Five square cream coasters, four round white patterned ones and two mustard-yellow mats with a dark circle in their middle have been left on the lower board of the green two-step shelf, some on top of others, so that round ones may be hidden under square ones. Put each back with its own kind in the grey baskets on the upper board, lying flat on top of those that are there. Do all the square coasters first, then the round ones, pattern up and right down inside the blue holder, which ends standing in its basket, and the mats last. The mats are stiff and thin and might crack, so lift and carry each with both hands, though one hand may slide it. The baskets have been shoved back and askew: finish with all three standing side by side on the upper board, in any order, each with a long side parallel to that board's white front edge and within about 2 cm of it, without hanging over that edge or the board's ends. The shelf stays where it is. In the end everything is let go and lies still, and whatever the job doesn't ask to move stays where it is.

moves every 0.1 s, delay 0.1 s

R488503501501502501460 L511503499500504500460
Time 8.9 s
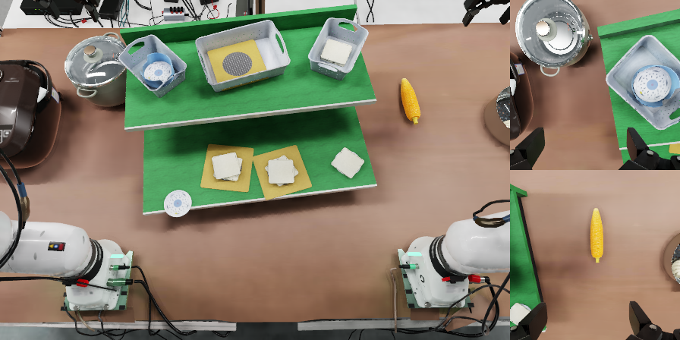C569 R646654410502600494600498502090e637593296 L389643409493600497600507493089e376591295

R476505501502505502460 L522506497501507500460
R462508502502508503460 L536509496501511499460
R451510503503510504460 L544511495501514499460
R447511502504511504477 L547511494502516499475
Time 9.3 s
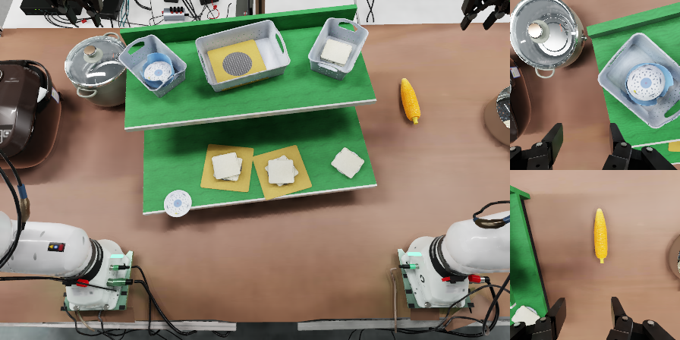C569 R641656410501600494600499498050e636593296 L395645408493600497599507488051e377591295

R460508501504508503484 L535507495502513499483
R460507499504509504500 L534507494502513499500
R459506498504510505500 L534507494502513499500
R453506498504511505500 L539508493502515499500
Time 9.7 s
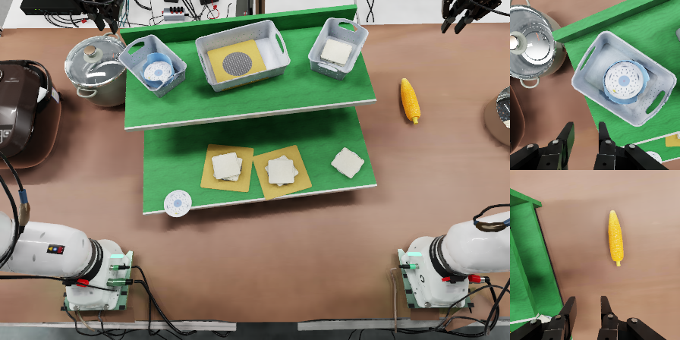C569 R628660412498600496600502490031e634593296 L407648407493600498597506475030e379591294

R460504496504509504500 L533507493502513499500
R458504495504509504500 L536507493502513500500
R457505495504510505500 L537508494502514500500
R453505495504511506500 L541509494502515500500
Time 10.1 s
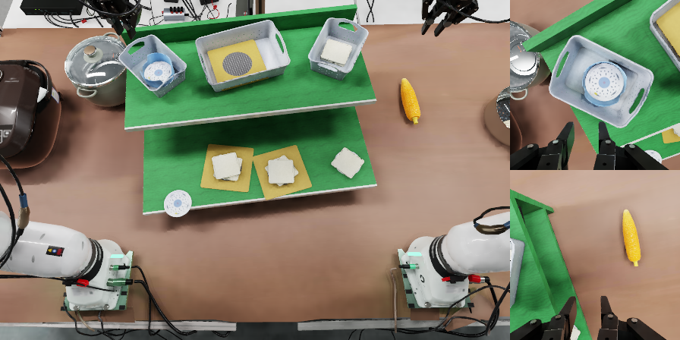C569 R618662413495600498598504483031e633593296 L416650405493600500594506465030e380591294

R461503494503509505500 L533507496502513500500
R460503494503509505500 L534508497502513500500
R458504495503510505500 L535509498503514500500
R453505496504511506500 L540511498503516501500
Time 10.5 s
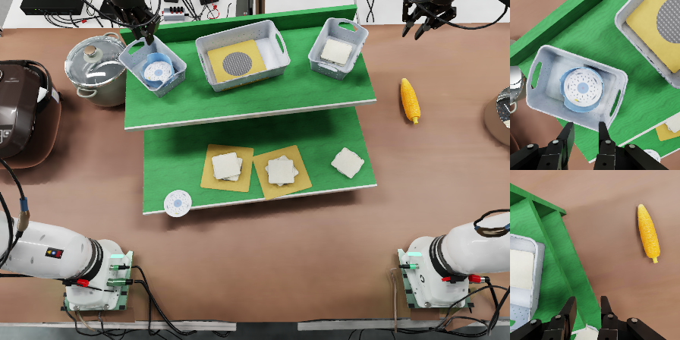C569 R605665414491600501596509474031e632593296 L429653403494600502588506453030e382591294

R461504496503510505500 L533509499502513501500
R460505496503510505500 L535509499502514502500
R458505497503510505500 L536509500503515502500
R453506498503511506500 L541510501503517502500
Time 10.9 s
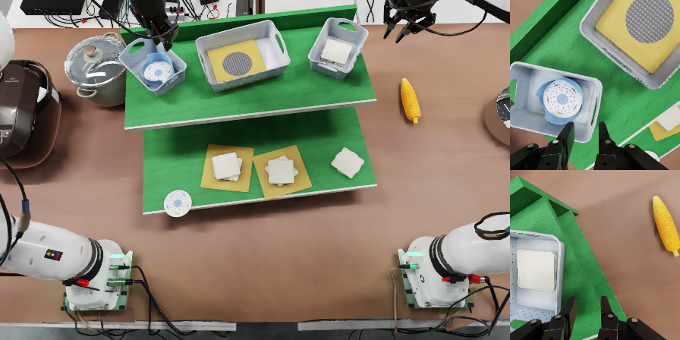C569 R593667414488599505593513466031e630593296 L440656400496600503582505442030e384591295

R463505497502508505500 L532507502503513502500
R472508498501507505500 L534507503503513502500
R479511499501506504500 L536506504503514502500
R481515501501507504500 L542506504504516502500
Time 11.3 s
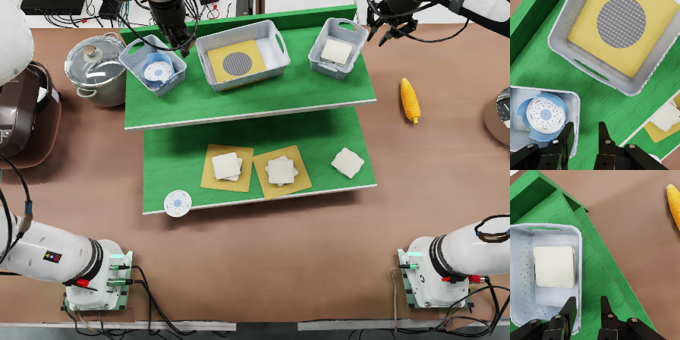C569 R583670414485599507590516460031e629593295 L451660398495600505574507433030e386592297

R484512501501505504500 L534503505503513502500
R487508500501504503500 L537504504503513502500
R491503500501503503500 L539505505503514502500
R493499500501502502500 L545506505503516502500
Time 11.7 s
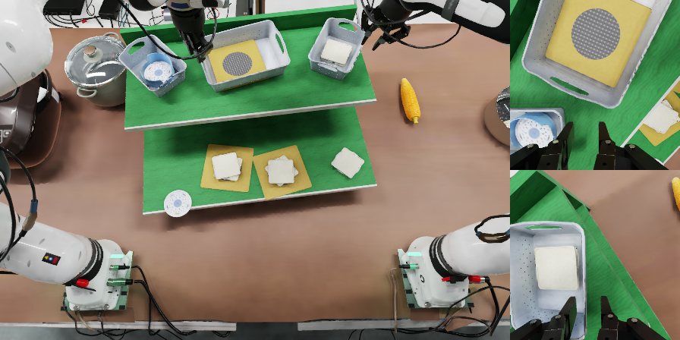C569 R580673414484598508589518457031e629593296 L460662397495600506566508425030e388593299

R493498500501502502500 L536504505503513501500
R493498500 L538505505503514501500
R494498499 L540505505503515502500
R496499498 L545506504503516502500
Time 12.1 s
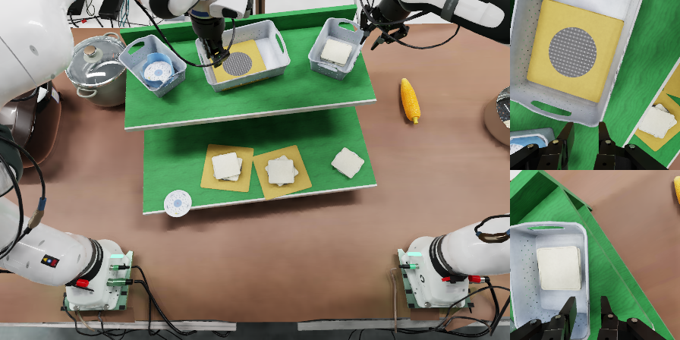C569 R579673415483598509588519456031e629593296 L472665395495600509555510417030e392596303

R499500498 L537504505503513502500
L537504505503512501500
R501499498 L533504506503512501500
R501498498 L532502506503512501500
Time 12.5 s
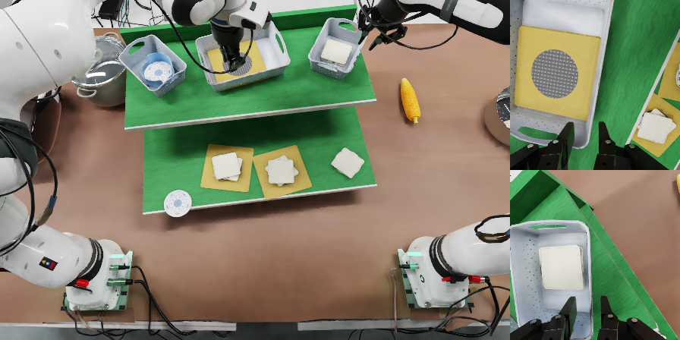C569 R578673415482598509587520456031e628593296 L483668394495599510544511411030e397598307

R501498499 L530502506503511501500
R501498499 L527501506502509501500
R501498499 L522503506502508501500
R501498499 L516503507502507501500
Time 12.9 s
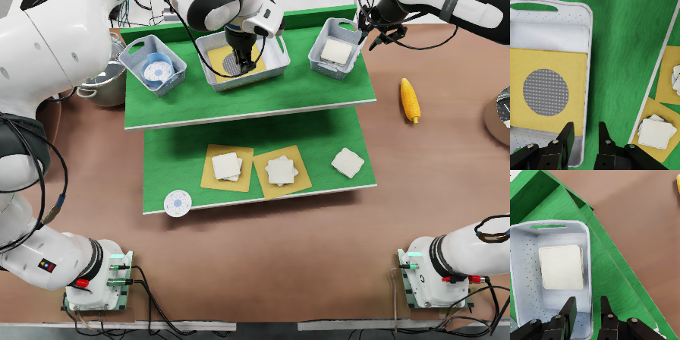C569 R578673415482598509587520456031e628593295 L490670393496599512537513408030e400601309

R501499499 L512504506502506501500
R501499499 L511504506502505501500
L511503506502505501500
L511503506503505501500
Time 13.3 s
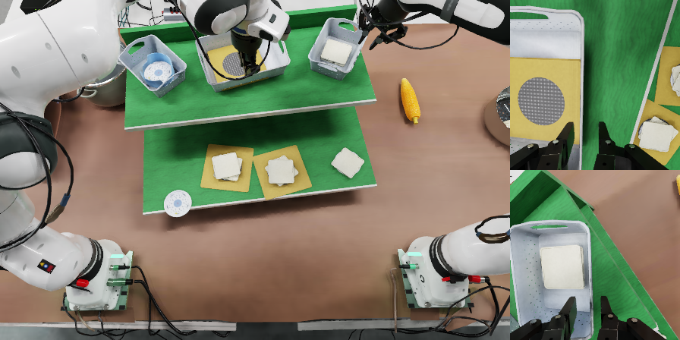C569 R578673414482598510587520456031e629593295 L493672393495599512533513406030e402602311

L510502506503505500500
L509500506503504500500
L506498506502503500500
L505497506502503501500
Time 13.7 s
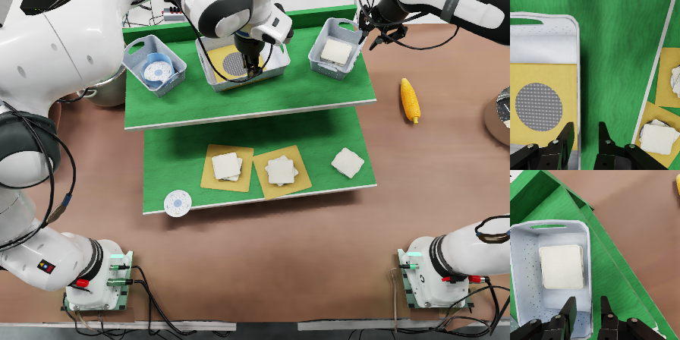C569 R578673414482598510587520456031e629593295 L494674393496599512531513406030e402603311

L504497506502503501500
L504496506502502501500
L504497504
L503498503
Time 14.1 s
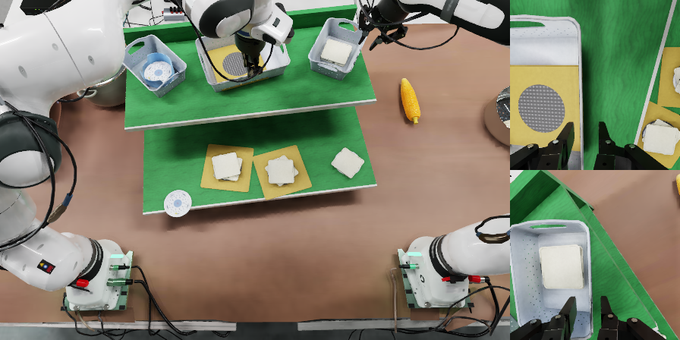C569 R578673414482598509587520456031e629593295 L495674394495599513530514406030e403603312

L502499501
hold
hold
L497500498
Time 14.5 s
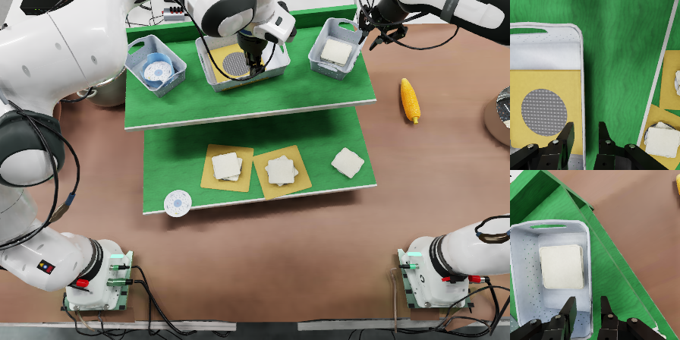C569 R578673414482598510587520456031e629593295 L496673395496599514529515406030e403604312

L497499498
L498499499
hold
hold
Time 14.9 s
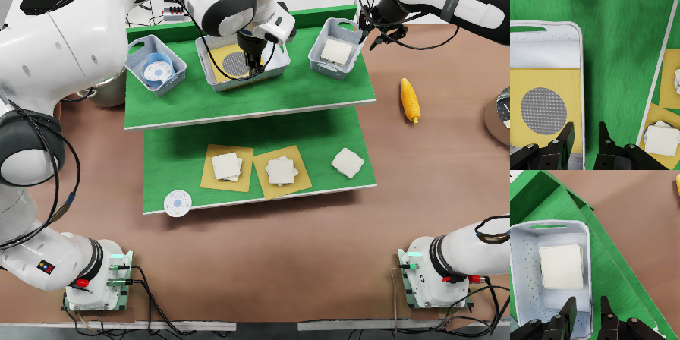C569 R578673414482598510587520456031e629593295 L496673395495599514529515405030e403604313

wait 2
R499507502 L499512505
R498514505 L498523511
R497521508 L498530512
R495526512500499500500 L498533512
R493529514 L498532510
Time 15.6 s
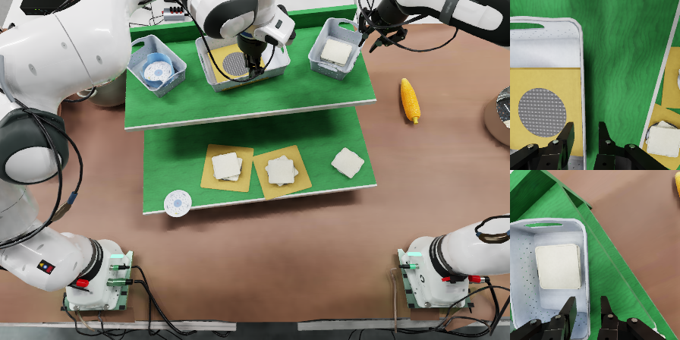C569 R579675414483598509587519455031e629593295 L495677396494599513529514405030e404606314

R492531515 L497529509
R490531514 L497524507
R489531513 L497520506
R489527512 L497513505
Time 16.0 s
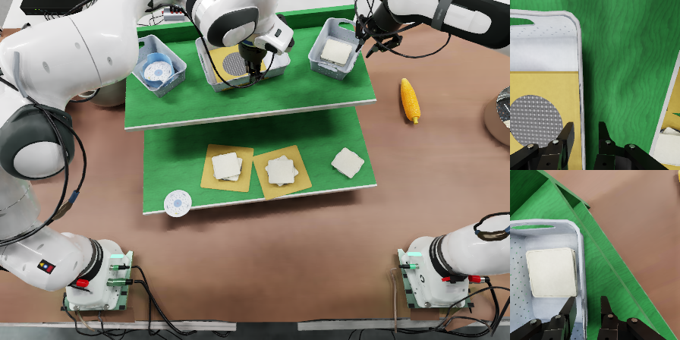C569 R579682415483598508587519455031e628593298 L496685398494599513528514405030e405607316

R489524511 L497509504
R491517510 L497505504502499498500
R492512510 L497504504502499498500
R492508509 L497504504502499498470
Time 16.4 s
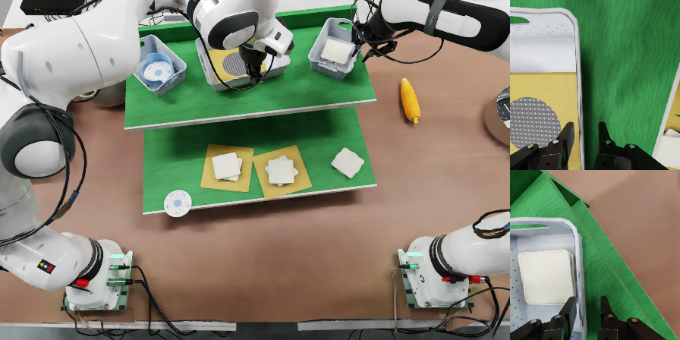C569 R578687415483598508587519455031e628594299 L496687398494599513528514405030e405607316

R493507509 L496504503502499498470
R493507509 L495503502501499499472
R493507509 L495501500501499500488
R493507508 L496500497
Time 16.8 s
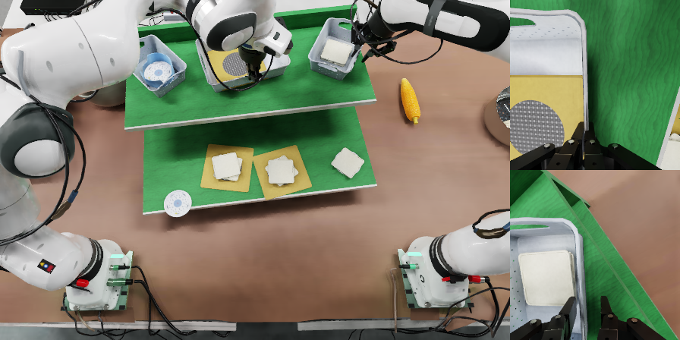C569 R577687416482598508587519455031e627594300 L496688399496599514528515405004e404607316

R495505507 L496500498
R498502505 L496500498
R500499504 L497500498
R501497503 L498500498
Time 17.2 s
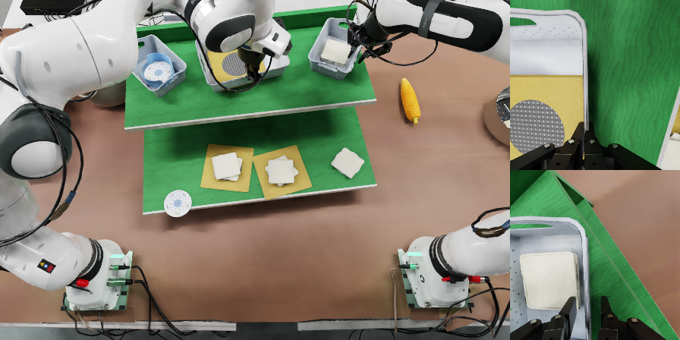C569 R576690417482598509588520456031e627595301 L495688399496599515528515405004e404606316

R501497501 L499500498
R502498500
R502500499499500499470
R503501498499500499470
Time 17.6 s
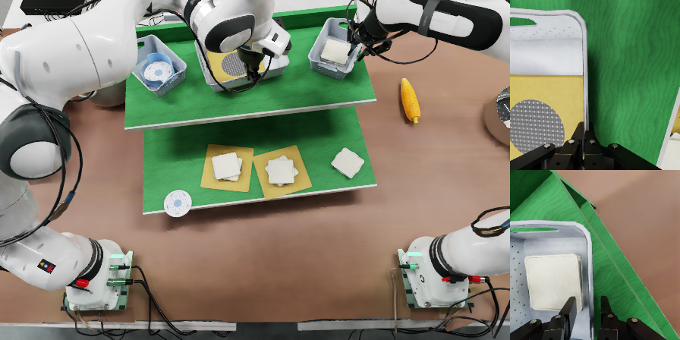C569 R575689418482598509588521457030e627595302 L495688399496599515529516405003e404606315

R502501498499500500472
R502501499499500500490
hold
hold
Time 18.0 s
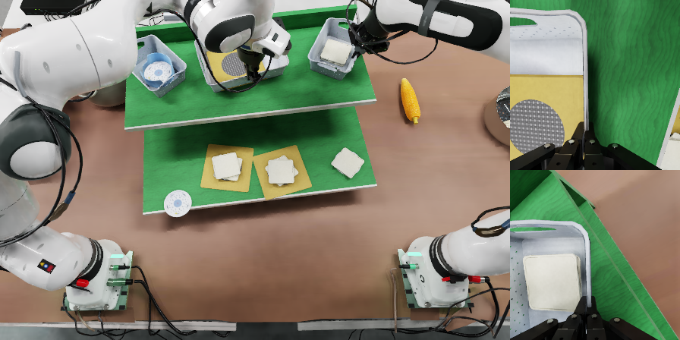C569 R575689418482598509588520457004e627595302 L495688399496599515529516406003e404606315

hold
hold
hold
hold
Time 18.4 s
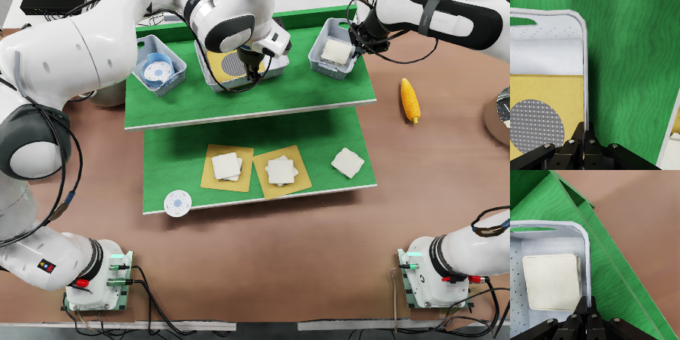C569 R576689418482598509588520457004e627595302 L495688399495599515529516406003e404606315

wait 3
L501498497
L501497495500501499496
R498498496500503500497 L501496491500502499496
R496497492500506500497 L501495486500503499496
R492496485500511500497 L501496481500505499496
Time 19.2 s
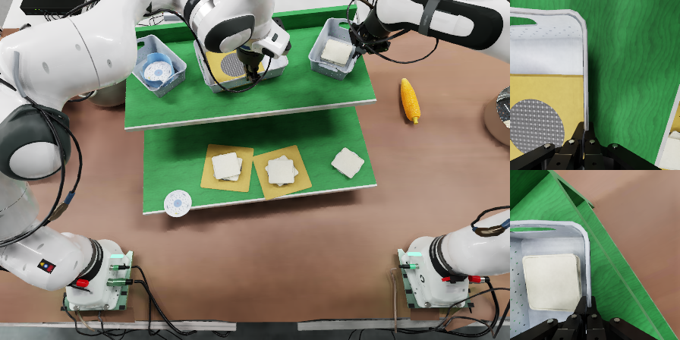C569 R576689418482598508588520456004e627595302 L494688398495599515529516406003e403606315

R489495477500516500497 L502496477500506499496
R484495469501520500497 L502496476500507498496
R483495461502523499497 L503496477500507498496
R483495457502524499497 L504496478500508497496
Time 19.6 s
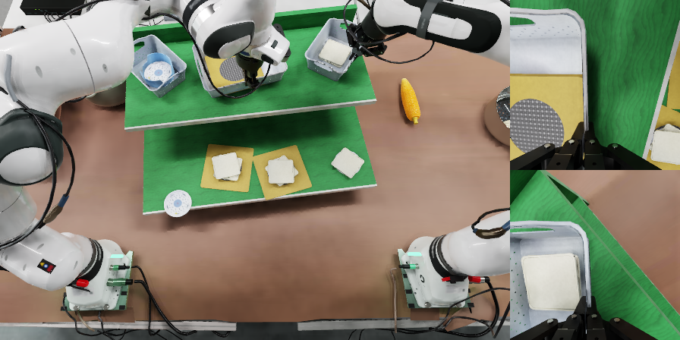C569 R574689416482598508582519446004e627595301 L493688394493599514527516405003e402604313

R484495455503524498497 L505497479500508497496
R485495457503525499497 L506497480501509496496
R486495459504525499497 L506497480501509496496
R486495461504525499497 L506497480501509495496
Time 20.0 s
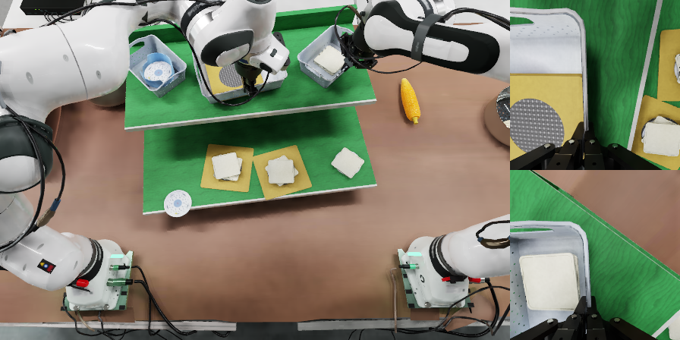C569 R566689406486598511566518427004e626593293 L492687387492599514523515404003e401601309

R486495462504525499497 L506497480501509495496
R485495463503525499497 L507497480501509495496
R484494464504525499497 L507498480501509495496
R485495466504524499497 L507499482500509495496
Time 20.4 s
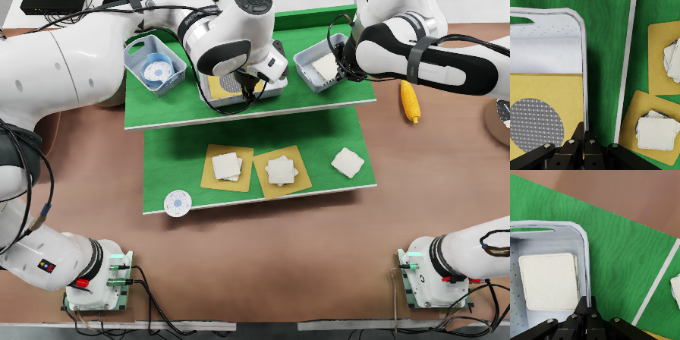C569 R561689397490599514547517413004e626591288 L492687382493599514519515403003e399599305

R486496470504521499497 L508499484500508495496
R490496475504518500497 L508500487500507495496
R493496478504515500497 L509500490500506495496
R495497481504513500497 L509500492500506495496
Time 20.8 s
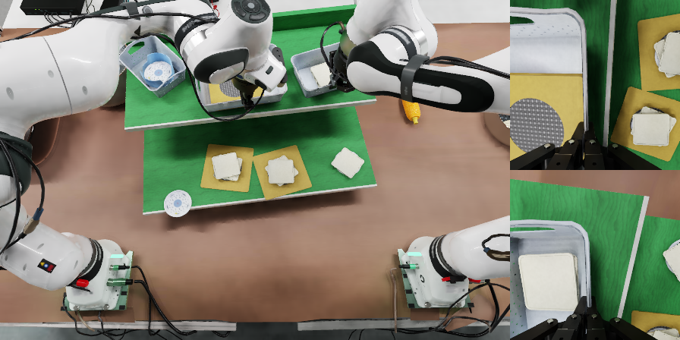C569 R556689390494599515530516406004e626591285 L491687378494599515516515402003e397597302

R496497483504511499497 L510500493500506495496
R497497483504510499497 L510500493500505495496
R498498485504508499497 L510500494500505495496
R498498484503508499497 L510499495500505495496
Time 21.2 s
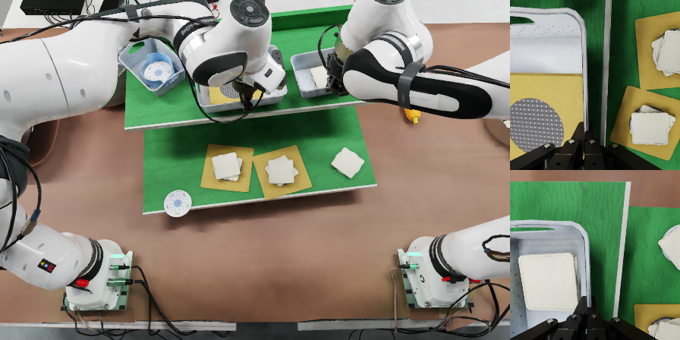C569 R553689388496599516520517403004e625591283 L491688377494599515514516402003e397596301

R498498484503509499497 L511499495499505495496
R498498483503508499497 L511499496499505495496
R499498485503506499497 L511499496499505495496
R501498486503504499497 L511499497500504496496
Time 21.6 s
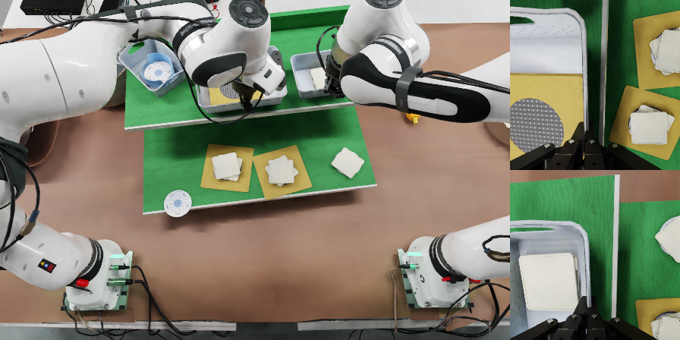C569 R551689386497598517514517403004e625591283 L491688376495599515513515402004e396596301

R502498487503503499497 L509500498500503497496
R503498488503503499497 L507500500
R503498488502503499497 L504500501
R503498488502502499497 L502500502
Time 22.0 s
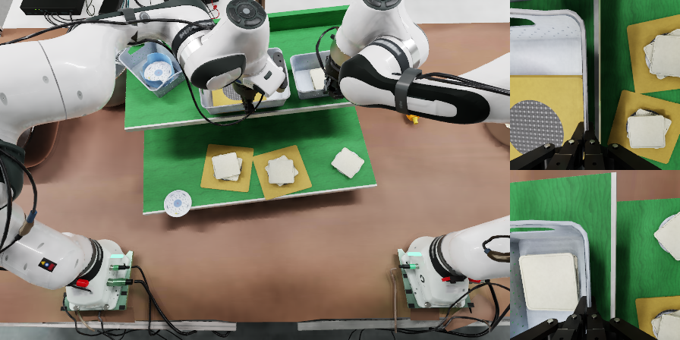C569 R551689386497598517512518402004e625591283 L493688375498599514511515402004e396596300

R503498489 L501500502
R504498492 L501500502
R503498496 L500500502
R502498501 L500500502
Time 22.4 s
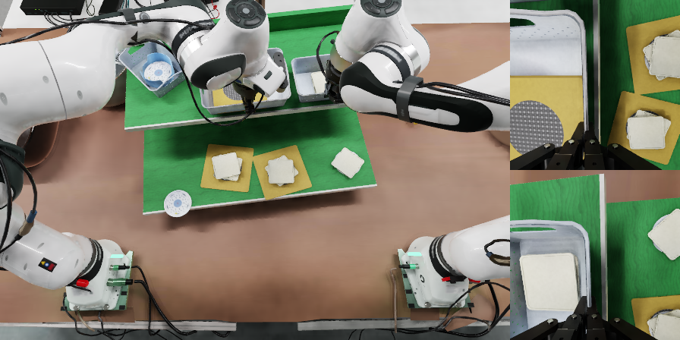C569 R551689383498598518511518402004e625590280 L493688375498599514511514402004e396596300

R500498504 L500500502
R498498506 L500500502
R498498506 L500500502
R498498505 L500500502
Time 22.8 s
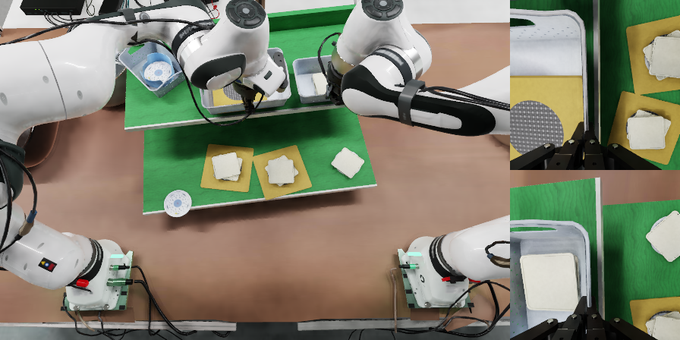C569 R552689382499598519511519402004e626590279 L493688375498599514511515402004e396596300

R499499505 L500500502
R499499504 L500500502
R499499504 L500500502
R499500503 L500500502
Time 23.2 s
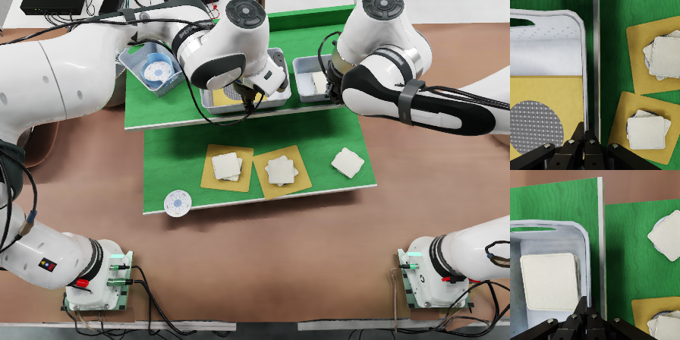C569 R552689382498598519511519403004e626590279 L493688375498599514511515402004e396596300

R498500502 L500500502
R498500502 L500500502
R498501501 L500500502
R499501501 L500500502
R499502501 L500500502
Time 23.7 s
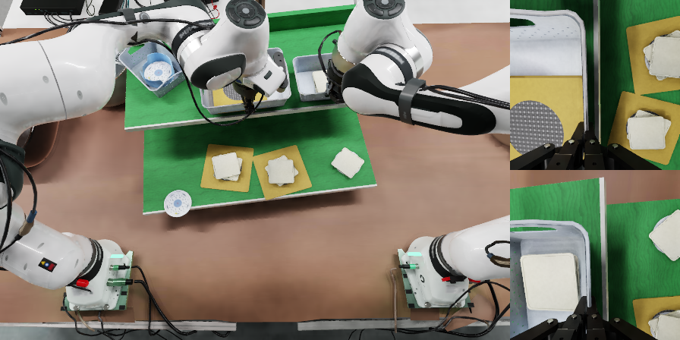C569 R552688383498598520511520403004e626590279 L493688375498599514511515402004e396596300

R499502501 L500500502
R499502501
hold
hold
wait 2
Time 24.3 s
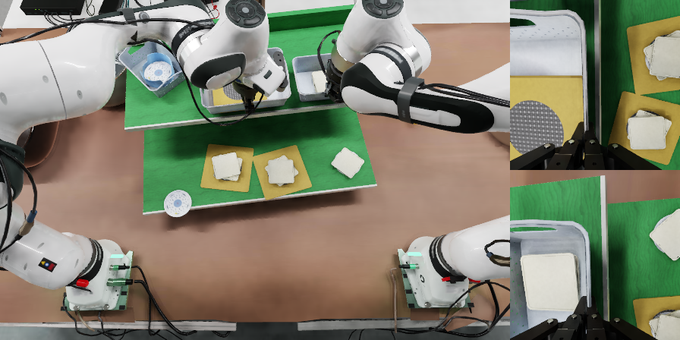C569 R552689383498598519511519402004e626590280 L493687375499599515511515402003e396596300

hold
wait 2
R501499498500500500527 L501501503
R501498498500501500527 L502501505500502500496
R501498498500501500527 L502501505
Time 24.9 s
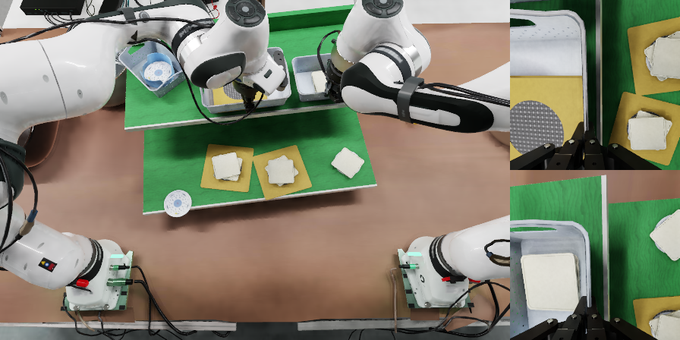C569 R552689384498598519511519403011e626590280 L494687376499599514511515402003e396596300

R501499498500501500512 L501501504
R503490494500500500500 L500502502
R505480490500499500500
R510481476499495499540
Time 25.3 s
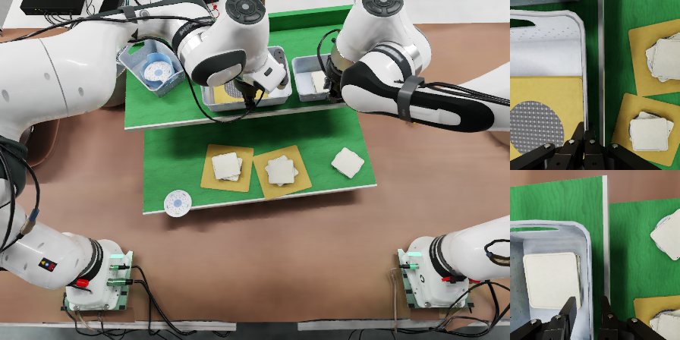C569 R551688384498598519511519403031e626590280 L494687377499599514510514402003e396596301

R515485462498491498540
R518491451497488498540
R521500444497487499540
R523506442497487500530
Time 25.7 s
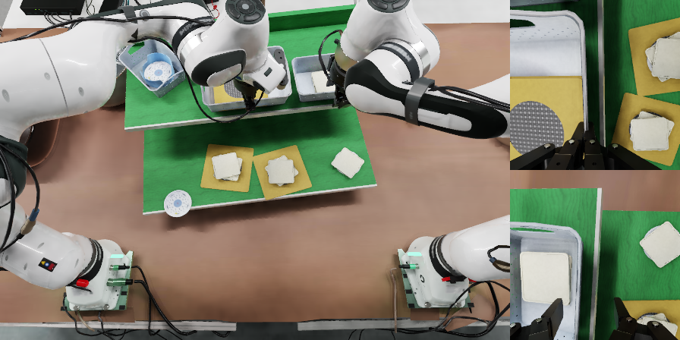C569 R553684379500599517520517403060e627590275 L494687377499599514510514401003e396596301

R525511442497487500517
R521509454498491500500
R521515458498491500500
R520521460497490501500
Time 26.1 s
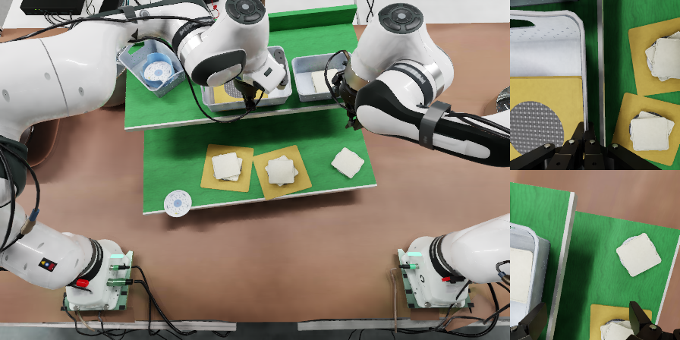C569 R559686364501599514534513407090e632590264 L494687377499599514509514401003e396596301

R522529458496488501500
R517523467497491502500
R516528474498491502500
R514533480499490502500
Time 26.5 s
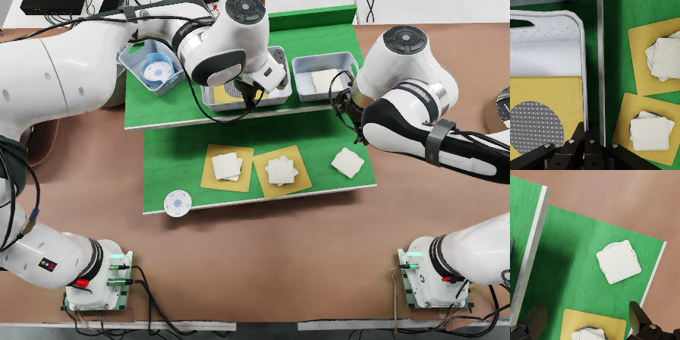C569 R564694356502600509545507411090e634590260 L494687377499599514509514401003e396596301

R515540482498488502500
R511533485498491503500
R510536487498490503500
R509539490497490503500
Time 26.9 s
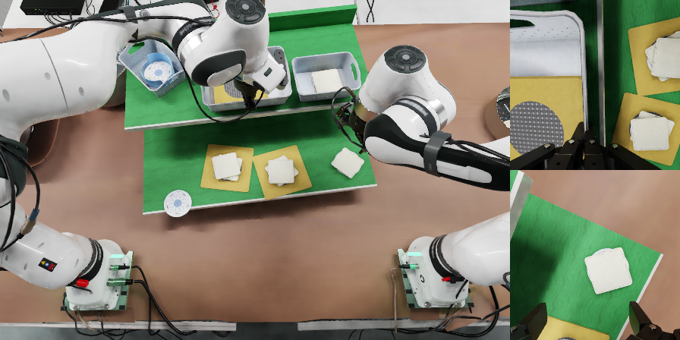C569 R568703352503600507555505417090e635590260 L494687377499599514509514401003e396596301

R509546491496488503500
R506539492496491503500
R504541493496491503500
R502539494496492502500
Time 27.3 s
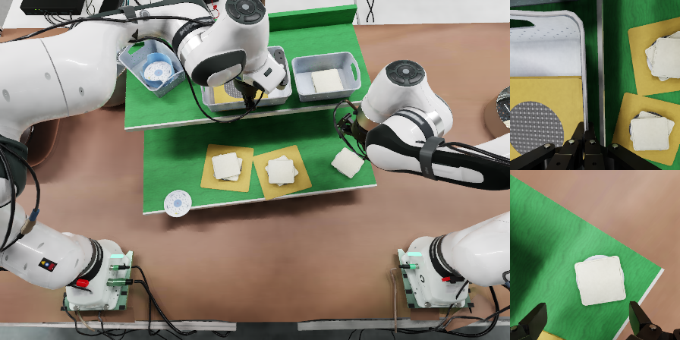C569 R572712351502600505564503423090e635590262 L494687377499599514509514401003e396596301

R502538493497492502500
R502535493497493502500
R502529494497494502500
R501524495498496502500
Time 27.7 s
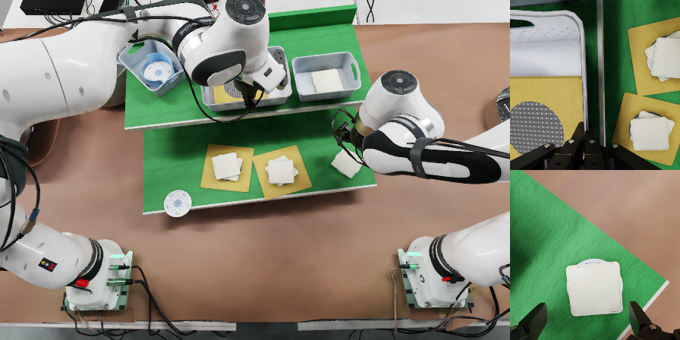C569 R574723350502600502571500430090e632590269 L494687377499599514509514401003e396596301

R500520496499497502500
R499518496499498503500
R500516496
R500516496499499502500
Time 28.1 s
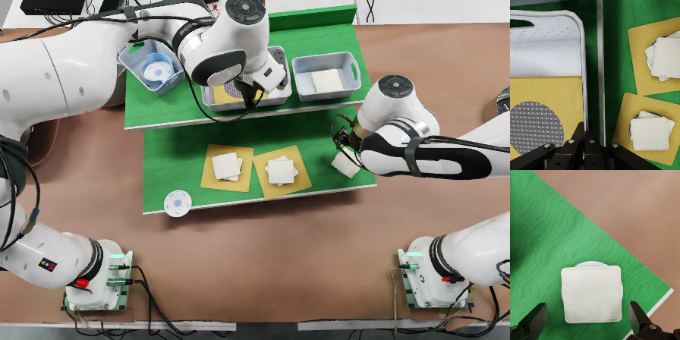C569 R574728350502600501574499433090e630590273 L494687377499599514509514401003e396596301

R500515496
R499515496500499502500
R499513496
R500510496
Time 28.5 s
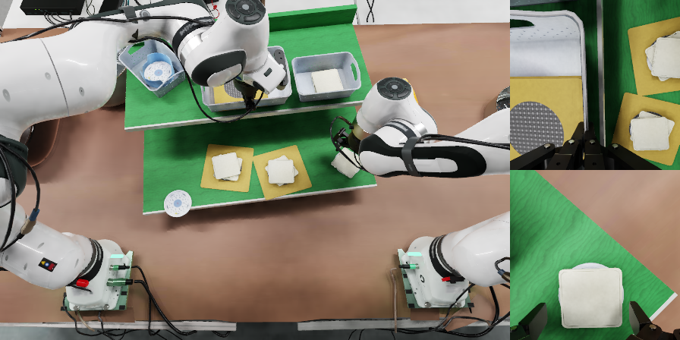C569 R574730350502600500575499434090e629590275 L494687377499599514509514401004e396596301

R500507496
R500506496
R500505497
R500505497
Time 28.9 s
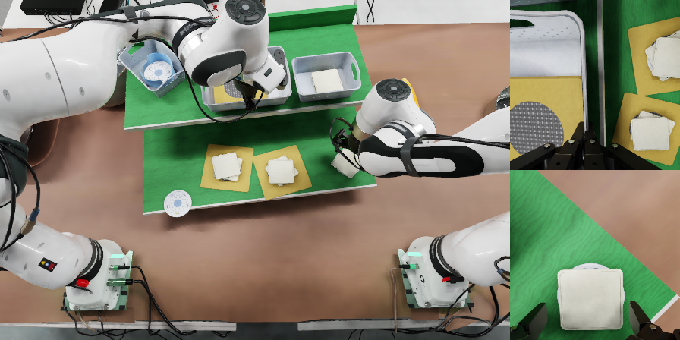C569 R574731349502600500576499435090e629590276 L494688377499599514509514401004e396596301

R500505496
R500503497
R499502498
hold
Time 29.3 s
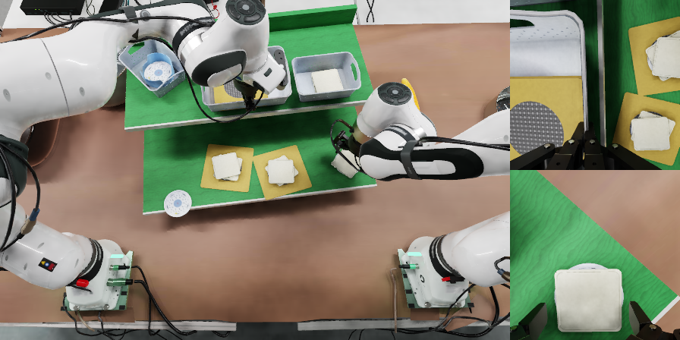C569 R575733349501600501575500434090e629590276 L494688377499599514509514401004e396596301

hold
hold
hold
R499505500 L500500499500499500526
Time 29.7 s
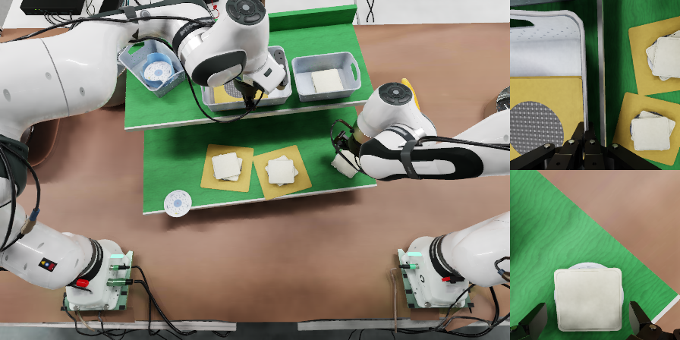C569 R575733349500600500575500434090e629590276 L494688377499599514509514401004e396596301

R499510499 L500500499500499500526
R499514499 L500500499500499500525
R499516498 L500497500501499500513
R499514499 L498482500
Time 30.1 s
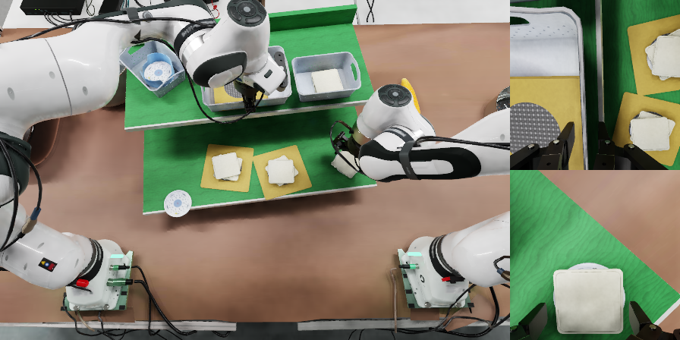C569 R574735349500600501575501434090e628590277 L494690377498599513509513401029e397597302

R499512499 L495468500
R499508500 L481462499502504500500
R499505500 L466460495501508500500
R500503500 L455461492500512500500
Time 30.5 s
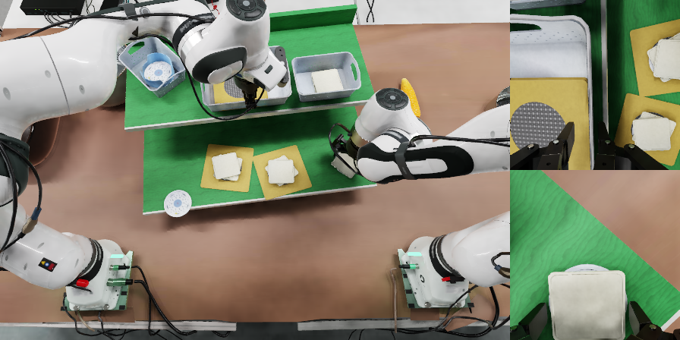C569 R574738348499600500575500434090e627590280 L495686378499599515509515401029e397597302

R500502500 L445468490499513500500
L439475488499513500500
L437480487499513500500
L451486487499509499500
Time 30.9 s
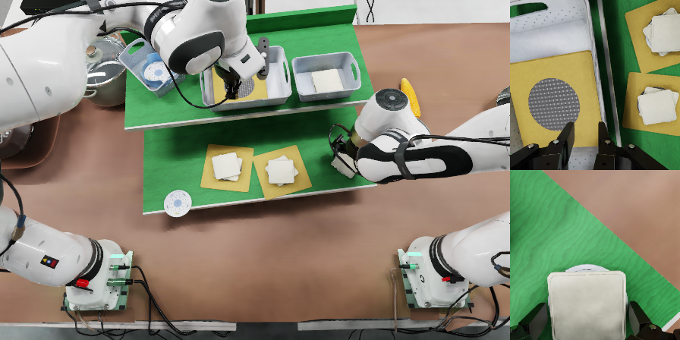C569 R574738348499600500575500434090e627590281 L482677379500599515495515401029e390592293

L452487489500509499500
L453488491500510498500
L449488493500512497500
L458489493500510497500
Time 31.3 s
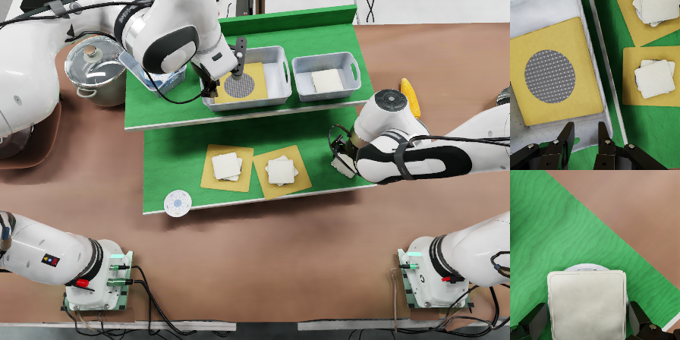C569 R574739348499600500576500434090e626590281 L471675379500599515487515402029e386590285

L457489495500510496500
L456489496501511496500
L452489498501512496500
L460491497501509496500
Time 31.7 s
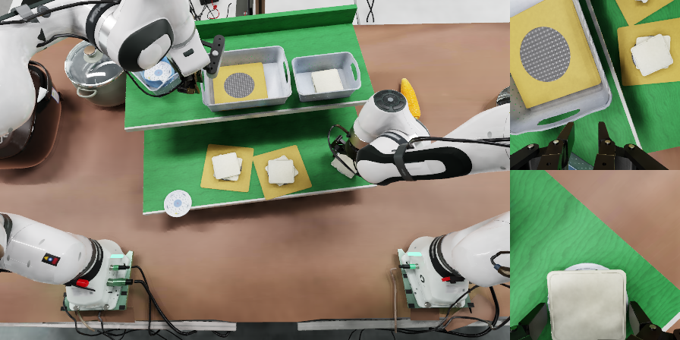C569 R574739348500600500575500434090e626590281 L458673381502599514475514404029e382588279

L460491498501510496500
L460492499501511496500
L456493502500513496500
L464493500500510496500
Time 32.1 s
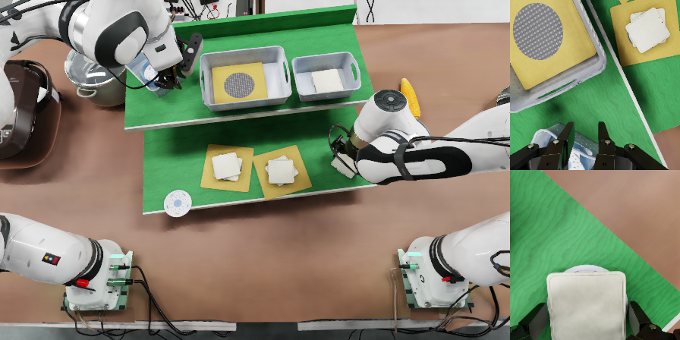C569 R574739348500600500575500434090e626590281 L446671384503599514465514407029e378588274

L463494502501510495500
L463494504501511495500
L459495507501512495500
L467495503501509495500
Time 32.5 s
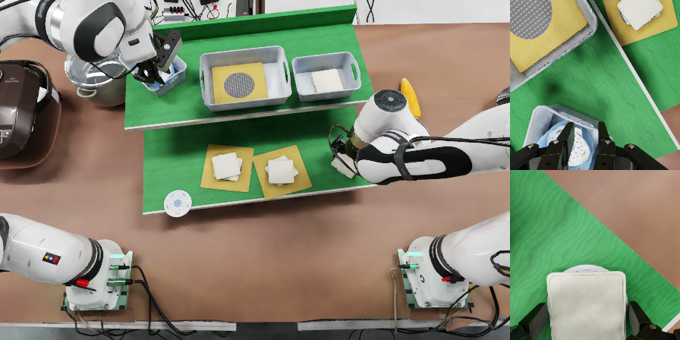C569 R574739348500600500575500434090e626590281 L434671388504599514456514411029e376588273

L468495506501510495500
L468496507502511495500
L464497511502513495500
L471497507502510495500
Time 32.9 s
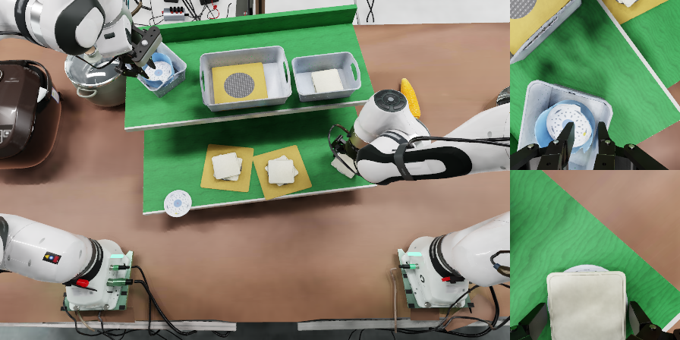C569 R574739348500600500575500434090e626590281 L424672393506599513447514416029e375588274

L471498509501510495500
L472499512501511495500
L472500514501511494500
L475501515501510494500
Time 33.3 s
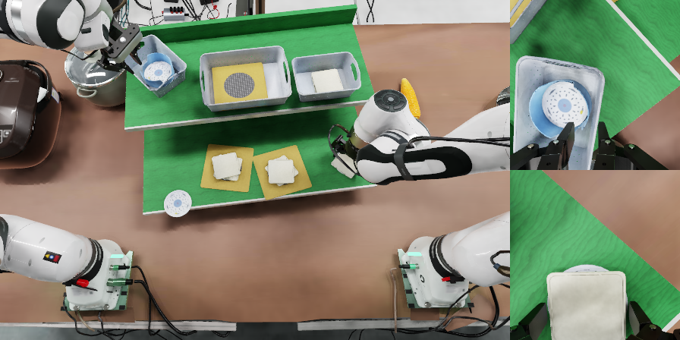C569 R574739348500600500575500434090e626590281 L413672398507599514439515422029e373588274

L479502515501509495500
L485501514501508495500
L489500512501507495500
L492498511501506495500
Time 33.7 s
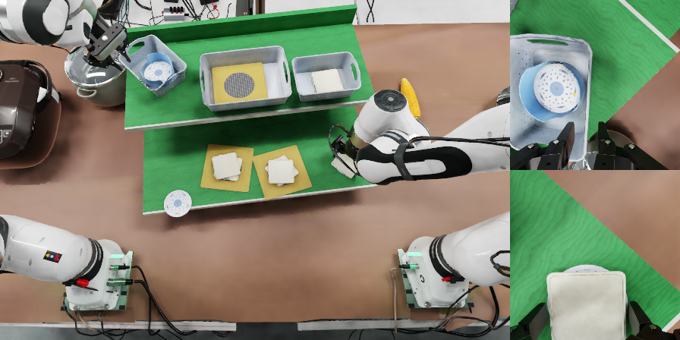C569 R574739348500600500575500434090e626590281 L405673401509599513433516427029e372588276

L494496511501505495500
L495496510501504495500
L496496510501504495500
L496496510501504495500
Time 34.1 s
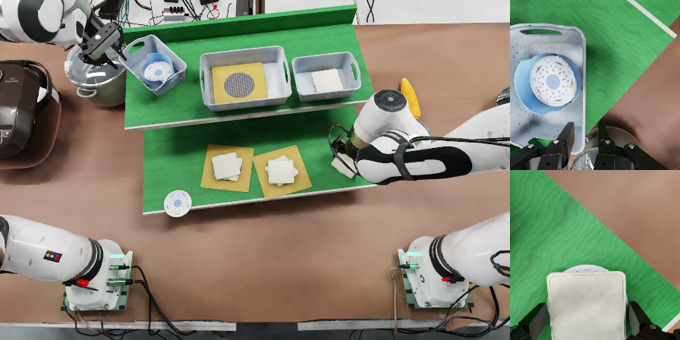C569 R574739348500600500575500434090e626590281 L402674403510599513431517430029e372588277

L496496510501504495500
L498496508501503495500
L500495507501502496500
L502495505501502496500
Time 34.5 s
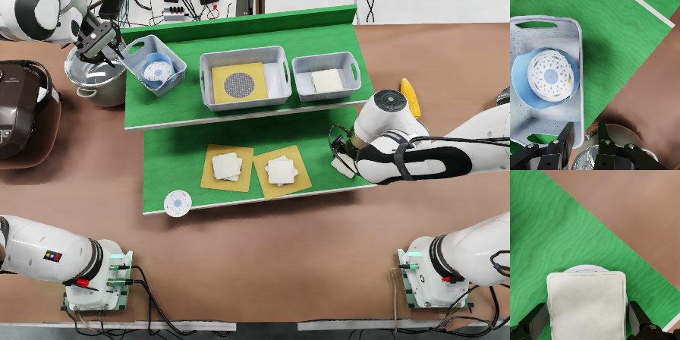C569 R574739348500600500575500434090e626590281 L399674405511599513429517432029e372588278

L503495504501502496500
L503495504500501496500
L503495504500501496500
L502496504500501496500
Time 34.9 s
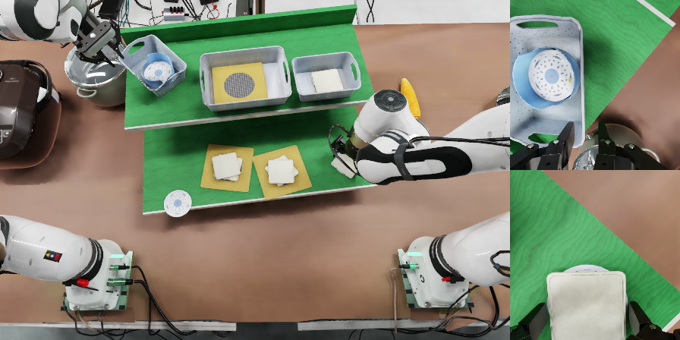C569 R574739348500600500575500434090e626590281 L400674405511598513429517432029e372588279

L501497502
hold
hold
hold
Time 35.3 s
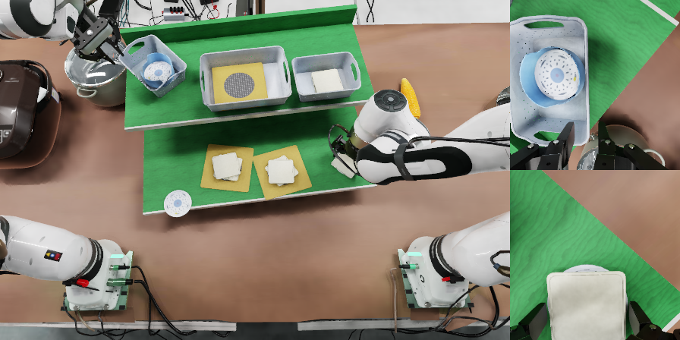C569 R574739348500600500575500434090e626590281 L400673407515598514429520433029e372588279

L501500498
hold
hold
hold
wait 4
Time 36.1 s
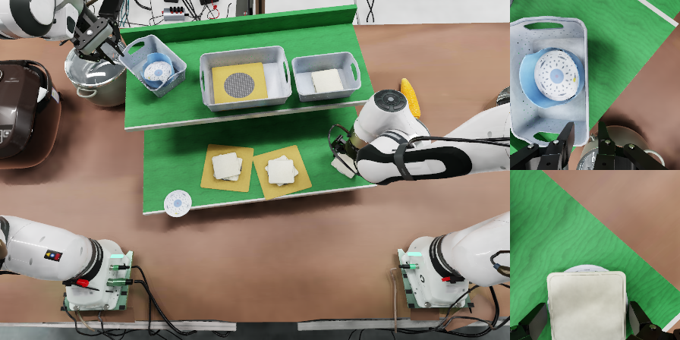C569 R574739348500600500575500434090e626590281 L400673406515598513429520433029e372588279

hold
R500500500499500500479 L504511503
R500500500499500500479 L508523506
R500501500499500500481 L509529507
R501501499499500500488 L509532508
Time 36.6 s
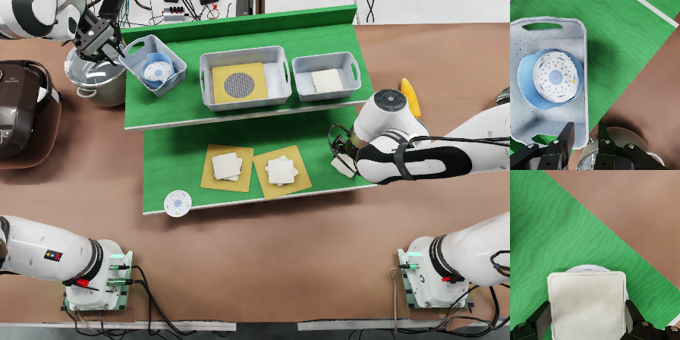C569 R574738348500600501575500434081e626590281 L401675406515598512429519433029e372588281

R501501499499500500488 L507531507
R501501499499500500488 L506529505
R500490499499499500490 L504524503
R500479500499498500490 L504520502
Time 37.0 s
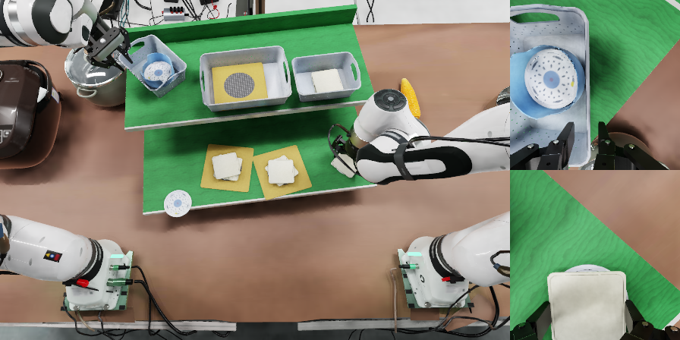C569 R574739348500600500575500434081e626590281 L402683408514598511429518432029e373589285

R497465502500494500490 L503513501
R495452504501491501490 L503508500503500500500
R495446504502489501490 L503504500503500500500
R495442503502489502490 L502503500503500500500
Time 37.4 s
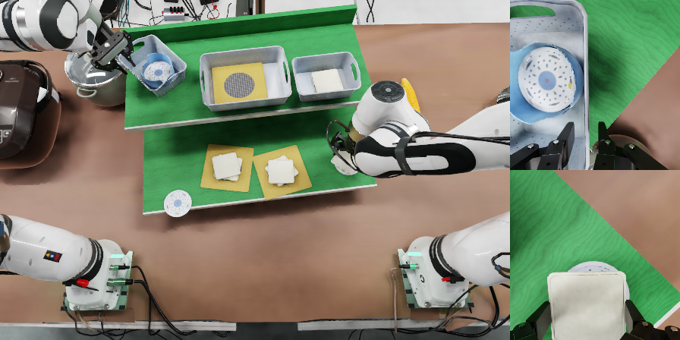C569 R573732350502600498579498438081e628590278 L403687409514598511429518432029e374589287

R494441501501488502490 L502503499
R493442500501488502490 L502503499
R491442500501488503490 L502503498502500500470
R490443500501487503490 L501501497502500500470
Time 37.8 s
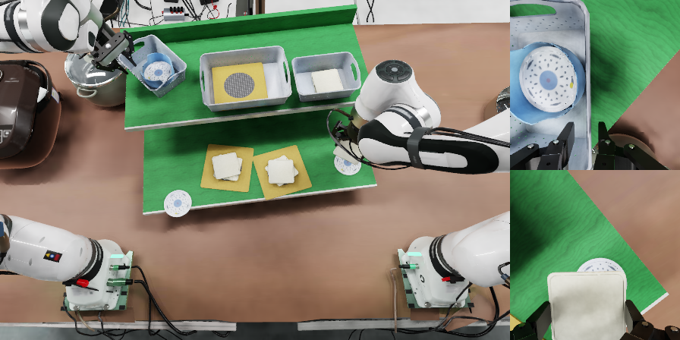C569 R571717352503600499585497448081e632590270 L403688409514598513429519433028e374589287

R490444500500487503490 L500499497501500500472
R489445502500487503490 L499497497501500500489
R489445503500487503490 L499497497
R489446505500487502490 L499497497
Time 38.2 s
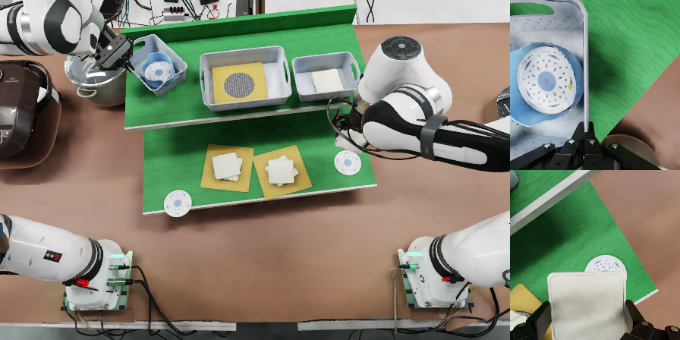C569 R568703354502600500591498459081e634590266 L403689410514598513429520433003e374589286

R488448509500487502490 L499497497
R487450514500487502490 L499497498
R486452518501487502490 L499497500
R485460526500487501490 L501496498500498500496
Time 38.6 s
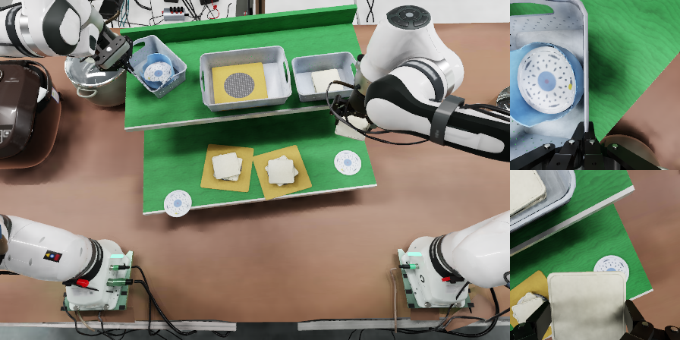C569 R565690356501600500595499468081e635590265 L403688409515598514429520433003e374589285

R483468533500486500490 L502496495500496500496
R481475539499486499490 L503496492500494500496
R480486546499486499490 L505497487499491500496
R479493550499487499490 L506497483500488501496
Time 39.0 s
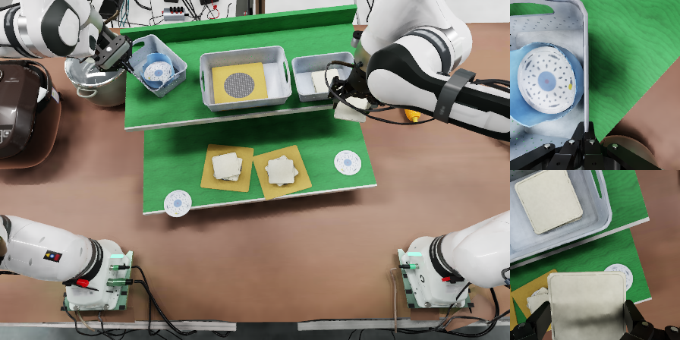C569 R561678365499600501598501482081e633590270 L404687407515598514431521431003e373588283

R480498552499487499490 L506498480500487501496
R481503552499487499490 L506498478500485502496
R482506552499486499490 L505499476500484502496
R483508551499486499490 L504499476501483502496
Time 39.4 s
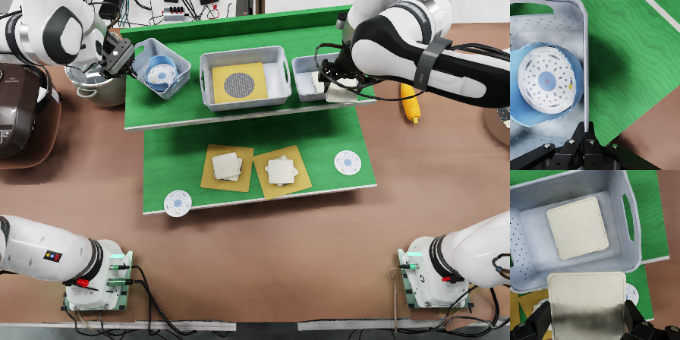C569 R556677378499600500600501494081e627591283 L408687401514598515440521423003e373588278

R483509551500486499490 L505499474501482503496
R483510552500487499490 L506499473501481503496
R486508544500489499490 L504499477501483503496
R490505531500492499490 L506498475501481503496
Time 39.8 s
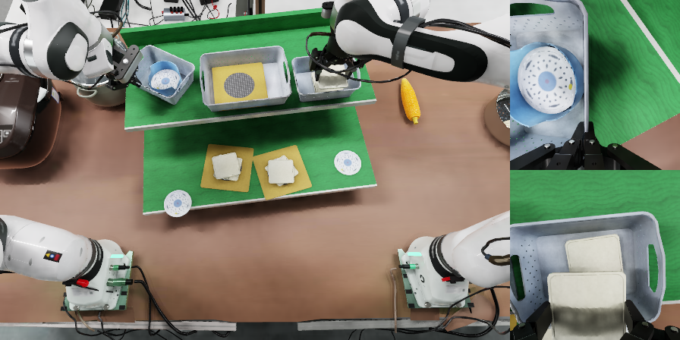C569 R553681390499600500600501505081e622593294 L411687394512598516452520414003e372588272

R494501518500495499490 L506498473501479503496
R497497509500497499490 L509498471501476503496
R499494504 L511497469501475503496
R500494502 L510497469501476503496
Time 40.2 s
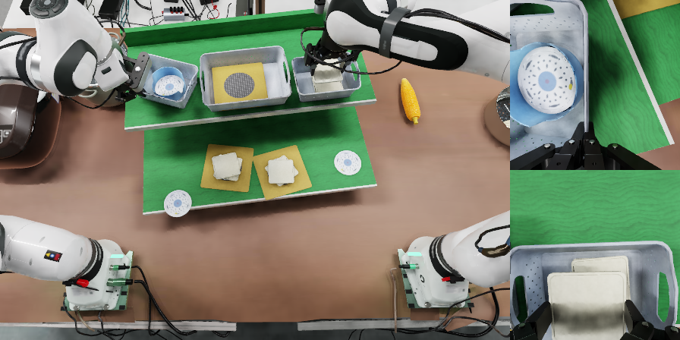C569 R550683397499600499599501510081e618596301 L416687386509598517470519407003e372588265

R500495502 L508497472501478504496
R500497502 L503497478501482504496
L501497482501484504496
L499497487500487503496
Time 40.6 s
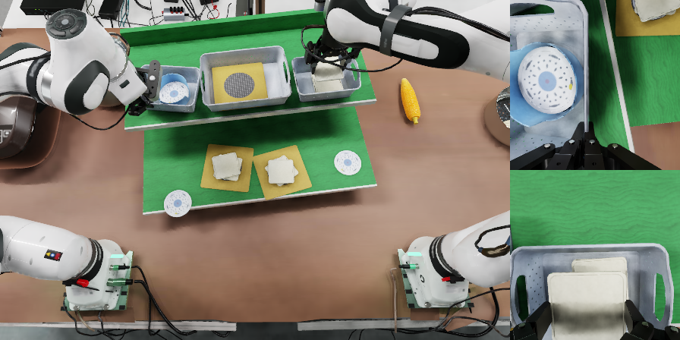C569 R550682398500600499599500511081e618596302 L423688376505598519492520402003e373590256

L498496490500488503496
L498496492500490503496
L498496493500491503496
L498496493500492503496
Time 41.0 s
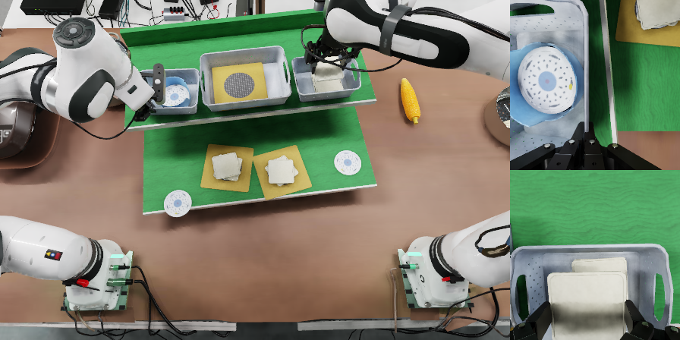C569 R550681398500600500599500512081e618596301 L424688372503598520501520402003e373590254

L498496493500492503496
L498496493500492503496
L498496494500494503496
L496496496500495503496
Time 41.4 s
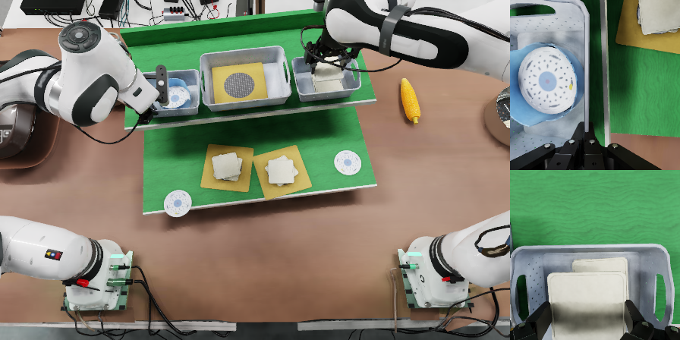C569 R550682398500600499599500512081e618597302 L426688370501598520508520402003e374591252

L495496498499497503496
L494496500499497503496
L494496500499498503496
L494496500499498503496
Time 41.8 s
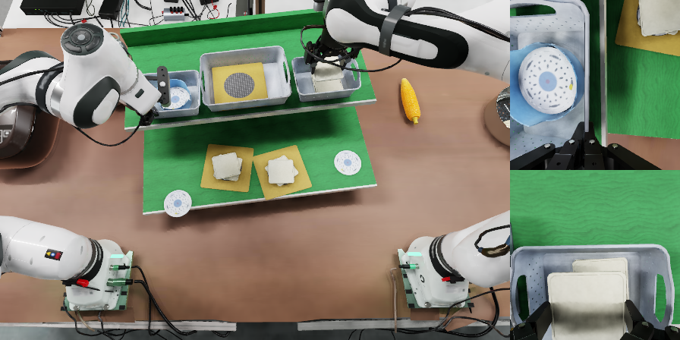C569 R550682398500600499599500512081e618597302 L426688369500598520510520403003e374591252

L495496501
L496496502
L498496503
L500497503
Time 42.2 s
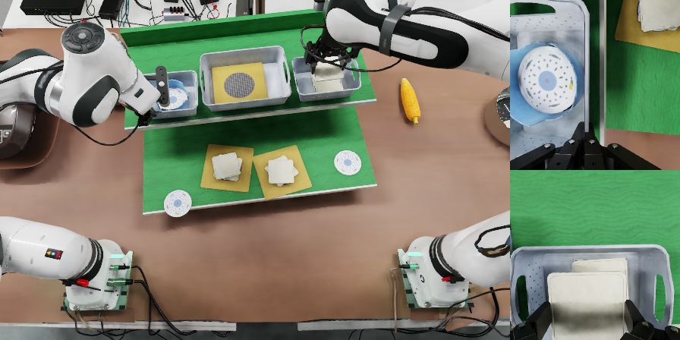C569 R550682398500600500599500512081e618597302 L424688369498598519511519402003e375591251

L502498503
L503499502
L502500502
L502501501
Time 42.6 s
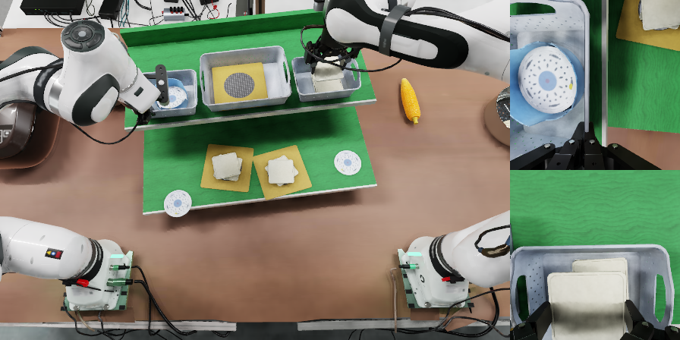C569 R550682398500600500599500512081e618597302 L424687369497598520511520403003e375591251

L502501501
L502501501
L502501501
L502502501
L501502501
L501502501
L501502501
L501502501
L501502501
L501502501
L502501501
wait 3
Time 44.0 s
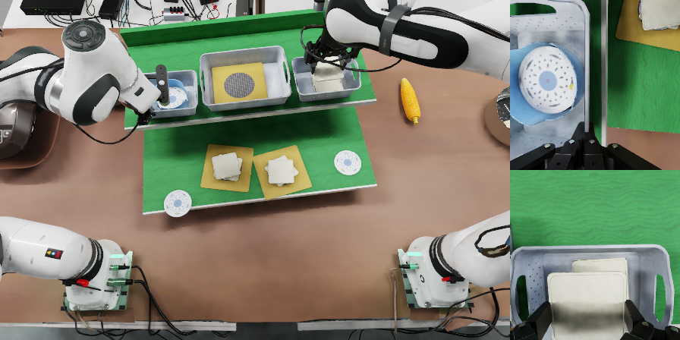C569 R550682398500600500599500512081e618597302 L424688369497598519511519402003e375591251

hold
R500510500 L501500500501500499526
R500520500 L500500500501500499526
R500530501 L500501499500500499526
R499536502 L499501498500500500513
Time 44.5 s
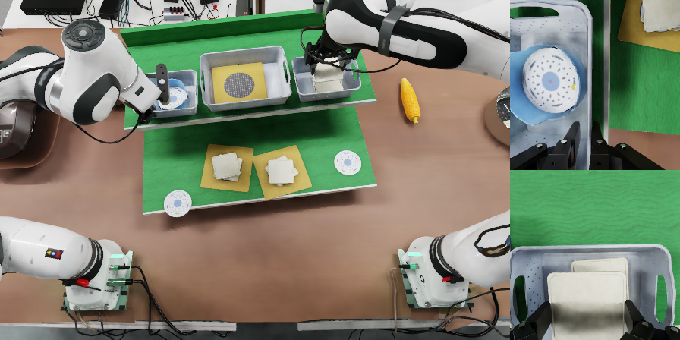C569 R550683398501600499599500512081e618597302 L425687370498598520511520403016e375591252

R500534502 L498492494499498499500
R500530501 L498482491499497499500
R501521500 L497478478497489498540
R501514500 L495477464496483496540
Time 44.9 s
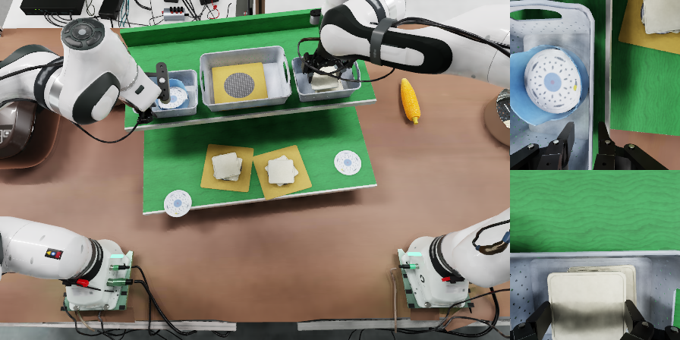C569 R550692398501600498599500512081e617598304 L425686370498598520511520403029e375591252

R501508500 L494484452495478495540
R501504500 L495491445496476494540
R501503500 L493502443496474494532
R501502500 L492511442496474494519
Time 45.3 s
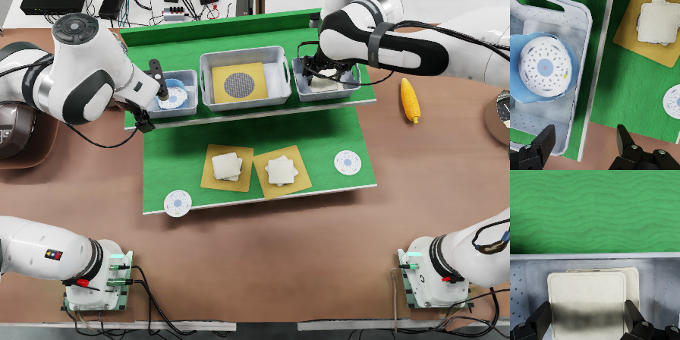C569 R550695398501600498599500512081e617598305 L425682361497599515533515407076e373593245

R502502500502501501514 L491521445496474495506
R502501499501501500509 L490527449495474495500
R502499498501501500509 L490533455495473496500
R503498497 L490537460495473496500
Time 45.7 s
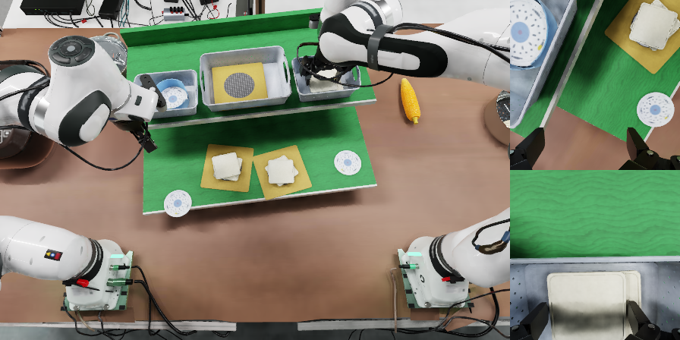C569 R550697399500600499599500512089e617598305 L424687348498600509557509418089e371597237

R502494498 L490539465496473496500
R502490498 L489541469496473496500
R502478498 L489541474497473497500
R502467497 L488541477498473497500
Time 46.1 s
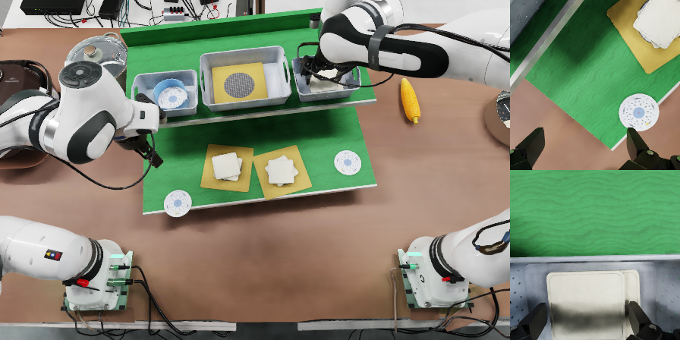C569 R550696399500600500599500511090e617598304 L422699339498600502576502435089e372598234

R504460487 L490529484500480498500
R506456478 L492516490501488498500
R506458471499501500500 L494506496502493498500
R505471461 L495500498502496498500
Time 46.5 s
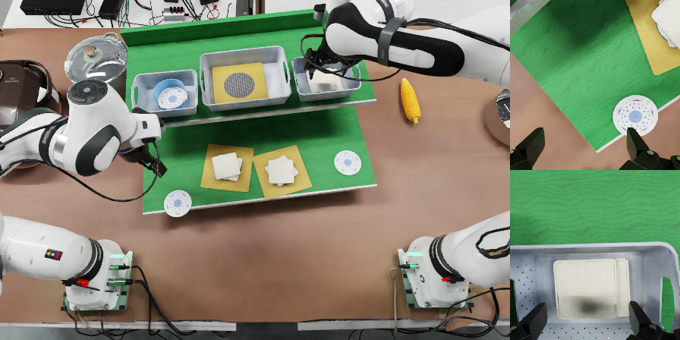C569 R551687397500600501599500511090e619596301 L420707335498600498586501449089e373599234

R505484452498502501500 L496500499503497498500
R505495444497502501500 L496500498502497498500
R504499451497502501500 L495499498503498498500
R499505452498502502500 L495499499e507512482
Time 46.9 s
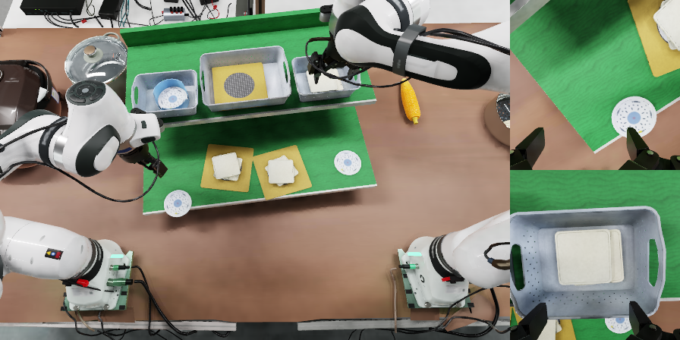C569 R553680386502600502600498510090e623592291 L420708334499600498588500452089e373599232

R494509453498502502500 L497498500e506510485
R489513450498502503500 L498498500
R490511458498502503500
R486515461498502503500
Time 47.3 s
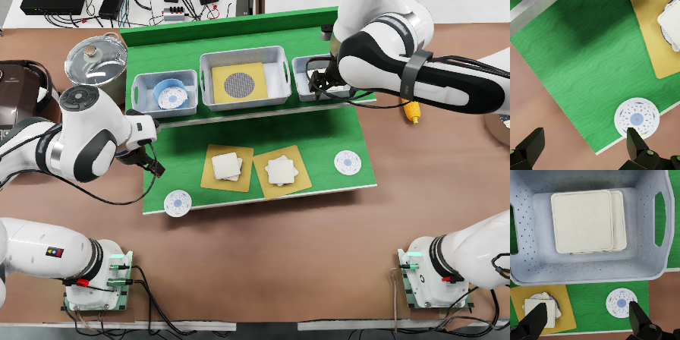C569 R552683374502600501600497508090e626591283 L419708334500600502588501453089e375603228

R483519464499502503500 L502500499
R478524463499502503500 L503501498
R480520469498502503500 L502501498
R478522471498502503500 L502501498
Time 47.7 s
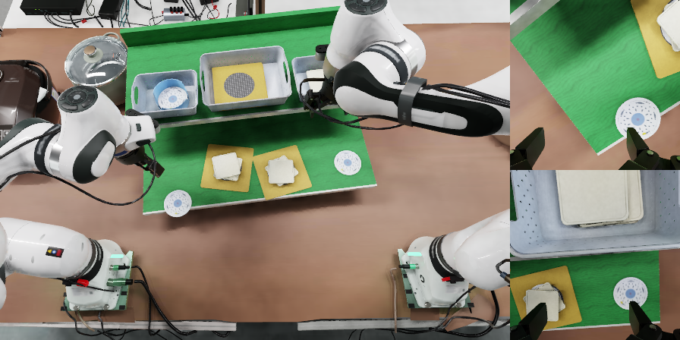C569 R549690364502600502600498506090e627590279 L419707334500600502588501452089e375603227

R476523474498502503500 L502501499
R472528474498502503500 L502501499
R474524478498502502500 L502500499
R471527480497502502500 L502500500
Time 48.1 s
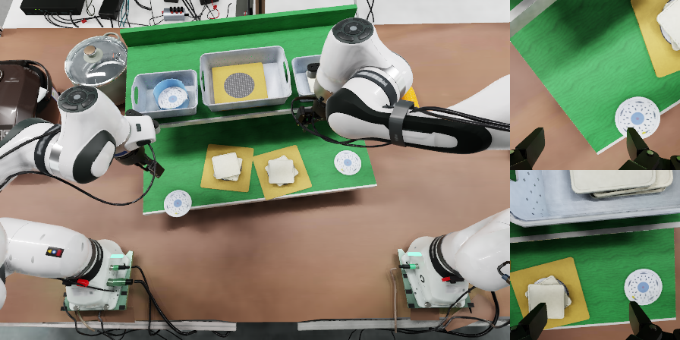C569 R544697357502600503600498505090e626590279 L419707334500600502588501452089e375603227

R468531482497502502500 L503500500e506498504
R464536483497502502500 L503500501e506498504
R468532486497502501500 L502500501
R468534487497501501500 L501500502
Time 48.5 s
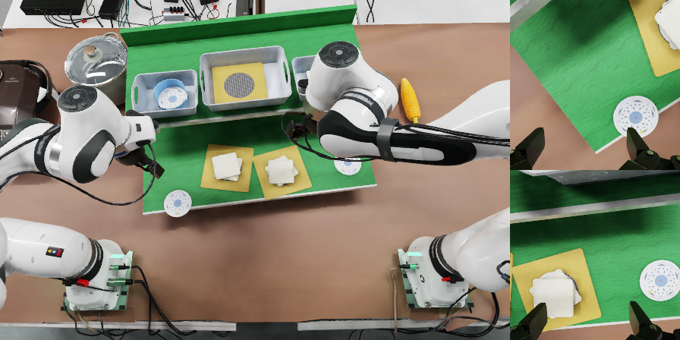C569 R538705351501600502600499503090e623591281 L419707334501600501588500452089e375603227

R467534488498501501500
R465537487498502500500
R470532488
R470533488
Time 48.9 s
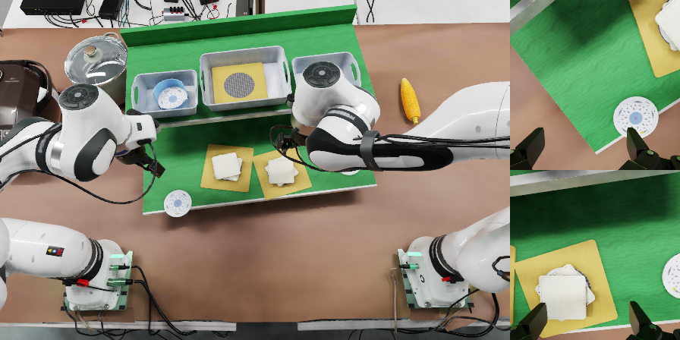C569 R531714347500600502600500501090e619592285 L419707334501600500588500452089e376603227

R470530490
R470528492
R471525493498501501500
R474521495
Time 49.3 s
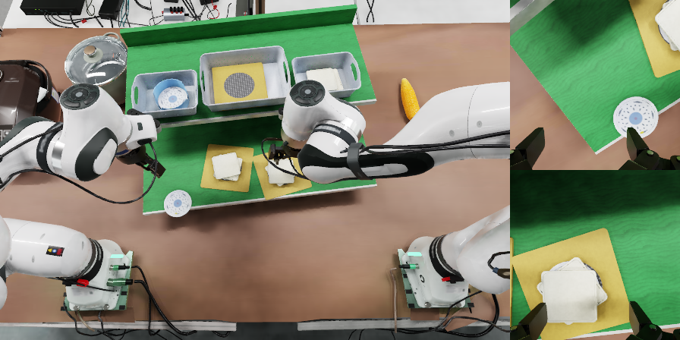C569 R526723343501600502600499500090e614594290 L419708334500600500588500452089e376603228

R478519497 Le506503497
R481516499 Le506503497
R483515500
R484513501 L498499500
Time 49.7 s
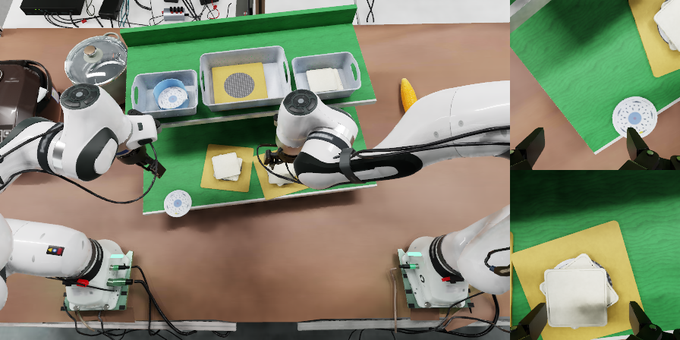C569 R523728341500600501600500500090e611596293 L420708334501600500588499452089e377603228

R485513501 L499498500
R485513501498501500500 L500498500
R485513501
R485510501
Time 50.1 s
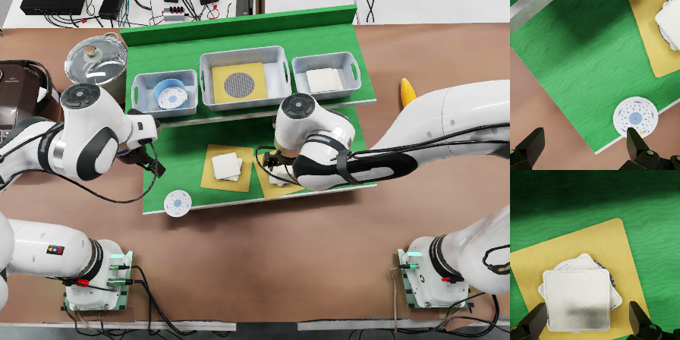C569 R522730341500600501600500500090e610597295 L419708334501600500588499452089e378603228

R486508502
R487505502
R487504502 L498499499
R488503502 L498499499
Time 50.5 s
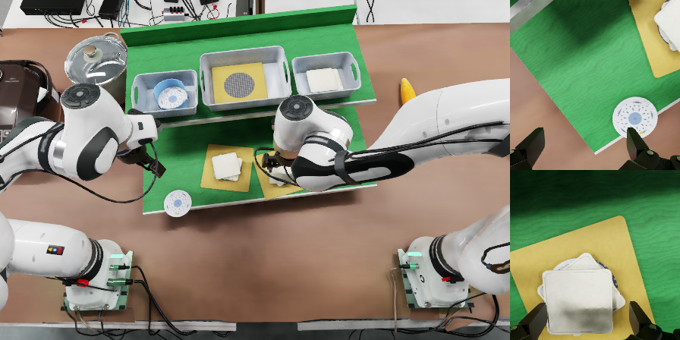C569 R522732341500600501600500499090e609597296 L420708334501600500588499452089e378603228

R488503502 L498499500
R489504502
R492504501
R496503500
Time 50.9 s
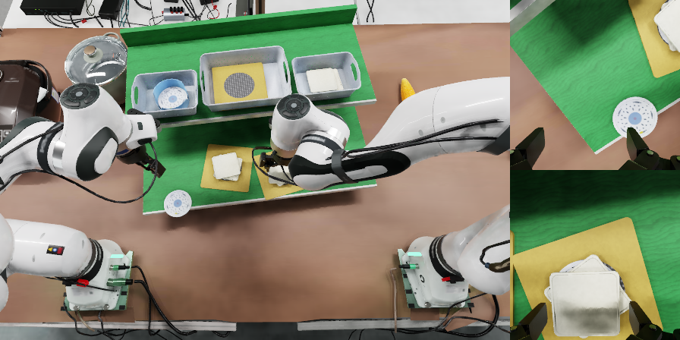C569 R520732341500600501600500499090e608598297 L420707334501600500588500452089e378603227

hold
R503498499 L499502499
R504497500 L499502499
R504496500 L499502499
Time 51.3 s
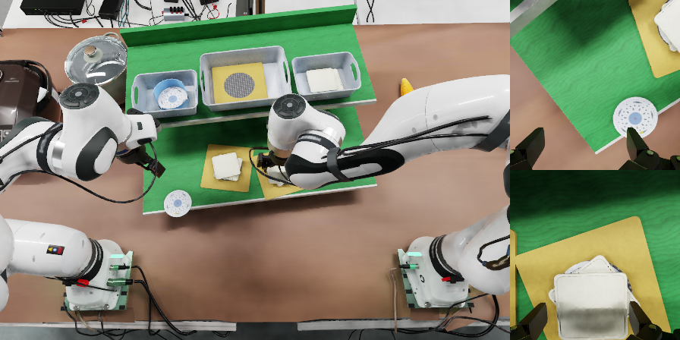C569 R518734341500600499600500499090e606599299 L419707334500600500588500452089e378603227

R504497500
R504497500
R503497500
R503497500
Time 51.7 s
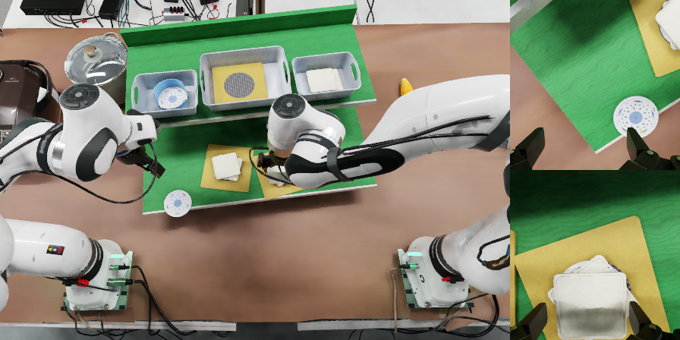C569 R518734341500600499600500499090e606599299 L419708334500600500588500452089e378603227

R503497500
R503497500
R503497500
R503498499
R502499499
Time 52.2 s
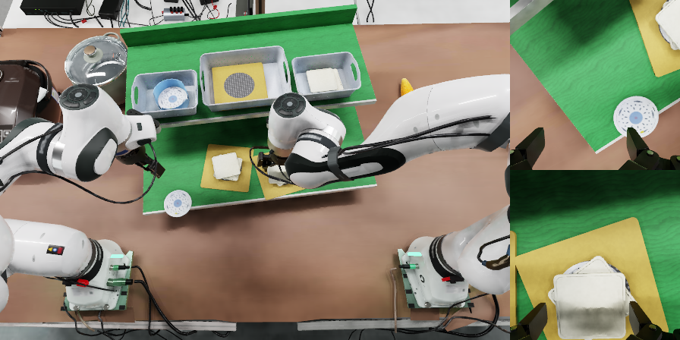C569 R518733342500600499600500499090e607599298 L419708334500600500588500452089e378603226

R502500499
R502501499
hold
hold
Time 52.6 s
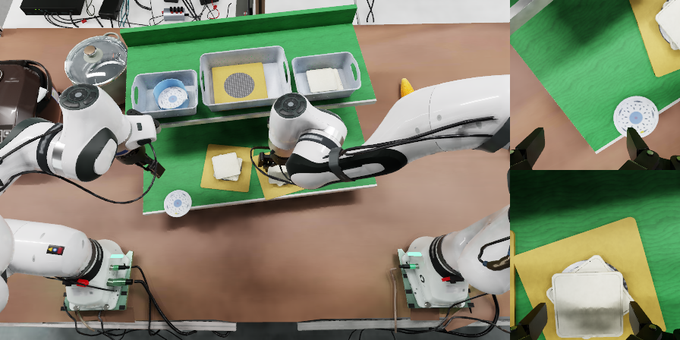C569 R519733341500600500600500499090e607599298 L419708334500600500588500452089e378603226

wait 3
R498503499
R498506498501499501500
R498508498
R498509497
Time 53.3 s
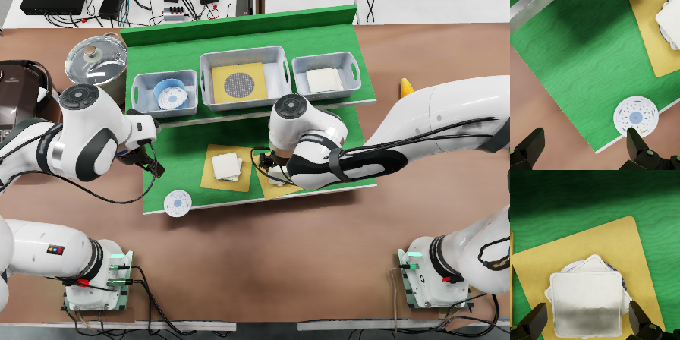C569 R519733341500600500600500499090e607599298 L419708334500600500588500452089e378603226

R498510497
R497510497
R496509498
R495509499
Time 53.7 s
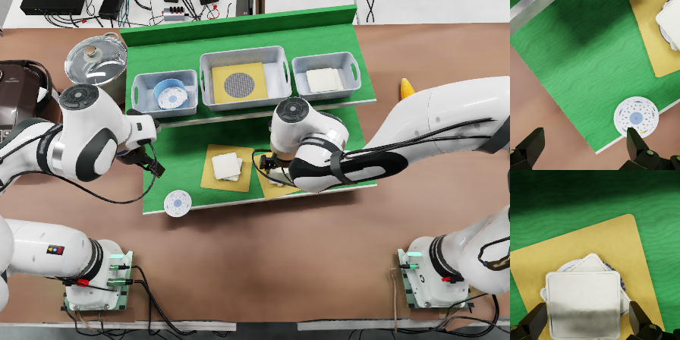C569 R520735341500600500600500500090e607599298 L419708334500600501588500452089e378603226

R494508499
R494508499
R494508499
R494508499
R494507499
R494507499
R494507499
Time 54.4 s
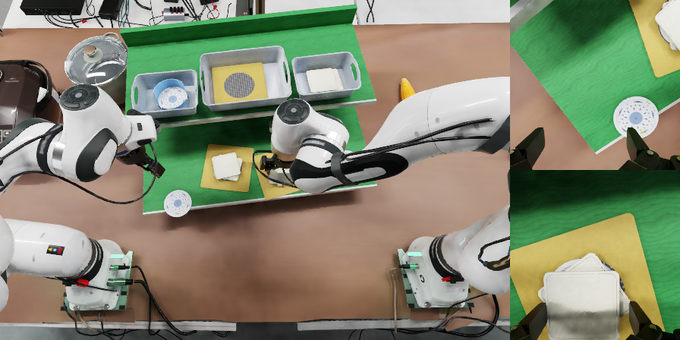C569 R520735341500600501600500500090e607599298 L419708334500600501588500452089e377603226

R495507499
R496506500
R497503502
R497500503
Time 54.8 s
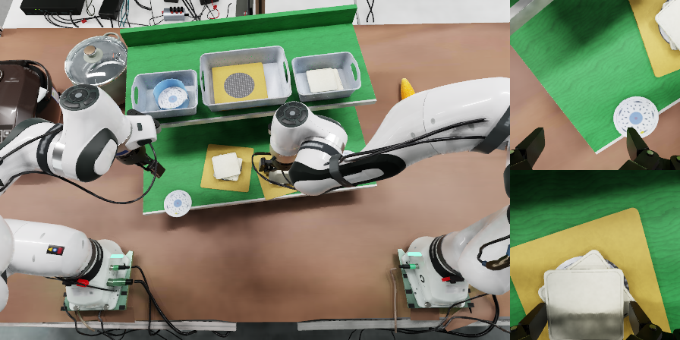C569 R519737339500600500600500500090e606599299 L419708334500600501588500452089e377603226

R498498504
R499498503
R500499502
hold
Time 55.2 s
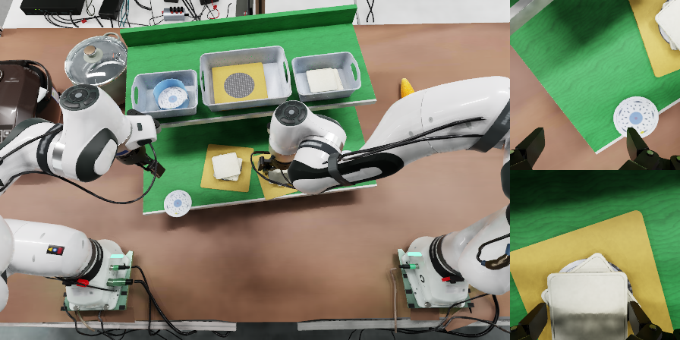C569 R518737340499600501600501500090e606600299 L419708334500600501588500452089e377603226

hold
hold
hold
hold
hold
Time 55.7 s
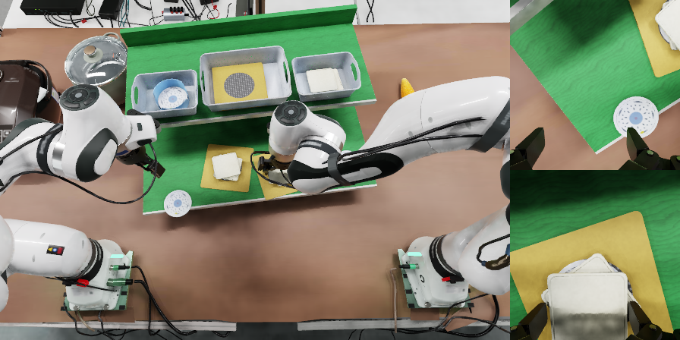C569 R518737340499600501600501500090e606600299 L419708334500600501588500452089e377603226

hold
hold
R500500500500500500479
R500500500500500500479
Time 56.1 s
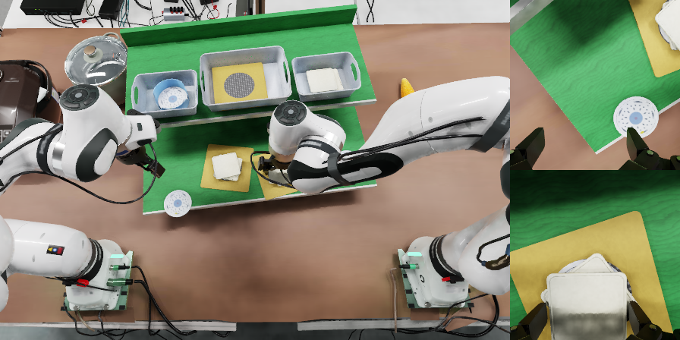C569 R518737340500600500600500500089e606600299 L419708334500600501588500452089e377603226

R500500500500500500480
R501500498499500500487
R501501498499500500487
R501500498500500500487
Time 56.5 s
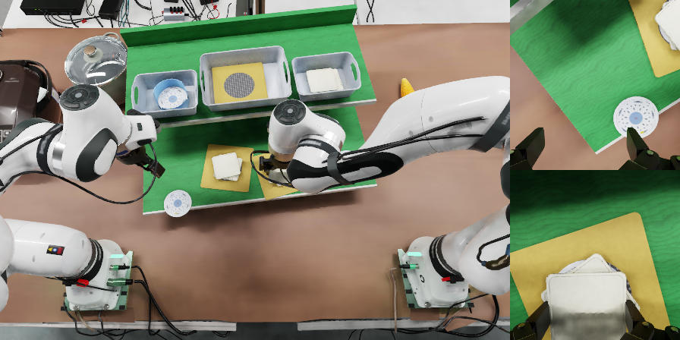C569 R518737341500600500600500500082e606600299 L419708334500600501588500452089e377603226

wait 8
R502488500
R503476501500499500490
R510456505
R517437509500498501490
R523423511499497501490
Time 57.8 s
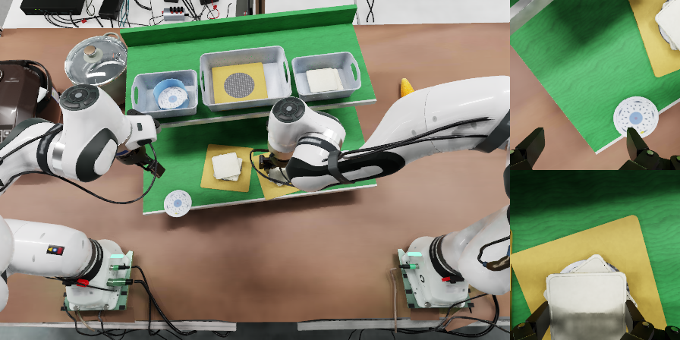C569 R519734341501600501600499500082e606599298 L419708334500600501588500452089e377603226

R529416512499497501490
R530416511499497501490
R530419510499496502490
R529423512499496502490
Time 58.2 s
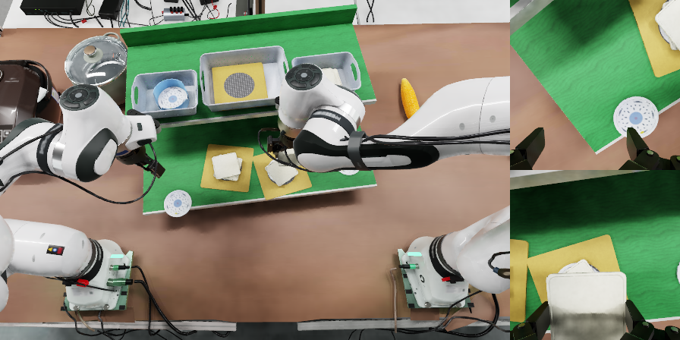C569 R526710347502600501600498502082e616593288 L419708334500600501588500452089e377603226

R528425515499496502490
R528431524499497502490
R528435530498497502490
R525450535498497502490
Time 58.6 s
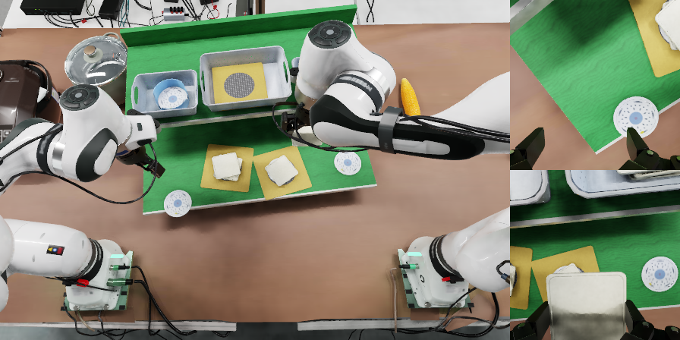C569 R534689353502600502600498505082e624591280 L419708334500600501588500452089e377603226

R521463537497497502490
R517473538497496503490
R509483526497497502490
R506491529497497502490
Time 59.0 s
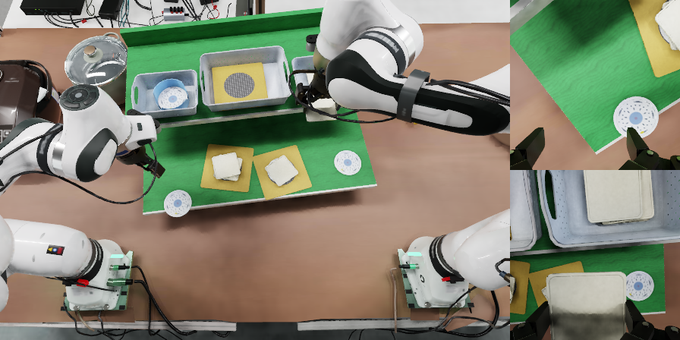C569 R543677365501600503600498506082e625590280 L419708334500600501588500452089e377603226

R504498533497497502490
R505501542497496501490
R504502535497496501490
R504504539498496500490
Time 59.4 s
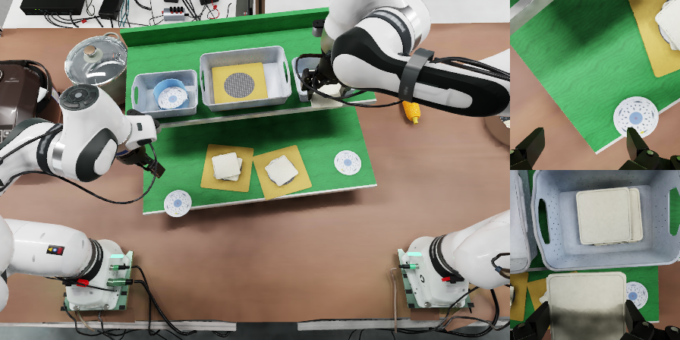C569 R545676372500600502600499507082e625591283 L419708334500600501588500452089e377603226

R504506540498496500490
R505507542499496500490
R504506537499497500490
R504506534499497500490
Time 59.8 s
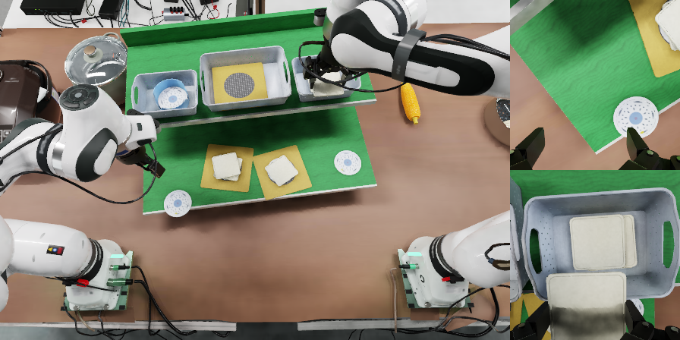C569 R548678384500600501600500508082e622592290 L419708334501600501588500452089e377603226

R502505529499497500490
R501504525499497500490
R501503522499497500490
R501502519499497500490
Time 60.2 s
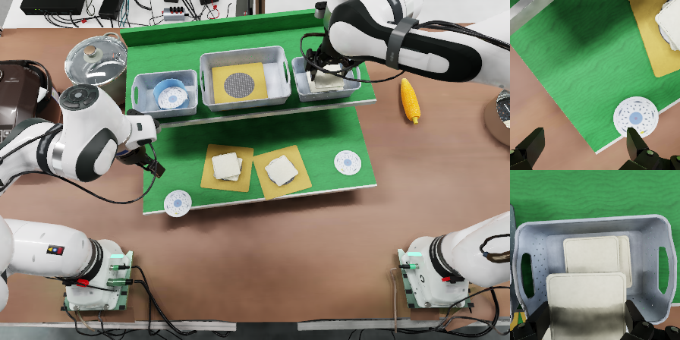C569 R549680390500600501600500509082e621594295 L419708334501600501588500452089e377603226

R501501517499497500490
R502501515499497500490
R502501515499497500490
R502501514499497500490
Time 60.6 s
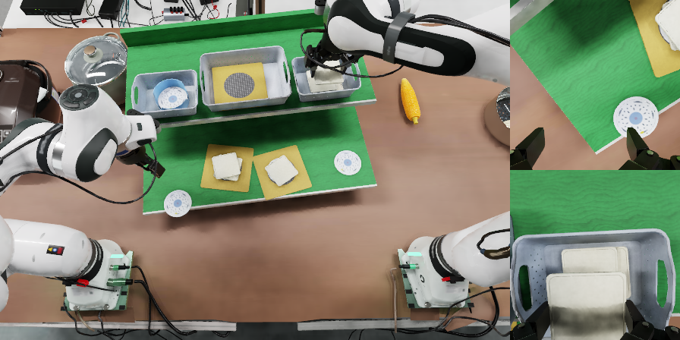C569 R550681395500600501600500509082e620595299 L419708334501600501588500452089e377603226

R501501512499497500490
R501500510499497500490
R500500507
R501499506
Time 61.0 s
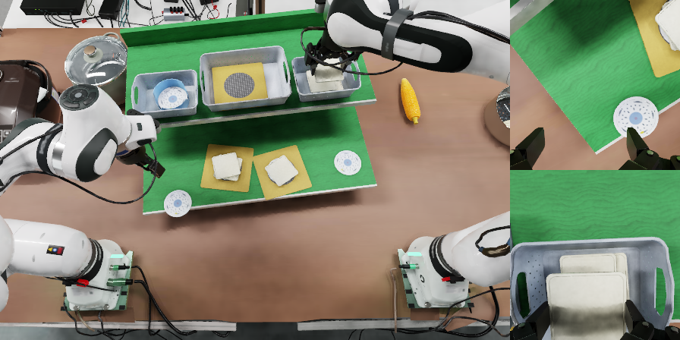C569 R550682397500600501600500509082e619596300 L419708334501600501588500452089e377603226

R501499505
R501499505
R500499505
R499500503
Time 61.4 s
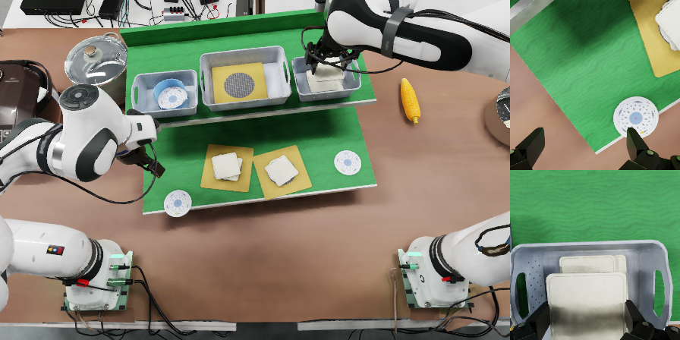C569 R551681397500600500599500511082e619596301 L419708334501600501588500452089e377603226

R499500502
hold
hold
R499500498
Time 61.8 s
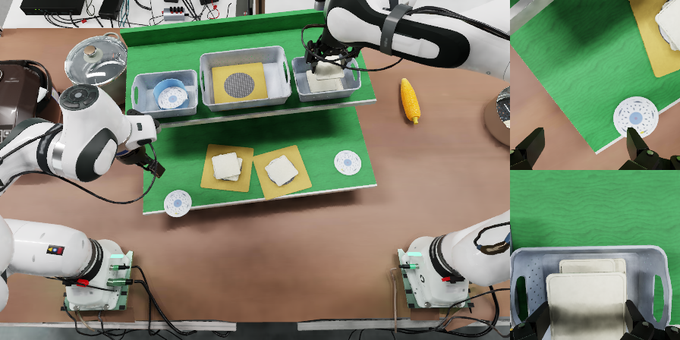C569 R551681399500600500599500512082e619597302 L419708334501600501588500452089e377603226

R500500498
hold
hold
hold
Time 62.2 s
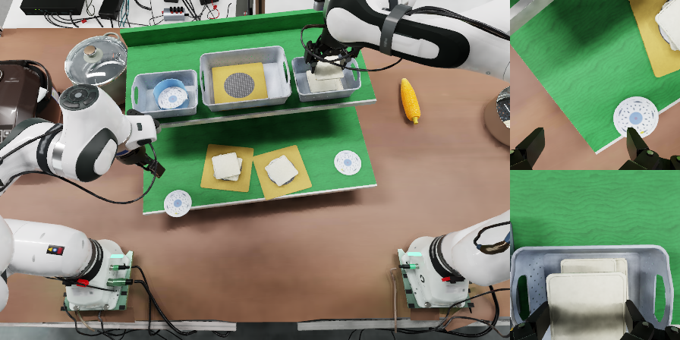C569 R550681398500600500599500512082e619597302 L419708334501600501588500452089e377603226

R501509499
R500519500501501500490
R500527500
R499534502
R499532502
R499529501
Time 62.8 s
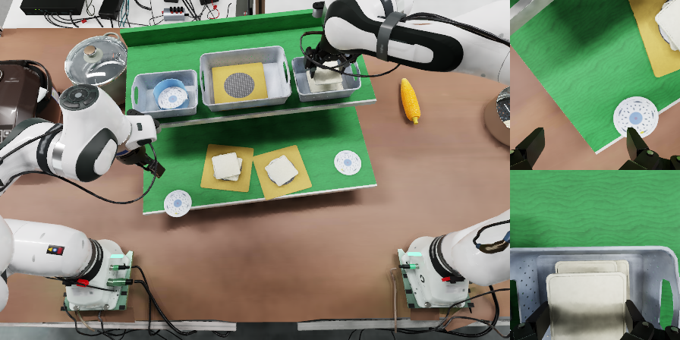C569 R551686398501600499599500512082e618597303 L419708334501600501588500452089e377603226

R499520501
R499514501
R499508501
R499505501
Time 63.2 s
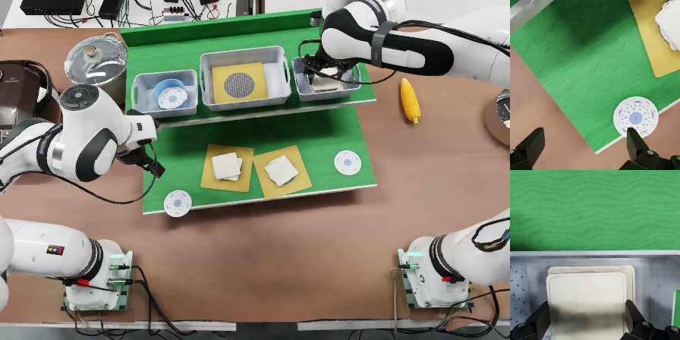C569 R550694398501600499599499513082e618598304 L419708334501600501588500452089e377603226

R499503501
R499503501
R500503500501502501514
R501502499501502500509
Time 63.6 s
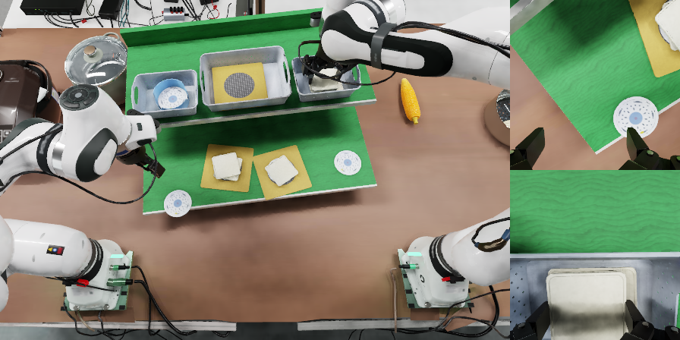C569 R550694399500600500599500512082e618598304 L419708334501600501588500452089e377603226

R501500499500501500509
R501498499
R501498499
R501498499
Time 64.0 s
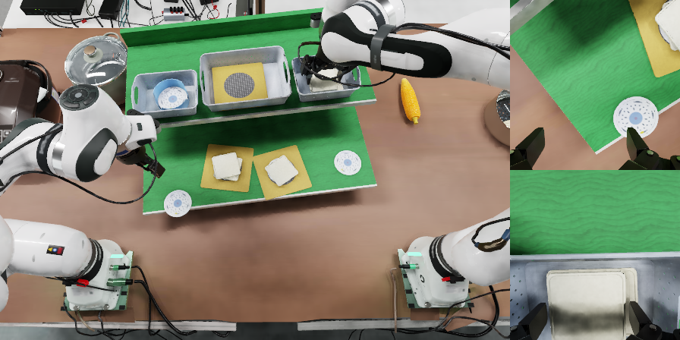C569 R550695399500600500599500511090e618598304 L419708334501600501588500452089e377603226

R501498499
R501498499
R501498499
R501498499
R501498499
R501498499
R501498499
R500495499
R500493498
R500481498
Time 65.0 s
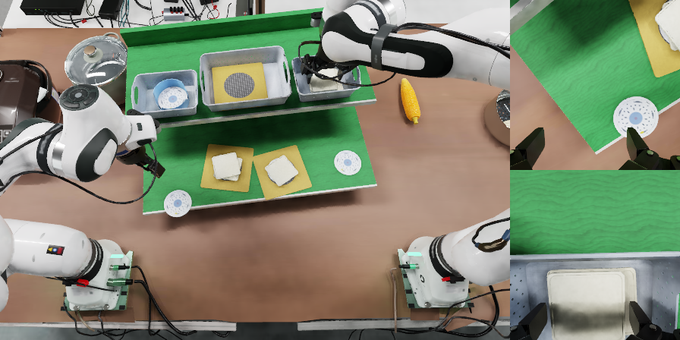C569 R550695399500600500599500511090e618598304 L419708334501600501588500452089e377603226

R500470498
R495460483500498500500
R489454468500495500500
R485464455499493501500
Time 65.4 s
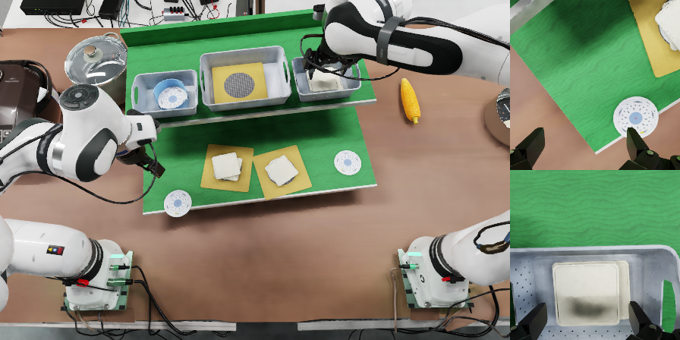C569 R551686397501600501599499512090e619596301 L419708334501600501588500452089e377603226

R483475449499492501500
R483488447499492501500
R488497458498493501500
R489503457498494502500
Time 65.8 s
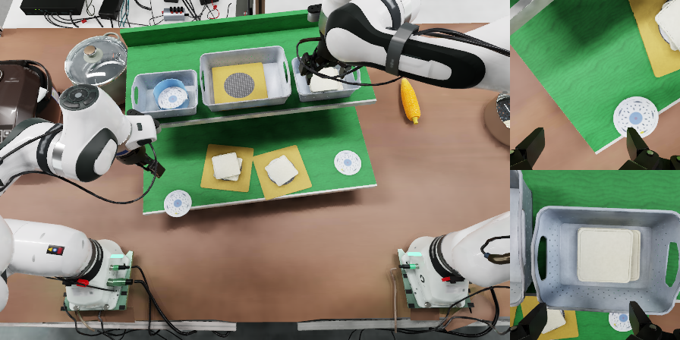C569 R546677386501600502598498518090e621593293 L419708334501600501588500452089e377603226

R488505456498493502500
R485505452498493502500
R486504461499493502500
R484511464499493503500
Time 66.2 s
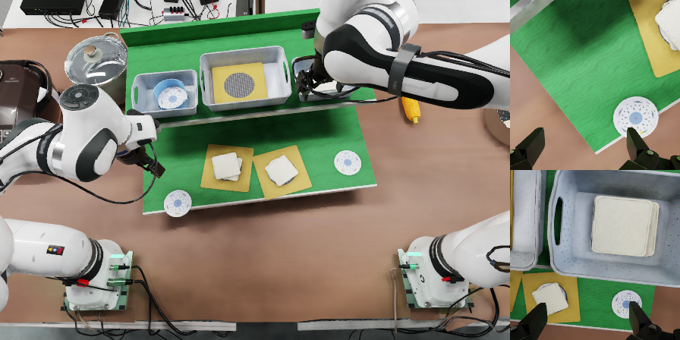C569 R543678374503600501597497524090e622592287 L419708334501600501588500452089e377603226

R482520467499493503500
R479528465499493504500
R482525472499494503500
R482529476499493503500
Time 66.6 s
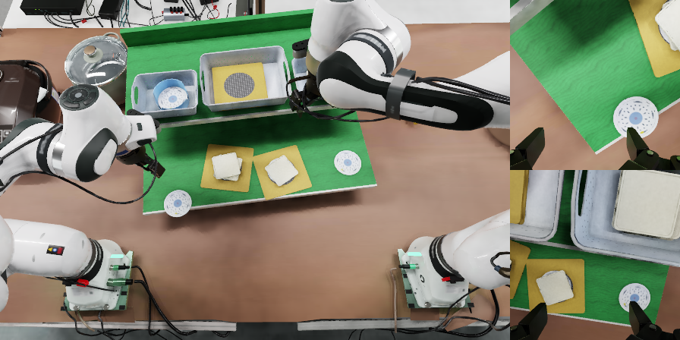C569 R539683363503600501595497531090e623591283 L419708334501600501588500452089e377603226

R483532479499493503500
R480537480499493503500
R482532483499493503500
R480535484499493503500
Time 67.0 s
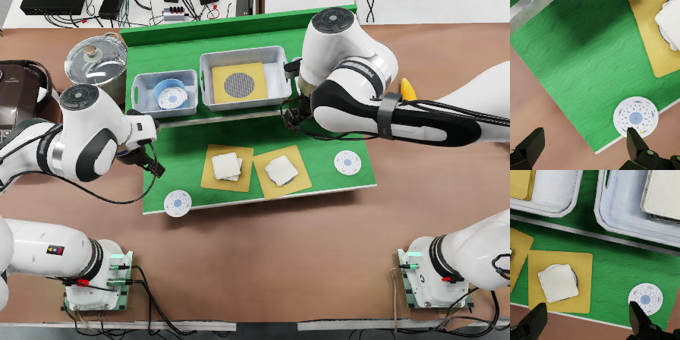C569 R536690358502600501594497535090e622591282 L419708334501600501588500452089e377603226

R478539485498492503500
R475544485498491502500
R478539488498492502500
R477540489498491501500
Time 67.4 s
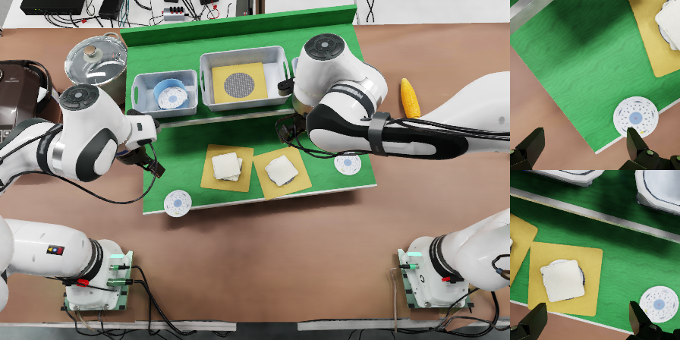C569 R532701352501600501591499541090e621591283 L419708334501600501588500452089e377603226

R477542489499491501500
R475545487499490501500
R478538489499492501500
R478539489499492501500
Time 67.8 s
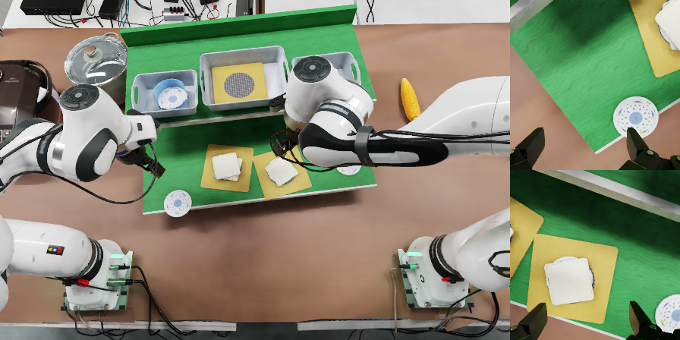C569 R527712348501600501588499547090e617593287 L419708334501600500588500452089e377603226

R479537491500492501500
R480536492500493501500
R481534491500494501500
R483529493499495501500
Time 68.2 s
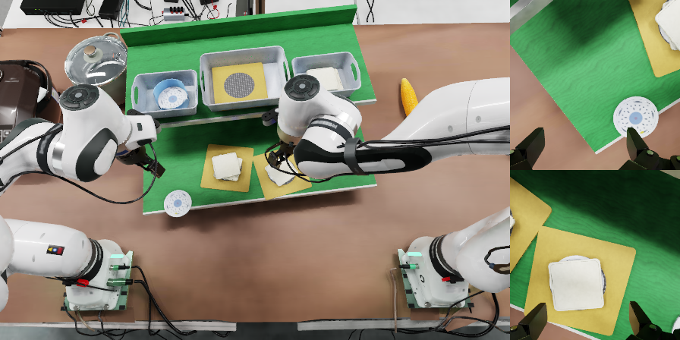C569 R524720345501600501585499552090e614594291 L419708334501600500588500452089e377603226

R485525495499496501500
R487521497500497501500
R489519498
R489518498
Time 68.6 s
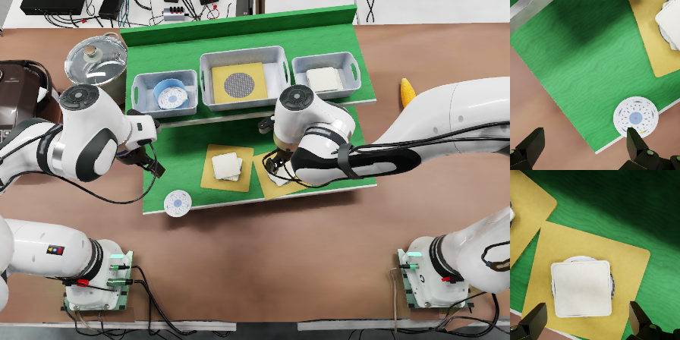C569 R522726343501600500583499555090e611596294 L419708334501600500588500452089e377603226

R490518498500498501500
R490518498
R490518498
R491515499
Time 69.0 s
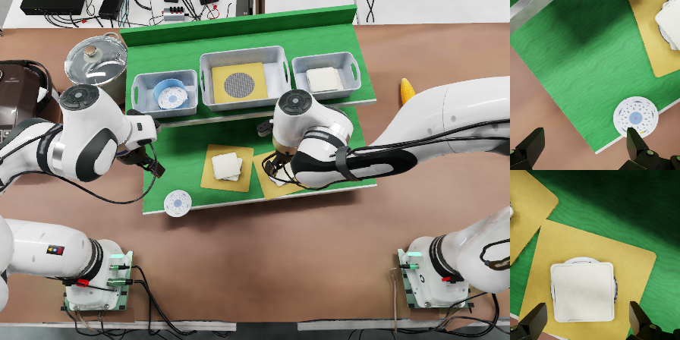C569 R521729343501600501582499557090e610597295 L419708334501600500588500452089e377603226

R491513499
R491510500
R492509500
R492508500
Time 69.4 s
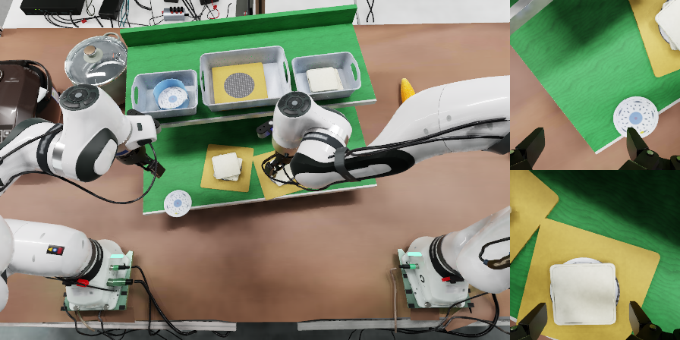C569 R521730343500600501582499557090e609597296 L419708334501600500588500452089e377603226

R492508500
R493508500
R494506500
R496503502
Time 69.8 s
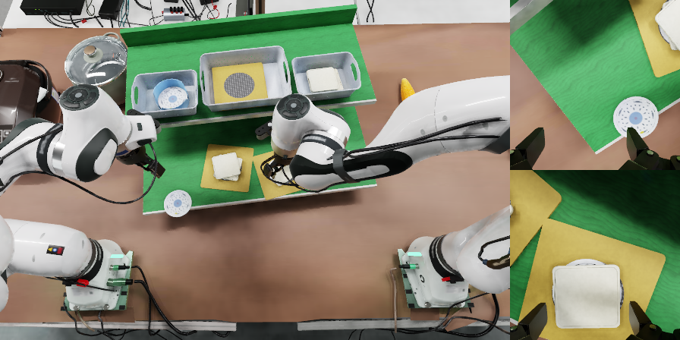C569 R520732342500600501582500557090e608598297 L419708334501600500588500452089e377603226

R497500503
R498498503
R500498502
R501498500
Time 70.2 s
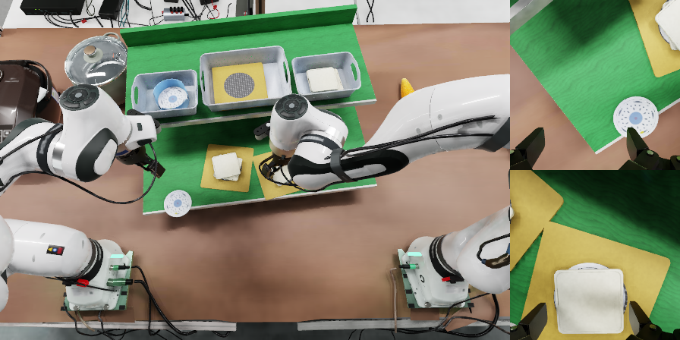C569 R519733343499600501582500557090e607599298 L419708334501600500588500452089e377603226

R502499499
R502499499
R502499499
R502499499
R502499500
R502499500
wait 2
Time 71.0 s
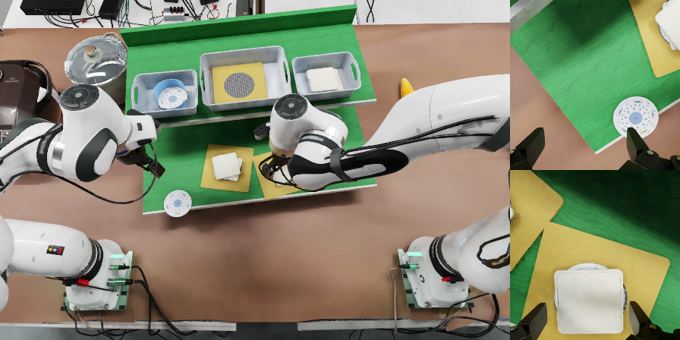C569 R519733343500600501582500557090e607599298 L419708334501600500588500452089e377603226

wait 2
R501503499
R501507499
R501509499
R501512498
R501514497
R500514497
R499513498
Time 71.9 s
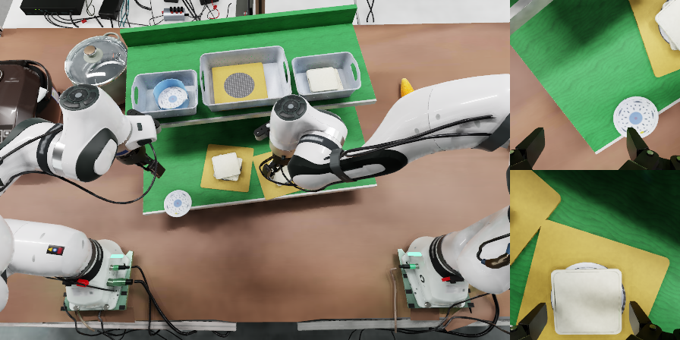C569 R520734343501600500582499558090e607599299 L419708334501600500588500452089e377603226

R498512499
R498511499
R498510499
R498509499
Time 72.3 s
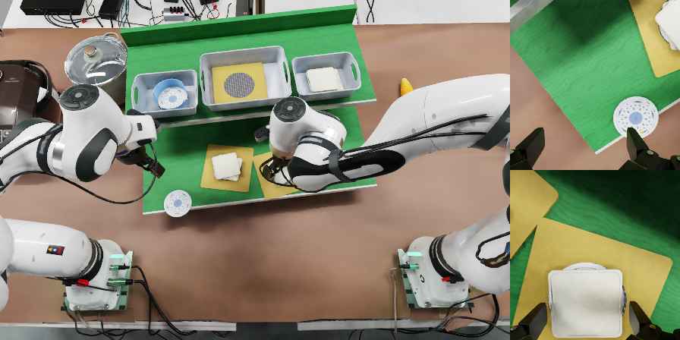C569 R520736342501600500582499558090e606599299 L419708334501600500588500452089e377603226

R498508499
R498508499
R498507499
R498506498
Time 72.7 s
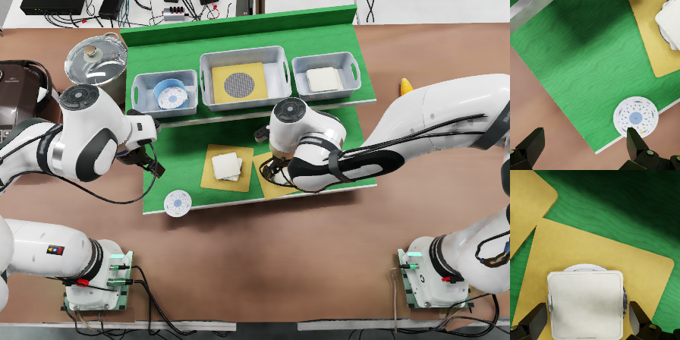C569 R520737342501600500582499558090e606600300 L419708334501600500588500452089e377603226

R499504499
R499502500
hold
hold
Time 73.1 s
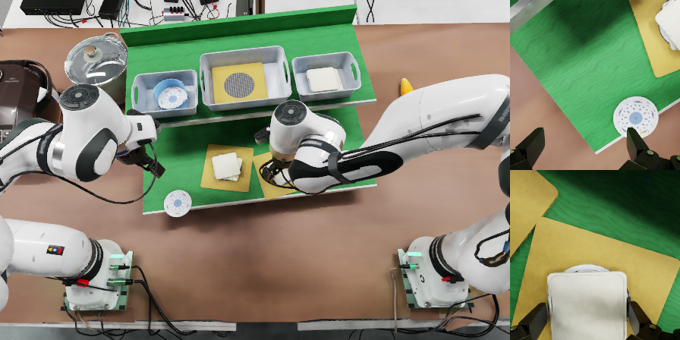C569 R519738342500600500582500557090e606600300 L419708334501600501588500452089e377603226

hold
hold
R500499500500499500479
R500499500500499500479
R500499500499499500480
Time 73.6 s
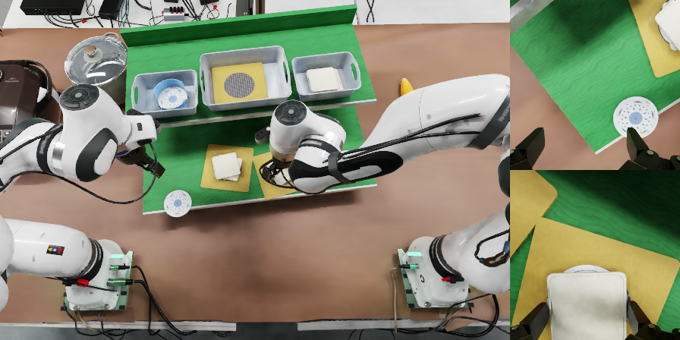C569 R519738342500600501582500557089e606600300 L419708334501600501588500452089e377603226

R501497499499499500487
R501497499499499500487
R501497499499499500487
R501497499
R501497499
R501497499
R501497499
R501497499
R501497499
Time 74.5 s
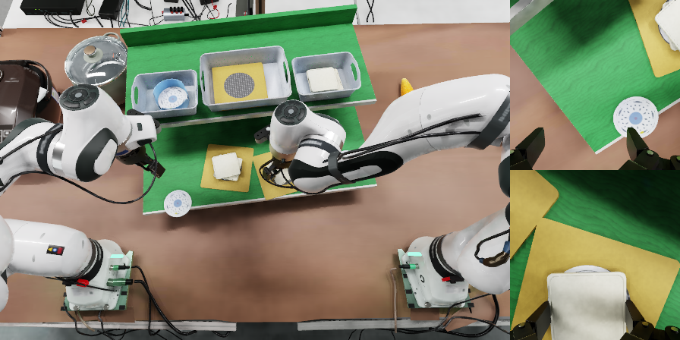C569 R519738342500600501582500558082e606600300 L419708334501600501588500452089e377603226

R501497499
R501497499
R502485499500501500490
R503474500500502500490
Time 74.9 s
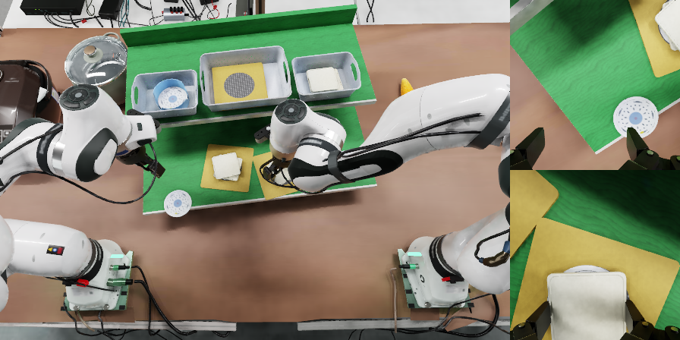C569 R519738342500600500581500558082e606600300 L419708334501600501588500452089e377603226

R509454503500505500490
R515439507501507500490
R521429511502509500490
R525425512502510500490
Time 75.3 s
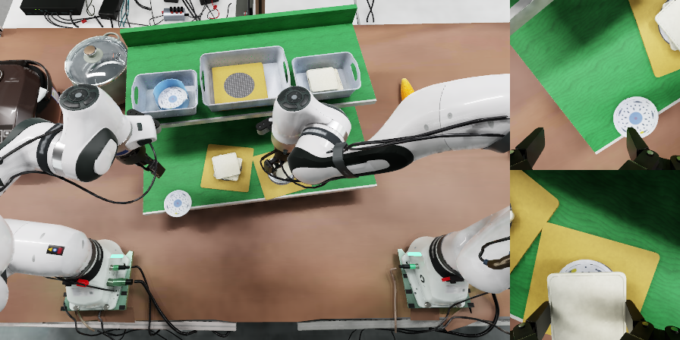C569 R521726344500600498584501554082e610597295 L419708334501600501588500452089e377603226

R527425512502510500490
R527427512501510500490
R527429516501511500490
R527431519501511500490
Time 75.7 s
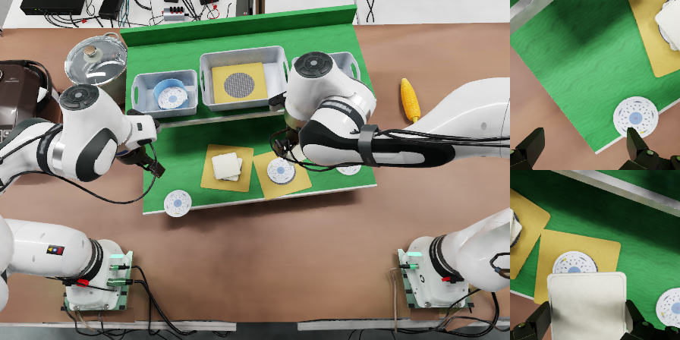C569 R528704347500600499589500545082e620592284 L419708334501600501588500452089e377603226

R527435529501511501490
R527439536501512501490
R524454542501511501490
R521467545500510501490
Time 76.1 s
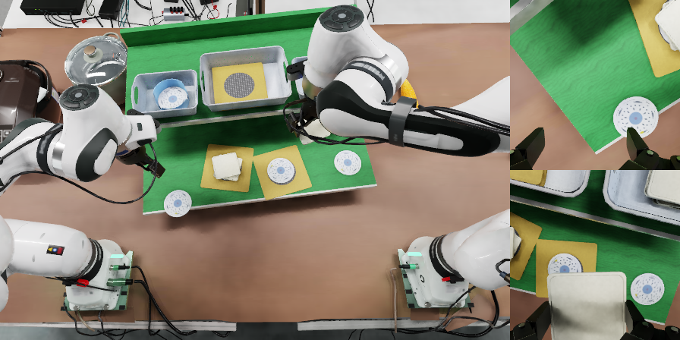C569 R537683354500600500593500536082e625590277 L419708334501600501588500452089e377603226

R517477546500508500490
R511488535500506500490
R507496539500506500490
R506503544499506499490
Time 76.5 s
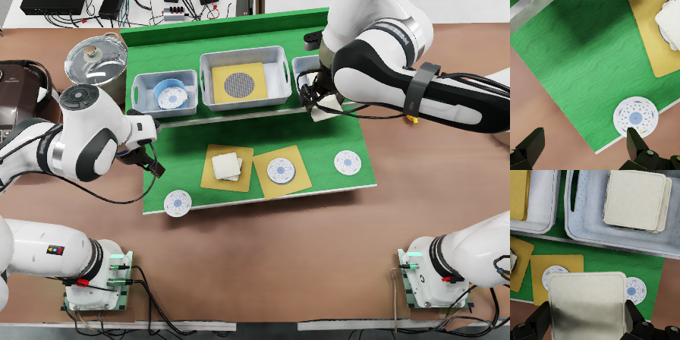C569 R543674364499600501596501528082e626590278 L419708334501600501588500452089e377603226

R508507553499507499490
R506508546499505498490
R506512550500505498490
R506514551501506497490
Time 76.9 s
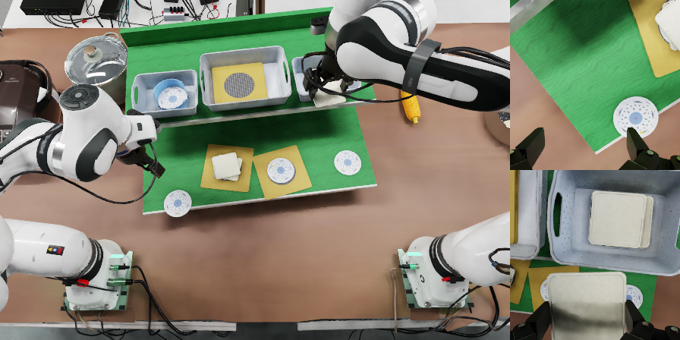C569 R546674373498600499597503523082e625591284 L419708334501600501588500452089e377603226

R507515552501506497490
R506514548501506497490
R505514544501506497490
R504513540502505497490
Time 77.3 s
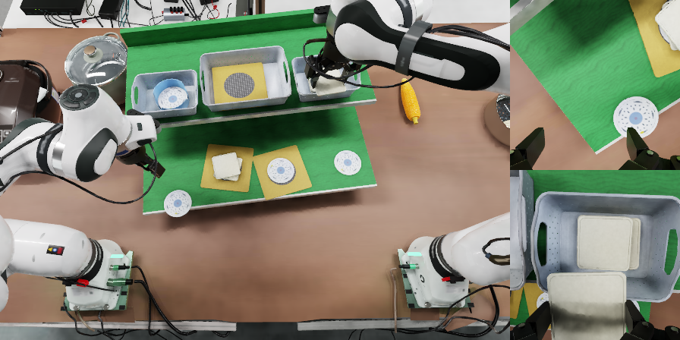C569 R548676383498600498598503519082e623592290 L419708334500600501588500452089e377603226

R503512535502505497490
R503511531502504497490
R503510528502504497490
R503510527502504497490
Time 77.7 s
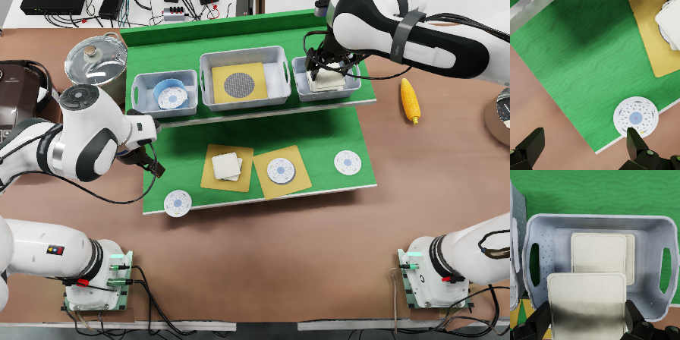C569 R549678389497600498599503516082e621594295 L419708334500600501588500452089e377603226

R504510526502504497490
R504510525502504497490
R504511525502504497490
R504510523502504497490
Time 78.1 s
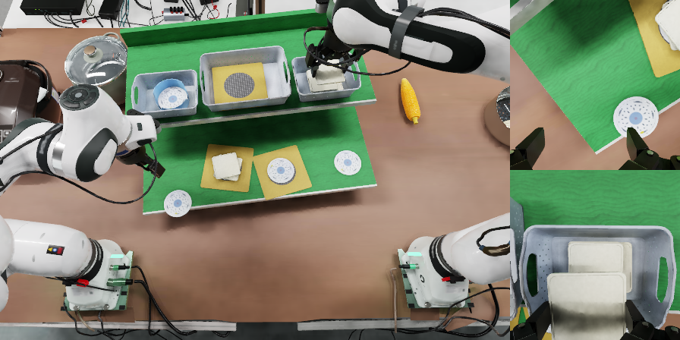C569 R550678393497600498599503515082e621595297 L419708334500600501588500452089e377603226

R503510520502503496490
R502509517502503496490
R502509516502503496490
R502509514502503496490
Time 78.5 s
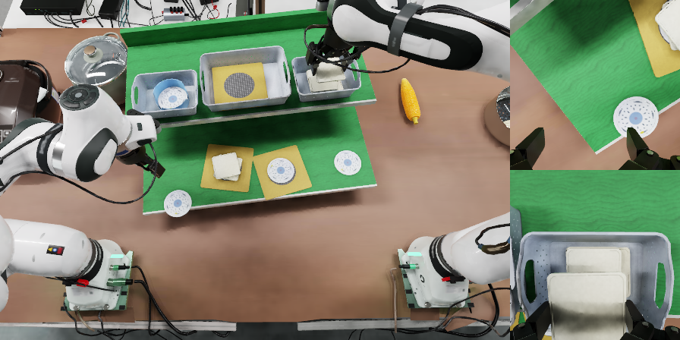C569 R550679394497600498599503514082e620595299 L419708334500600501588500452089e377603226

R502508514502503496490
R500508512501503497490
R499506508
R498503504
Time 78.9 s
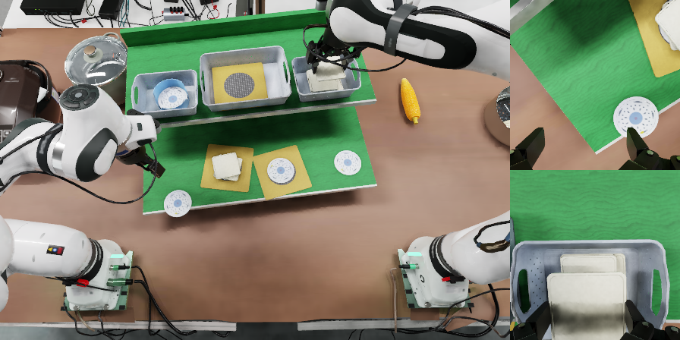C569 R551680397500600500599500512082e620596301 L419708334500600501588500452089e377603226

hold
R500498499
R502497498
R502498498
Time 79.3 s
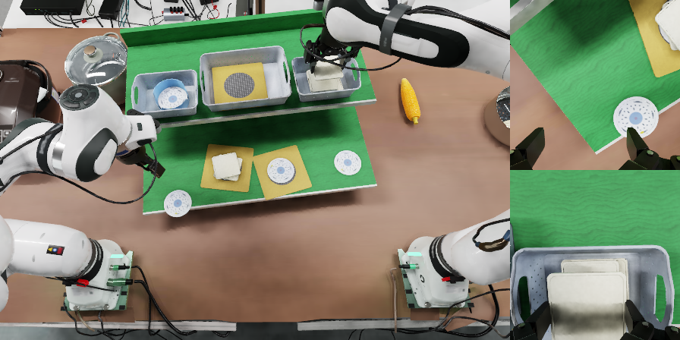C569 R550681398500600500599500511082e619597302 L419708334500600501588500452089e377603226

R503499498
R502499498
R502499498
R502499498
R502499498
R502499498
R502499498
R502499498
R502499498
R502500498
R501500498
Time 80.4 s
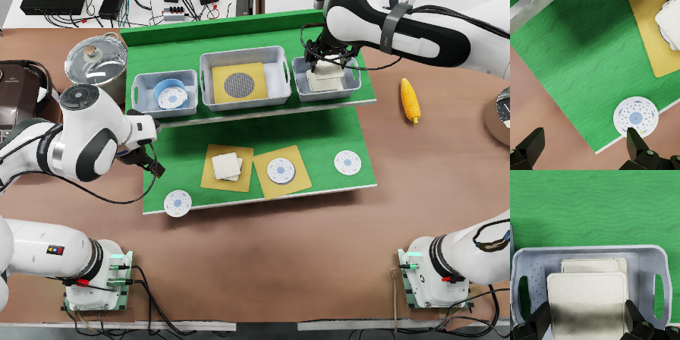C569 R550681398500600500599500511082e619597302 L419708334500600501588500452089e377603226

R501501498
hold
hold
hold
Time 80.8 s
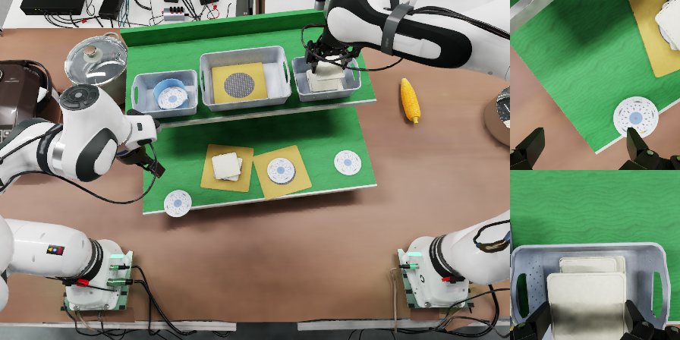C569 R551681398501600500599499511082e619596302 L419708334500600501588500452089e377603226

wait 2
R499509502
R498517502501500501490
R498525503
R498530503
R499528503
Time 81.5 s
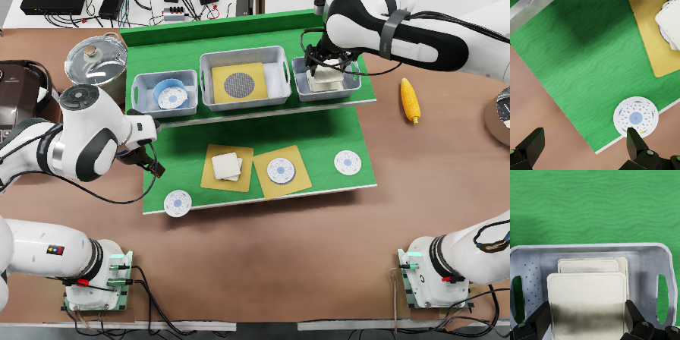C569 R551685398500600500599500511082e619596302 L419708334500600501588500452089e377603226

R498525504
R498519505
R497515506
R496511506
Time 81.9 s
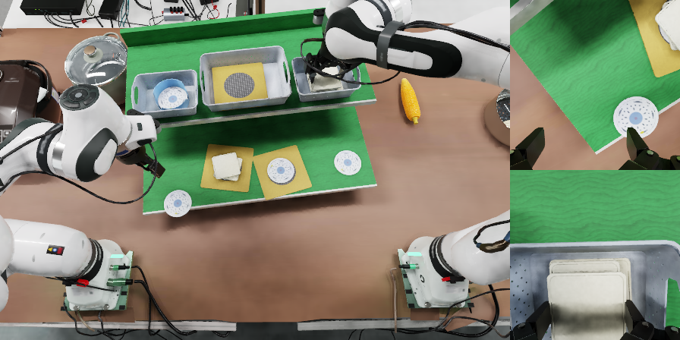C569 R551691397500600500599500511082e619596302 L419708334500600501588500452089e377603226

R496508507
R496506507
R496505507
R496505507500500501514
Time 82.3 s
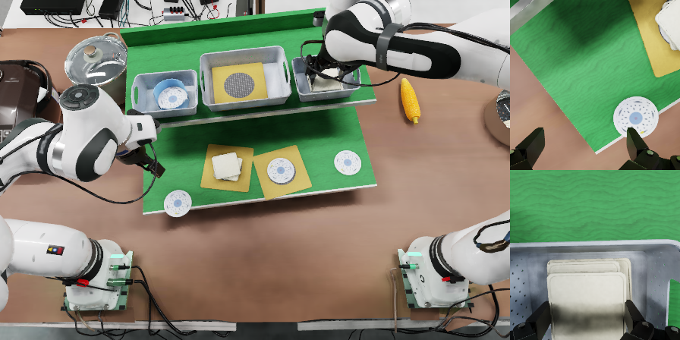C569 R551692397500600500599500511082e619596302 L419708334500600501588500452089e377603226

R496505507500500501509
R496505506500500500509
R496505505
R497503504
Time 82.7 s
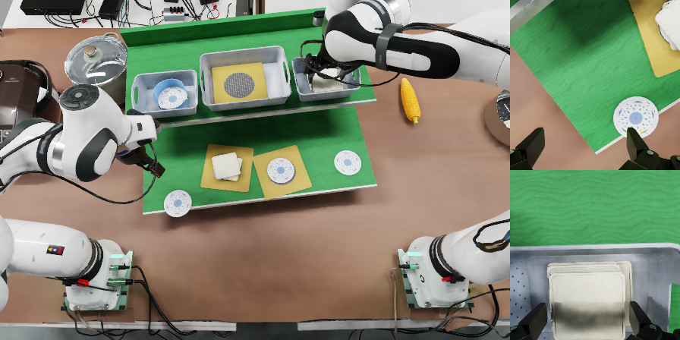C569 R551693397500600501599500511090e619597302 L419708334500600501588500452089e377603226

R497501504
R497498503
R498498501
R499498499
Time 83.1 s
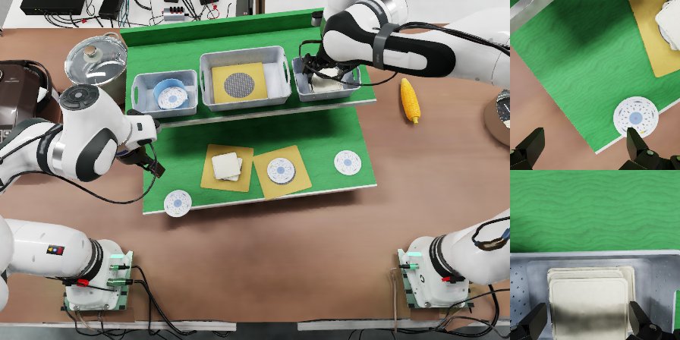C569 R550694399500600501599500511090e618597303 L419708334500600501588500452089e377603226

R500499498
R500499497
R500500497
R501500497
R501496498
R501492499
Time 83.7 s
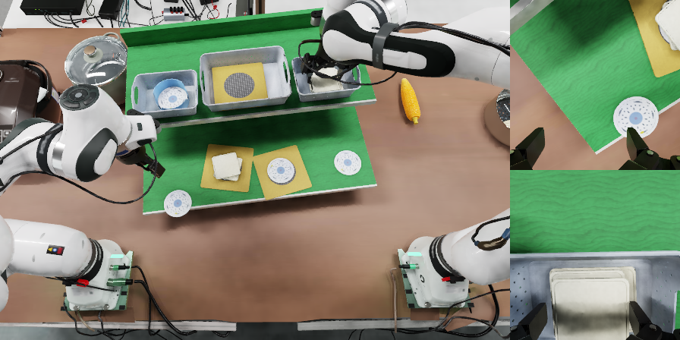C569 R550693399500600501599500512090e618597304 L419708334500600501588500452089e377603226

R500481498
R500471497
R495464480500507501500
R491460463500513501500
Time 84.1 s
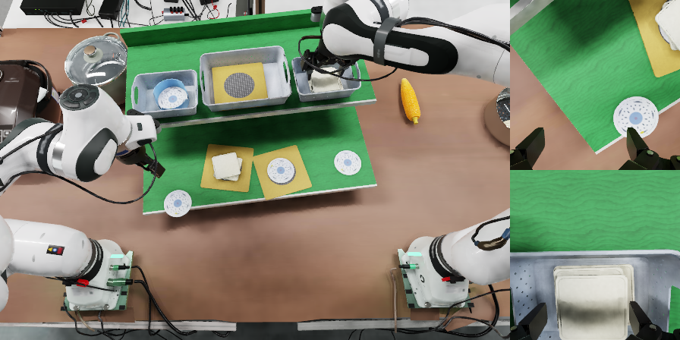C569 R550690399500600500599500512090e618597304 L419708334500600501588500452089e377603226

R488468449500517501500
R488476442500518501500
R489485439500518502500
R496494453500513502500
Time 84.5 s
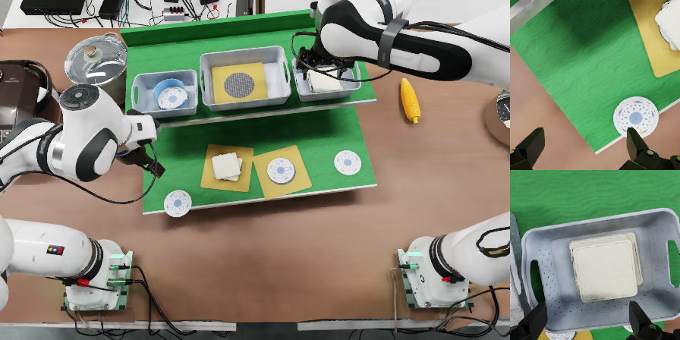C569 R544680389501600501600499497090e619595297 L419708334500600501588500452089e377603226

R497497454499513502500
R495499454499515503500
R490499449499517503500
R493499458500513503500
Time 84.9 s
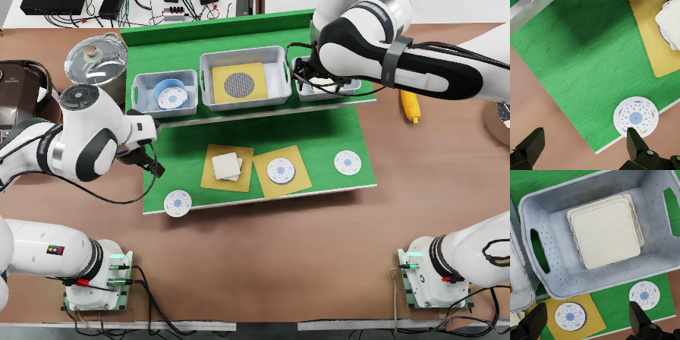C569 R541679377502600500599498484090e621593291 L419708334500600501588500452089e377603226

R489500458501513503500
R486503458501515504500
R481505454500517504500
R486505463500513504500
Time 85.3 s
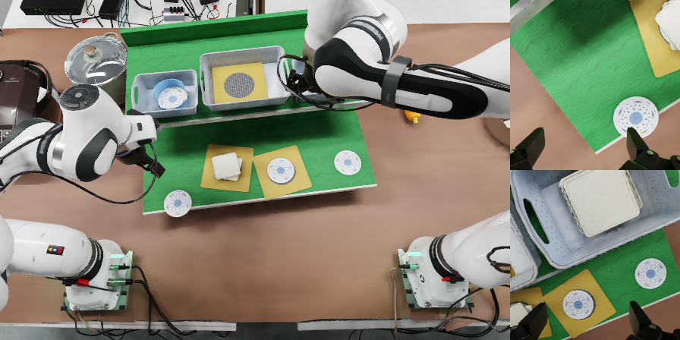C569 R536679366503600500596497471090e621592286 L419708334500600501588500452089e377603226

R483508466500513504500
R480511468500515504500
R474515466500517504500
R480513472500513503500
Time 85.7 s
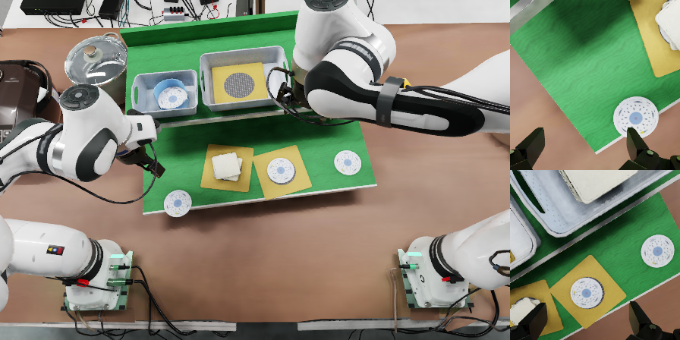C569 R530682358502600501591498459090e621592284 L419708334500600501588500452089e377603226

R476517477500513503500
R472522482499515503500
R466528485499517503500
R472525489499513502500
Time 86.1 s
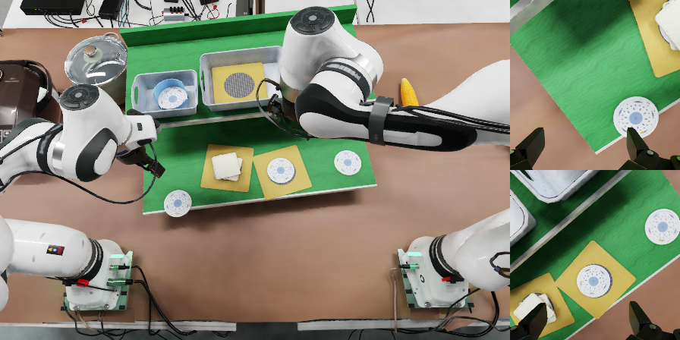C569 R524685351502600501586499449090e620592284 L419708334500600501588500452089e377603226

R470527494500512502500
R467527498500514501500
R462529499500516501500
R468523499500512501500
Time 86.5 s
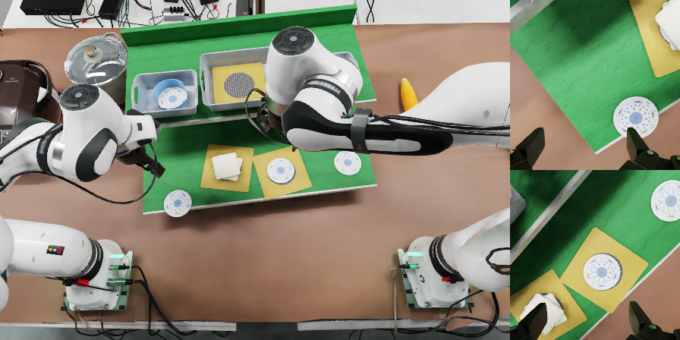C569 R516692347501600500578500438090e615593288 L419708334500600501588500452089e377603226

R466526500500512502500
R464527502500514502500
R461530502500516502500
R469524501500512501500
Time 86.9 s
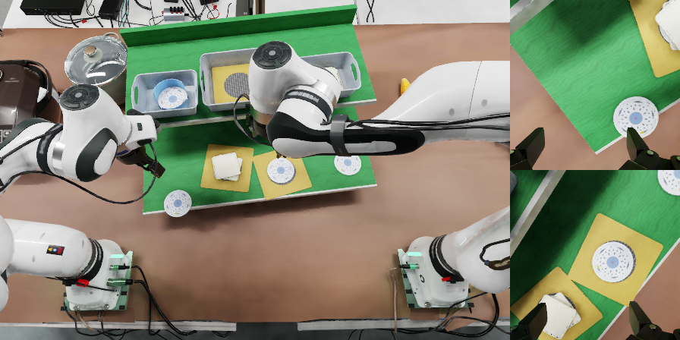C569 R506701347501600501568500427090e609597295 L419708334500600501588500452089e377603226

R467526501500512501500
R465527503500514501500
R461530503500516502500
R468524503500512502500
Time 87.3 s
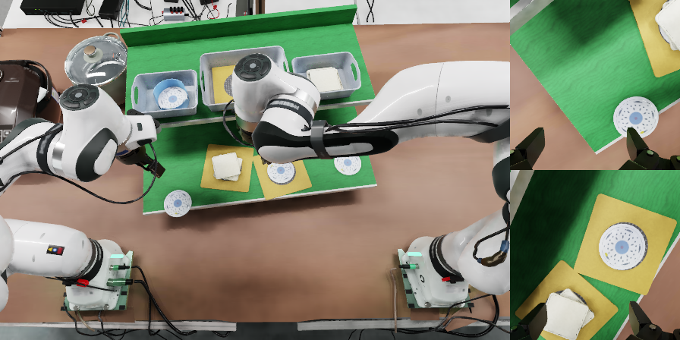C569 R497708346501600500558500418090e602602301 L419708334500600501588500452089e377603226

R467526503500512501500
R466527504500514501500
R461530504501516501500
R468524503501512501500
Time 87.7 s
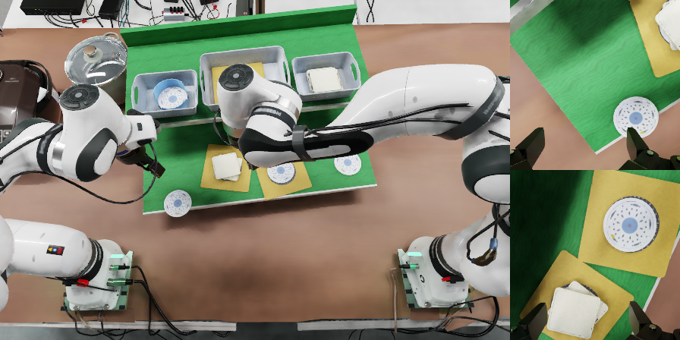C569 R489715346501600500547499412090e595608306 L419708334500600501588500452089e377603226

R469526503501512501500
R472524504501511501500
R473522505501511501500
R475520504501510501500
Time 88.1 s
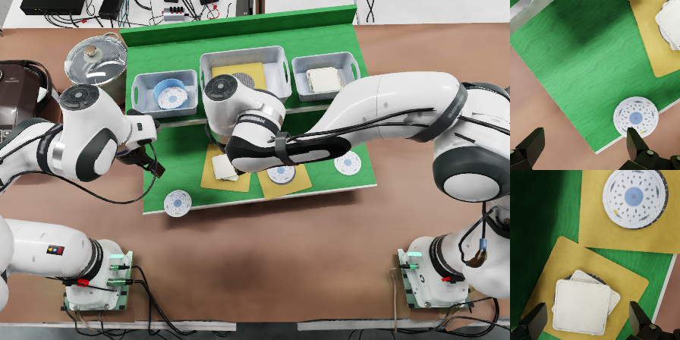C569 R481722346501600499537499407090e589614308 L419708334500600501588500452089e377603226

R478517504501509501500
R484515504501507501500
R488513504501505501500
R492512504501504501500
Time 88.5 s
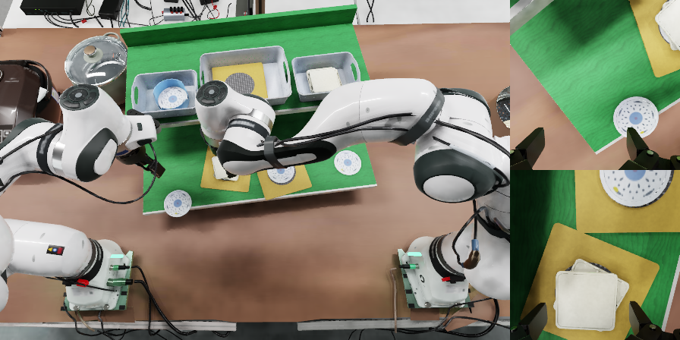C569 R475728346501600499529499404090e583620309 L419708334500600501588500452089e377603226

R493511503501504501500
R493511503502504501500
R493511502502504501500
R494510502502503501500
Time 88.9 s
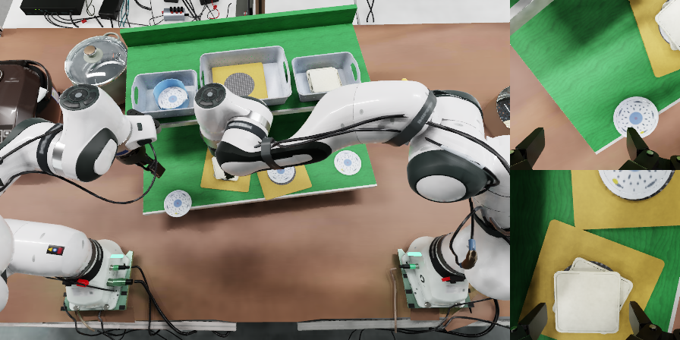C569 R474731346501600499526499403090e582622310 L419708334500600501588500452089e377603226

R495507502e493502493
R496505503e494501493
R496502502
R495501499
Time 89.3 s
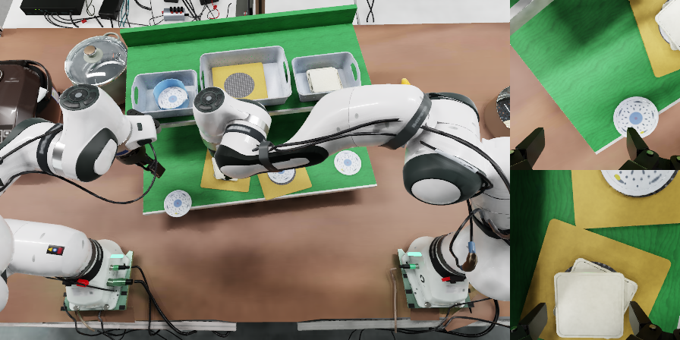C569 R474732347502600501525500403090e581623309 L419708334500600501588500452089e377603226

R495500499
R496501499499502502500
R497501499
R499501499
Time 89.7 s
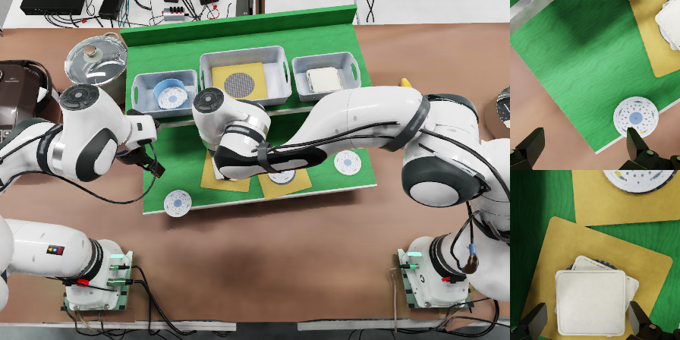C569 R473733347501600501524501403090e580623308 L419708334500600501588500452089e377603226

hold
hold
hold
hold
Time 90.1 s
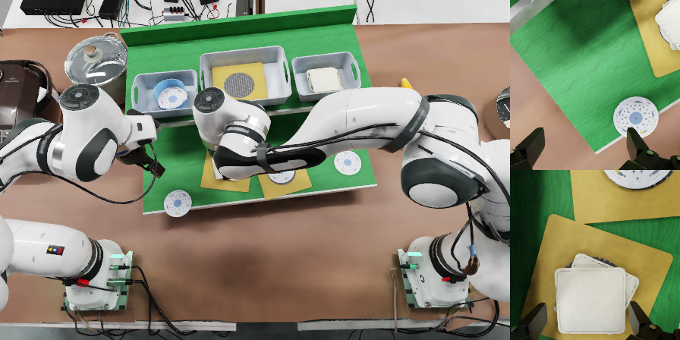C569 R473733347500600501523501403090e580623308 L419708334500600501588500452089e377603226

R501503499
R501506498
R501507498
R501509498
R502509498
R502508499
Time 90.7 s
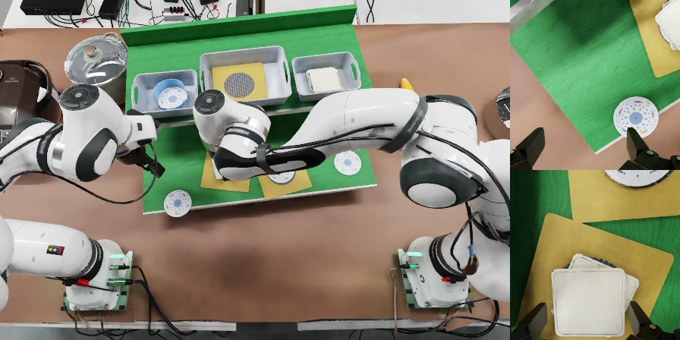C569 R473734346500600500523500403090e579624308 L419708334500600501588500452089e377603226

R502507499
R501505500
R501503500e497500494
R501502500e497499493
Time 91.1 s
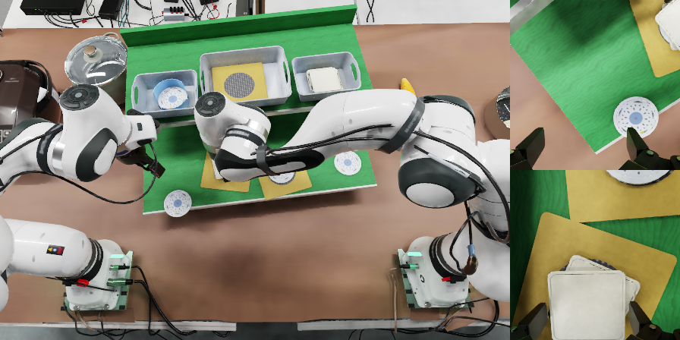C569 R473736346500600500523500403090e579624308 L419708334500600501588500452089e377603226

hold
hold
hold
R502498500
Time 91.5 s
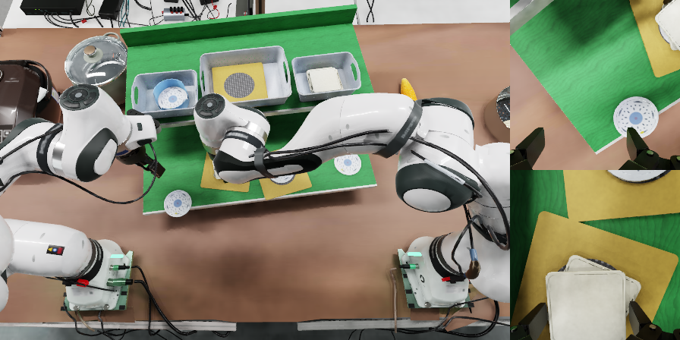C569 R473737346500600501522501403090e578624307 L419708334500600501588500452089e377603226

R502498500
R502498500
R501498500
R501498499
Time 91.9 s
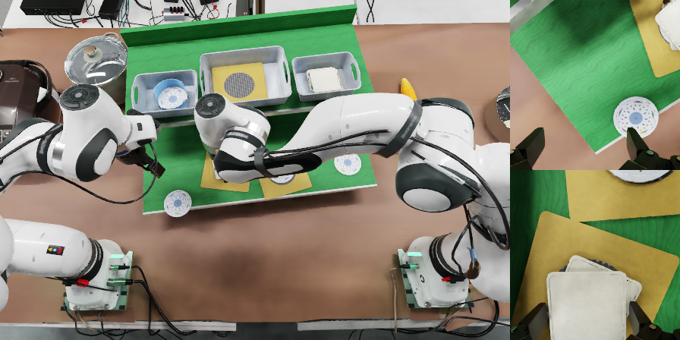C569 R473737346500600501523501403090e578624307 L419708334500600501588500452089e377603226

R501498499
R501498499
R501498499
R501499499
hold
R502500499
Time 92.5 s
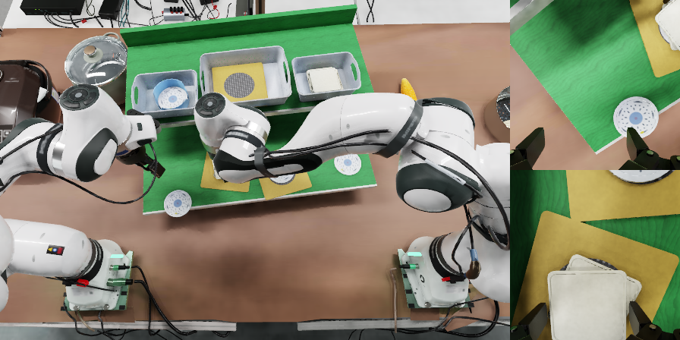C569 R472737346500600501523501403090e578624307 L419708334500600501588500452089e377603226

R502501499
R502500500
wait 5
R500501500499500500479 L503505494498501501500
R500501500499500500479 L506511488497502502500
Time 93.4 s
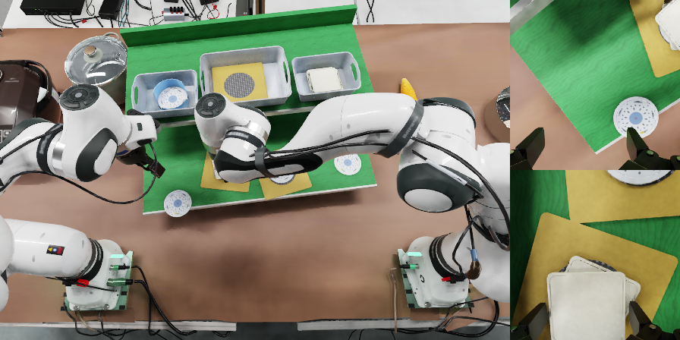C569 R473737346500600501523501403089e578624307 L419708334500600500588500452089e377603227

R500501500499500500480 L511519477495504504500
R501502500500500500488 L516527468494506505500
R500502500500500500488 L515525470495505505500
R500501500500500500488 L515528468494505504500
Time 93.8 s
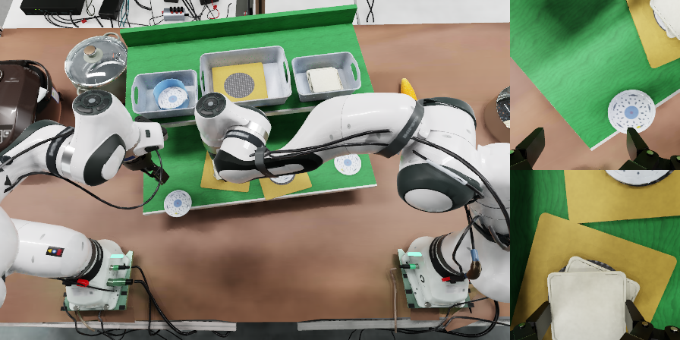C569 R473737346500600500523500403081e578624307 L422712329497600497585501448089e377602229

L516530467494505503500
L516530468494505502500
R502491501500497500490 L516534466493506503500
R504481501500495500490 L516537467493506503500
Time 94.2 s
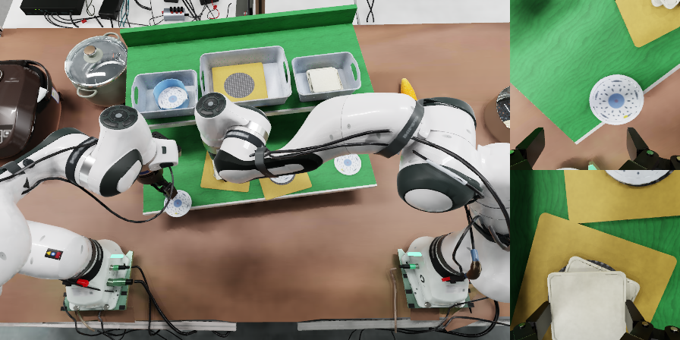C569 R473737346500600500523500403081e578624307 L426719320491599490582502443089e377599233

R505478501500495500490e506489493 L514532473495504502500
R514468501500492500490e514479492 L511529480496503501500e512491519
R522462501500488500490 L509526487497501500500
R529458501500486499490 L507524492498501499500
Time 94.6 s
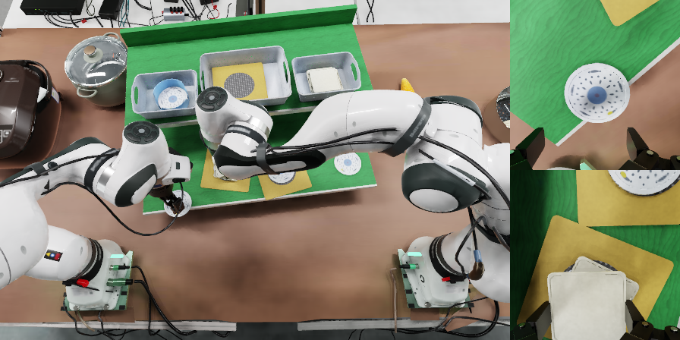C569 R474732347499600500530500405081e580621306 L429727312486598485578501438089e379596239

R534456500500485499490 L504518496
R536456500500484499490 L502512498
R536456499500484500490 L501508500
R527468496499488500490 L500505501
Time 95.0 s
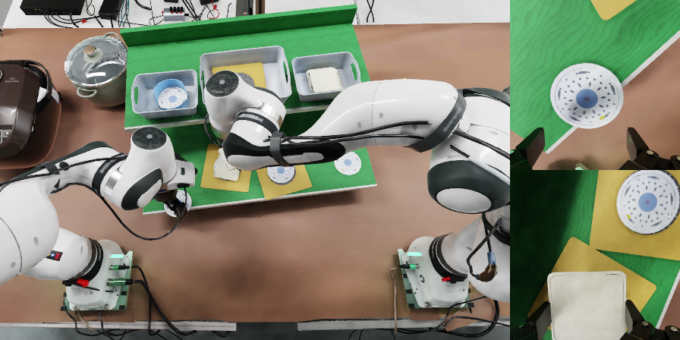C569 R482720349500600501545501410081e587613303 L430731310486598483577500436089e381594244

R526468496499488500490 L500504502
R527467496499487500490 L500504502
R529463498500485500490 L499503502
R523470498500489500490 L498503501
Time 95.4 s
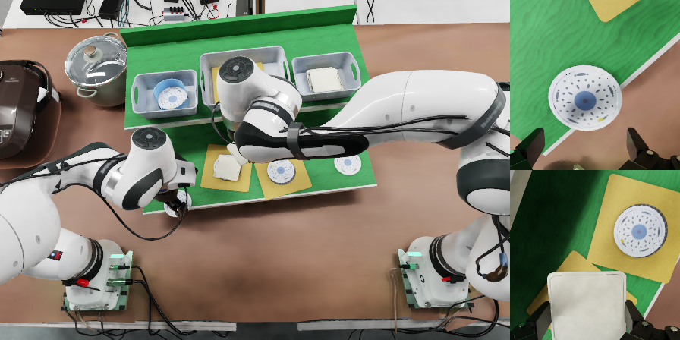C569 R489712349500600500555500416081e594607301 L431731310487598483578500437089e381594244

R524467498500489500490 L497502501
R525465497500488500490 L497501501e504504492
R528461498500485500490 L497500501e503504492
R522468499500489501490 L497499501
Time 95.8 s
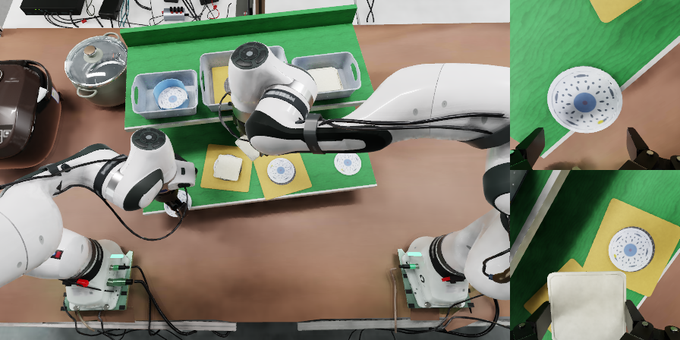C569 R497703350501600500565500424081e600602298 L431732310488598483578499438089e382594244

R524467500500488501490 L497498502
R526467501500487501490 L498497501
R529463503500485500490 L498497501
R523470502500489500490 L498497501
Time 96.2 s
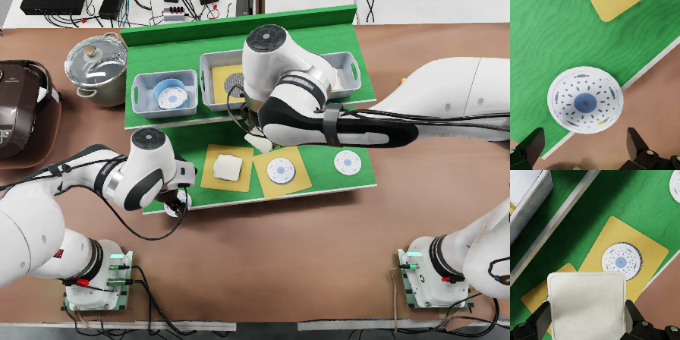C569 R505693351500600500576500435081e607597294 L431733310488598483578499437089e383595244

R524470506500489501490 L498497500
R526471509500488501490 L498498500
R531469513500485501490 L499499498
R524475510500489501490 L499499497
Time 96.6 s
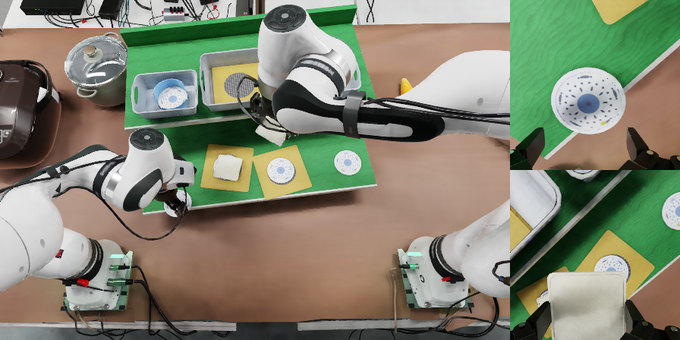C569 R512686353500600500583500444081e612595291 L430732311488598485578500437089e383595242

R526477515501489501490 L500499497e504502496
R528480519501488500490 L501500498e504502497
R532480525501485500490
R524484520500489500490
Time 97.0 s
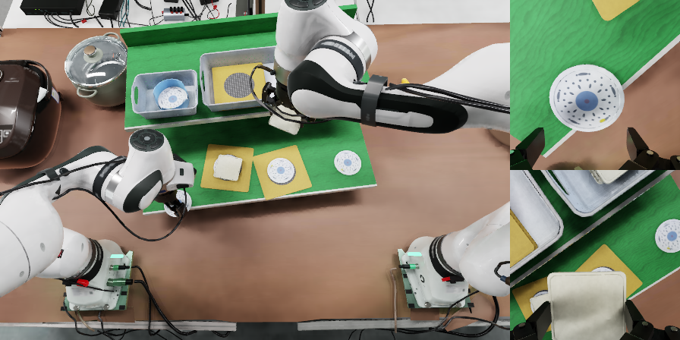C569 R521680358500600500590500457081e617593289 L430732310487598484578500437089e383596241

R524487524500489501490
R523490526500488501490
R526491532500486501490
R520492525500489501490 L502499500
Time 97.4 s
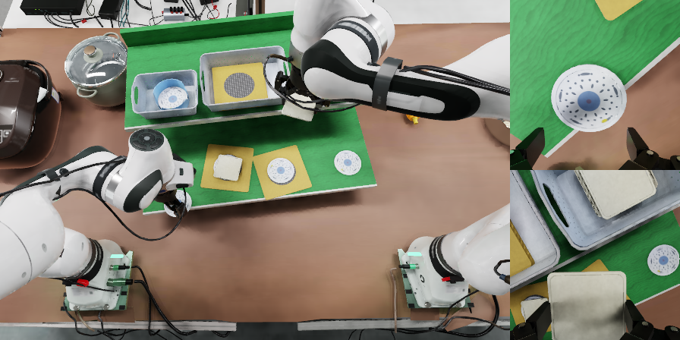C569 R529677366500600500595500469081e619593289 L430732311487598484578500437089e383596240

R519494527500489501490 L502499499
R518497530501487501490 L502499499
R520499536501485500490 L502499500
R514499530501489500490
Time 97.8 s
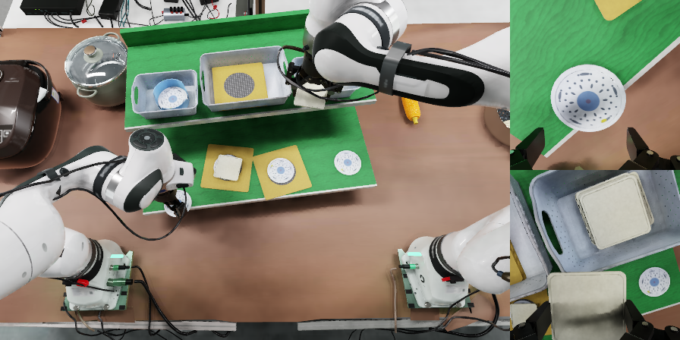C569 R537677374500600500598500482081e620593290 L430732311487598484578500437089e384596240

R513502534501489500490 Le504502496
R511505537501488500490 Le505503496
R511508540501487500490
R508507540501489500490
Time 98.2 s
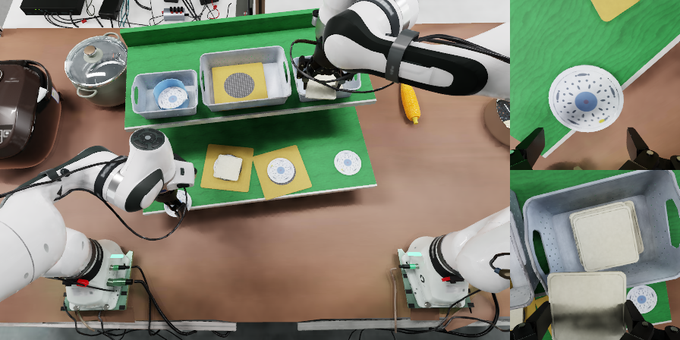C569 R543678380500600499600500492081e621593291 L430732310488598484578499437089e384596240

R504506538501490500490
R501504534501492500490
R498503531502493500490
R498502528502494500490
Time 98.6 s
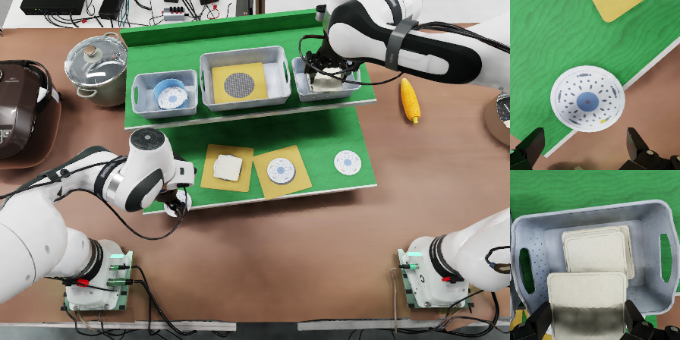C569 R549681388500600499600500504081e620594295 L430732311487598484578500437089e385597239

R497501526502495500490
R497500524502496500490
R497500524502496500490
R497500524502496500490 Le504503496
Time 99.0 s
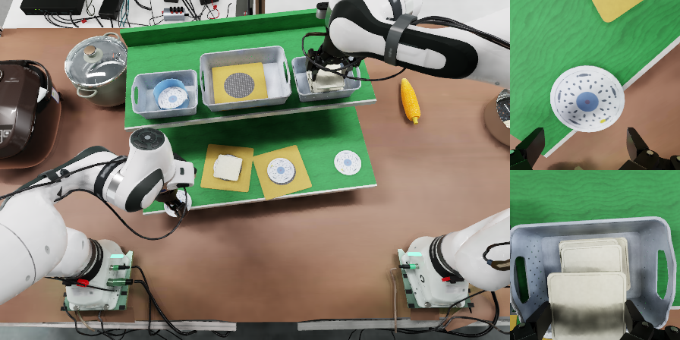C569 R551682392500600499600500509081e620594297 L430732311487598484578500437089e385597239

R497500524502496500490 Le505503496
R496500522502497500490
R494500519
R493499517
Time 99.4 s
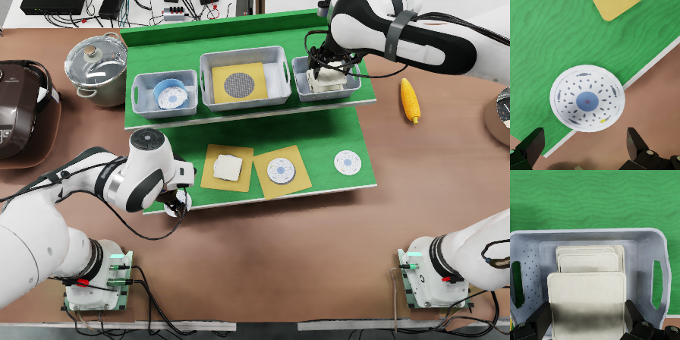C569 R552682394500600499599501512081e620595298 L430732311487598484578500437089e385597238

R492499515
R492499515
R493499513
R496500510
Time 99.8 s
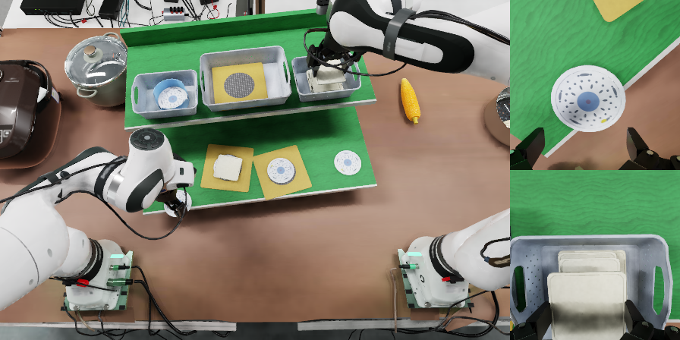C569 R551682396499600499599501513081e619595299 L430732311487598484578500437089e385598238

R498500506
R501499503
R502499500
R502498498
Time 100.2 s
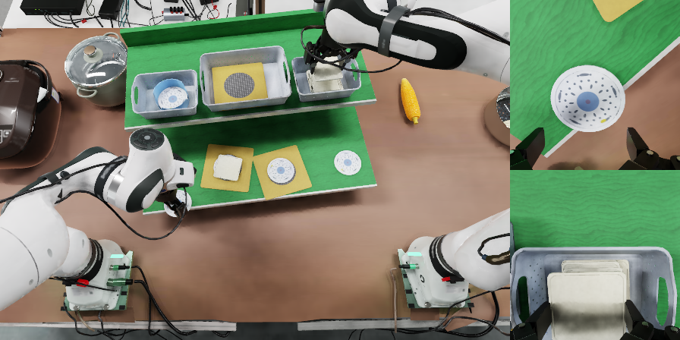C569 R550682399499600500599501513081e618596301 L430732311487598484578500437089e385598238

R502499497
R501499496
R501499496
R501499496
R501499496
R502499497
R502499497
R502499497
R502499497
R502499498
R502499498
R502499498
R501500498
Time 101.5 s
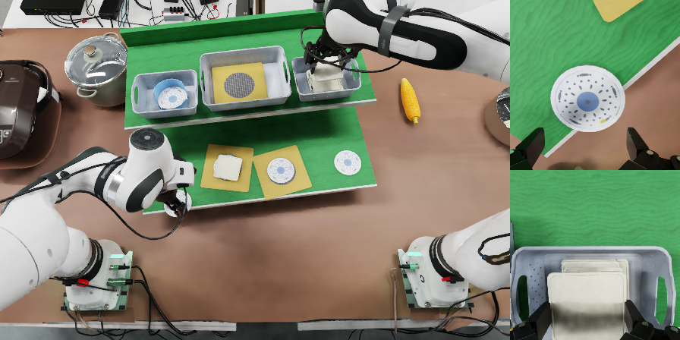C569 R550682398500600500599500513081e618596301 L430732311487598484578500437089e386598238

hold
hold
hold
hold
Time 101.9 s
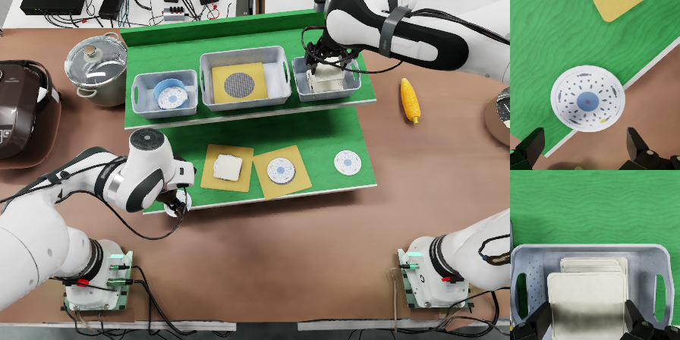C569 R550682398500600500599500513081e618596300 L430732311487598484578500437089e386598238

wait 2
R499507502500501500490
R499514502
R499520503
R498524504
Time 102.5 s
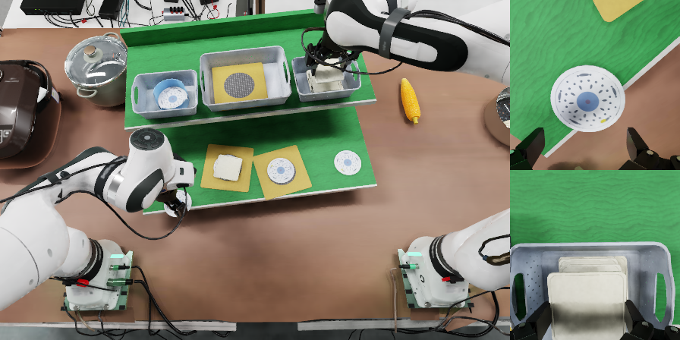C569 R551683397500600500599500512081e618596300 L430732311487598484578500437089e386598238

R498524505
R497522505
R497518506
R496514507
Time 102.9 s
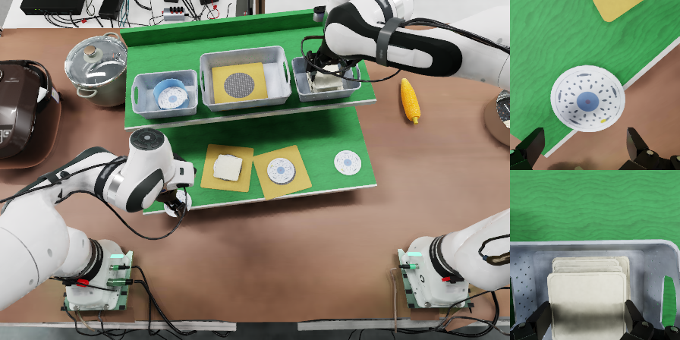C569 R551689397500600500599500512081e618596300 L430732311487598484578500437089e386598238

R496510507
R496508508
R496506508
R495506508
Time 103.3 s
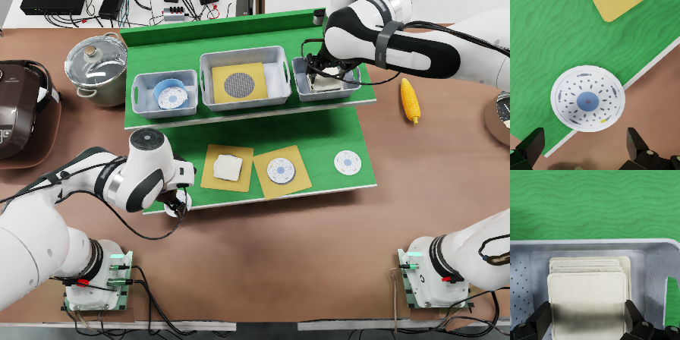C569 R551690396500600500599500512081e618596300 L430732311487598484578500437089e386598238

R495506508500501500514
R495506508500501500509
R496505508500501500509
R496504507
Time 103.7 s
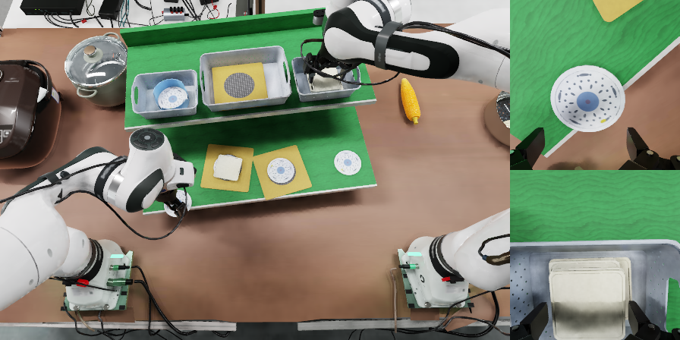C569 R551691397500600500599500512089e618596301 L430732311487598484578500437089e386598238

R497502506
R498500504
R499498502
R500498500
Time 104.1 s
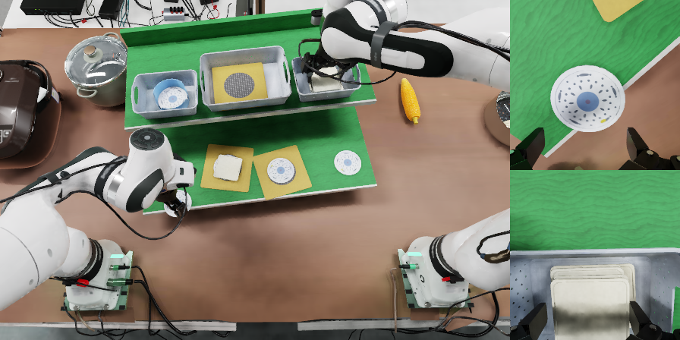C569 R550692398500600500599500511090e617597302 L430732311487598484578500437089e386598238

R501498499
R502499498
R502500498
R502500498
R502500498
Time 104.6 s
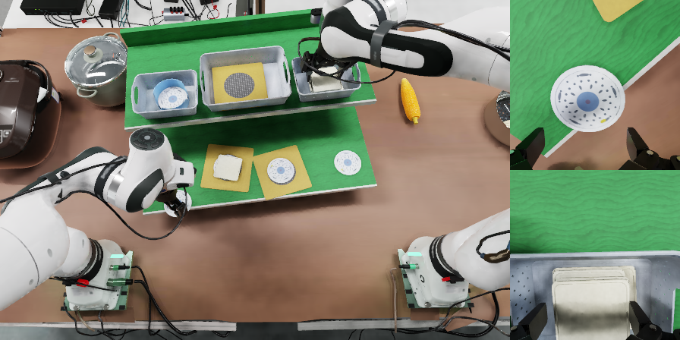C569 R550692399500600500599500511090e617597303 L430732311487598484578500437089e386598238

R502496498
R502492499
R500480497
R498470495
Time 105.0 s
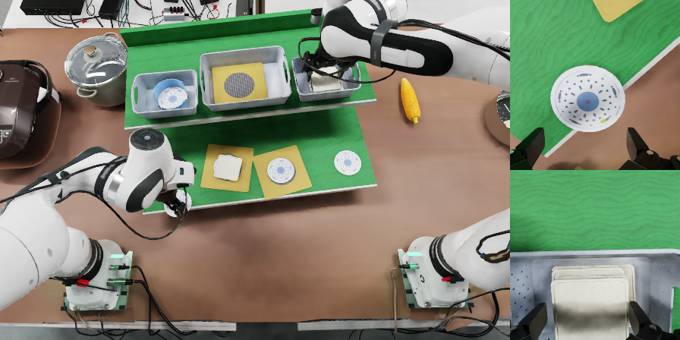C569 R550692398500600500599500511090e617597303 L430732311487598484578500437089e386598238

R491467484501508501500
R483467472501515501500
R483475469501515501500
R480482462500516501500
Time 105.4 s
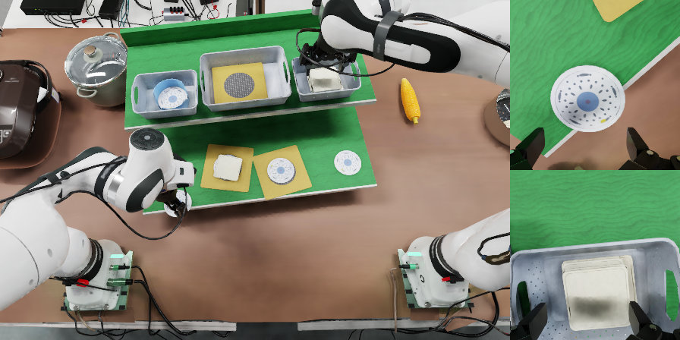C569 R547684396500600500600500502090e617597301 L430732311487598484578500437089e386598238

R479488459500518501500
R483493463500516501500
R482495459500517501500
R481496456500518501500
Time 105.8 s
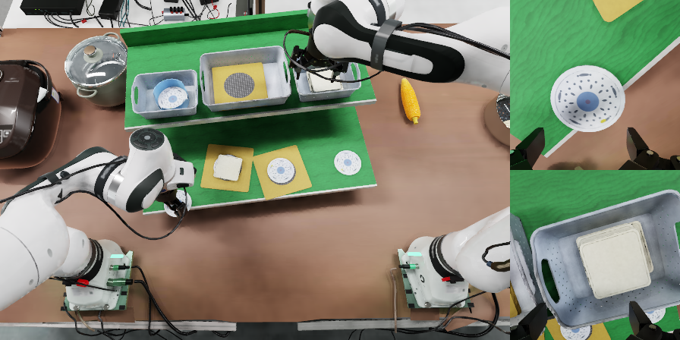C569 R540680388500600500599500485090e616596298 L430732311487598484578500437089e386598238

R485496461500516501500
R482497459500517501500
R480499458500519501500
R483500463500516501500
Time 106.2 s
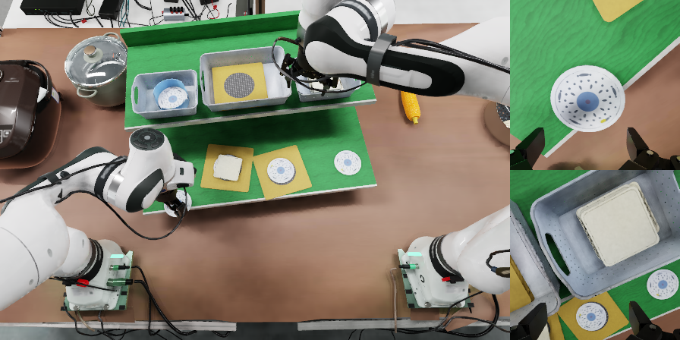C569 R533679378501600500594499467090e616595295 L430732311487598484578500437089e386598238

R480503462500517501500
R477506462501518501500
R480506468501516502500
R476510469501517502500
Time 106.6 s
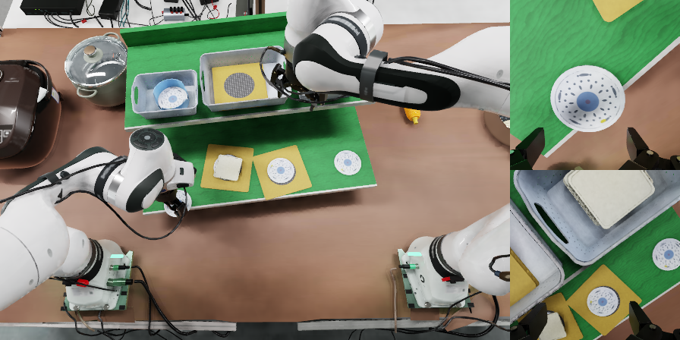C569 R525681369502600499586498450090e615595293 L430732311487598484578500437089e386598238

R474513470501519502500
R477513475501516502500
R473519476501517502500
R469524478501518501500
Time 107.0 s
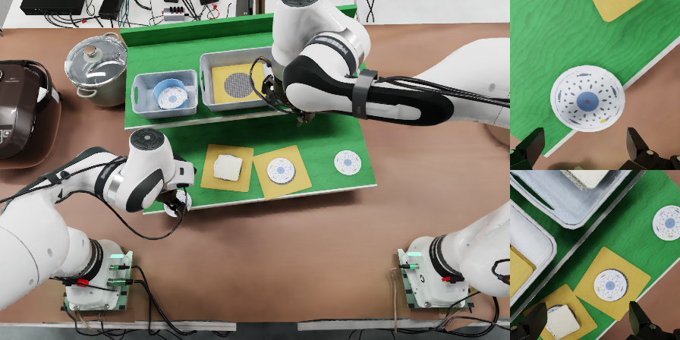C569 R519683361501600499577499436090e614595292 L430732311487598484578500437089e386598238

R473524483501516501500
R470528485501517501500
R467530486501519501500
R471526489501516501500
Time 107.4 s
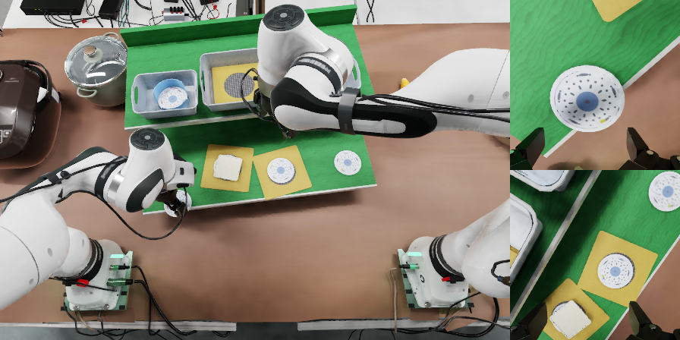C569 R511689355501600500562499422090e610596293 L430732311487598484578500437089e386598238

R468529490501517501500
R466530491500518502500
R469526494500516502500
R467529494500517502500
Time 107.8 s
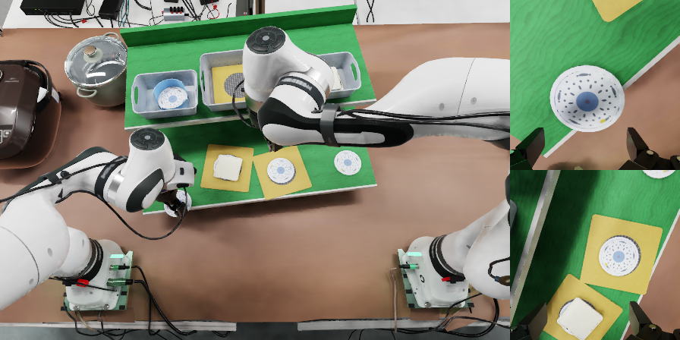C569 R503698351501600500547499411090e605599296 L430732311487598484578500437089e386598238

R466532495501519501500
R469528495501516501500
R467531495501517501500
R466532495500518501500
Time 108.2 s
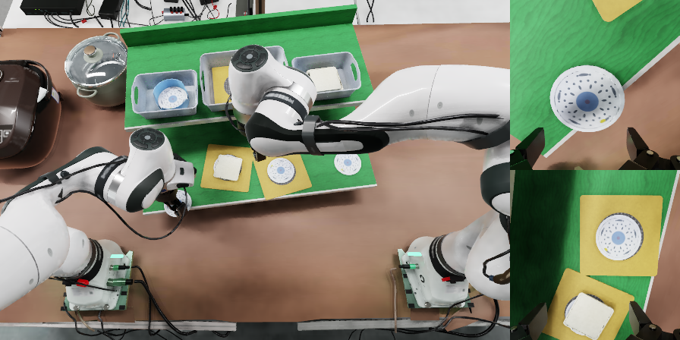C569 R496706349501600500530499404090e599603299 L430732311487598484578500437089e386598238

R470527497501516501500
R468530497501517501500
R466532497501519501500
R470528497501516502500
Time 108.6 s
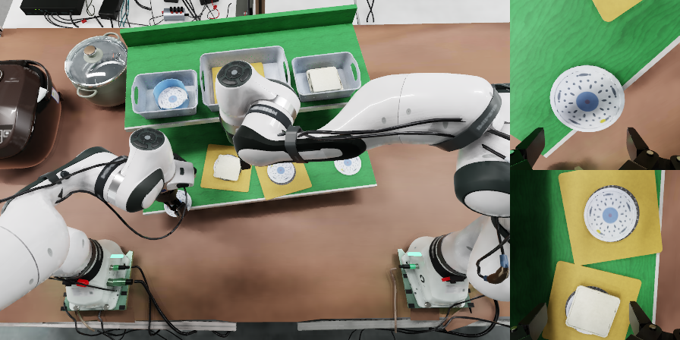C569 R488715347501600499512499401090e592608301 L430732311487598484578500437089e386598238

R470528497501516502500
R473526498501514501500
R476524499501514501500e475519492
R478521499501512501500e476517488
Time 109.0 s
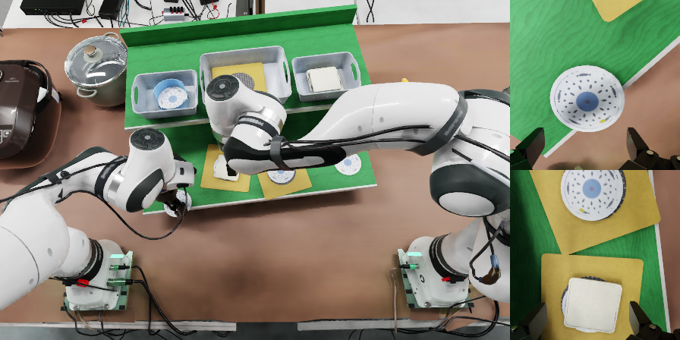C569 R481723346501600499495499400090e586613302 L430732311487598484578500437089e386598238

R482515499501508502500
R484512497500506502500
R487510497499505503500
R489510498498505503500e488507488
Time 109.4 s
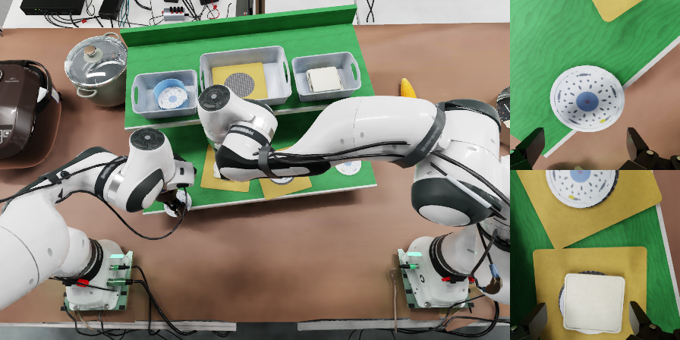C569 R478728346502600501487502401090e580617300 L430732311487598484578500437089e386598238

R490511498498505503500e488507485
R490511498499504502500
R489511496500502502500
R489510496499502503500
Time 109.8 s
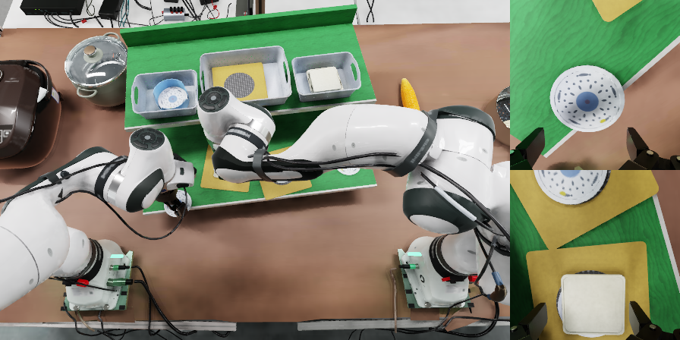C569 R477731346503600501481501402090e578619297 L430732311487598484578500437089e386598238

R491508498499502503500e492506490
R493504500499502503500e493504490
R493502500
R493500499
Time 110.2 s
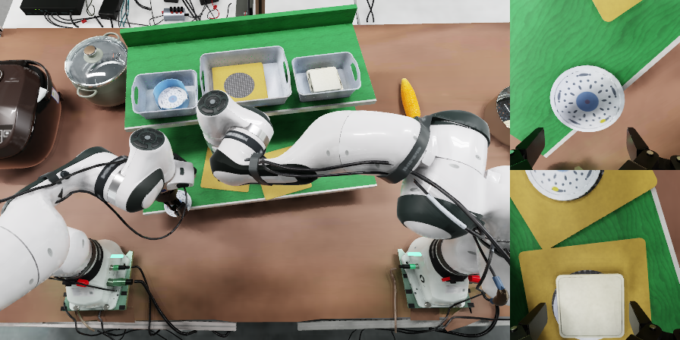C569 R476733345502600501479501402090e576620295 L430732311487598484578500437089e386598238

R493501498499499503500
R495501500
R498501501
hold
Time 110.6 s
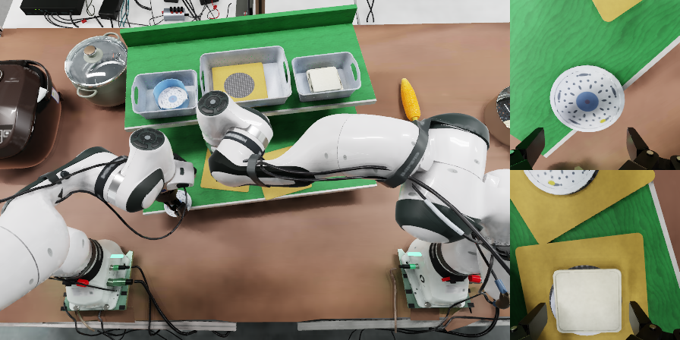C569 R475733345500600500479500402090e575620294 L430732311487598484578500437089e386598238

hold
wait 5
R500505500
R500508500
R500510500
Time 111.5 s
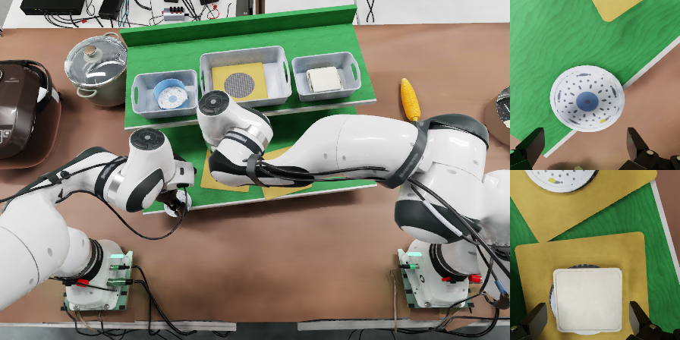C569 R475733345500600500480500402090e575620294 L430732311487598484578500437089e386598238

R500511500e492507490
R500511500e490508488
R500508501
R499507500
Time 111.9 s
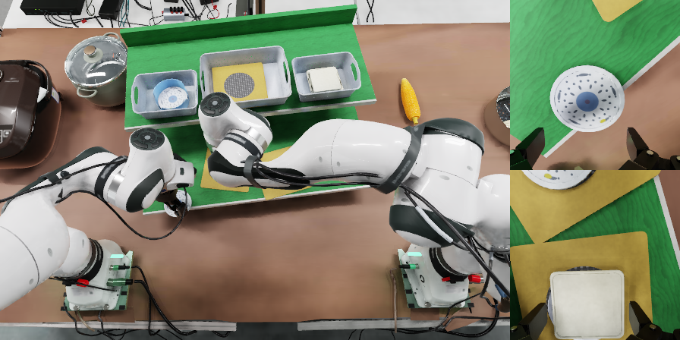C569 R475736345499600499479499402090e574622293 L430732311487598484578500437089e386598238

R499506500
R500505501e494505491
R501504501e493506489
R501503501
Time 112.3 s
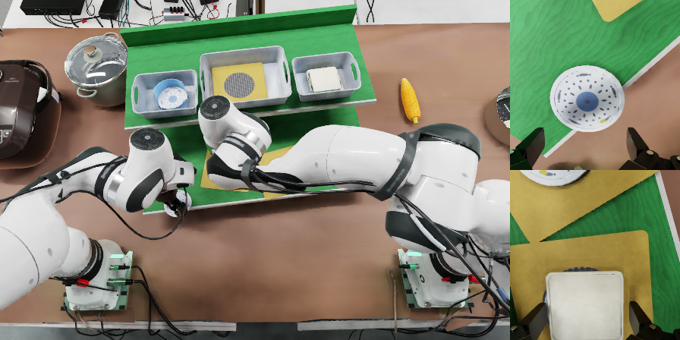C569 R474738345499600500479499402090e572623290 L430732311487598484578500437089e386598238

R501503499
R501503499
R502502500
R502501501
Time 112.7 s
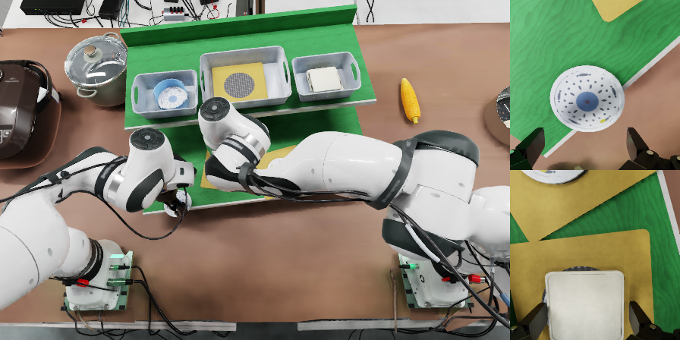C569 R474738345499600500480500402090e571624288 L430732311487598484578500437089e386598238

hold
hold
hold
hold
hold
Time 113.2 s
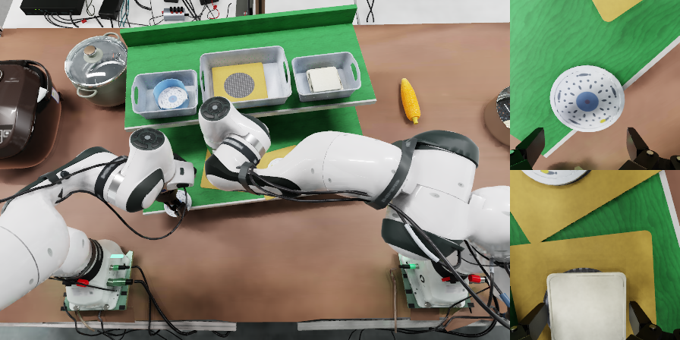C569 R474738345500600500479500402090e571624288 L430732311487598484578500437089e386598238

hold
hold
R499500500500500500479
R499500500500500500479
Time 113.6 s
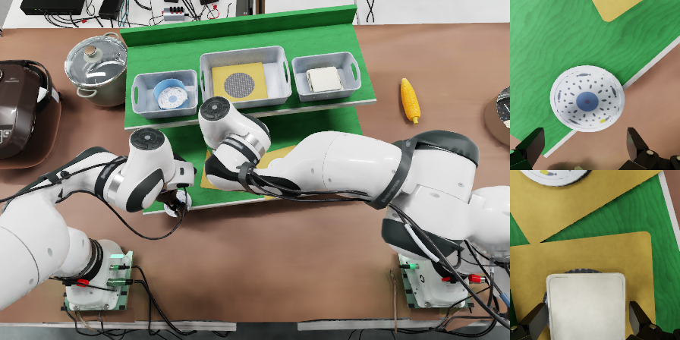C569 R475738345500600500480500402089e571624288 L430732311487598484578500437089e386598238

R500500500500500500480
R500501501500500500488
R500501501500500500488
R500501501500500500488
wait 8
R503488500500496500490
R505476500500493500490
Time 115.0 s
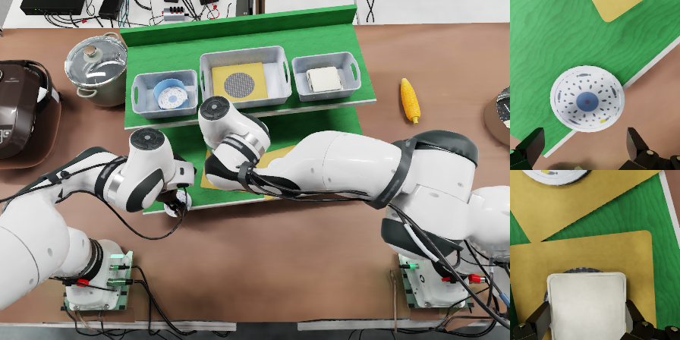C569 R474738345500600500480500402082e571624288 L430732311487598484578500437089e386598238

R516461503500486500490
R527448504500480500490
R539439505500476499490
R548435504500474499490
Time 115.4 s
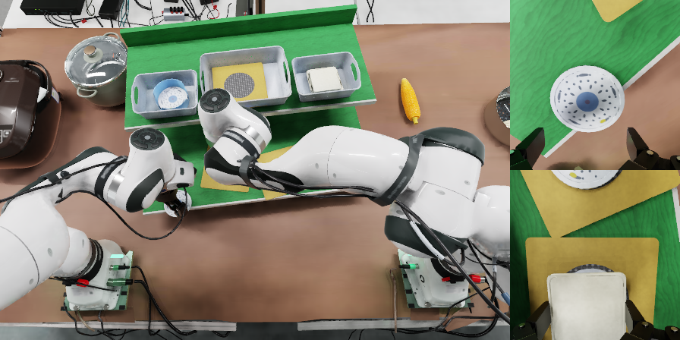C569 R476732348500600500494500400082e573621288 L430732311487598484578500437089e386598238

R553436501500473499490
R555439499500472500490
R555442498500472500490
R555445498500472499490
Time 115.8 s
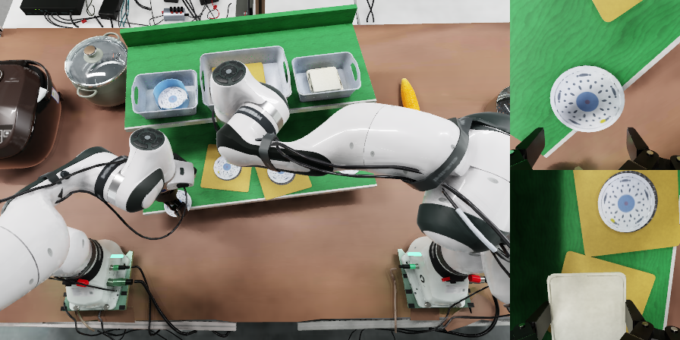C569 R486715352500600500522500402082e583611289 L430732311487598484578500437089e386598238

R555446498500473499490
R554446499500473500490
R553447500501472500490
R554447502501472500490
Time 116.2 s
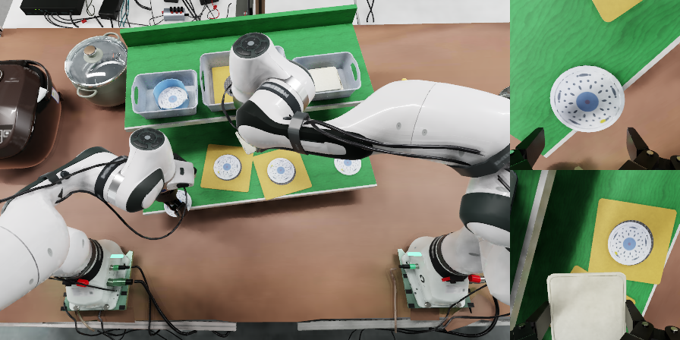C569 R498700354500600499548499412082e595602289 L430732311487598484578500437089e386598238

R555450505501472500490
R555453508501472500490
R554460512501474500490
R552467515501476500490
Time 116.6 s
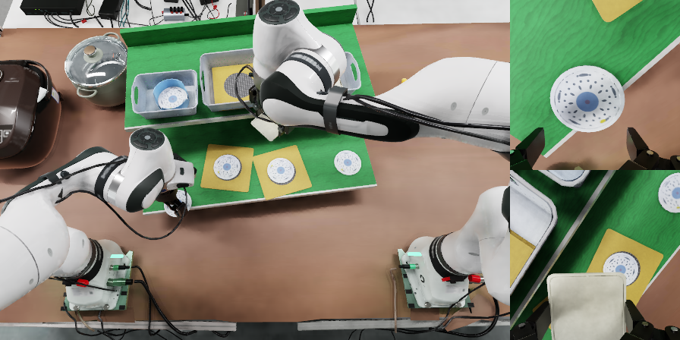C569 R509687357500600499568499427082e605597289 L430732311487598484578500437089e386598238

R544475512501480500490
R542481515502481500490
R541484519502480500490
R538488517502482499490
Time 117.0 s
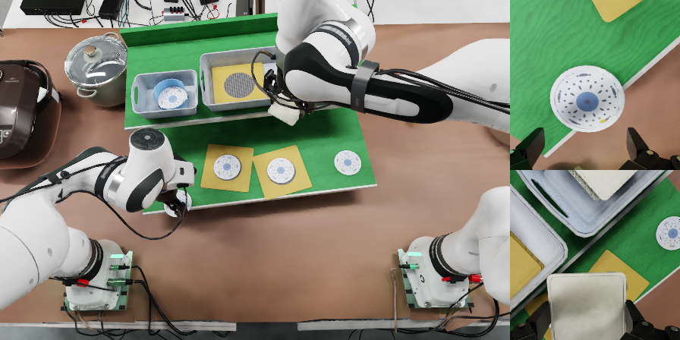C569 R521679365499600499584500446082e612595289 L430732311487598484578500437089e386598238

R539490521501481499490
R539493524501480499490
R535494522502482500490
R534496526502482500490
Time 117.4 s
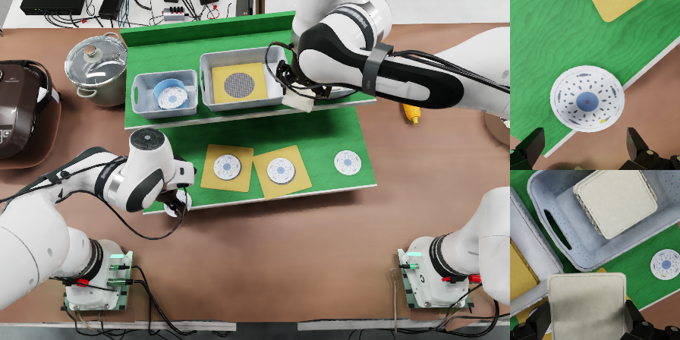C569 R530677373500600499593500463082e614594290 L430732311487598484578500437089e386598238

R533499528502481500490
R529500525502482500490
R527504528501482500490
R524507529501482499490
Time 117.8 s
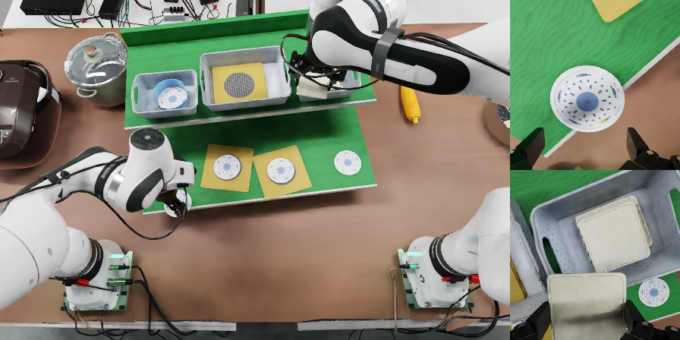C569 R538677381499600499598500479082e616594292 L430732311487598484578500437089e386598238

R520509529501484499490
R512507522501489500490
R507506519501491500490
R505504517501491501490
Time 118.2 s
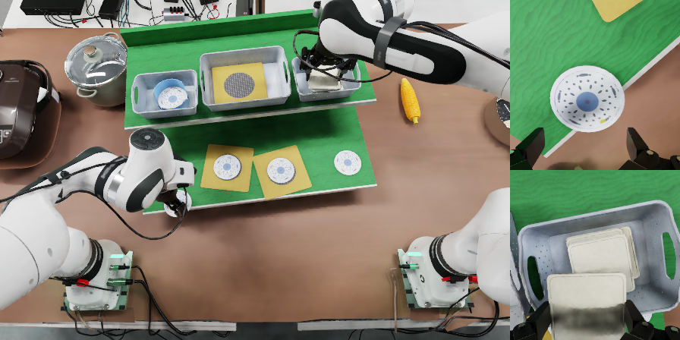C569 R546680389501600499600499497082e615595294 L430732311487598484578500437089e386598238

R504503516501492501490
R504502516501493501490
R504501514501494501490
R503501512501495501490
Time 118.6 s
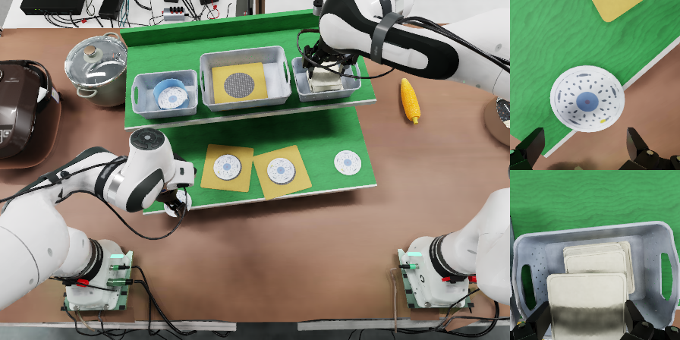C569 R549681394501600499600499505082e613596296 L430732311487598484578500437089e386598238

R502501511501496501490
R502501510501496501490
R502501510501496501490
R501500508501497501490
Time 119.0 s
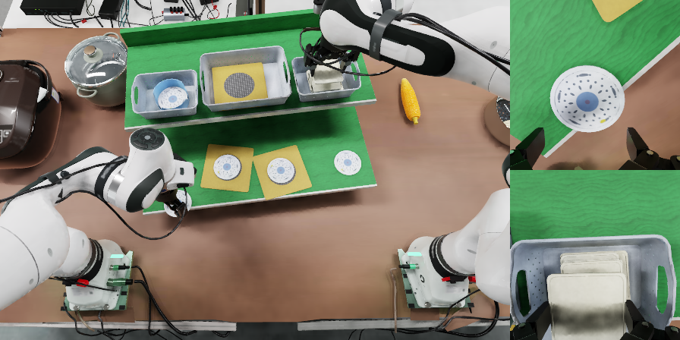C569 R550682396501600499599499510082e612596297 L430732311487598484578500437089e386598238

R500500506
R499499504
R498498503
R498498503
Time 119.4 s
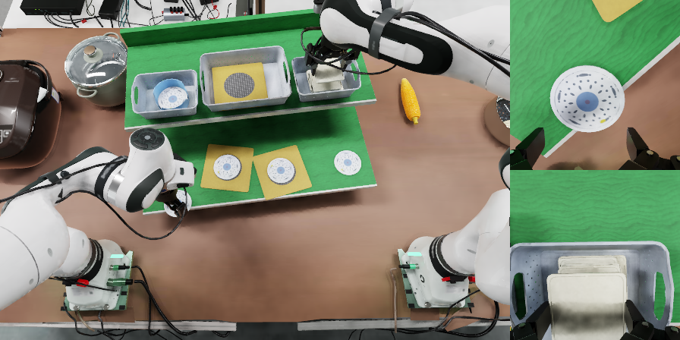C569 R551682397501600499599499512082e612597297 L430732311487598484578500437089e386598238

R498498502
R499499502
hold
hold
hold
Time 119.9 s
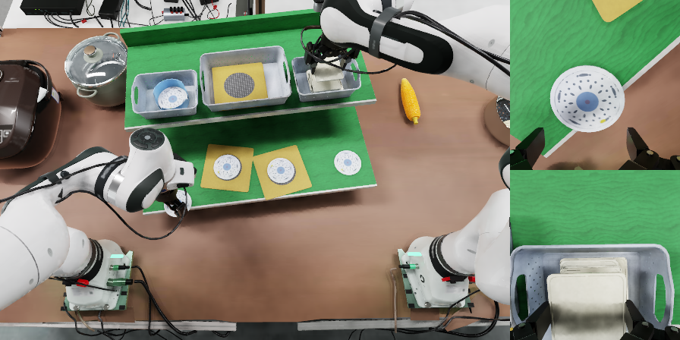C569 R550682398500600500599500512082e612597297 L430732311487598484578500437089e386598238

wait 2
R500506499500501500490
R500512500
R500518500
R500522500
R501521499
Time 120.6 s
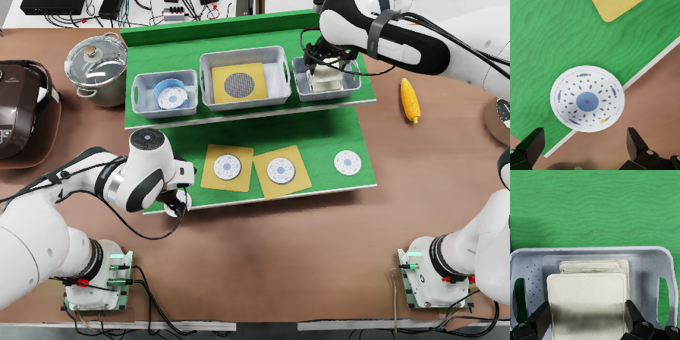C569 R550683398500600500599500512082e611597297 L430732311487598484578500437089e386598238

R501519499
R501514498
R501509498
R501505498
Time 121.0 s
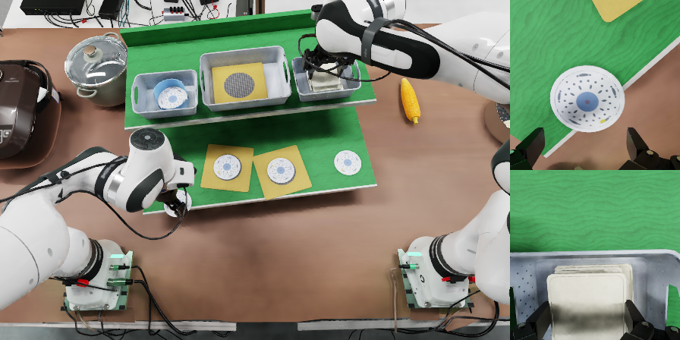C569 R550689399501600500599499511082e610598298 L430732311487598484578500437089e386598238

R501503498
R501502498
R501502498
R501502498500500501514
R501501498500500501509
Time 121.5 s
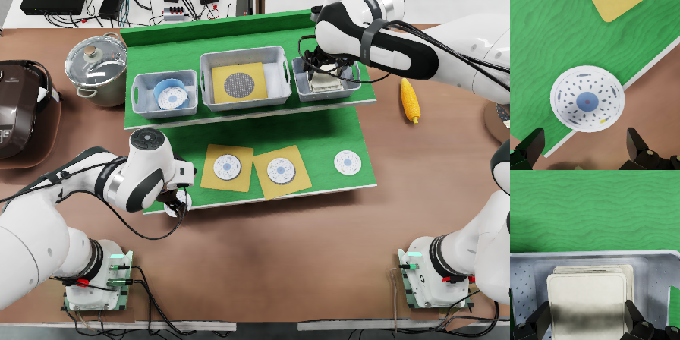C569 R550690399500600500599500511082e610598298 L430732311487598484578500437089e386598238

R501500498500500501509
R501499498
R501498498
R501498498
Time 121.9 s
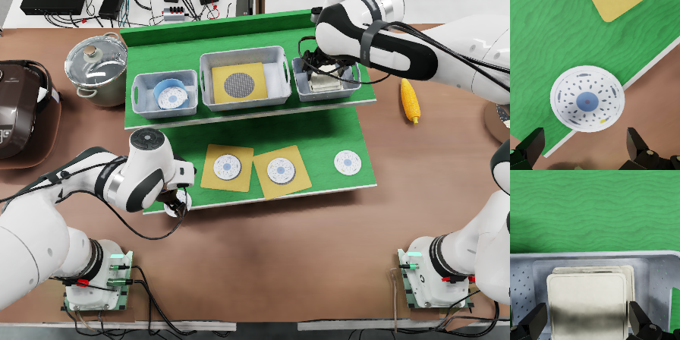C569 R550691399500600500599500511090e610598298 L430732311487598484578500437089e386598238

R501498498
R501498497
R501498497
R500498497
R500498498
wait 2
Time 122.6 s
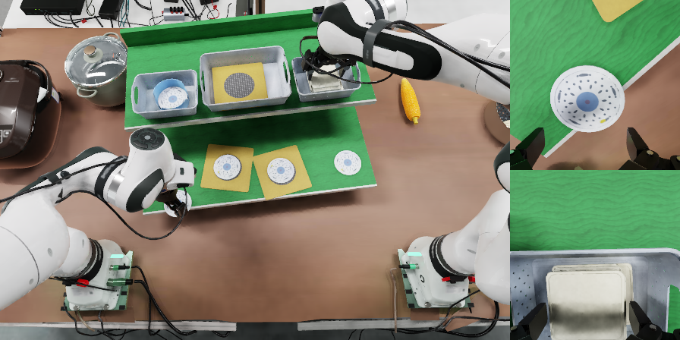C569 R550690399499600500599501511090e611597298 L430732311487598484578500437089e386598238

R499497500
R499494500
R500483497
R502473494500498499500
R508471481500495499500
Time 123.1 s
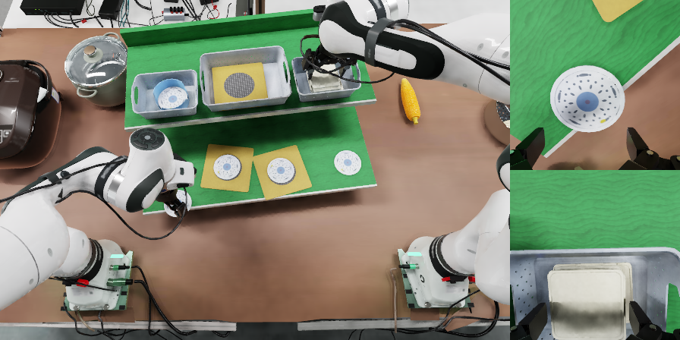C569 R550689398498600500599502511090e612597297 L430732311487598484578500437089e386598238

R514472469500491498500
R520477461501489497500
R524485454500487497500
R526491450500487498500
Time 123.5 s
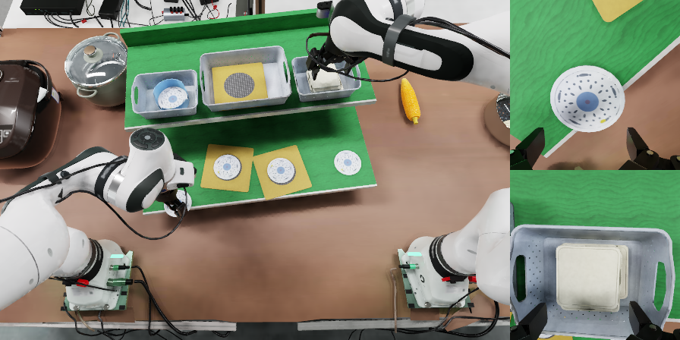C569 R552681391498600500598502519090e619594293 L430732311487598484578500437089e386598238

R528495449500487498500
R523498462501490498500
R523502464502490498500
R524506465502489498500
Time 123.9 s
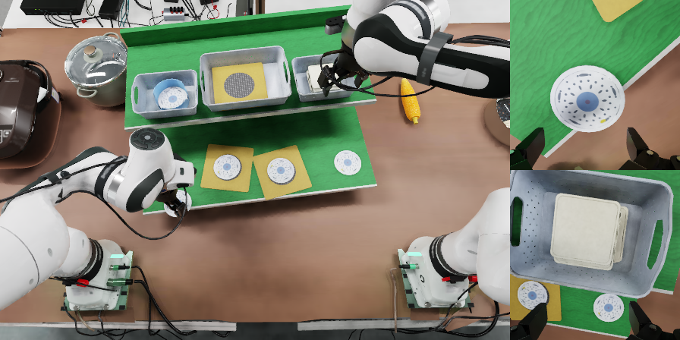C569 R558680378498600498595502530090e632591287 L430732311487598484578500437089e386598238

R525509463502488498500
R520507471502490499500
R521511473503490500500
R522516475503490500500
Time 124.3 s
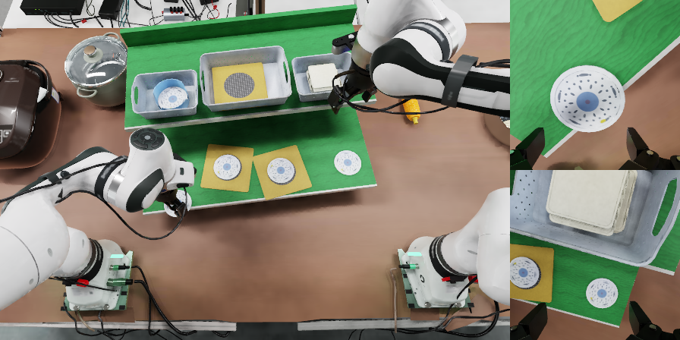C569 R563683367499600497591502541090e643590282 L430732311487598484578500437089e386598238

R525522473503488499500e532503480
R521518479503491499500e524503483
R521521483503491499500
R522525488504490499500
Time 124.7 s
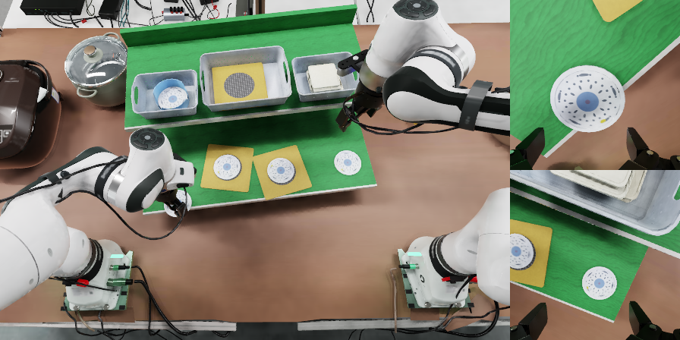C569 R567689359499600497587503549090e650591278 L430732311487598484578500437089e386598238

R523528490504490499500
R521525493503491499500
R518521496503493499500
R516517500503494499500
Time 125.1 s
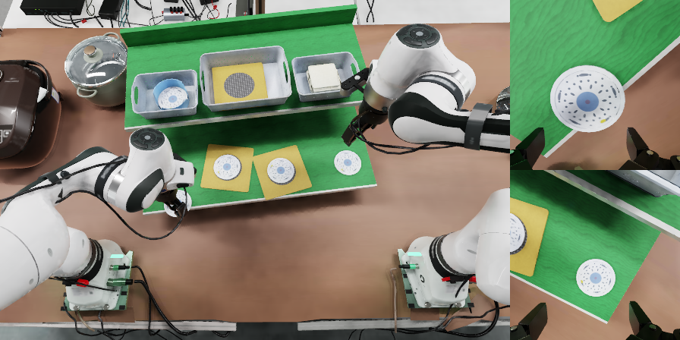C569 R572699353499600498581502559090e655592276 L430732311487598484578500437089e386598238

R514514504503495499500
R513511506503496499500
R512508507503497499500
R511506508502497499500
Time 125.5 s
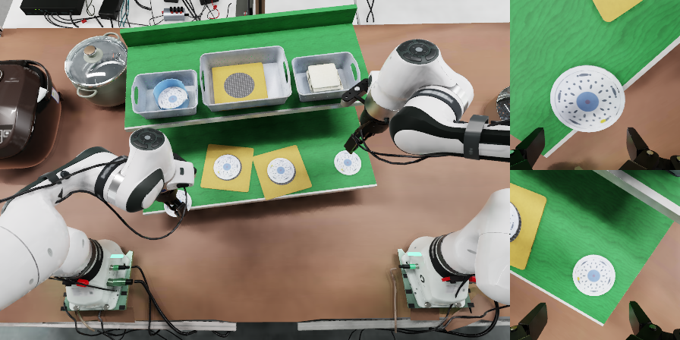C569 R574705351499600498578502563090e656592275 L430732311487598484578500437089e386598238

R510504508502498499500
R510504508502498499500
R510504508503498499500
R509503509503498499500
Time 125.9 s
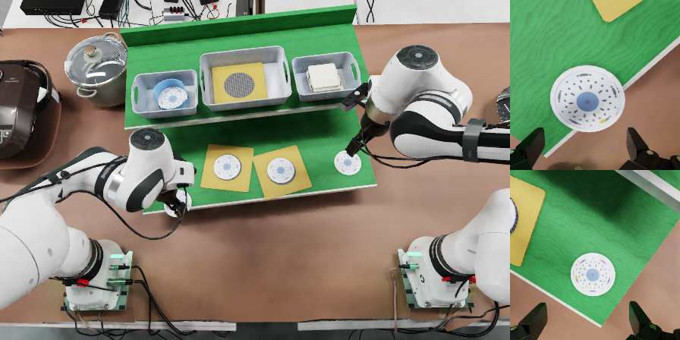C569 R575708350499600498576502565090e656592275 L430732311487598484578500437089e386598238

R509500509
R508497510
R507495511
R507495511
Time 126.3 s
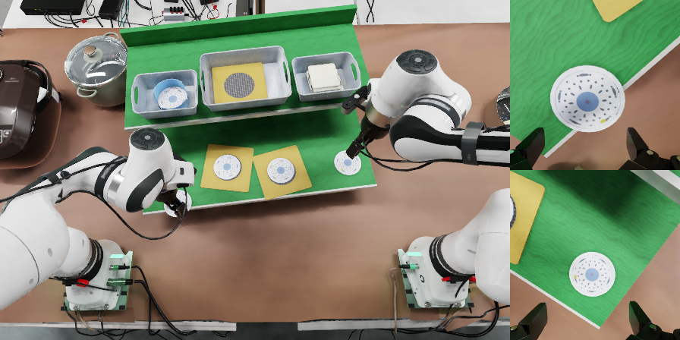C569 R576710349499600498574502567090e656592275 L430732311487598484578500437089e386598238

R507495511
R506495509
R504495506
R501496504
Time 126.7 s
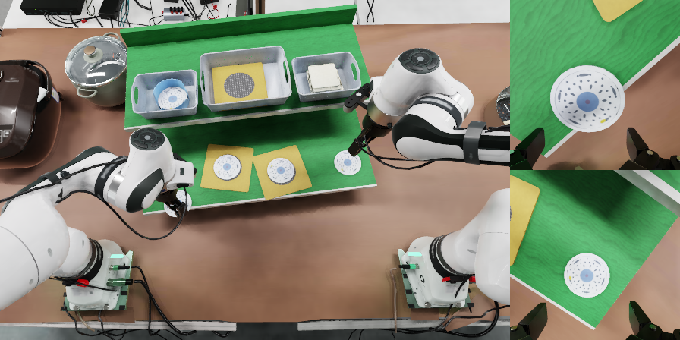C569 R577709351499600500574501567090e657592275 L430732311487598484578500437089e386598238

R500498502
hold
hold
hold
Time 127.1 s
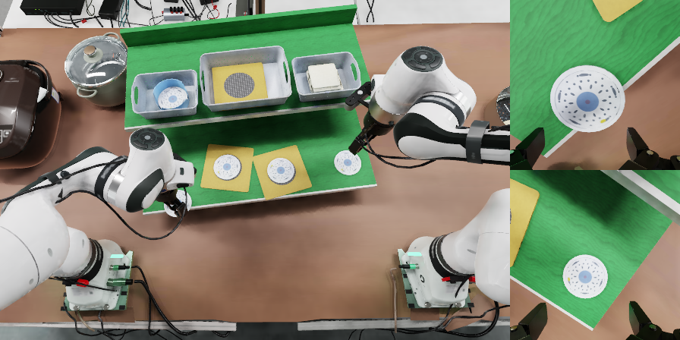C569 R578708352499600501574500567090e657592275 L430732311487598484578500437089e386598238

hold
L501507500
L501513500
L501514500
L502516498
L504517498
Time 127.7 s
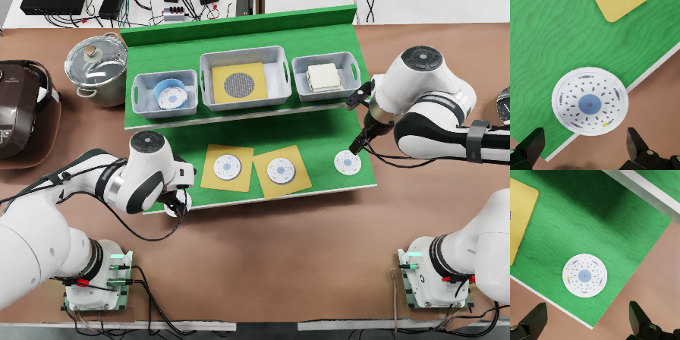C569 R578708352499600500574500567090e657592275 L430734311487598486578501437089e386597239

L504514499
L504513498
L504512498
L504510499
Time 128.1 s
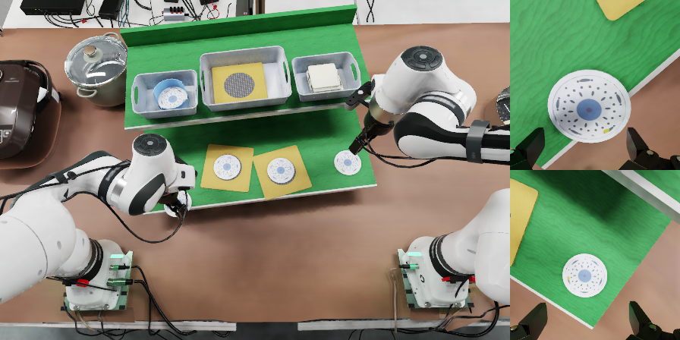C569 R578708352499600500575500567090e657592275 L430737311487598486578501437089e387596242

L504509499
L504508499
L504507499e510500506
L503505498e509500505
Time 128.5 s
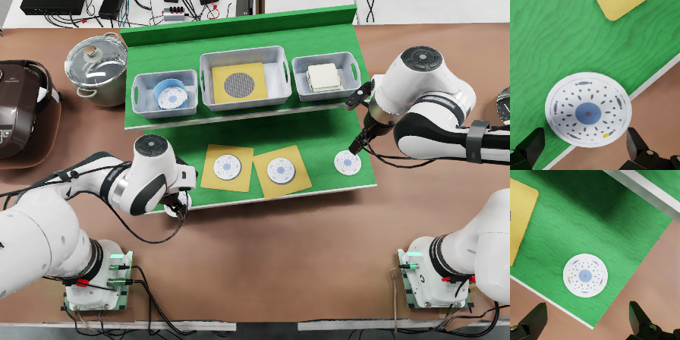C569 R578708352499600500575500567090e657592275 L430739311487598485578501437089e388595244

L504504499
L507503500
L509503502
L510502504
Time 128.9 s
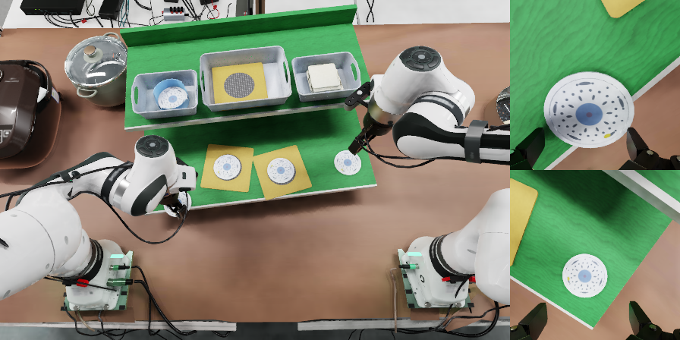C569 R578708352500600500575500567090e657592275 L429739311486598486577502437089e389595245

L512502504
L512501503
L510502501
L508501500
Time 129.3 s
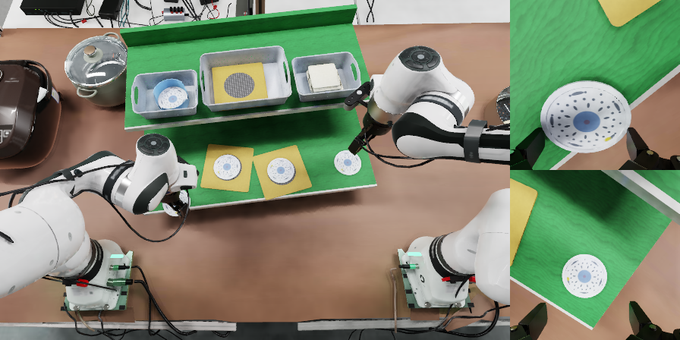C569 R578708352500600500575500567090e656592275 L430739313486598486578502437089e390595246

L507501500
L507501500
L507501500
L506501500
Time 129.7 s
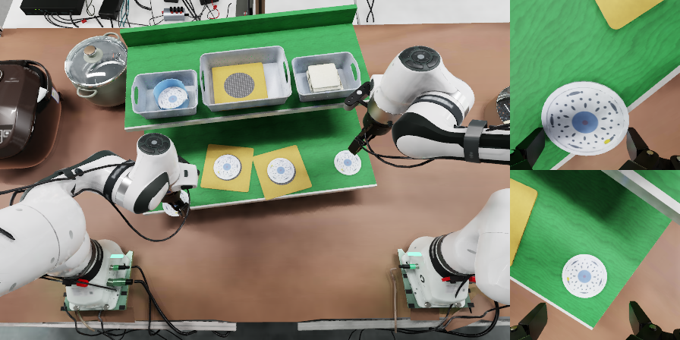C569 R578708352500600500575500567090e656592275 L431740313487598485578501437089e391595247

L504501499
L503501499
hold
hold
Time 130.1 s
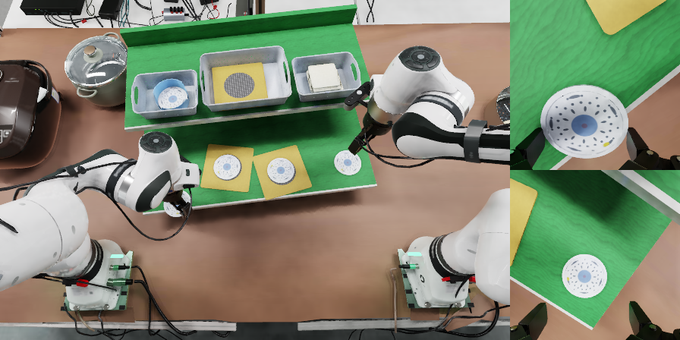C569 R578708352500600500575500567090e656592275 L432740313487598484578500438089e391594248

hold
hold
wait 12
L499499501500500501479
L499499501500500501479
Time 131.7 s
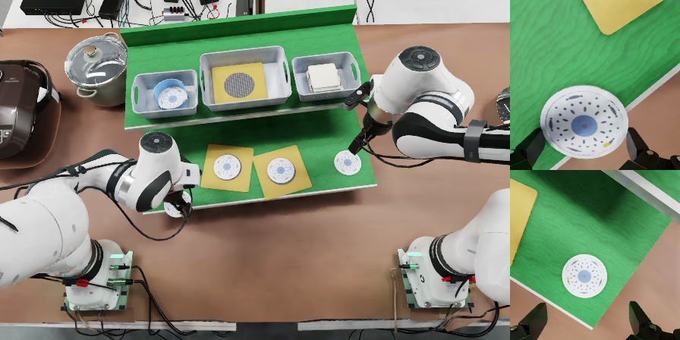C569 R578708352500600500575500567090e656592275 L432740312488598484578500437088e392594249

L499499501500500501480
L498500500500500501481
L498500500500500501481
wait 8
L498488501
L499477502500499501490
L500457509501492500490
L501439516502486500490
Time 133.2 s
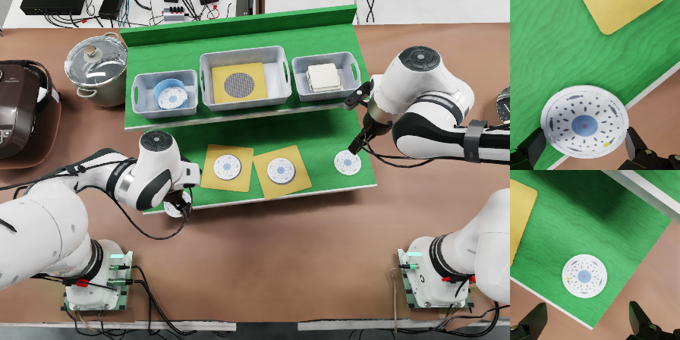C569 R578708352500600500575500567090e656592275 L433738312488598482579499438087e391595247

L501427524504481500490
L502422528505479501490
L502422529505477502490
L501423529504476502490
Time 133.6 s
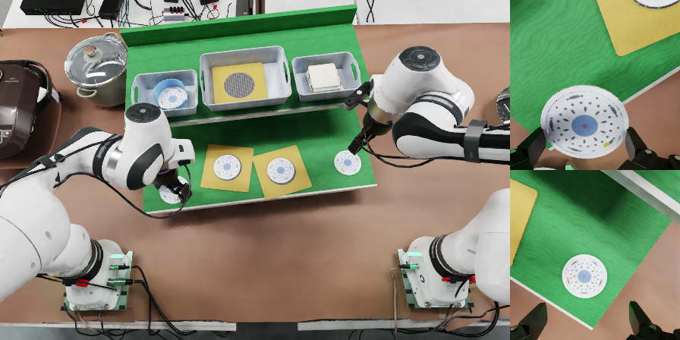C569 R578708352500600500575500567090e656592275 L434720320492598482588498453087e389598238

L501424531502476501490
L500425532501475501490
L500428536500475501490
L501431539500475501490
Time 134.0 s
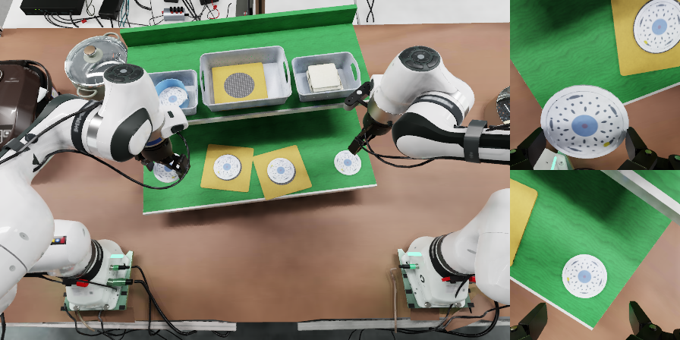C569 R578708352500600500575500567090e656592275 L436699329496599483597499474087e392601234

L501437546499475501490
L502443552498475500490e504479548
L502457553496477500490e499475558
L503470552494480499490
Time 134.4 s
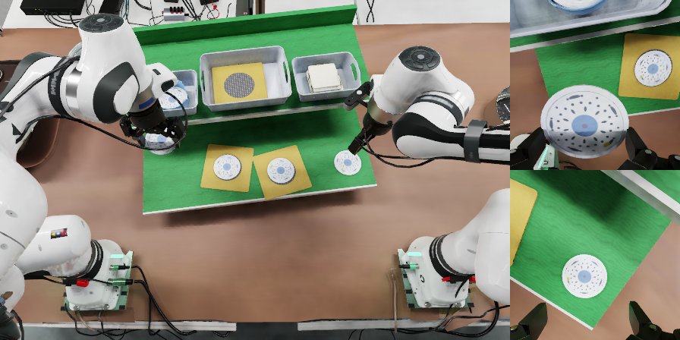C569 R578708352500600500575500567090e656592275 L436682343499599487600501498087e396600240

L504479551493482498490
L504488551493483498490
L504493552493483498490
L504496553494483498490
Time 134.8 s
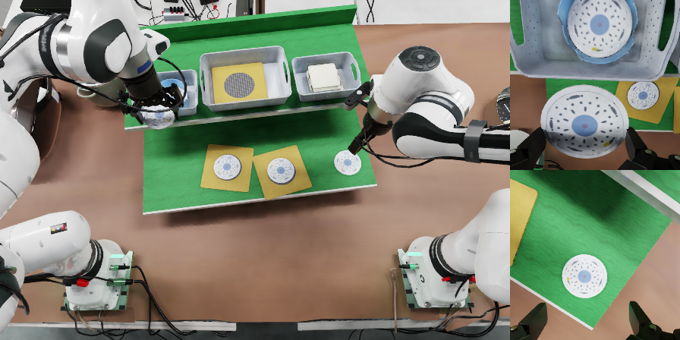C569 R578708352500600500575500567090e656592275 L436675357502599486599500516087e396594254

L505498541496488499490
L505502539496489499490
L505504536497489499490
L504505535497489499490
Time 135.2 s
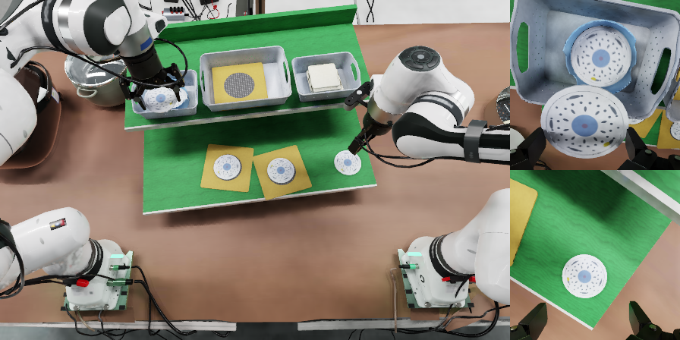C569 R578708352500600500575500567090e656592275 L436675368505598483596500527087e394591267

L503505533497490499490
L502504529498492499490
L503506524498493499490
L503508518498494499490
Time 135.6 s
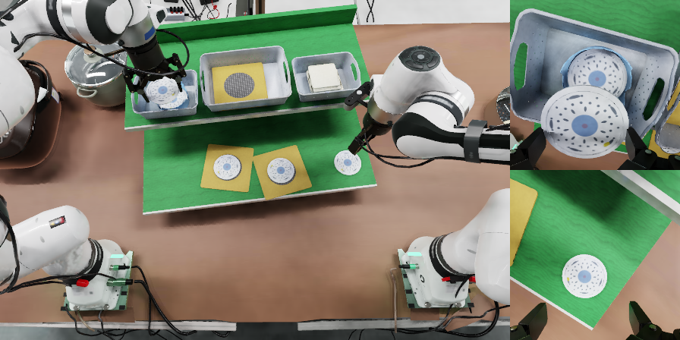C569 R578708352500600500575500567090e656592275 L437677375506598483594500535087e391590276

L502509514498495499490
L501509513498495499490
L501509512499495499490
L500510512499495500490
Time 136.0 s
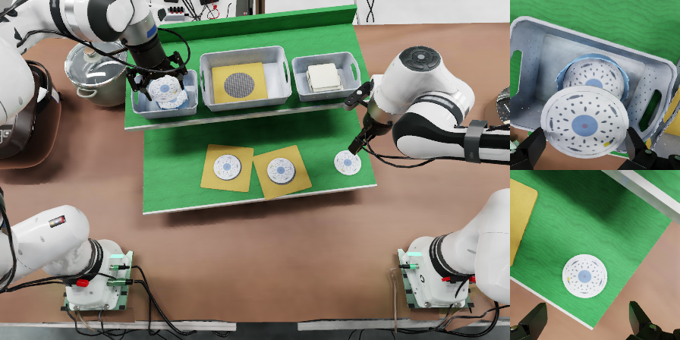C569 R578708352500600500575500567090e657592275 L437679377507598482593500538087e389590280

L500509511499496500490
L500508509499497500490
L500506508
L500504507
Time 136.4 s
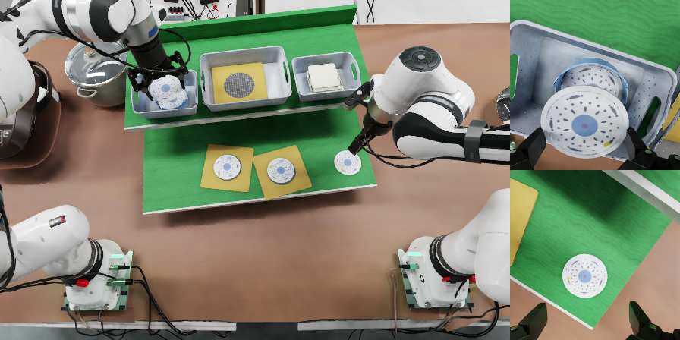C569 R578708352500600500575500567090e657592275 L438680379508598482592500540087e389590281

L499504507
L499504507
L500503506
L501502504
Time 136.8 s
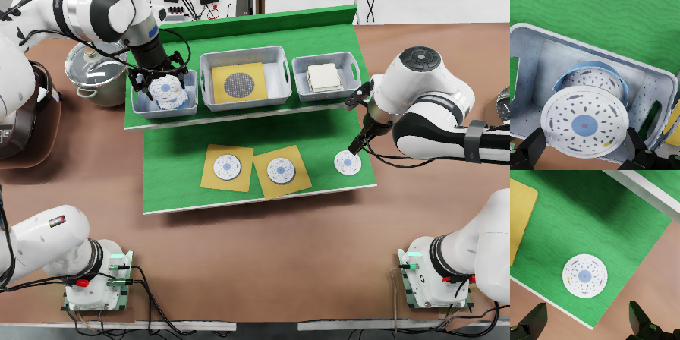C569 R578708352500600500575500567090e657592275 L437681380508598482591500541087e388590282

L502500503
L502498502
L501498500
L500498499
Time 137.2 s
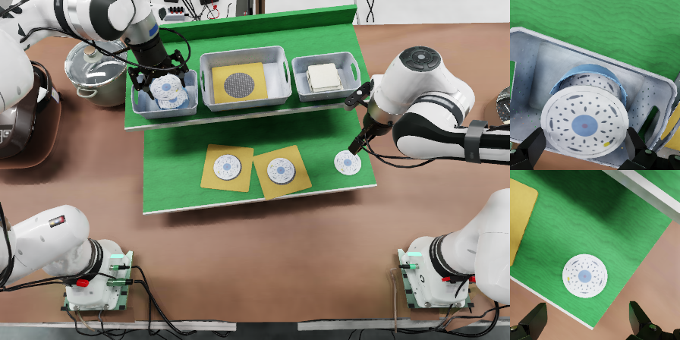C569 R578708352500600500575500567090e657592275 L437682381509598481591500542087e387590285

L499499498
L499499498
L498500498
L498499498
L498499498
L498499498
L498499498
L498499498
L498499498
L498499498
L498499498
L498499498
L498499499
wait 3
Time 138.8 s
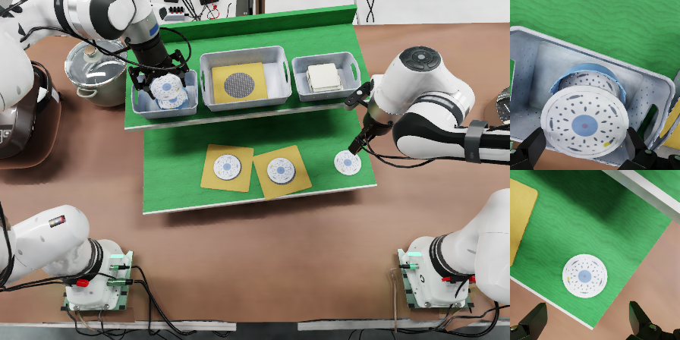C569 R578708352500600500575500567090e657592275 L438681381509598481591500541087e387590285

hold
hold
hold
hold
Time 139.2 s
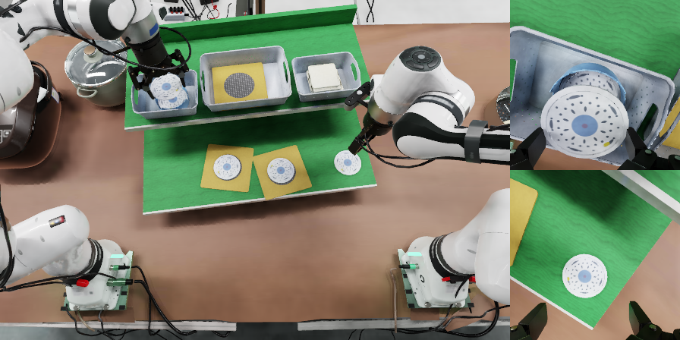C569 R578708352500600500575500567090e657592275 L438681381508598482591500541087e387590284

hold
hold
L500502499
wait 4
L502500502500502500490
L502501503500503500490
L502505503500503500490
L503509503500503499490
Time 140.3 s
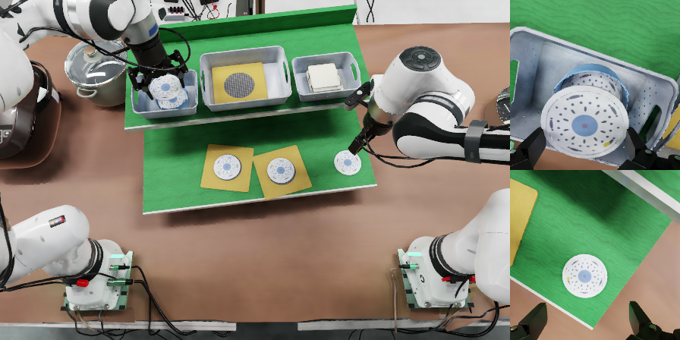C569 R578708352500600500575500567090e657592275 L437682381508598481591501542087e387590284

L504513503
L504516503
L505517504
L506517505
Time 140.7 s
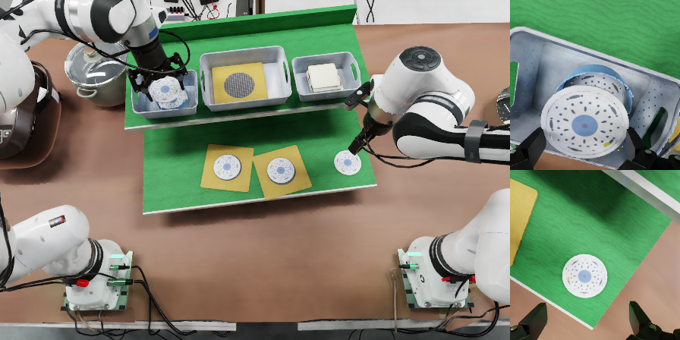C569 R578708352500600500575500567090e657592275 L436684380507598481591501541087e387590284

L507516505
L508515505
L508515506
L508515506
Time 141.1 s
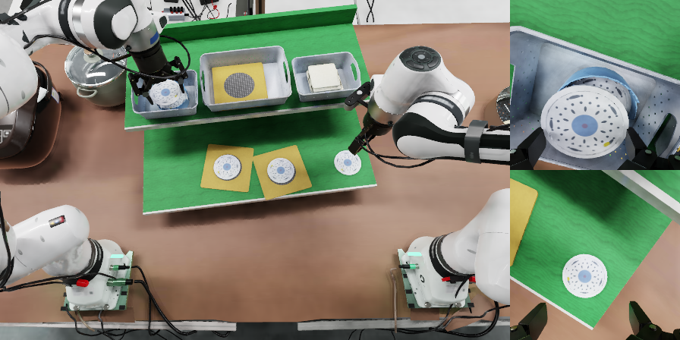C569 R578708352500600500575500567090e657592275 L435687380507598481591501541087e387590284

L509515506
L509516506
L510516506499502498490
L510519506499502498490
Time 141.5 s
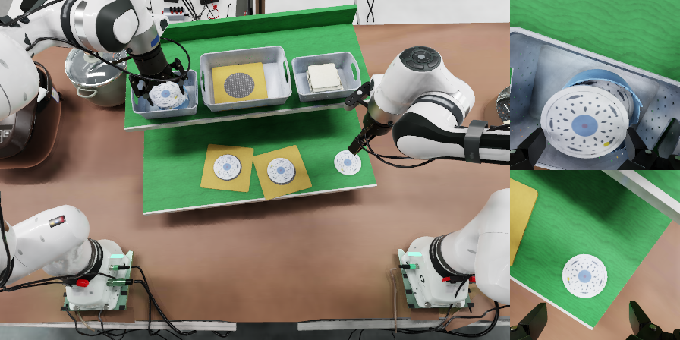C569 R578708352500600500575500567090e657592275 L435688380506598482591502541087e387590284

L510519505499502497490
L511518505499501497490
L511518505498501497514
L511518504498501497500
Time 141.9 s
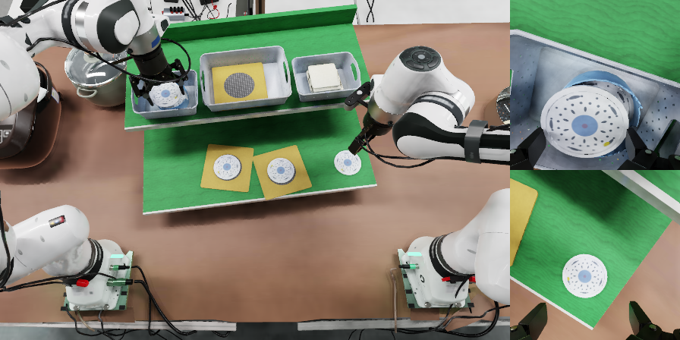C569 R578708352500600500575500567090e657592275 L435689380505598483592502540087e387590284

L511518504498501497500
L511517504498501497500
L511512504498501497500
L508505503498500497500
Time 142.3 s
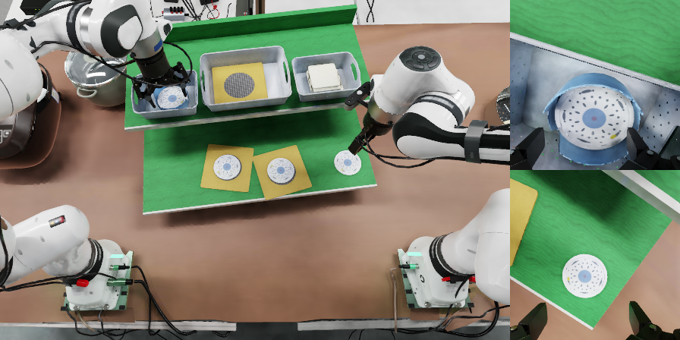C569 R578708352500600500575500567090e657592275 L436692381506598483592501539089e386590286

L505500503
L503496502
L502495501
L501495500
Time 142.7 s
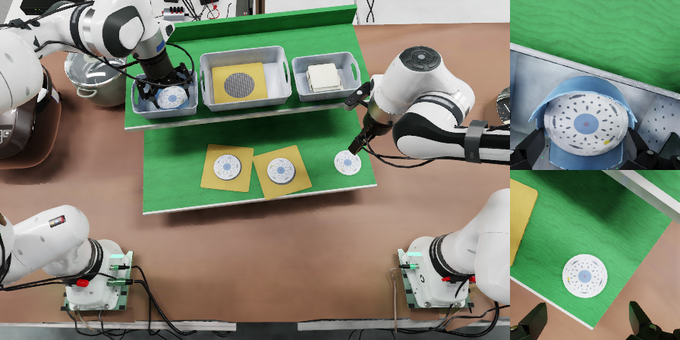C569 R578708352500600500575500567090e657592275 L438694381509598481592499539089e385590289

L500496499
L498498498
L497497497
L497495497
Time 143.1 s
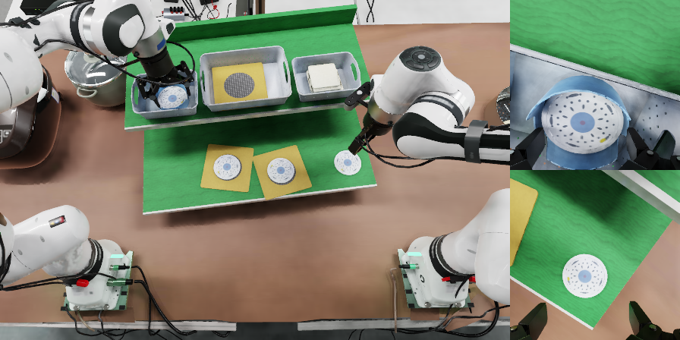C569 R578708352500600500575500567090e657592275 L438693382509598482592499539089e384590290

L497492498
L497489499
L497485499
L497482499
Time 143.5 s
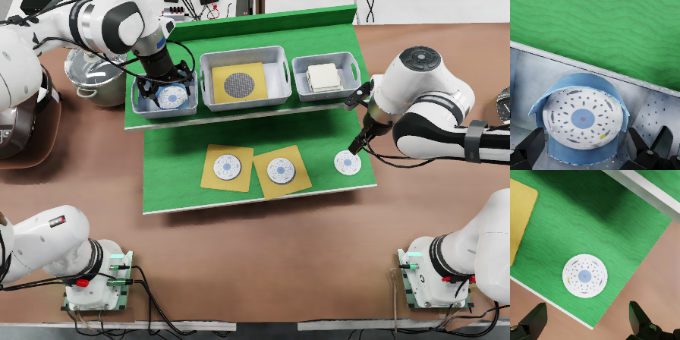C569 R578708352500600500575500567090e657592275 L438692382509598481592499539089e384590290

L499474496
L501467494
L510466485502498502500
L520467476503497502500
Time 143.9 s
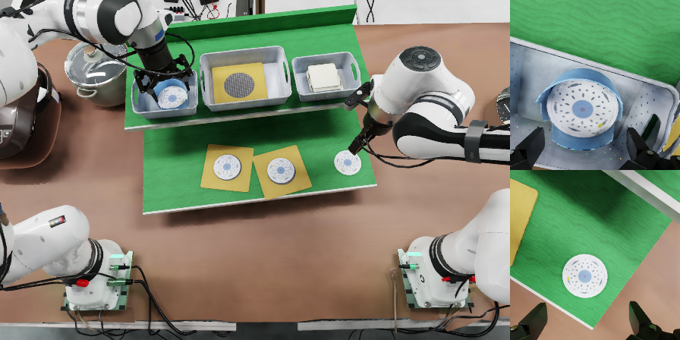C569 R578708352500600500575500567090e657592275 L439687382509598480592500539089e384590290

L527470469504497502500
L532476464504496502500
L533481462504496502500
L534486462504496501500
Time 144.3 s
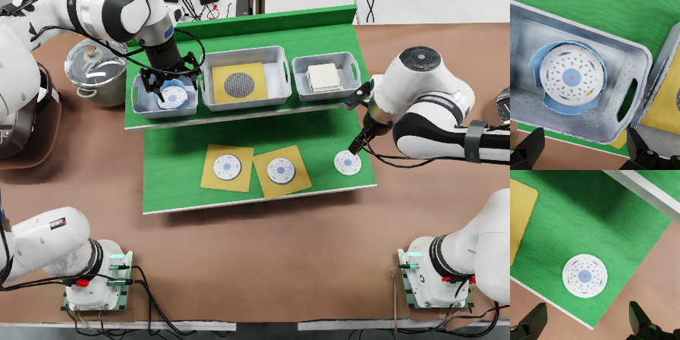C569 R578708352500600500575500567090e657592275 L448678375506598482592501540089e388590283

L524492471503496500500
L524498472503496500500
L526503472503496500500
L532506469503496500500e511503475
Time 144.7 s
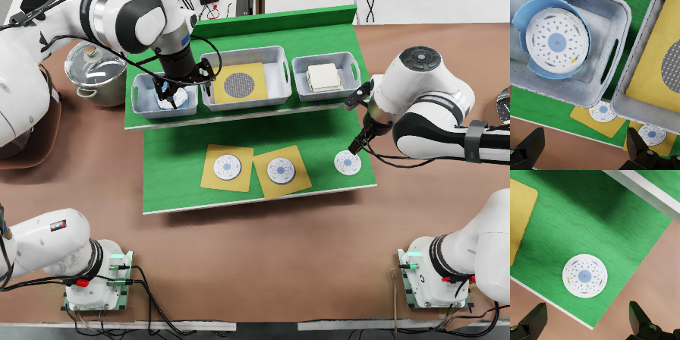C569 R578708352500600500575500567090e657592275 L457675367505599484591502542089e391590277

L525507475503496500500e509503478
L527511478504496500500
L528515480504496500500
L533519479504495500500
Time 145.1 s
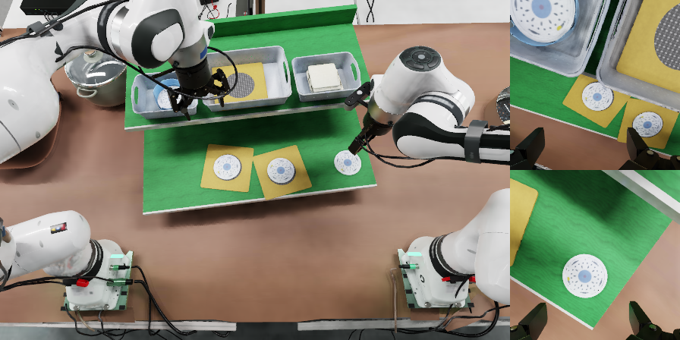C569 R578708352500600500575500567090e657592275 L466675360504599485590503544089e392590275

L525517483504496500500
L526521485504496500500
L527525488503496500500
L531530488503496500500
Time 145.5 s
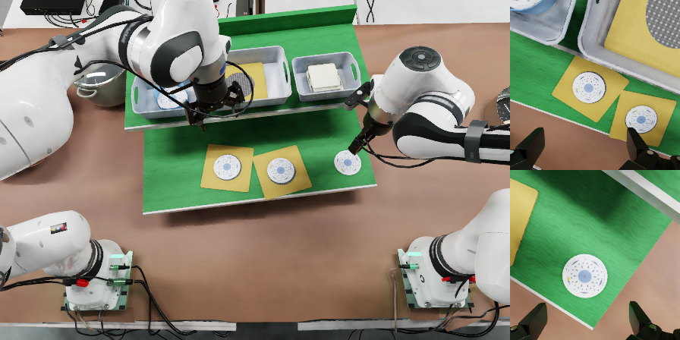C569 R578708352500600500575500567090e657592275 L476679353504599488588502547089e393591274

L523527492502498500500
L524530493502498500500
L525533496
L529537495501497499500
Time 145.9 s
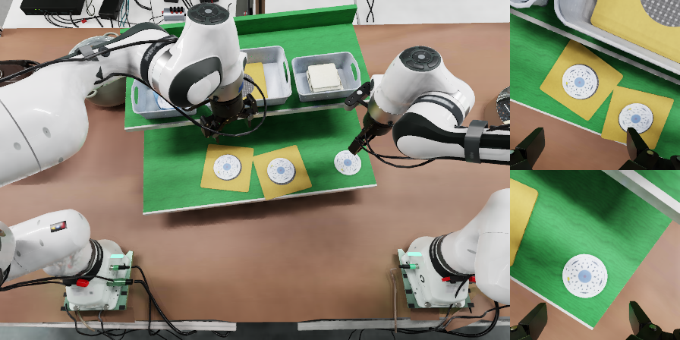C569 R578708352500600500575500567090e657592275 L483685350501600493587503549089e393591278

L527529492498498496500e464508584
L523520490494499493500
L525525489493499494500
L528530490496499497500
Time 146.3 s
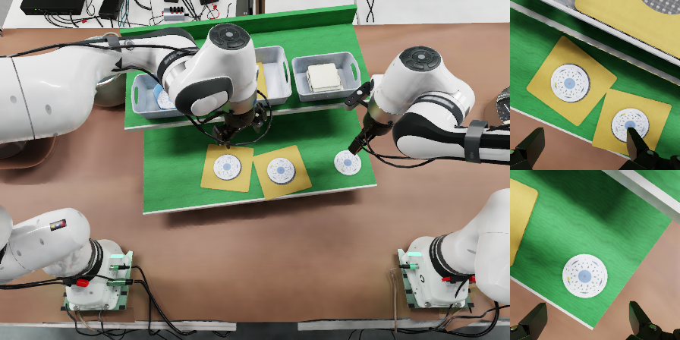C569 R578708352500600500575500567090e657592275 L488692349500600497586502552089e387592293

L535536486499498499500
L530529484
L530529485499499499500
L530529490500499499500
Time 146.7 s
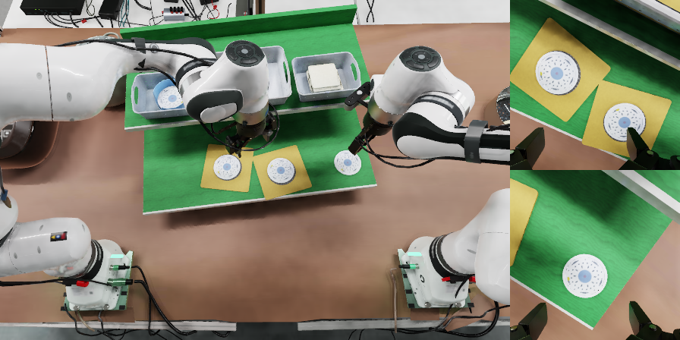C569 R578708352500600500575500567090e657592275 L495701346501600495584502554089e388596307

L533532493501498499500
L528525493
L530527491500499499500
L531529491500498499500
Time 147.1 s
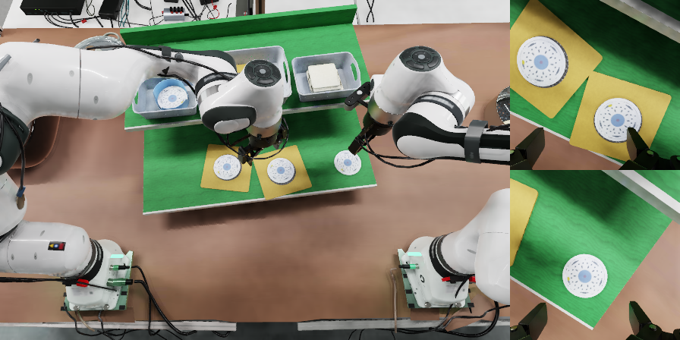C569 R578708352500600500575500567090e657592275 L504710343500600497583502555089e394602315

L535532492501498499500
L529525492
L529525491500499498500
L527522494500499498500
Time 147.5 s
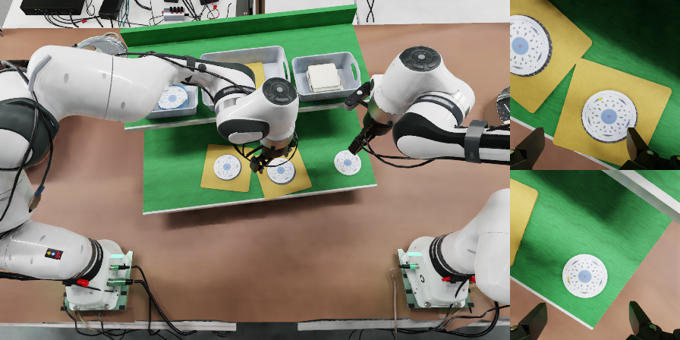C569 R578708352500600500575500567090e657592275 L511719340499600498582502557089e401608320

L525521496501498498500
L523519496
L520515496
L516512497501500499500e514509500
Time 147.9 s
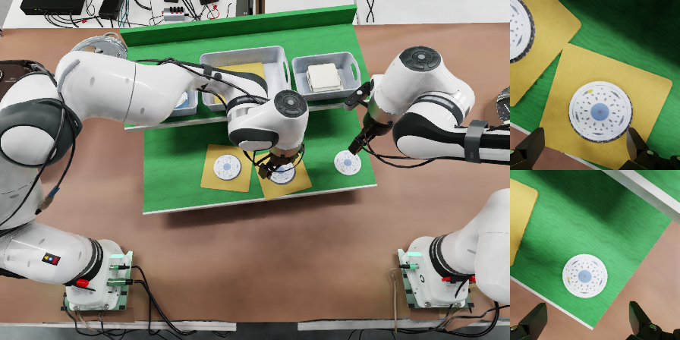C569 R578708352500600500575500567090e657592275 L516725339499600499581502559089e406613322

L512510499e510506499
L510508500
L509506500
L508506500
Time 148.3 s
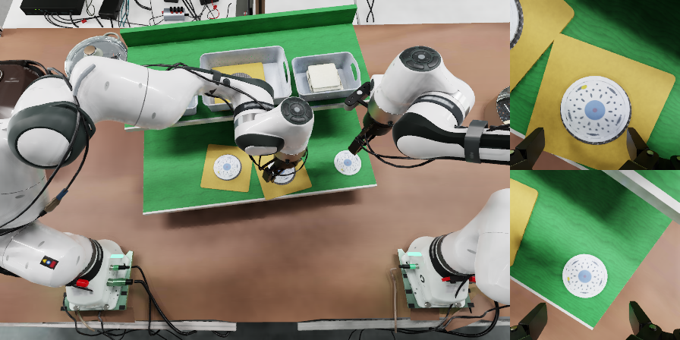C569 R578708352500600500575500567090e657592275 L519730338498600500581502559089e410616323

L508506500500499498500
L508506500
L507503499
L507501499
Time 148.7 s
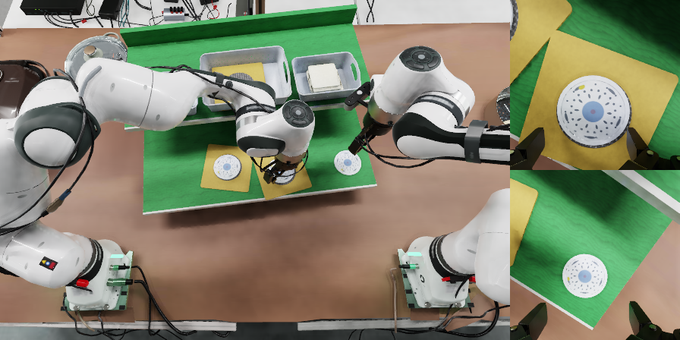C569 R578708352500600500575500567090e657592275 L519732338497600500580502560089e411617323

L506498500
L505497500
L505497501
L505497500
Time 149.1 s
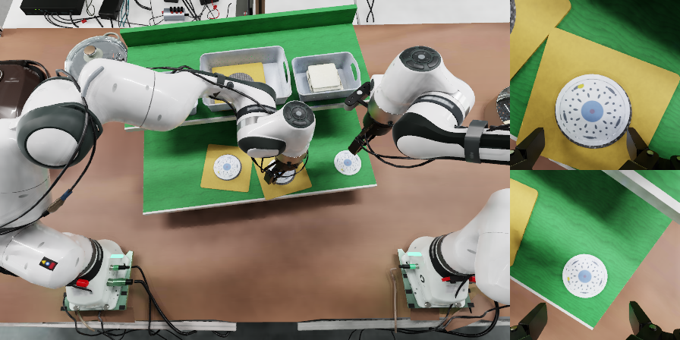C569 R578708352500600500575500567090e657592275 L520733338498600499580502560089e412617323

L504497500
L502498500
hold
hold
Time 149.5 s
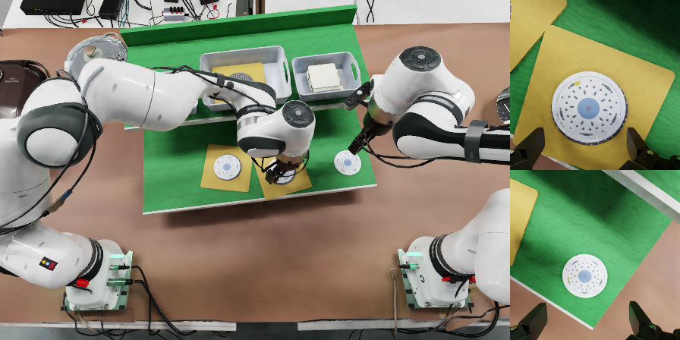C569 R578708352500600500575500567090e657592275 L521733338499600500580501560089e412617323

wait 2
L500505500
L501511499
L501511499
L502514498
L502515498
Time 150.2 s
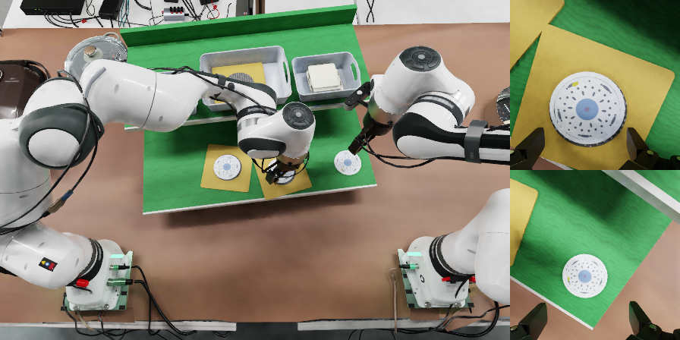C569 R578708352500600500575500567090e657592275 L521734338499600500580500560089e412618323

L502513499
L501512499
L501510500
L501509500
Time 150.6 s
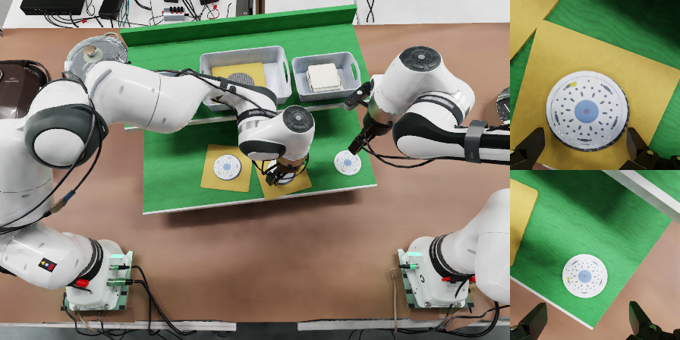C569 R578708352500600500575500567090e657592275 L522737338499600500581501559089e413619324

L501508500
L502507499
L502506499
L502505499
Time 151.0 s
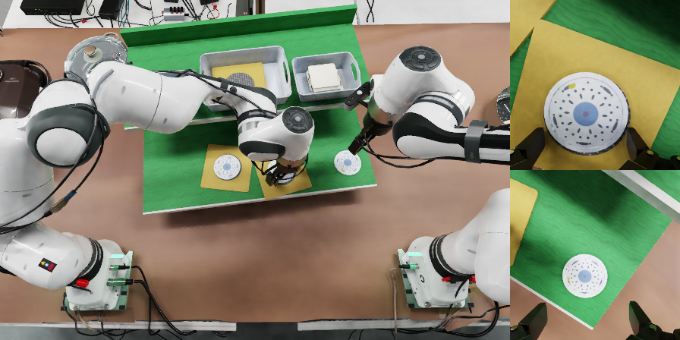C569 R578708352500600500575500567090e657592275 L522738338499600500581501559089e413620324

L502504499
L500504501
L499504503
L497503505
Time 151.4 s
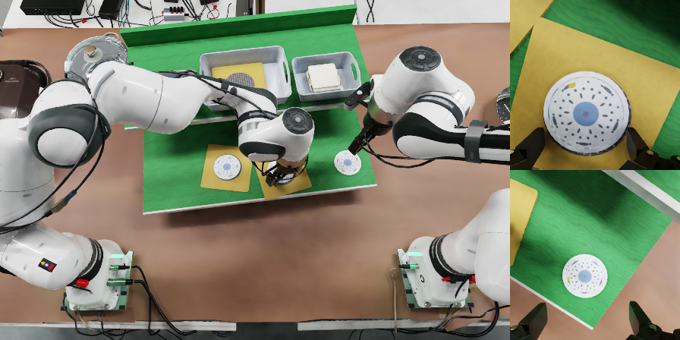C569 R578708352500600500575500567090e657592275 L522738338499600500581501559089e414620324

L496502506
L497501505
L498500504
L498499502
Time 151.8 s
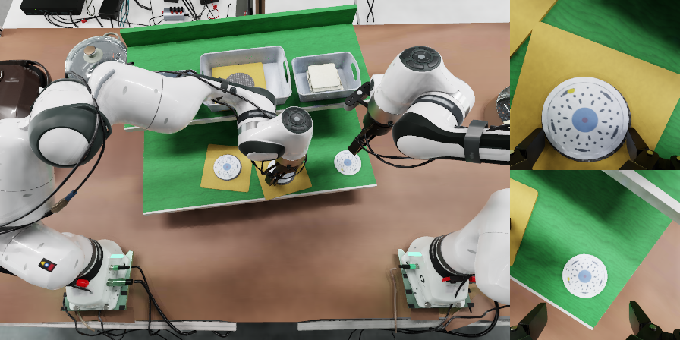C569 R578708352500600500575500567090e657592275 L521739339499600500580501560089e414620325

L498499502
L498499502
L498499502
L499499501
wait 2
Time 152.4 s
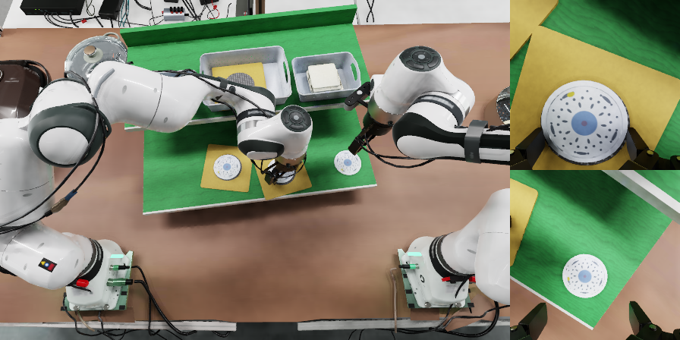C569 R578708352500600500575500567090e657592275 L521739340499600500580501560089e413620325

L500499498
L500500498
L499501498
L499501498
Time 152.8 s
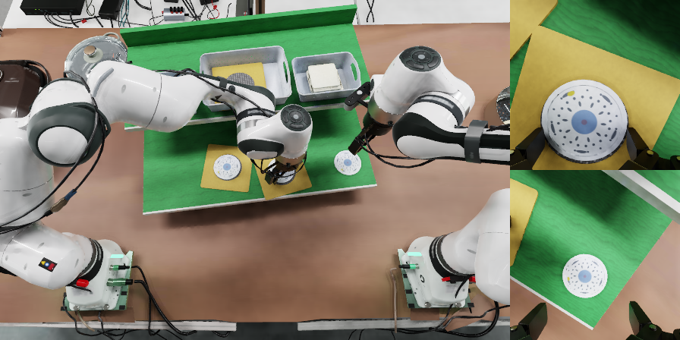C569 R578708352500600500575500567090e657592275 L521739340500600500580500560089e413620325

L498502499
L498501499
hold
hold
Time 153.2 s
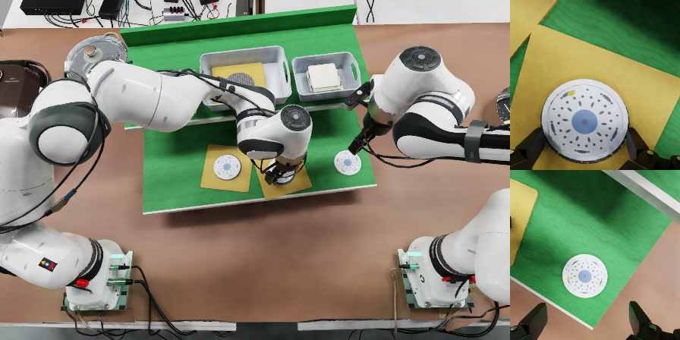C569 R578708352500600500575500567090e657592275 L521739339500600500580501560089e413620325

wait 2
L499500500501501500479
L499500500501501500479
L499499500500500500480
L499500500500500500482
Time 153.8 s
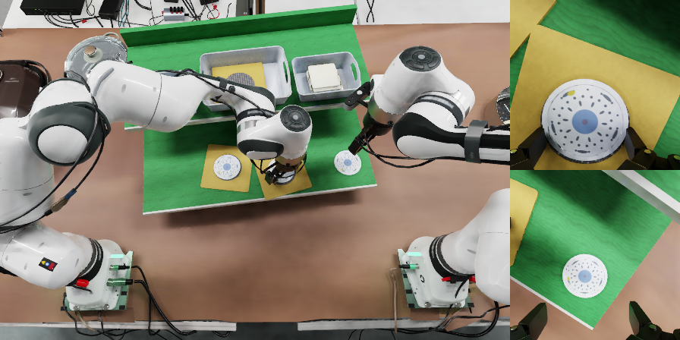C569 R578708352500600500575500567090e657592275 L521739339500600500581500559086e413620325

L499500500500500500482
L499500500500500500482
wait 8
L497488500
L495476501
L482458504500501500490
L470442508500502500490
L454433511501503501490
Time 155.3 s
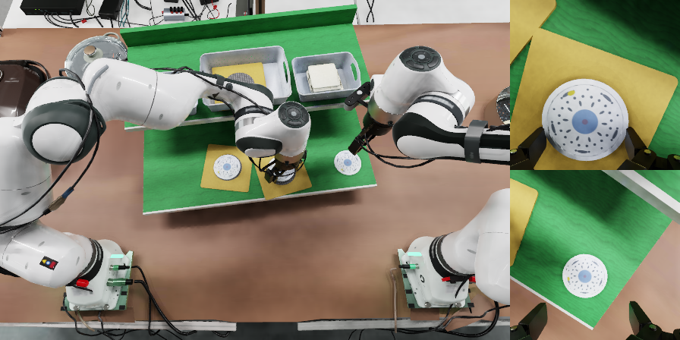C569 R578708352500600500575500567090e657592275 L521737340501600499581500558086e412619326

L443430513502503502490
L452448508502502503490
L451451507502502504490
L451450505502502503490
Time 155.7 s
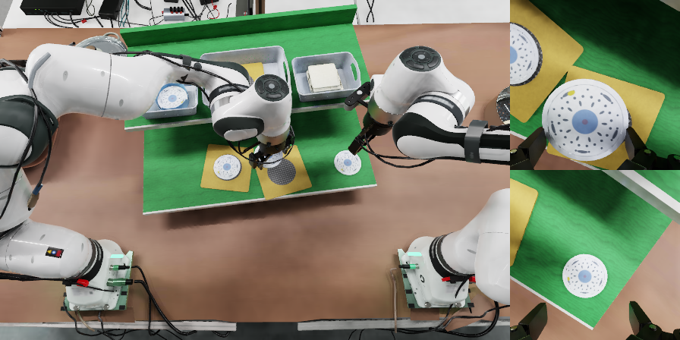C569 R578708352500600500575500567090e657592275 L509718345502600499584499555086e398606319

L449443506501503503490e475457430
L444436511502503502490e481456409
L440433514504503503490
L439432515506503503490
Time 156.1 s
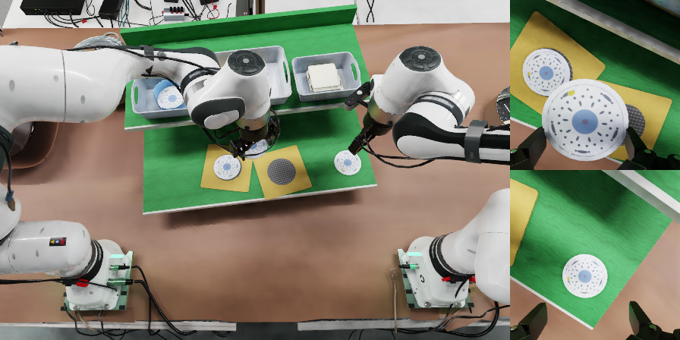C569 R578708352500600500575500567090e657592275 L496704347503600494586500551086e390597305

L437436517507503504490
L439437518508503504490
L447443518508503503490
L456449516506503501490
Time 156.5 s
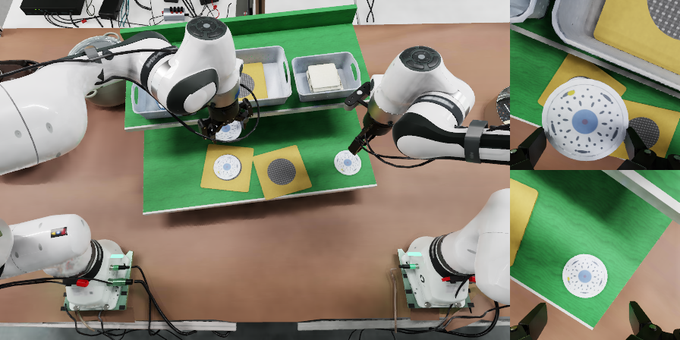C569 R578708352500600500575500567090e657592275 L477690354500600496588502548086e391590278

L464457513503503499490
L479469505501502498490
L480474506499503497490
L479476508499503497490
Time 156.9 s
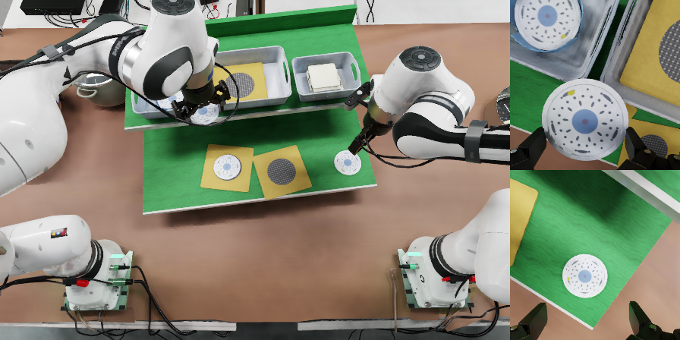C569 R578708352500600500575500567090e657592275 L464681361497600501588502547086e392591267

L474475512499504497490
L481477508500503497490
L480479511500503497490
L478482513501503498490
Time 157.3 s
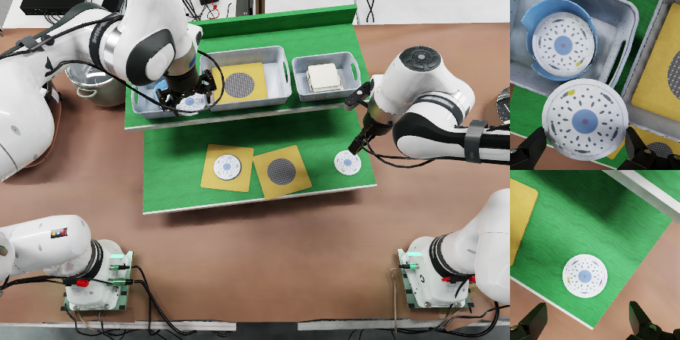C569 R578708352500600500575500567090e657592275 L455679367498600499589502545086e391590267

L473484517501504498490
L478485514501503499490
L478488516501503499490
L481491516501503500490
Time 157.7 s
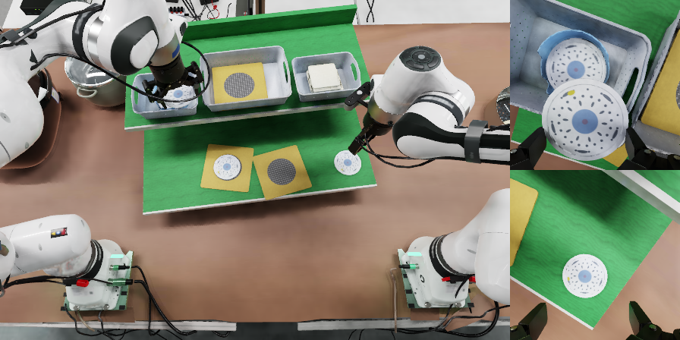C569 R578708352500600500575500567090e657592275 L447678373500600499590501543086e390590268

L483493517501503500490
L485494518501503500490
L489494517501503499490
L495497515501503499490
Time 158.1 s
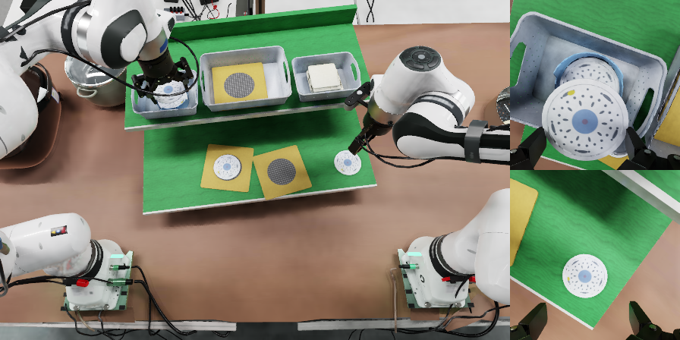C569 R578708352500600500575500567090e657592275 L439679376499600499591501542086e390590269

L500499513501503499490
L503501511501503499490
L504502510501503499490
L504501510501503499490
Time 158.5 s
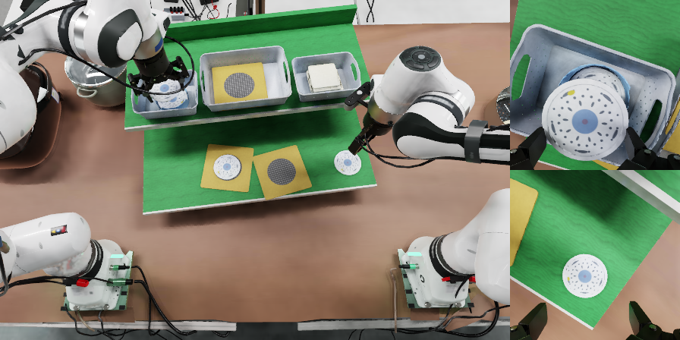C569 R578708352500600500575500567090e657592275 L437680379499600499591501541086e389590271

L504501510501503499490
L505499509501503499490
L506497509
L506494508
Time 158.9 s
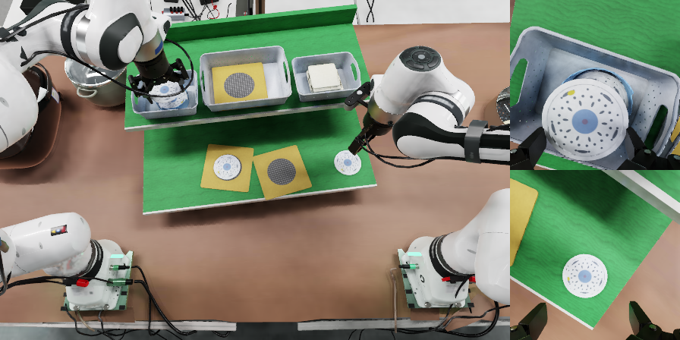C569 R578708352500600500575500567090e657592275 L436683379499600499591501541086e389590272

L507493508
L507492507
L507492507
L507492506
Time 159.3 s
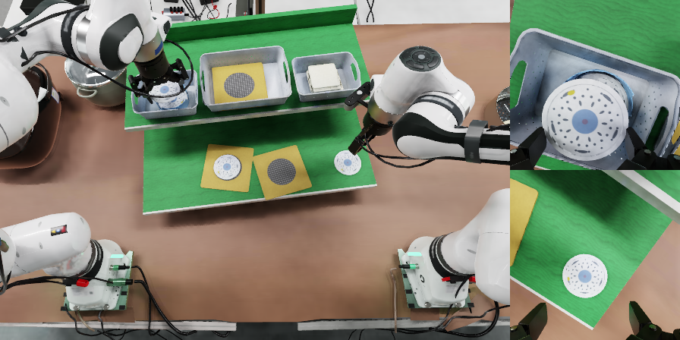C569 R578708352500600500575500567090e657592275 L436683380499600500592501540086e389590272

L507493505
L506495503
L505497501
L502499499
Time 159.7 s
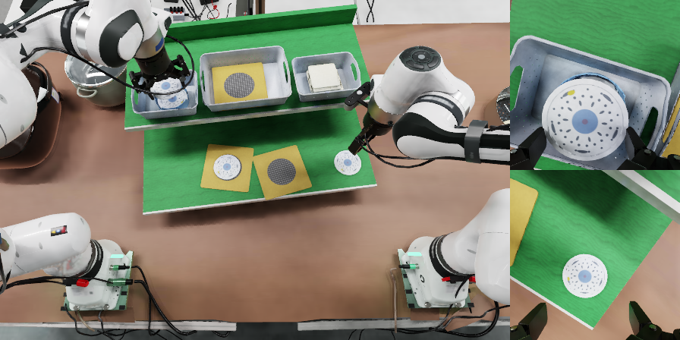C569 R578708352500600500575500567090e657592275 L437681382500600501592500539086e389589273

L501500498
L499500497
L499500497
L499499497
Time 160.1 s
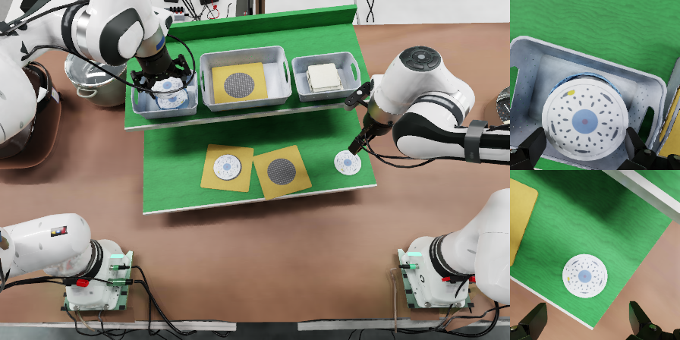C569 R578708352500600500575500567090e657592275 L438682382500600500592499538086e388589274

L499499498
L499499498
L499499499
hold
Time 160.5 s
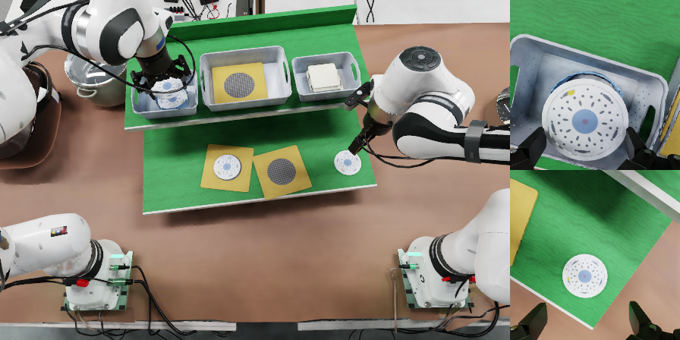C569 R578708352500600500575500567090e657592275 L438682381500600500592500538086e388589274

hold
hold
hold
hold
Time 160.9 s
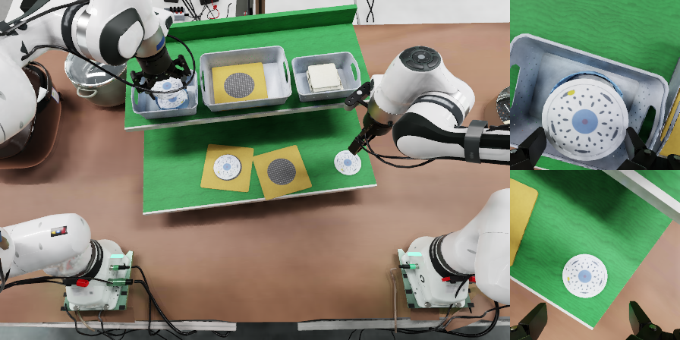C569 R578708352500600500575500567090e656592275 L438682381500600500592500539086e388589274

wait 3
R500507497500501500500 L499500499
R500515494500502500500 L498500499
R500529488500504500500 L498504499
R501540483500505500500 L498508499
R501537483500505500500 L498509499
R501540483500506500500 L498512499
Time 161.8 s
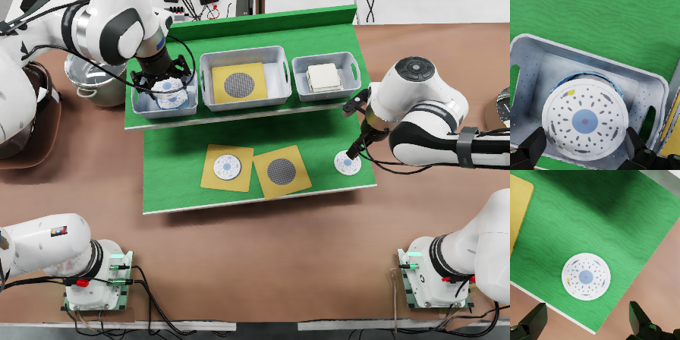C569 R578714350500600500575500566090e655592276 L438682381500600500592500539086e388589274

R501541483500506500500 L499515500
R500535486500506500500 L500514501
R500533488500505500500 L501515502
R499531491500505501500 L502516503
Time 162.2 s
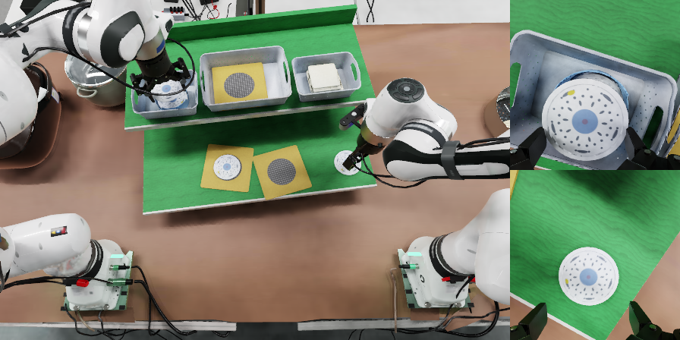C569 R578726346501600500578499563090e649591279 L437684380499600498592501539086e388589274

R498521493500504501500 L502517504
R498514494499503501500 L502518504
R498506495499503501500 L503518504
R497502495499503502500 L503519504
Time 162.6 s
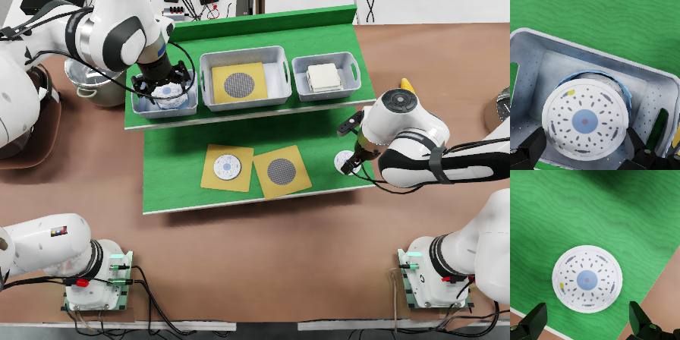C569 R579732345502600501579498561090e644590281 L437686380499600499592501539086e388589274

R496500496500502502500 L504519505
R496500496500502502500 L504519505
R497500495 L504520505
R498500495 L504520505
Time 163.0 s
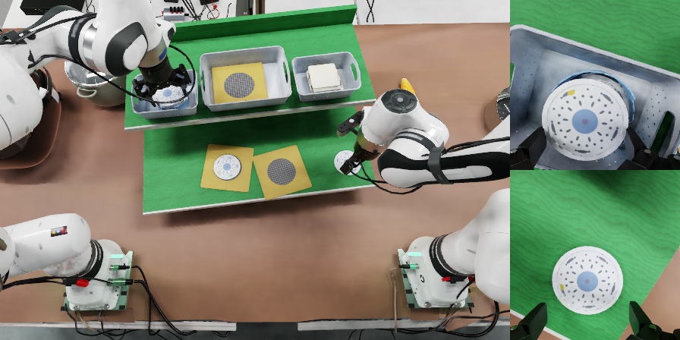C569 R578733345501600501580499560090e644590281 L436688380498600499592502539086e388589274

R499500495 L504517505
R500499497 L504515505
R500498498 L504512505501500498514
R500498499 L504511506
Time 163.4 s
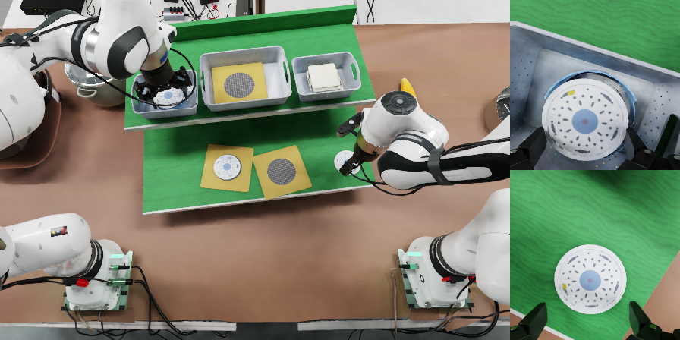C569 R578733344501600500580499560090e644590281 L436691380499600499592502539086e388589275

R500497499 L504510505
R500497499 L504510505
R500497499 L504509504
R500497499 L503507502
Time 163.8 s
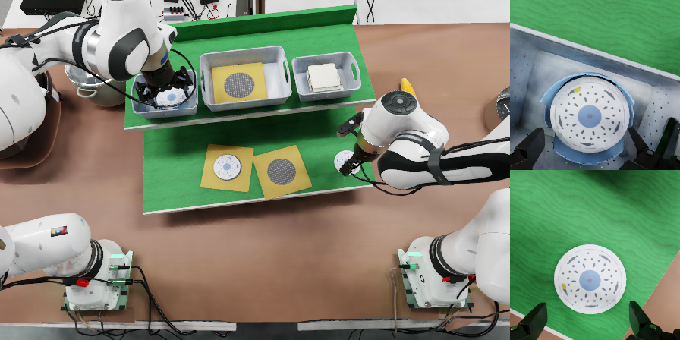C569 R578733344501600500580499560090e644590281 L437692381499600501592500539089e388589276

R500498499 L502504502
R500498499
R501499499
L499497500
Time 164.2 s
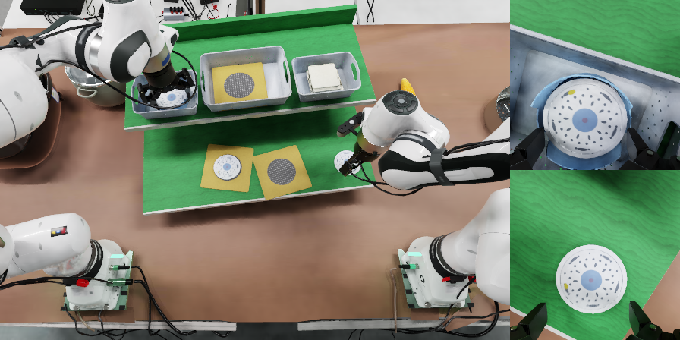C569 R578733344500600500580500560090e644590281 L438694381500600500592500539089e388589277

L499497500
L499497500
L499495500
L499493500
L499490500
L499487500
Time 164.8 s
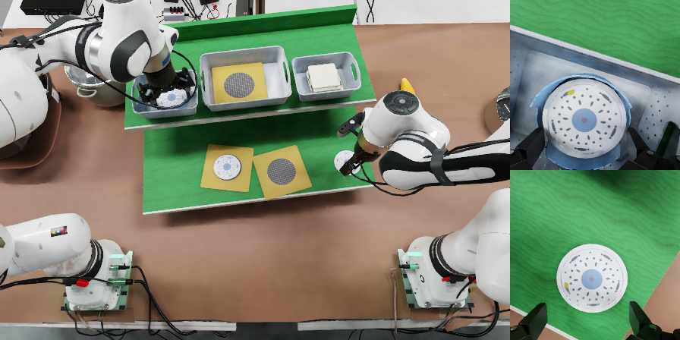C569 R578733344500600500580500560090e645590281 L438693381501600500592499539089e388589277

L498483499
L497479497
L497471493
L498463489
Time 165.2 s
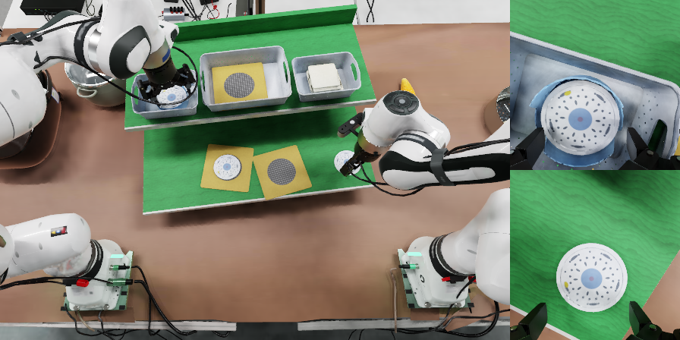C569 R578733344500600500580500560090e645590281 L439691382501600501592498539089e388589277

L504463476499502501500
L510465464500503501500
L516470453500504500500
L513478459500503499500
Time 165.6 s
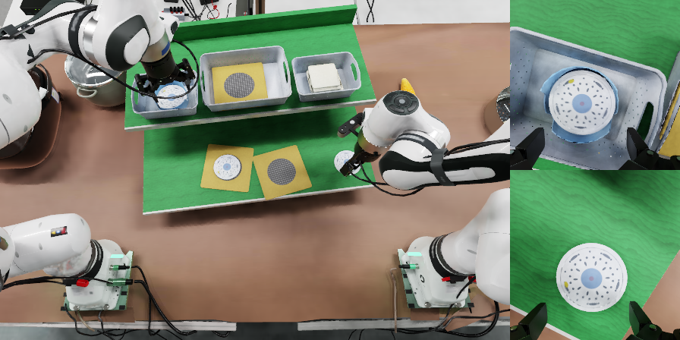C569 R578733344500600500580500560090e645590281 L440684380499600500593500537089e388589274

L514484457500503499500
L514490454499503498500
L517494449498504498500
L513495456499503498500
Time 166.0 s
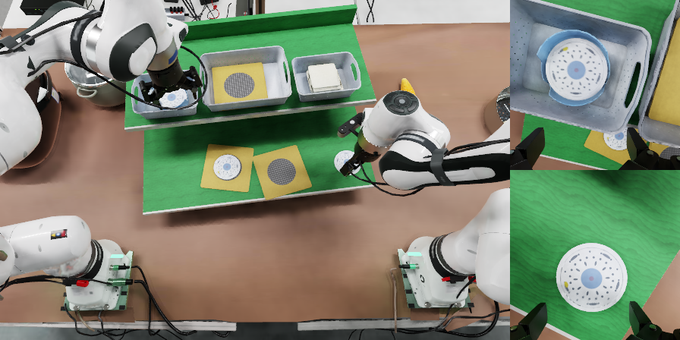C569 R578733344500600500580500560090e645590281 L446679369498600501594501533089e390590265

L514504458499504498500
L516512459500503498500
L520521458499504498500
L516518466500503498500
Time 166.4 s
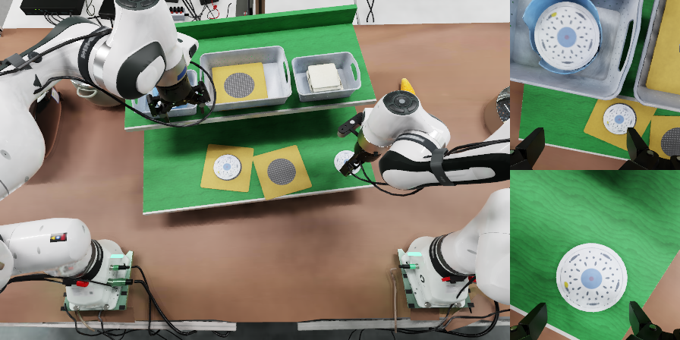C569 R578733344500600500580500559090e645590281 L452680359498600500596502529089e390591259

L515524473501503498500
L515529479501502497500
L516536480501503497500
L514531483500502497500
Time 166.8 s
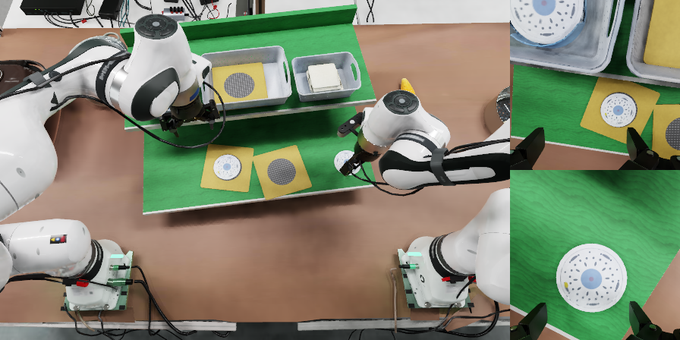C569 R578733344500600500580500559090e645590281 L457688353497600501597503525089e390592257

L516533483499502497500
L519536484498503496500
L523542484498503496500
L520536485497502496500
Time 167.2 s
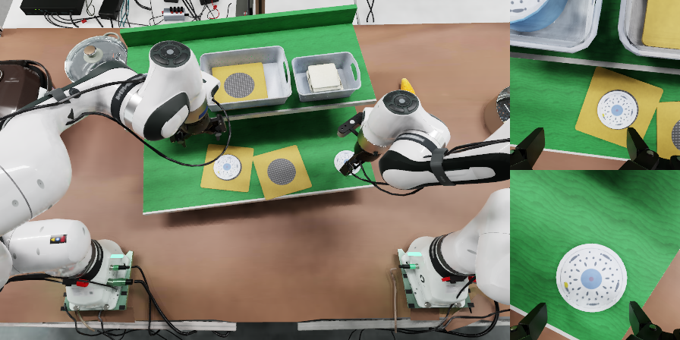C569 R578733344500600500580500560090e645590281 L459696350496600503598503522089e391592257

L519538485496502497500
L518539487497503497500
L519544489497504498500
L514537491498503499500
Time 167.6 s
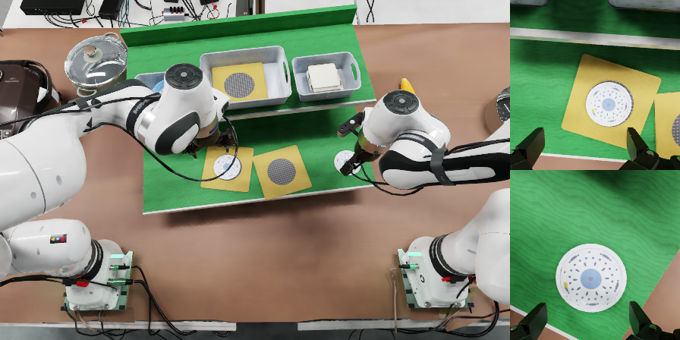C569 R578733344500600500580500560090e645590281 L466708345499600502598501518089e392591263

L514537491497503499500
L514535492497503498500
L513534493498503498500
L512532492497503498500
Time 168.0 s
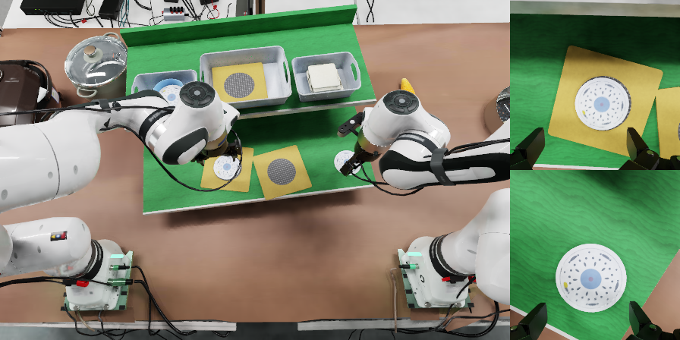C569 R578733344500600500580500560090e645590281 L470718343498600503599501515089e392590273

L510527492497502498500
L508523493496501498500
L506520494496501498500
L504518495497501499500
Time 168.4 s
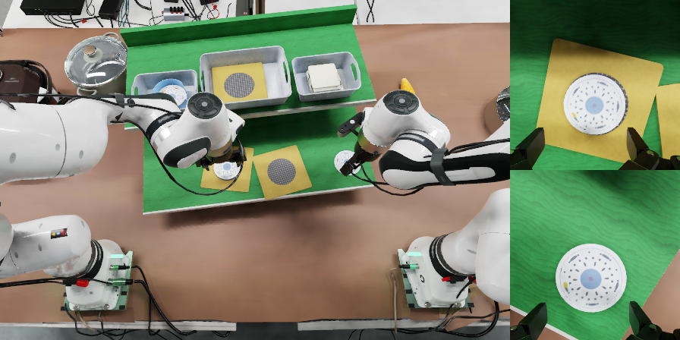C569 R578733344500600500580500560090e645590281 L472725342499600503599501512089e391591285

L503516495497500499500
L503515496
L502514497
L502514497498501499500
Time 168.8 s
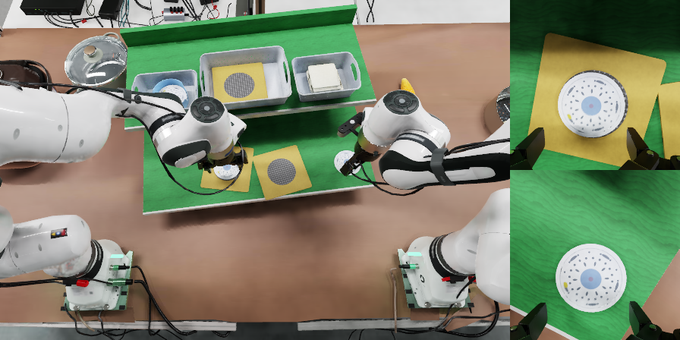C569 R578733344500600500580500560090e645590281 L473729341499600502599500512089e389592293

L502511496
L502508496
L501506496
L500505497
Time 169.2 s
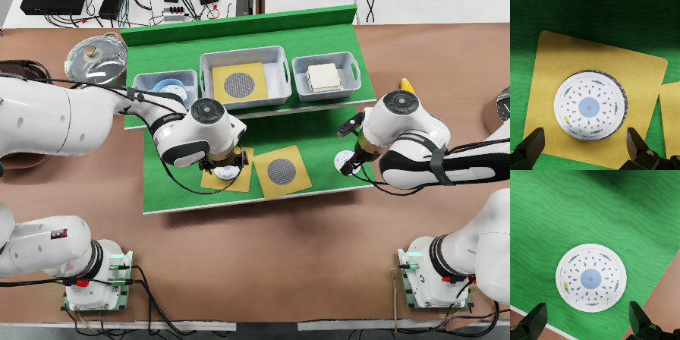C569 R578733344500600500580500560090e645590281 L474731341500600501599500511089e388593297

L500504498
L499504498
L500504498
L500503498
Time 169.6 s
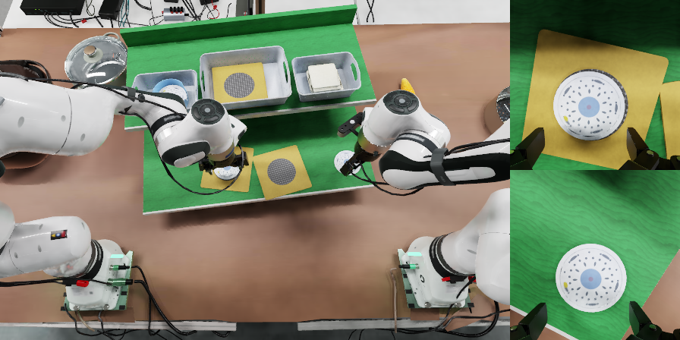C569 R578733344500600500580500560090e645590281 L474731341500600501599500511089e388593298

L500502499
hold
hold
hold
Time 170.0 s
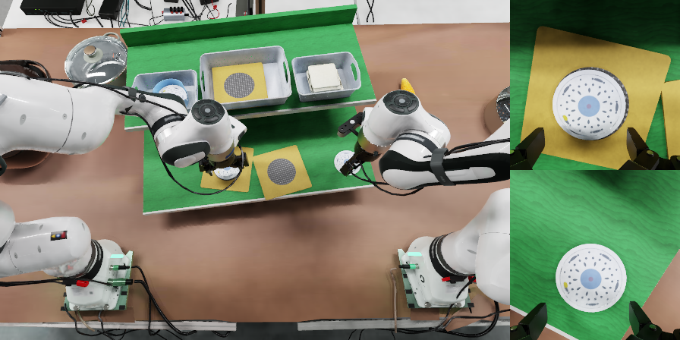C569 R578733344500600500580500560090e645590281 L474732340500600500599500511089e388593299

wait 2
R501508500 L500506500
R501515500 L501512500
R501515501 L502512499
R501518501 L503514496
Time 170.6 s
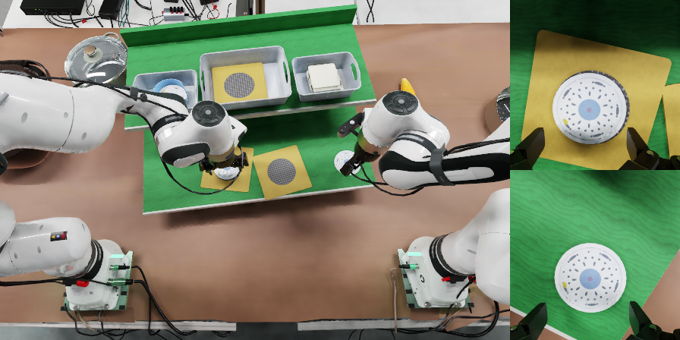C569 R578734344500600500580499560090e644590281 L473733341500600502599500511089e388594300

R501519501 L503514497
R500515500 L503510498
R499514499 L503508499
R498512499 L503506499
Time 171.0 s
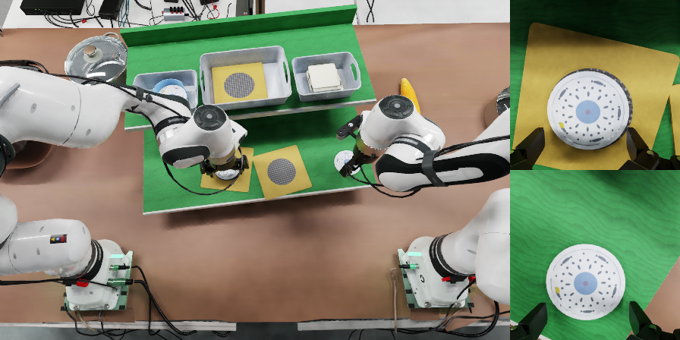C569 R579738344502600501580498560090e640590283 L474737340500600501599500511089e388595305

R497510498 L502505500
R497509497 L502503501
R496508497499501503500 L502502501
R496507496499501503500 L502501501
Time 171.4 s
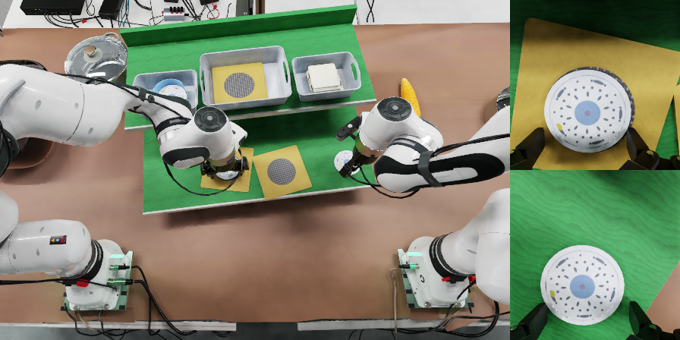C569 R580739345502600501580497560090e638590284 L474739340500600500599500511089e388596307

R496506496498501503500 L503500501
R496505496498501503500 L503500501
R495505498498501503500 L502499504
R493505500 L502499506
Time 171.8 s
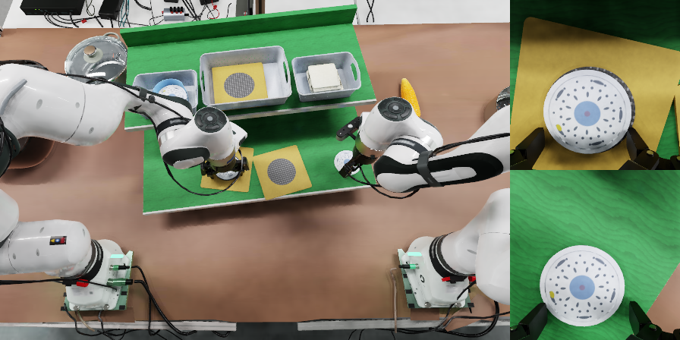C569 R580740345502600501580498560090e637590284 L474739340500600500599500511089e388596307

R492504502 L501499508
R492503504 L500500508
R493502504 L500500505
R494501504 L500500503
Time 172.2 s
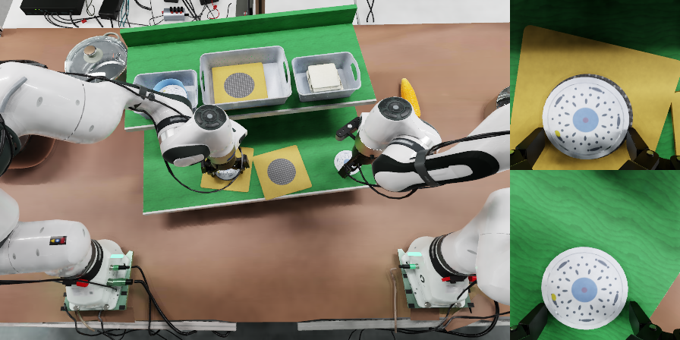C569 R579741345501600500580500559090e636590285 L474739342501600501599499511089e388597308

R494501503
R495501502
R495501502
R495501502
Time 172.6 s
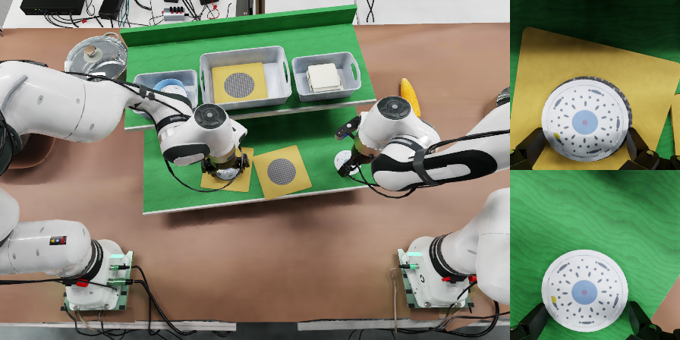C569 R579741345501600500580500559090e636590285 L474739342501600501599499511089e388597308

R496501502
R497501501
hold
hold
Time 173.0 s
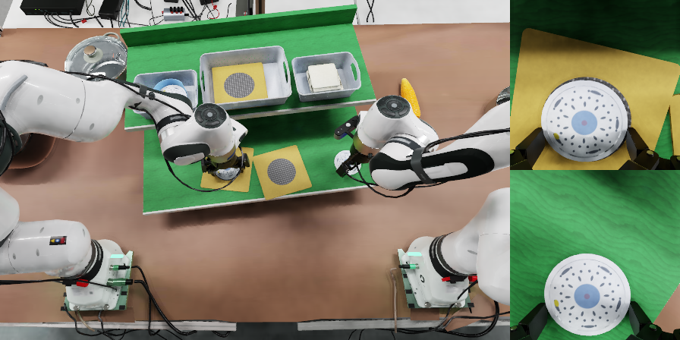C569 R577741346500600500581501559090e635590286 L474739343501600501599499512089e388597308

hold
hold
hold
R501501500500500499479 L500500499500500500479
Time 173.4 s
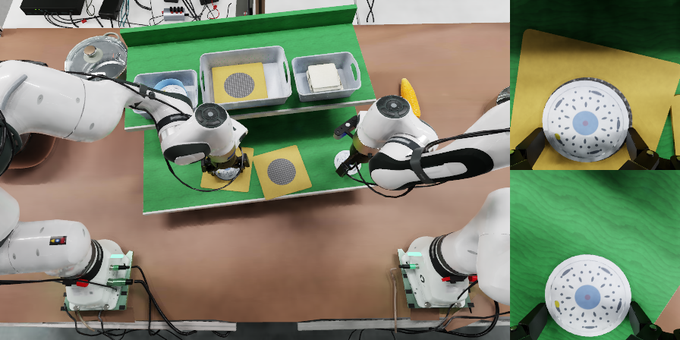C569 R577741346500600500581501559090e635590286 L474739343500600500599500511089e388597309

R501501500500500499479 L500500499500500500479
R501501499500500499479 L500500500500500500480
R500500500500500500482 L500500500
R500500500500500500482
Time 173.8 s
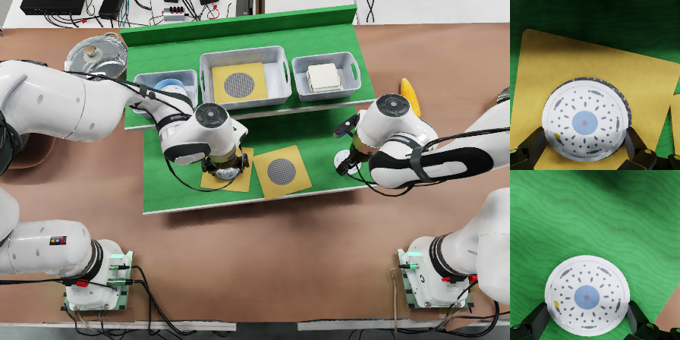C569 R577740347500600500581501559087e635590286 L474739343500600500599500511086e388597309

R500500500500500500482
L500500500500500500514
L500500500500500500481
L500500500500500500481
L500500500500500500481
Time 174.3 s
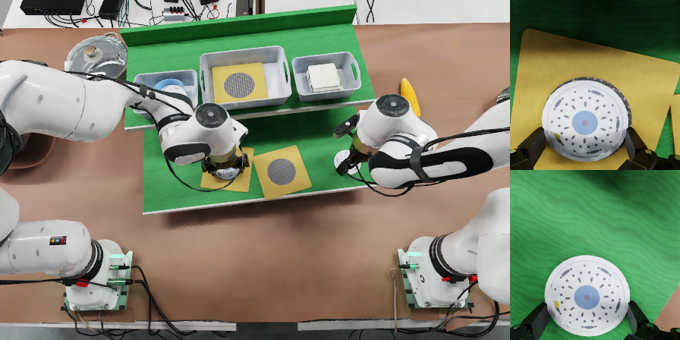C569 R577741347500600500581500559087e635590286 L474739343500600500599500511087e388597309

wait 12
R497489500 L499488500
R494478499 L498476500
R481473498500497500490 L494462500500498500490
R470471494500495500490 L488450503501496501490
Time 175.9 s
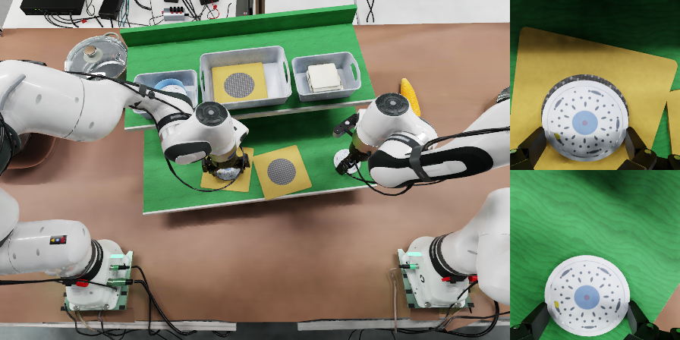C569 R576740347500600500580500559087e634590286 L475737342501600498599499510086e388596307

R461470491500494501490 L480444507504495502490
R470476490499496501490 L477458509508496504490
R468481490499496501490 L473460510511496506490
R466485491499496500490 L471460509510495506490e522497400
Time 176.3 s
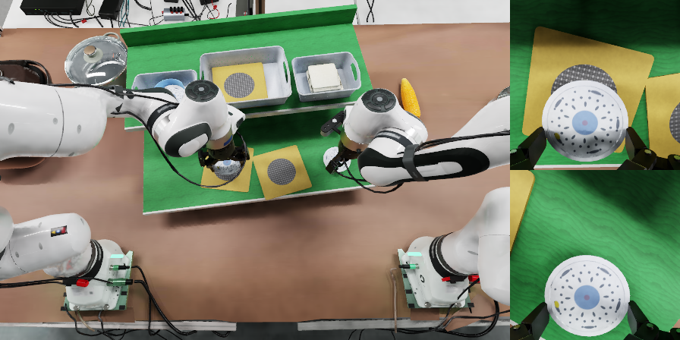C569 R566734347499600501576500565087e633590285 L475724341505600492599496513086e389591290

R460488491499494500490 L471456507508494505490
R467492493499495499490 L476462508507495503490
R465495495500494498490 L478458507506495502490
R464497496500494498490 L480455505505494500490
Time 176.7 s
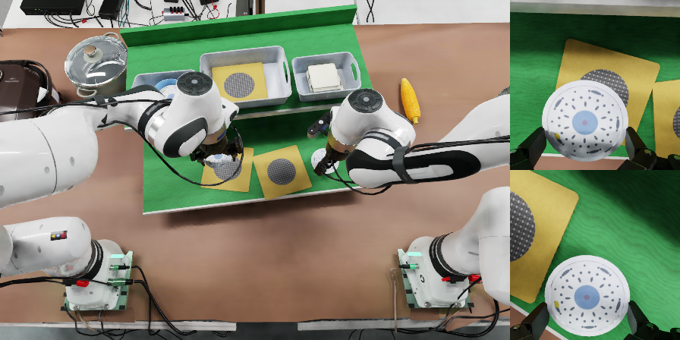C569 R555731344498600500573502568087e629591285 L469714342500600497599500516086e392590271

R458496496500493498490 L480450503504494500490
R466496497499494498490 L484458503504495499490
R465496497499494498490 L484456503504495499490
R463496497499494498490 L483455503504495499490
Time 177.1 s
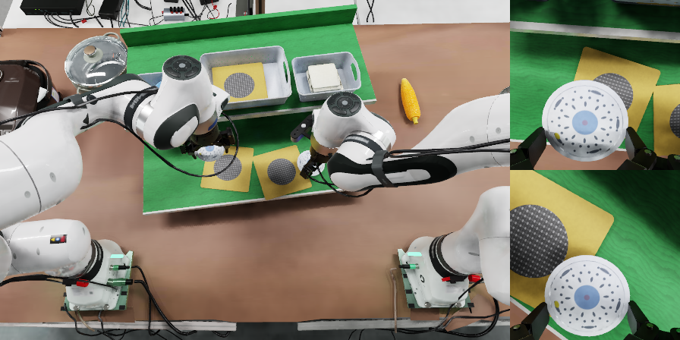C569 R544731343498600501568501573087e621592286 L465703344499600498598501519086e391591261

R458495496499493498490 L480451504503494499490
R466495497499495498490 L484459503503495499490
R464496497499494498490 L483460507503495498490
R462497497499494498490 L482461510502495498490
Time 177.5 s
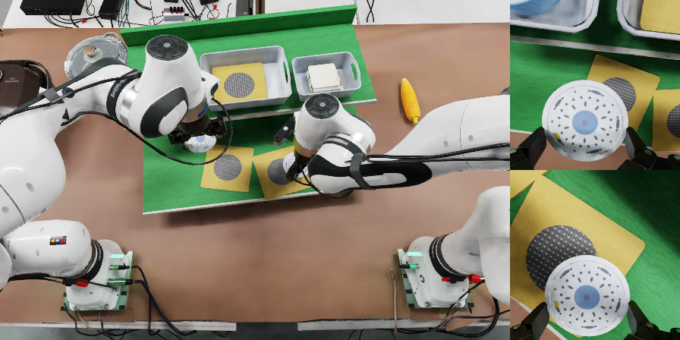C569 R534731342498600500564501577087e614593286 L461692346498600498597502523086e390592255

R457496496499493499490 L478459514502495498490
R465496497500495499490 L482466512502496498490
R464497497500495499490 L479470519502496499490
R462497497499494499490 L476475525503495500490
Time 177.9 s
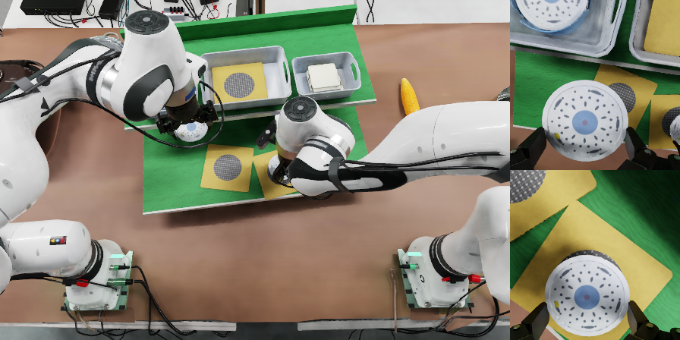C569 R521731340499600501558500581087e605597286 L456682350500600498596501527086e389592253

R457496496499493499490 L471475533503495500490
R466495498499495499490 L474480528503496501490
R464496498499495498490 L475485531502496501490
R462497498499494498490 L476491535501496501490
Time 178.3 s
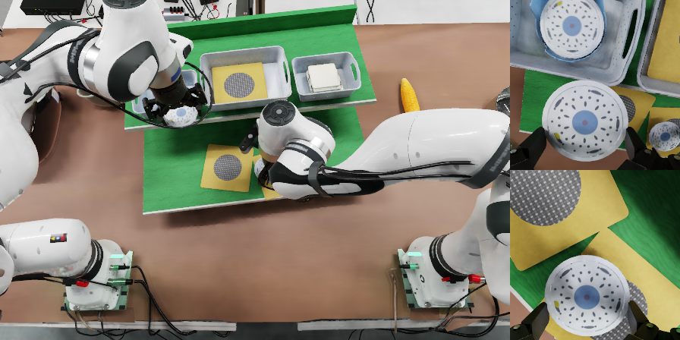C569 R510732339499600501553500585087e597600286 L450676358501600499595499531086e390592255

R456497497499493499490e475517509 L476495541501496501490
R464496498499495499490e481514509 L482497535500497500490
R464498499499495499490 L484502538500497500490
R464498503499495499490 L485505542500497500490
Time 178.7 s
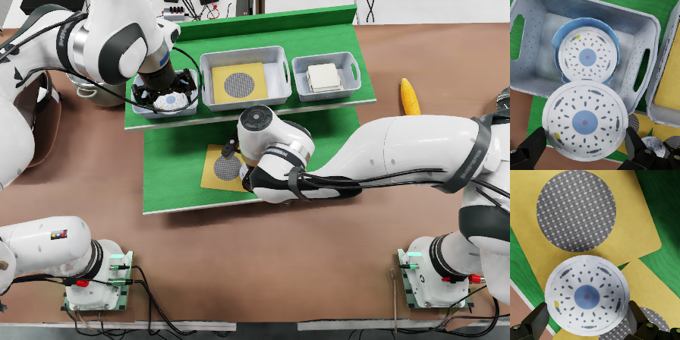C569 R499733337499600501548500588087e591605287 L443675365500600500594500534086e391592258

R461497504500494499490 L484507546501496500490
R465504503500494499490 L488515542501496499490
R471512503500495499490 L492522535501496499490
R483511504500497499490 L498519524501497499490
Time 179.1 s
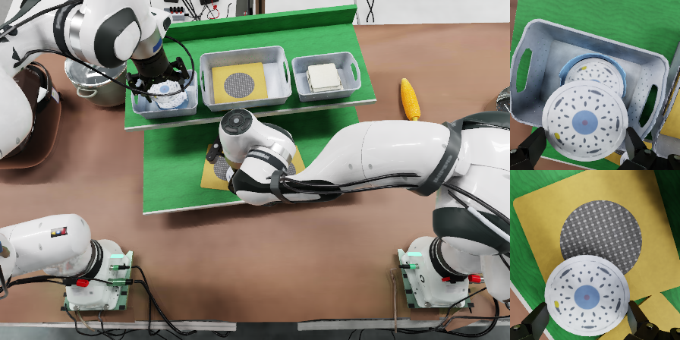C569 R488736336499600501542500591087e583611289 L437678377499600499593501537086e389590268

R492507506 L502511515
R497500507 L503503509502498500490
R500498506 L502498508503498501490
R501498505 L502496507504497501490
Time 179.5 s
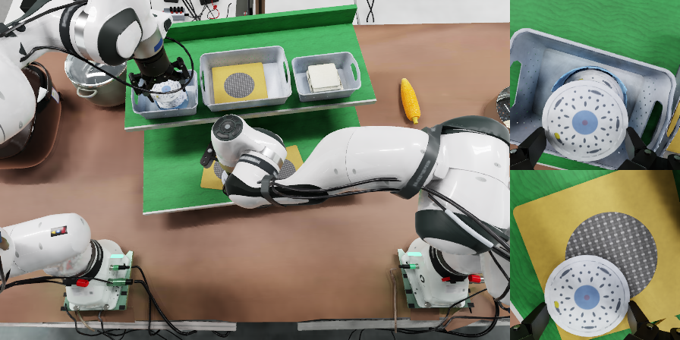C569 R484740336500600501540499592087e579614289 L437682380501600497593500537086e388589274

R501498505 L501497507503497501490
R501498505499500500514 L500498506503498501490
R501498505 L499498504
R501498505 L498499502
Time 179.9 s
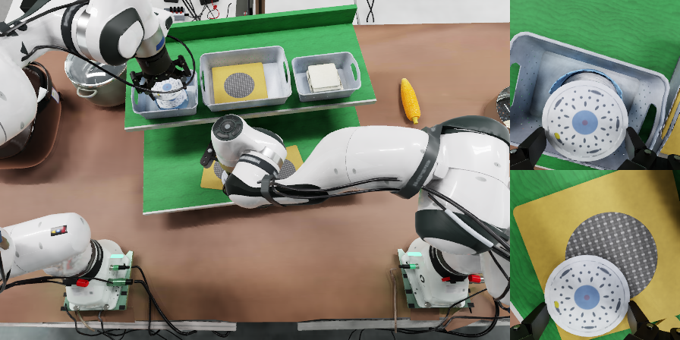C569 R484740336500600501539499592087e579615289 L438682381500600499592500538086e388589274

R501497505
R500496504
R500496502
R500497500
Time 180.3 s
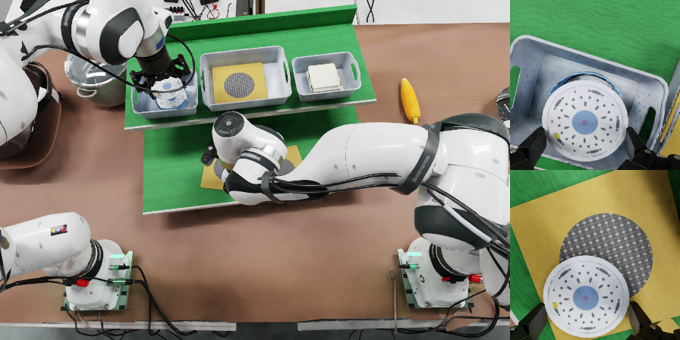C569 R485740337499600500540500592090e579615291 L438682382500600500592500539086e389589274

R500497498
R500497498
R501497499
R501498500
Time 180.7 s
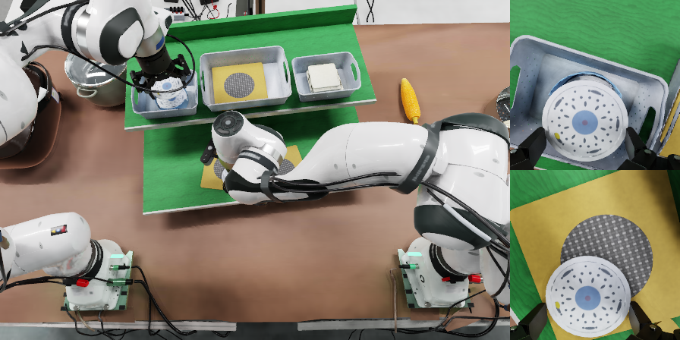C569 R484740337499600500540501592090e579615291 L438682382500600500592500539086e389589274

R502498500
R502495500
R502492500
R507481501501502499500
R513472502 L499501499
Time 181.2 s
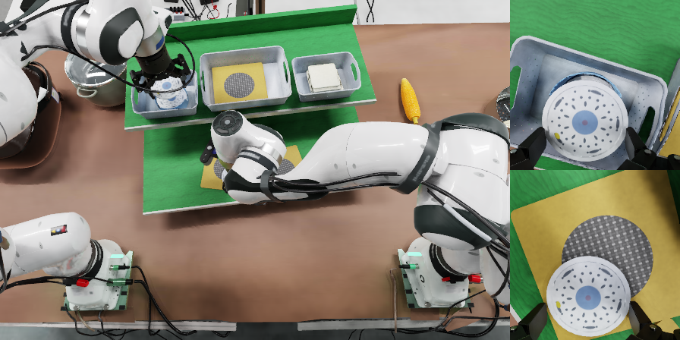C569 R484740337499600499539501592090e579615291 L438681382500600500592500539086e389589274

R528469505501505500500 L499502499
R541470507501506500500 L499502499
R554474508501508500500
R549481504501507499500
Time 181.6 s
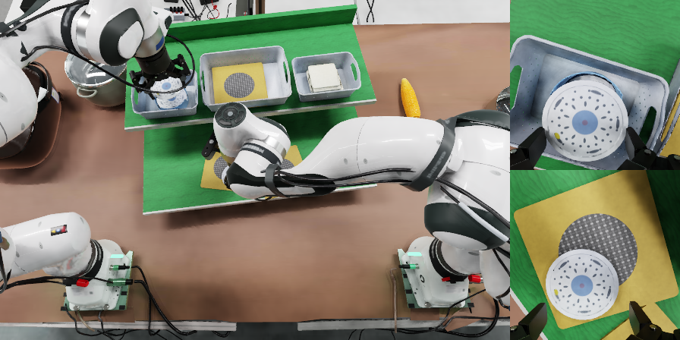C569 R488733339500600499542501591090e583611290 L437681381500600500592500539086e389589273

R551484502501507500500
R551484502501507500500
R554484503501508501500
R546486503502507501500
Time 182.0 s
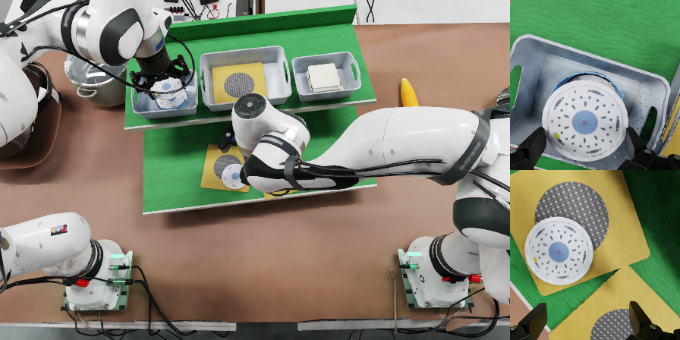C569 R500729341501600499546501589090e591605289 L437682381500600500592500539086e389589273

R548485503502507502500
R550484503502508502500
R554484504502508502500
R546485502501507502500
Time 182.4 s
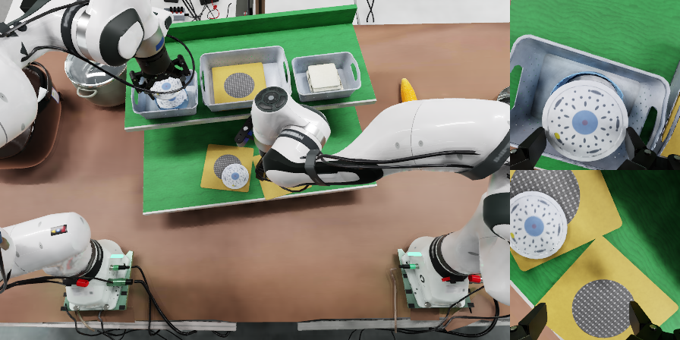C569 R512726343502600499551500586090e599600288 L437681381500600500592500539086e389589273

R547485502501507503500
R548484502501507503500
R552484503502508502500
R544486501502507502500
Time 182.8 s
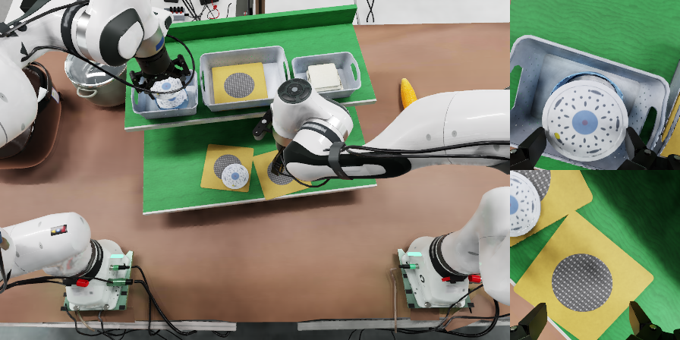C569 R524723345502600499555500583090e608596288 L437681381500600500592500539086e389589273

R545485500501507503500
R547485500501508503500
R551485501501508503500
R544487500501507502500
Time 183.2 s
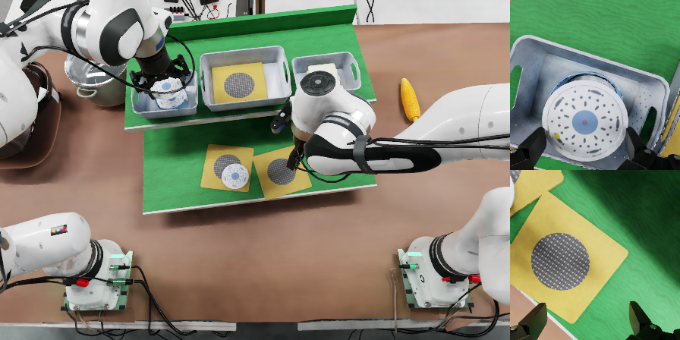C569 R535720347502600499560500580090e618593286 L437681381500600500592500539086e389589273

R545486498501507503500
R547485498501507502500
R551484498501508502500
R544486497500507502500
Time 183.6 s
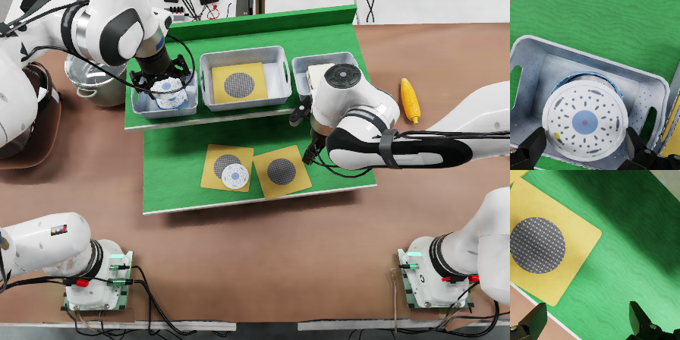C569 R547717350502600500564499577090e627591284 L437681381500600500592500539086e389589273

R545485496500507503500e546497480
R546486497500507502500e546499477
R548486498501507502500
R542487497501506502500
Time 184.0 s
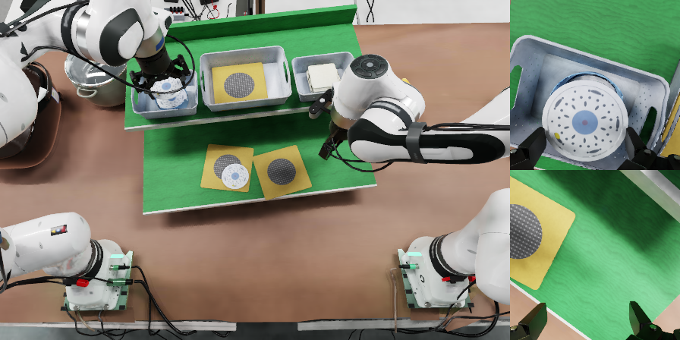C569 R559714352502600499569500572090e637590281 L437681381500600500592500539086e389589273

R536488494501505502500
R530489493501504502500
R526491493501503502500
R523493494501503502500
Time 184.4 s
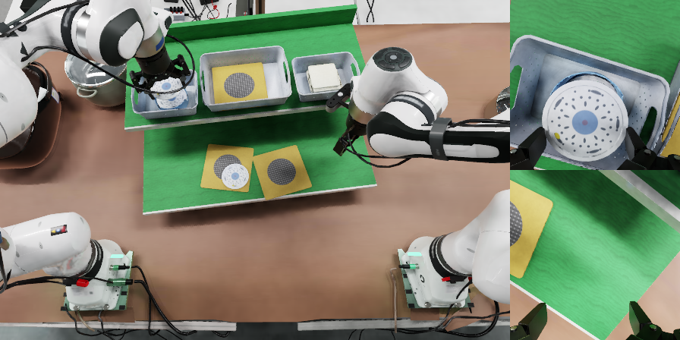C569 R569711353502600499572500569090e644590277 L437681381500600500592500539086e389589273

R520494494501503502500
R518495494501502502500
R516495494501502502500
R516495494501502502500
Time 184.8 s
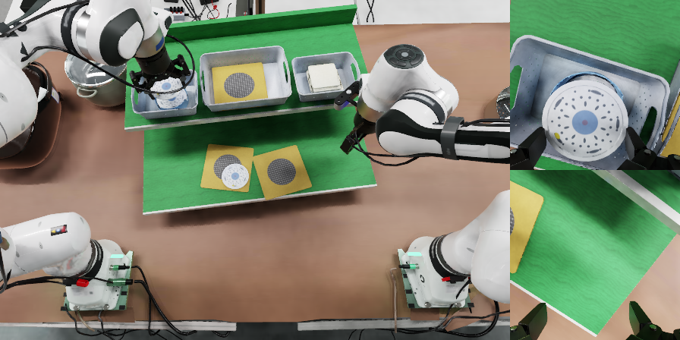C569 R573709354502600499573499568090e647590275 L437681381500600500592500539086e389589273

R515495494501502502500
R514496493501502502500
R511497493
R509497492
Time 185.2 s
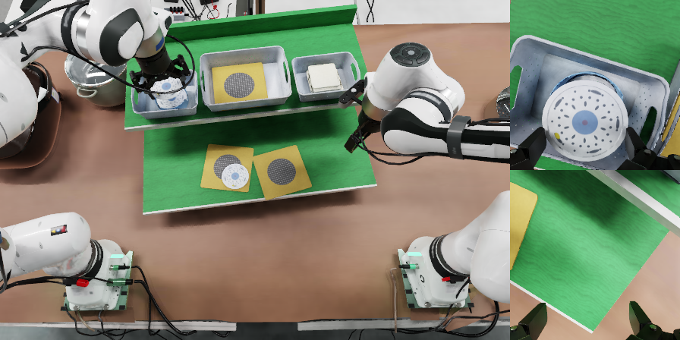C569 R576709354502600499574499567090e649590274 L437681381500600500592500539086e389589273

R507498492
R506498493
R506498493
R506498493
R505498493
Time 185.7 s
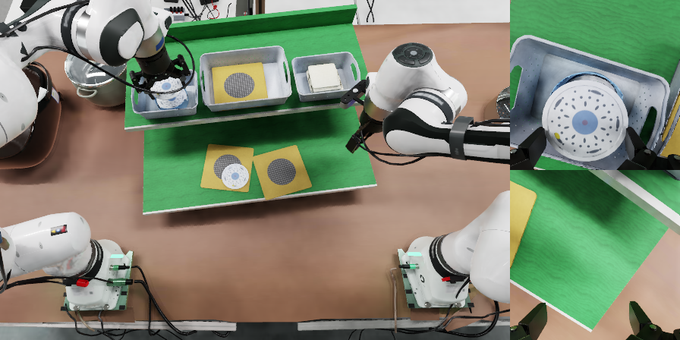C569 R577709354502600499574499567090e650591274 L437681381500600500592500539086e389589273

R503498494
R500498497
R499499499
R498501501
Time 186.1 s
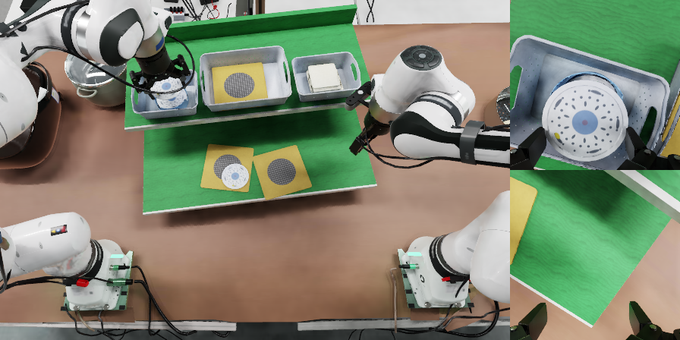C569 R578708352500600500575500566090e653591272 L437681381500600500592500539086e389589273

R497502502
R497502502
R497502503
R497502503
R498502503
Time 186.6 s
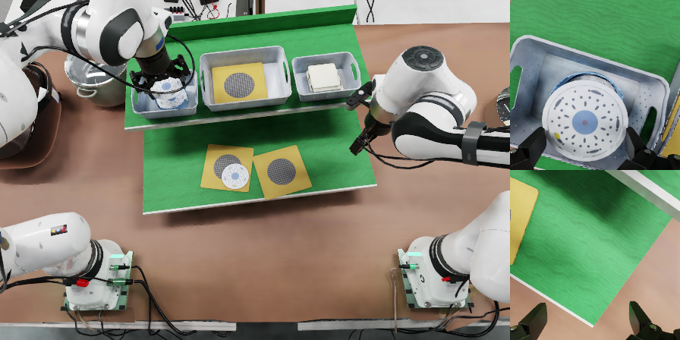C569 R578708351499600500575500566090e654591271 L437681381500600500592500539086e389589273

R499502502
R499502502
R499502502
R499502502
R499502502
R499501502
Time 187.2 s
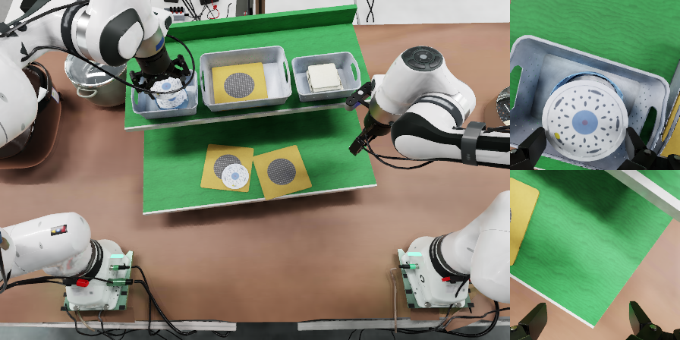C569 R578708351499600500575500566090e654591271 L437681381500600500592500539086e389589273

R499500502
R499499502
R500499502
R500499501
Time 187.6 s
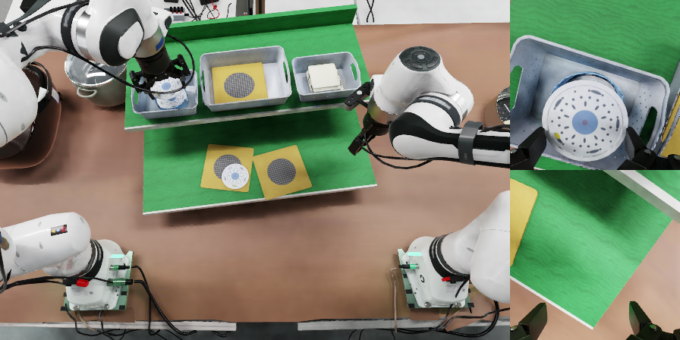C569 R578708352500600500575500566090e653591272 L437681381500600500592500539086e389589273

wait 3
L500500500
L499501500500502500490
L499505500
L499509500
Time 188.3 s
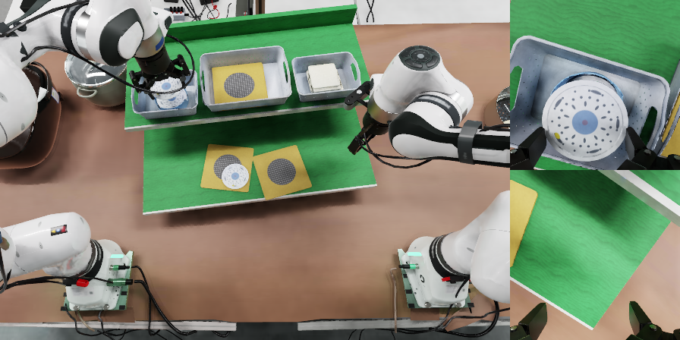C569 R578708352500600500575500566090e653591272 L437682382500600500592500538086e389589273

L499513499
L500515499
L501514499
L503513499
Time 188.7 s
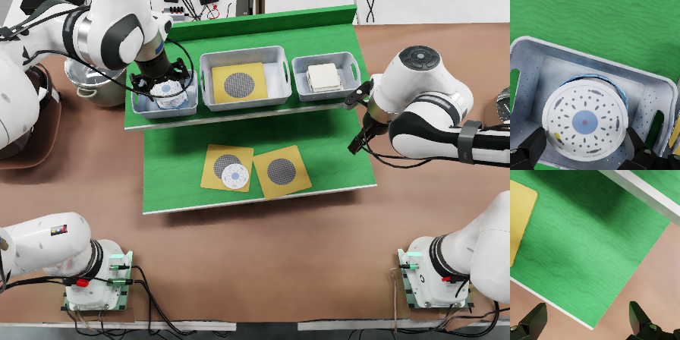C569 R578708352500600500575500566090e653591272 L436685382500600501593500538086e389589273

L504512500
L505512500
L505512500
L506513500
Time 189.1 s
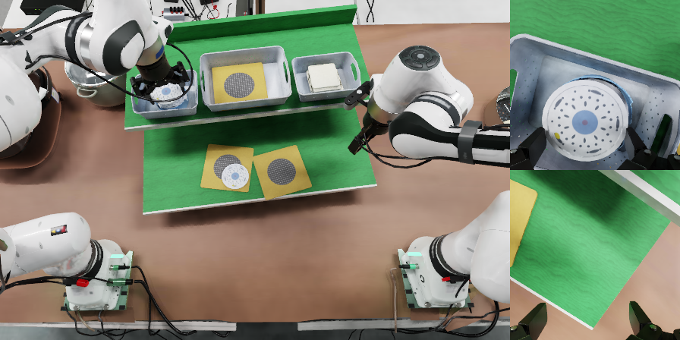C569 R578708352500600500575500566090e653591272 L435687381499600501593500538086e389589273

L506513501
L506514501
L506517500
L505518500
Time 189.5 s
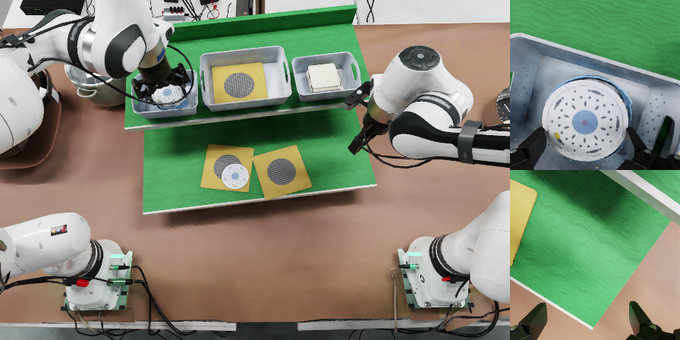C569 R578708352500600500575500566090e653591272 L436689381500600502593500537086e389589273

L506515501
L506511502
L506507502498500499514
L507506502
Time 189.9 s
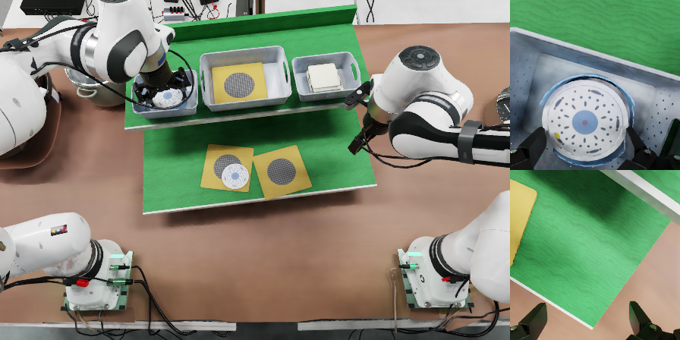C569 R578708352500600500575500566090e653591272 L435692381500600502593500537086e389589274

L507506502
L507506502
L506505502
L505503503
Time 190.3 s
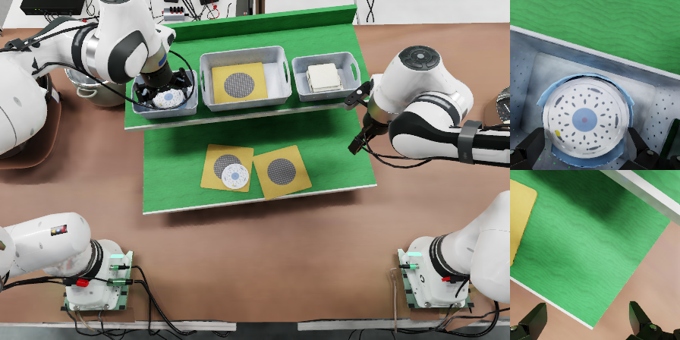C569 R578708352500600500575500566090e653591272 L436692381500600501593500537089e389589274

L503500503
L502498503
L500497503
L499497502
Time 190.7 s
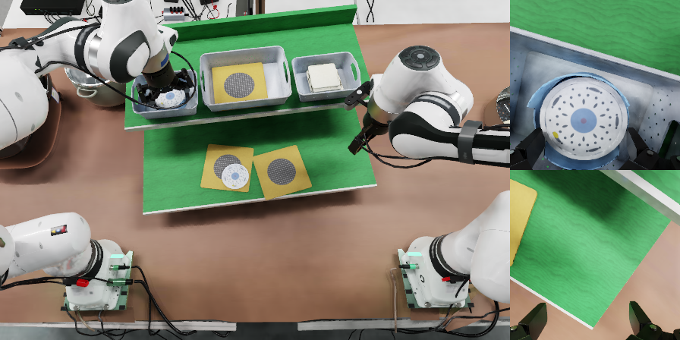C569 R578708352500600500575500566090e653591272 L437694381501600500593499537089e388589277

L499498500
L498499499
L498497499
L498496498
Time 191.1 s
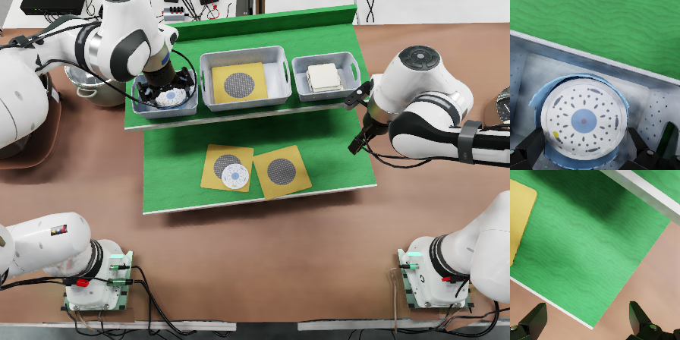C569 R578708352500600500575500566090e653591272 L437693382501600501593499537089e388589277

L498492498
L498490497
L498485497
L497482497
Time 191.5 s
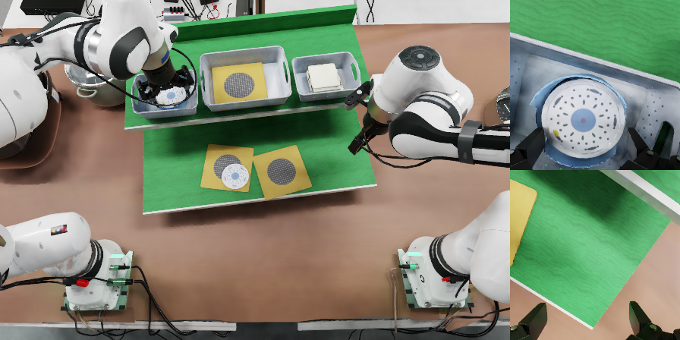C569 R578708352500600500575500566090e653591272 L438692382501600501593499537089e388589277

L498474494
L499467490
L505467478500498501500
L511468467500497501500
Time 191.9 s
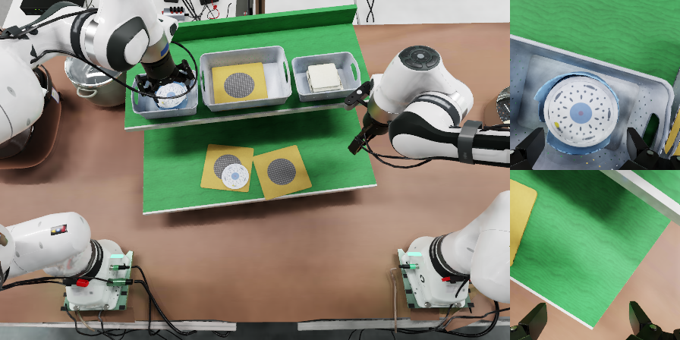C569 R578708352500600500575500566090e653591272 L439686382501600499593500537089e388589276

L516472458501496501500
L522478451501496500500
L525483447502496499500
L525488446501495499500
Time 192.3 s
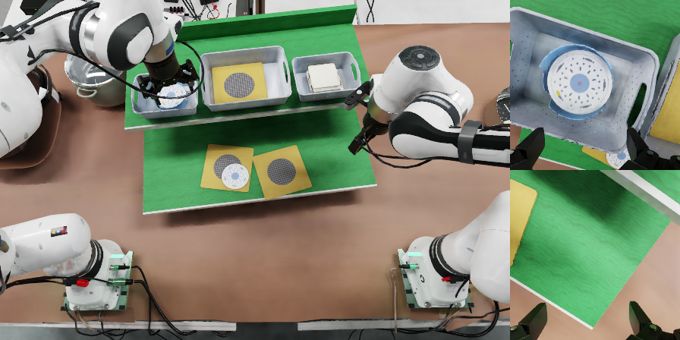C569 R578708352500600500575500566090e653591272 L444679374499600499592502539089e390590270

L515493457501496499500
L514501459501496499500
L517508459501495498500
L522513455501495498500
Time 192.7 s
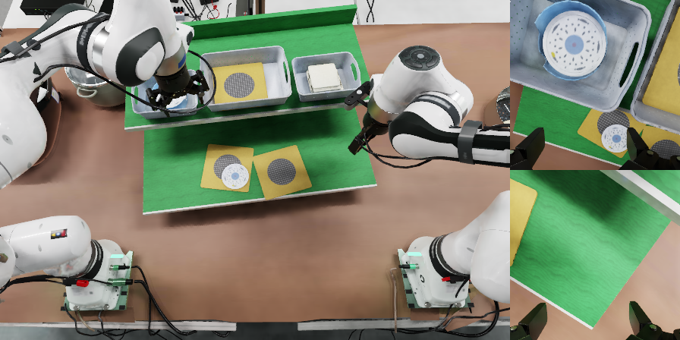C569 R578708352500600500575500566090e653591272 L451677364498600499591502542089e391591262

L516511463501496498500
L515518469502496498500e500506472
L515524474503495498500
L519532474503495497500
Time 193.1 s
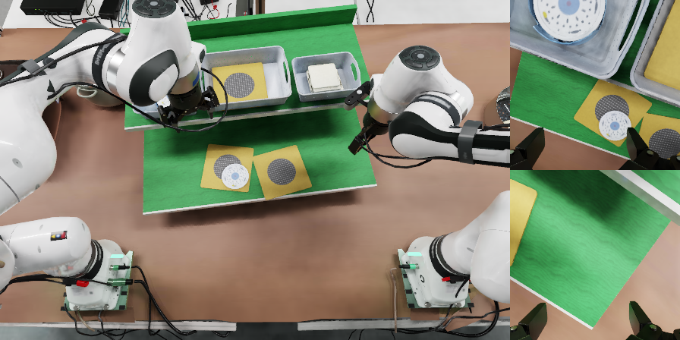C569 R578708352500600500575500566090e653591272 L458681355497600498589503545089e392592258

L515527479502496497500
L516530480502496497500
L517533482501496497500
L520538481501495496500
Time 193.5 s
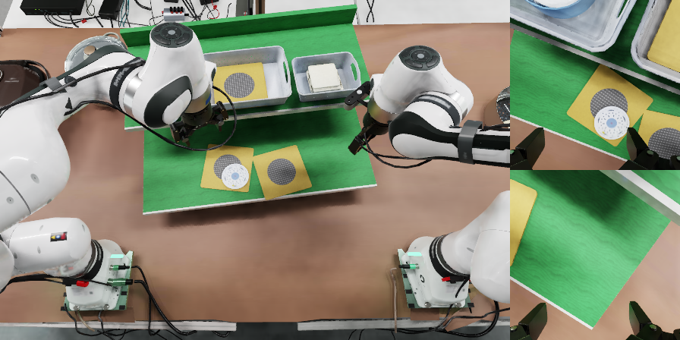C569 R578708352500600500575500566090e653591272 L462689350497600499588503547089e393592257

L516532484500496496500
L517534485499496496500
L518536486499495496500
L521541485499494496500
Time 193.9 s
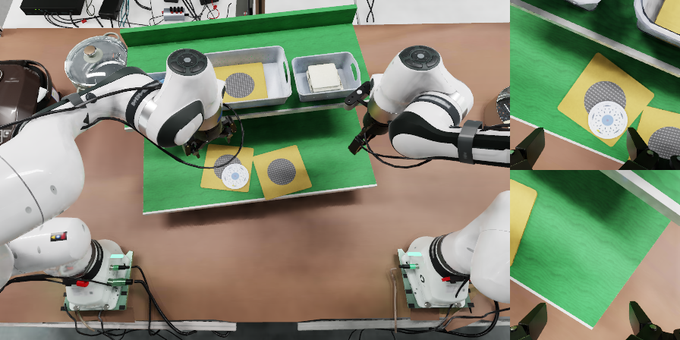C569 R578708352500600500575500566090e653591272 L467697345497600501587502549089e394592257

L516534487498495497500
L516536486498496497500
L516537488498496498500
L518542487499496498500
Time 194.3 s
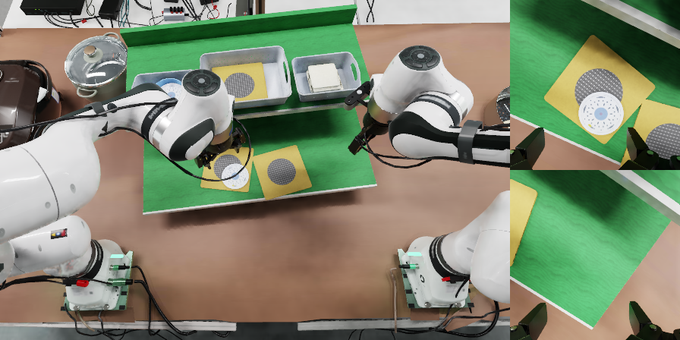C569 R578708352500600500575500566090e653591272 L474708340499600501585501553089e396592263

L513535489499497499500
L513535489498497498500
L510533490498497498500
L510532491499497498500
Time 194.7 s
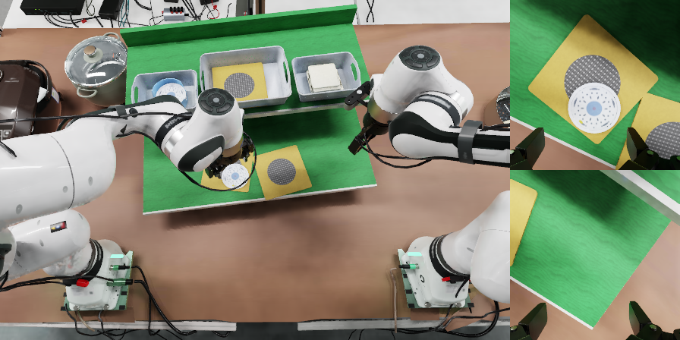C569 R578708352500600500575500566090e653591272 L480717337499600501583500556089e397592271

L508529491498497498500e516505508
L503525493
L500524495500497501500
L498523498500497501500
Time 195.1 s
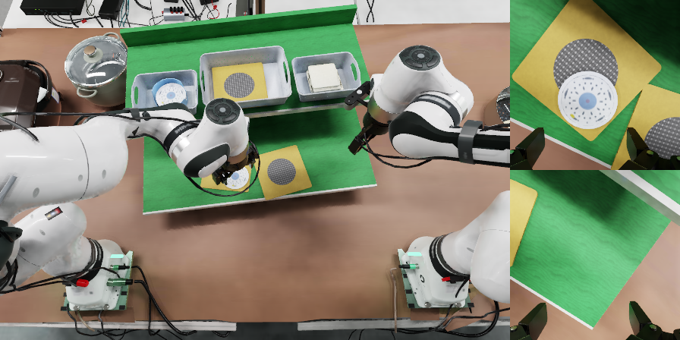C569 R578708352500600500575500566090e653591272 L484723334501600500582500557089e399592276

L496523501501497502500
L494524505503498502500
L493525507504499503500
L493525508504499503500
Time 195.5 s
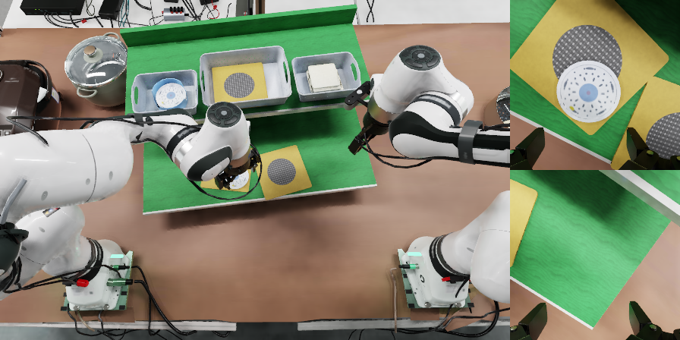C569 R578708352500600500575500566090e653591272 L486725331502600497581500559089e401593276

L492525508503500503500
L491522509503500503500
L491519510503500502500
L492516509503500502500
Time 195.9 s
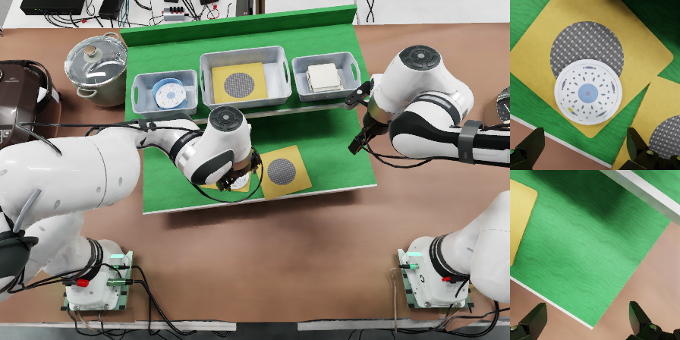C569 R578708352500600500575500566090e653591272 L486728331502600497581500559089e404594275

L493515508503500502500
L492515508503500502500
L492515508503500502500
L492514508503499502500
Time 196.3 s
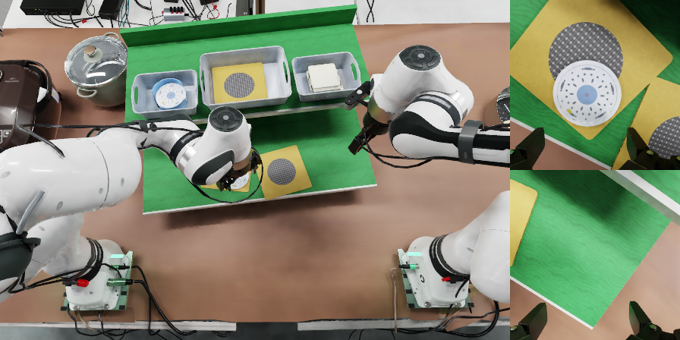C569 R578708352500600500575500566090e653591272 L486728331502600498581500559089e405594274

L492512506503499502500
L493509504502499502500
L496505502
hold
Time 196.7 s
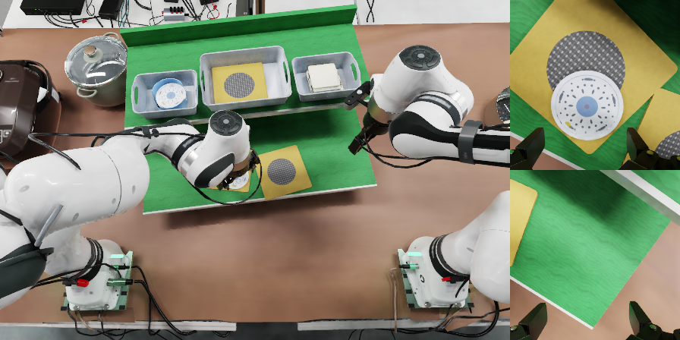C569 R578708352500600500575500566090e653591272 L484732334500600500580500559089e408596271

L501498498
L502497497
L502497497
L502497497
L502497497
L502497497
L502497497
L501497497
L501497498
L500497498
L500498498
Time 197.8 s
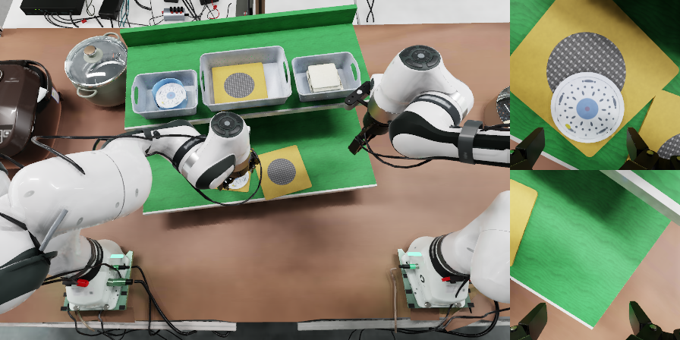C569 R578708352500600500575500566090e653591272 L484732334500600501581500559089e409597270

L500498498
L499499498
hold
L498501499
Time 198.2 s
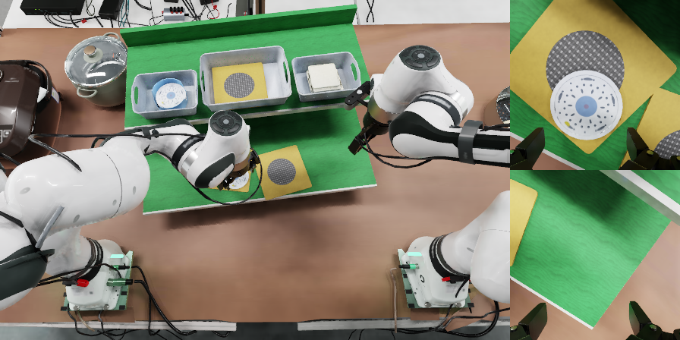C569 R578708352500600500575500566090e653591272 L484732333501600500580499559089e408596271

L498501499
L497502499
L497502499
L498508499
L500514499
L501513499
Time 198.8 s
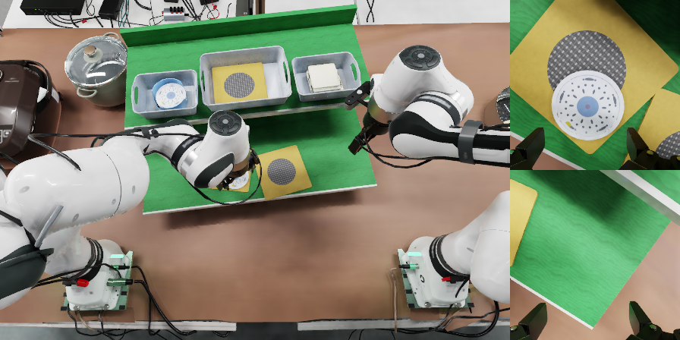C569 R578708352500600500575500566090e653591272 L484732333501600500580500560089e408596271

L502516501
L502517506
L502516508
L501516511503501501500
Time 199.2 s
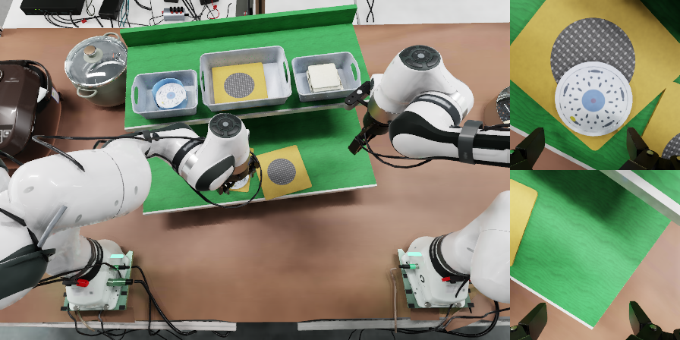C569 R578708352500600500575500566090e653591272 L484734330501600497580501560089e409596271

L501516512504501502500
L501516513504501502500
L502515513505501502500
L502514513505501501500
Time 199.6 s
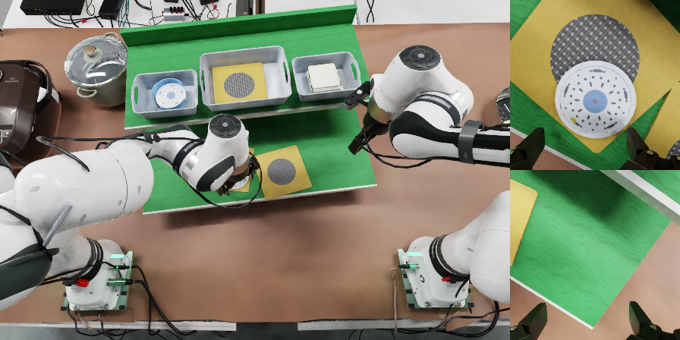C569 R578708352500600500575500566090e653591272 L484736330501600496580502560089e410597272

L503513513505501501500
L502512513504501501500
L502511513504501501500
L500511515504501501500
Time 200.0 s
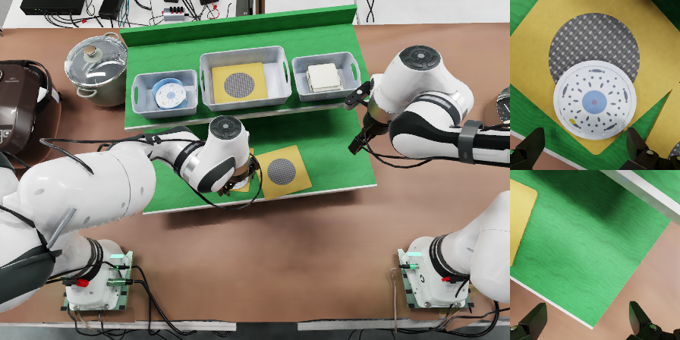C569 R578708352500600500575500566090e653591272 L484736330501600496580502560089e410597271

L499511516504501502500
L497510516504501502500
L497508516504501502500
L499507513503501501500
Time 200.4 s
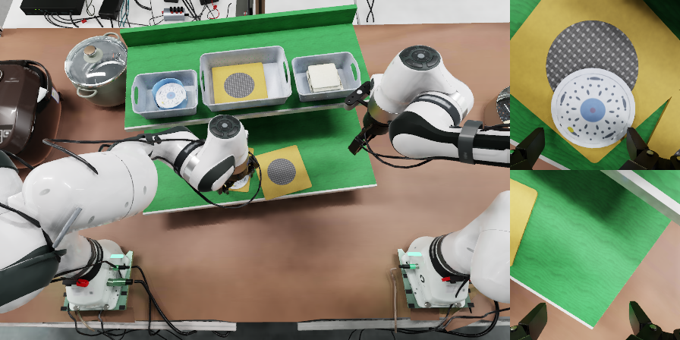C569 R578708352500600500575500566090e653591272 L483737332501600497580501560089e411598271

L500506511503501501500
L501506510503501501500
L502506509503501501500
L502506508503501501500
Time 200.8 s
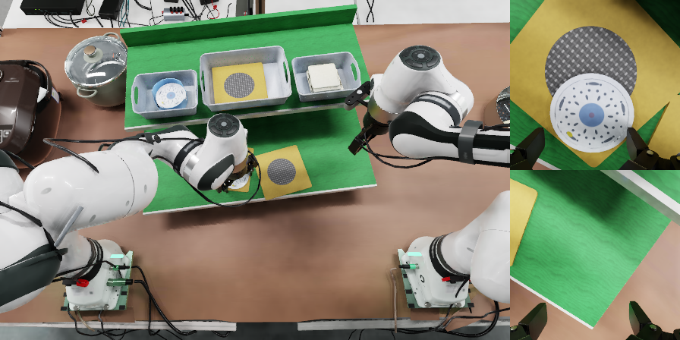C569 R578708352500600500575500566090e653591272 L483738333501600497580501560089e412598271

L502506508503500501500
L501506508503500501500
L501504506
L501503504
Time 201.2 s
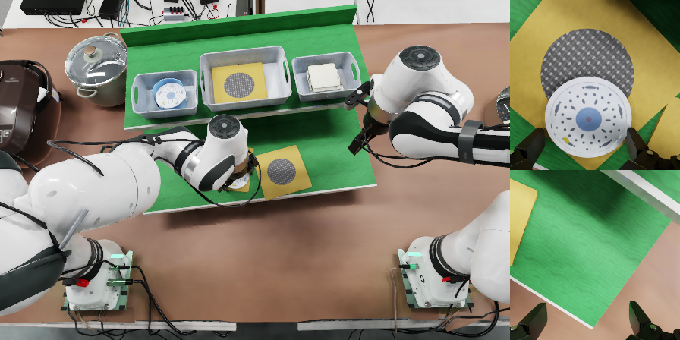C569 R578708352500600500575500566090e653591272 L483738334501600499580500560089e413598271

L500502502
hold
hold
hold
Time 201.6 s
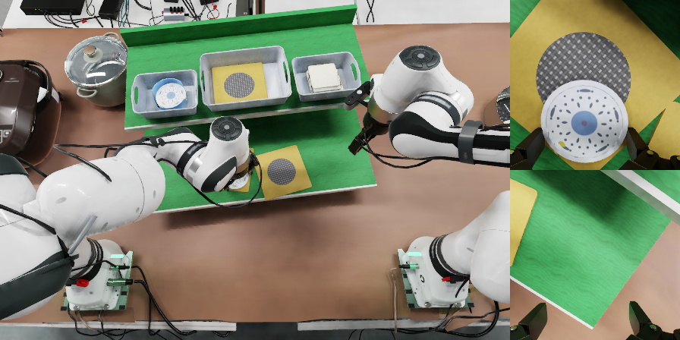C569 R578708352500600500575500566090e653591272 L483739335500600501580500559089e415600270

L500498499
L500498499
L500498499
L500498499
L500498499
L500498498
L500498498
L500498498
L500498498
L500498498
L500499498
L500499498
L500499498499500500479
L500499498499500500479
L500499498499500500480
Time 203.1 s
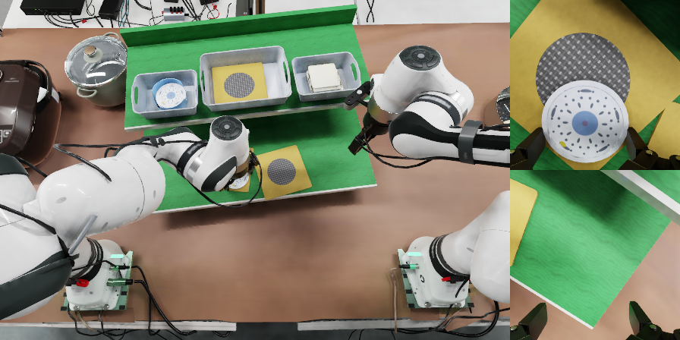C569 R578708352500600500575500566090e653591272 L483739335500600501580500559088e415600270

L498499497499500500481
L498499497499500500481
L498499497499500500481
L498499497
L498499497
L498499497
L498499497
L498499497
L498499498
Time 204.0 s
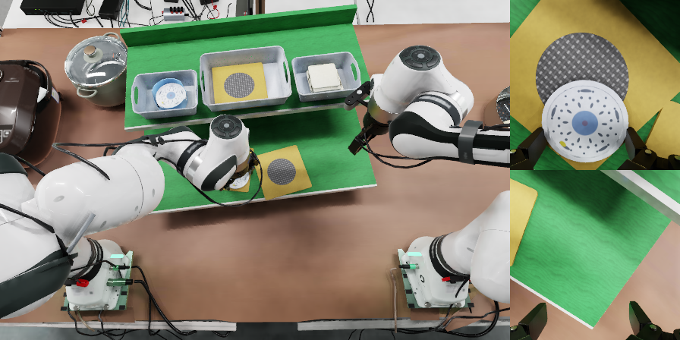C569 R578708352500600500575500566090e653591272 L483739335500600500580500560087e414599270

L498500499
L498500499
L498490500
L497478501
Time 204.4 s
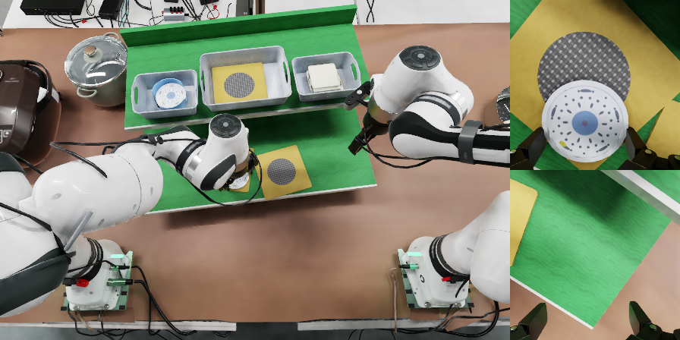C569 R578708352500600500575500566090e653591272 L483738335500600499580500560087e414599270

L491460504501503501490
L486447505
L488457502
L488466498496501498490e458483516
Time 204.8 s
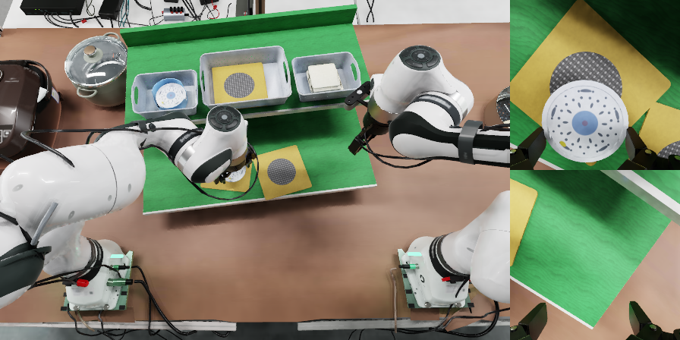C569 R578708352500600500575500566090e653591272 L480727338498600503582500557087e406595272

L488473497496502498490e472491499
L483460505499504499490
L481444512503505500490
L480430517505505499490
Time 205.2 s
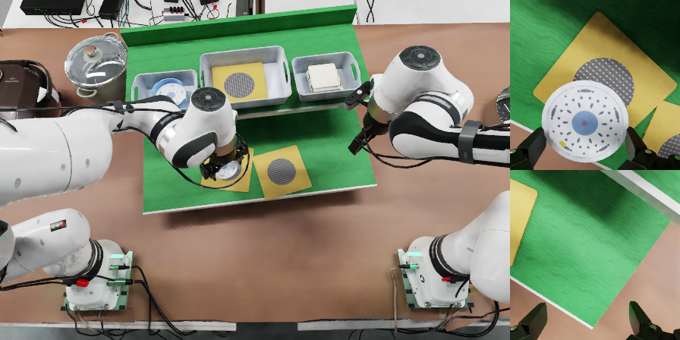C569 R578708352500600500575500566090e653591272 L474720337499600494583504556087e394591275

L478418523509505500490
L486430519510504500490
L485429517510504500490
L481431517509504499490
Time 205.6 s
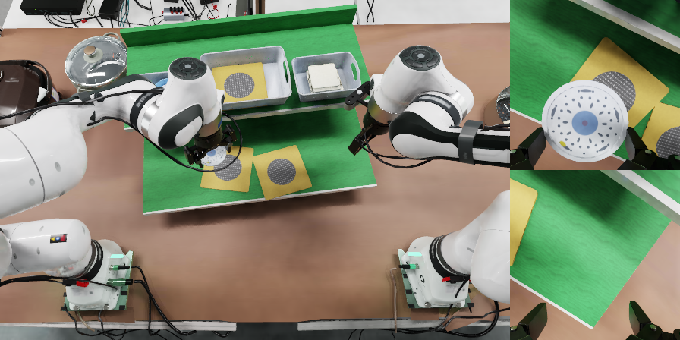C569 R578708352500600500575500566090e653591272 L467706341499600492585505553087e392591266

L475427522507505499490
L469427531506505498490
L467429536506505498490
L469442539506505499490
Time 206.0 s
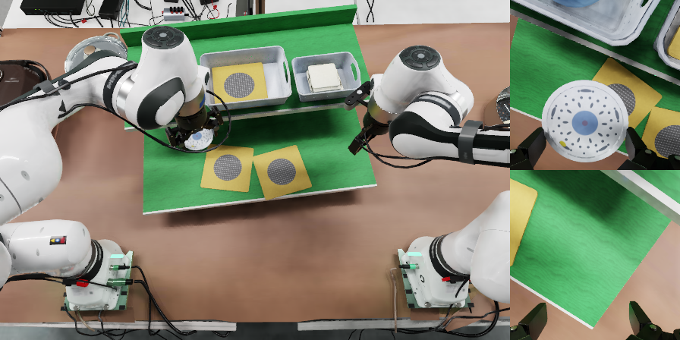C569 R578708352500600500575500566090e653591272 L458689348499600494587503548087e390591257

L470454540506505500490
L471463540506504501490
L473472542506504502490
L475477544505504502490
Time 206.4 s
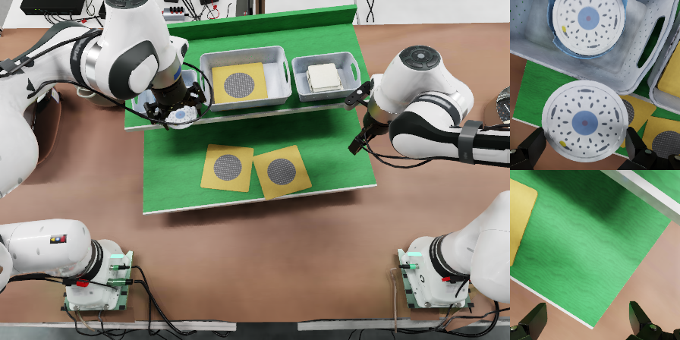C569 R578708352500600500575500566090e653591272 L450680357501600495589501546087e389591258

L477481546504505502490
L480486546503505501490
L485489544503505500490
L489491541504504500490
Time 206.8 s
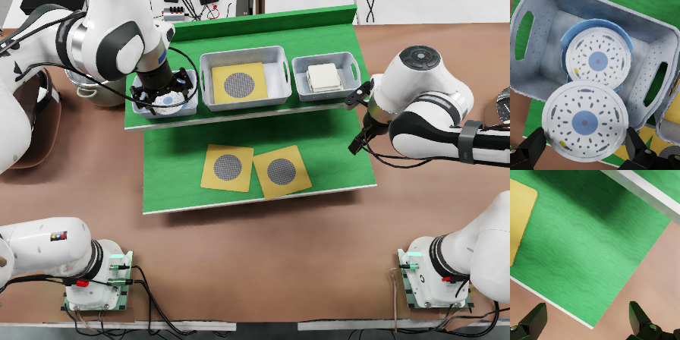C569 R578708352500600500575500566090e653591272 L440678368500600496591502542087e388590263

L493491537505503500490
L496489532505503501490
L499489527506503501490
L500489523506503501490
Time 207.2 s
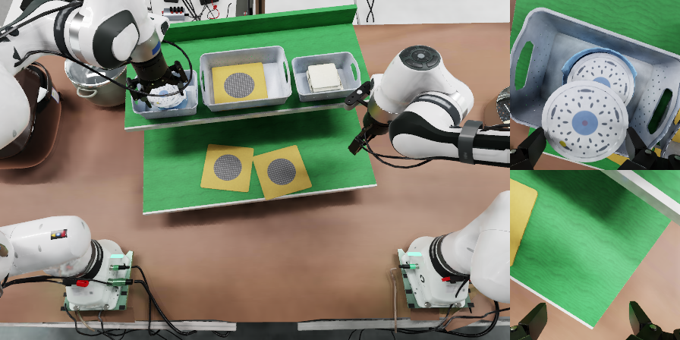C569 R578708352500600500575500566090e653591272 L436681375500600494591502541087e387589270

L501490521506502501490
L501491520506502501490
L501492520507502501490
L501493520507502501490
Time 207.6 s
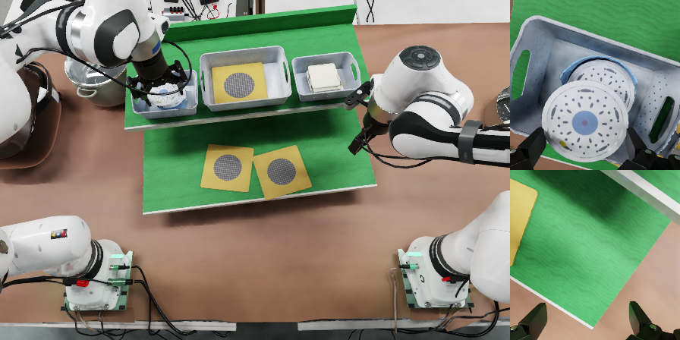C569 R578708352500600500575500566090e653591272 L435683377500600494592502540087e387589273

L501492519507502501490
L501490516506502501490
L501488515506502501490
L501487514507501501490
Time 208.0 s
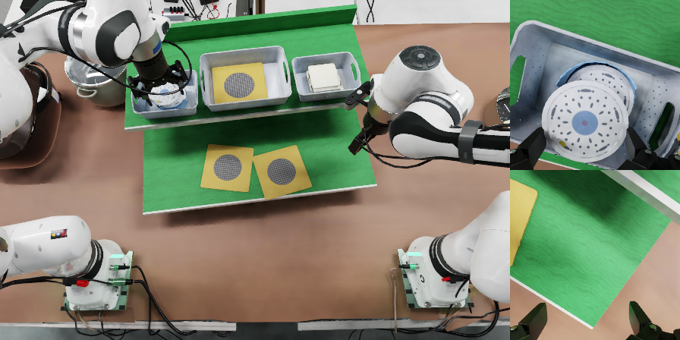C569 R578708352500600500575500566090e653591272 L435684378501600494592502540087e387589275

L501486514507501501490
L501486514507501501490
L501486511506501501490
L501488507504501501490
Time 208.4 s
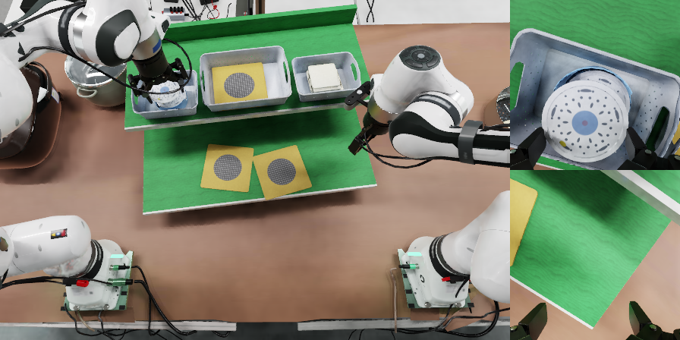C569 R578708352500600500575500566090e653591272 L436684380501600497592500539087e387589275

L500491503503501501490
L498494500
L497497498
L497499497
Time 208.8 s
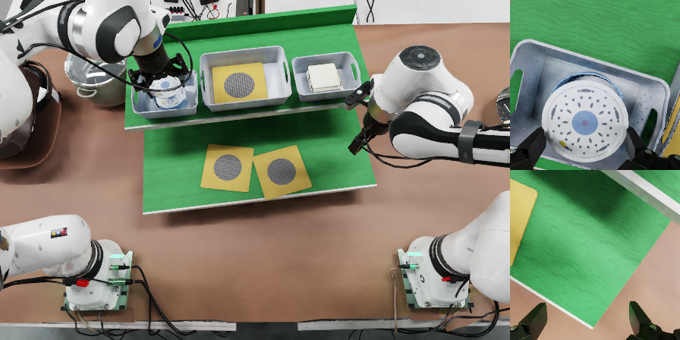C569 R578708352500600500575500566090e653591272 L436681382501600500593499538087e387589275

L497501497
L498502496
L498503496
L498503497
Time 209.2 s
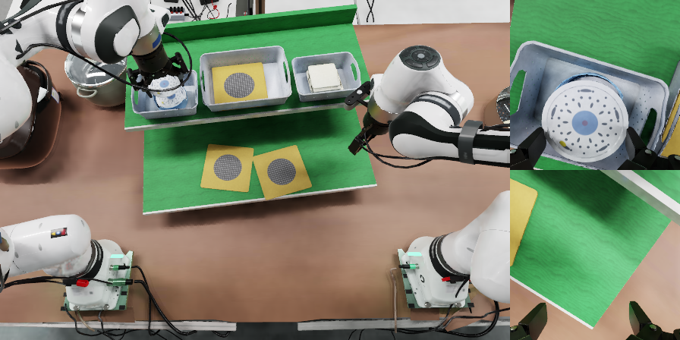C569 R578708352500600500575500566090e653591272 L436680382500600501593499538087e387589274

L499502498
hold
hold
hold
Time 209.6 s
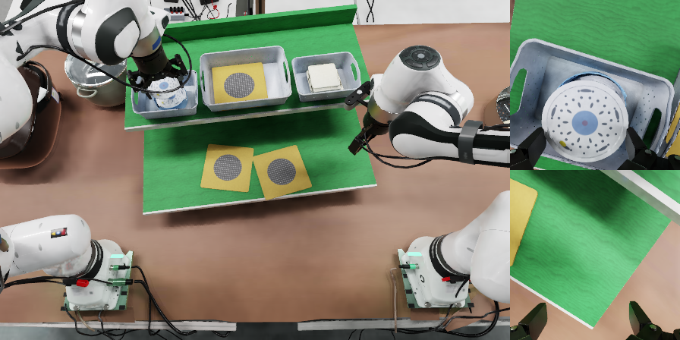C569 R578708352500600500575500566090e653591272 L436681382500600500592500538087e387589273

hold
L501500500
L502500501500502500490
L502500501
L502500501
L502505501
L502509501
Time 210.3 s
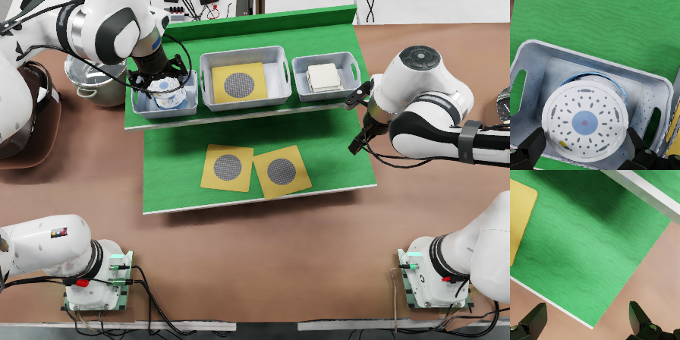C569 R578708352500600500575500566090e653591272 L436681382500600500593500537087e387589273

L502513501
L502516502
L503517504
L503517505
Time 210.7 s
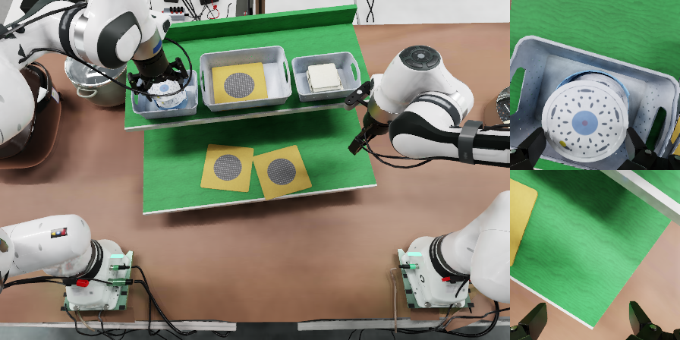C569 R578708352500600500575500566090e653591272 L435683381499600500593501537087e388589273

L504516505
L504516506
L504516506
L505516506
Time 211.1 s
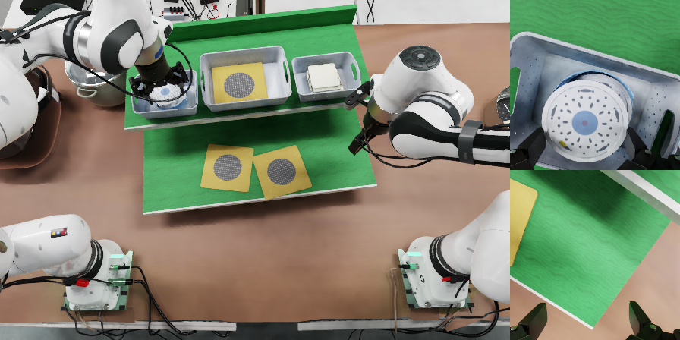C569 R578708352500600500575500566090e653591272 L435687380499600500593501537087e388589273

L505517507
L506517507
L506514507
L506512507
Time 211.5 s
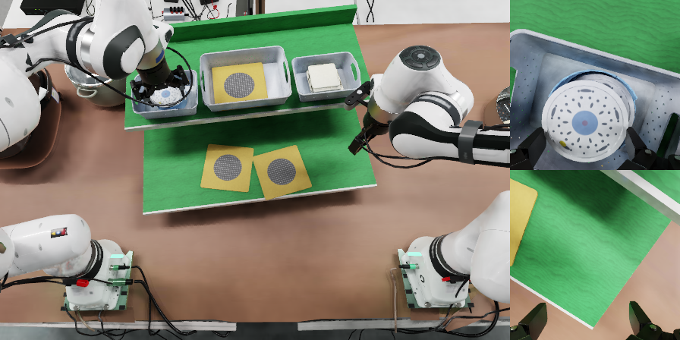C569 R578708352500600500575500566090e653591272 L435689380499600501593501536087e388589273

L506510508499500499514
L506509508
L506508508
L506507507
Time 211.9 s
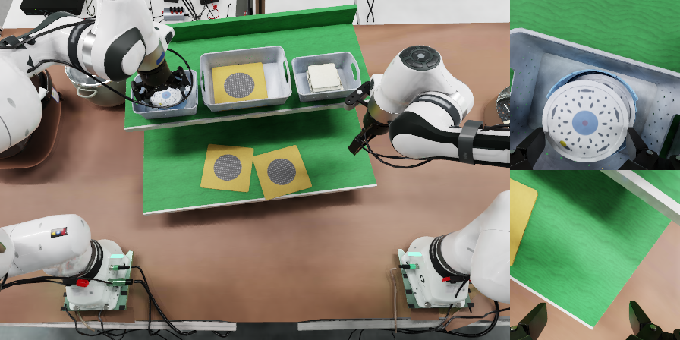C569 R578708352500600500575500566090e653591272 L435691380499600501593501536089e388589274

L506505505
L505501504
L504498503
L502497501
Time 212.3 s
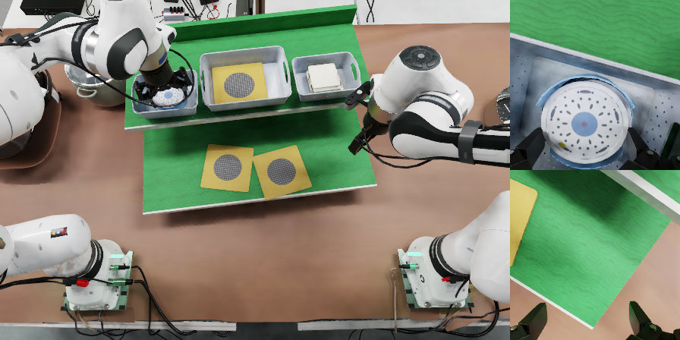C569 R578708352500600500575500566090e653591272 L436693382500600500593500536089e387589277

L501498499
L499498498
L499499497
L498499497
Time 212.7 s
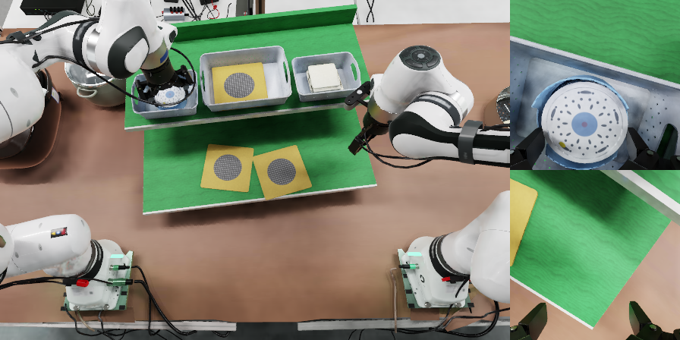C569 R578708352500600500575500566090e653591272 L437692383500600500593500536089e387589278

L498497497
L498495497
L498491497
L498488497
L498484498
L497481498
L499472495
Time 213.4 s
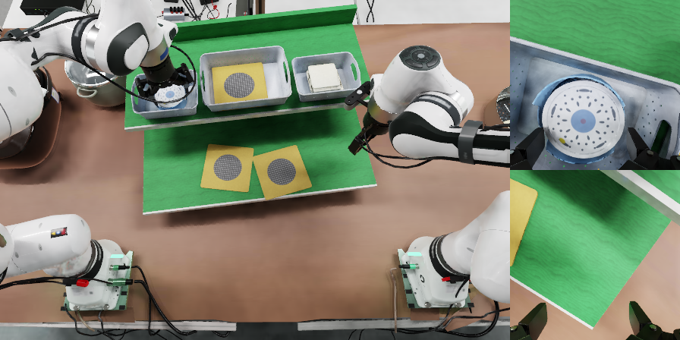C569 R578708352500600500575500566090e653591272 L437691383500600500593500536089e387589278

L501464492
L511464483500498500500
L521467475501497500500
L530472468501496500500
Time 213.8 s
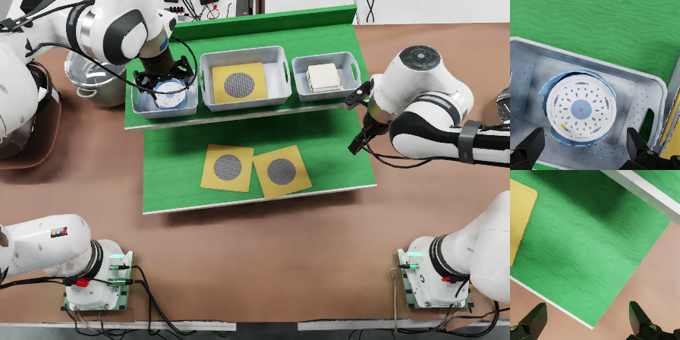C569 R578708352500600500575500566090e653591272 L439683382499600499593501537089e387589277

L527480470501497499500
L530485468500497498500
L531488467500497498500
L536489465500496498500
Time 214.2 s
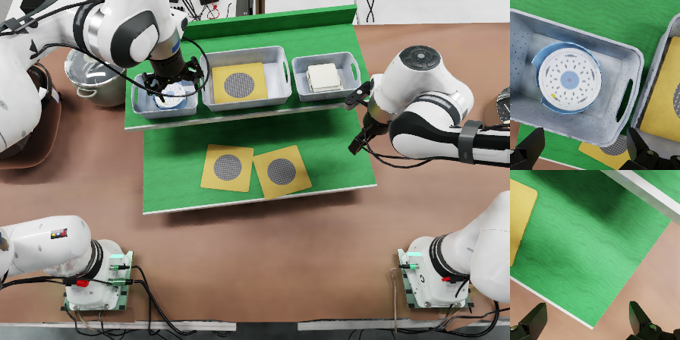C569 R578708352500600500575500566090e653591272 L448677375498600500592502539089e389589273

L531490470500497498500
L533492470500497497500
L534495470499497497500
L538497468499496497500e501501492
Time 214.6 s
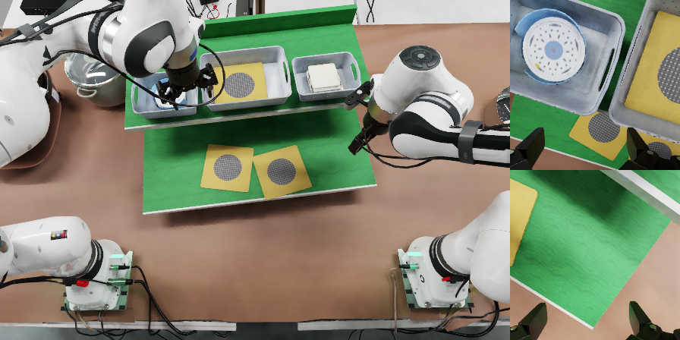C569 R578708352500600500575500566090e653591272 L456676369498600501591502541089e390590271

L532498472499497498500
L535503473499497498500
L537508476499498497500
L541512477498497497500
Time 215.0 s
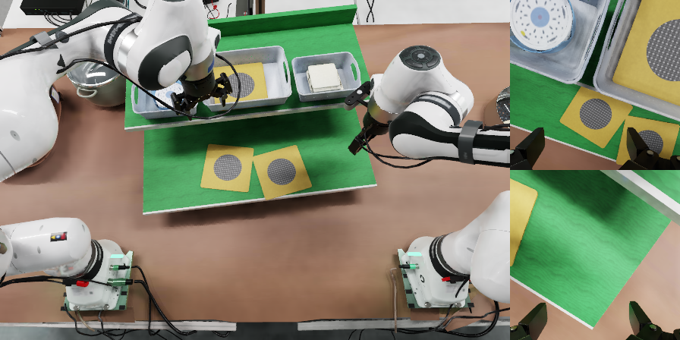C569 R578708352500600500575500566090e653591272 L467676361497600501590502544089e390590270

L536512482498498497500
L538516485498498497500
L538521489499498498500
L542525489499498498500
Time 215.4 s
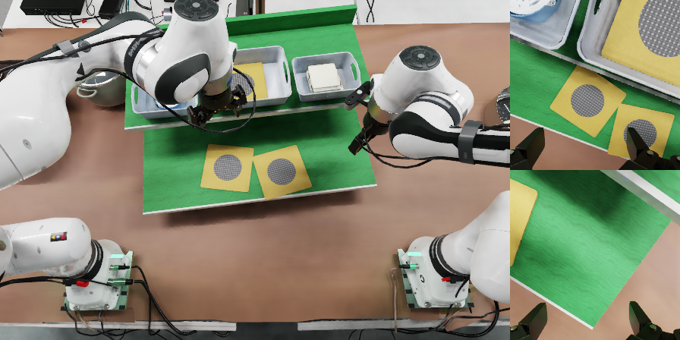C569 R578708352500600500575500566090e653591272 L475679355498600501588502547089e391590271

L537522490498499497500
L538525491497499496500
L537527493497499497500
L540532491497498497500
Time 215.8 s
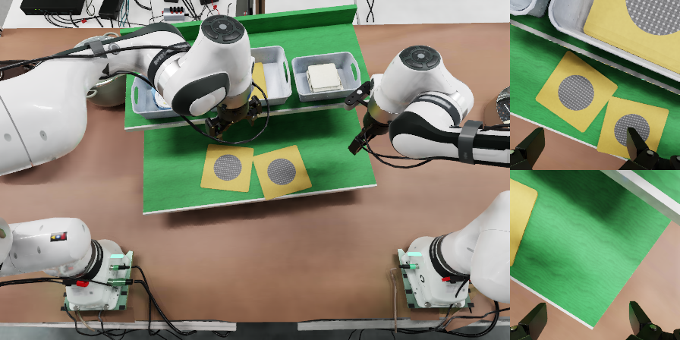C569 R578708352500600500575500566090e653591272 L485686351497600503587501549089e391590282

L536528490496499497500
L539531487495499496500
L539533487495499497500
L542536487496498497500
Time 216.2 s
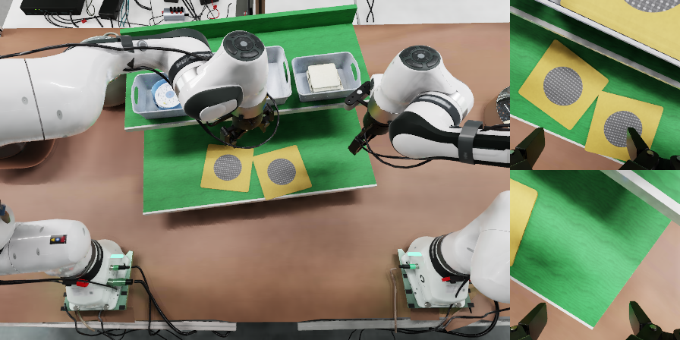C569 R578708352500600500575500566090e653591272 L494693350498600503586500551089e390593296

L535531488496499498500
L536533488497499498500
L536533489497499499500
L539535489498498499500
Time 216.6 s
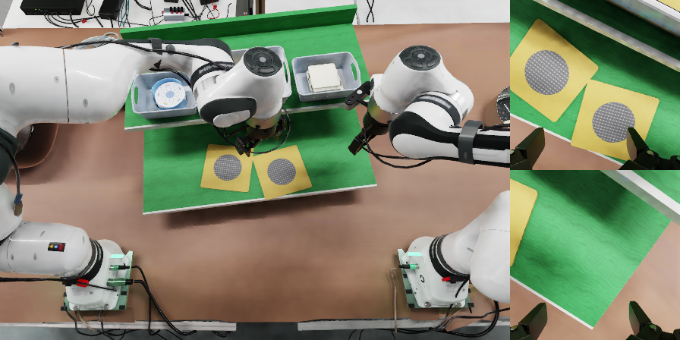C569 R578708352500600500575500566090e653591272 L503701347499600501584500554089e394599309

L534530489
L536532488498499499500
L537533489498499499500
L539536489499498499500
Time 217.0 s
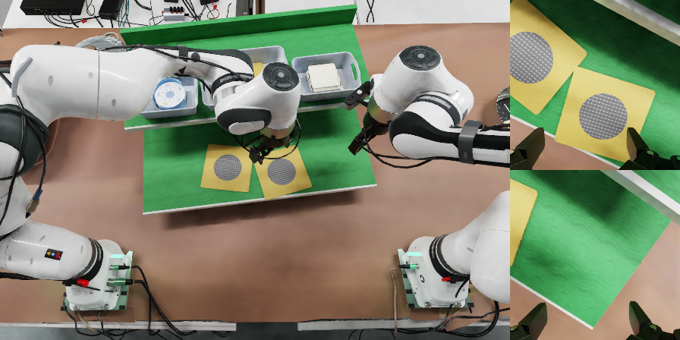C569 R578708352500600500575500566090e653591272 L511710345499600501583501556089e400605316

L534531489
L533532489
L531530490499499499500
L530528491
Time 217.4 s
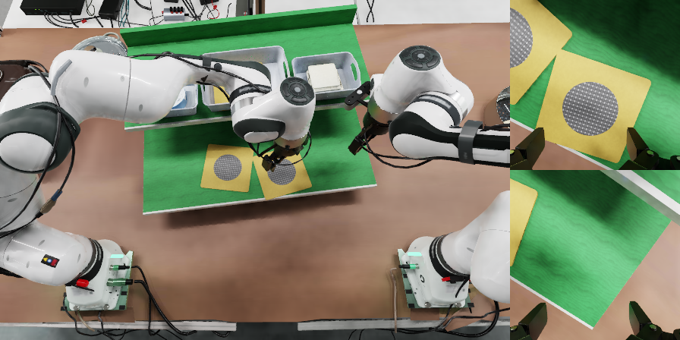C569 R578708352500600500575500566090e653591272 L519717342499600500582501558089e407611320

L528525491
L524521492499500499500
L519519493
L514517495
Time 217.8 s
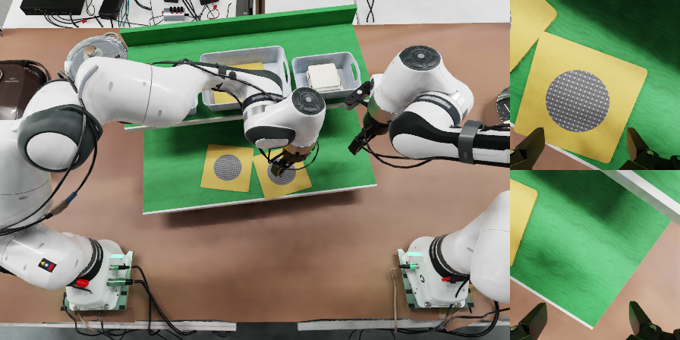C569 R578708352500600500575500566090e653591272 L526725340499600500581501559089e413617322

L511516496500500499500
L510514495
L509514495
L509513494
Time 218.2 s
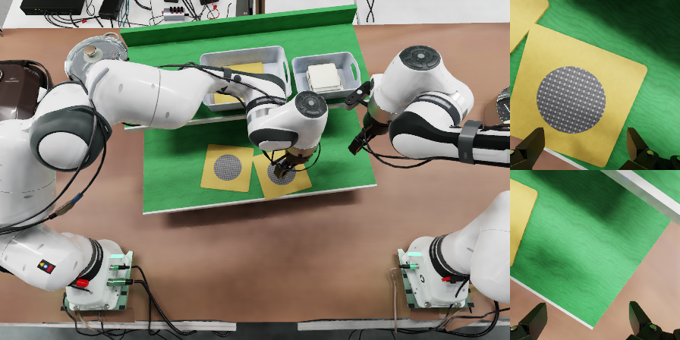C569 R578708352500600500575500566090e653591272 L527728341499600499580501560089e416620323

L509513494
L508510494
L507508495
L506506495
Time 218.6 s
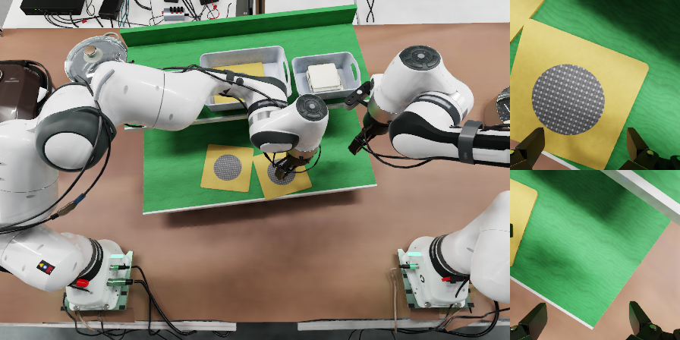C569 R578708352500600500575500566090e653591272 L528731340499600499580501560089e417621323

L506505496
L506504495
L505504495
L503503496
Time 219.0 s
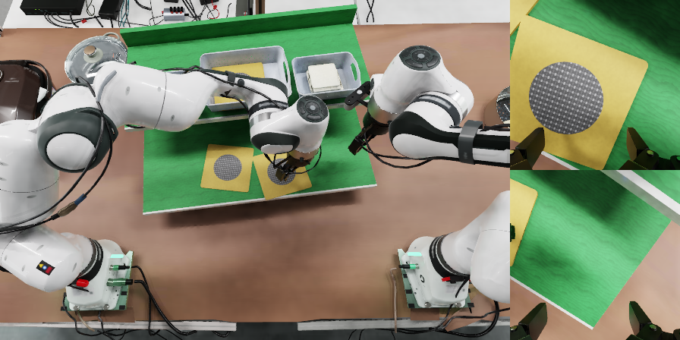C569 R578708352500600500575500566090e653591272 L529731340500600499580501560089e417622323

L502501499
hold
L500499502
hold
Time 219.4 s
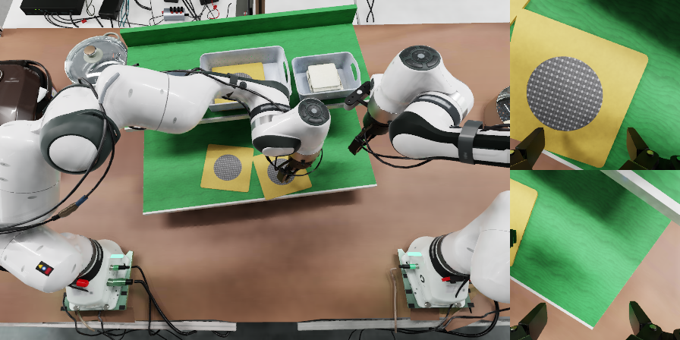C569 R578708352500600500575500566090e653591272 L530732339500600500580500559089e418622323

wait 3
L499491499
L499481498
L502462495
L503446490
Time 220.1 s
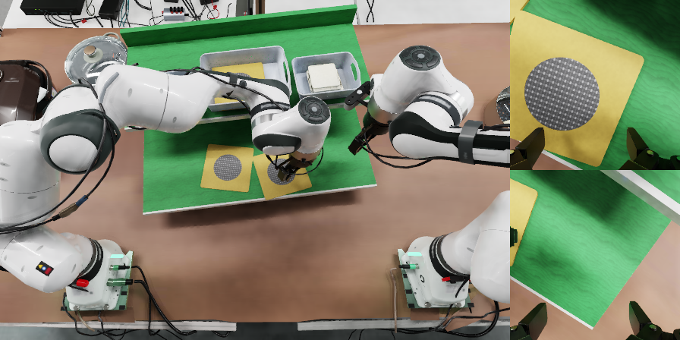C569 R578708352500600500575500566090e653591272 L531731339500600500580500560089e418622323

L501434486
L500428483
L495445485
L492465487
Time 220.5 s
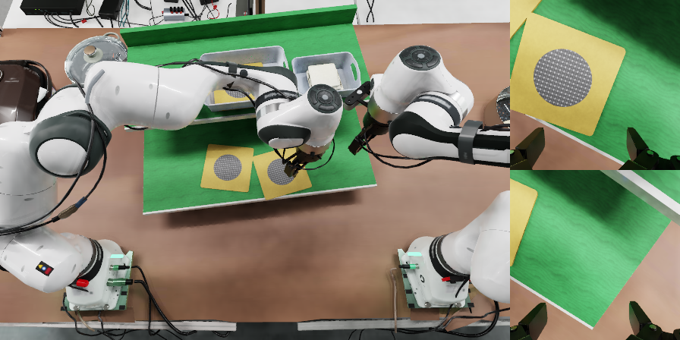C569 R578708352500600500575500566090e653591272 L535715338502600501580498560089e418619320

L490484489498500503500
L490494490497500503500
L490496491497500502500
L491496491497500502500
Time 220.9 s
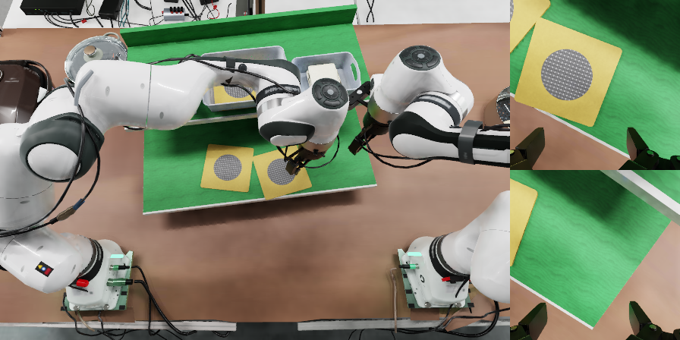C569 R578708352500600500575500566090e653591272 L535710337501600502580497560089e417617318

L492496494
L493495497
L494495499
L496496500
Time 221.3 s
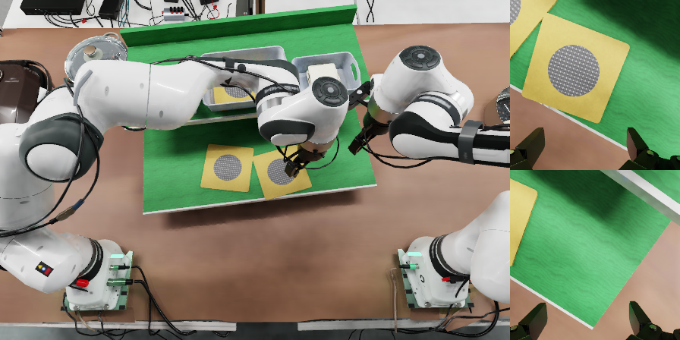C569 R578708352500600500575500566090e653591272 L534710335500600499580501560089e417616318

L497498500
L497501500
L499502500
L500502500
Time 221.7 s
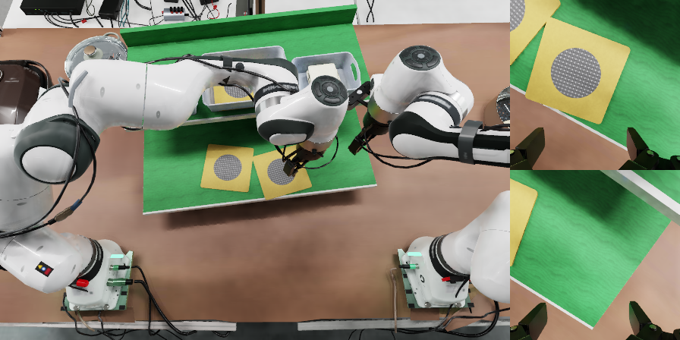C569 R578708352500600500575500566090e653591272 L533708335499600500580501560089e416615317

L502502500
L502501500
L503500500
L503500500
L503500500
L503500500
L503500500
L502500500
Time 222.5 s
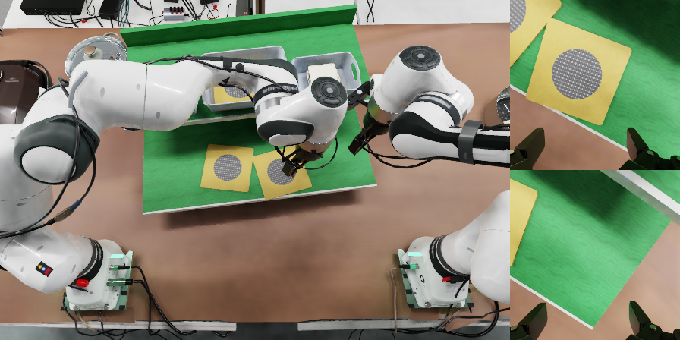C569 R578708352500600500575500566090e653591272 L532709335499600500580501560089e416615317

hold
hold
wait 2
L498502500500508500500
L495504500500517499500
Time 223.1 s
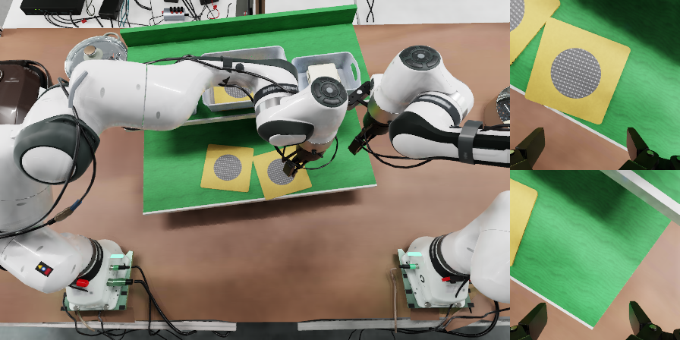C569 R578708352500600500575500566090e653591272 L533709335500600500581500559089e416615317

L492506500500523499460
L489507501500526499460
L487506501501527499460
L486504501501527498460
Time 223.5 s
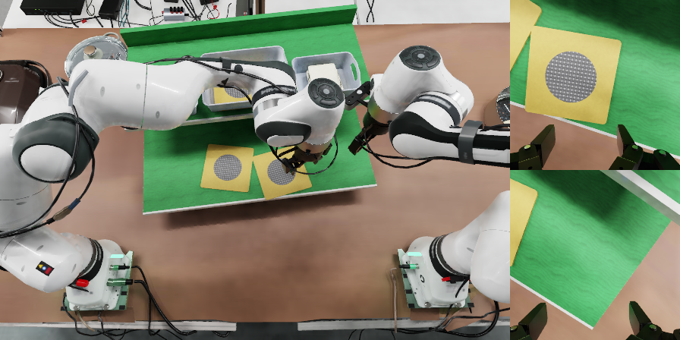C569 R578708352500600500575500566090e653591272 L532710335500600499591500540063e415615317

L486503501502528498470
L485503502503528498478
L485502503504528499494
L485502504505528499500
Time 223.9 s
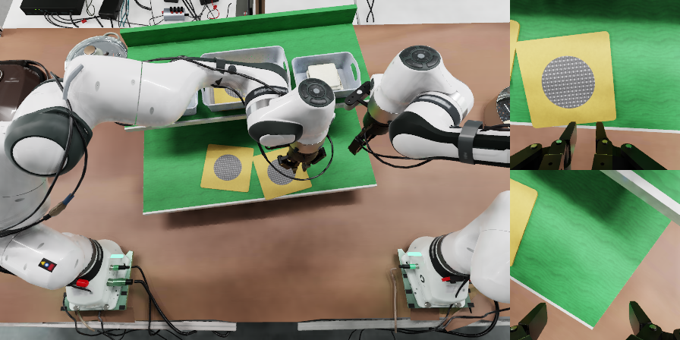C569 R578708352500600500575500566090e653591272 L529712334502600497599498514024e412614319

L485502505506528498500
L486502505506529498500
L485501505506529498500
L485501505506529498500
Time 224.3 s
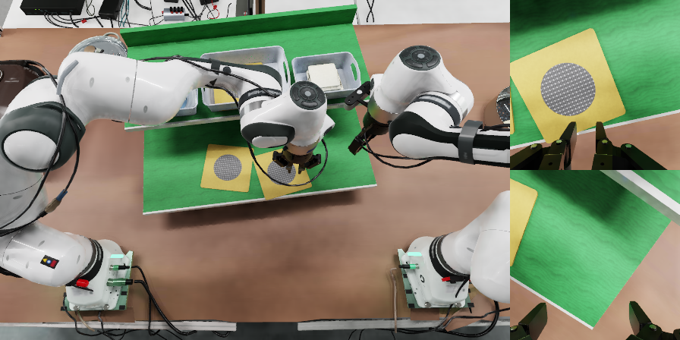C569 R578708352500600500575500566090e653591272 L527714334503600497599496490024e409613321

L486501505506529498500
L486500505506528498500
L486500505506528498500
L487500505506528498500
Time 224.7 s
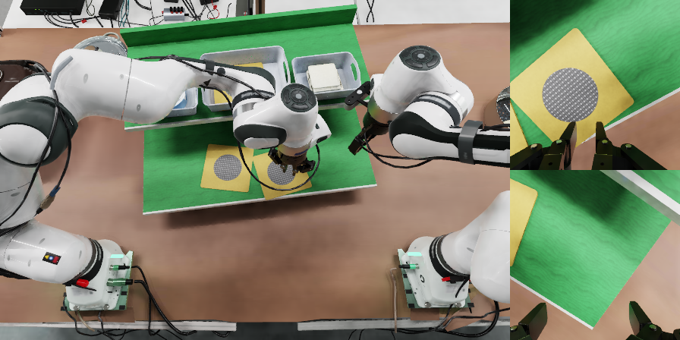C569 R578708352500600500575500566090e653591272 L524716335504600498592495462024e406613322

L487500505506529498500
L488500505506529498500
R496502499500492500500 L488500505506529498500
R491504498500484501500 L489499505506529498500
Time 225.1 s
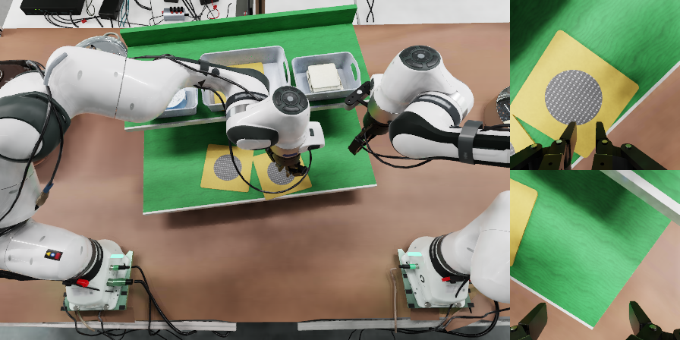C569 R578708352500600500575500567090e653591272 L520718335505600498576495435024e403612324

R487506498500477502460 L490499505506528497500e486495502
R483508498499473502460 L491500504506528497500e485495502
R483509498499472502460 L490500505506528497500
R482511499499472502460 L489499505507529498500
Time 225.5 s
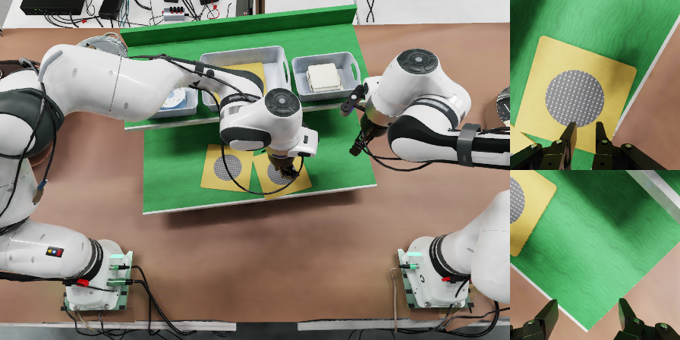C569 R575709351498600501560500580062e653591273 L517720335507600498554495416024e400612325

R482512501499472501472 L489498505507529498500
R482514502499472501479 L490498505507529497500
R482515503499472501500 L491498504506529497500
R482516504499472500500 L492499504506528497500
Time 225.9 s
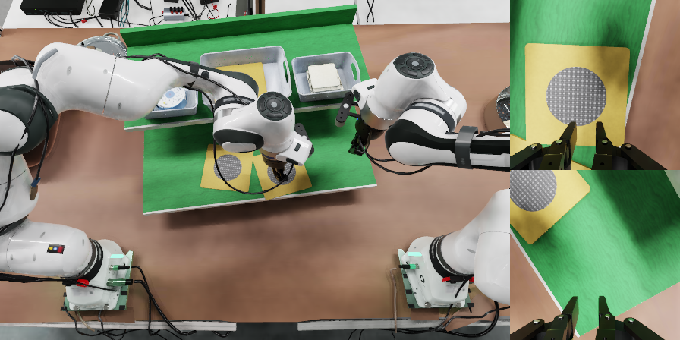C569 R571709350496600500539501592026e653591274 L514721336507600500532497405024e397611326

R482516504499472500500 L493499503506528497500
R481516504500472500500 L494499503505528497500
R480515504500472500500 L495499502505529497500
R480515504500472500500 L496499502504529496500
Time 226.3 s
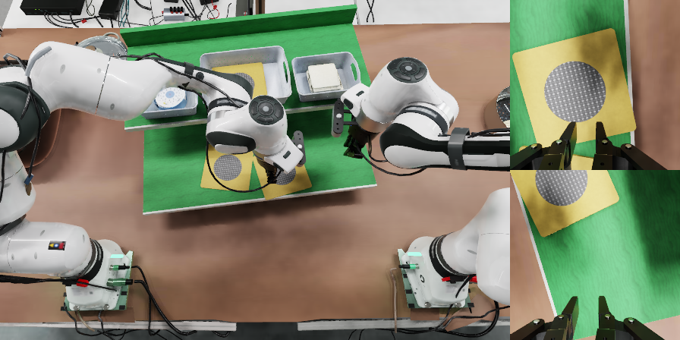C569 R567712349494600500513501599026e652591277 L510722336507600502505501400024e394611327

R480515505500472500500 L497500502504529496500
R480514505500472501500 L498500501504529496500e483507513
R479514506500472501500 L498500500503529496500e483508513
R479514506500473501500 L499500500503529495500
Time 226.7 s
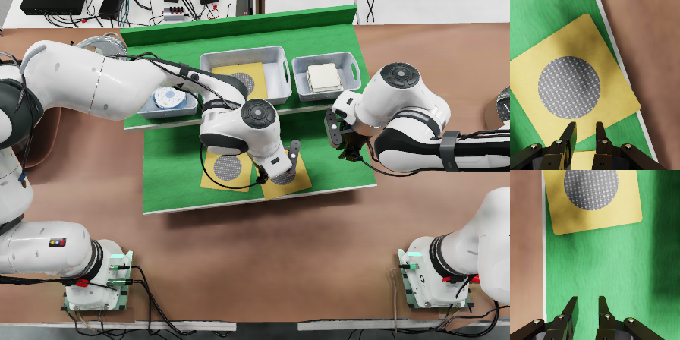C569 R563714348492600500481499598026e650591280 L506724337508600503473505404024e390611328

R478514506500473501500 L499499501503529495500
R478514506500473500500 L499499501504528495500
R478514506500473500500 L499499500504528496500
R478514507500473500500 L500500500503528496500
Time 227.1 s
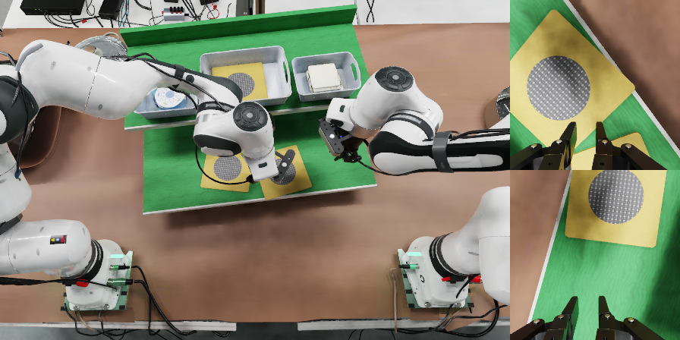C569 R558717347490600499455497589026e647591282 L503726337510599504447508416024e388611329

R478514507501473501500 L501500499503529496500
R478514508501473501500 L502500500503529495500
R478514507502473501500e463499507 L502500500504529495500
R479514507502473500500 L503500500504528495500
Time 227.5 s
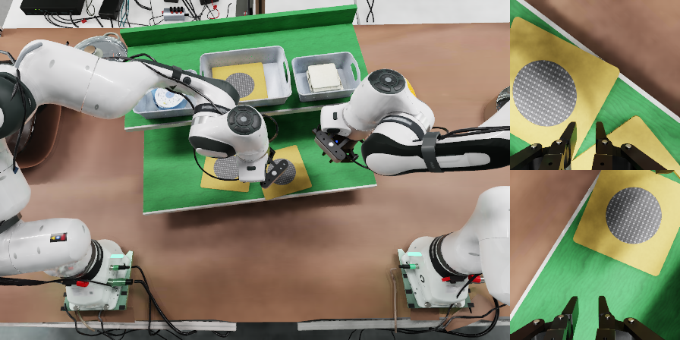C569 R554719347488599498433494574026e643591285 L501728337510599504425510434024e385613331

R479514508502473500500 L503500500504528495500
R479515508502473500500 L505500500504528495500
R478515507503473501500 L506503500503525495500
R477515507503474501500 L506506500503522495500
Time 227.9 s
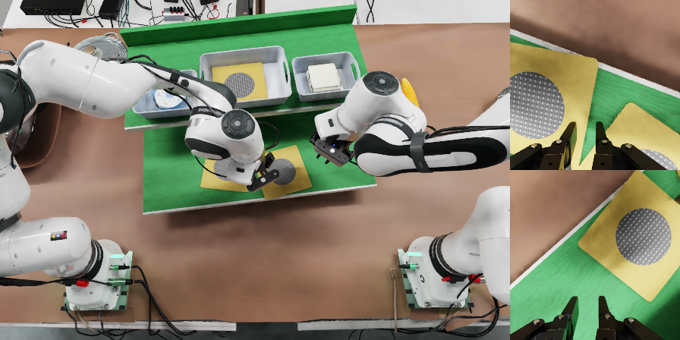C569 R550720346487599496417491556026e639590285 L499731337511599505412512455024e383614334

R478515507503474501500 L507505500502515495500
R479515508503474501500 L508504501501509495500
R479515509504473501500 L509502502500505495500
R479515509504473501500 L510500503501503495500
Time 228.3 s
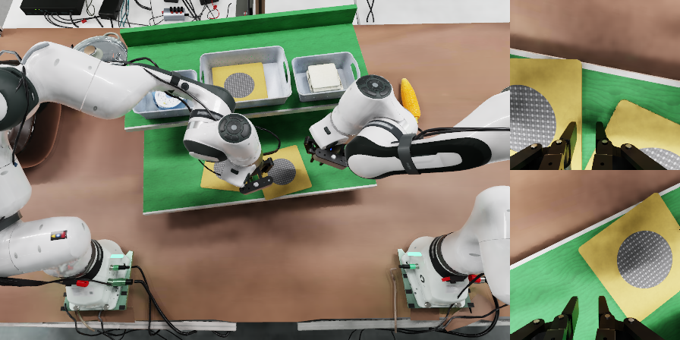C569 R545723345485599495405487528026e634590286 L498735336512599504405513471024e382617336

R480517509504473501500 L511498503501502495500e497507506
R481518510505473501500 L511497502501502496500
R482520511505473501500 L510496502501502496500
R484521511505474501500 L510495502501502496500
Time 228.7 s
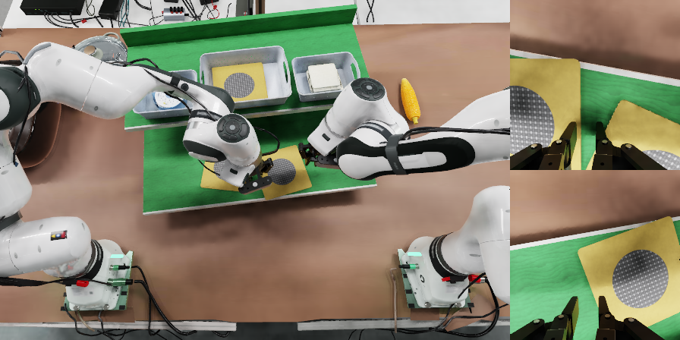C569 R541725344483598494401483501026e629591287 L498736336513599504405514471024e382618337

R486521511505479500500 L511494502501502496500
R488521512504484499500 L510494502501502496500
R490520511504488499500 L509495502501501497500
R491518511503490499500 L507496501
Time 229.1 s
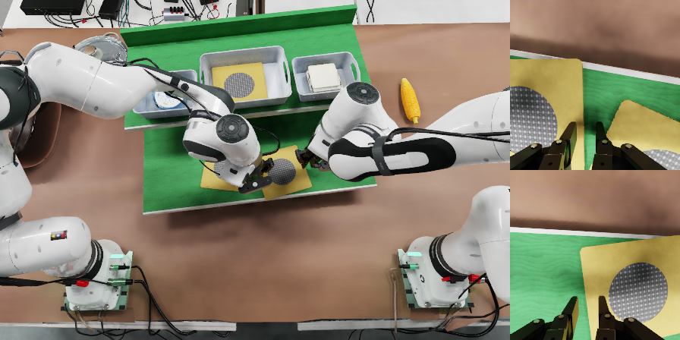C569 R539729344482598494403481482026e624591287 L499736337515599504405515473024e382618337

R492517511503494499500 L505496500
R492516510502496499500 L504496501
R492514510502498499500 L502497502
R492513510 L500499502
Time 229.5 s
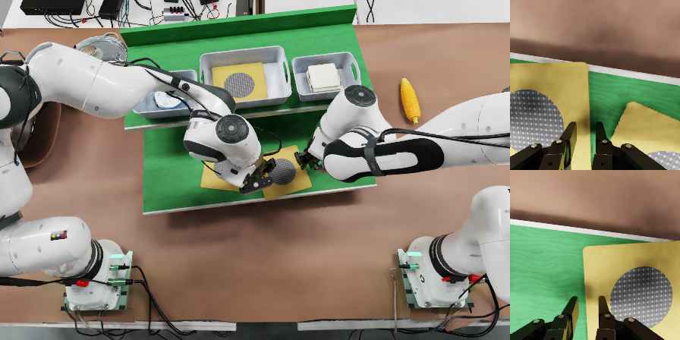C569 R538732345482598494405481475026e620592287 L501735336517598504405518474024e381619338

R492512510 L498500502
R492511509 L497500501
R492510509 L497500500
R492509508 L498500500
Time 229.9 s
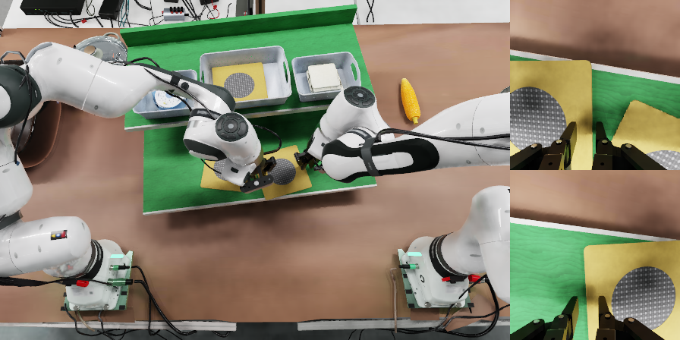C569 R539733345483598494405482475026e619592287 L501735337518598504405518473024e381619338

R492508508
R492508508
R493508508
R496508506
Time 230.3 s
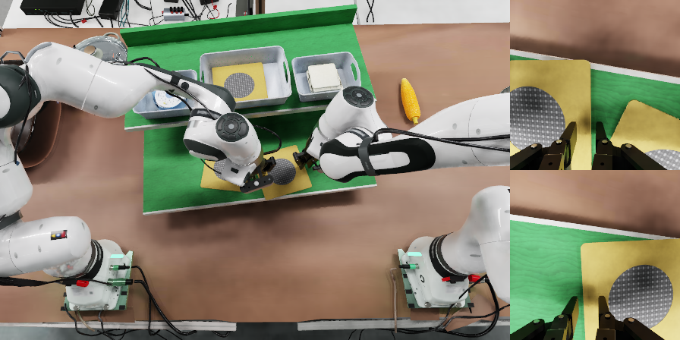C569 R537734346482598494405481474026e617593287 L501734337517598504405517473024e381619338

R499506505
R501503502
hold
R502497499
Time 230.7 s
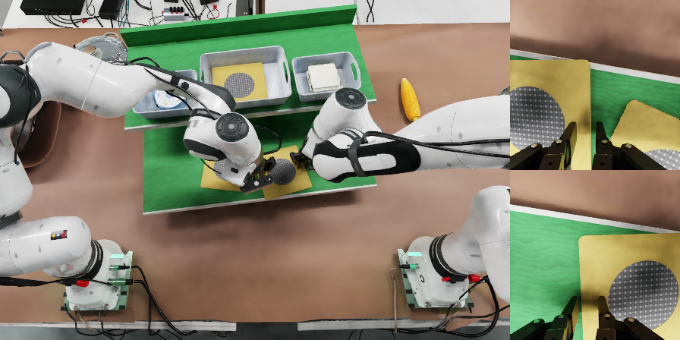C569 R536736347484599496405484473026e612594287 L501734337517599504405517473024e381619338

R502496498
R502496498
R502496498
R501496498
R501496497
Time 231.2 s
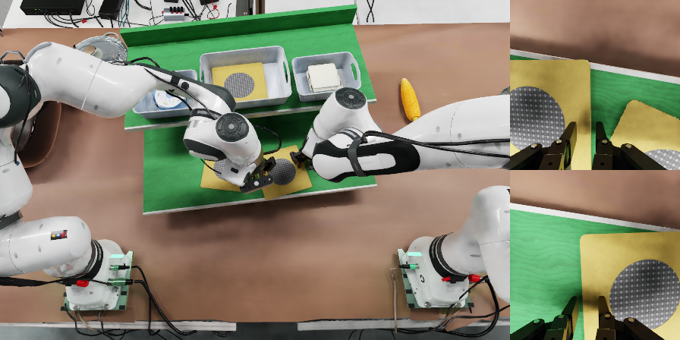C569 R536736348484599496405484473026e612594287 L501734337517599504405517473024e381619338

R501496497
R500497496
R501497496
R502499496
R502500497
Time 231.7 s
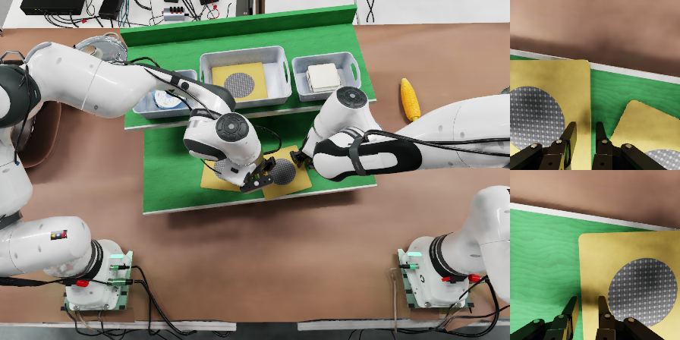C569 R536735348483599496405483473026e613594287 L501734337517599504405517473024e381619338

R502501498
hold
hold
hold
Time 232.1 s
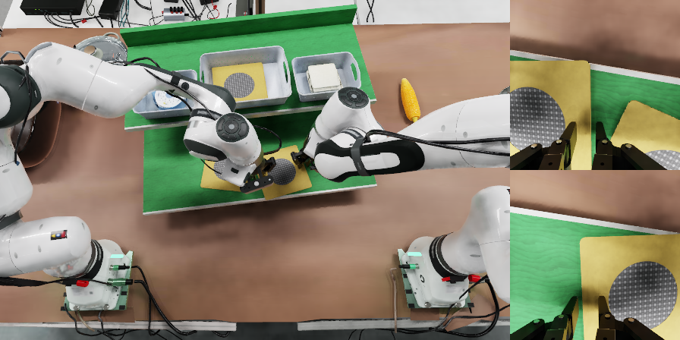C569 R537735347483598495405483473026e614594287 L501734337517599504405517473024e381619338

hold
R499502502 L500502500
R499503503 L500503500
R499504503 L500504500
R499505503 L500504501
R500505503 L500504501
R500506503 L500503501
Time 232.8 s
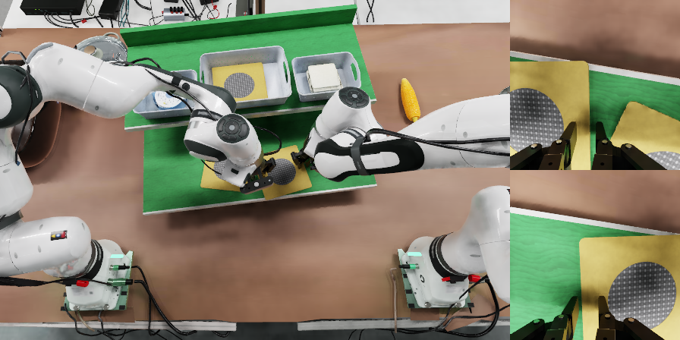C569 R536735347483598495405482473026e614594287 L501735337516599504405517473024e381619338

R500506504 L501503501
R500507504 L501503500
R500507504 L502503500
R500508504 L502503500
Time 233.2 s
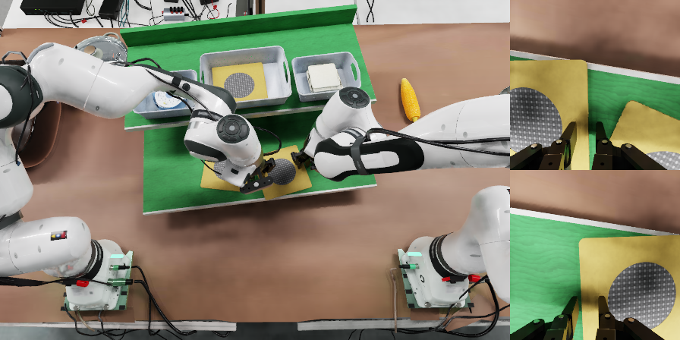C569 R536735346482598494405481473026e614594287 L500736337516599504405517473024e382620338

R500508504 L502503500
R500508505 L502503500
R500508505e493503505 L502502500
R499507505e493503505 L502502500
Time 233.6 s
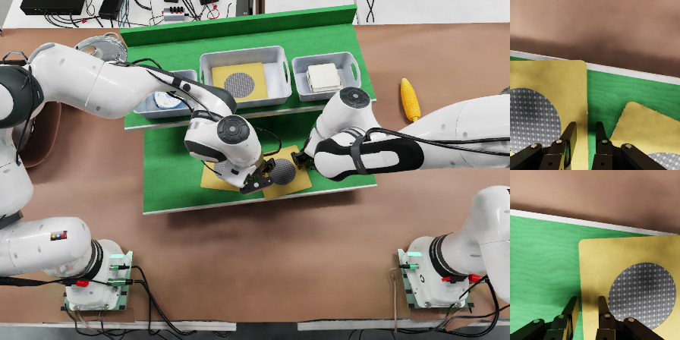C569 R536736346482598494405481474026e614594287 L500736337516599504405516473024e382620338

R500507505 L502502500
R500506506 L502502500
R500505506 L502502500
R499503504 L502502500
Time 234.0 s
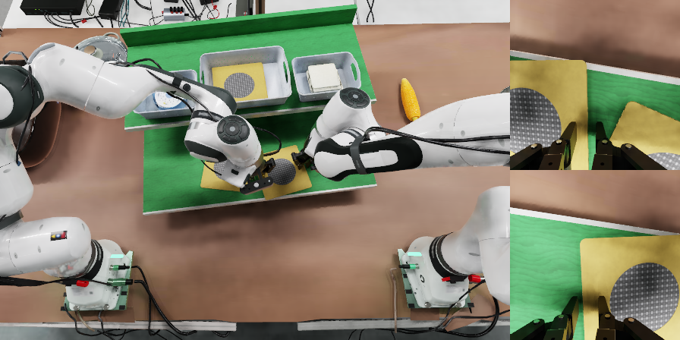C569 R537737347482598494405481474026e613594288 L500736337516599505405516473024e382620338

R499503503 L502502500
R499503503 L502502500
R500503502 L502502500
R500503502 L502502500
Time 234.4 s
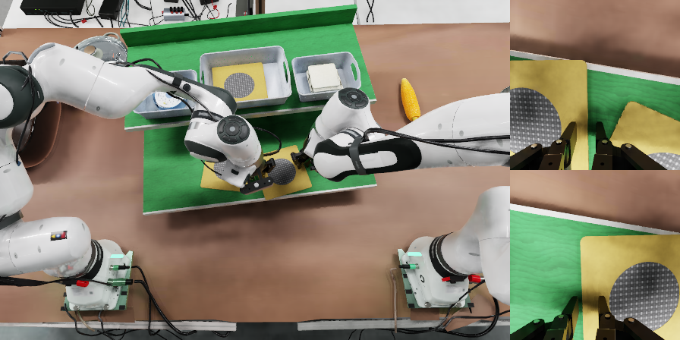C569 R536737347483598495406482472026e613594288 L500736337516599505405516473024e382620338

R500503501 L502502500
R500503501 L502502500
R500504501 L502502500
R500504501 L502502500
R500504501 L502502500
R500504501 L502502500
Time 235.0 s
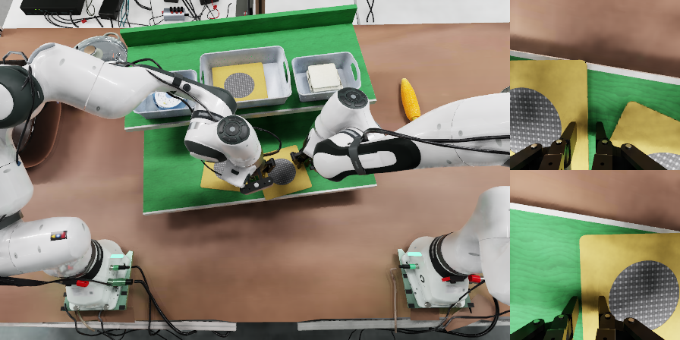C569 R536737347483598495406482473026e613594288 L500736337516599505405517473024e382620338

R501504500 L502502500
R501504500 L502502500
R501504500 L502502500
R501504500 L502502500
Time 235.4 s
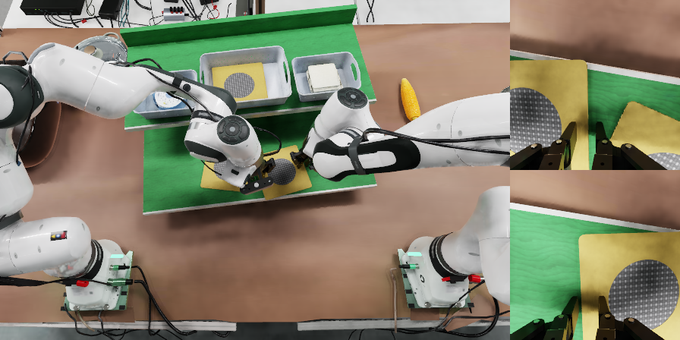C569 R536737348483598495405482473026e613594288 L500736337516599505405517473024e382620338

R501504500 L501502500
R501504500 L502502500
R501504500 L504501501
R501504500 L506501501
R501504500 L507502502
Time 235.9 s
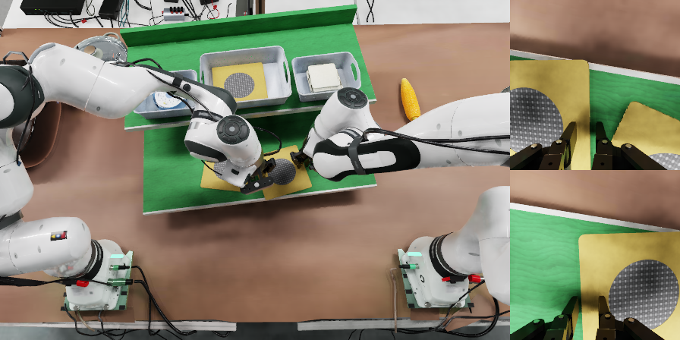C569 R536737348483598495405482473026e613594288 L501736337517599505405517473024e382620338

R501504500 L508502502
R501504500 L508501502
R501504500 L508502502
R501504500 L508503501
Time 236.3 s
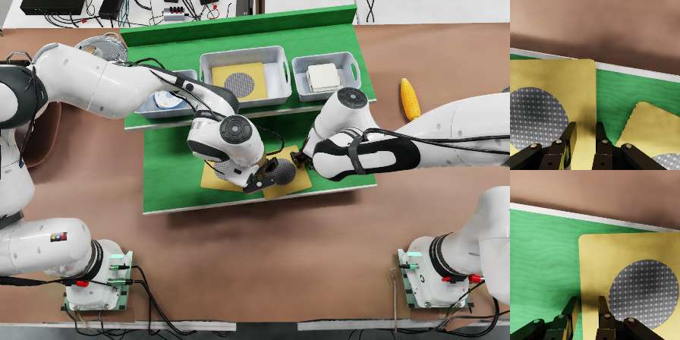C569 R536737348483598495405482473026e613594288 L503736338517598505405518473025e383620338

R501504500 L508505501
R501504500 L508506501
R501504500 L509508501
R501504500 L508506500
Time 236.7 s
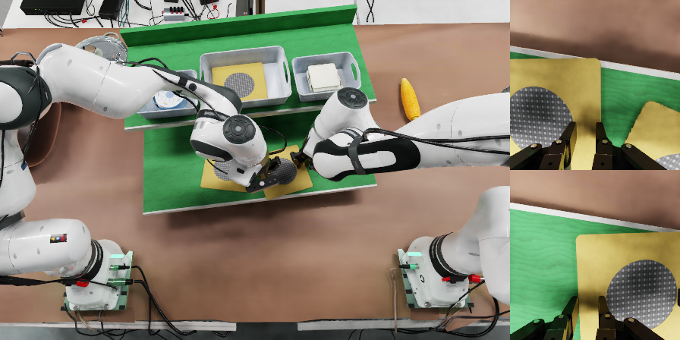C569 R536737348483598495405482473026e613594288 L505736339517598506405518473025e385620338

R501504500 L508507500
R501504500 L507509499
R501504500 L507509499
R501504500 L508507500
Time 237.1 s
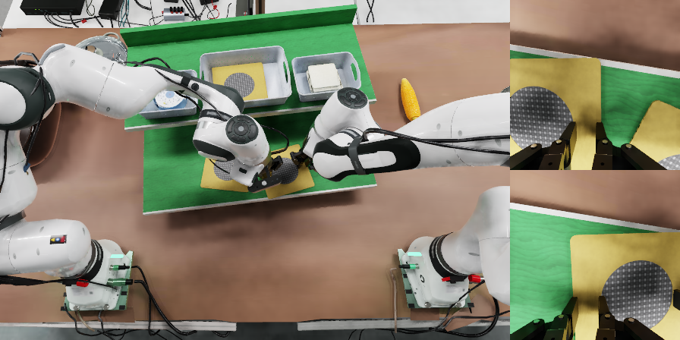C569 R536737348483598495405482473026e613594288 L506736339517598507405518473025e387620338

R501504500 L509506500
R501504500 L510504500497500500500
R501504500 L511503500497500500500
R501504500 L511502501497500500500
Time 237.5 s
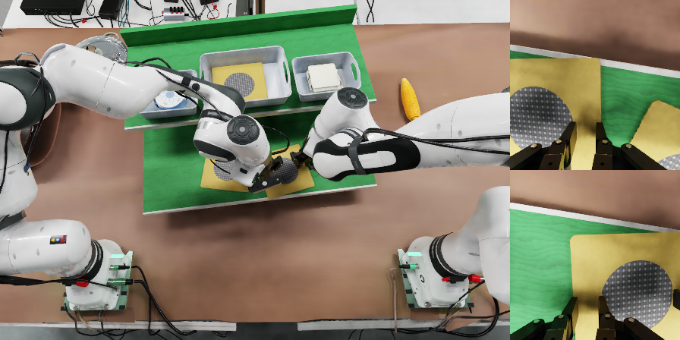C569 R536737348483598495405482473026e613594288 L506736339516598507405518474025e387620338

R501504500 L511502501496500499500
R501504500 L511501501496500499500
R501504500 L511500501496499499500
R501504500 L511499500496499499500
R501504500 L500500500500500500500
R501504500
R501504500
R501504499 L499499500
R501504500 L499499500
R501504500 L498498499
R501504499 L497497499
R501504499 L497496499
R501504500 L496496499
R501504499 L496495498
R501504499 L495494498
R501504500 L494493498
R501504499 L494493498
R501504499 L494493498
R501504499 L495493498
R501504499 L495493498
R501504500 L495494498
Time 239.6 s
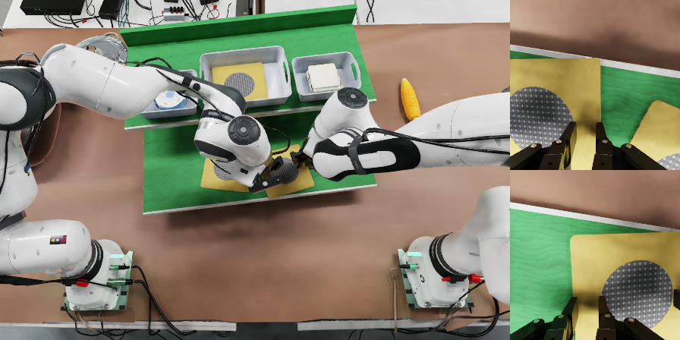C569 R536737348483598495405482473026e613594288 L506736339516598508405517474025e387620338

R501504499 L494496499
R501504499 L495498500
R501504499 L496500500
R501504499 L498500500
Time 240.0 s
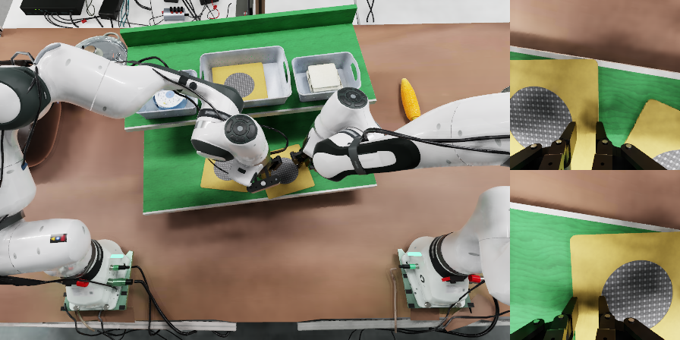C569 R536737348483598495405482473026e613594288 L505734339517598507405518474025e385620338

R501504499
R501504500
R501504500
R501504499 L502499500499500500500
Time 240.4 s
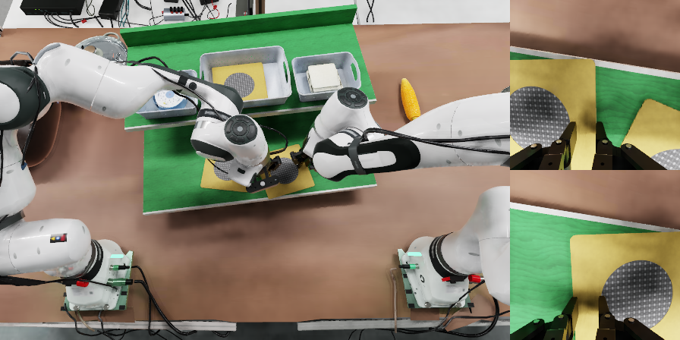C569 R536737348483598495405482473026e613594288 L504734339516598507405517474025e385620338

R501504499 L502498500497499499500
R501504500 L502498500
R501504499 L502498500
R501504499 L503500499
R501504499 L503501499
R501504499 L503502498
R501504500 L503504498
R501504500 L503504498
R501504499 L503505498
R501504499 L503506498
R501504499 L503506498
R501504499 L503507498
R501504499 L503507498
R501504500 L504507498
R501504500 L504507497
R501504499 L504507497
R501504499 L505506497
R501504499 L505506496
R501504499 L505506496
R501504499 L506505496
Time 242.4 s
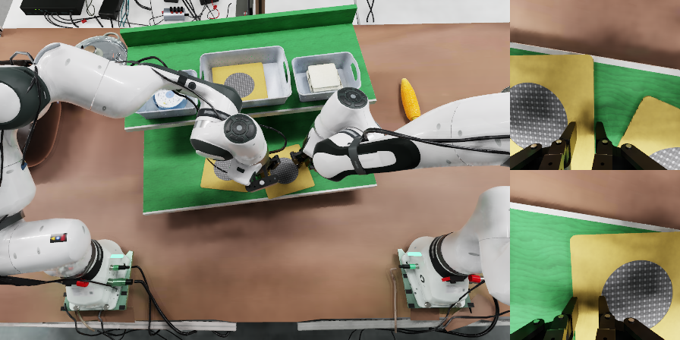C569 R536737348483598495405482473026e613594288 L504735339516599507405517473025e385620338

R501504499 L505503496
R501504499 L500500500500500500500
R501504499
R501504499
R501504500
R501504499
R501504499
R501504499
R501504499
R501504499
R501504499
R501504499
R501504499
R501504499
R501504499
R501504499
R501504499
R501504499
R501504499
R501504499
R501504499
R501504499
R501504499
R501504499
R501504499 L502501499499500500500
R501504499 L505502498498500499500
R501504499 L507503499
R501504499 L509503500
R501504499 L511504500
R501504499 L511503500
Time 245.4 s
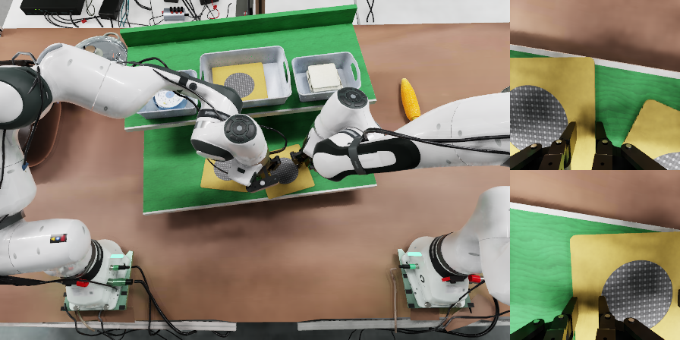C569 R536737348483598495405482473026e613594288 L504736339516598506405517473025e385620338

R501504499 L511503500
R501504499 L510500499
R501504499 L509501499
R501504499 L509501499
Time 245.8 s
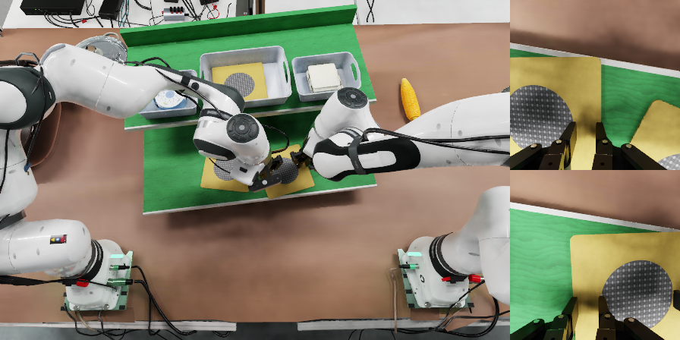C569 R536737348483598495405482473026e613594288 L506736339516598506405518473025e386621338

R501504499 L510501500
R501504499 L511502500
R501504500 L511502500
R501504499 L511501500
R501504499 L511501500
R501504499 L511500500
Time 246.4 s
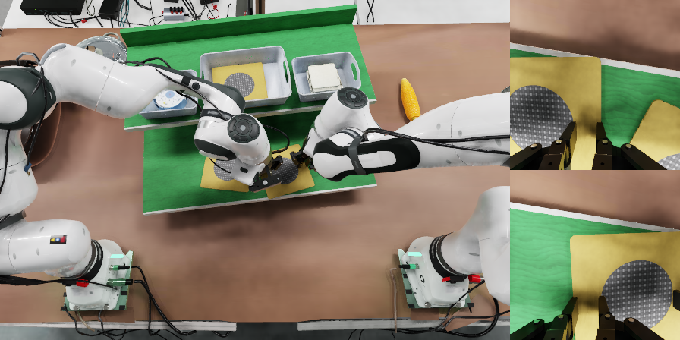C569 R536737348483598495405482473026e613594288 L506736339516598507405517473025e387621338

R501504499 L500500500500500500500
R501504499
R501504499
R501504499
R501504499
R501504499
R501504499
R501504499
R501504500
R501504499
R501504499
R501504499
R498503499 L503500499499500500500
R496502498 L505501498498501499500
R494501497 L507500498
R492500497 L510499499
R490497496 L512496500
R488495496 L514494500
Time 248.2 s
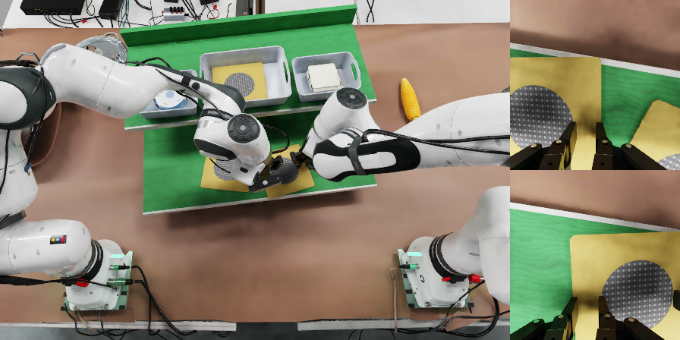C569 R536737348483598495405483473026e612594288 L506736339516599507405517473025e387621338

R485487495 L516486501
R483480494 L518479502
R482462493498500504500 L516462503499502496500
R481445492497501507500 L514446503500503493500
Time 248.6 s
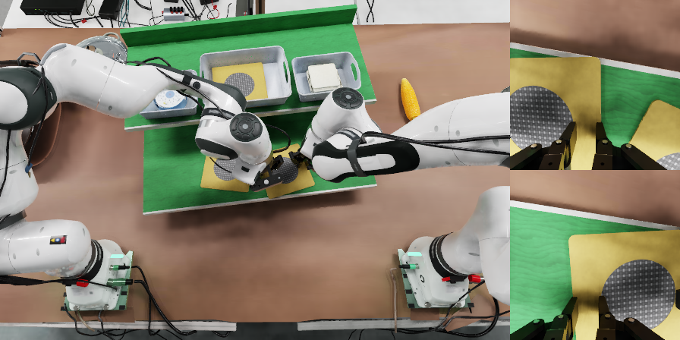C569 R536737348486599496405486473026e612594288 L506735339514599506405515472025e386621338

R478431492496501511500 L511434504501504490500
R476419489496502514500 L507428506502504488500
R477429486496502513500 L507442506503504489500
R476428483496502514500 L504443506505504489500
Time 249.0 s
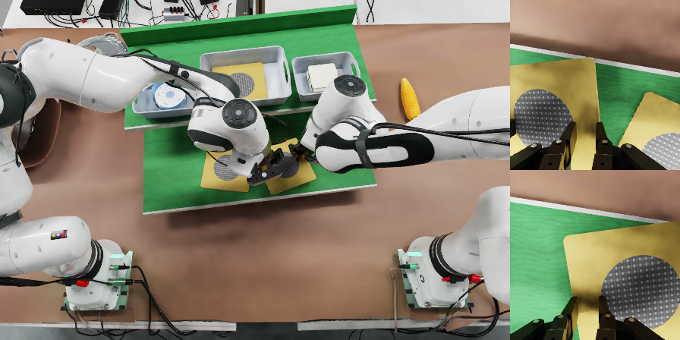C569 R535727351484599496405483474026e618593288 L506722339519598504406519472025e380619338

R474428481496501514500 L503444505505504489500
R473423481496501515500 L501439504505504489500
R475434482496501513500 L504450505505504490500e478477478
R475431482496501514500e543496488 L503448507506504490500e476479478
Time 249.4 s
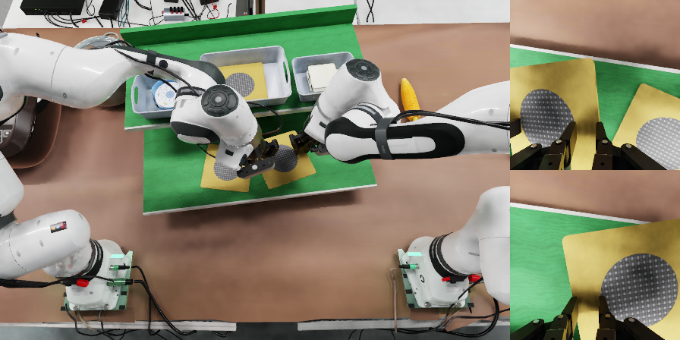C569 R533717351478598495405478476026e625591286 L504712340525597504407525474025e371616336

R475428481496501512500 L503447506506504491500
R475423480496502512500 L502440506505504491500
R476434480497501510500 L504451505505503493500
R475431479497501509500 L503450506504504495500
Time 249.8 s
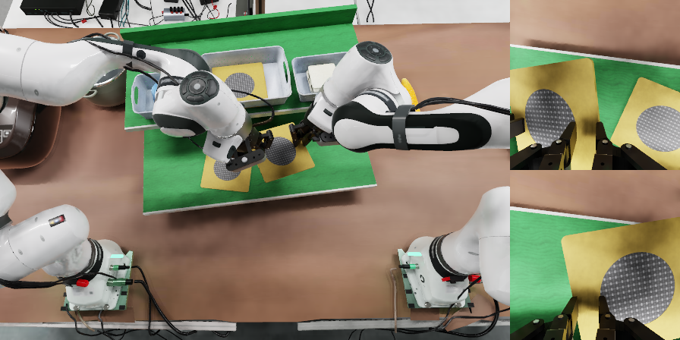C569 R530705352473596494406472478026e632590285 L501700340530595505408531476025e363613333

R475430479498501508500 L503448505503504496500
R474424479498501508500 L502442505503504496500
R477434480498501508500 L505450506503504496500
R477432480498501508500 L506447507502504495500
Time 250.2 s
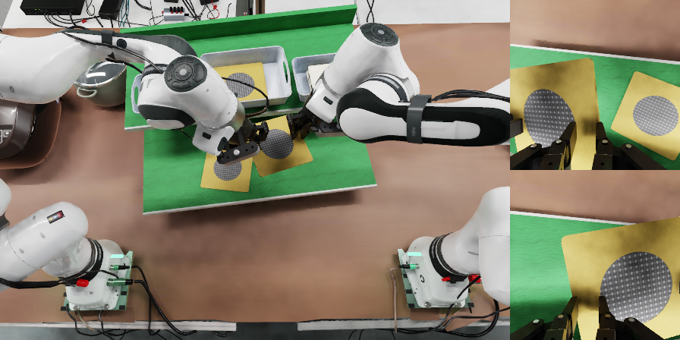C569 R527692352472596494406471480026e635590283 L497687341531595507408532478025e357611329

R476432484498501508500 L504446510501504495500
R473428489498501507500 L502441514500505495500
R469432500498501507500 L498444525500505494500
R467439509498501507500 L496450534500505494500
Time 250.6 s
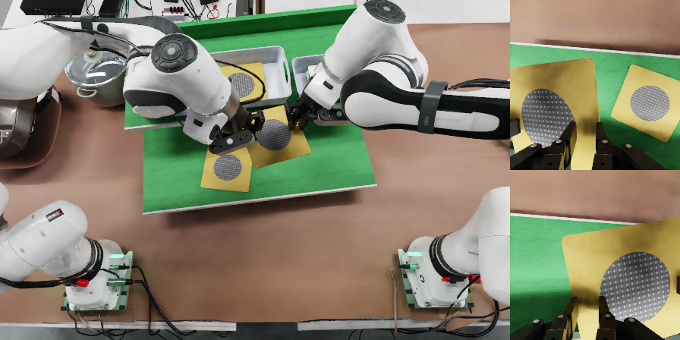C569 R524680353471595494406470482026e637590282 L494676343530595508407531480025e354610328

R470454507498501507500 L500463529500504493500
R468470515498501506500 L499474532499504494500
R466482522497501506500 L499483533499505494500
R469486517497501506500 L502486527499504495500
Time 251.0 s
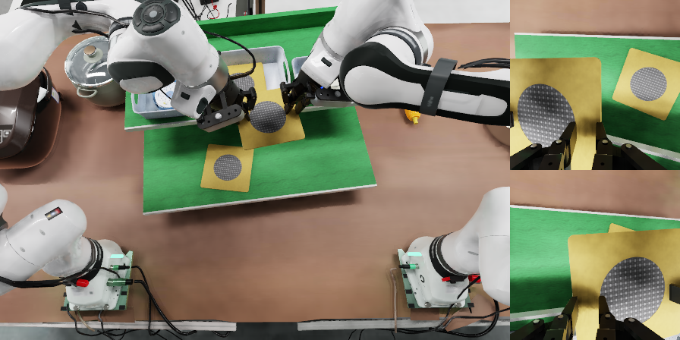C569 R521670358469595496406469483026e635590283 L491669352531595508407532481025e351612328

R469489523497500506500 L501490532499504495500
R468490526497499506500 L501491536499504495500
R471487519497498506500 L504490530500504494500
R470487523498498506500 L503491534500505494500
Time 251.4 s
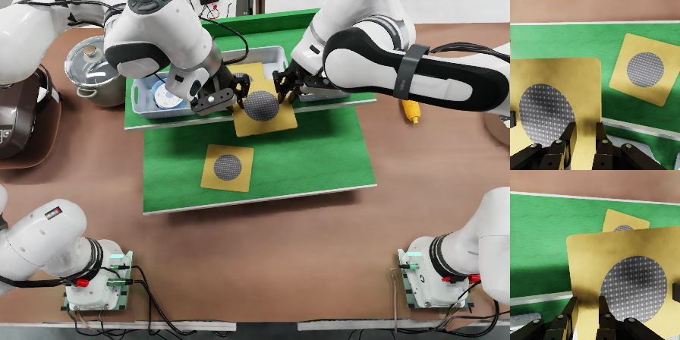C569 R518672368470595497406469487026e626591287 L487670362530595507407531483025e349614329

R469487526498499506500 L501492537500505494500
R471484519498498507500 L503492530500505495500
R470484523498498507500 L502492534500504495500
R469484526498498507500 L501494537500504495500
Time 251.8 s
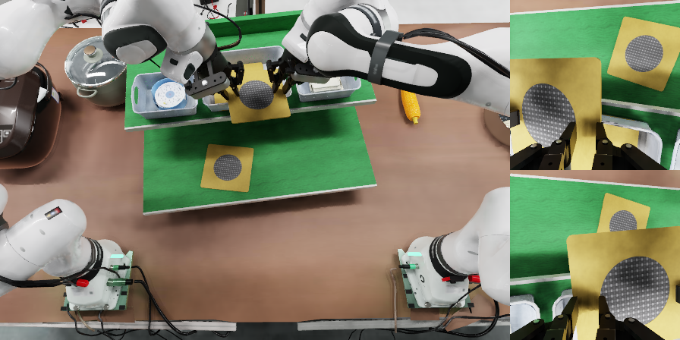C569 R514675379470595497405470489026e615594291 L483672373531595505406532484025e348616331

R472482520498498507500 L504493530501504495500
R472483522498498506500 L504494532501504495500
R472483521498498506500 L505494531501505495500
R473481521498498506500 L505495531501505496500
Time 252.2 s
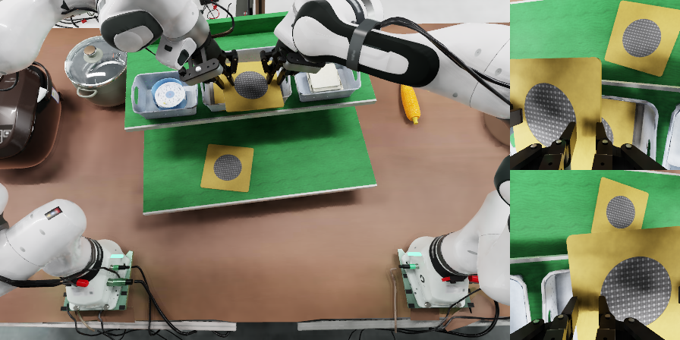C569 R510677388470595497405470490026e607598295 L480673383532595505407532485025e348618332

R476479514499498507500 L508494523501504496500
R477478510499498507500 L509494520501504496500
R478477507499497507500 L510494517501504496500
R479475505499497507500e498505511 L510493516501504496500
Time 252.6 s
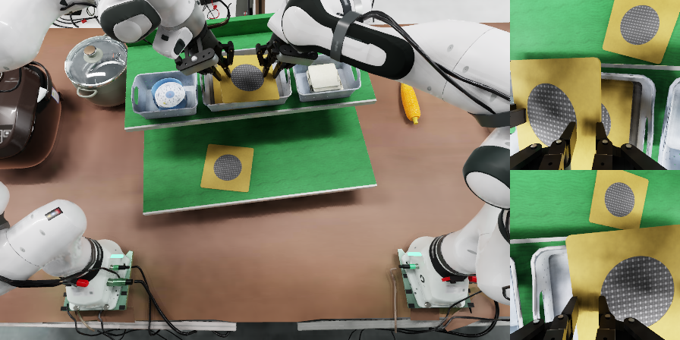C569 R508679395471596498405470492026e601602300 L477674390532595504406532486025e348619334

R479474504499497507500e500504511 L511493515501504496500
R480474503499497507500 L511494513501504496500
R481473501499497507500 L512494512501504496500
R481473500500497506500 L512495511501504496500
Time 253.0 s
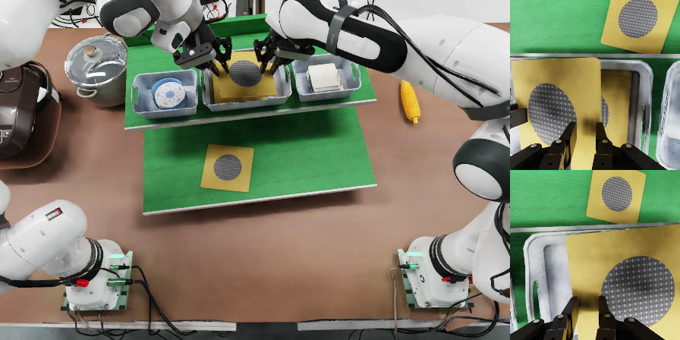C569 R507680399469595497405469492026e600604303 L476674394532595504406532487025e348620335

R481474500500497506500 L512495511501504496500
R481474498500497506500 L512495509501503496500
R481473496500497506500 L513494507501503496500
R482473493499497507500 L513494504501503496500
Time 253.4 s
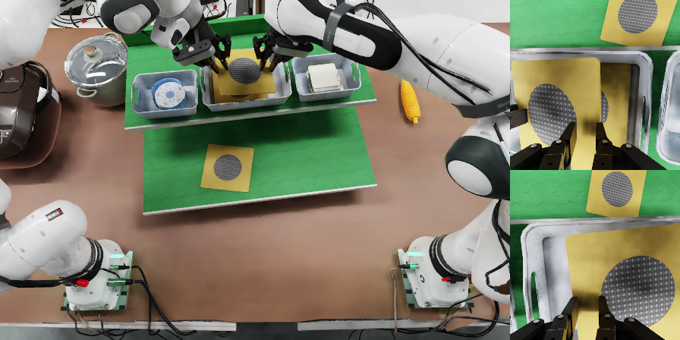C569 R506681401470595497405470492026e598606305 L476674396532595504406533487025e349621335

R483472491499497507500 L514493503501503496500
R483472490499497507500 L514493502501504496500
R483471490499497507500 L514493502501504496500
R483471490499497507500 L514493502501503496500
R483471490499497507500 L514493502501503496500
R483471490499497507500 L514493502501503496500
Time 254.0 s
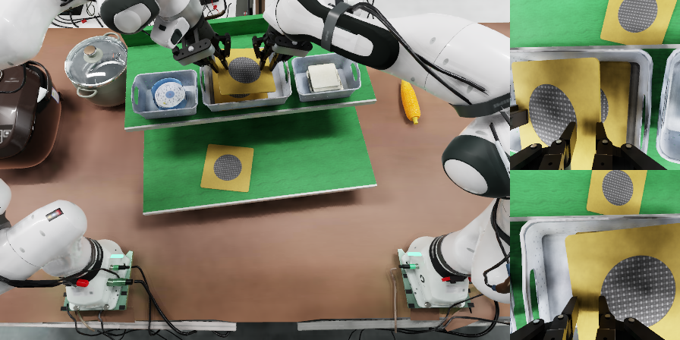C569 R506681402470595497405470492026e598606306 L475674397532595504406533487025e349621336

R482474486499497507500 L513496502501503496500
R482476483499497507500 L512499501501503496500
R482482483500497506500 L512508501501503497500
R482487483500498505500 L513516501501504498500
R483492485500498501500 L514524500500504502500
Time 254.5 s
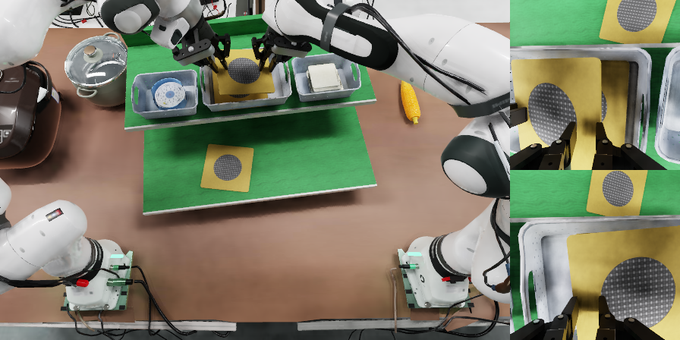C569 R505682401471596496405471492026e597607306 L475676397532595504406532487025e349621336

R484496486501498497500 L516528499500504506500
R484496488502498494500 L516527499500503508500
R483494489502499493500e491507503 L516522501500503509500
R482489491502499495500e493507504 L515515505501502507500
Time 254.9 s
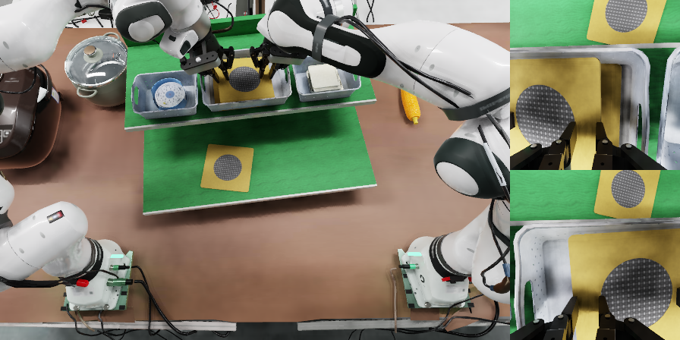C569 R506688400478598496403478491026e595609306 L475686396524597500404524488025e353623338

R481486492502499497500 L515509507502501506500
R482482493 L515502507503500503500
R482480493 L515499506504500500500
R482478493500499504500 L514495506504500499500
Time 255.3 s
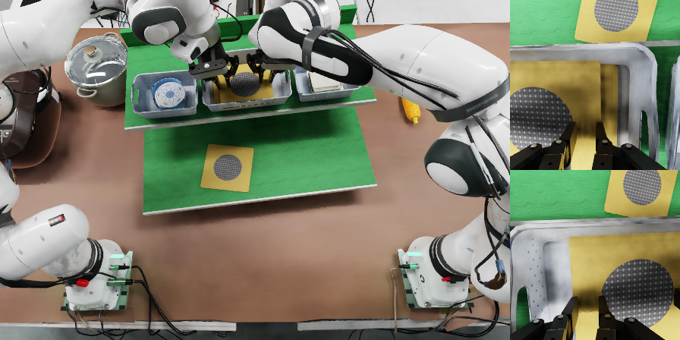C569 R506692399487599498401487490026e593611308 L475693396516599498402516489025e358624340

R481476492500499505500 L514493505504500498500
R485481492500499505500 L511494504504500498500
R489486493500499505500 L508495504504500498500
R493491493500499505500 L504496503504500498500
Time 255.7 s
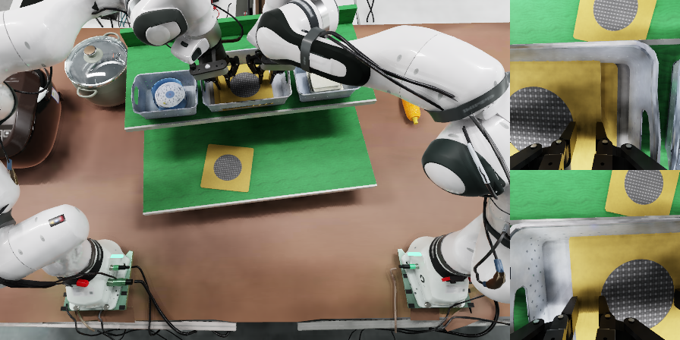C569 R506693400487599498401487490026e592612308 L475693396516599498402515489025e358624341

R497495494500499505500 L500497503504500498500
R501494494500499505500e516487496 L496497502504500498500
R505494493500499505500e518485496 L492497501504500498500
R507493492500499505500 L492495501504500498500
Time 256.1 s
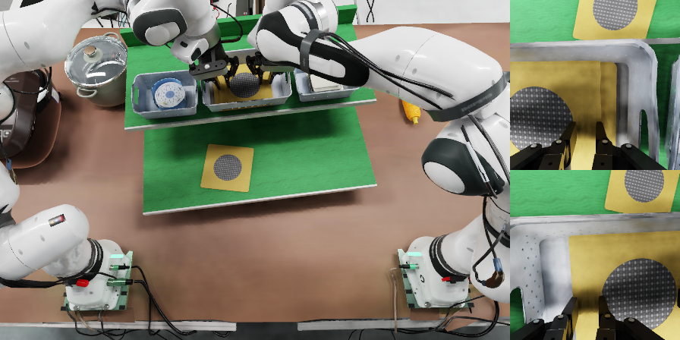C569 R505695400486599498401486490026e592612309 L475694396516599498402516489025e358624340

R510492491500499503500 L491493500504500499500
R511487490 L492489500503501499500
R512482490 L492486501503500500500
R512465490 L493470498503501500500
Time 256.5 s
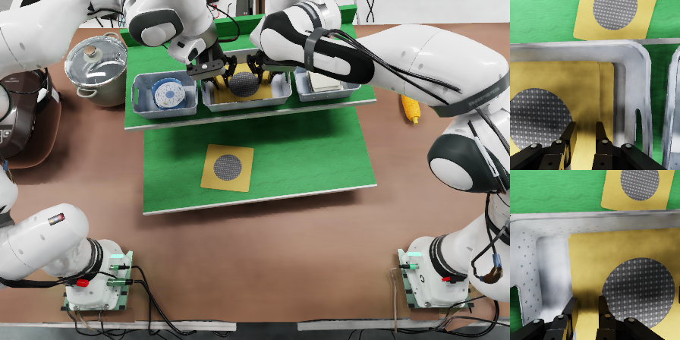C569 R505695401483599498402483491026e594611309 L474693396517599499402517489025e356624340

R513448490 L494455495
R510443476499500501500 L492454482502502501500
R507441462 L490459472502502501500
R505447449500502502500 L487467463501503502500e485475475
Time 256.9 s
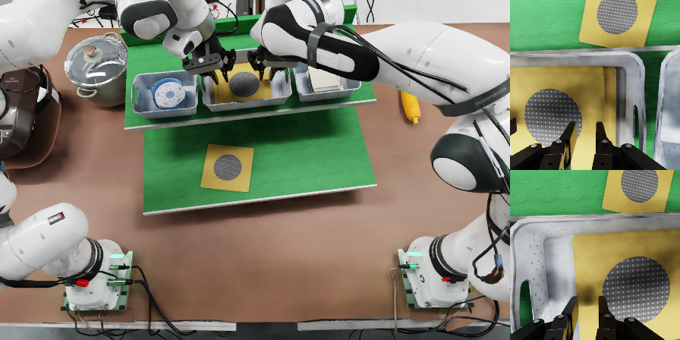C569 R506689400484599498402484491026e595610308 L474683394519598500402519490025e354622338

R506458452 L486480469502502503500e487477477
R507466447499501501500 L484488466502501504500
R509471445499501501500 L483492463502501504500
R509473441499502501500 L484492456502501504500
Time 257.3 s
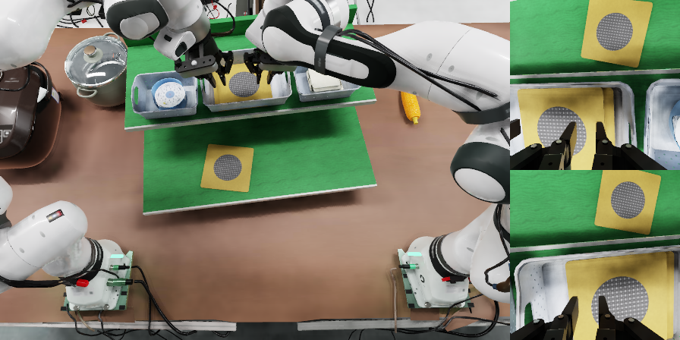C569 R504682390484599499401484493026e599605303 L474677384520598499402520494025e351619335

R509475449 L485493463502501503500
R508476447500502503500 L484495462502501503500
R509478446501502503500 L484498461502502503500
R509480442501502503500 L484499456501502503500
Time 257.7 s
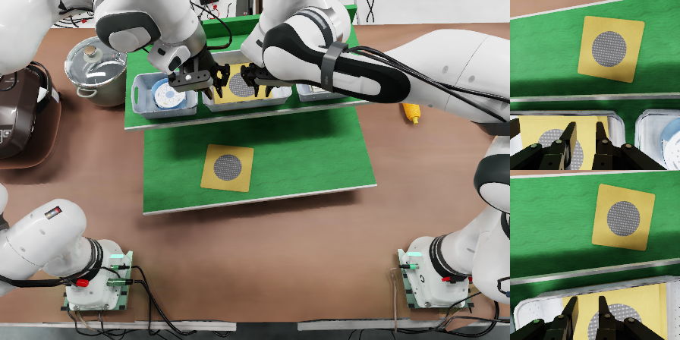C569 R502680378485599499401485496026e602601297 L472675373520598499402519496025e346618332

R510481449500502503500 L486499463
R509491452500502503500 L485509467501501502500
R508502456500502503500 L484519470501502501500
R506511457500502502500 L484528469
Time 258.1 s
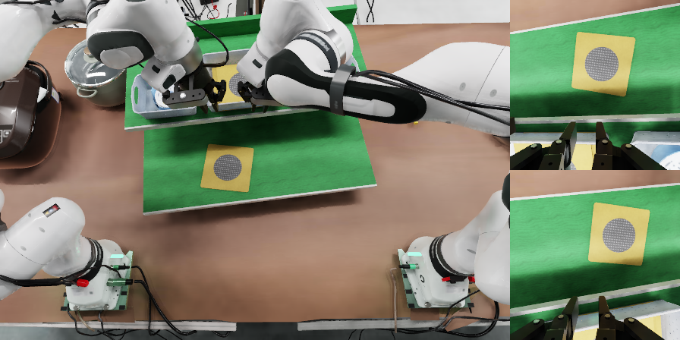C569 R500681366485599499401485499026e606597292 L469677363517599500401517499025e342616328

R507507464 L488522475
R506511470500502502500 L489526481501502498500
R505514476500502503500 L490530487501503497500
R504521479500503503500 L490537490502503496500
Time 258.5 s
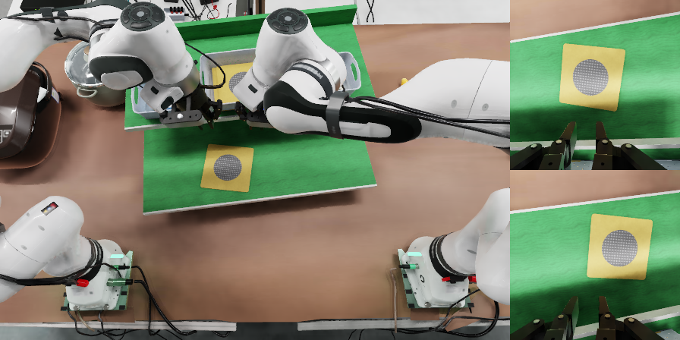C569 R498689358485599499401485501026e607597290 L465684356514599498401514500025e339616326

R505514482500502502500 L492531494502503496500
R502518482500502502500 L492534494501503496500
R498521483500503502500 L492535494501503496500
R495527483500503502500 L492540494502504496500
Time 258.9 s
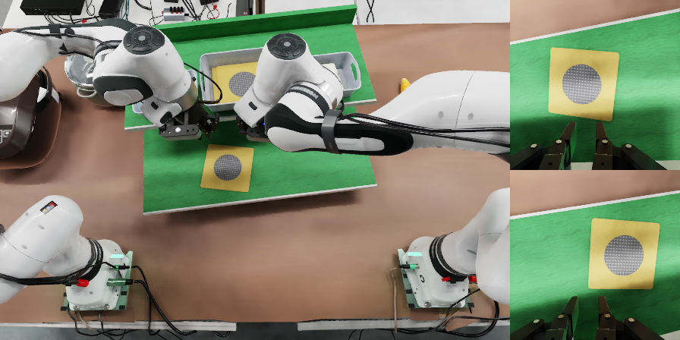C569 R498699354485599500401485503026e606597290 L462695354514599498401514503025e336619326

R496520486500502502500e501500502 L494531494502503496500
R495522486500502502500e499501503 L493532493502503497500
R495523488500503502500 L493533494502504497500
R496527489501503502500 L492539494502504497500
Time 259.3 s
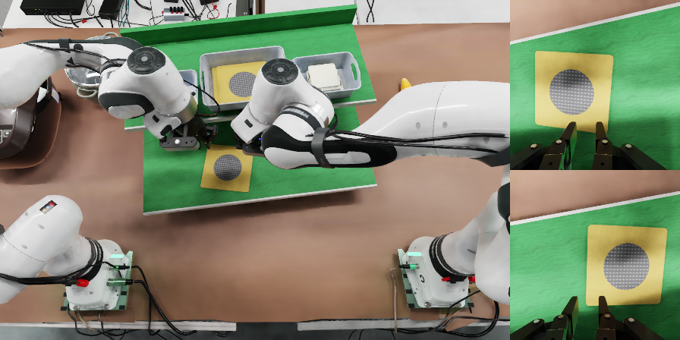C569 R495711349484599500401484506026e602599291 L459708352515599497401515505025e334622328

R498519492501503502500 L494531495502503497500
R497521491501503501500 L494533494501503496500
R497519491501503501500 L495531495502503496500
R496518491 L495531495502503496500
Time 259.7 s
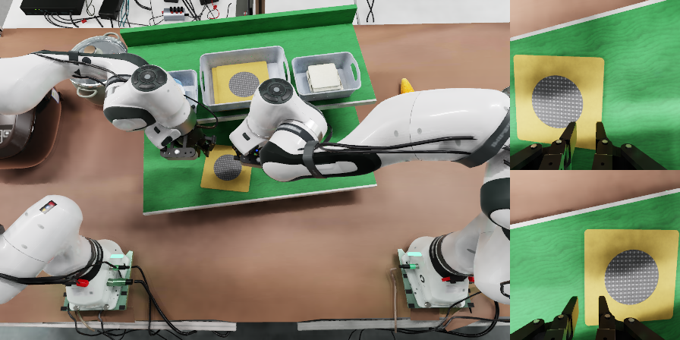C569 R494722347484599500402484509026e598601293 L457718350514599497401515508025e333623328

R496516491 L496527495502503497500
R498511494 L499522496501503497500
R499506496501501502500 L502517497502502497500
R500501497 L504514499502502497500
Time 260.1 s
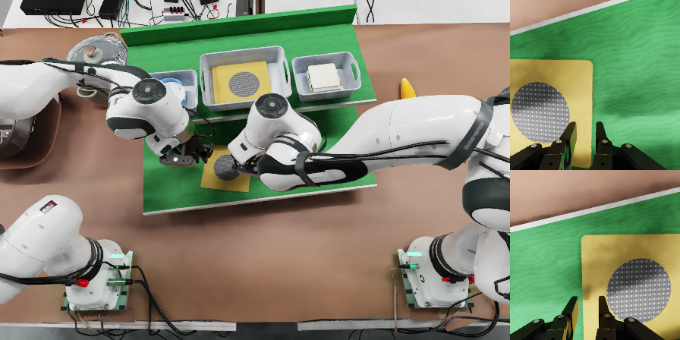C569 R492732345484599500402484511026e594605295 L454728349515599496402515510025e332625329

R501498497 L505511499502502497500
R501496497 L505509499502502497500
R501493497 L505507499502502498500
R501492497 L505506499502501498500
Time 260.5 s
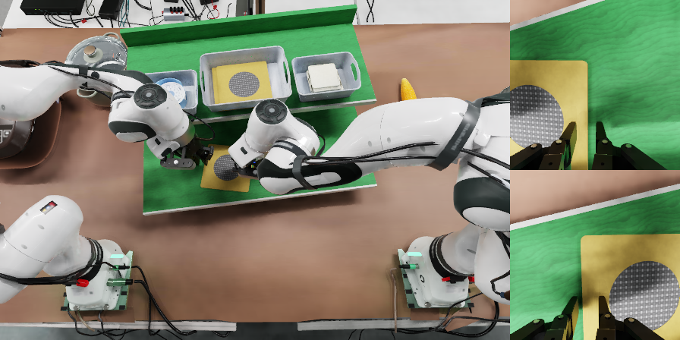C569 R492736345484599501402484511026e592606296 L454732349515599496402516511025e332626330

R501492497 L506505499502501498500
R501493497 L506504499502501497500
R501494497 L506503500502501497500
R501495497 L506502500502500497500
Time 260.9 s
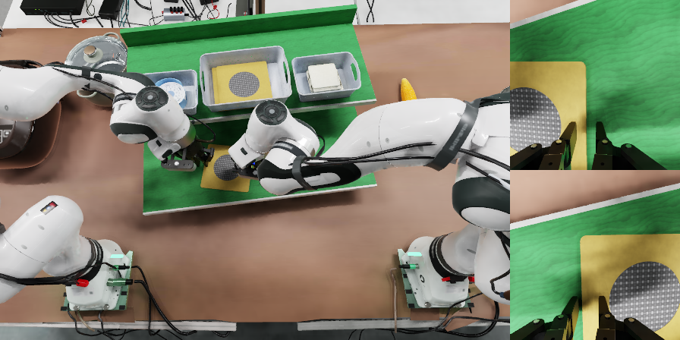C569 R492737345484599501402484511026e591606296 L454734349515599496402516511025e333626331

R501495497 L505501499
R502495497 L505500499
R502495497 L505500499
R502495497 L505499499
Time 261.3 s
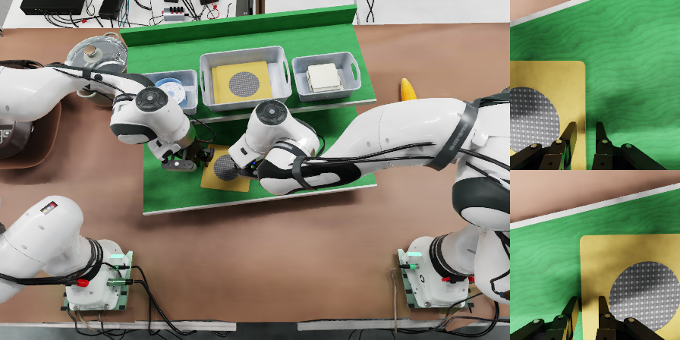C569 R492737345484599501402484511026e591606296 L454735349516599496402516511025e333627331

R502495497 L506499499
R502495497 L505499498
R502495497 L503499498
R502495497 L502499499
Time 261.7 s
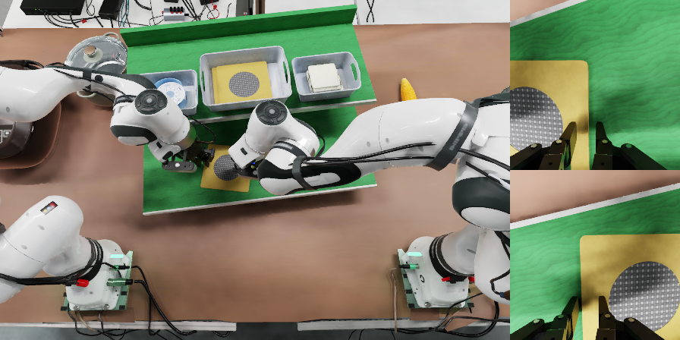C569 R492737345484599501402484511026e591606296 L455735349517599498402517511025e333627331

R502495497
R502495497
R502495497
R502495497
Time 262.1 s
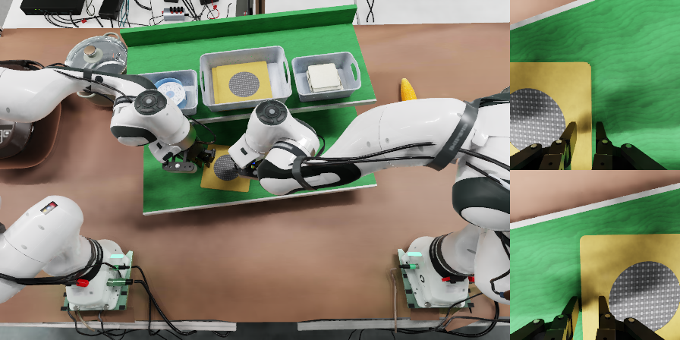C569 R492737345484599501402484511026e591606296 L455735348518598498402518512025e333628332

R502495497 L499500502
R502495497 L499500502
R502495497 L499500502
R502495497 L499500502
R502495497 L499500502
R502495497 L499500502
R502495497 L499500502
R502495497 L499500502
R502495497 L499500502
R502495497
R502495497
R502495497
R502495497
R502495497
R501497499 L499502500
R501500501 L500503501500501501500
L500503501
L500503501
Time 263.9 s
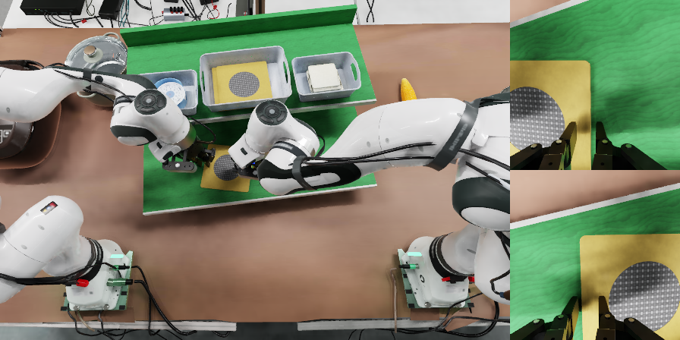C569 R492737345484599501402484511026e591606296 L455735349518598498402518511025e333628332

R501501501 L501502500
L502502500
L502502500
L502503500
L502503500
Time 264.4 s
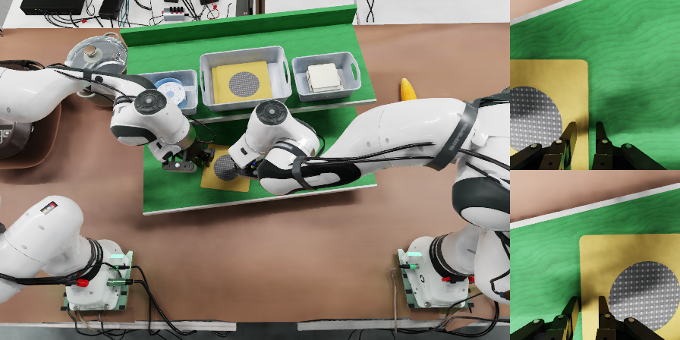C569 R492737345484599501402484511026e591606296 L455736349518598498402518511025e332628332

L502503500
L502502500
L502502500
L502501500
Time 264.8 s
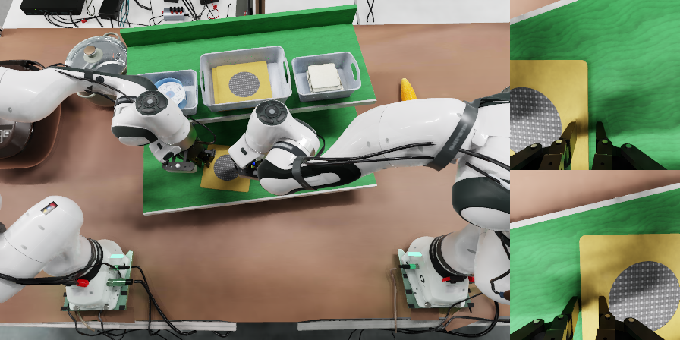C569 R492737345484599501402484511026e591606296 L455736349517598498402517512025e333628332

L502501500
L502501500
L502501500
L502501500
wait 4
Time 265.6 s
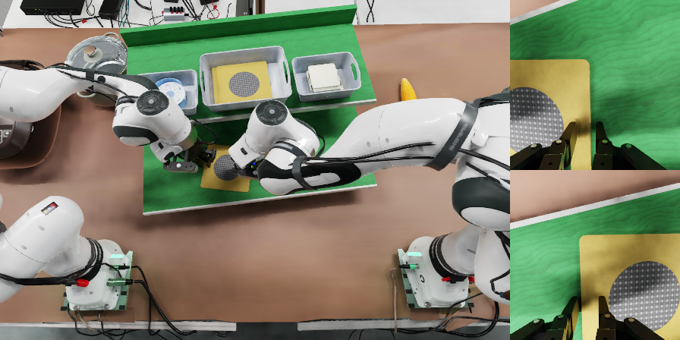C569 R492737345484599501402484511026e591606296 L456736349517598498402517512025e334628333

R498501501
R496500501
R495500501
R493500502
R491499502
R490499502
R489499501
R489498501
R489497501
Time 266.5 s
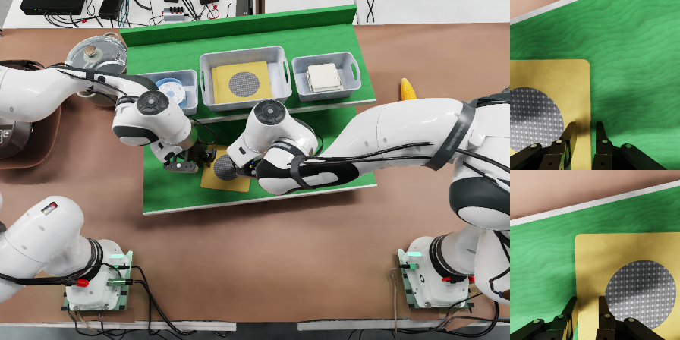C569 R490737345483599501402483511026e591607296 L456736349517598498402517512025e334628333

R489498500
R489497500
R490496499
R491495499
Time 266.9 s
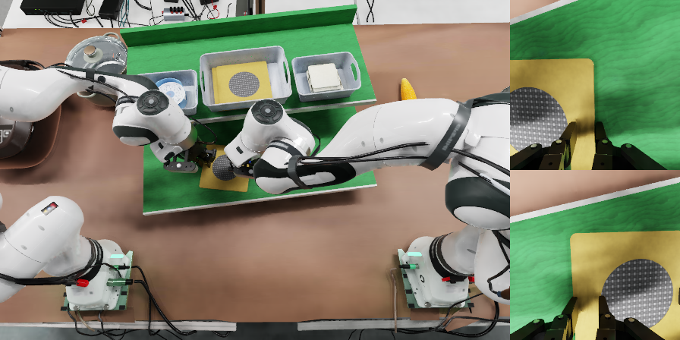C569 R488737346483598502402482511026e590608296 L456736349517598498402517512025e334628333

R491496499
R491497499
R491499499
R492498498
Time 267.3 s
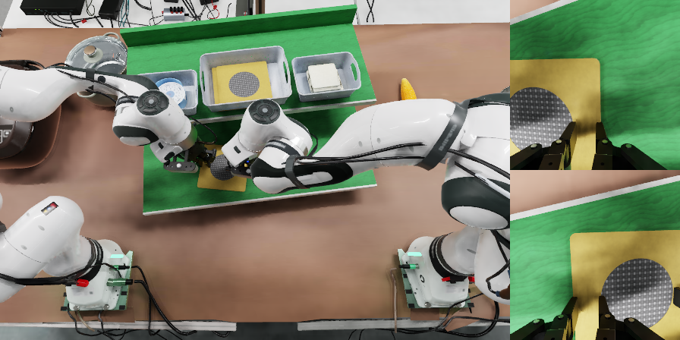C569 R487737346482598502402482511026e589609297 L456736349517598498402517512025e334628333

R491497499
R490496499
R489495499
R489495499
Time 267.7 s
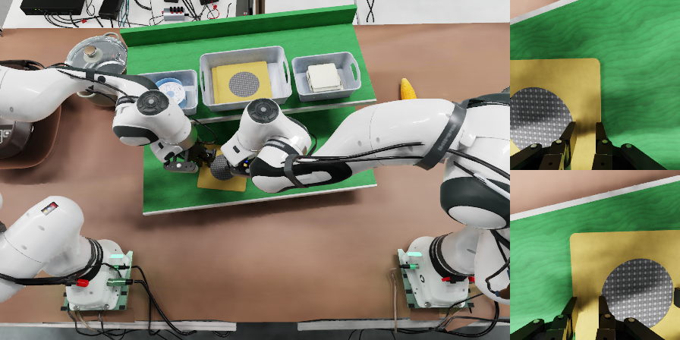C569 R487737346483599501402483511026e588609297 L456736349517598498402517512025e334628333

R489494499
R489494499
R490493499
R500500500500500500500
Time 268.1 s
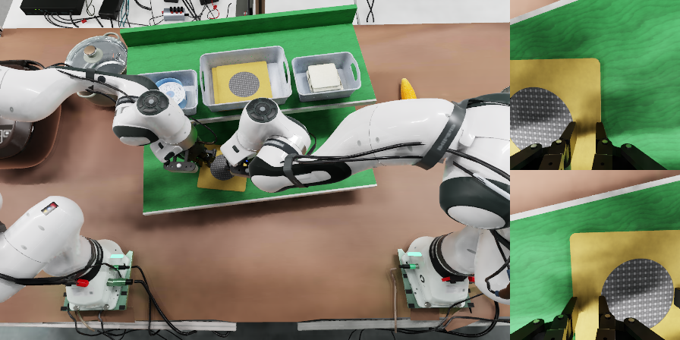C569 R487737346484599501402484511026e588609297 L456736349517598498402517512025e334628333

hold
R500499500
R501498500
R501497500
R501496500
R502495499
R502494499
R502493499
R503493499
R503492499
R503491499
R504490499
R504489498
R504489498
R504489498
R504489498
R504489498
R504489498
R504489498
R504489498
R504489498
R502490497 L501501499
R500491496501500501500 L504501499
R497490496 L506500499
R495489496 L508499499
R493487497 L510496498
R491484497 L512494498
R489477497 L515487498
R487470497 L517479497
R488452496501499504500 L518462495499499497500
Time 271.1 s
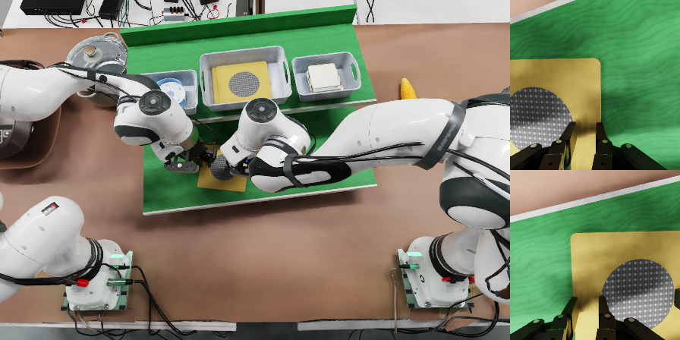C569 R487737346484599501402484512026e588609297 L456736349516599498402516513025e334628333

R489435496502499508500 L518445492498497494500
R492421494503498511500 L521433488498497490500
R492428494503498511500 L521443489498497490500
R495425490503497512500 L524443484498498487500
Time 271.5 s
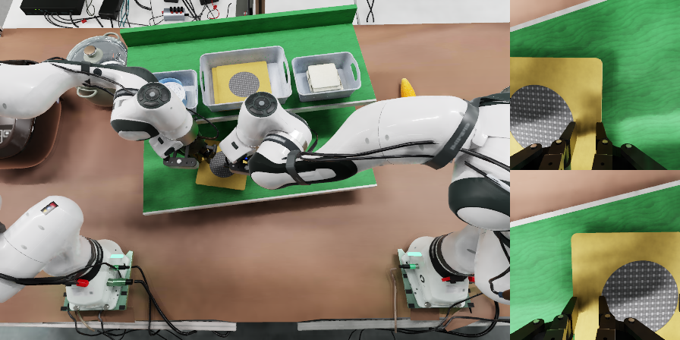C569 R487730346484599501402484512026e591606296 L457727350515599500402515511025e333626331

R497425486502496513500 L525443478496498486500
R498421483502495514500 L527438473495498485500
R500417481502494516500 L528433471495497484500
R497429483501495514500 L525445473495498486500
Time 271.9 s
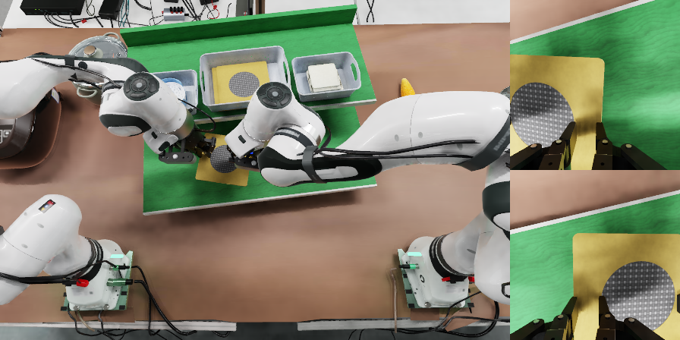C569 R490718345479598502403479510026e599600292 L459715349521598502403520510025e330624327

R497428482501495515500 L525444473494497485500
R496428481500496514500 L525443471494497487500
R497424480500495513500 L526436470494496487500
R498419481500495511500 L527431472495496489500
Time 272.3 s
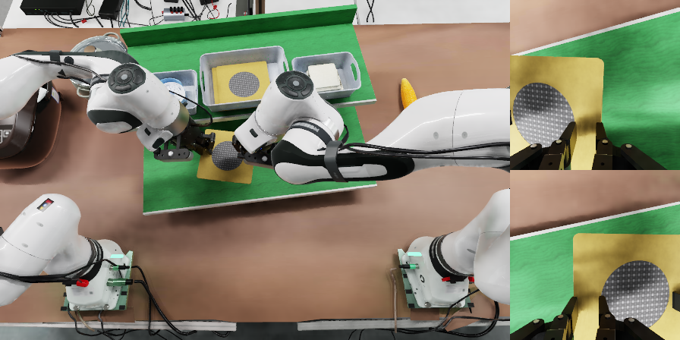C569 R493705343474596502404473508026e609595288 L462704346527596501404526509025e326625325

R495431484501496510500 L524443477495496490500
R496431484500496510500 L525442481496496491500
R497431488500495509500 L526441486495496492500
R498427492500495509500 L528435489495496493500
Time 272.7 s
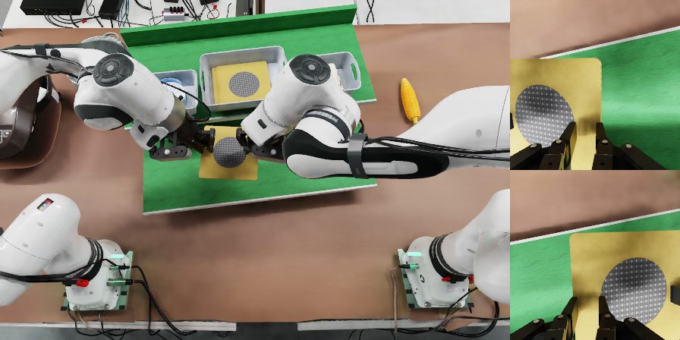C569 R496693341472596501404471506026e616592284 L465691342530595502405530506025e326624324

R500425502500494508500 L529433499495496493500
R501426510500494508500 L530433508496496494500
R500435521500494508500 L530443519496495495500
R498444528499495508500 L528452527497496495500
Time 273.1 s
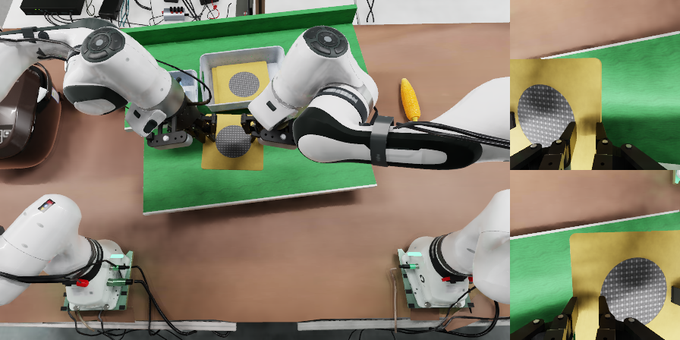C569 R500679344471596501404471502026e622591282 L469677345532595502405532503025e328623325

R494457520499495508500 L524465520497497496500
R491466523498495507500 L521475525497497497500
R489473527498495507500 L519482529498497499500
R486477522498495507500 L516486525
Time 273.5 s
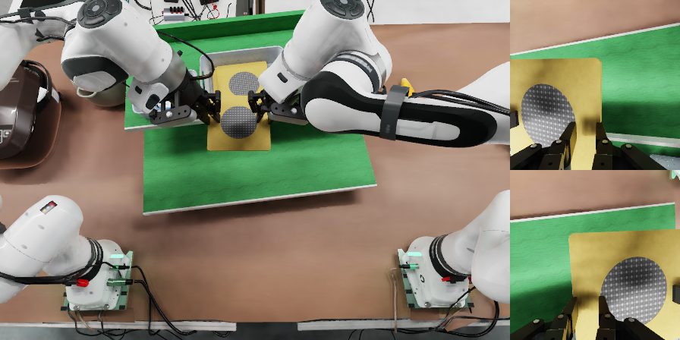C569 R503672354470595501405470500026e622591283 L472670353535594502406535499025e332623328

R485480528498495506500 L515489530
R484482531498495506500 L515490533499498500500
R484482524498496506500 L514490527
R484483528498495507500 L514491531499498499500
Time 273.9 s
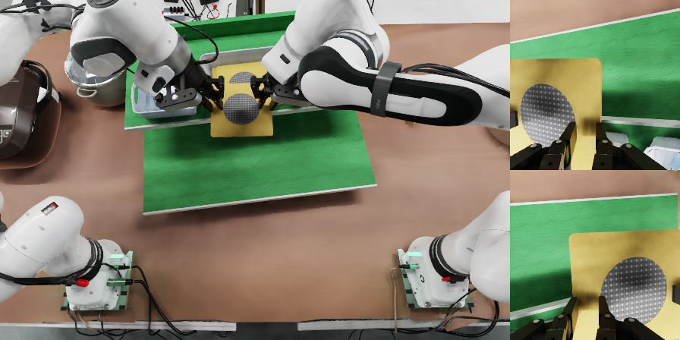C569 R505672365470595500405470498026e619593287 L474670363535594502406535497025e335623330

R484483531499495507500 L514492534499497499500
R483482524499495507500 L514491528
R484482528499495506500 L514491532
R484482531499495506500 L514492535501498498500
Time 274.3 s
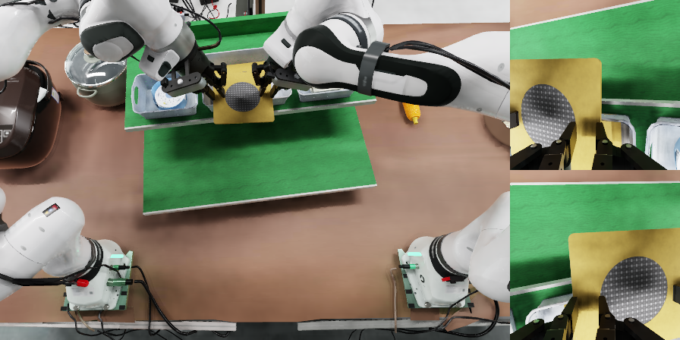C569 R505674374469595500405469497026e614594292 L474672372534594501406534495025e338622332

R483480524499495506500 L514490529
R483480526499495507500 L514491532501498498500
R484480525499495507500 L514491531501498498500
R484479524499495507500 L514491531502498498500
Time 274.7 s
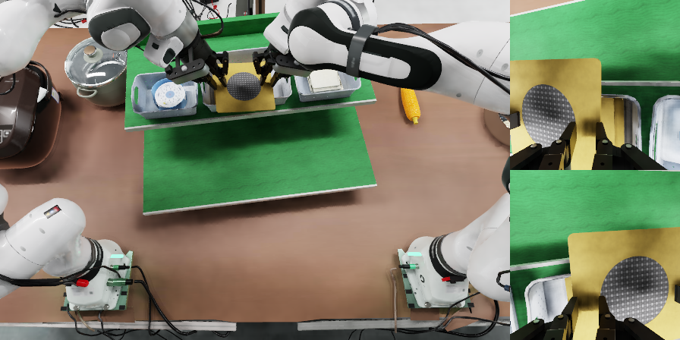C569 R506676384470595499405470495026e610597297 L475673381534594501406534493025e342623334

R483478515499495507500e494508516 L513490522
R483477512499495506500e496507514 L513489519
R482476508499495507500 L512489517
R482475507499496506500 L512489516
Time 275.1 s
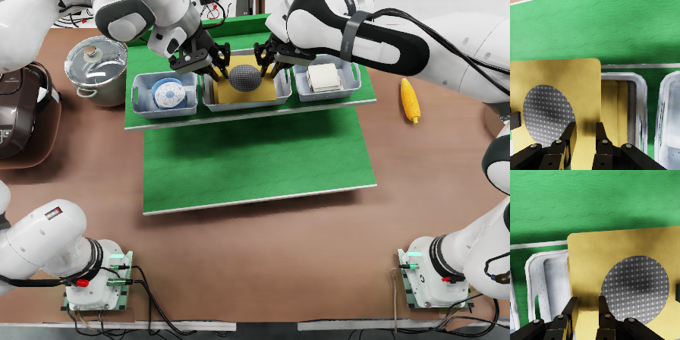C569 R507677393469595498405469494026e607601303 L476674389534594501406534491025e345623336

R482475505500496506500 L512489515502499498500
R482476502500496506500 L512490513
R481476501500495506500 L511490511
R481476500500495506500 L511490511
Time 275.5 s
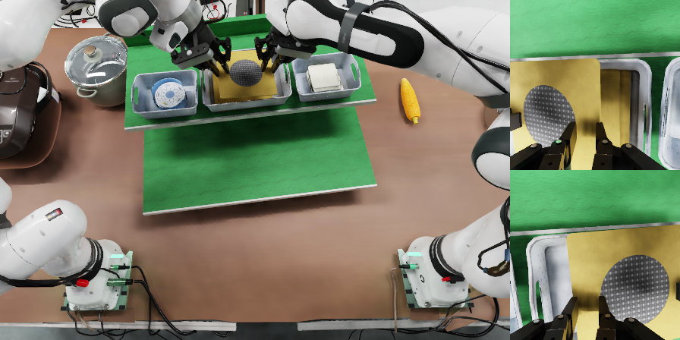C569 R507678398469595497405469494026e606603306 L476674394534594502406534490025e347624337

R481475499500495506500 L511490510
R481475498500496506500 L511489509
R481474494500496507500 L511489506
R481474492500496507500 L511488503
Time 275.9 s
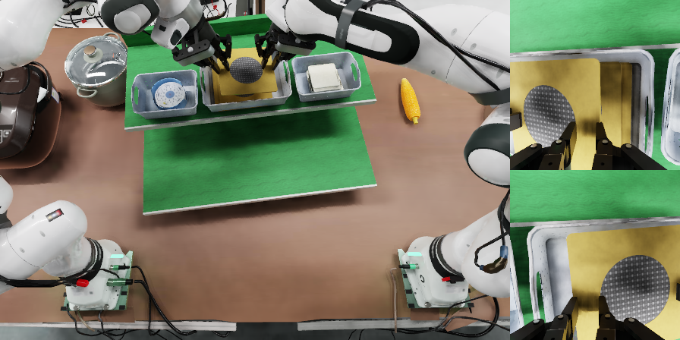C569 R507678401470595497405470493026e604604308 L476675396534594502407534490025e348624337

R481474490500496507500 L510488501
R480473489500496507500 L510488500
R480473488500496507500 L510489500
R480473488500496507500 L510489500
R480473488500496507500 L510489500
R480473488500496507500 L510489500
R478476486500496507500 L507491499501499499500
R475478483500496507500 L504494498
R475484483500496505500 L504502498
R476490483500496504500 L505510498501499501500
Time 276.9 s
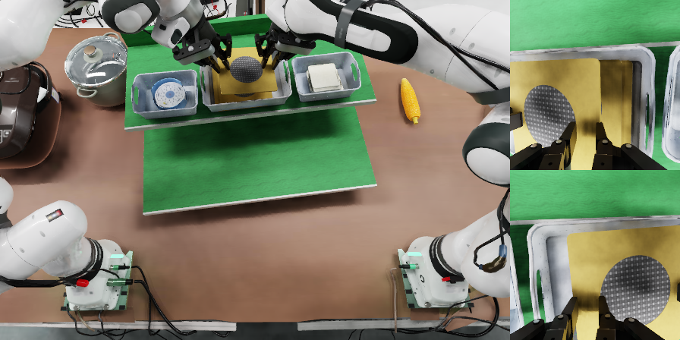C569 R507679401470595497405470493026e604605309 L476675397534594502406534490025e349624338

R477496485501496500500 L506517497501499505500
R478499486502496496500 L508521497501500508500
R479499488502497494500 L509520497500499510500
R479497489502498493500 L509517499501499511500
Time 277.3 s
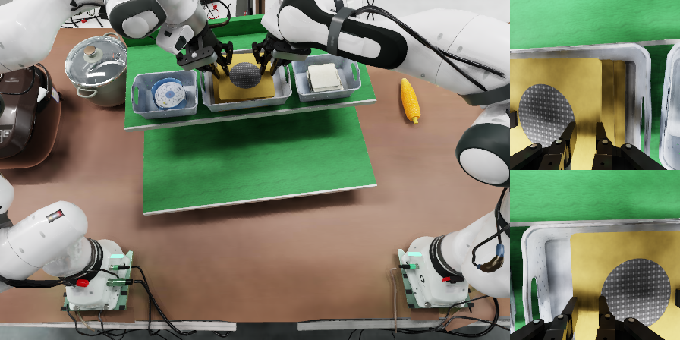C569 R506685400475597496404475491026e602606310 L476683396528596501405528491025e351624338

R479492490502498495500 L509509501501498510500
R480489492502498496500 L510504503501498508500
R480486492 L510498503502497504500
R481483492 L511496503502497501500
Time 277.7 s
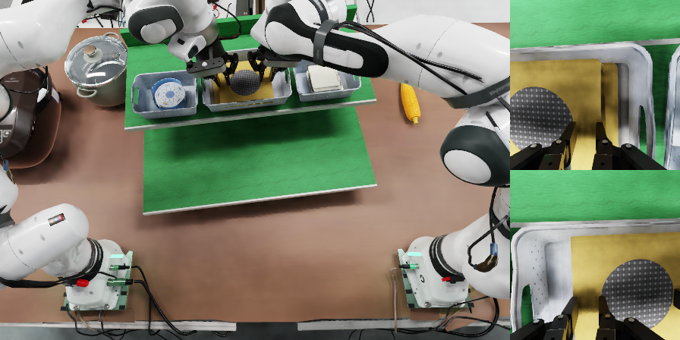C569 R506690399485599496402484490026e598610312 L475690396517599500402517491025e357623340

R480481491502499503500 L511493502502497499500
R481478491502499504500e502497497 L511492501501498498500
R484480491502499504500e504495496 L508493500501498497500
R488482491501499504500 L504495500501498497500
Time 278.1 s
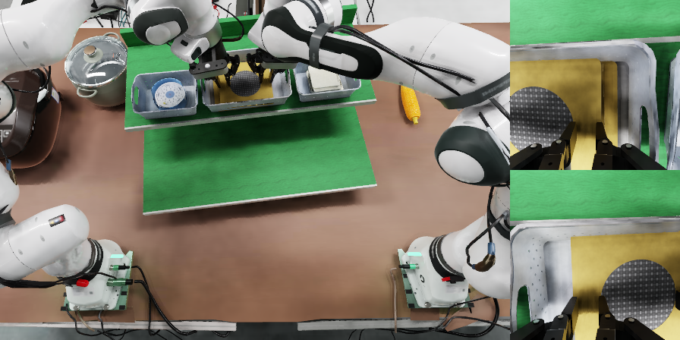C569 R506692399487599497401486490026e597611312 L475692396515599500401515491025e359623340

R492485492501499505500 L500497499501498497500
R496487492501499505500 L496498499501498497500
R500487492501498504500 L493499498501498497500
R505486491501498504500 L489499497501498497500
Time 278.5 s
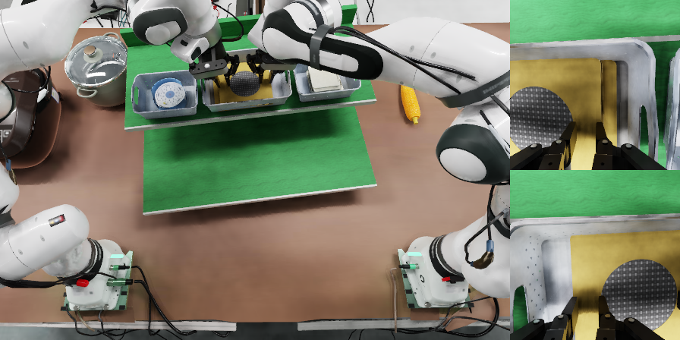C569 R506693400486599498401486491026e597611313 L475692397515599501402515491025e358623340

R507482491500498504500 L487498496
R509481490500498503500 L486496495
R510477489500498503500 L488491495
R510472488500498503500 L490486494
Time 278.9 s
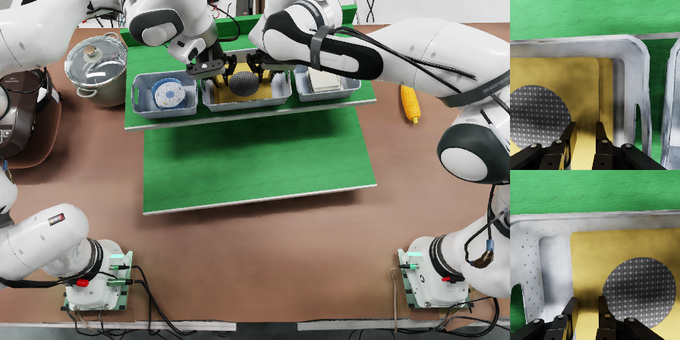C569 R505694401485599498402485491026e598611313 L474692397516599501402516490025e357623339

R510457488500497502500 L491471494
R509443487500497502500 L490458493
R519427483499502501540 L473450483499493502500
R530417481498507500540 L456447475497487504500e476469465
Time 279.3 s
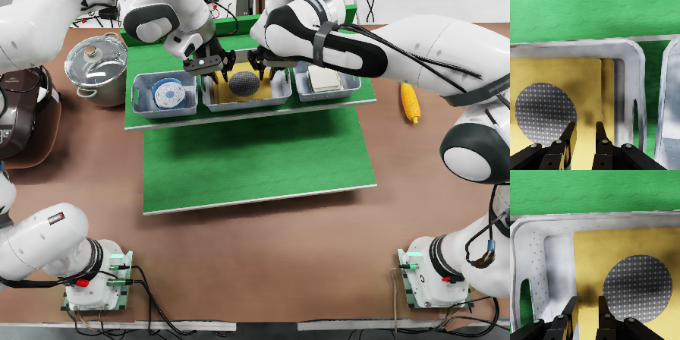C569 R506691401485599499402485491026e598610313 L474688397518598502402518491025e355622338

R528432482498506500540 L459461476496488504540
R535442481499508499540 L454474474497487505540
R539453481499509499535 L453487471497487506540
R544458479499511498522 L451492465496485506540
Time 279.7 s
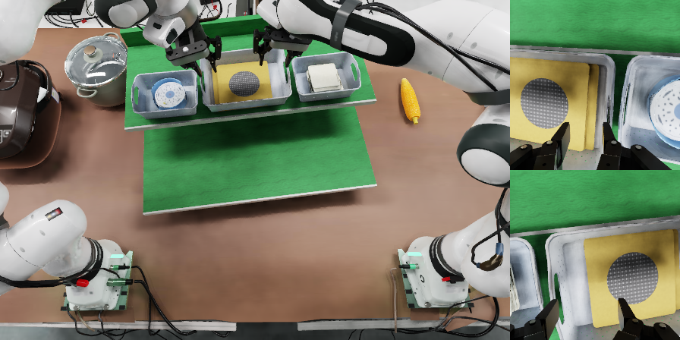C569 R511675399485599498401485498069e602606310 L465674394517598503403518482039e350617333

R539465479499508498508 L459494469496488504537
R542463476499508498500 L457493469496487504524
R545462475499509498500 L456492468496486504511
R549459474498511498500 L452490465496485505500
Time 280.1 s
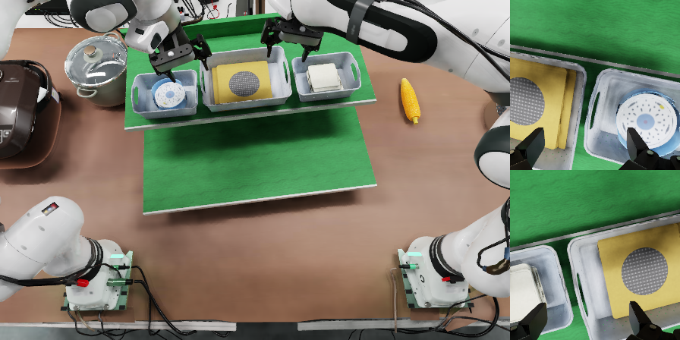C569 R519669398487599498401487508090e607602306 L455672388514599503405514471089e342614326

R542463475499508499500 L461491469497488504500
R544462475499508499500 L460490468497488504500
R545463474499509499500 L459491467496487503500
R549462473499511498500 L456490464496485503500
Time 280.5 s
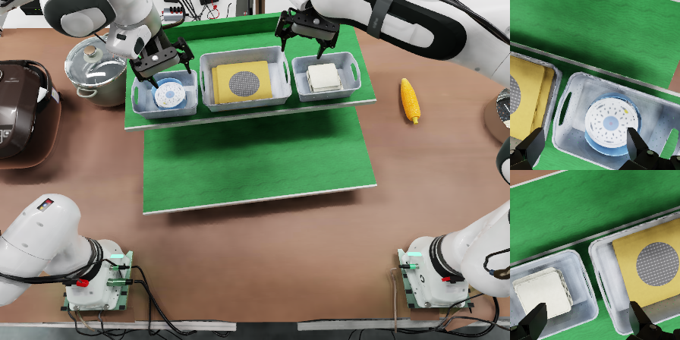C569 R529662395489599499402490520090e612598301 L443669382509599503409510459089e334612318

R542466475499509499500 L464491468496488502500
R544467474499509499500 L463490467496488501500
R547468473499509499500 L461489465496487500500
R551468472499511499500 L457488461495486500500
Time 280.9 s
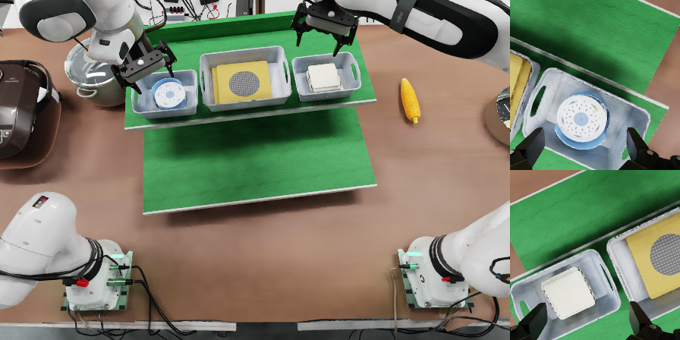C569 R538656393492600499405493530090e617595297 L432667377504600504414506449089e329611311

R544471474499508500500 L465490465496489499500
R546474473499508500500 L464490465496489499500
R549476472499509500500 L462490463496488499500
R554478471499511499500 L458488460496486500500
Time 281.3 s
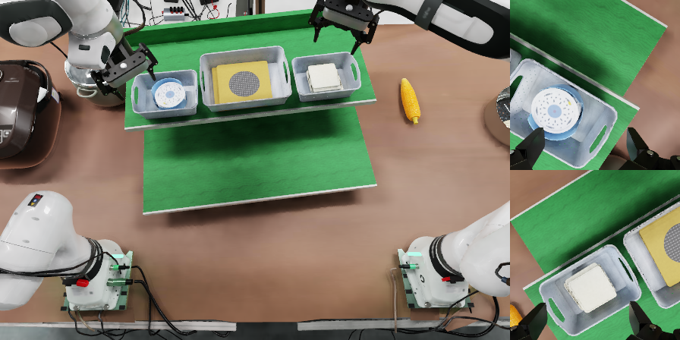C569 R548651391494600499408495540090e622593293 L422665372502600503420503439089e323612304

R545480473500508500500 L466490465497488499500
R548484472500509500500 L466489466497488499500
R551489471500510500500 L465490465497488499500
R556493470499511500500 L463490463497487500500
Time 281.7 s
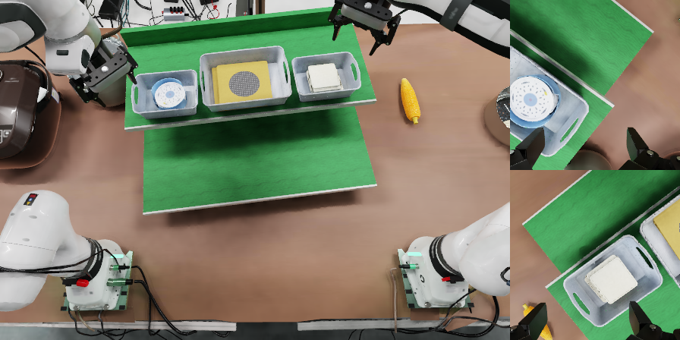C569 R559649388497600500413497549090e627591288 L412662366499600502428501431089e317614297

R558499469499512500500 L472492468497491499500
R556503470500512500500e534495455 L483495474498494498500e483513483
R551505471500511500500e531497456 L492497479498496498500
R540503474501508501500 L497499481498497498500
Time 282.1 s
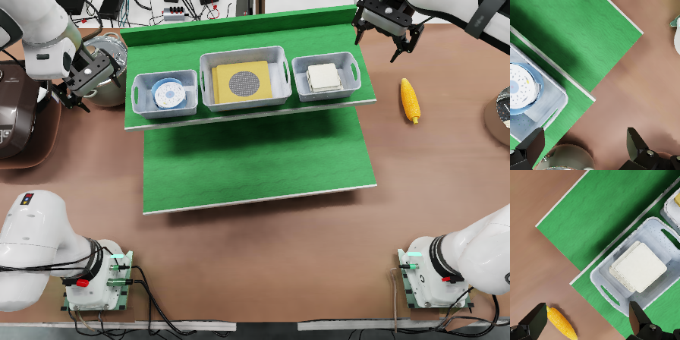C569 R573652385499600498420501560090e633590282 L405660362498600502433500425089e313616292

R532503476502507501500 L497498483498498498500
R525502478502505501500 L497498484
R521502479502504501500 L497497486
R519500480502504502500 L497498490
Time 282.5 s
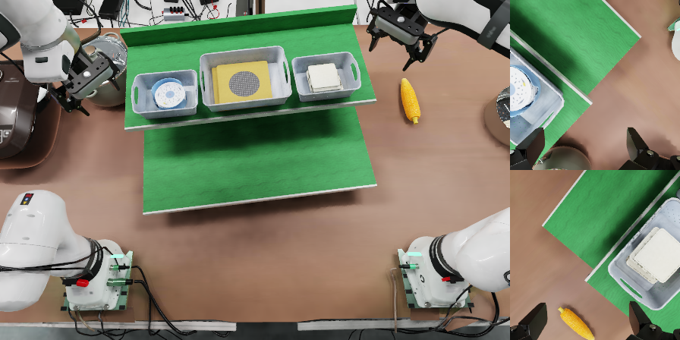C569 R582656383501600498426502567090e636589277 L405660359499600501434500425089e312617292

R517498481502503502500 L497499495
R516496482503503502500 L498500498
R515495482503502502500
R515495482503502502500
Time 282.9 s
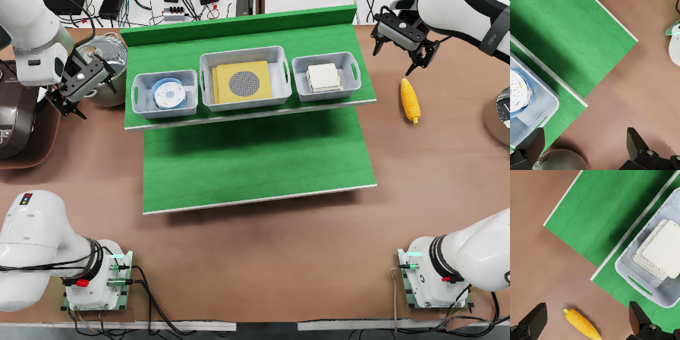C569 R585659382502600498428503570090e637589276 L403660357501600500435501424089e310619290

R515495482502502502500 L502500501
R513493482502501502500 L502500502
R510492483502500502500 L502500502
R508490484502500503500 L502500502
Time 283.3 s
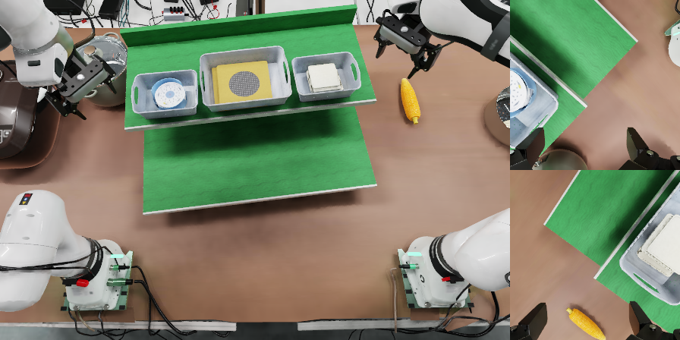C569 R587661382502600498430503571090e638589274 L403660357501600500435500424089e310619290

R507489484502499503500 L502500502
R507489484502499503500 L502500502
R507488484502499503500 L502500502
R506488486502499503500 L502500502
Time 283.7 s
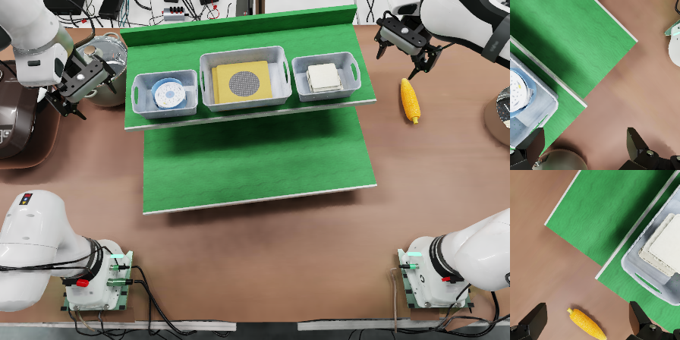C569 R587661381502600498430503572090e638589274 L403660357501600500435500424089e310619290

R505488489502499503500 L502500502
R503489493502499502500 L502500502
R501492497 L501500502
R499496500 L500500502
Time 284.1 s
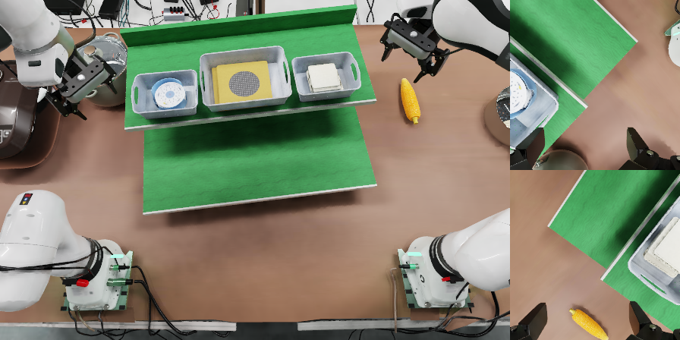C569 R589659378501600499430501571090e641590269 L404660357501600500435500424089e310619290

R498500503 L500500503
R498502504 L500500503
R498502504 L500500503
R498502504 L500499503
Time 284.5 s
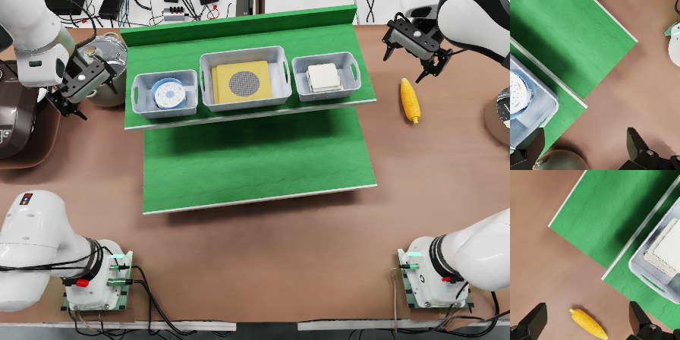C569 R589657377500600500430500571090e642590268 L404660357500600500435500424089e311619291

R497502504 L499499502
R497501503 L499499502
R497501503 L499499502
R498500503
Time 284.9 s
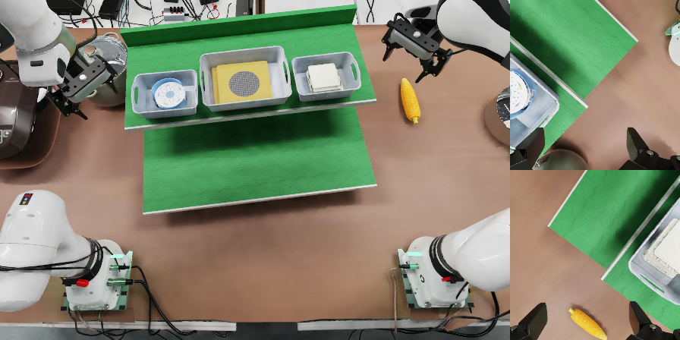C569 R589658377500600500429500571090e642590268 L404660357500600500435500424089e311618291

R499499503
R499498502
R499497502
R500498500
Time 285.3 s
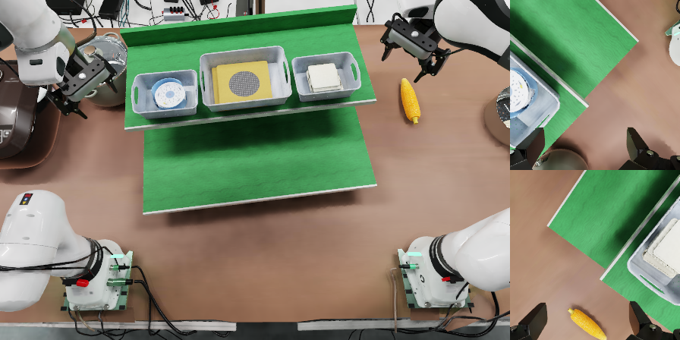C569 R589658378500600500429500571090e641590269 L404660358500600500435500424089e311618291

hold
hold
R501500498
R501500498
R501500498
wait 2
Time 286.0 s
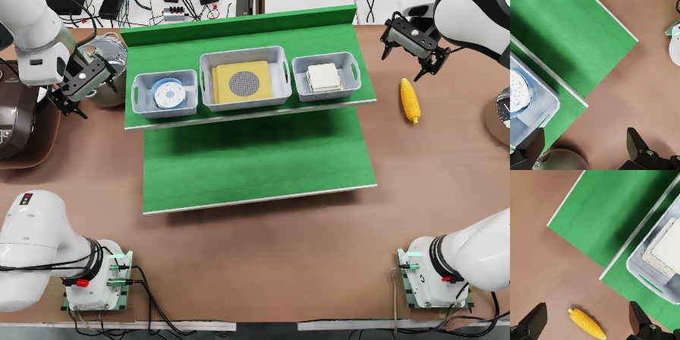C569 R588658378500600500429500571090e641590269 L404660358500600500435500424089e311618291

hold
hold
hold
hold
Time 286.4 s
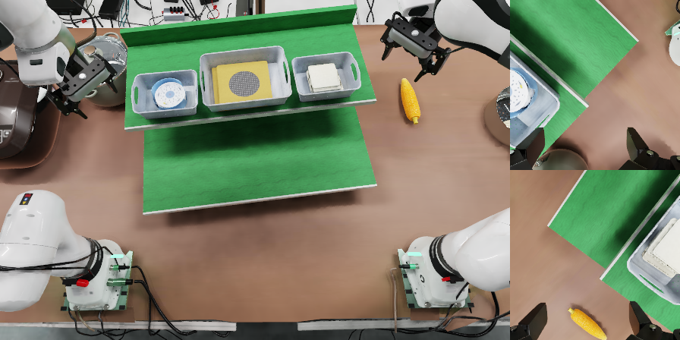C569 R589658378500600500429501571090e641590269 L404660358500600500435500424089e311618291

hold
hold
hold
hold
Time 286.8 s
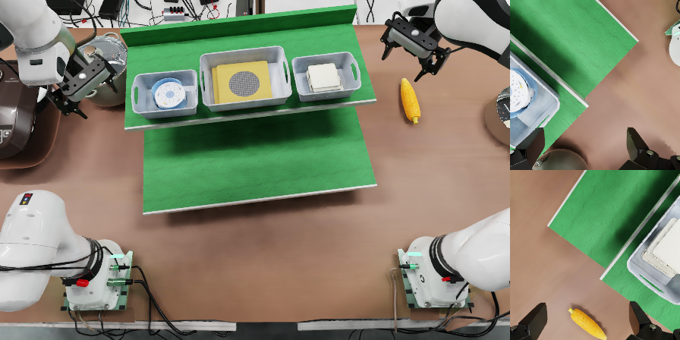C569 R589658378500600500429501571090e641590269 L404660358500600500435500424089e311618291

done
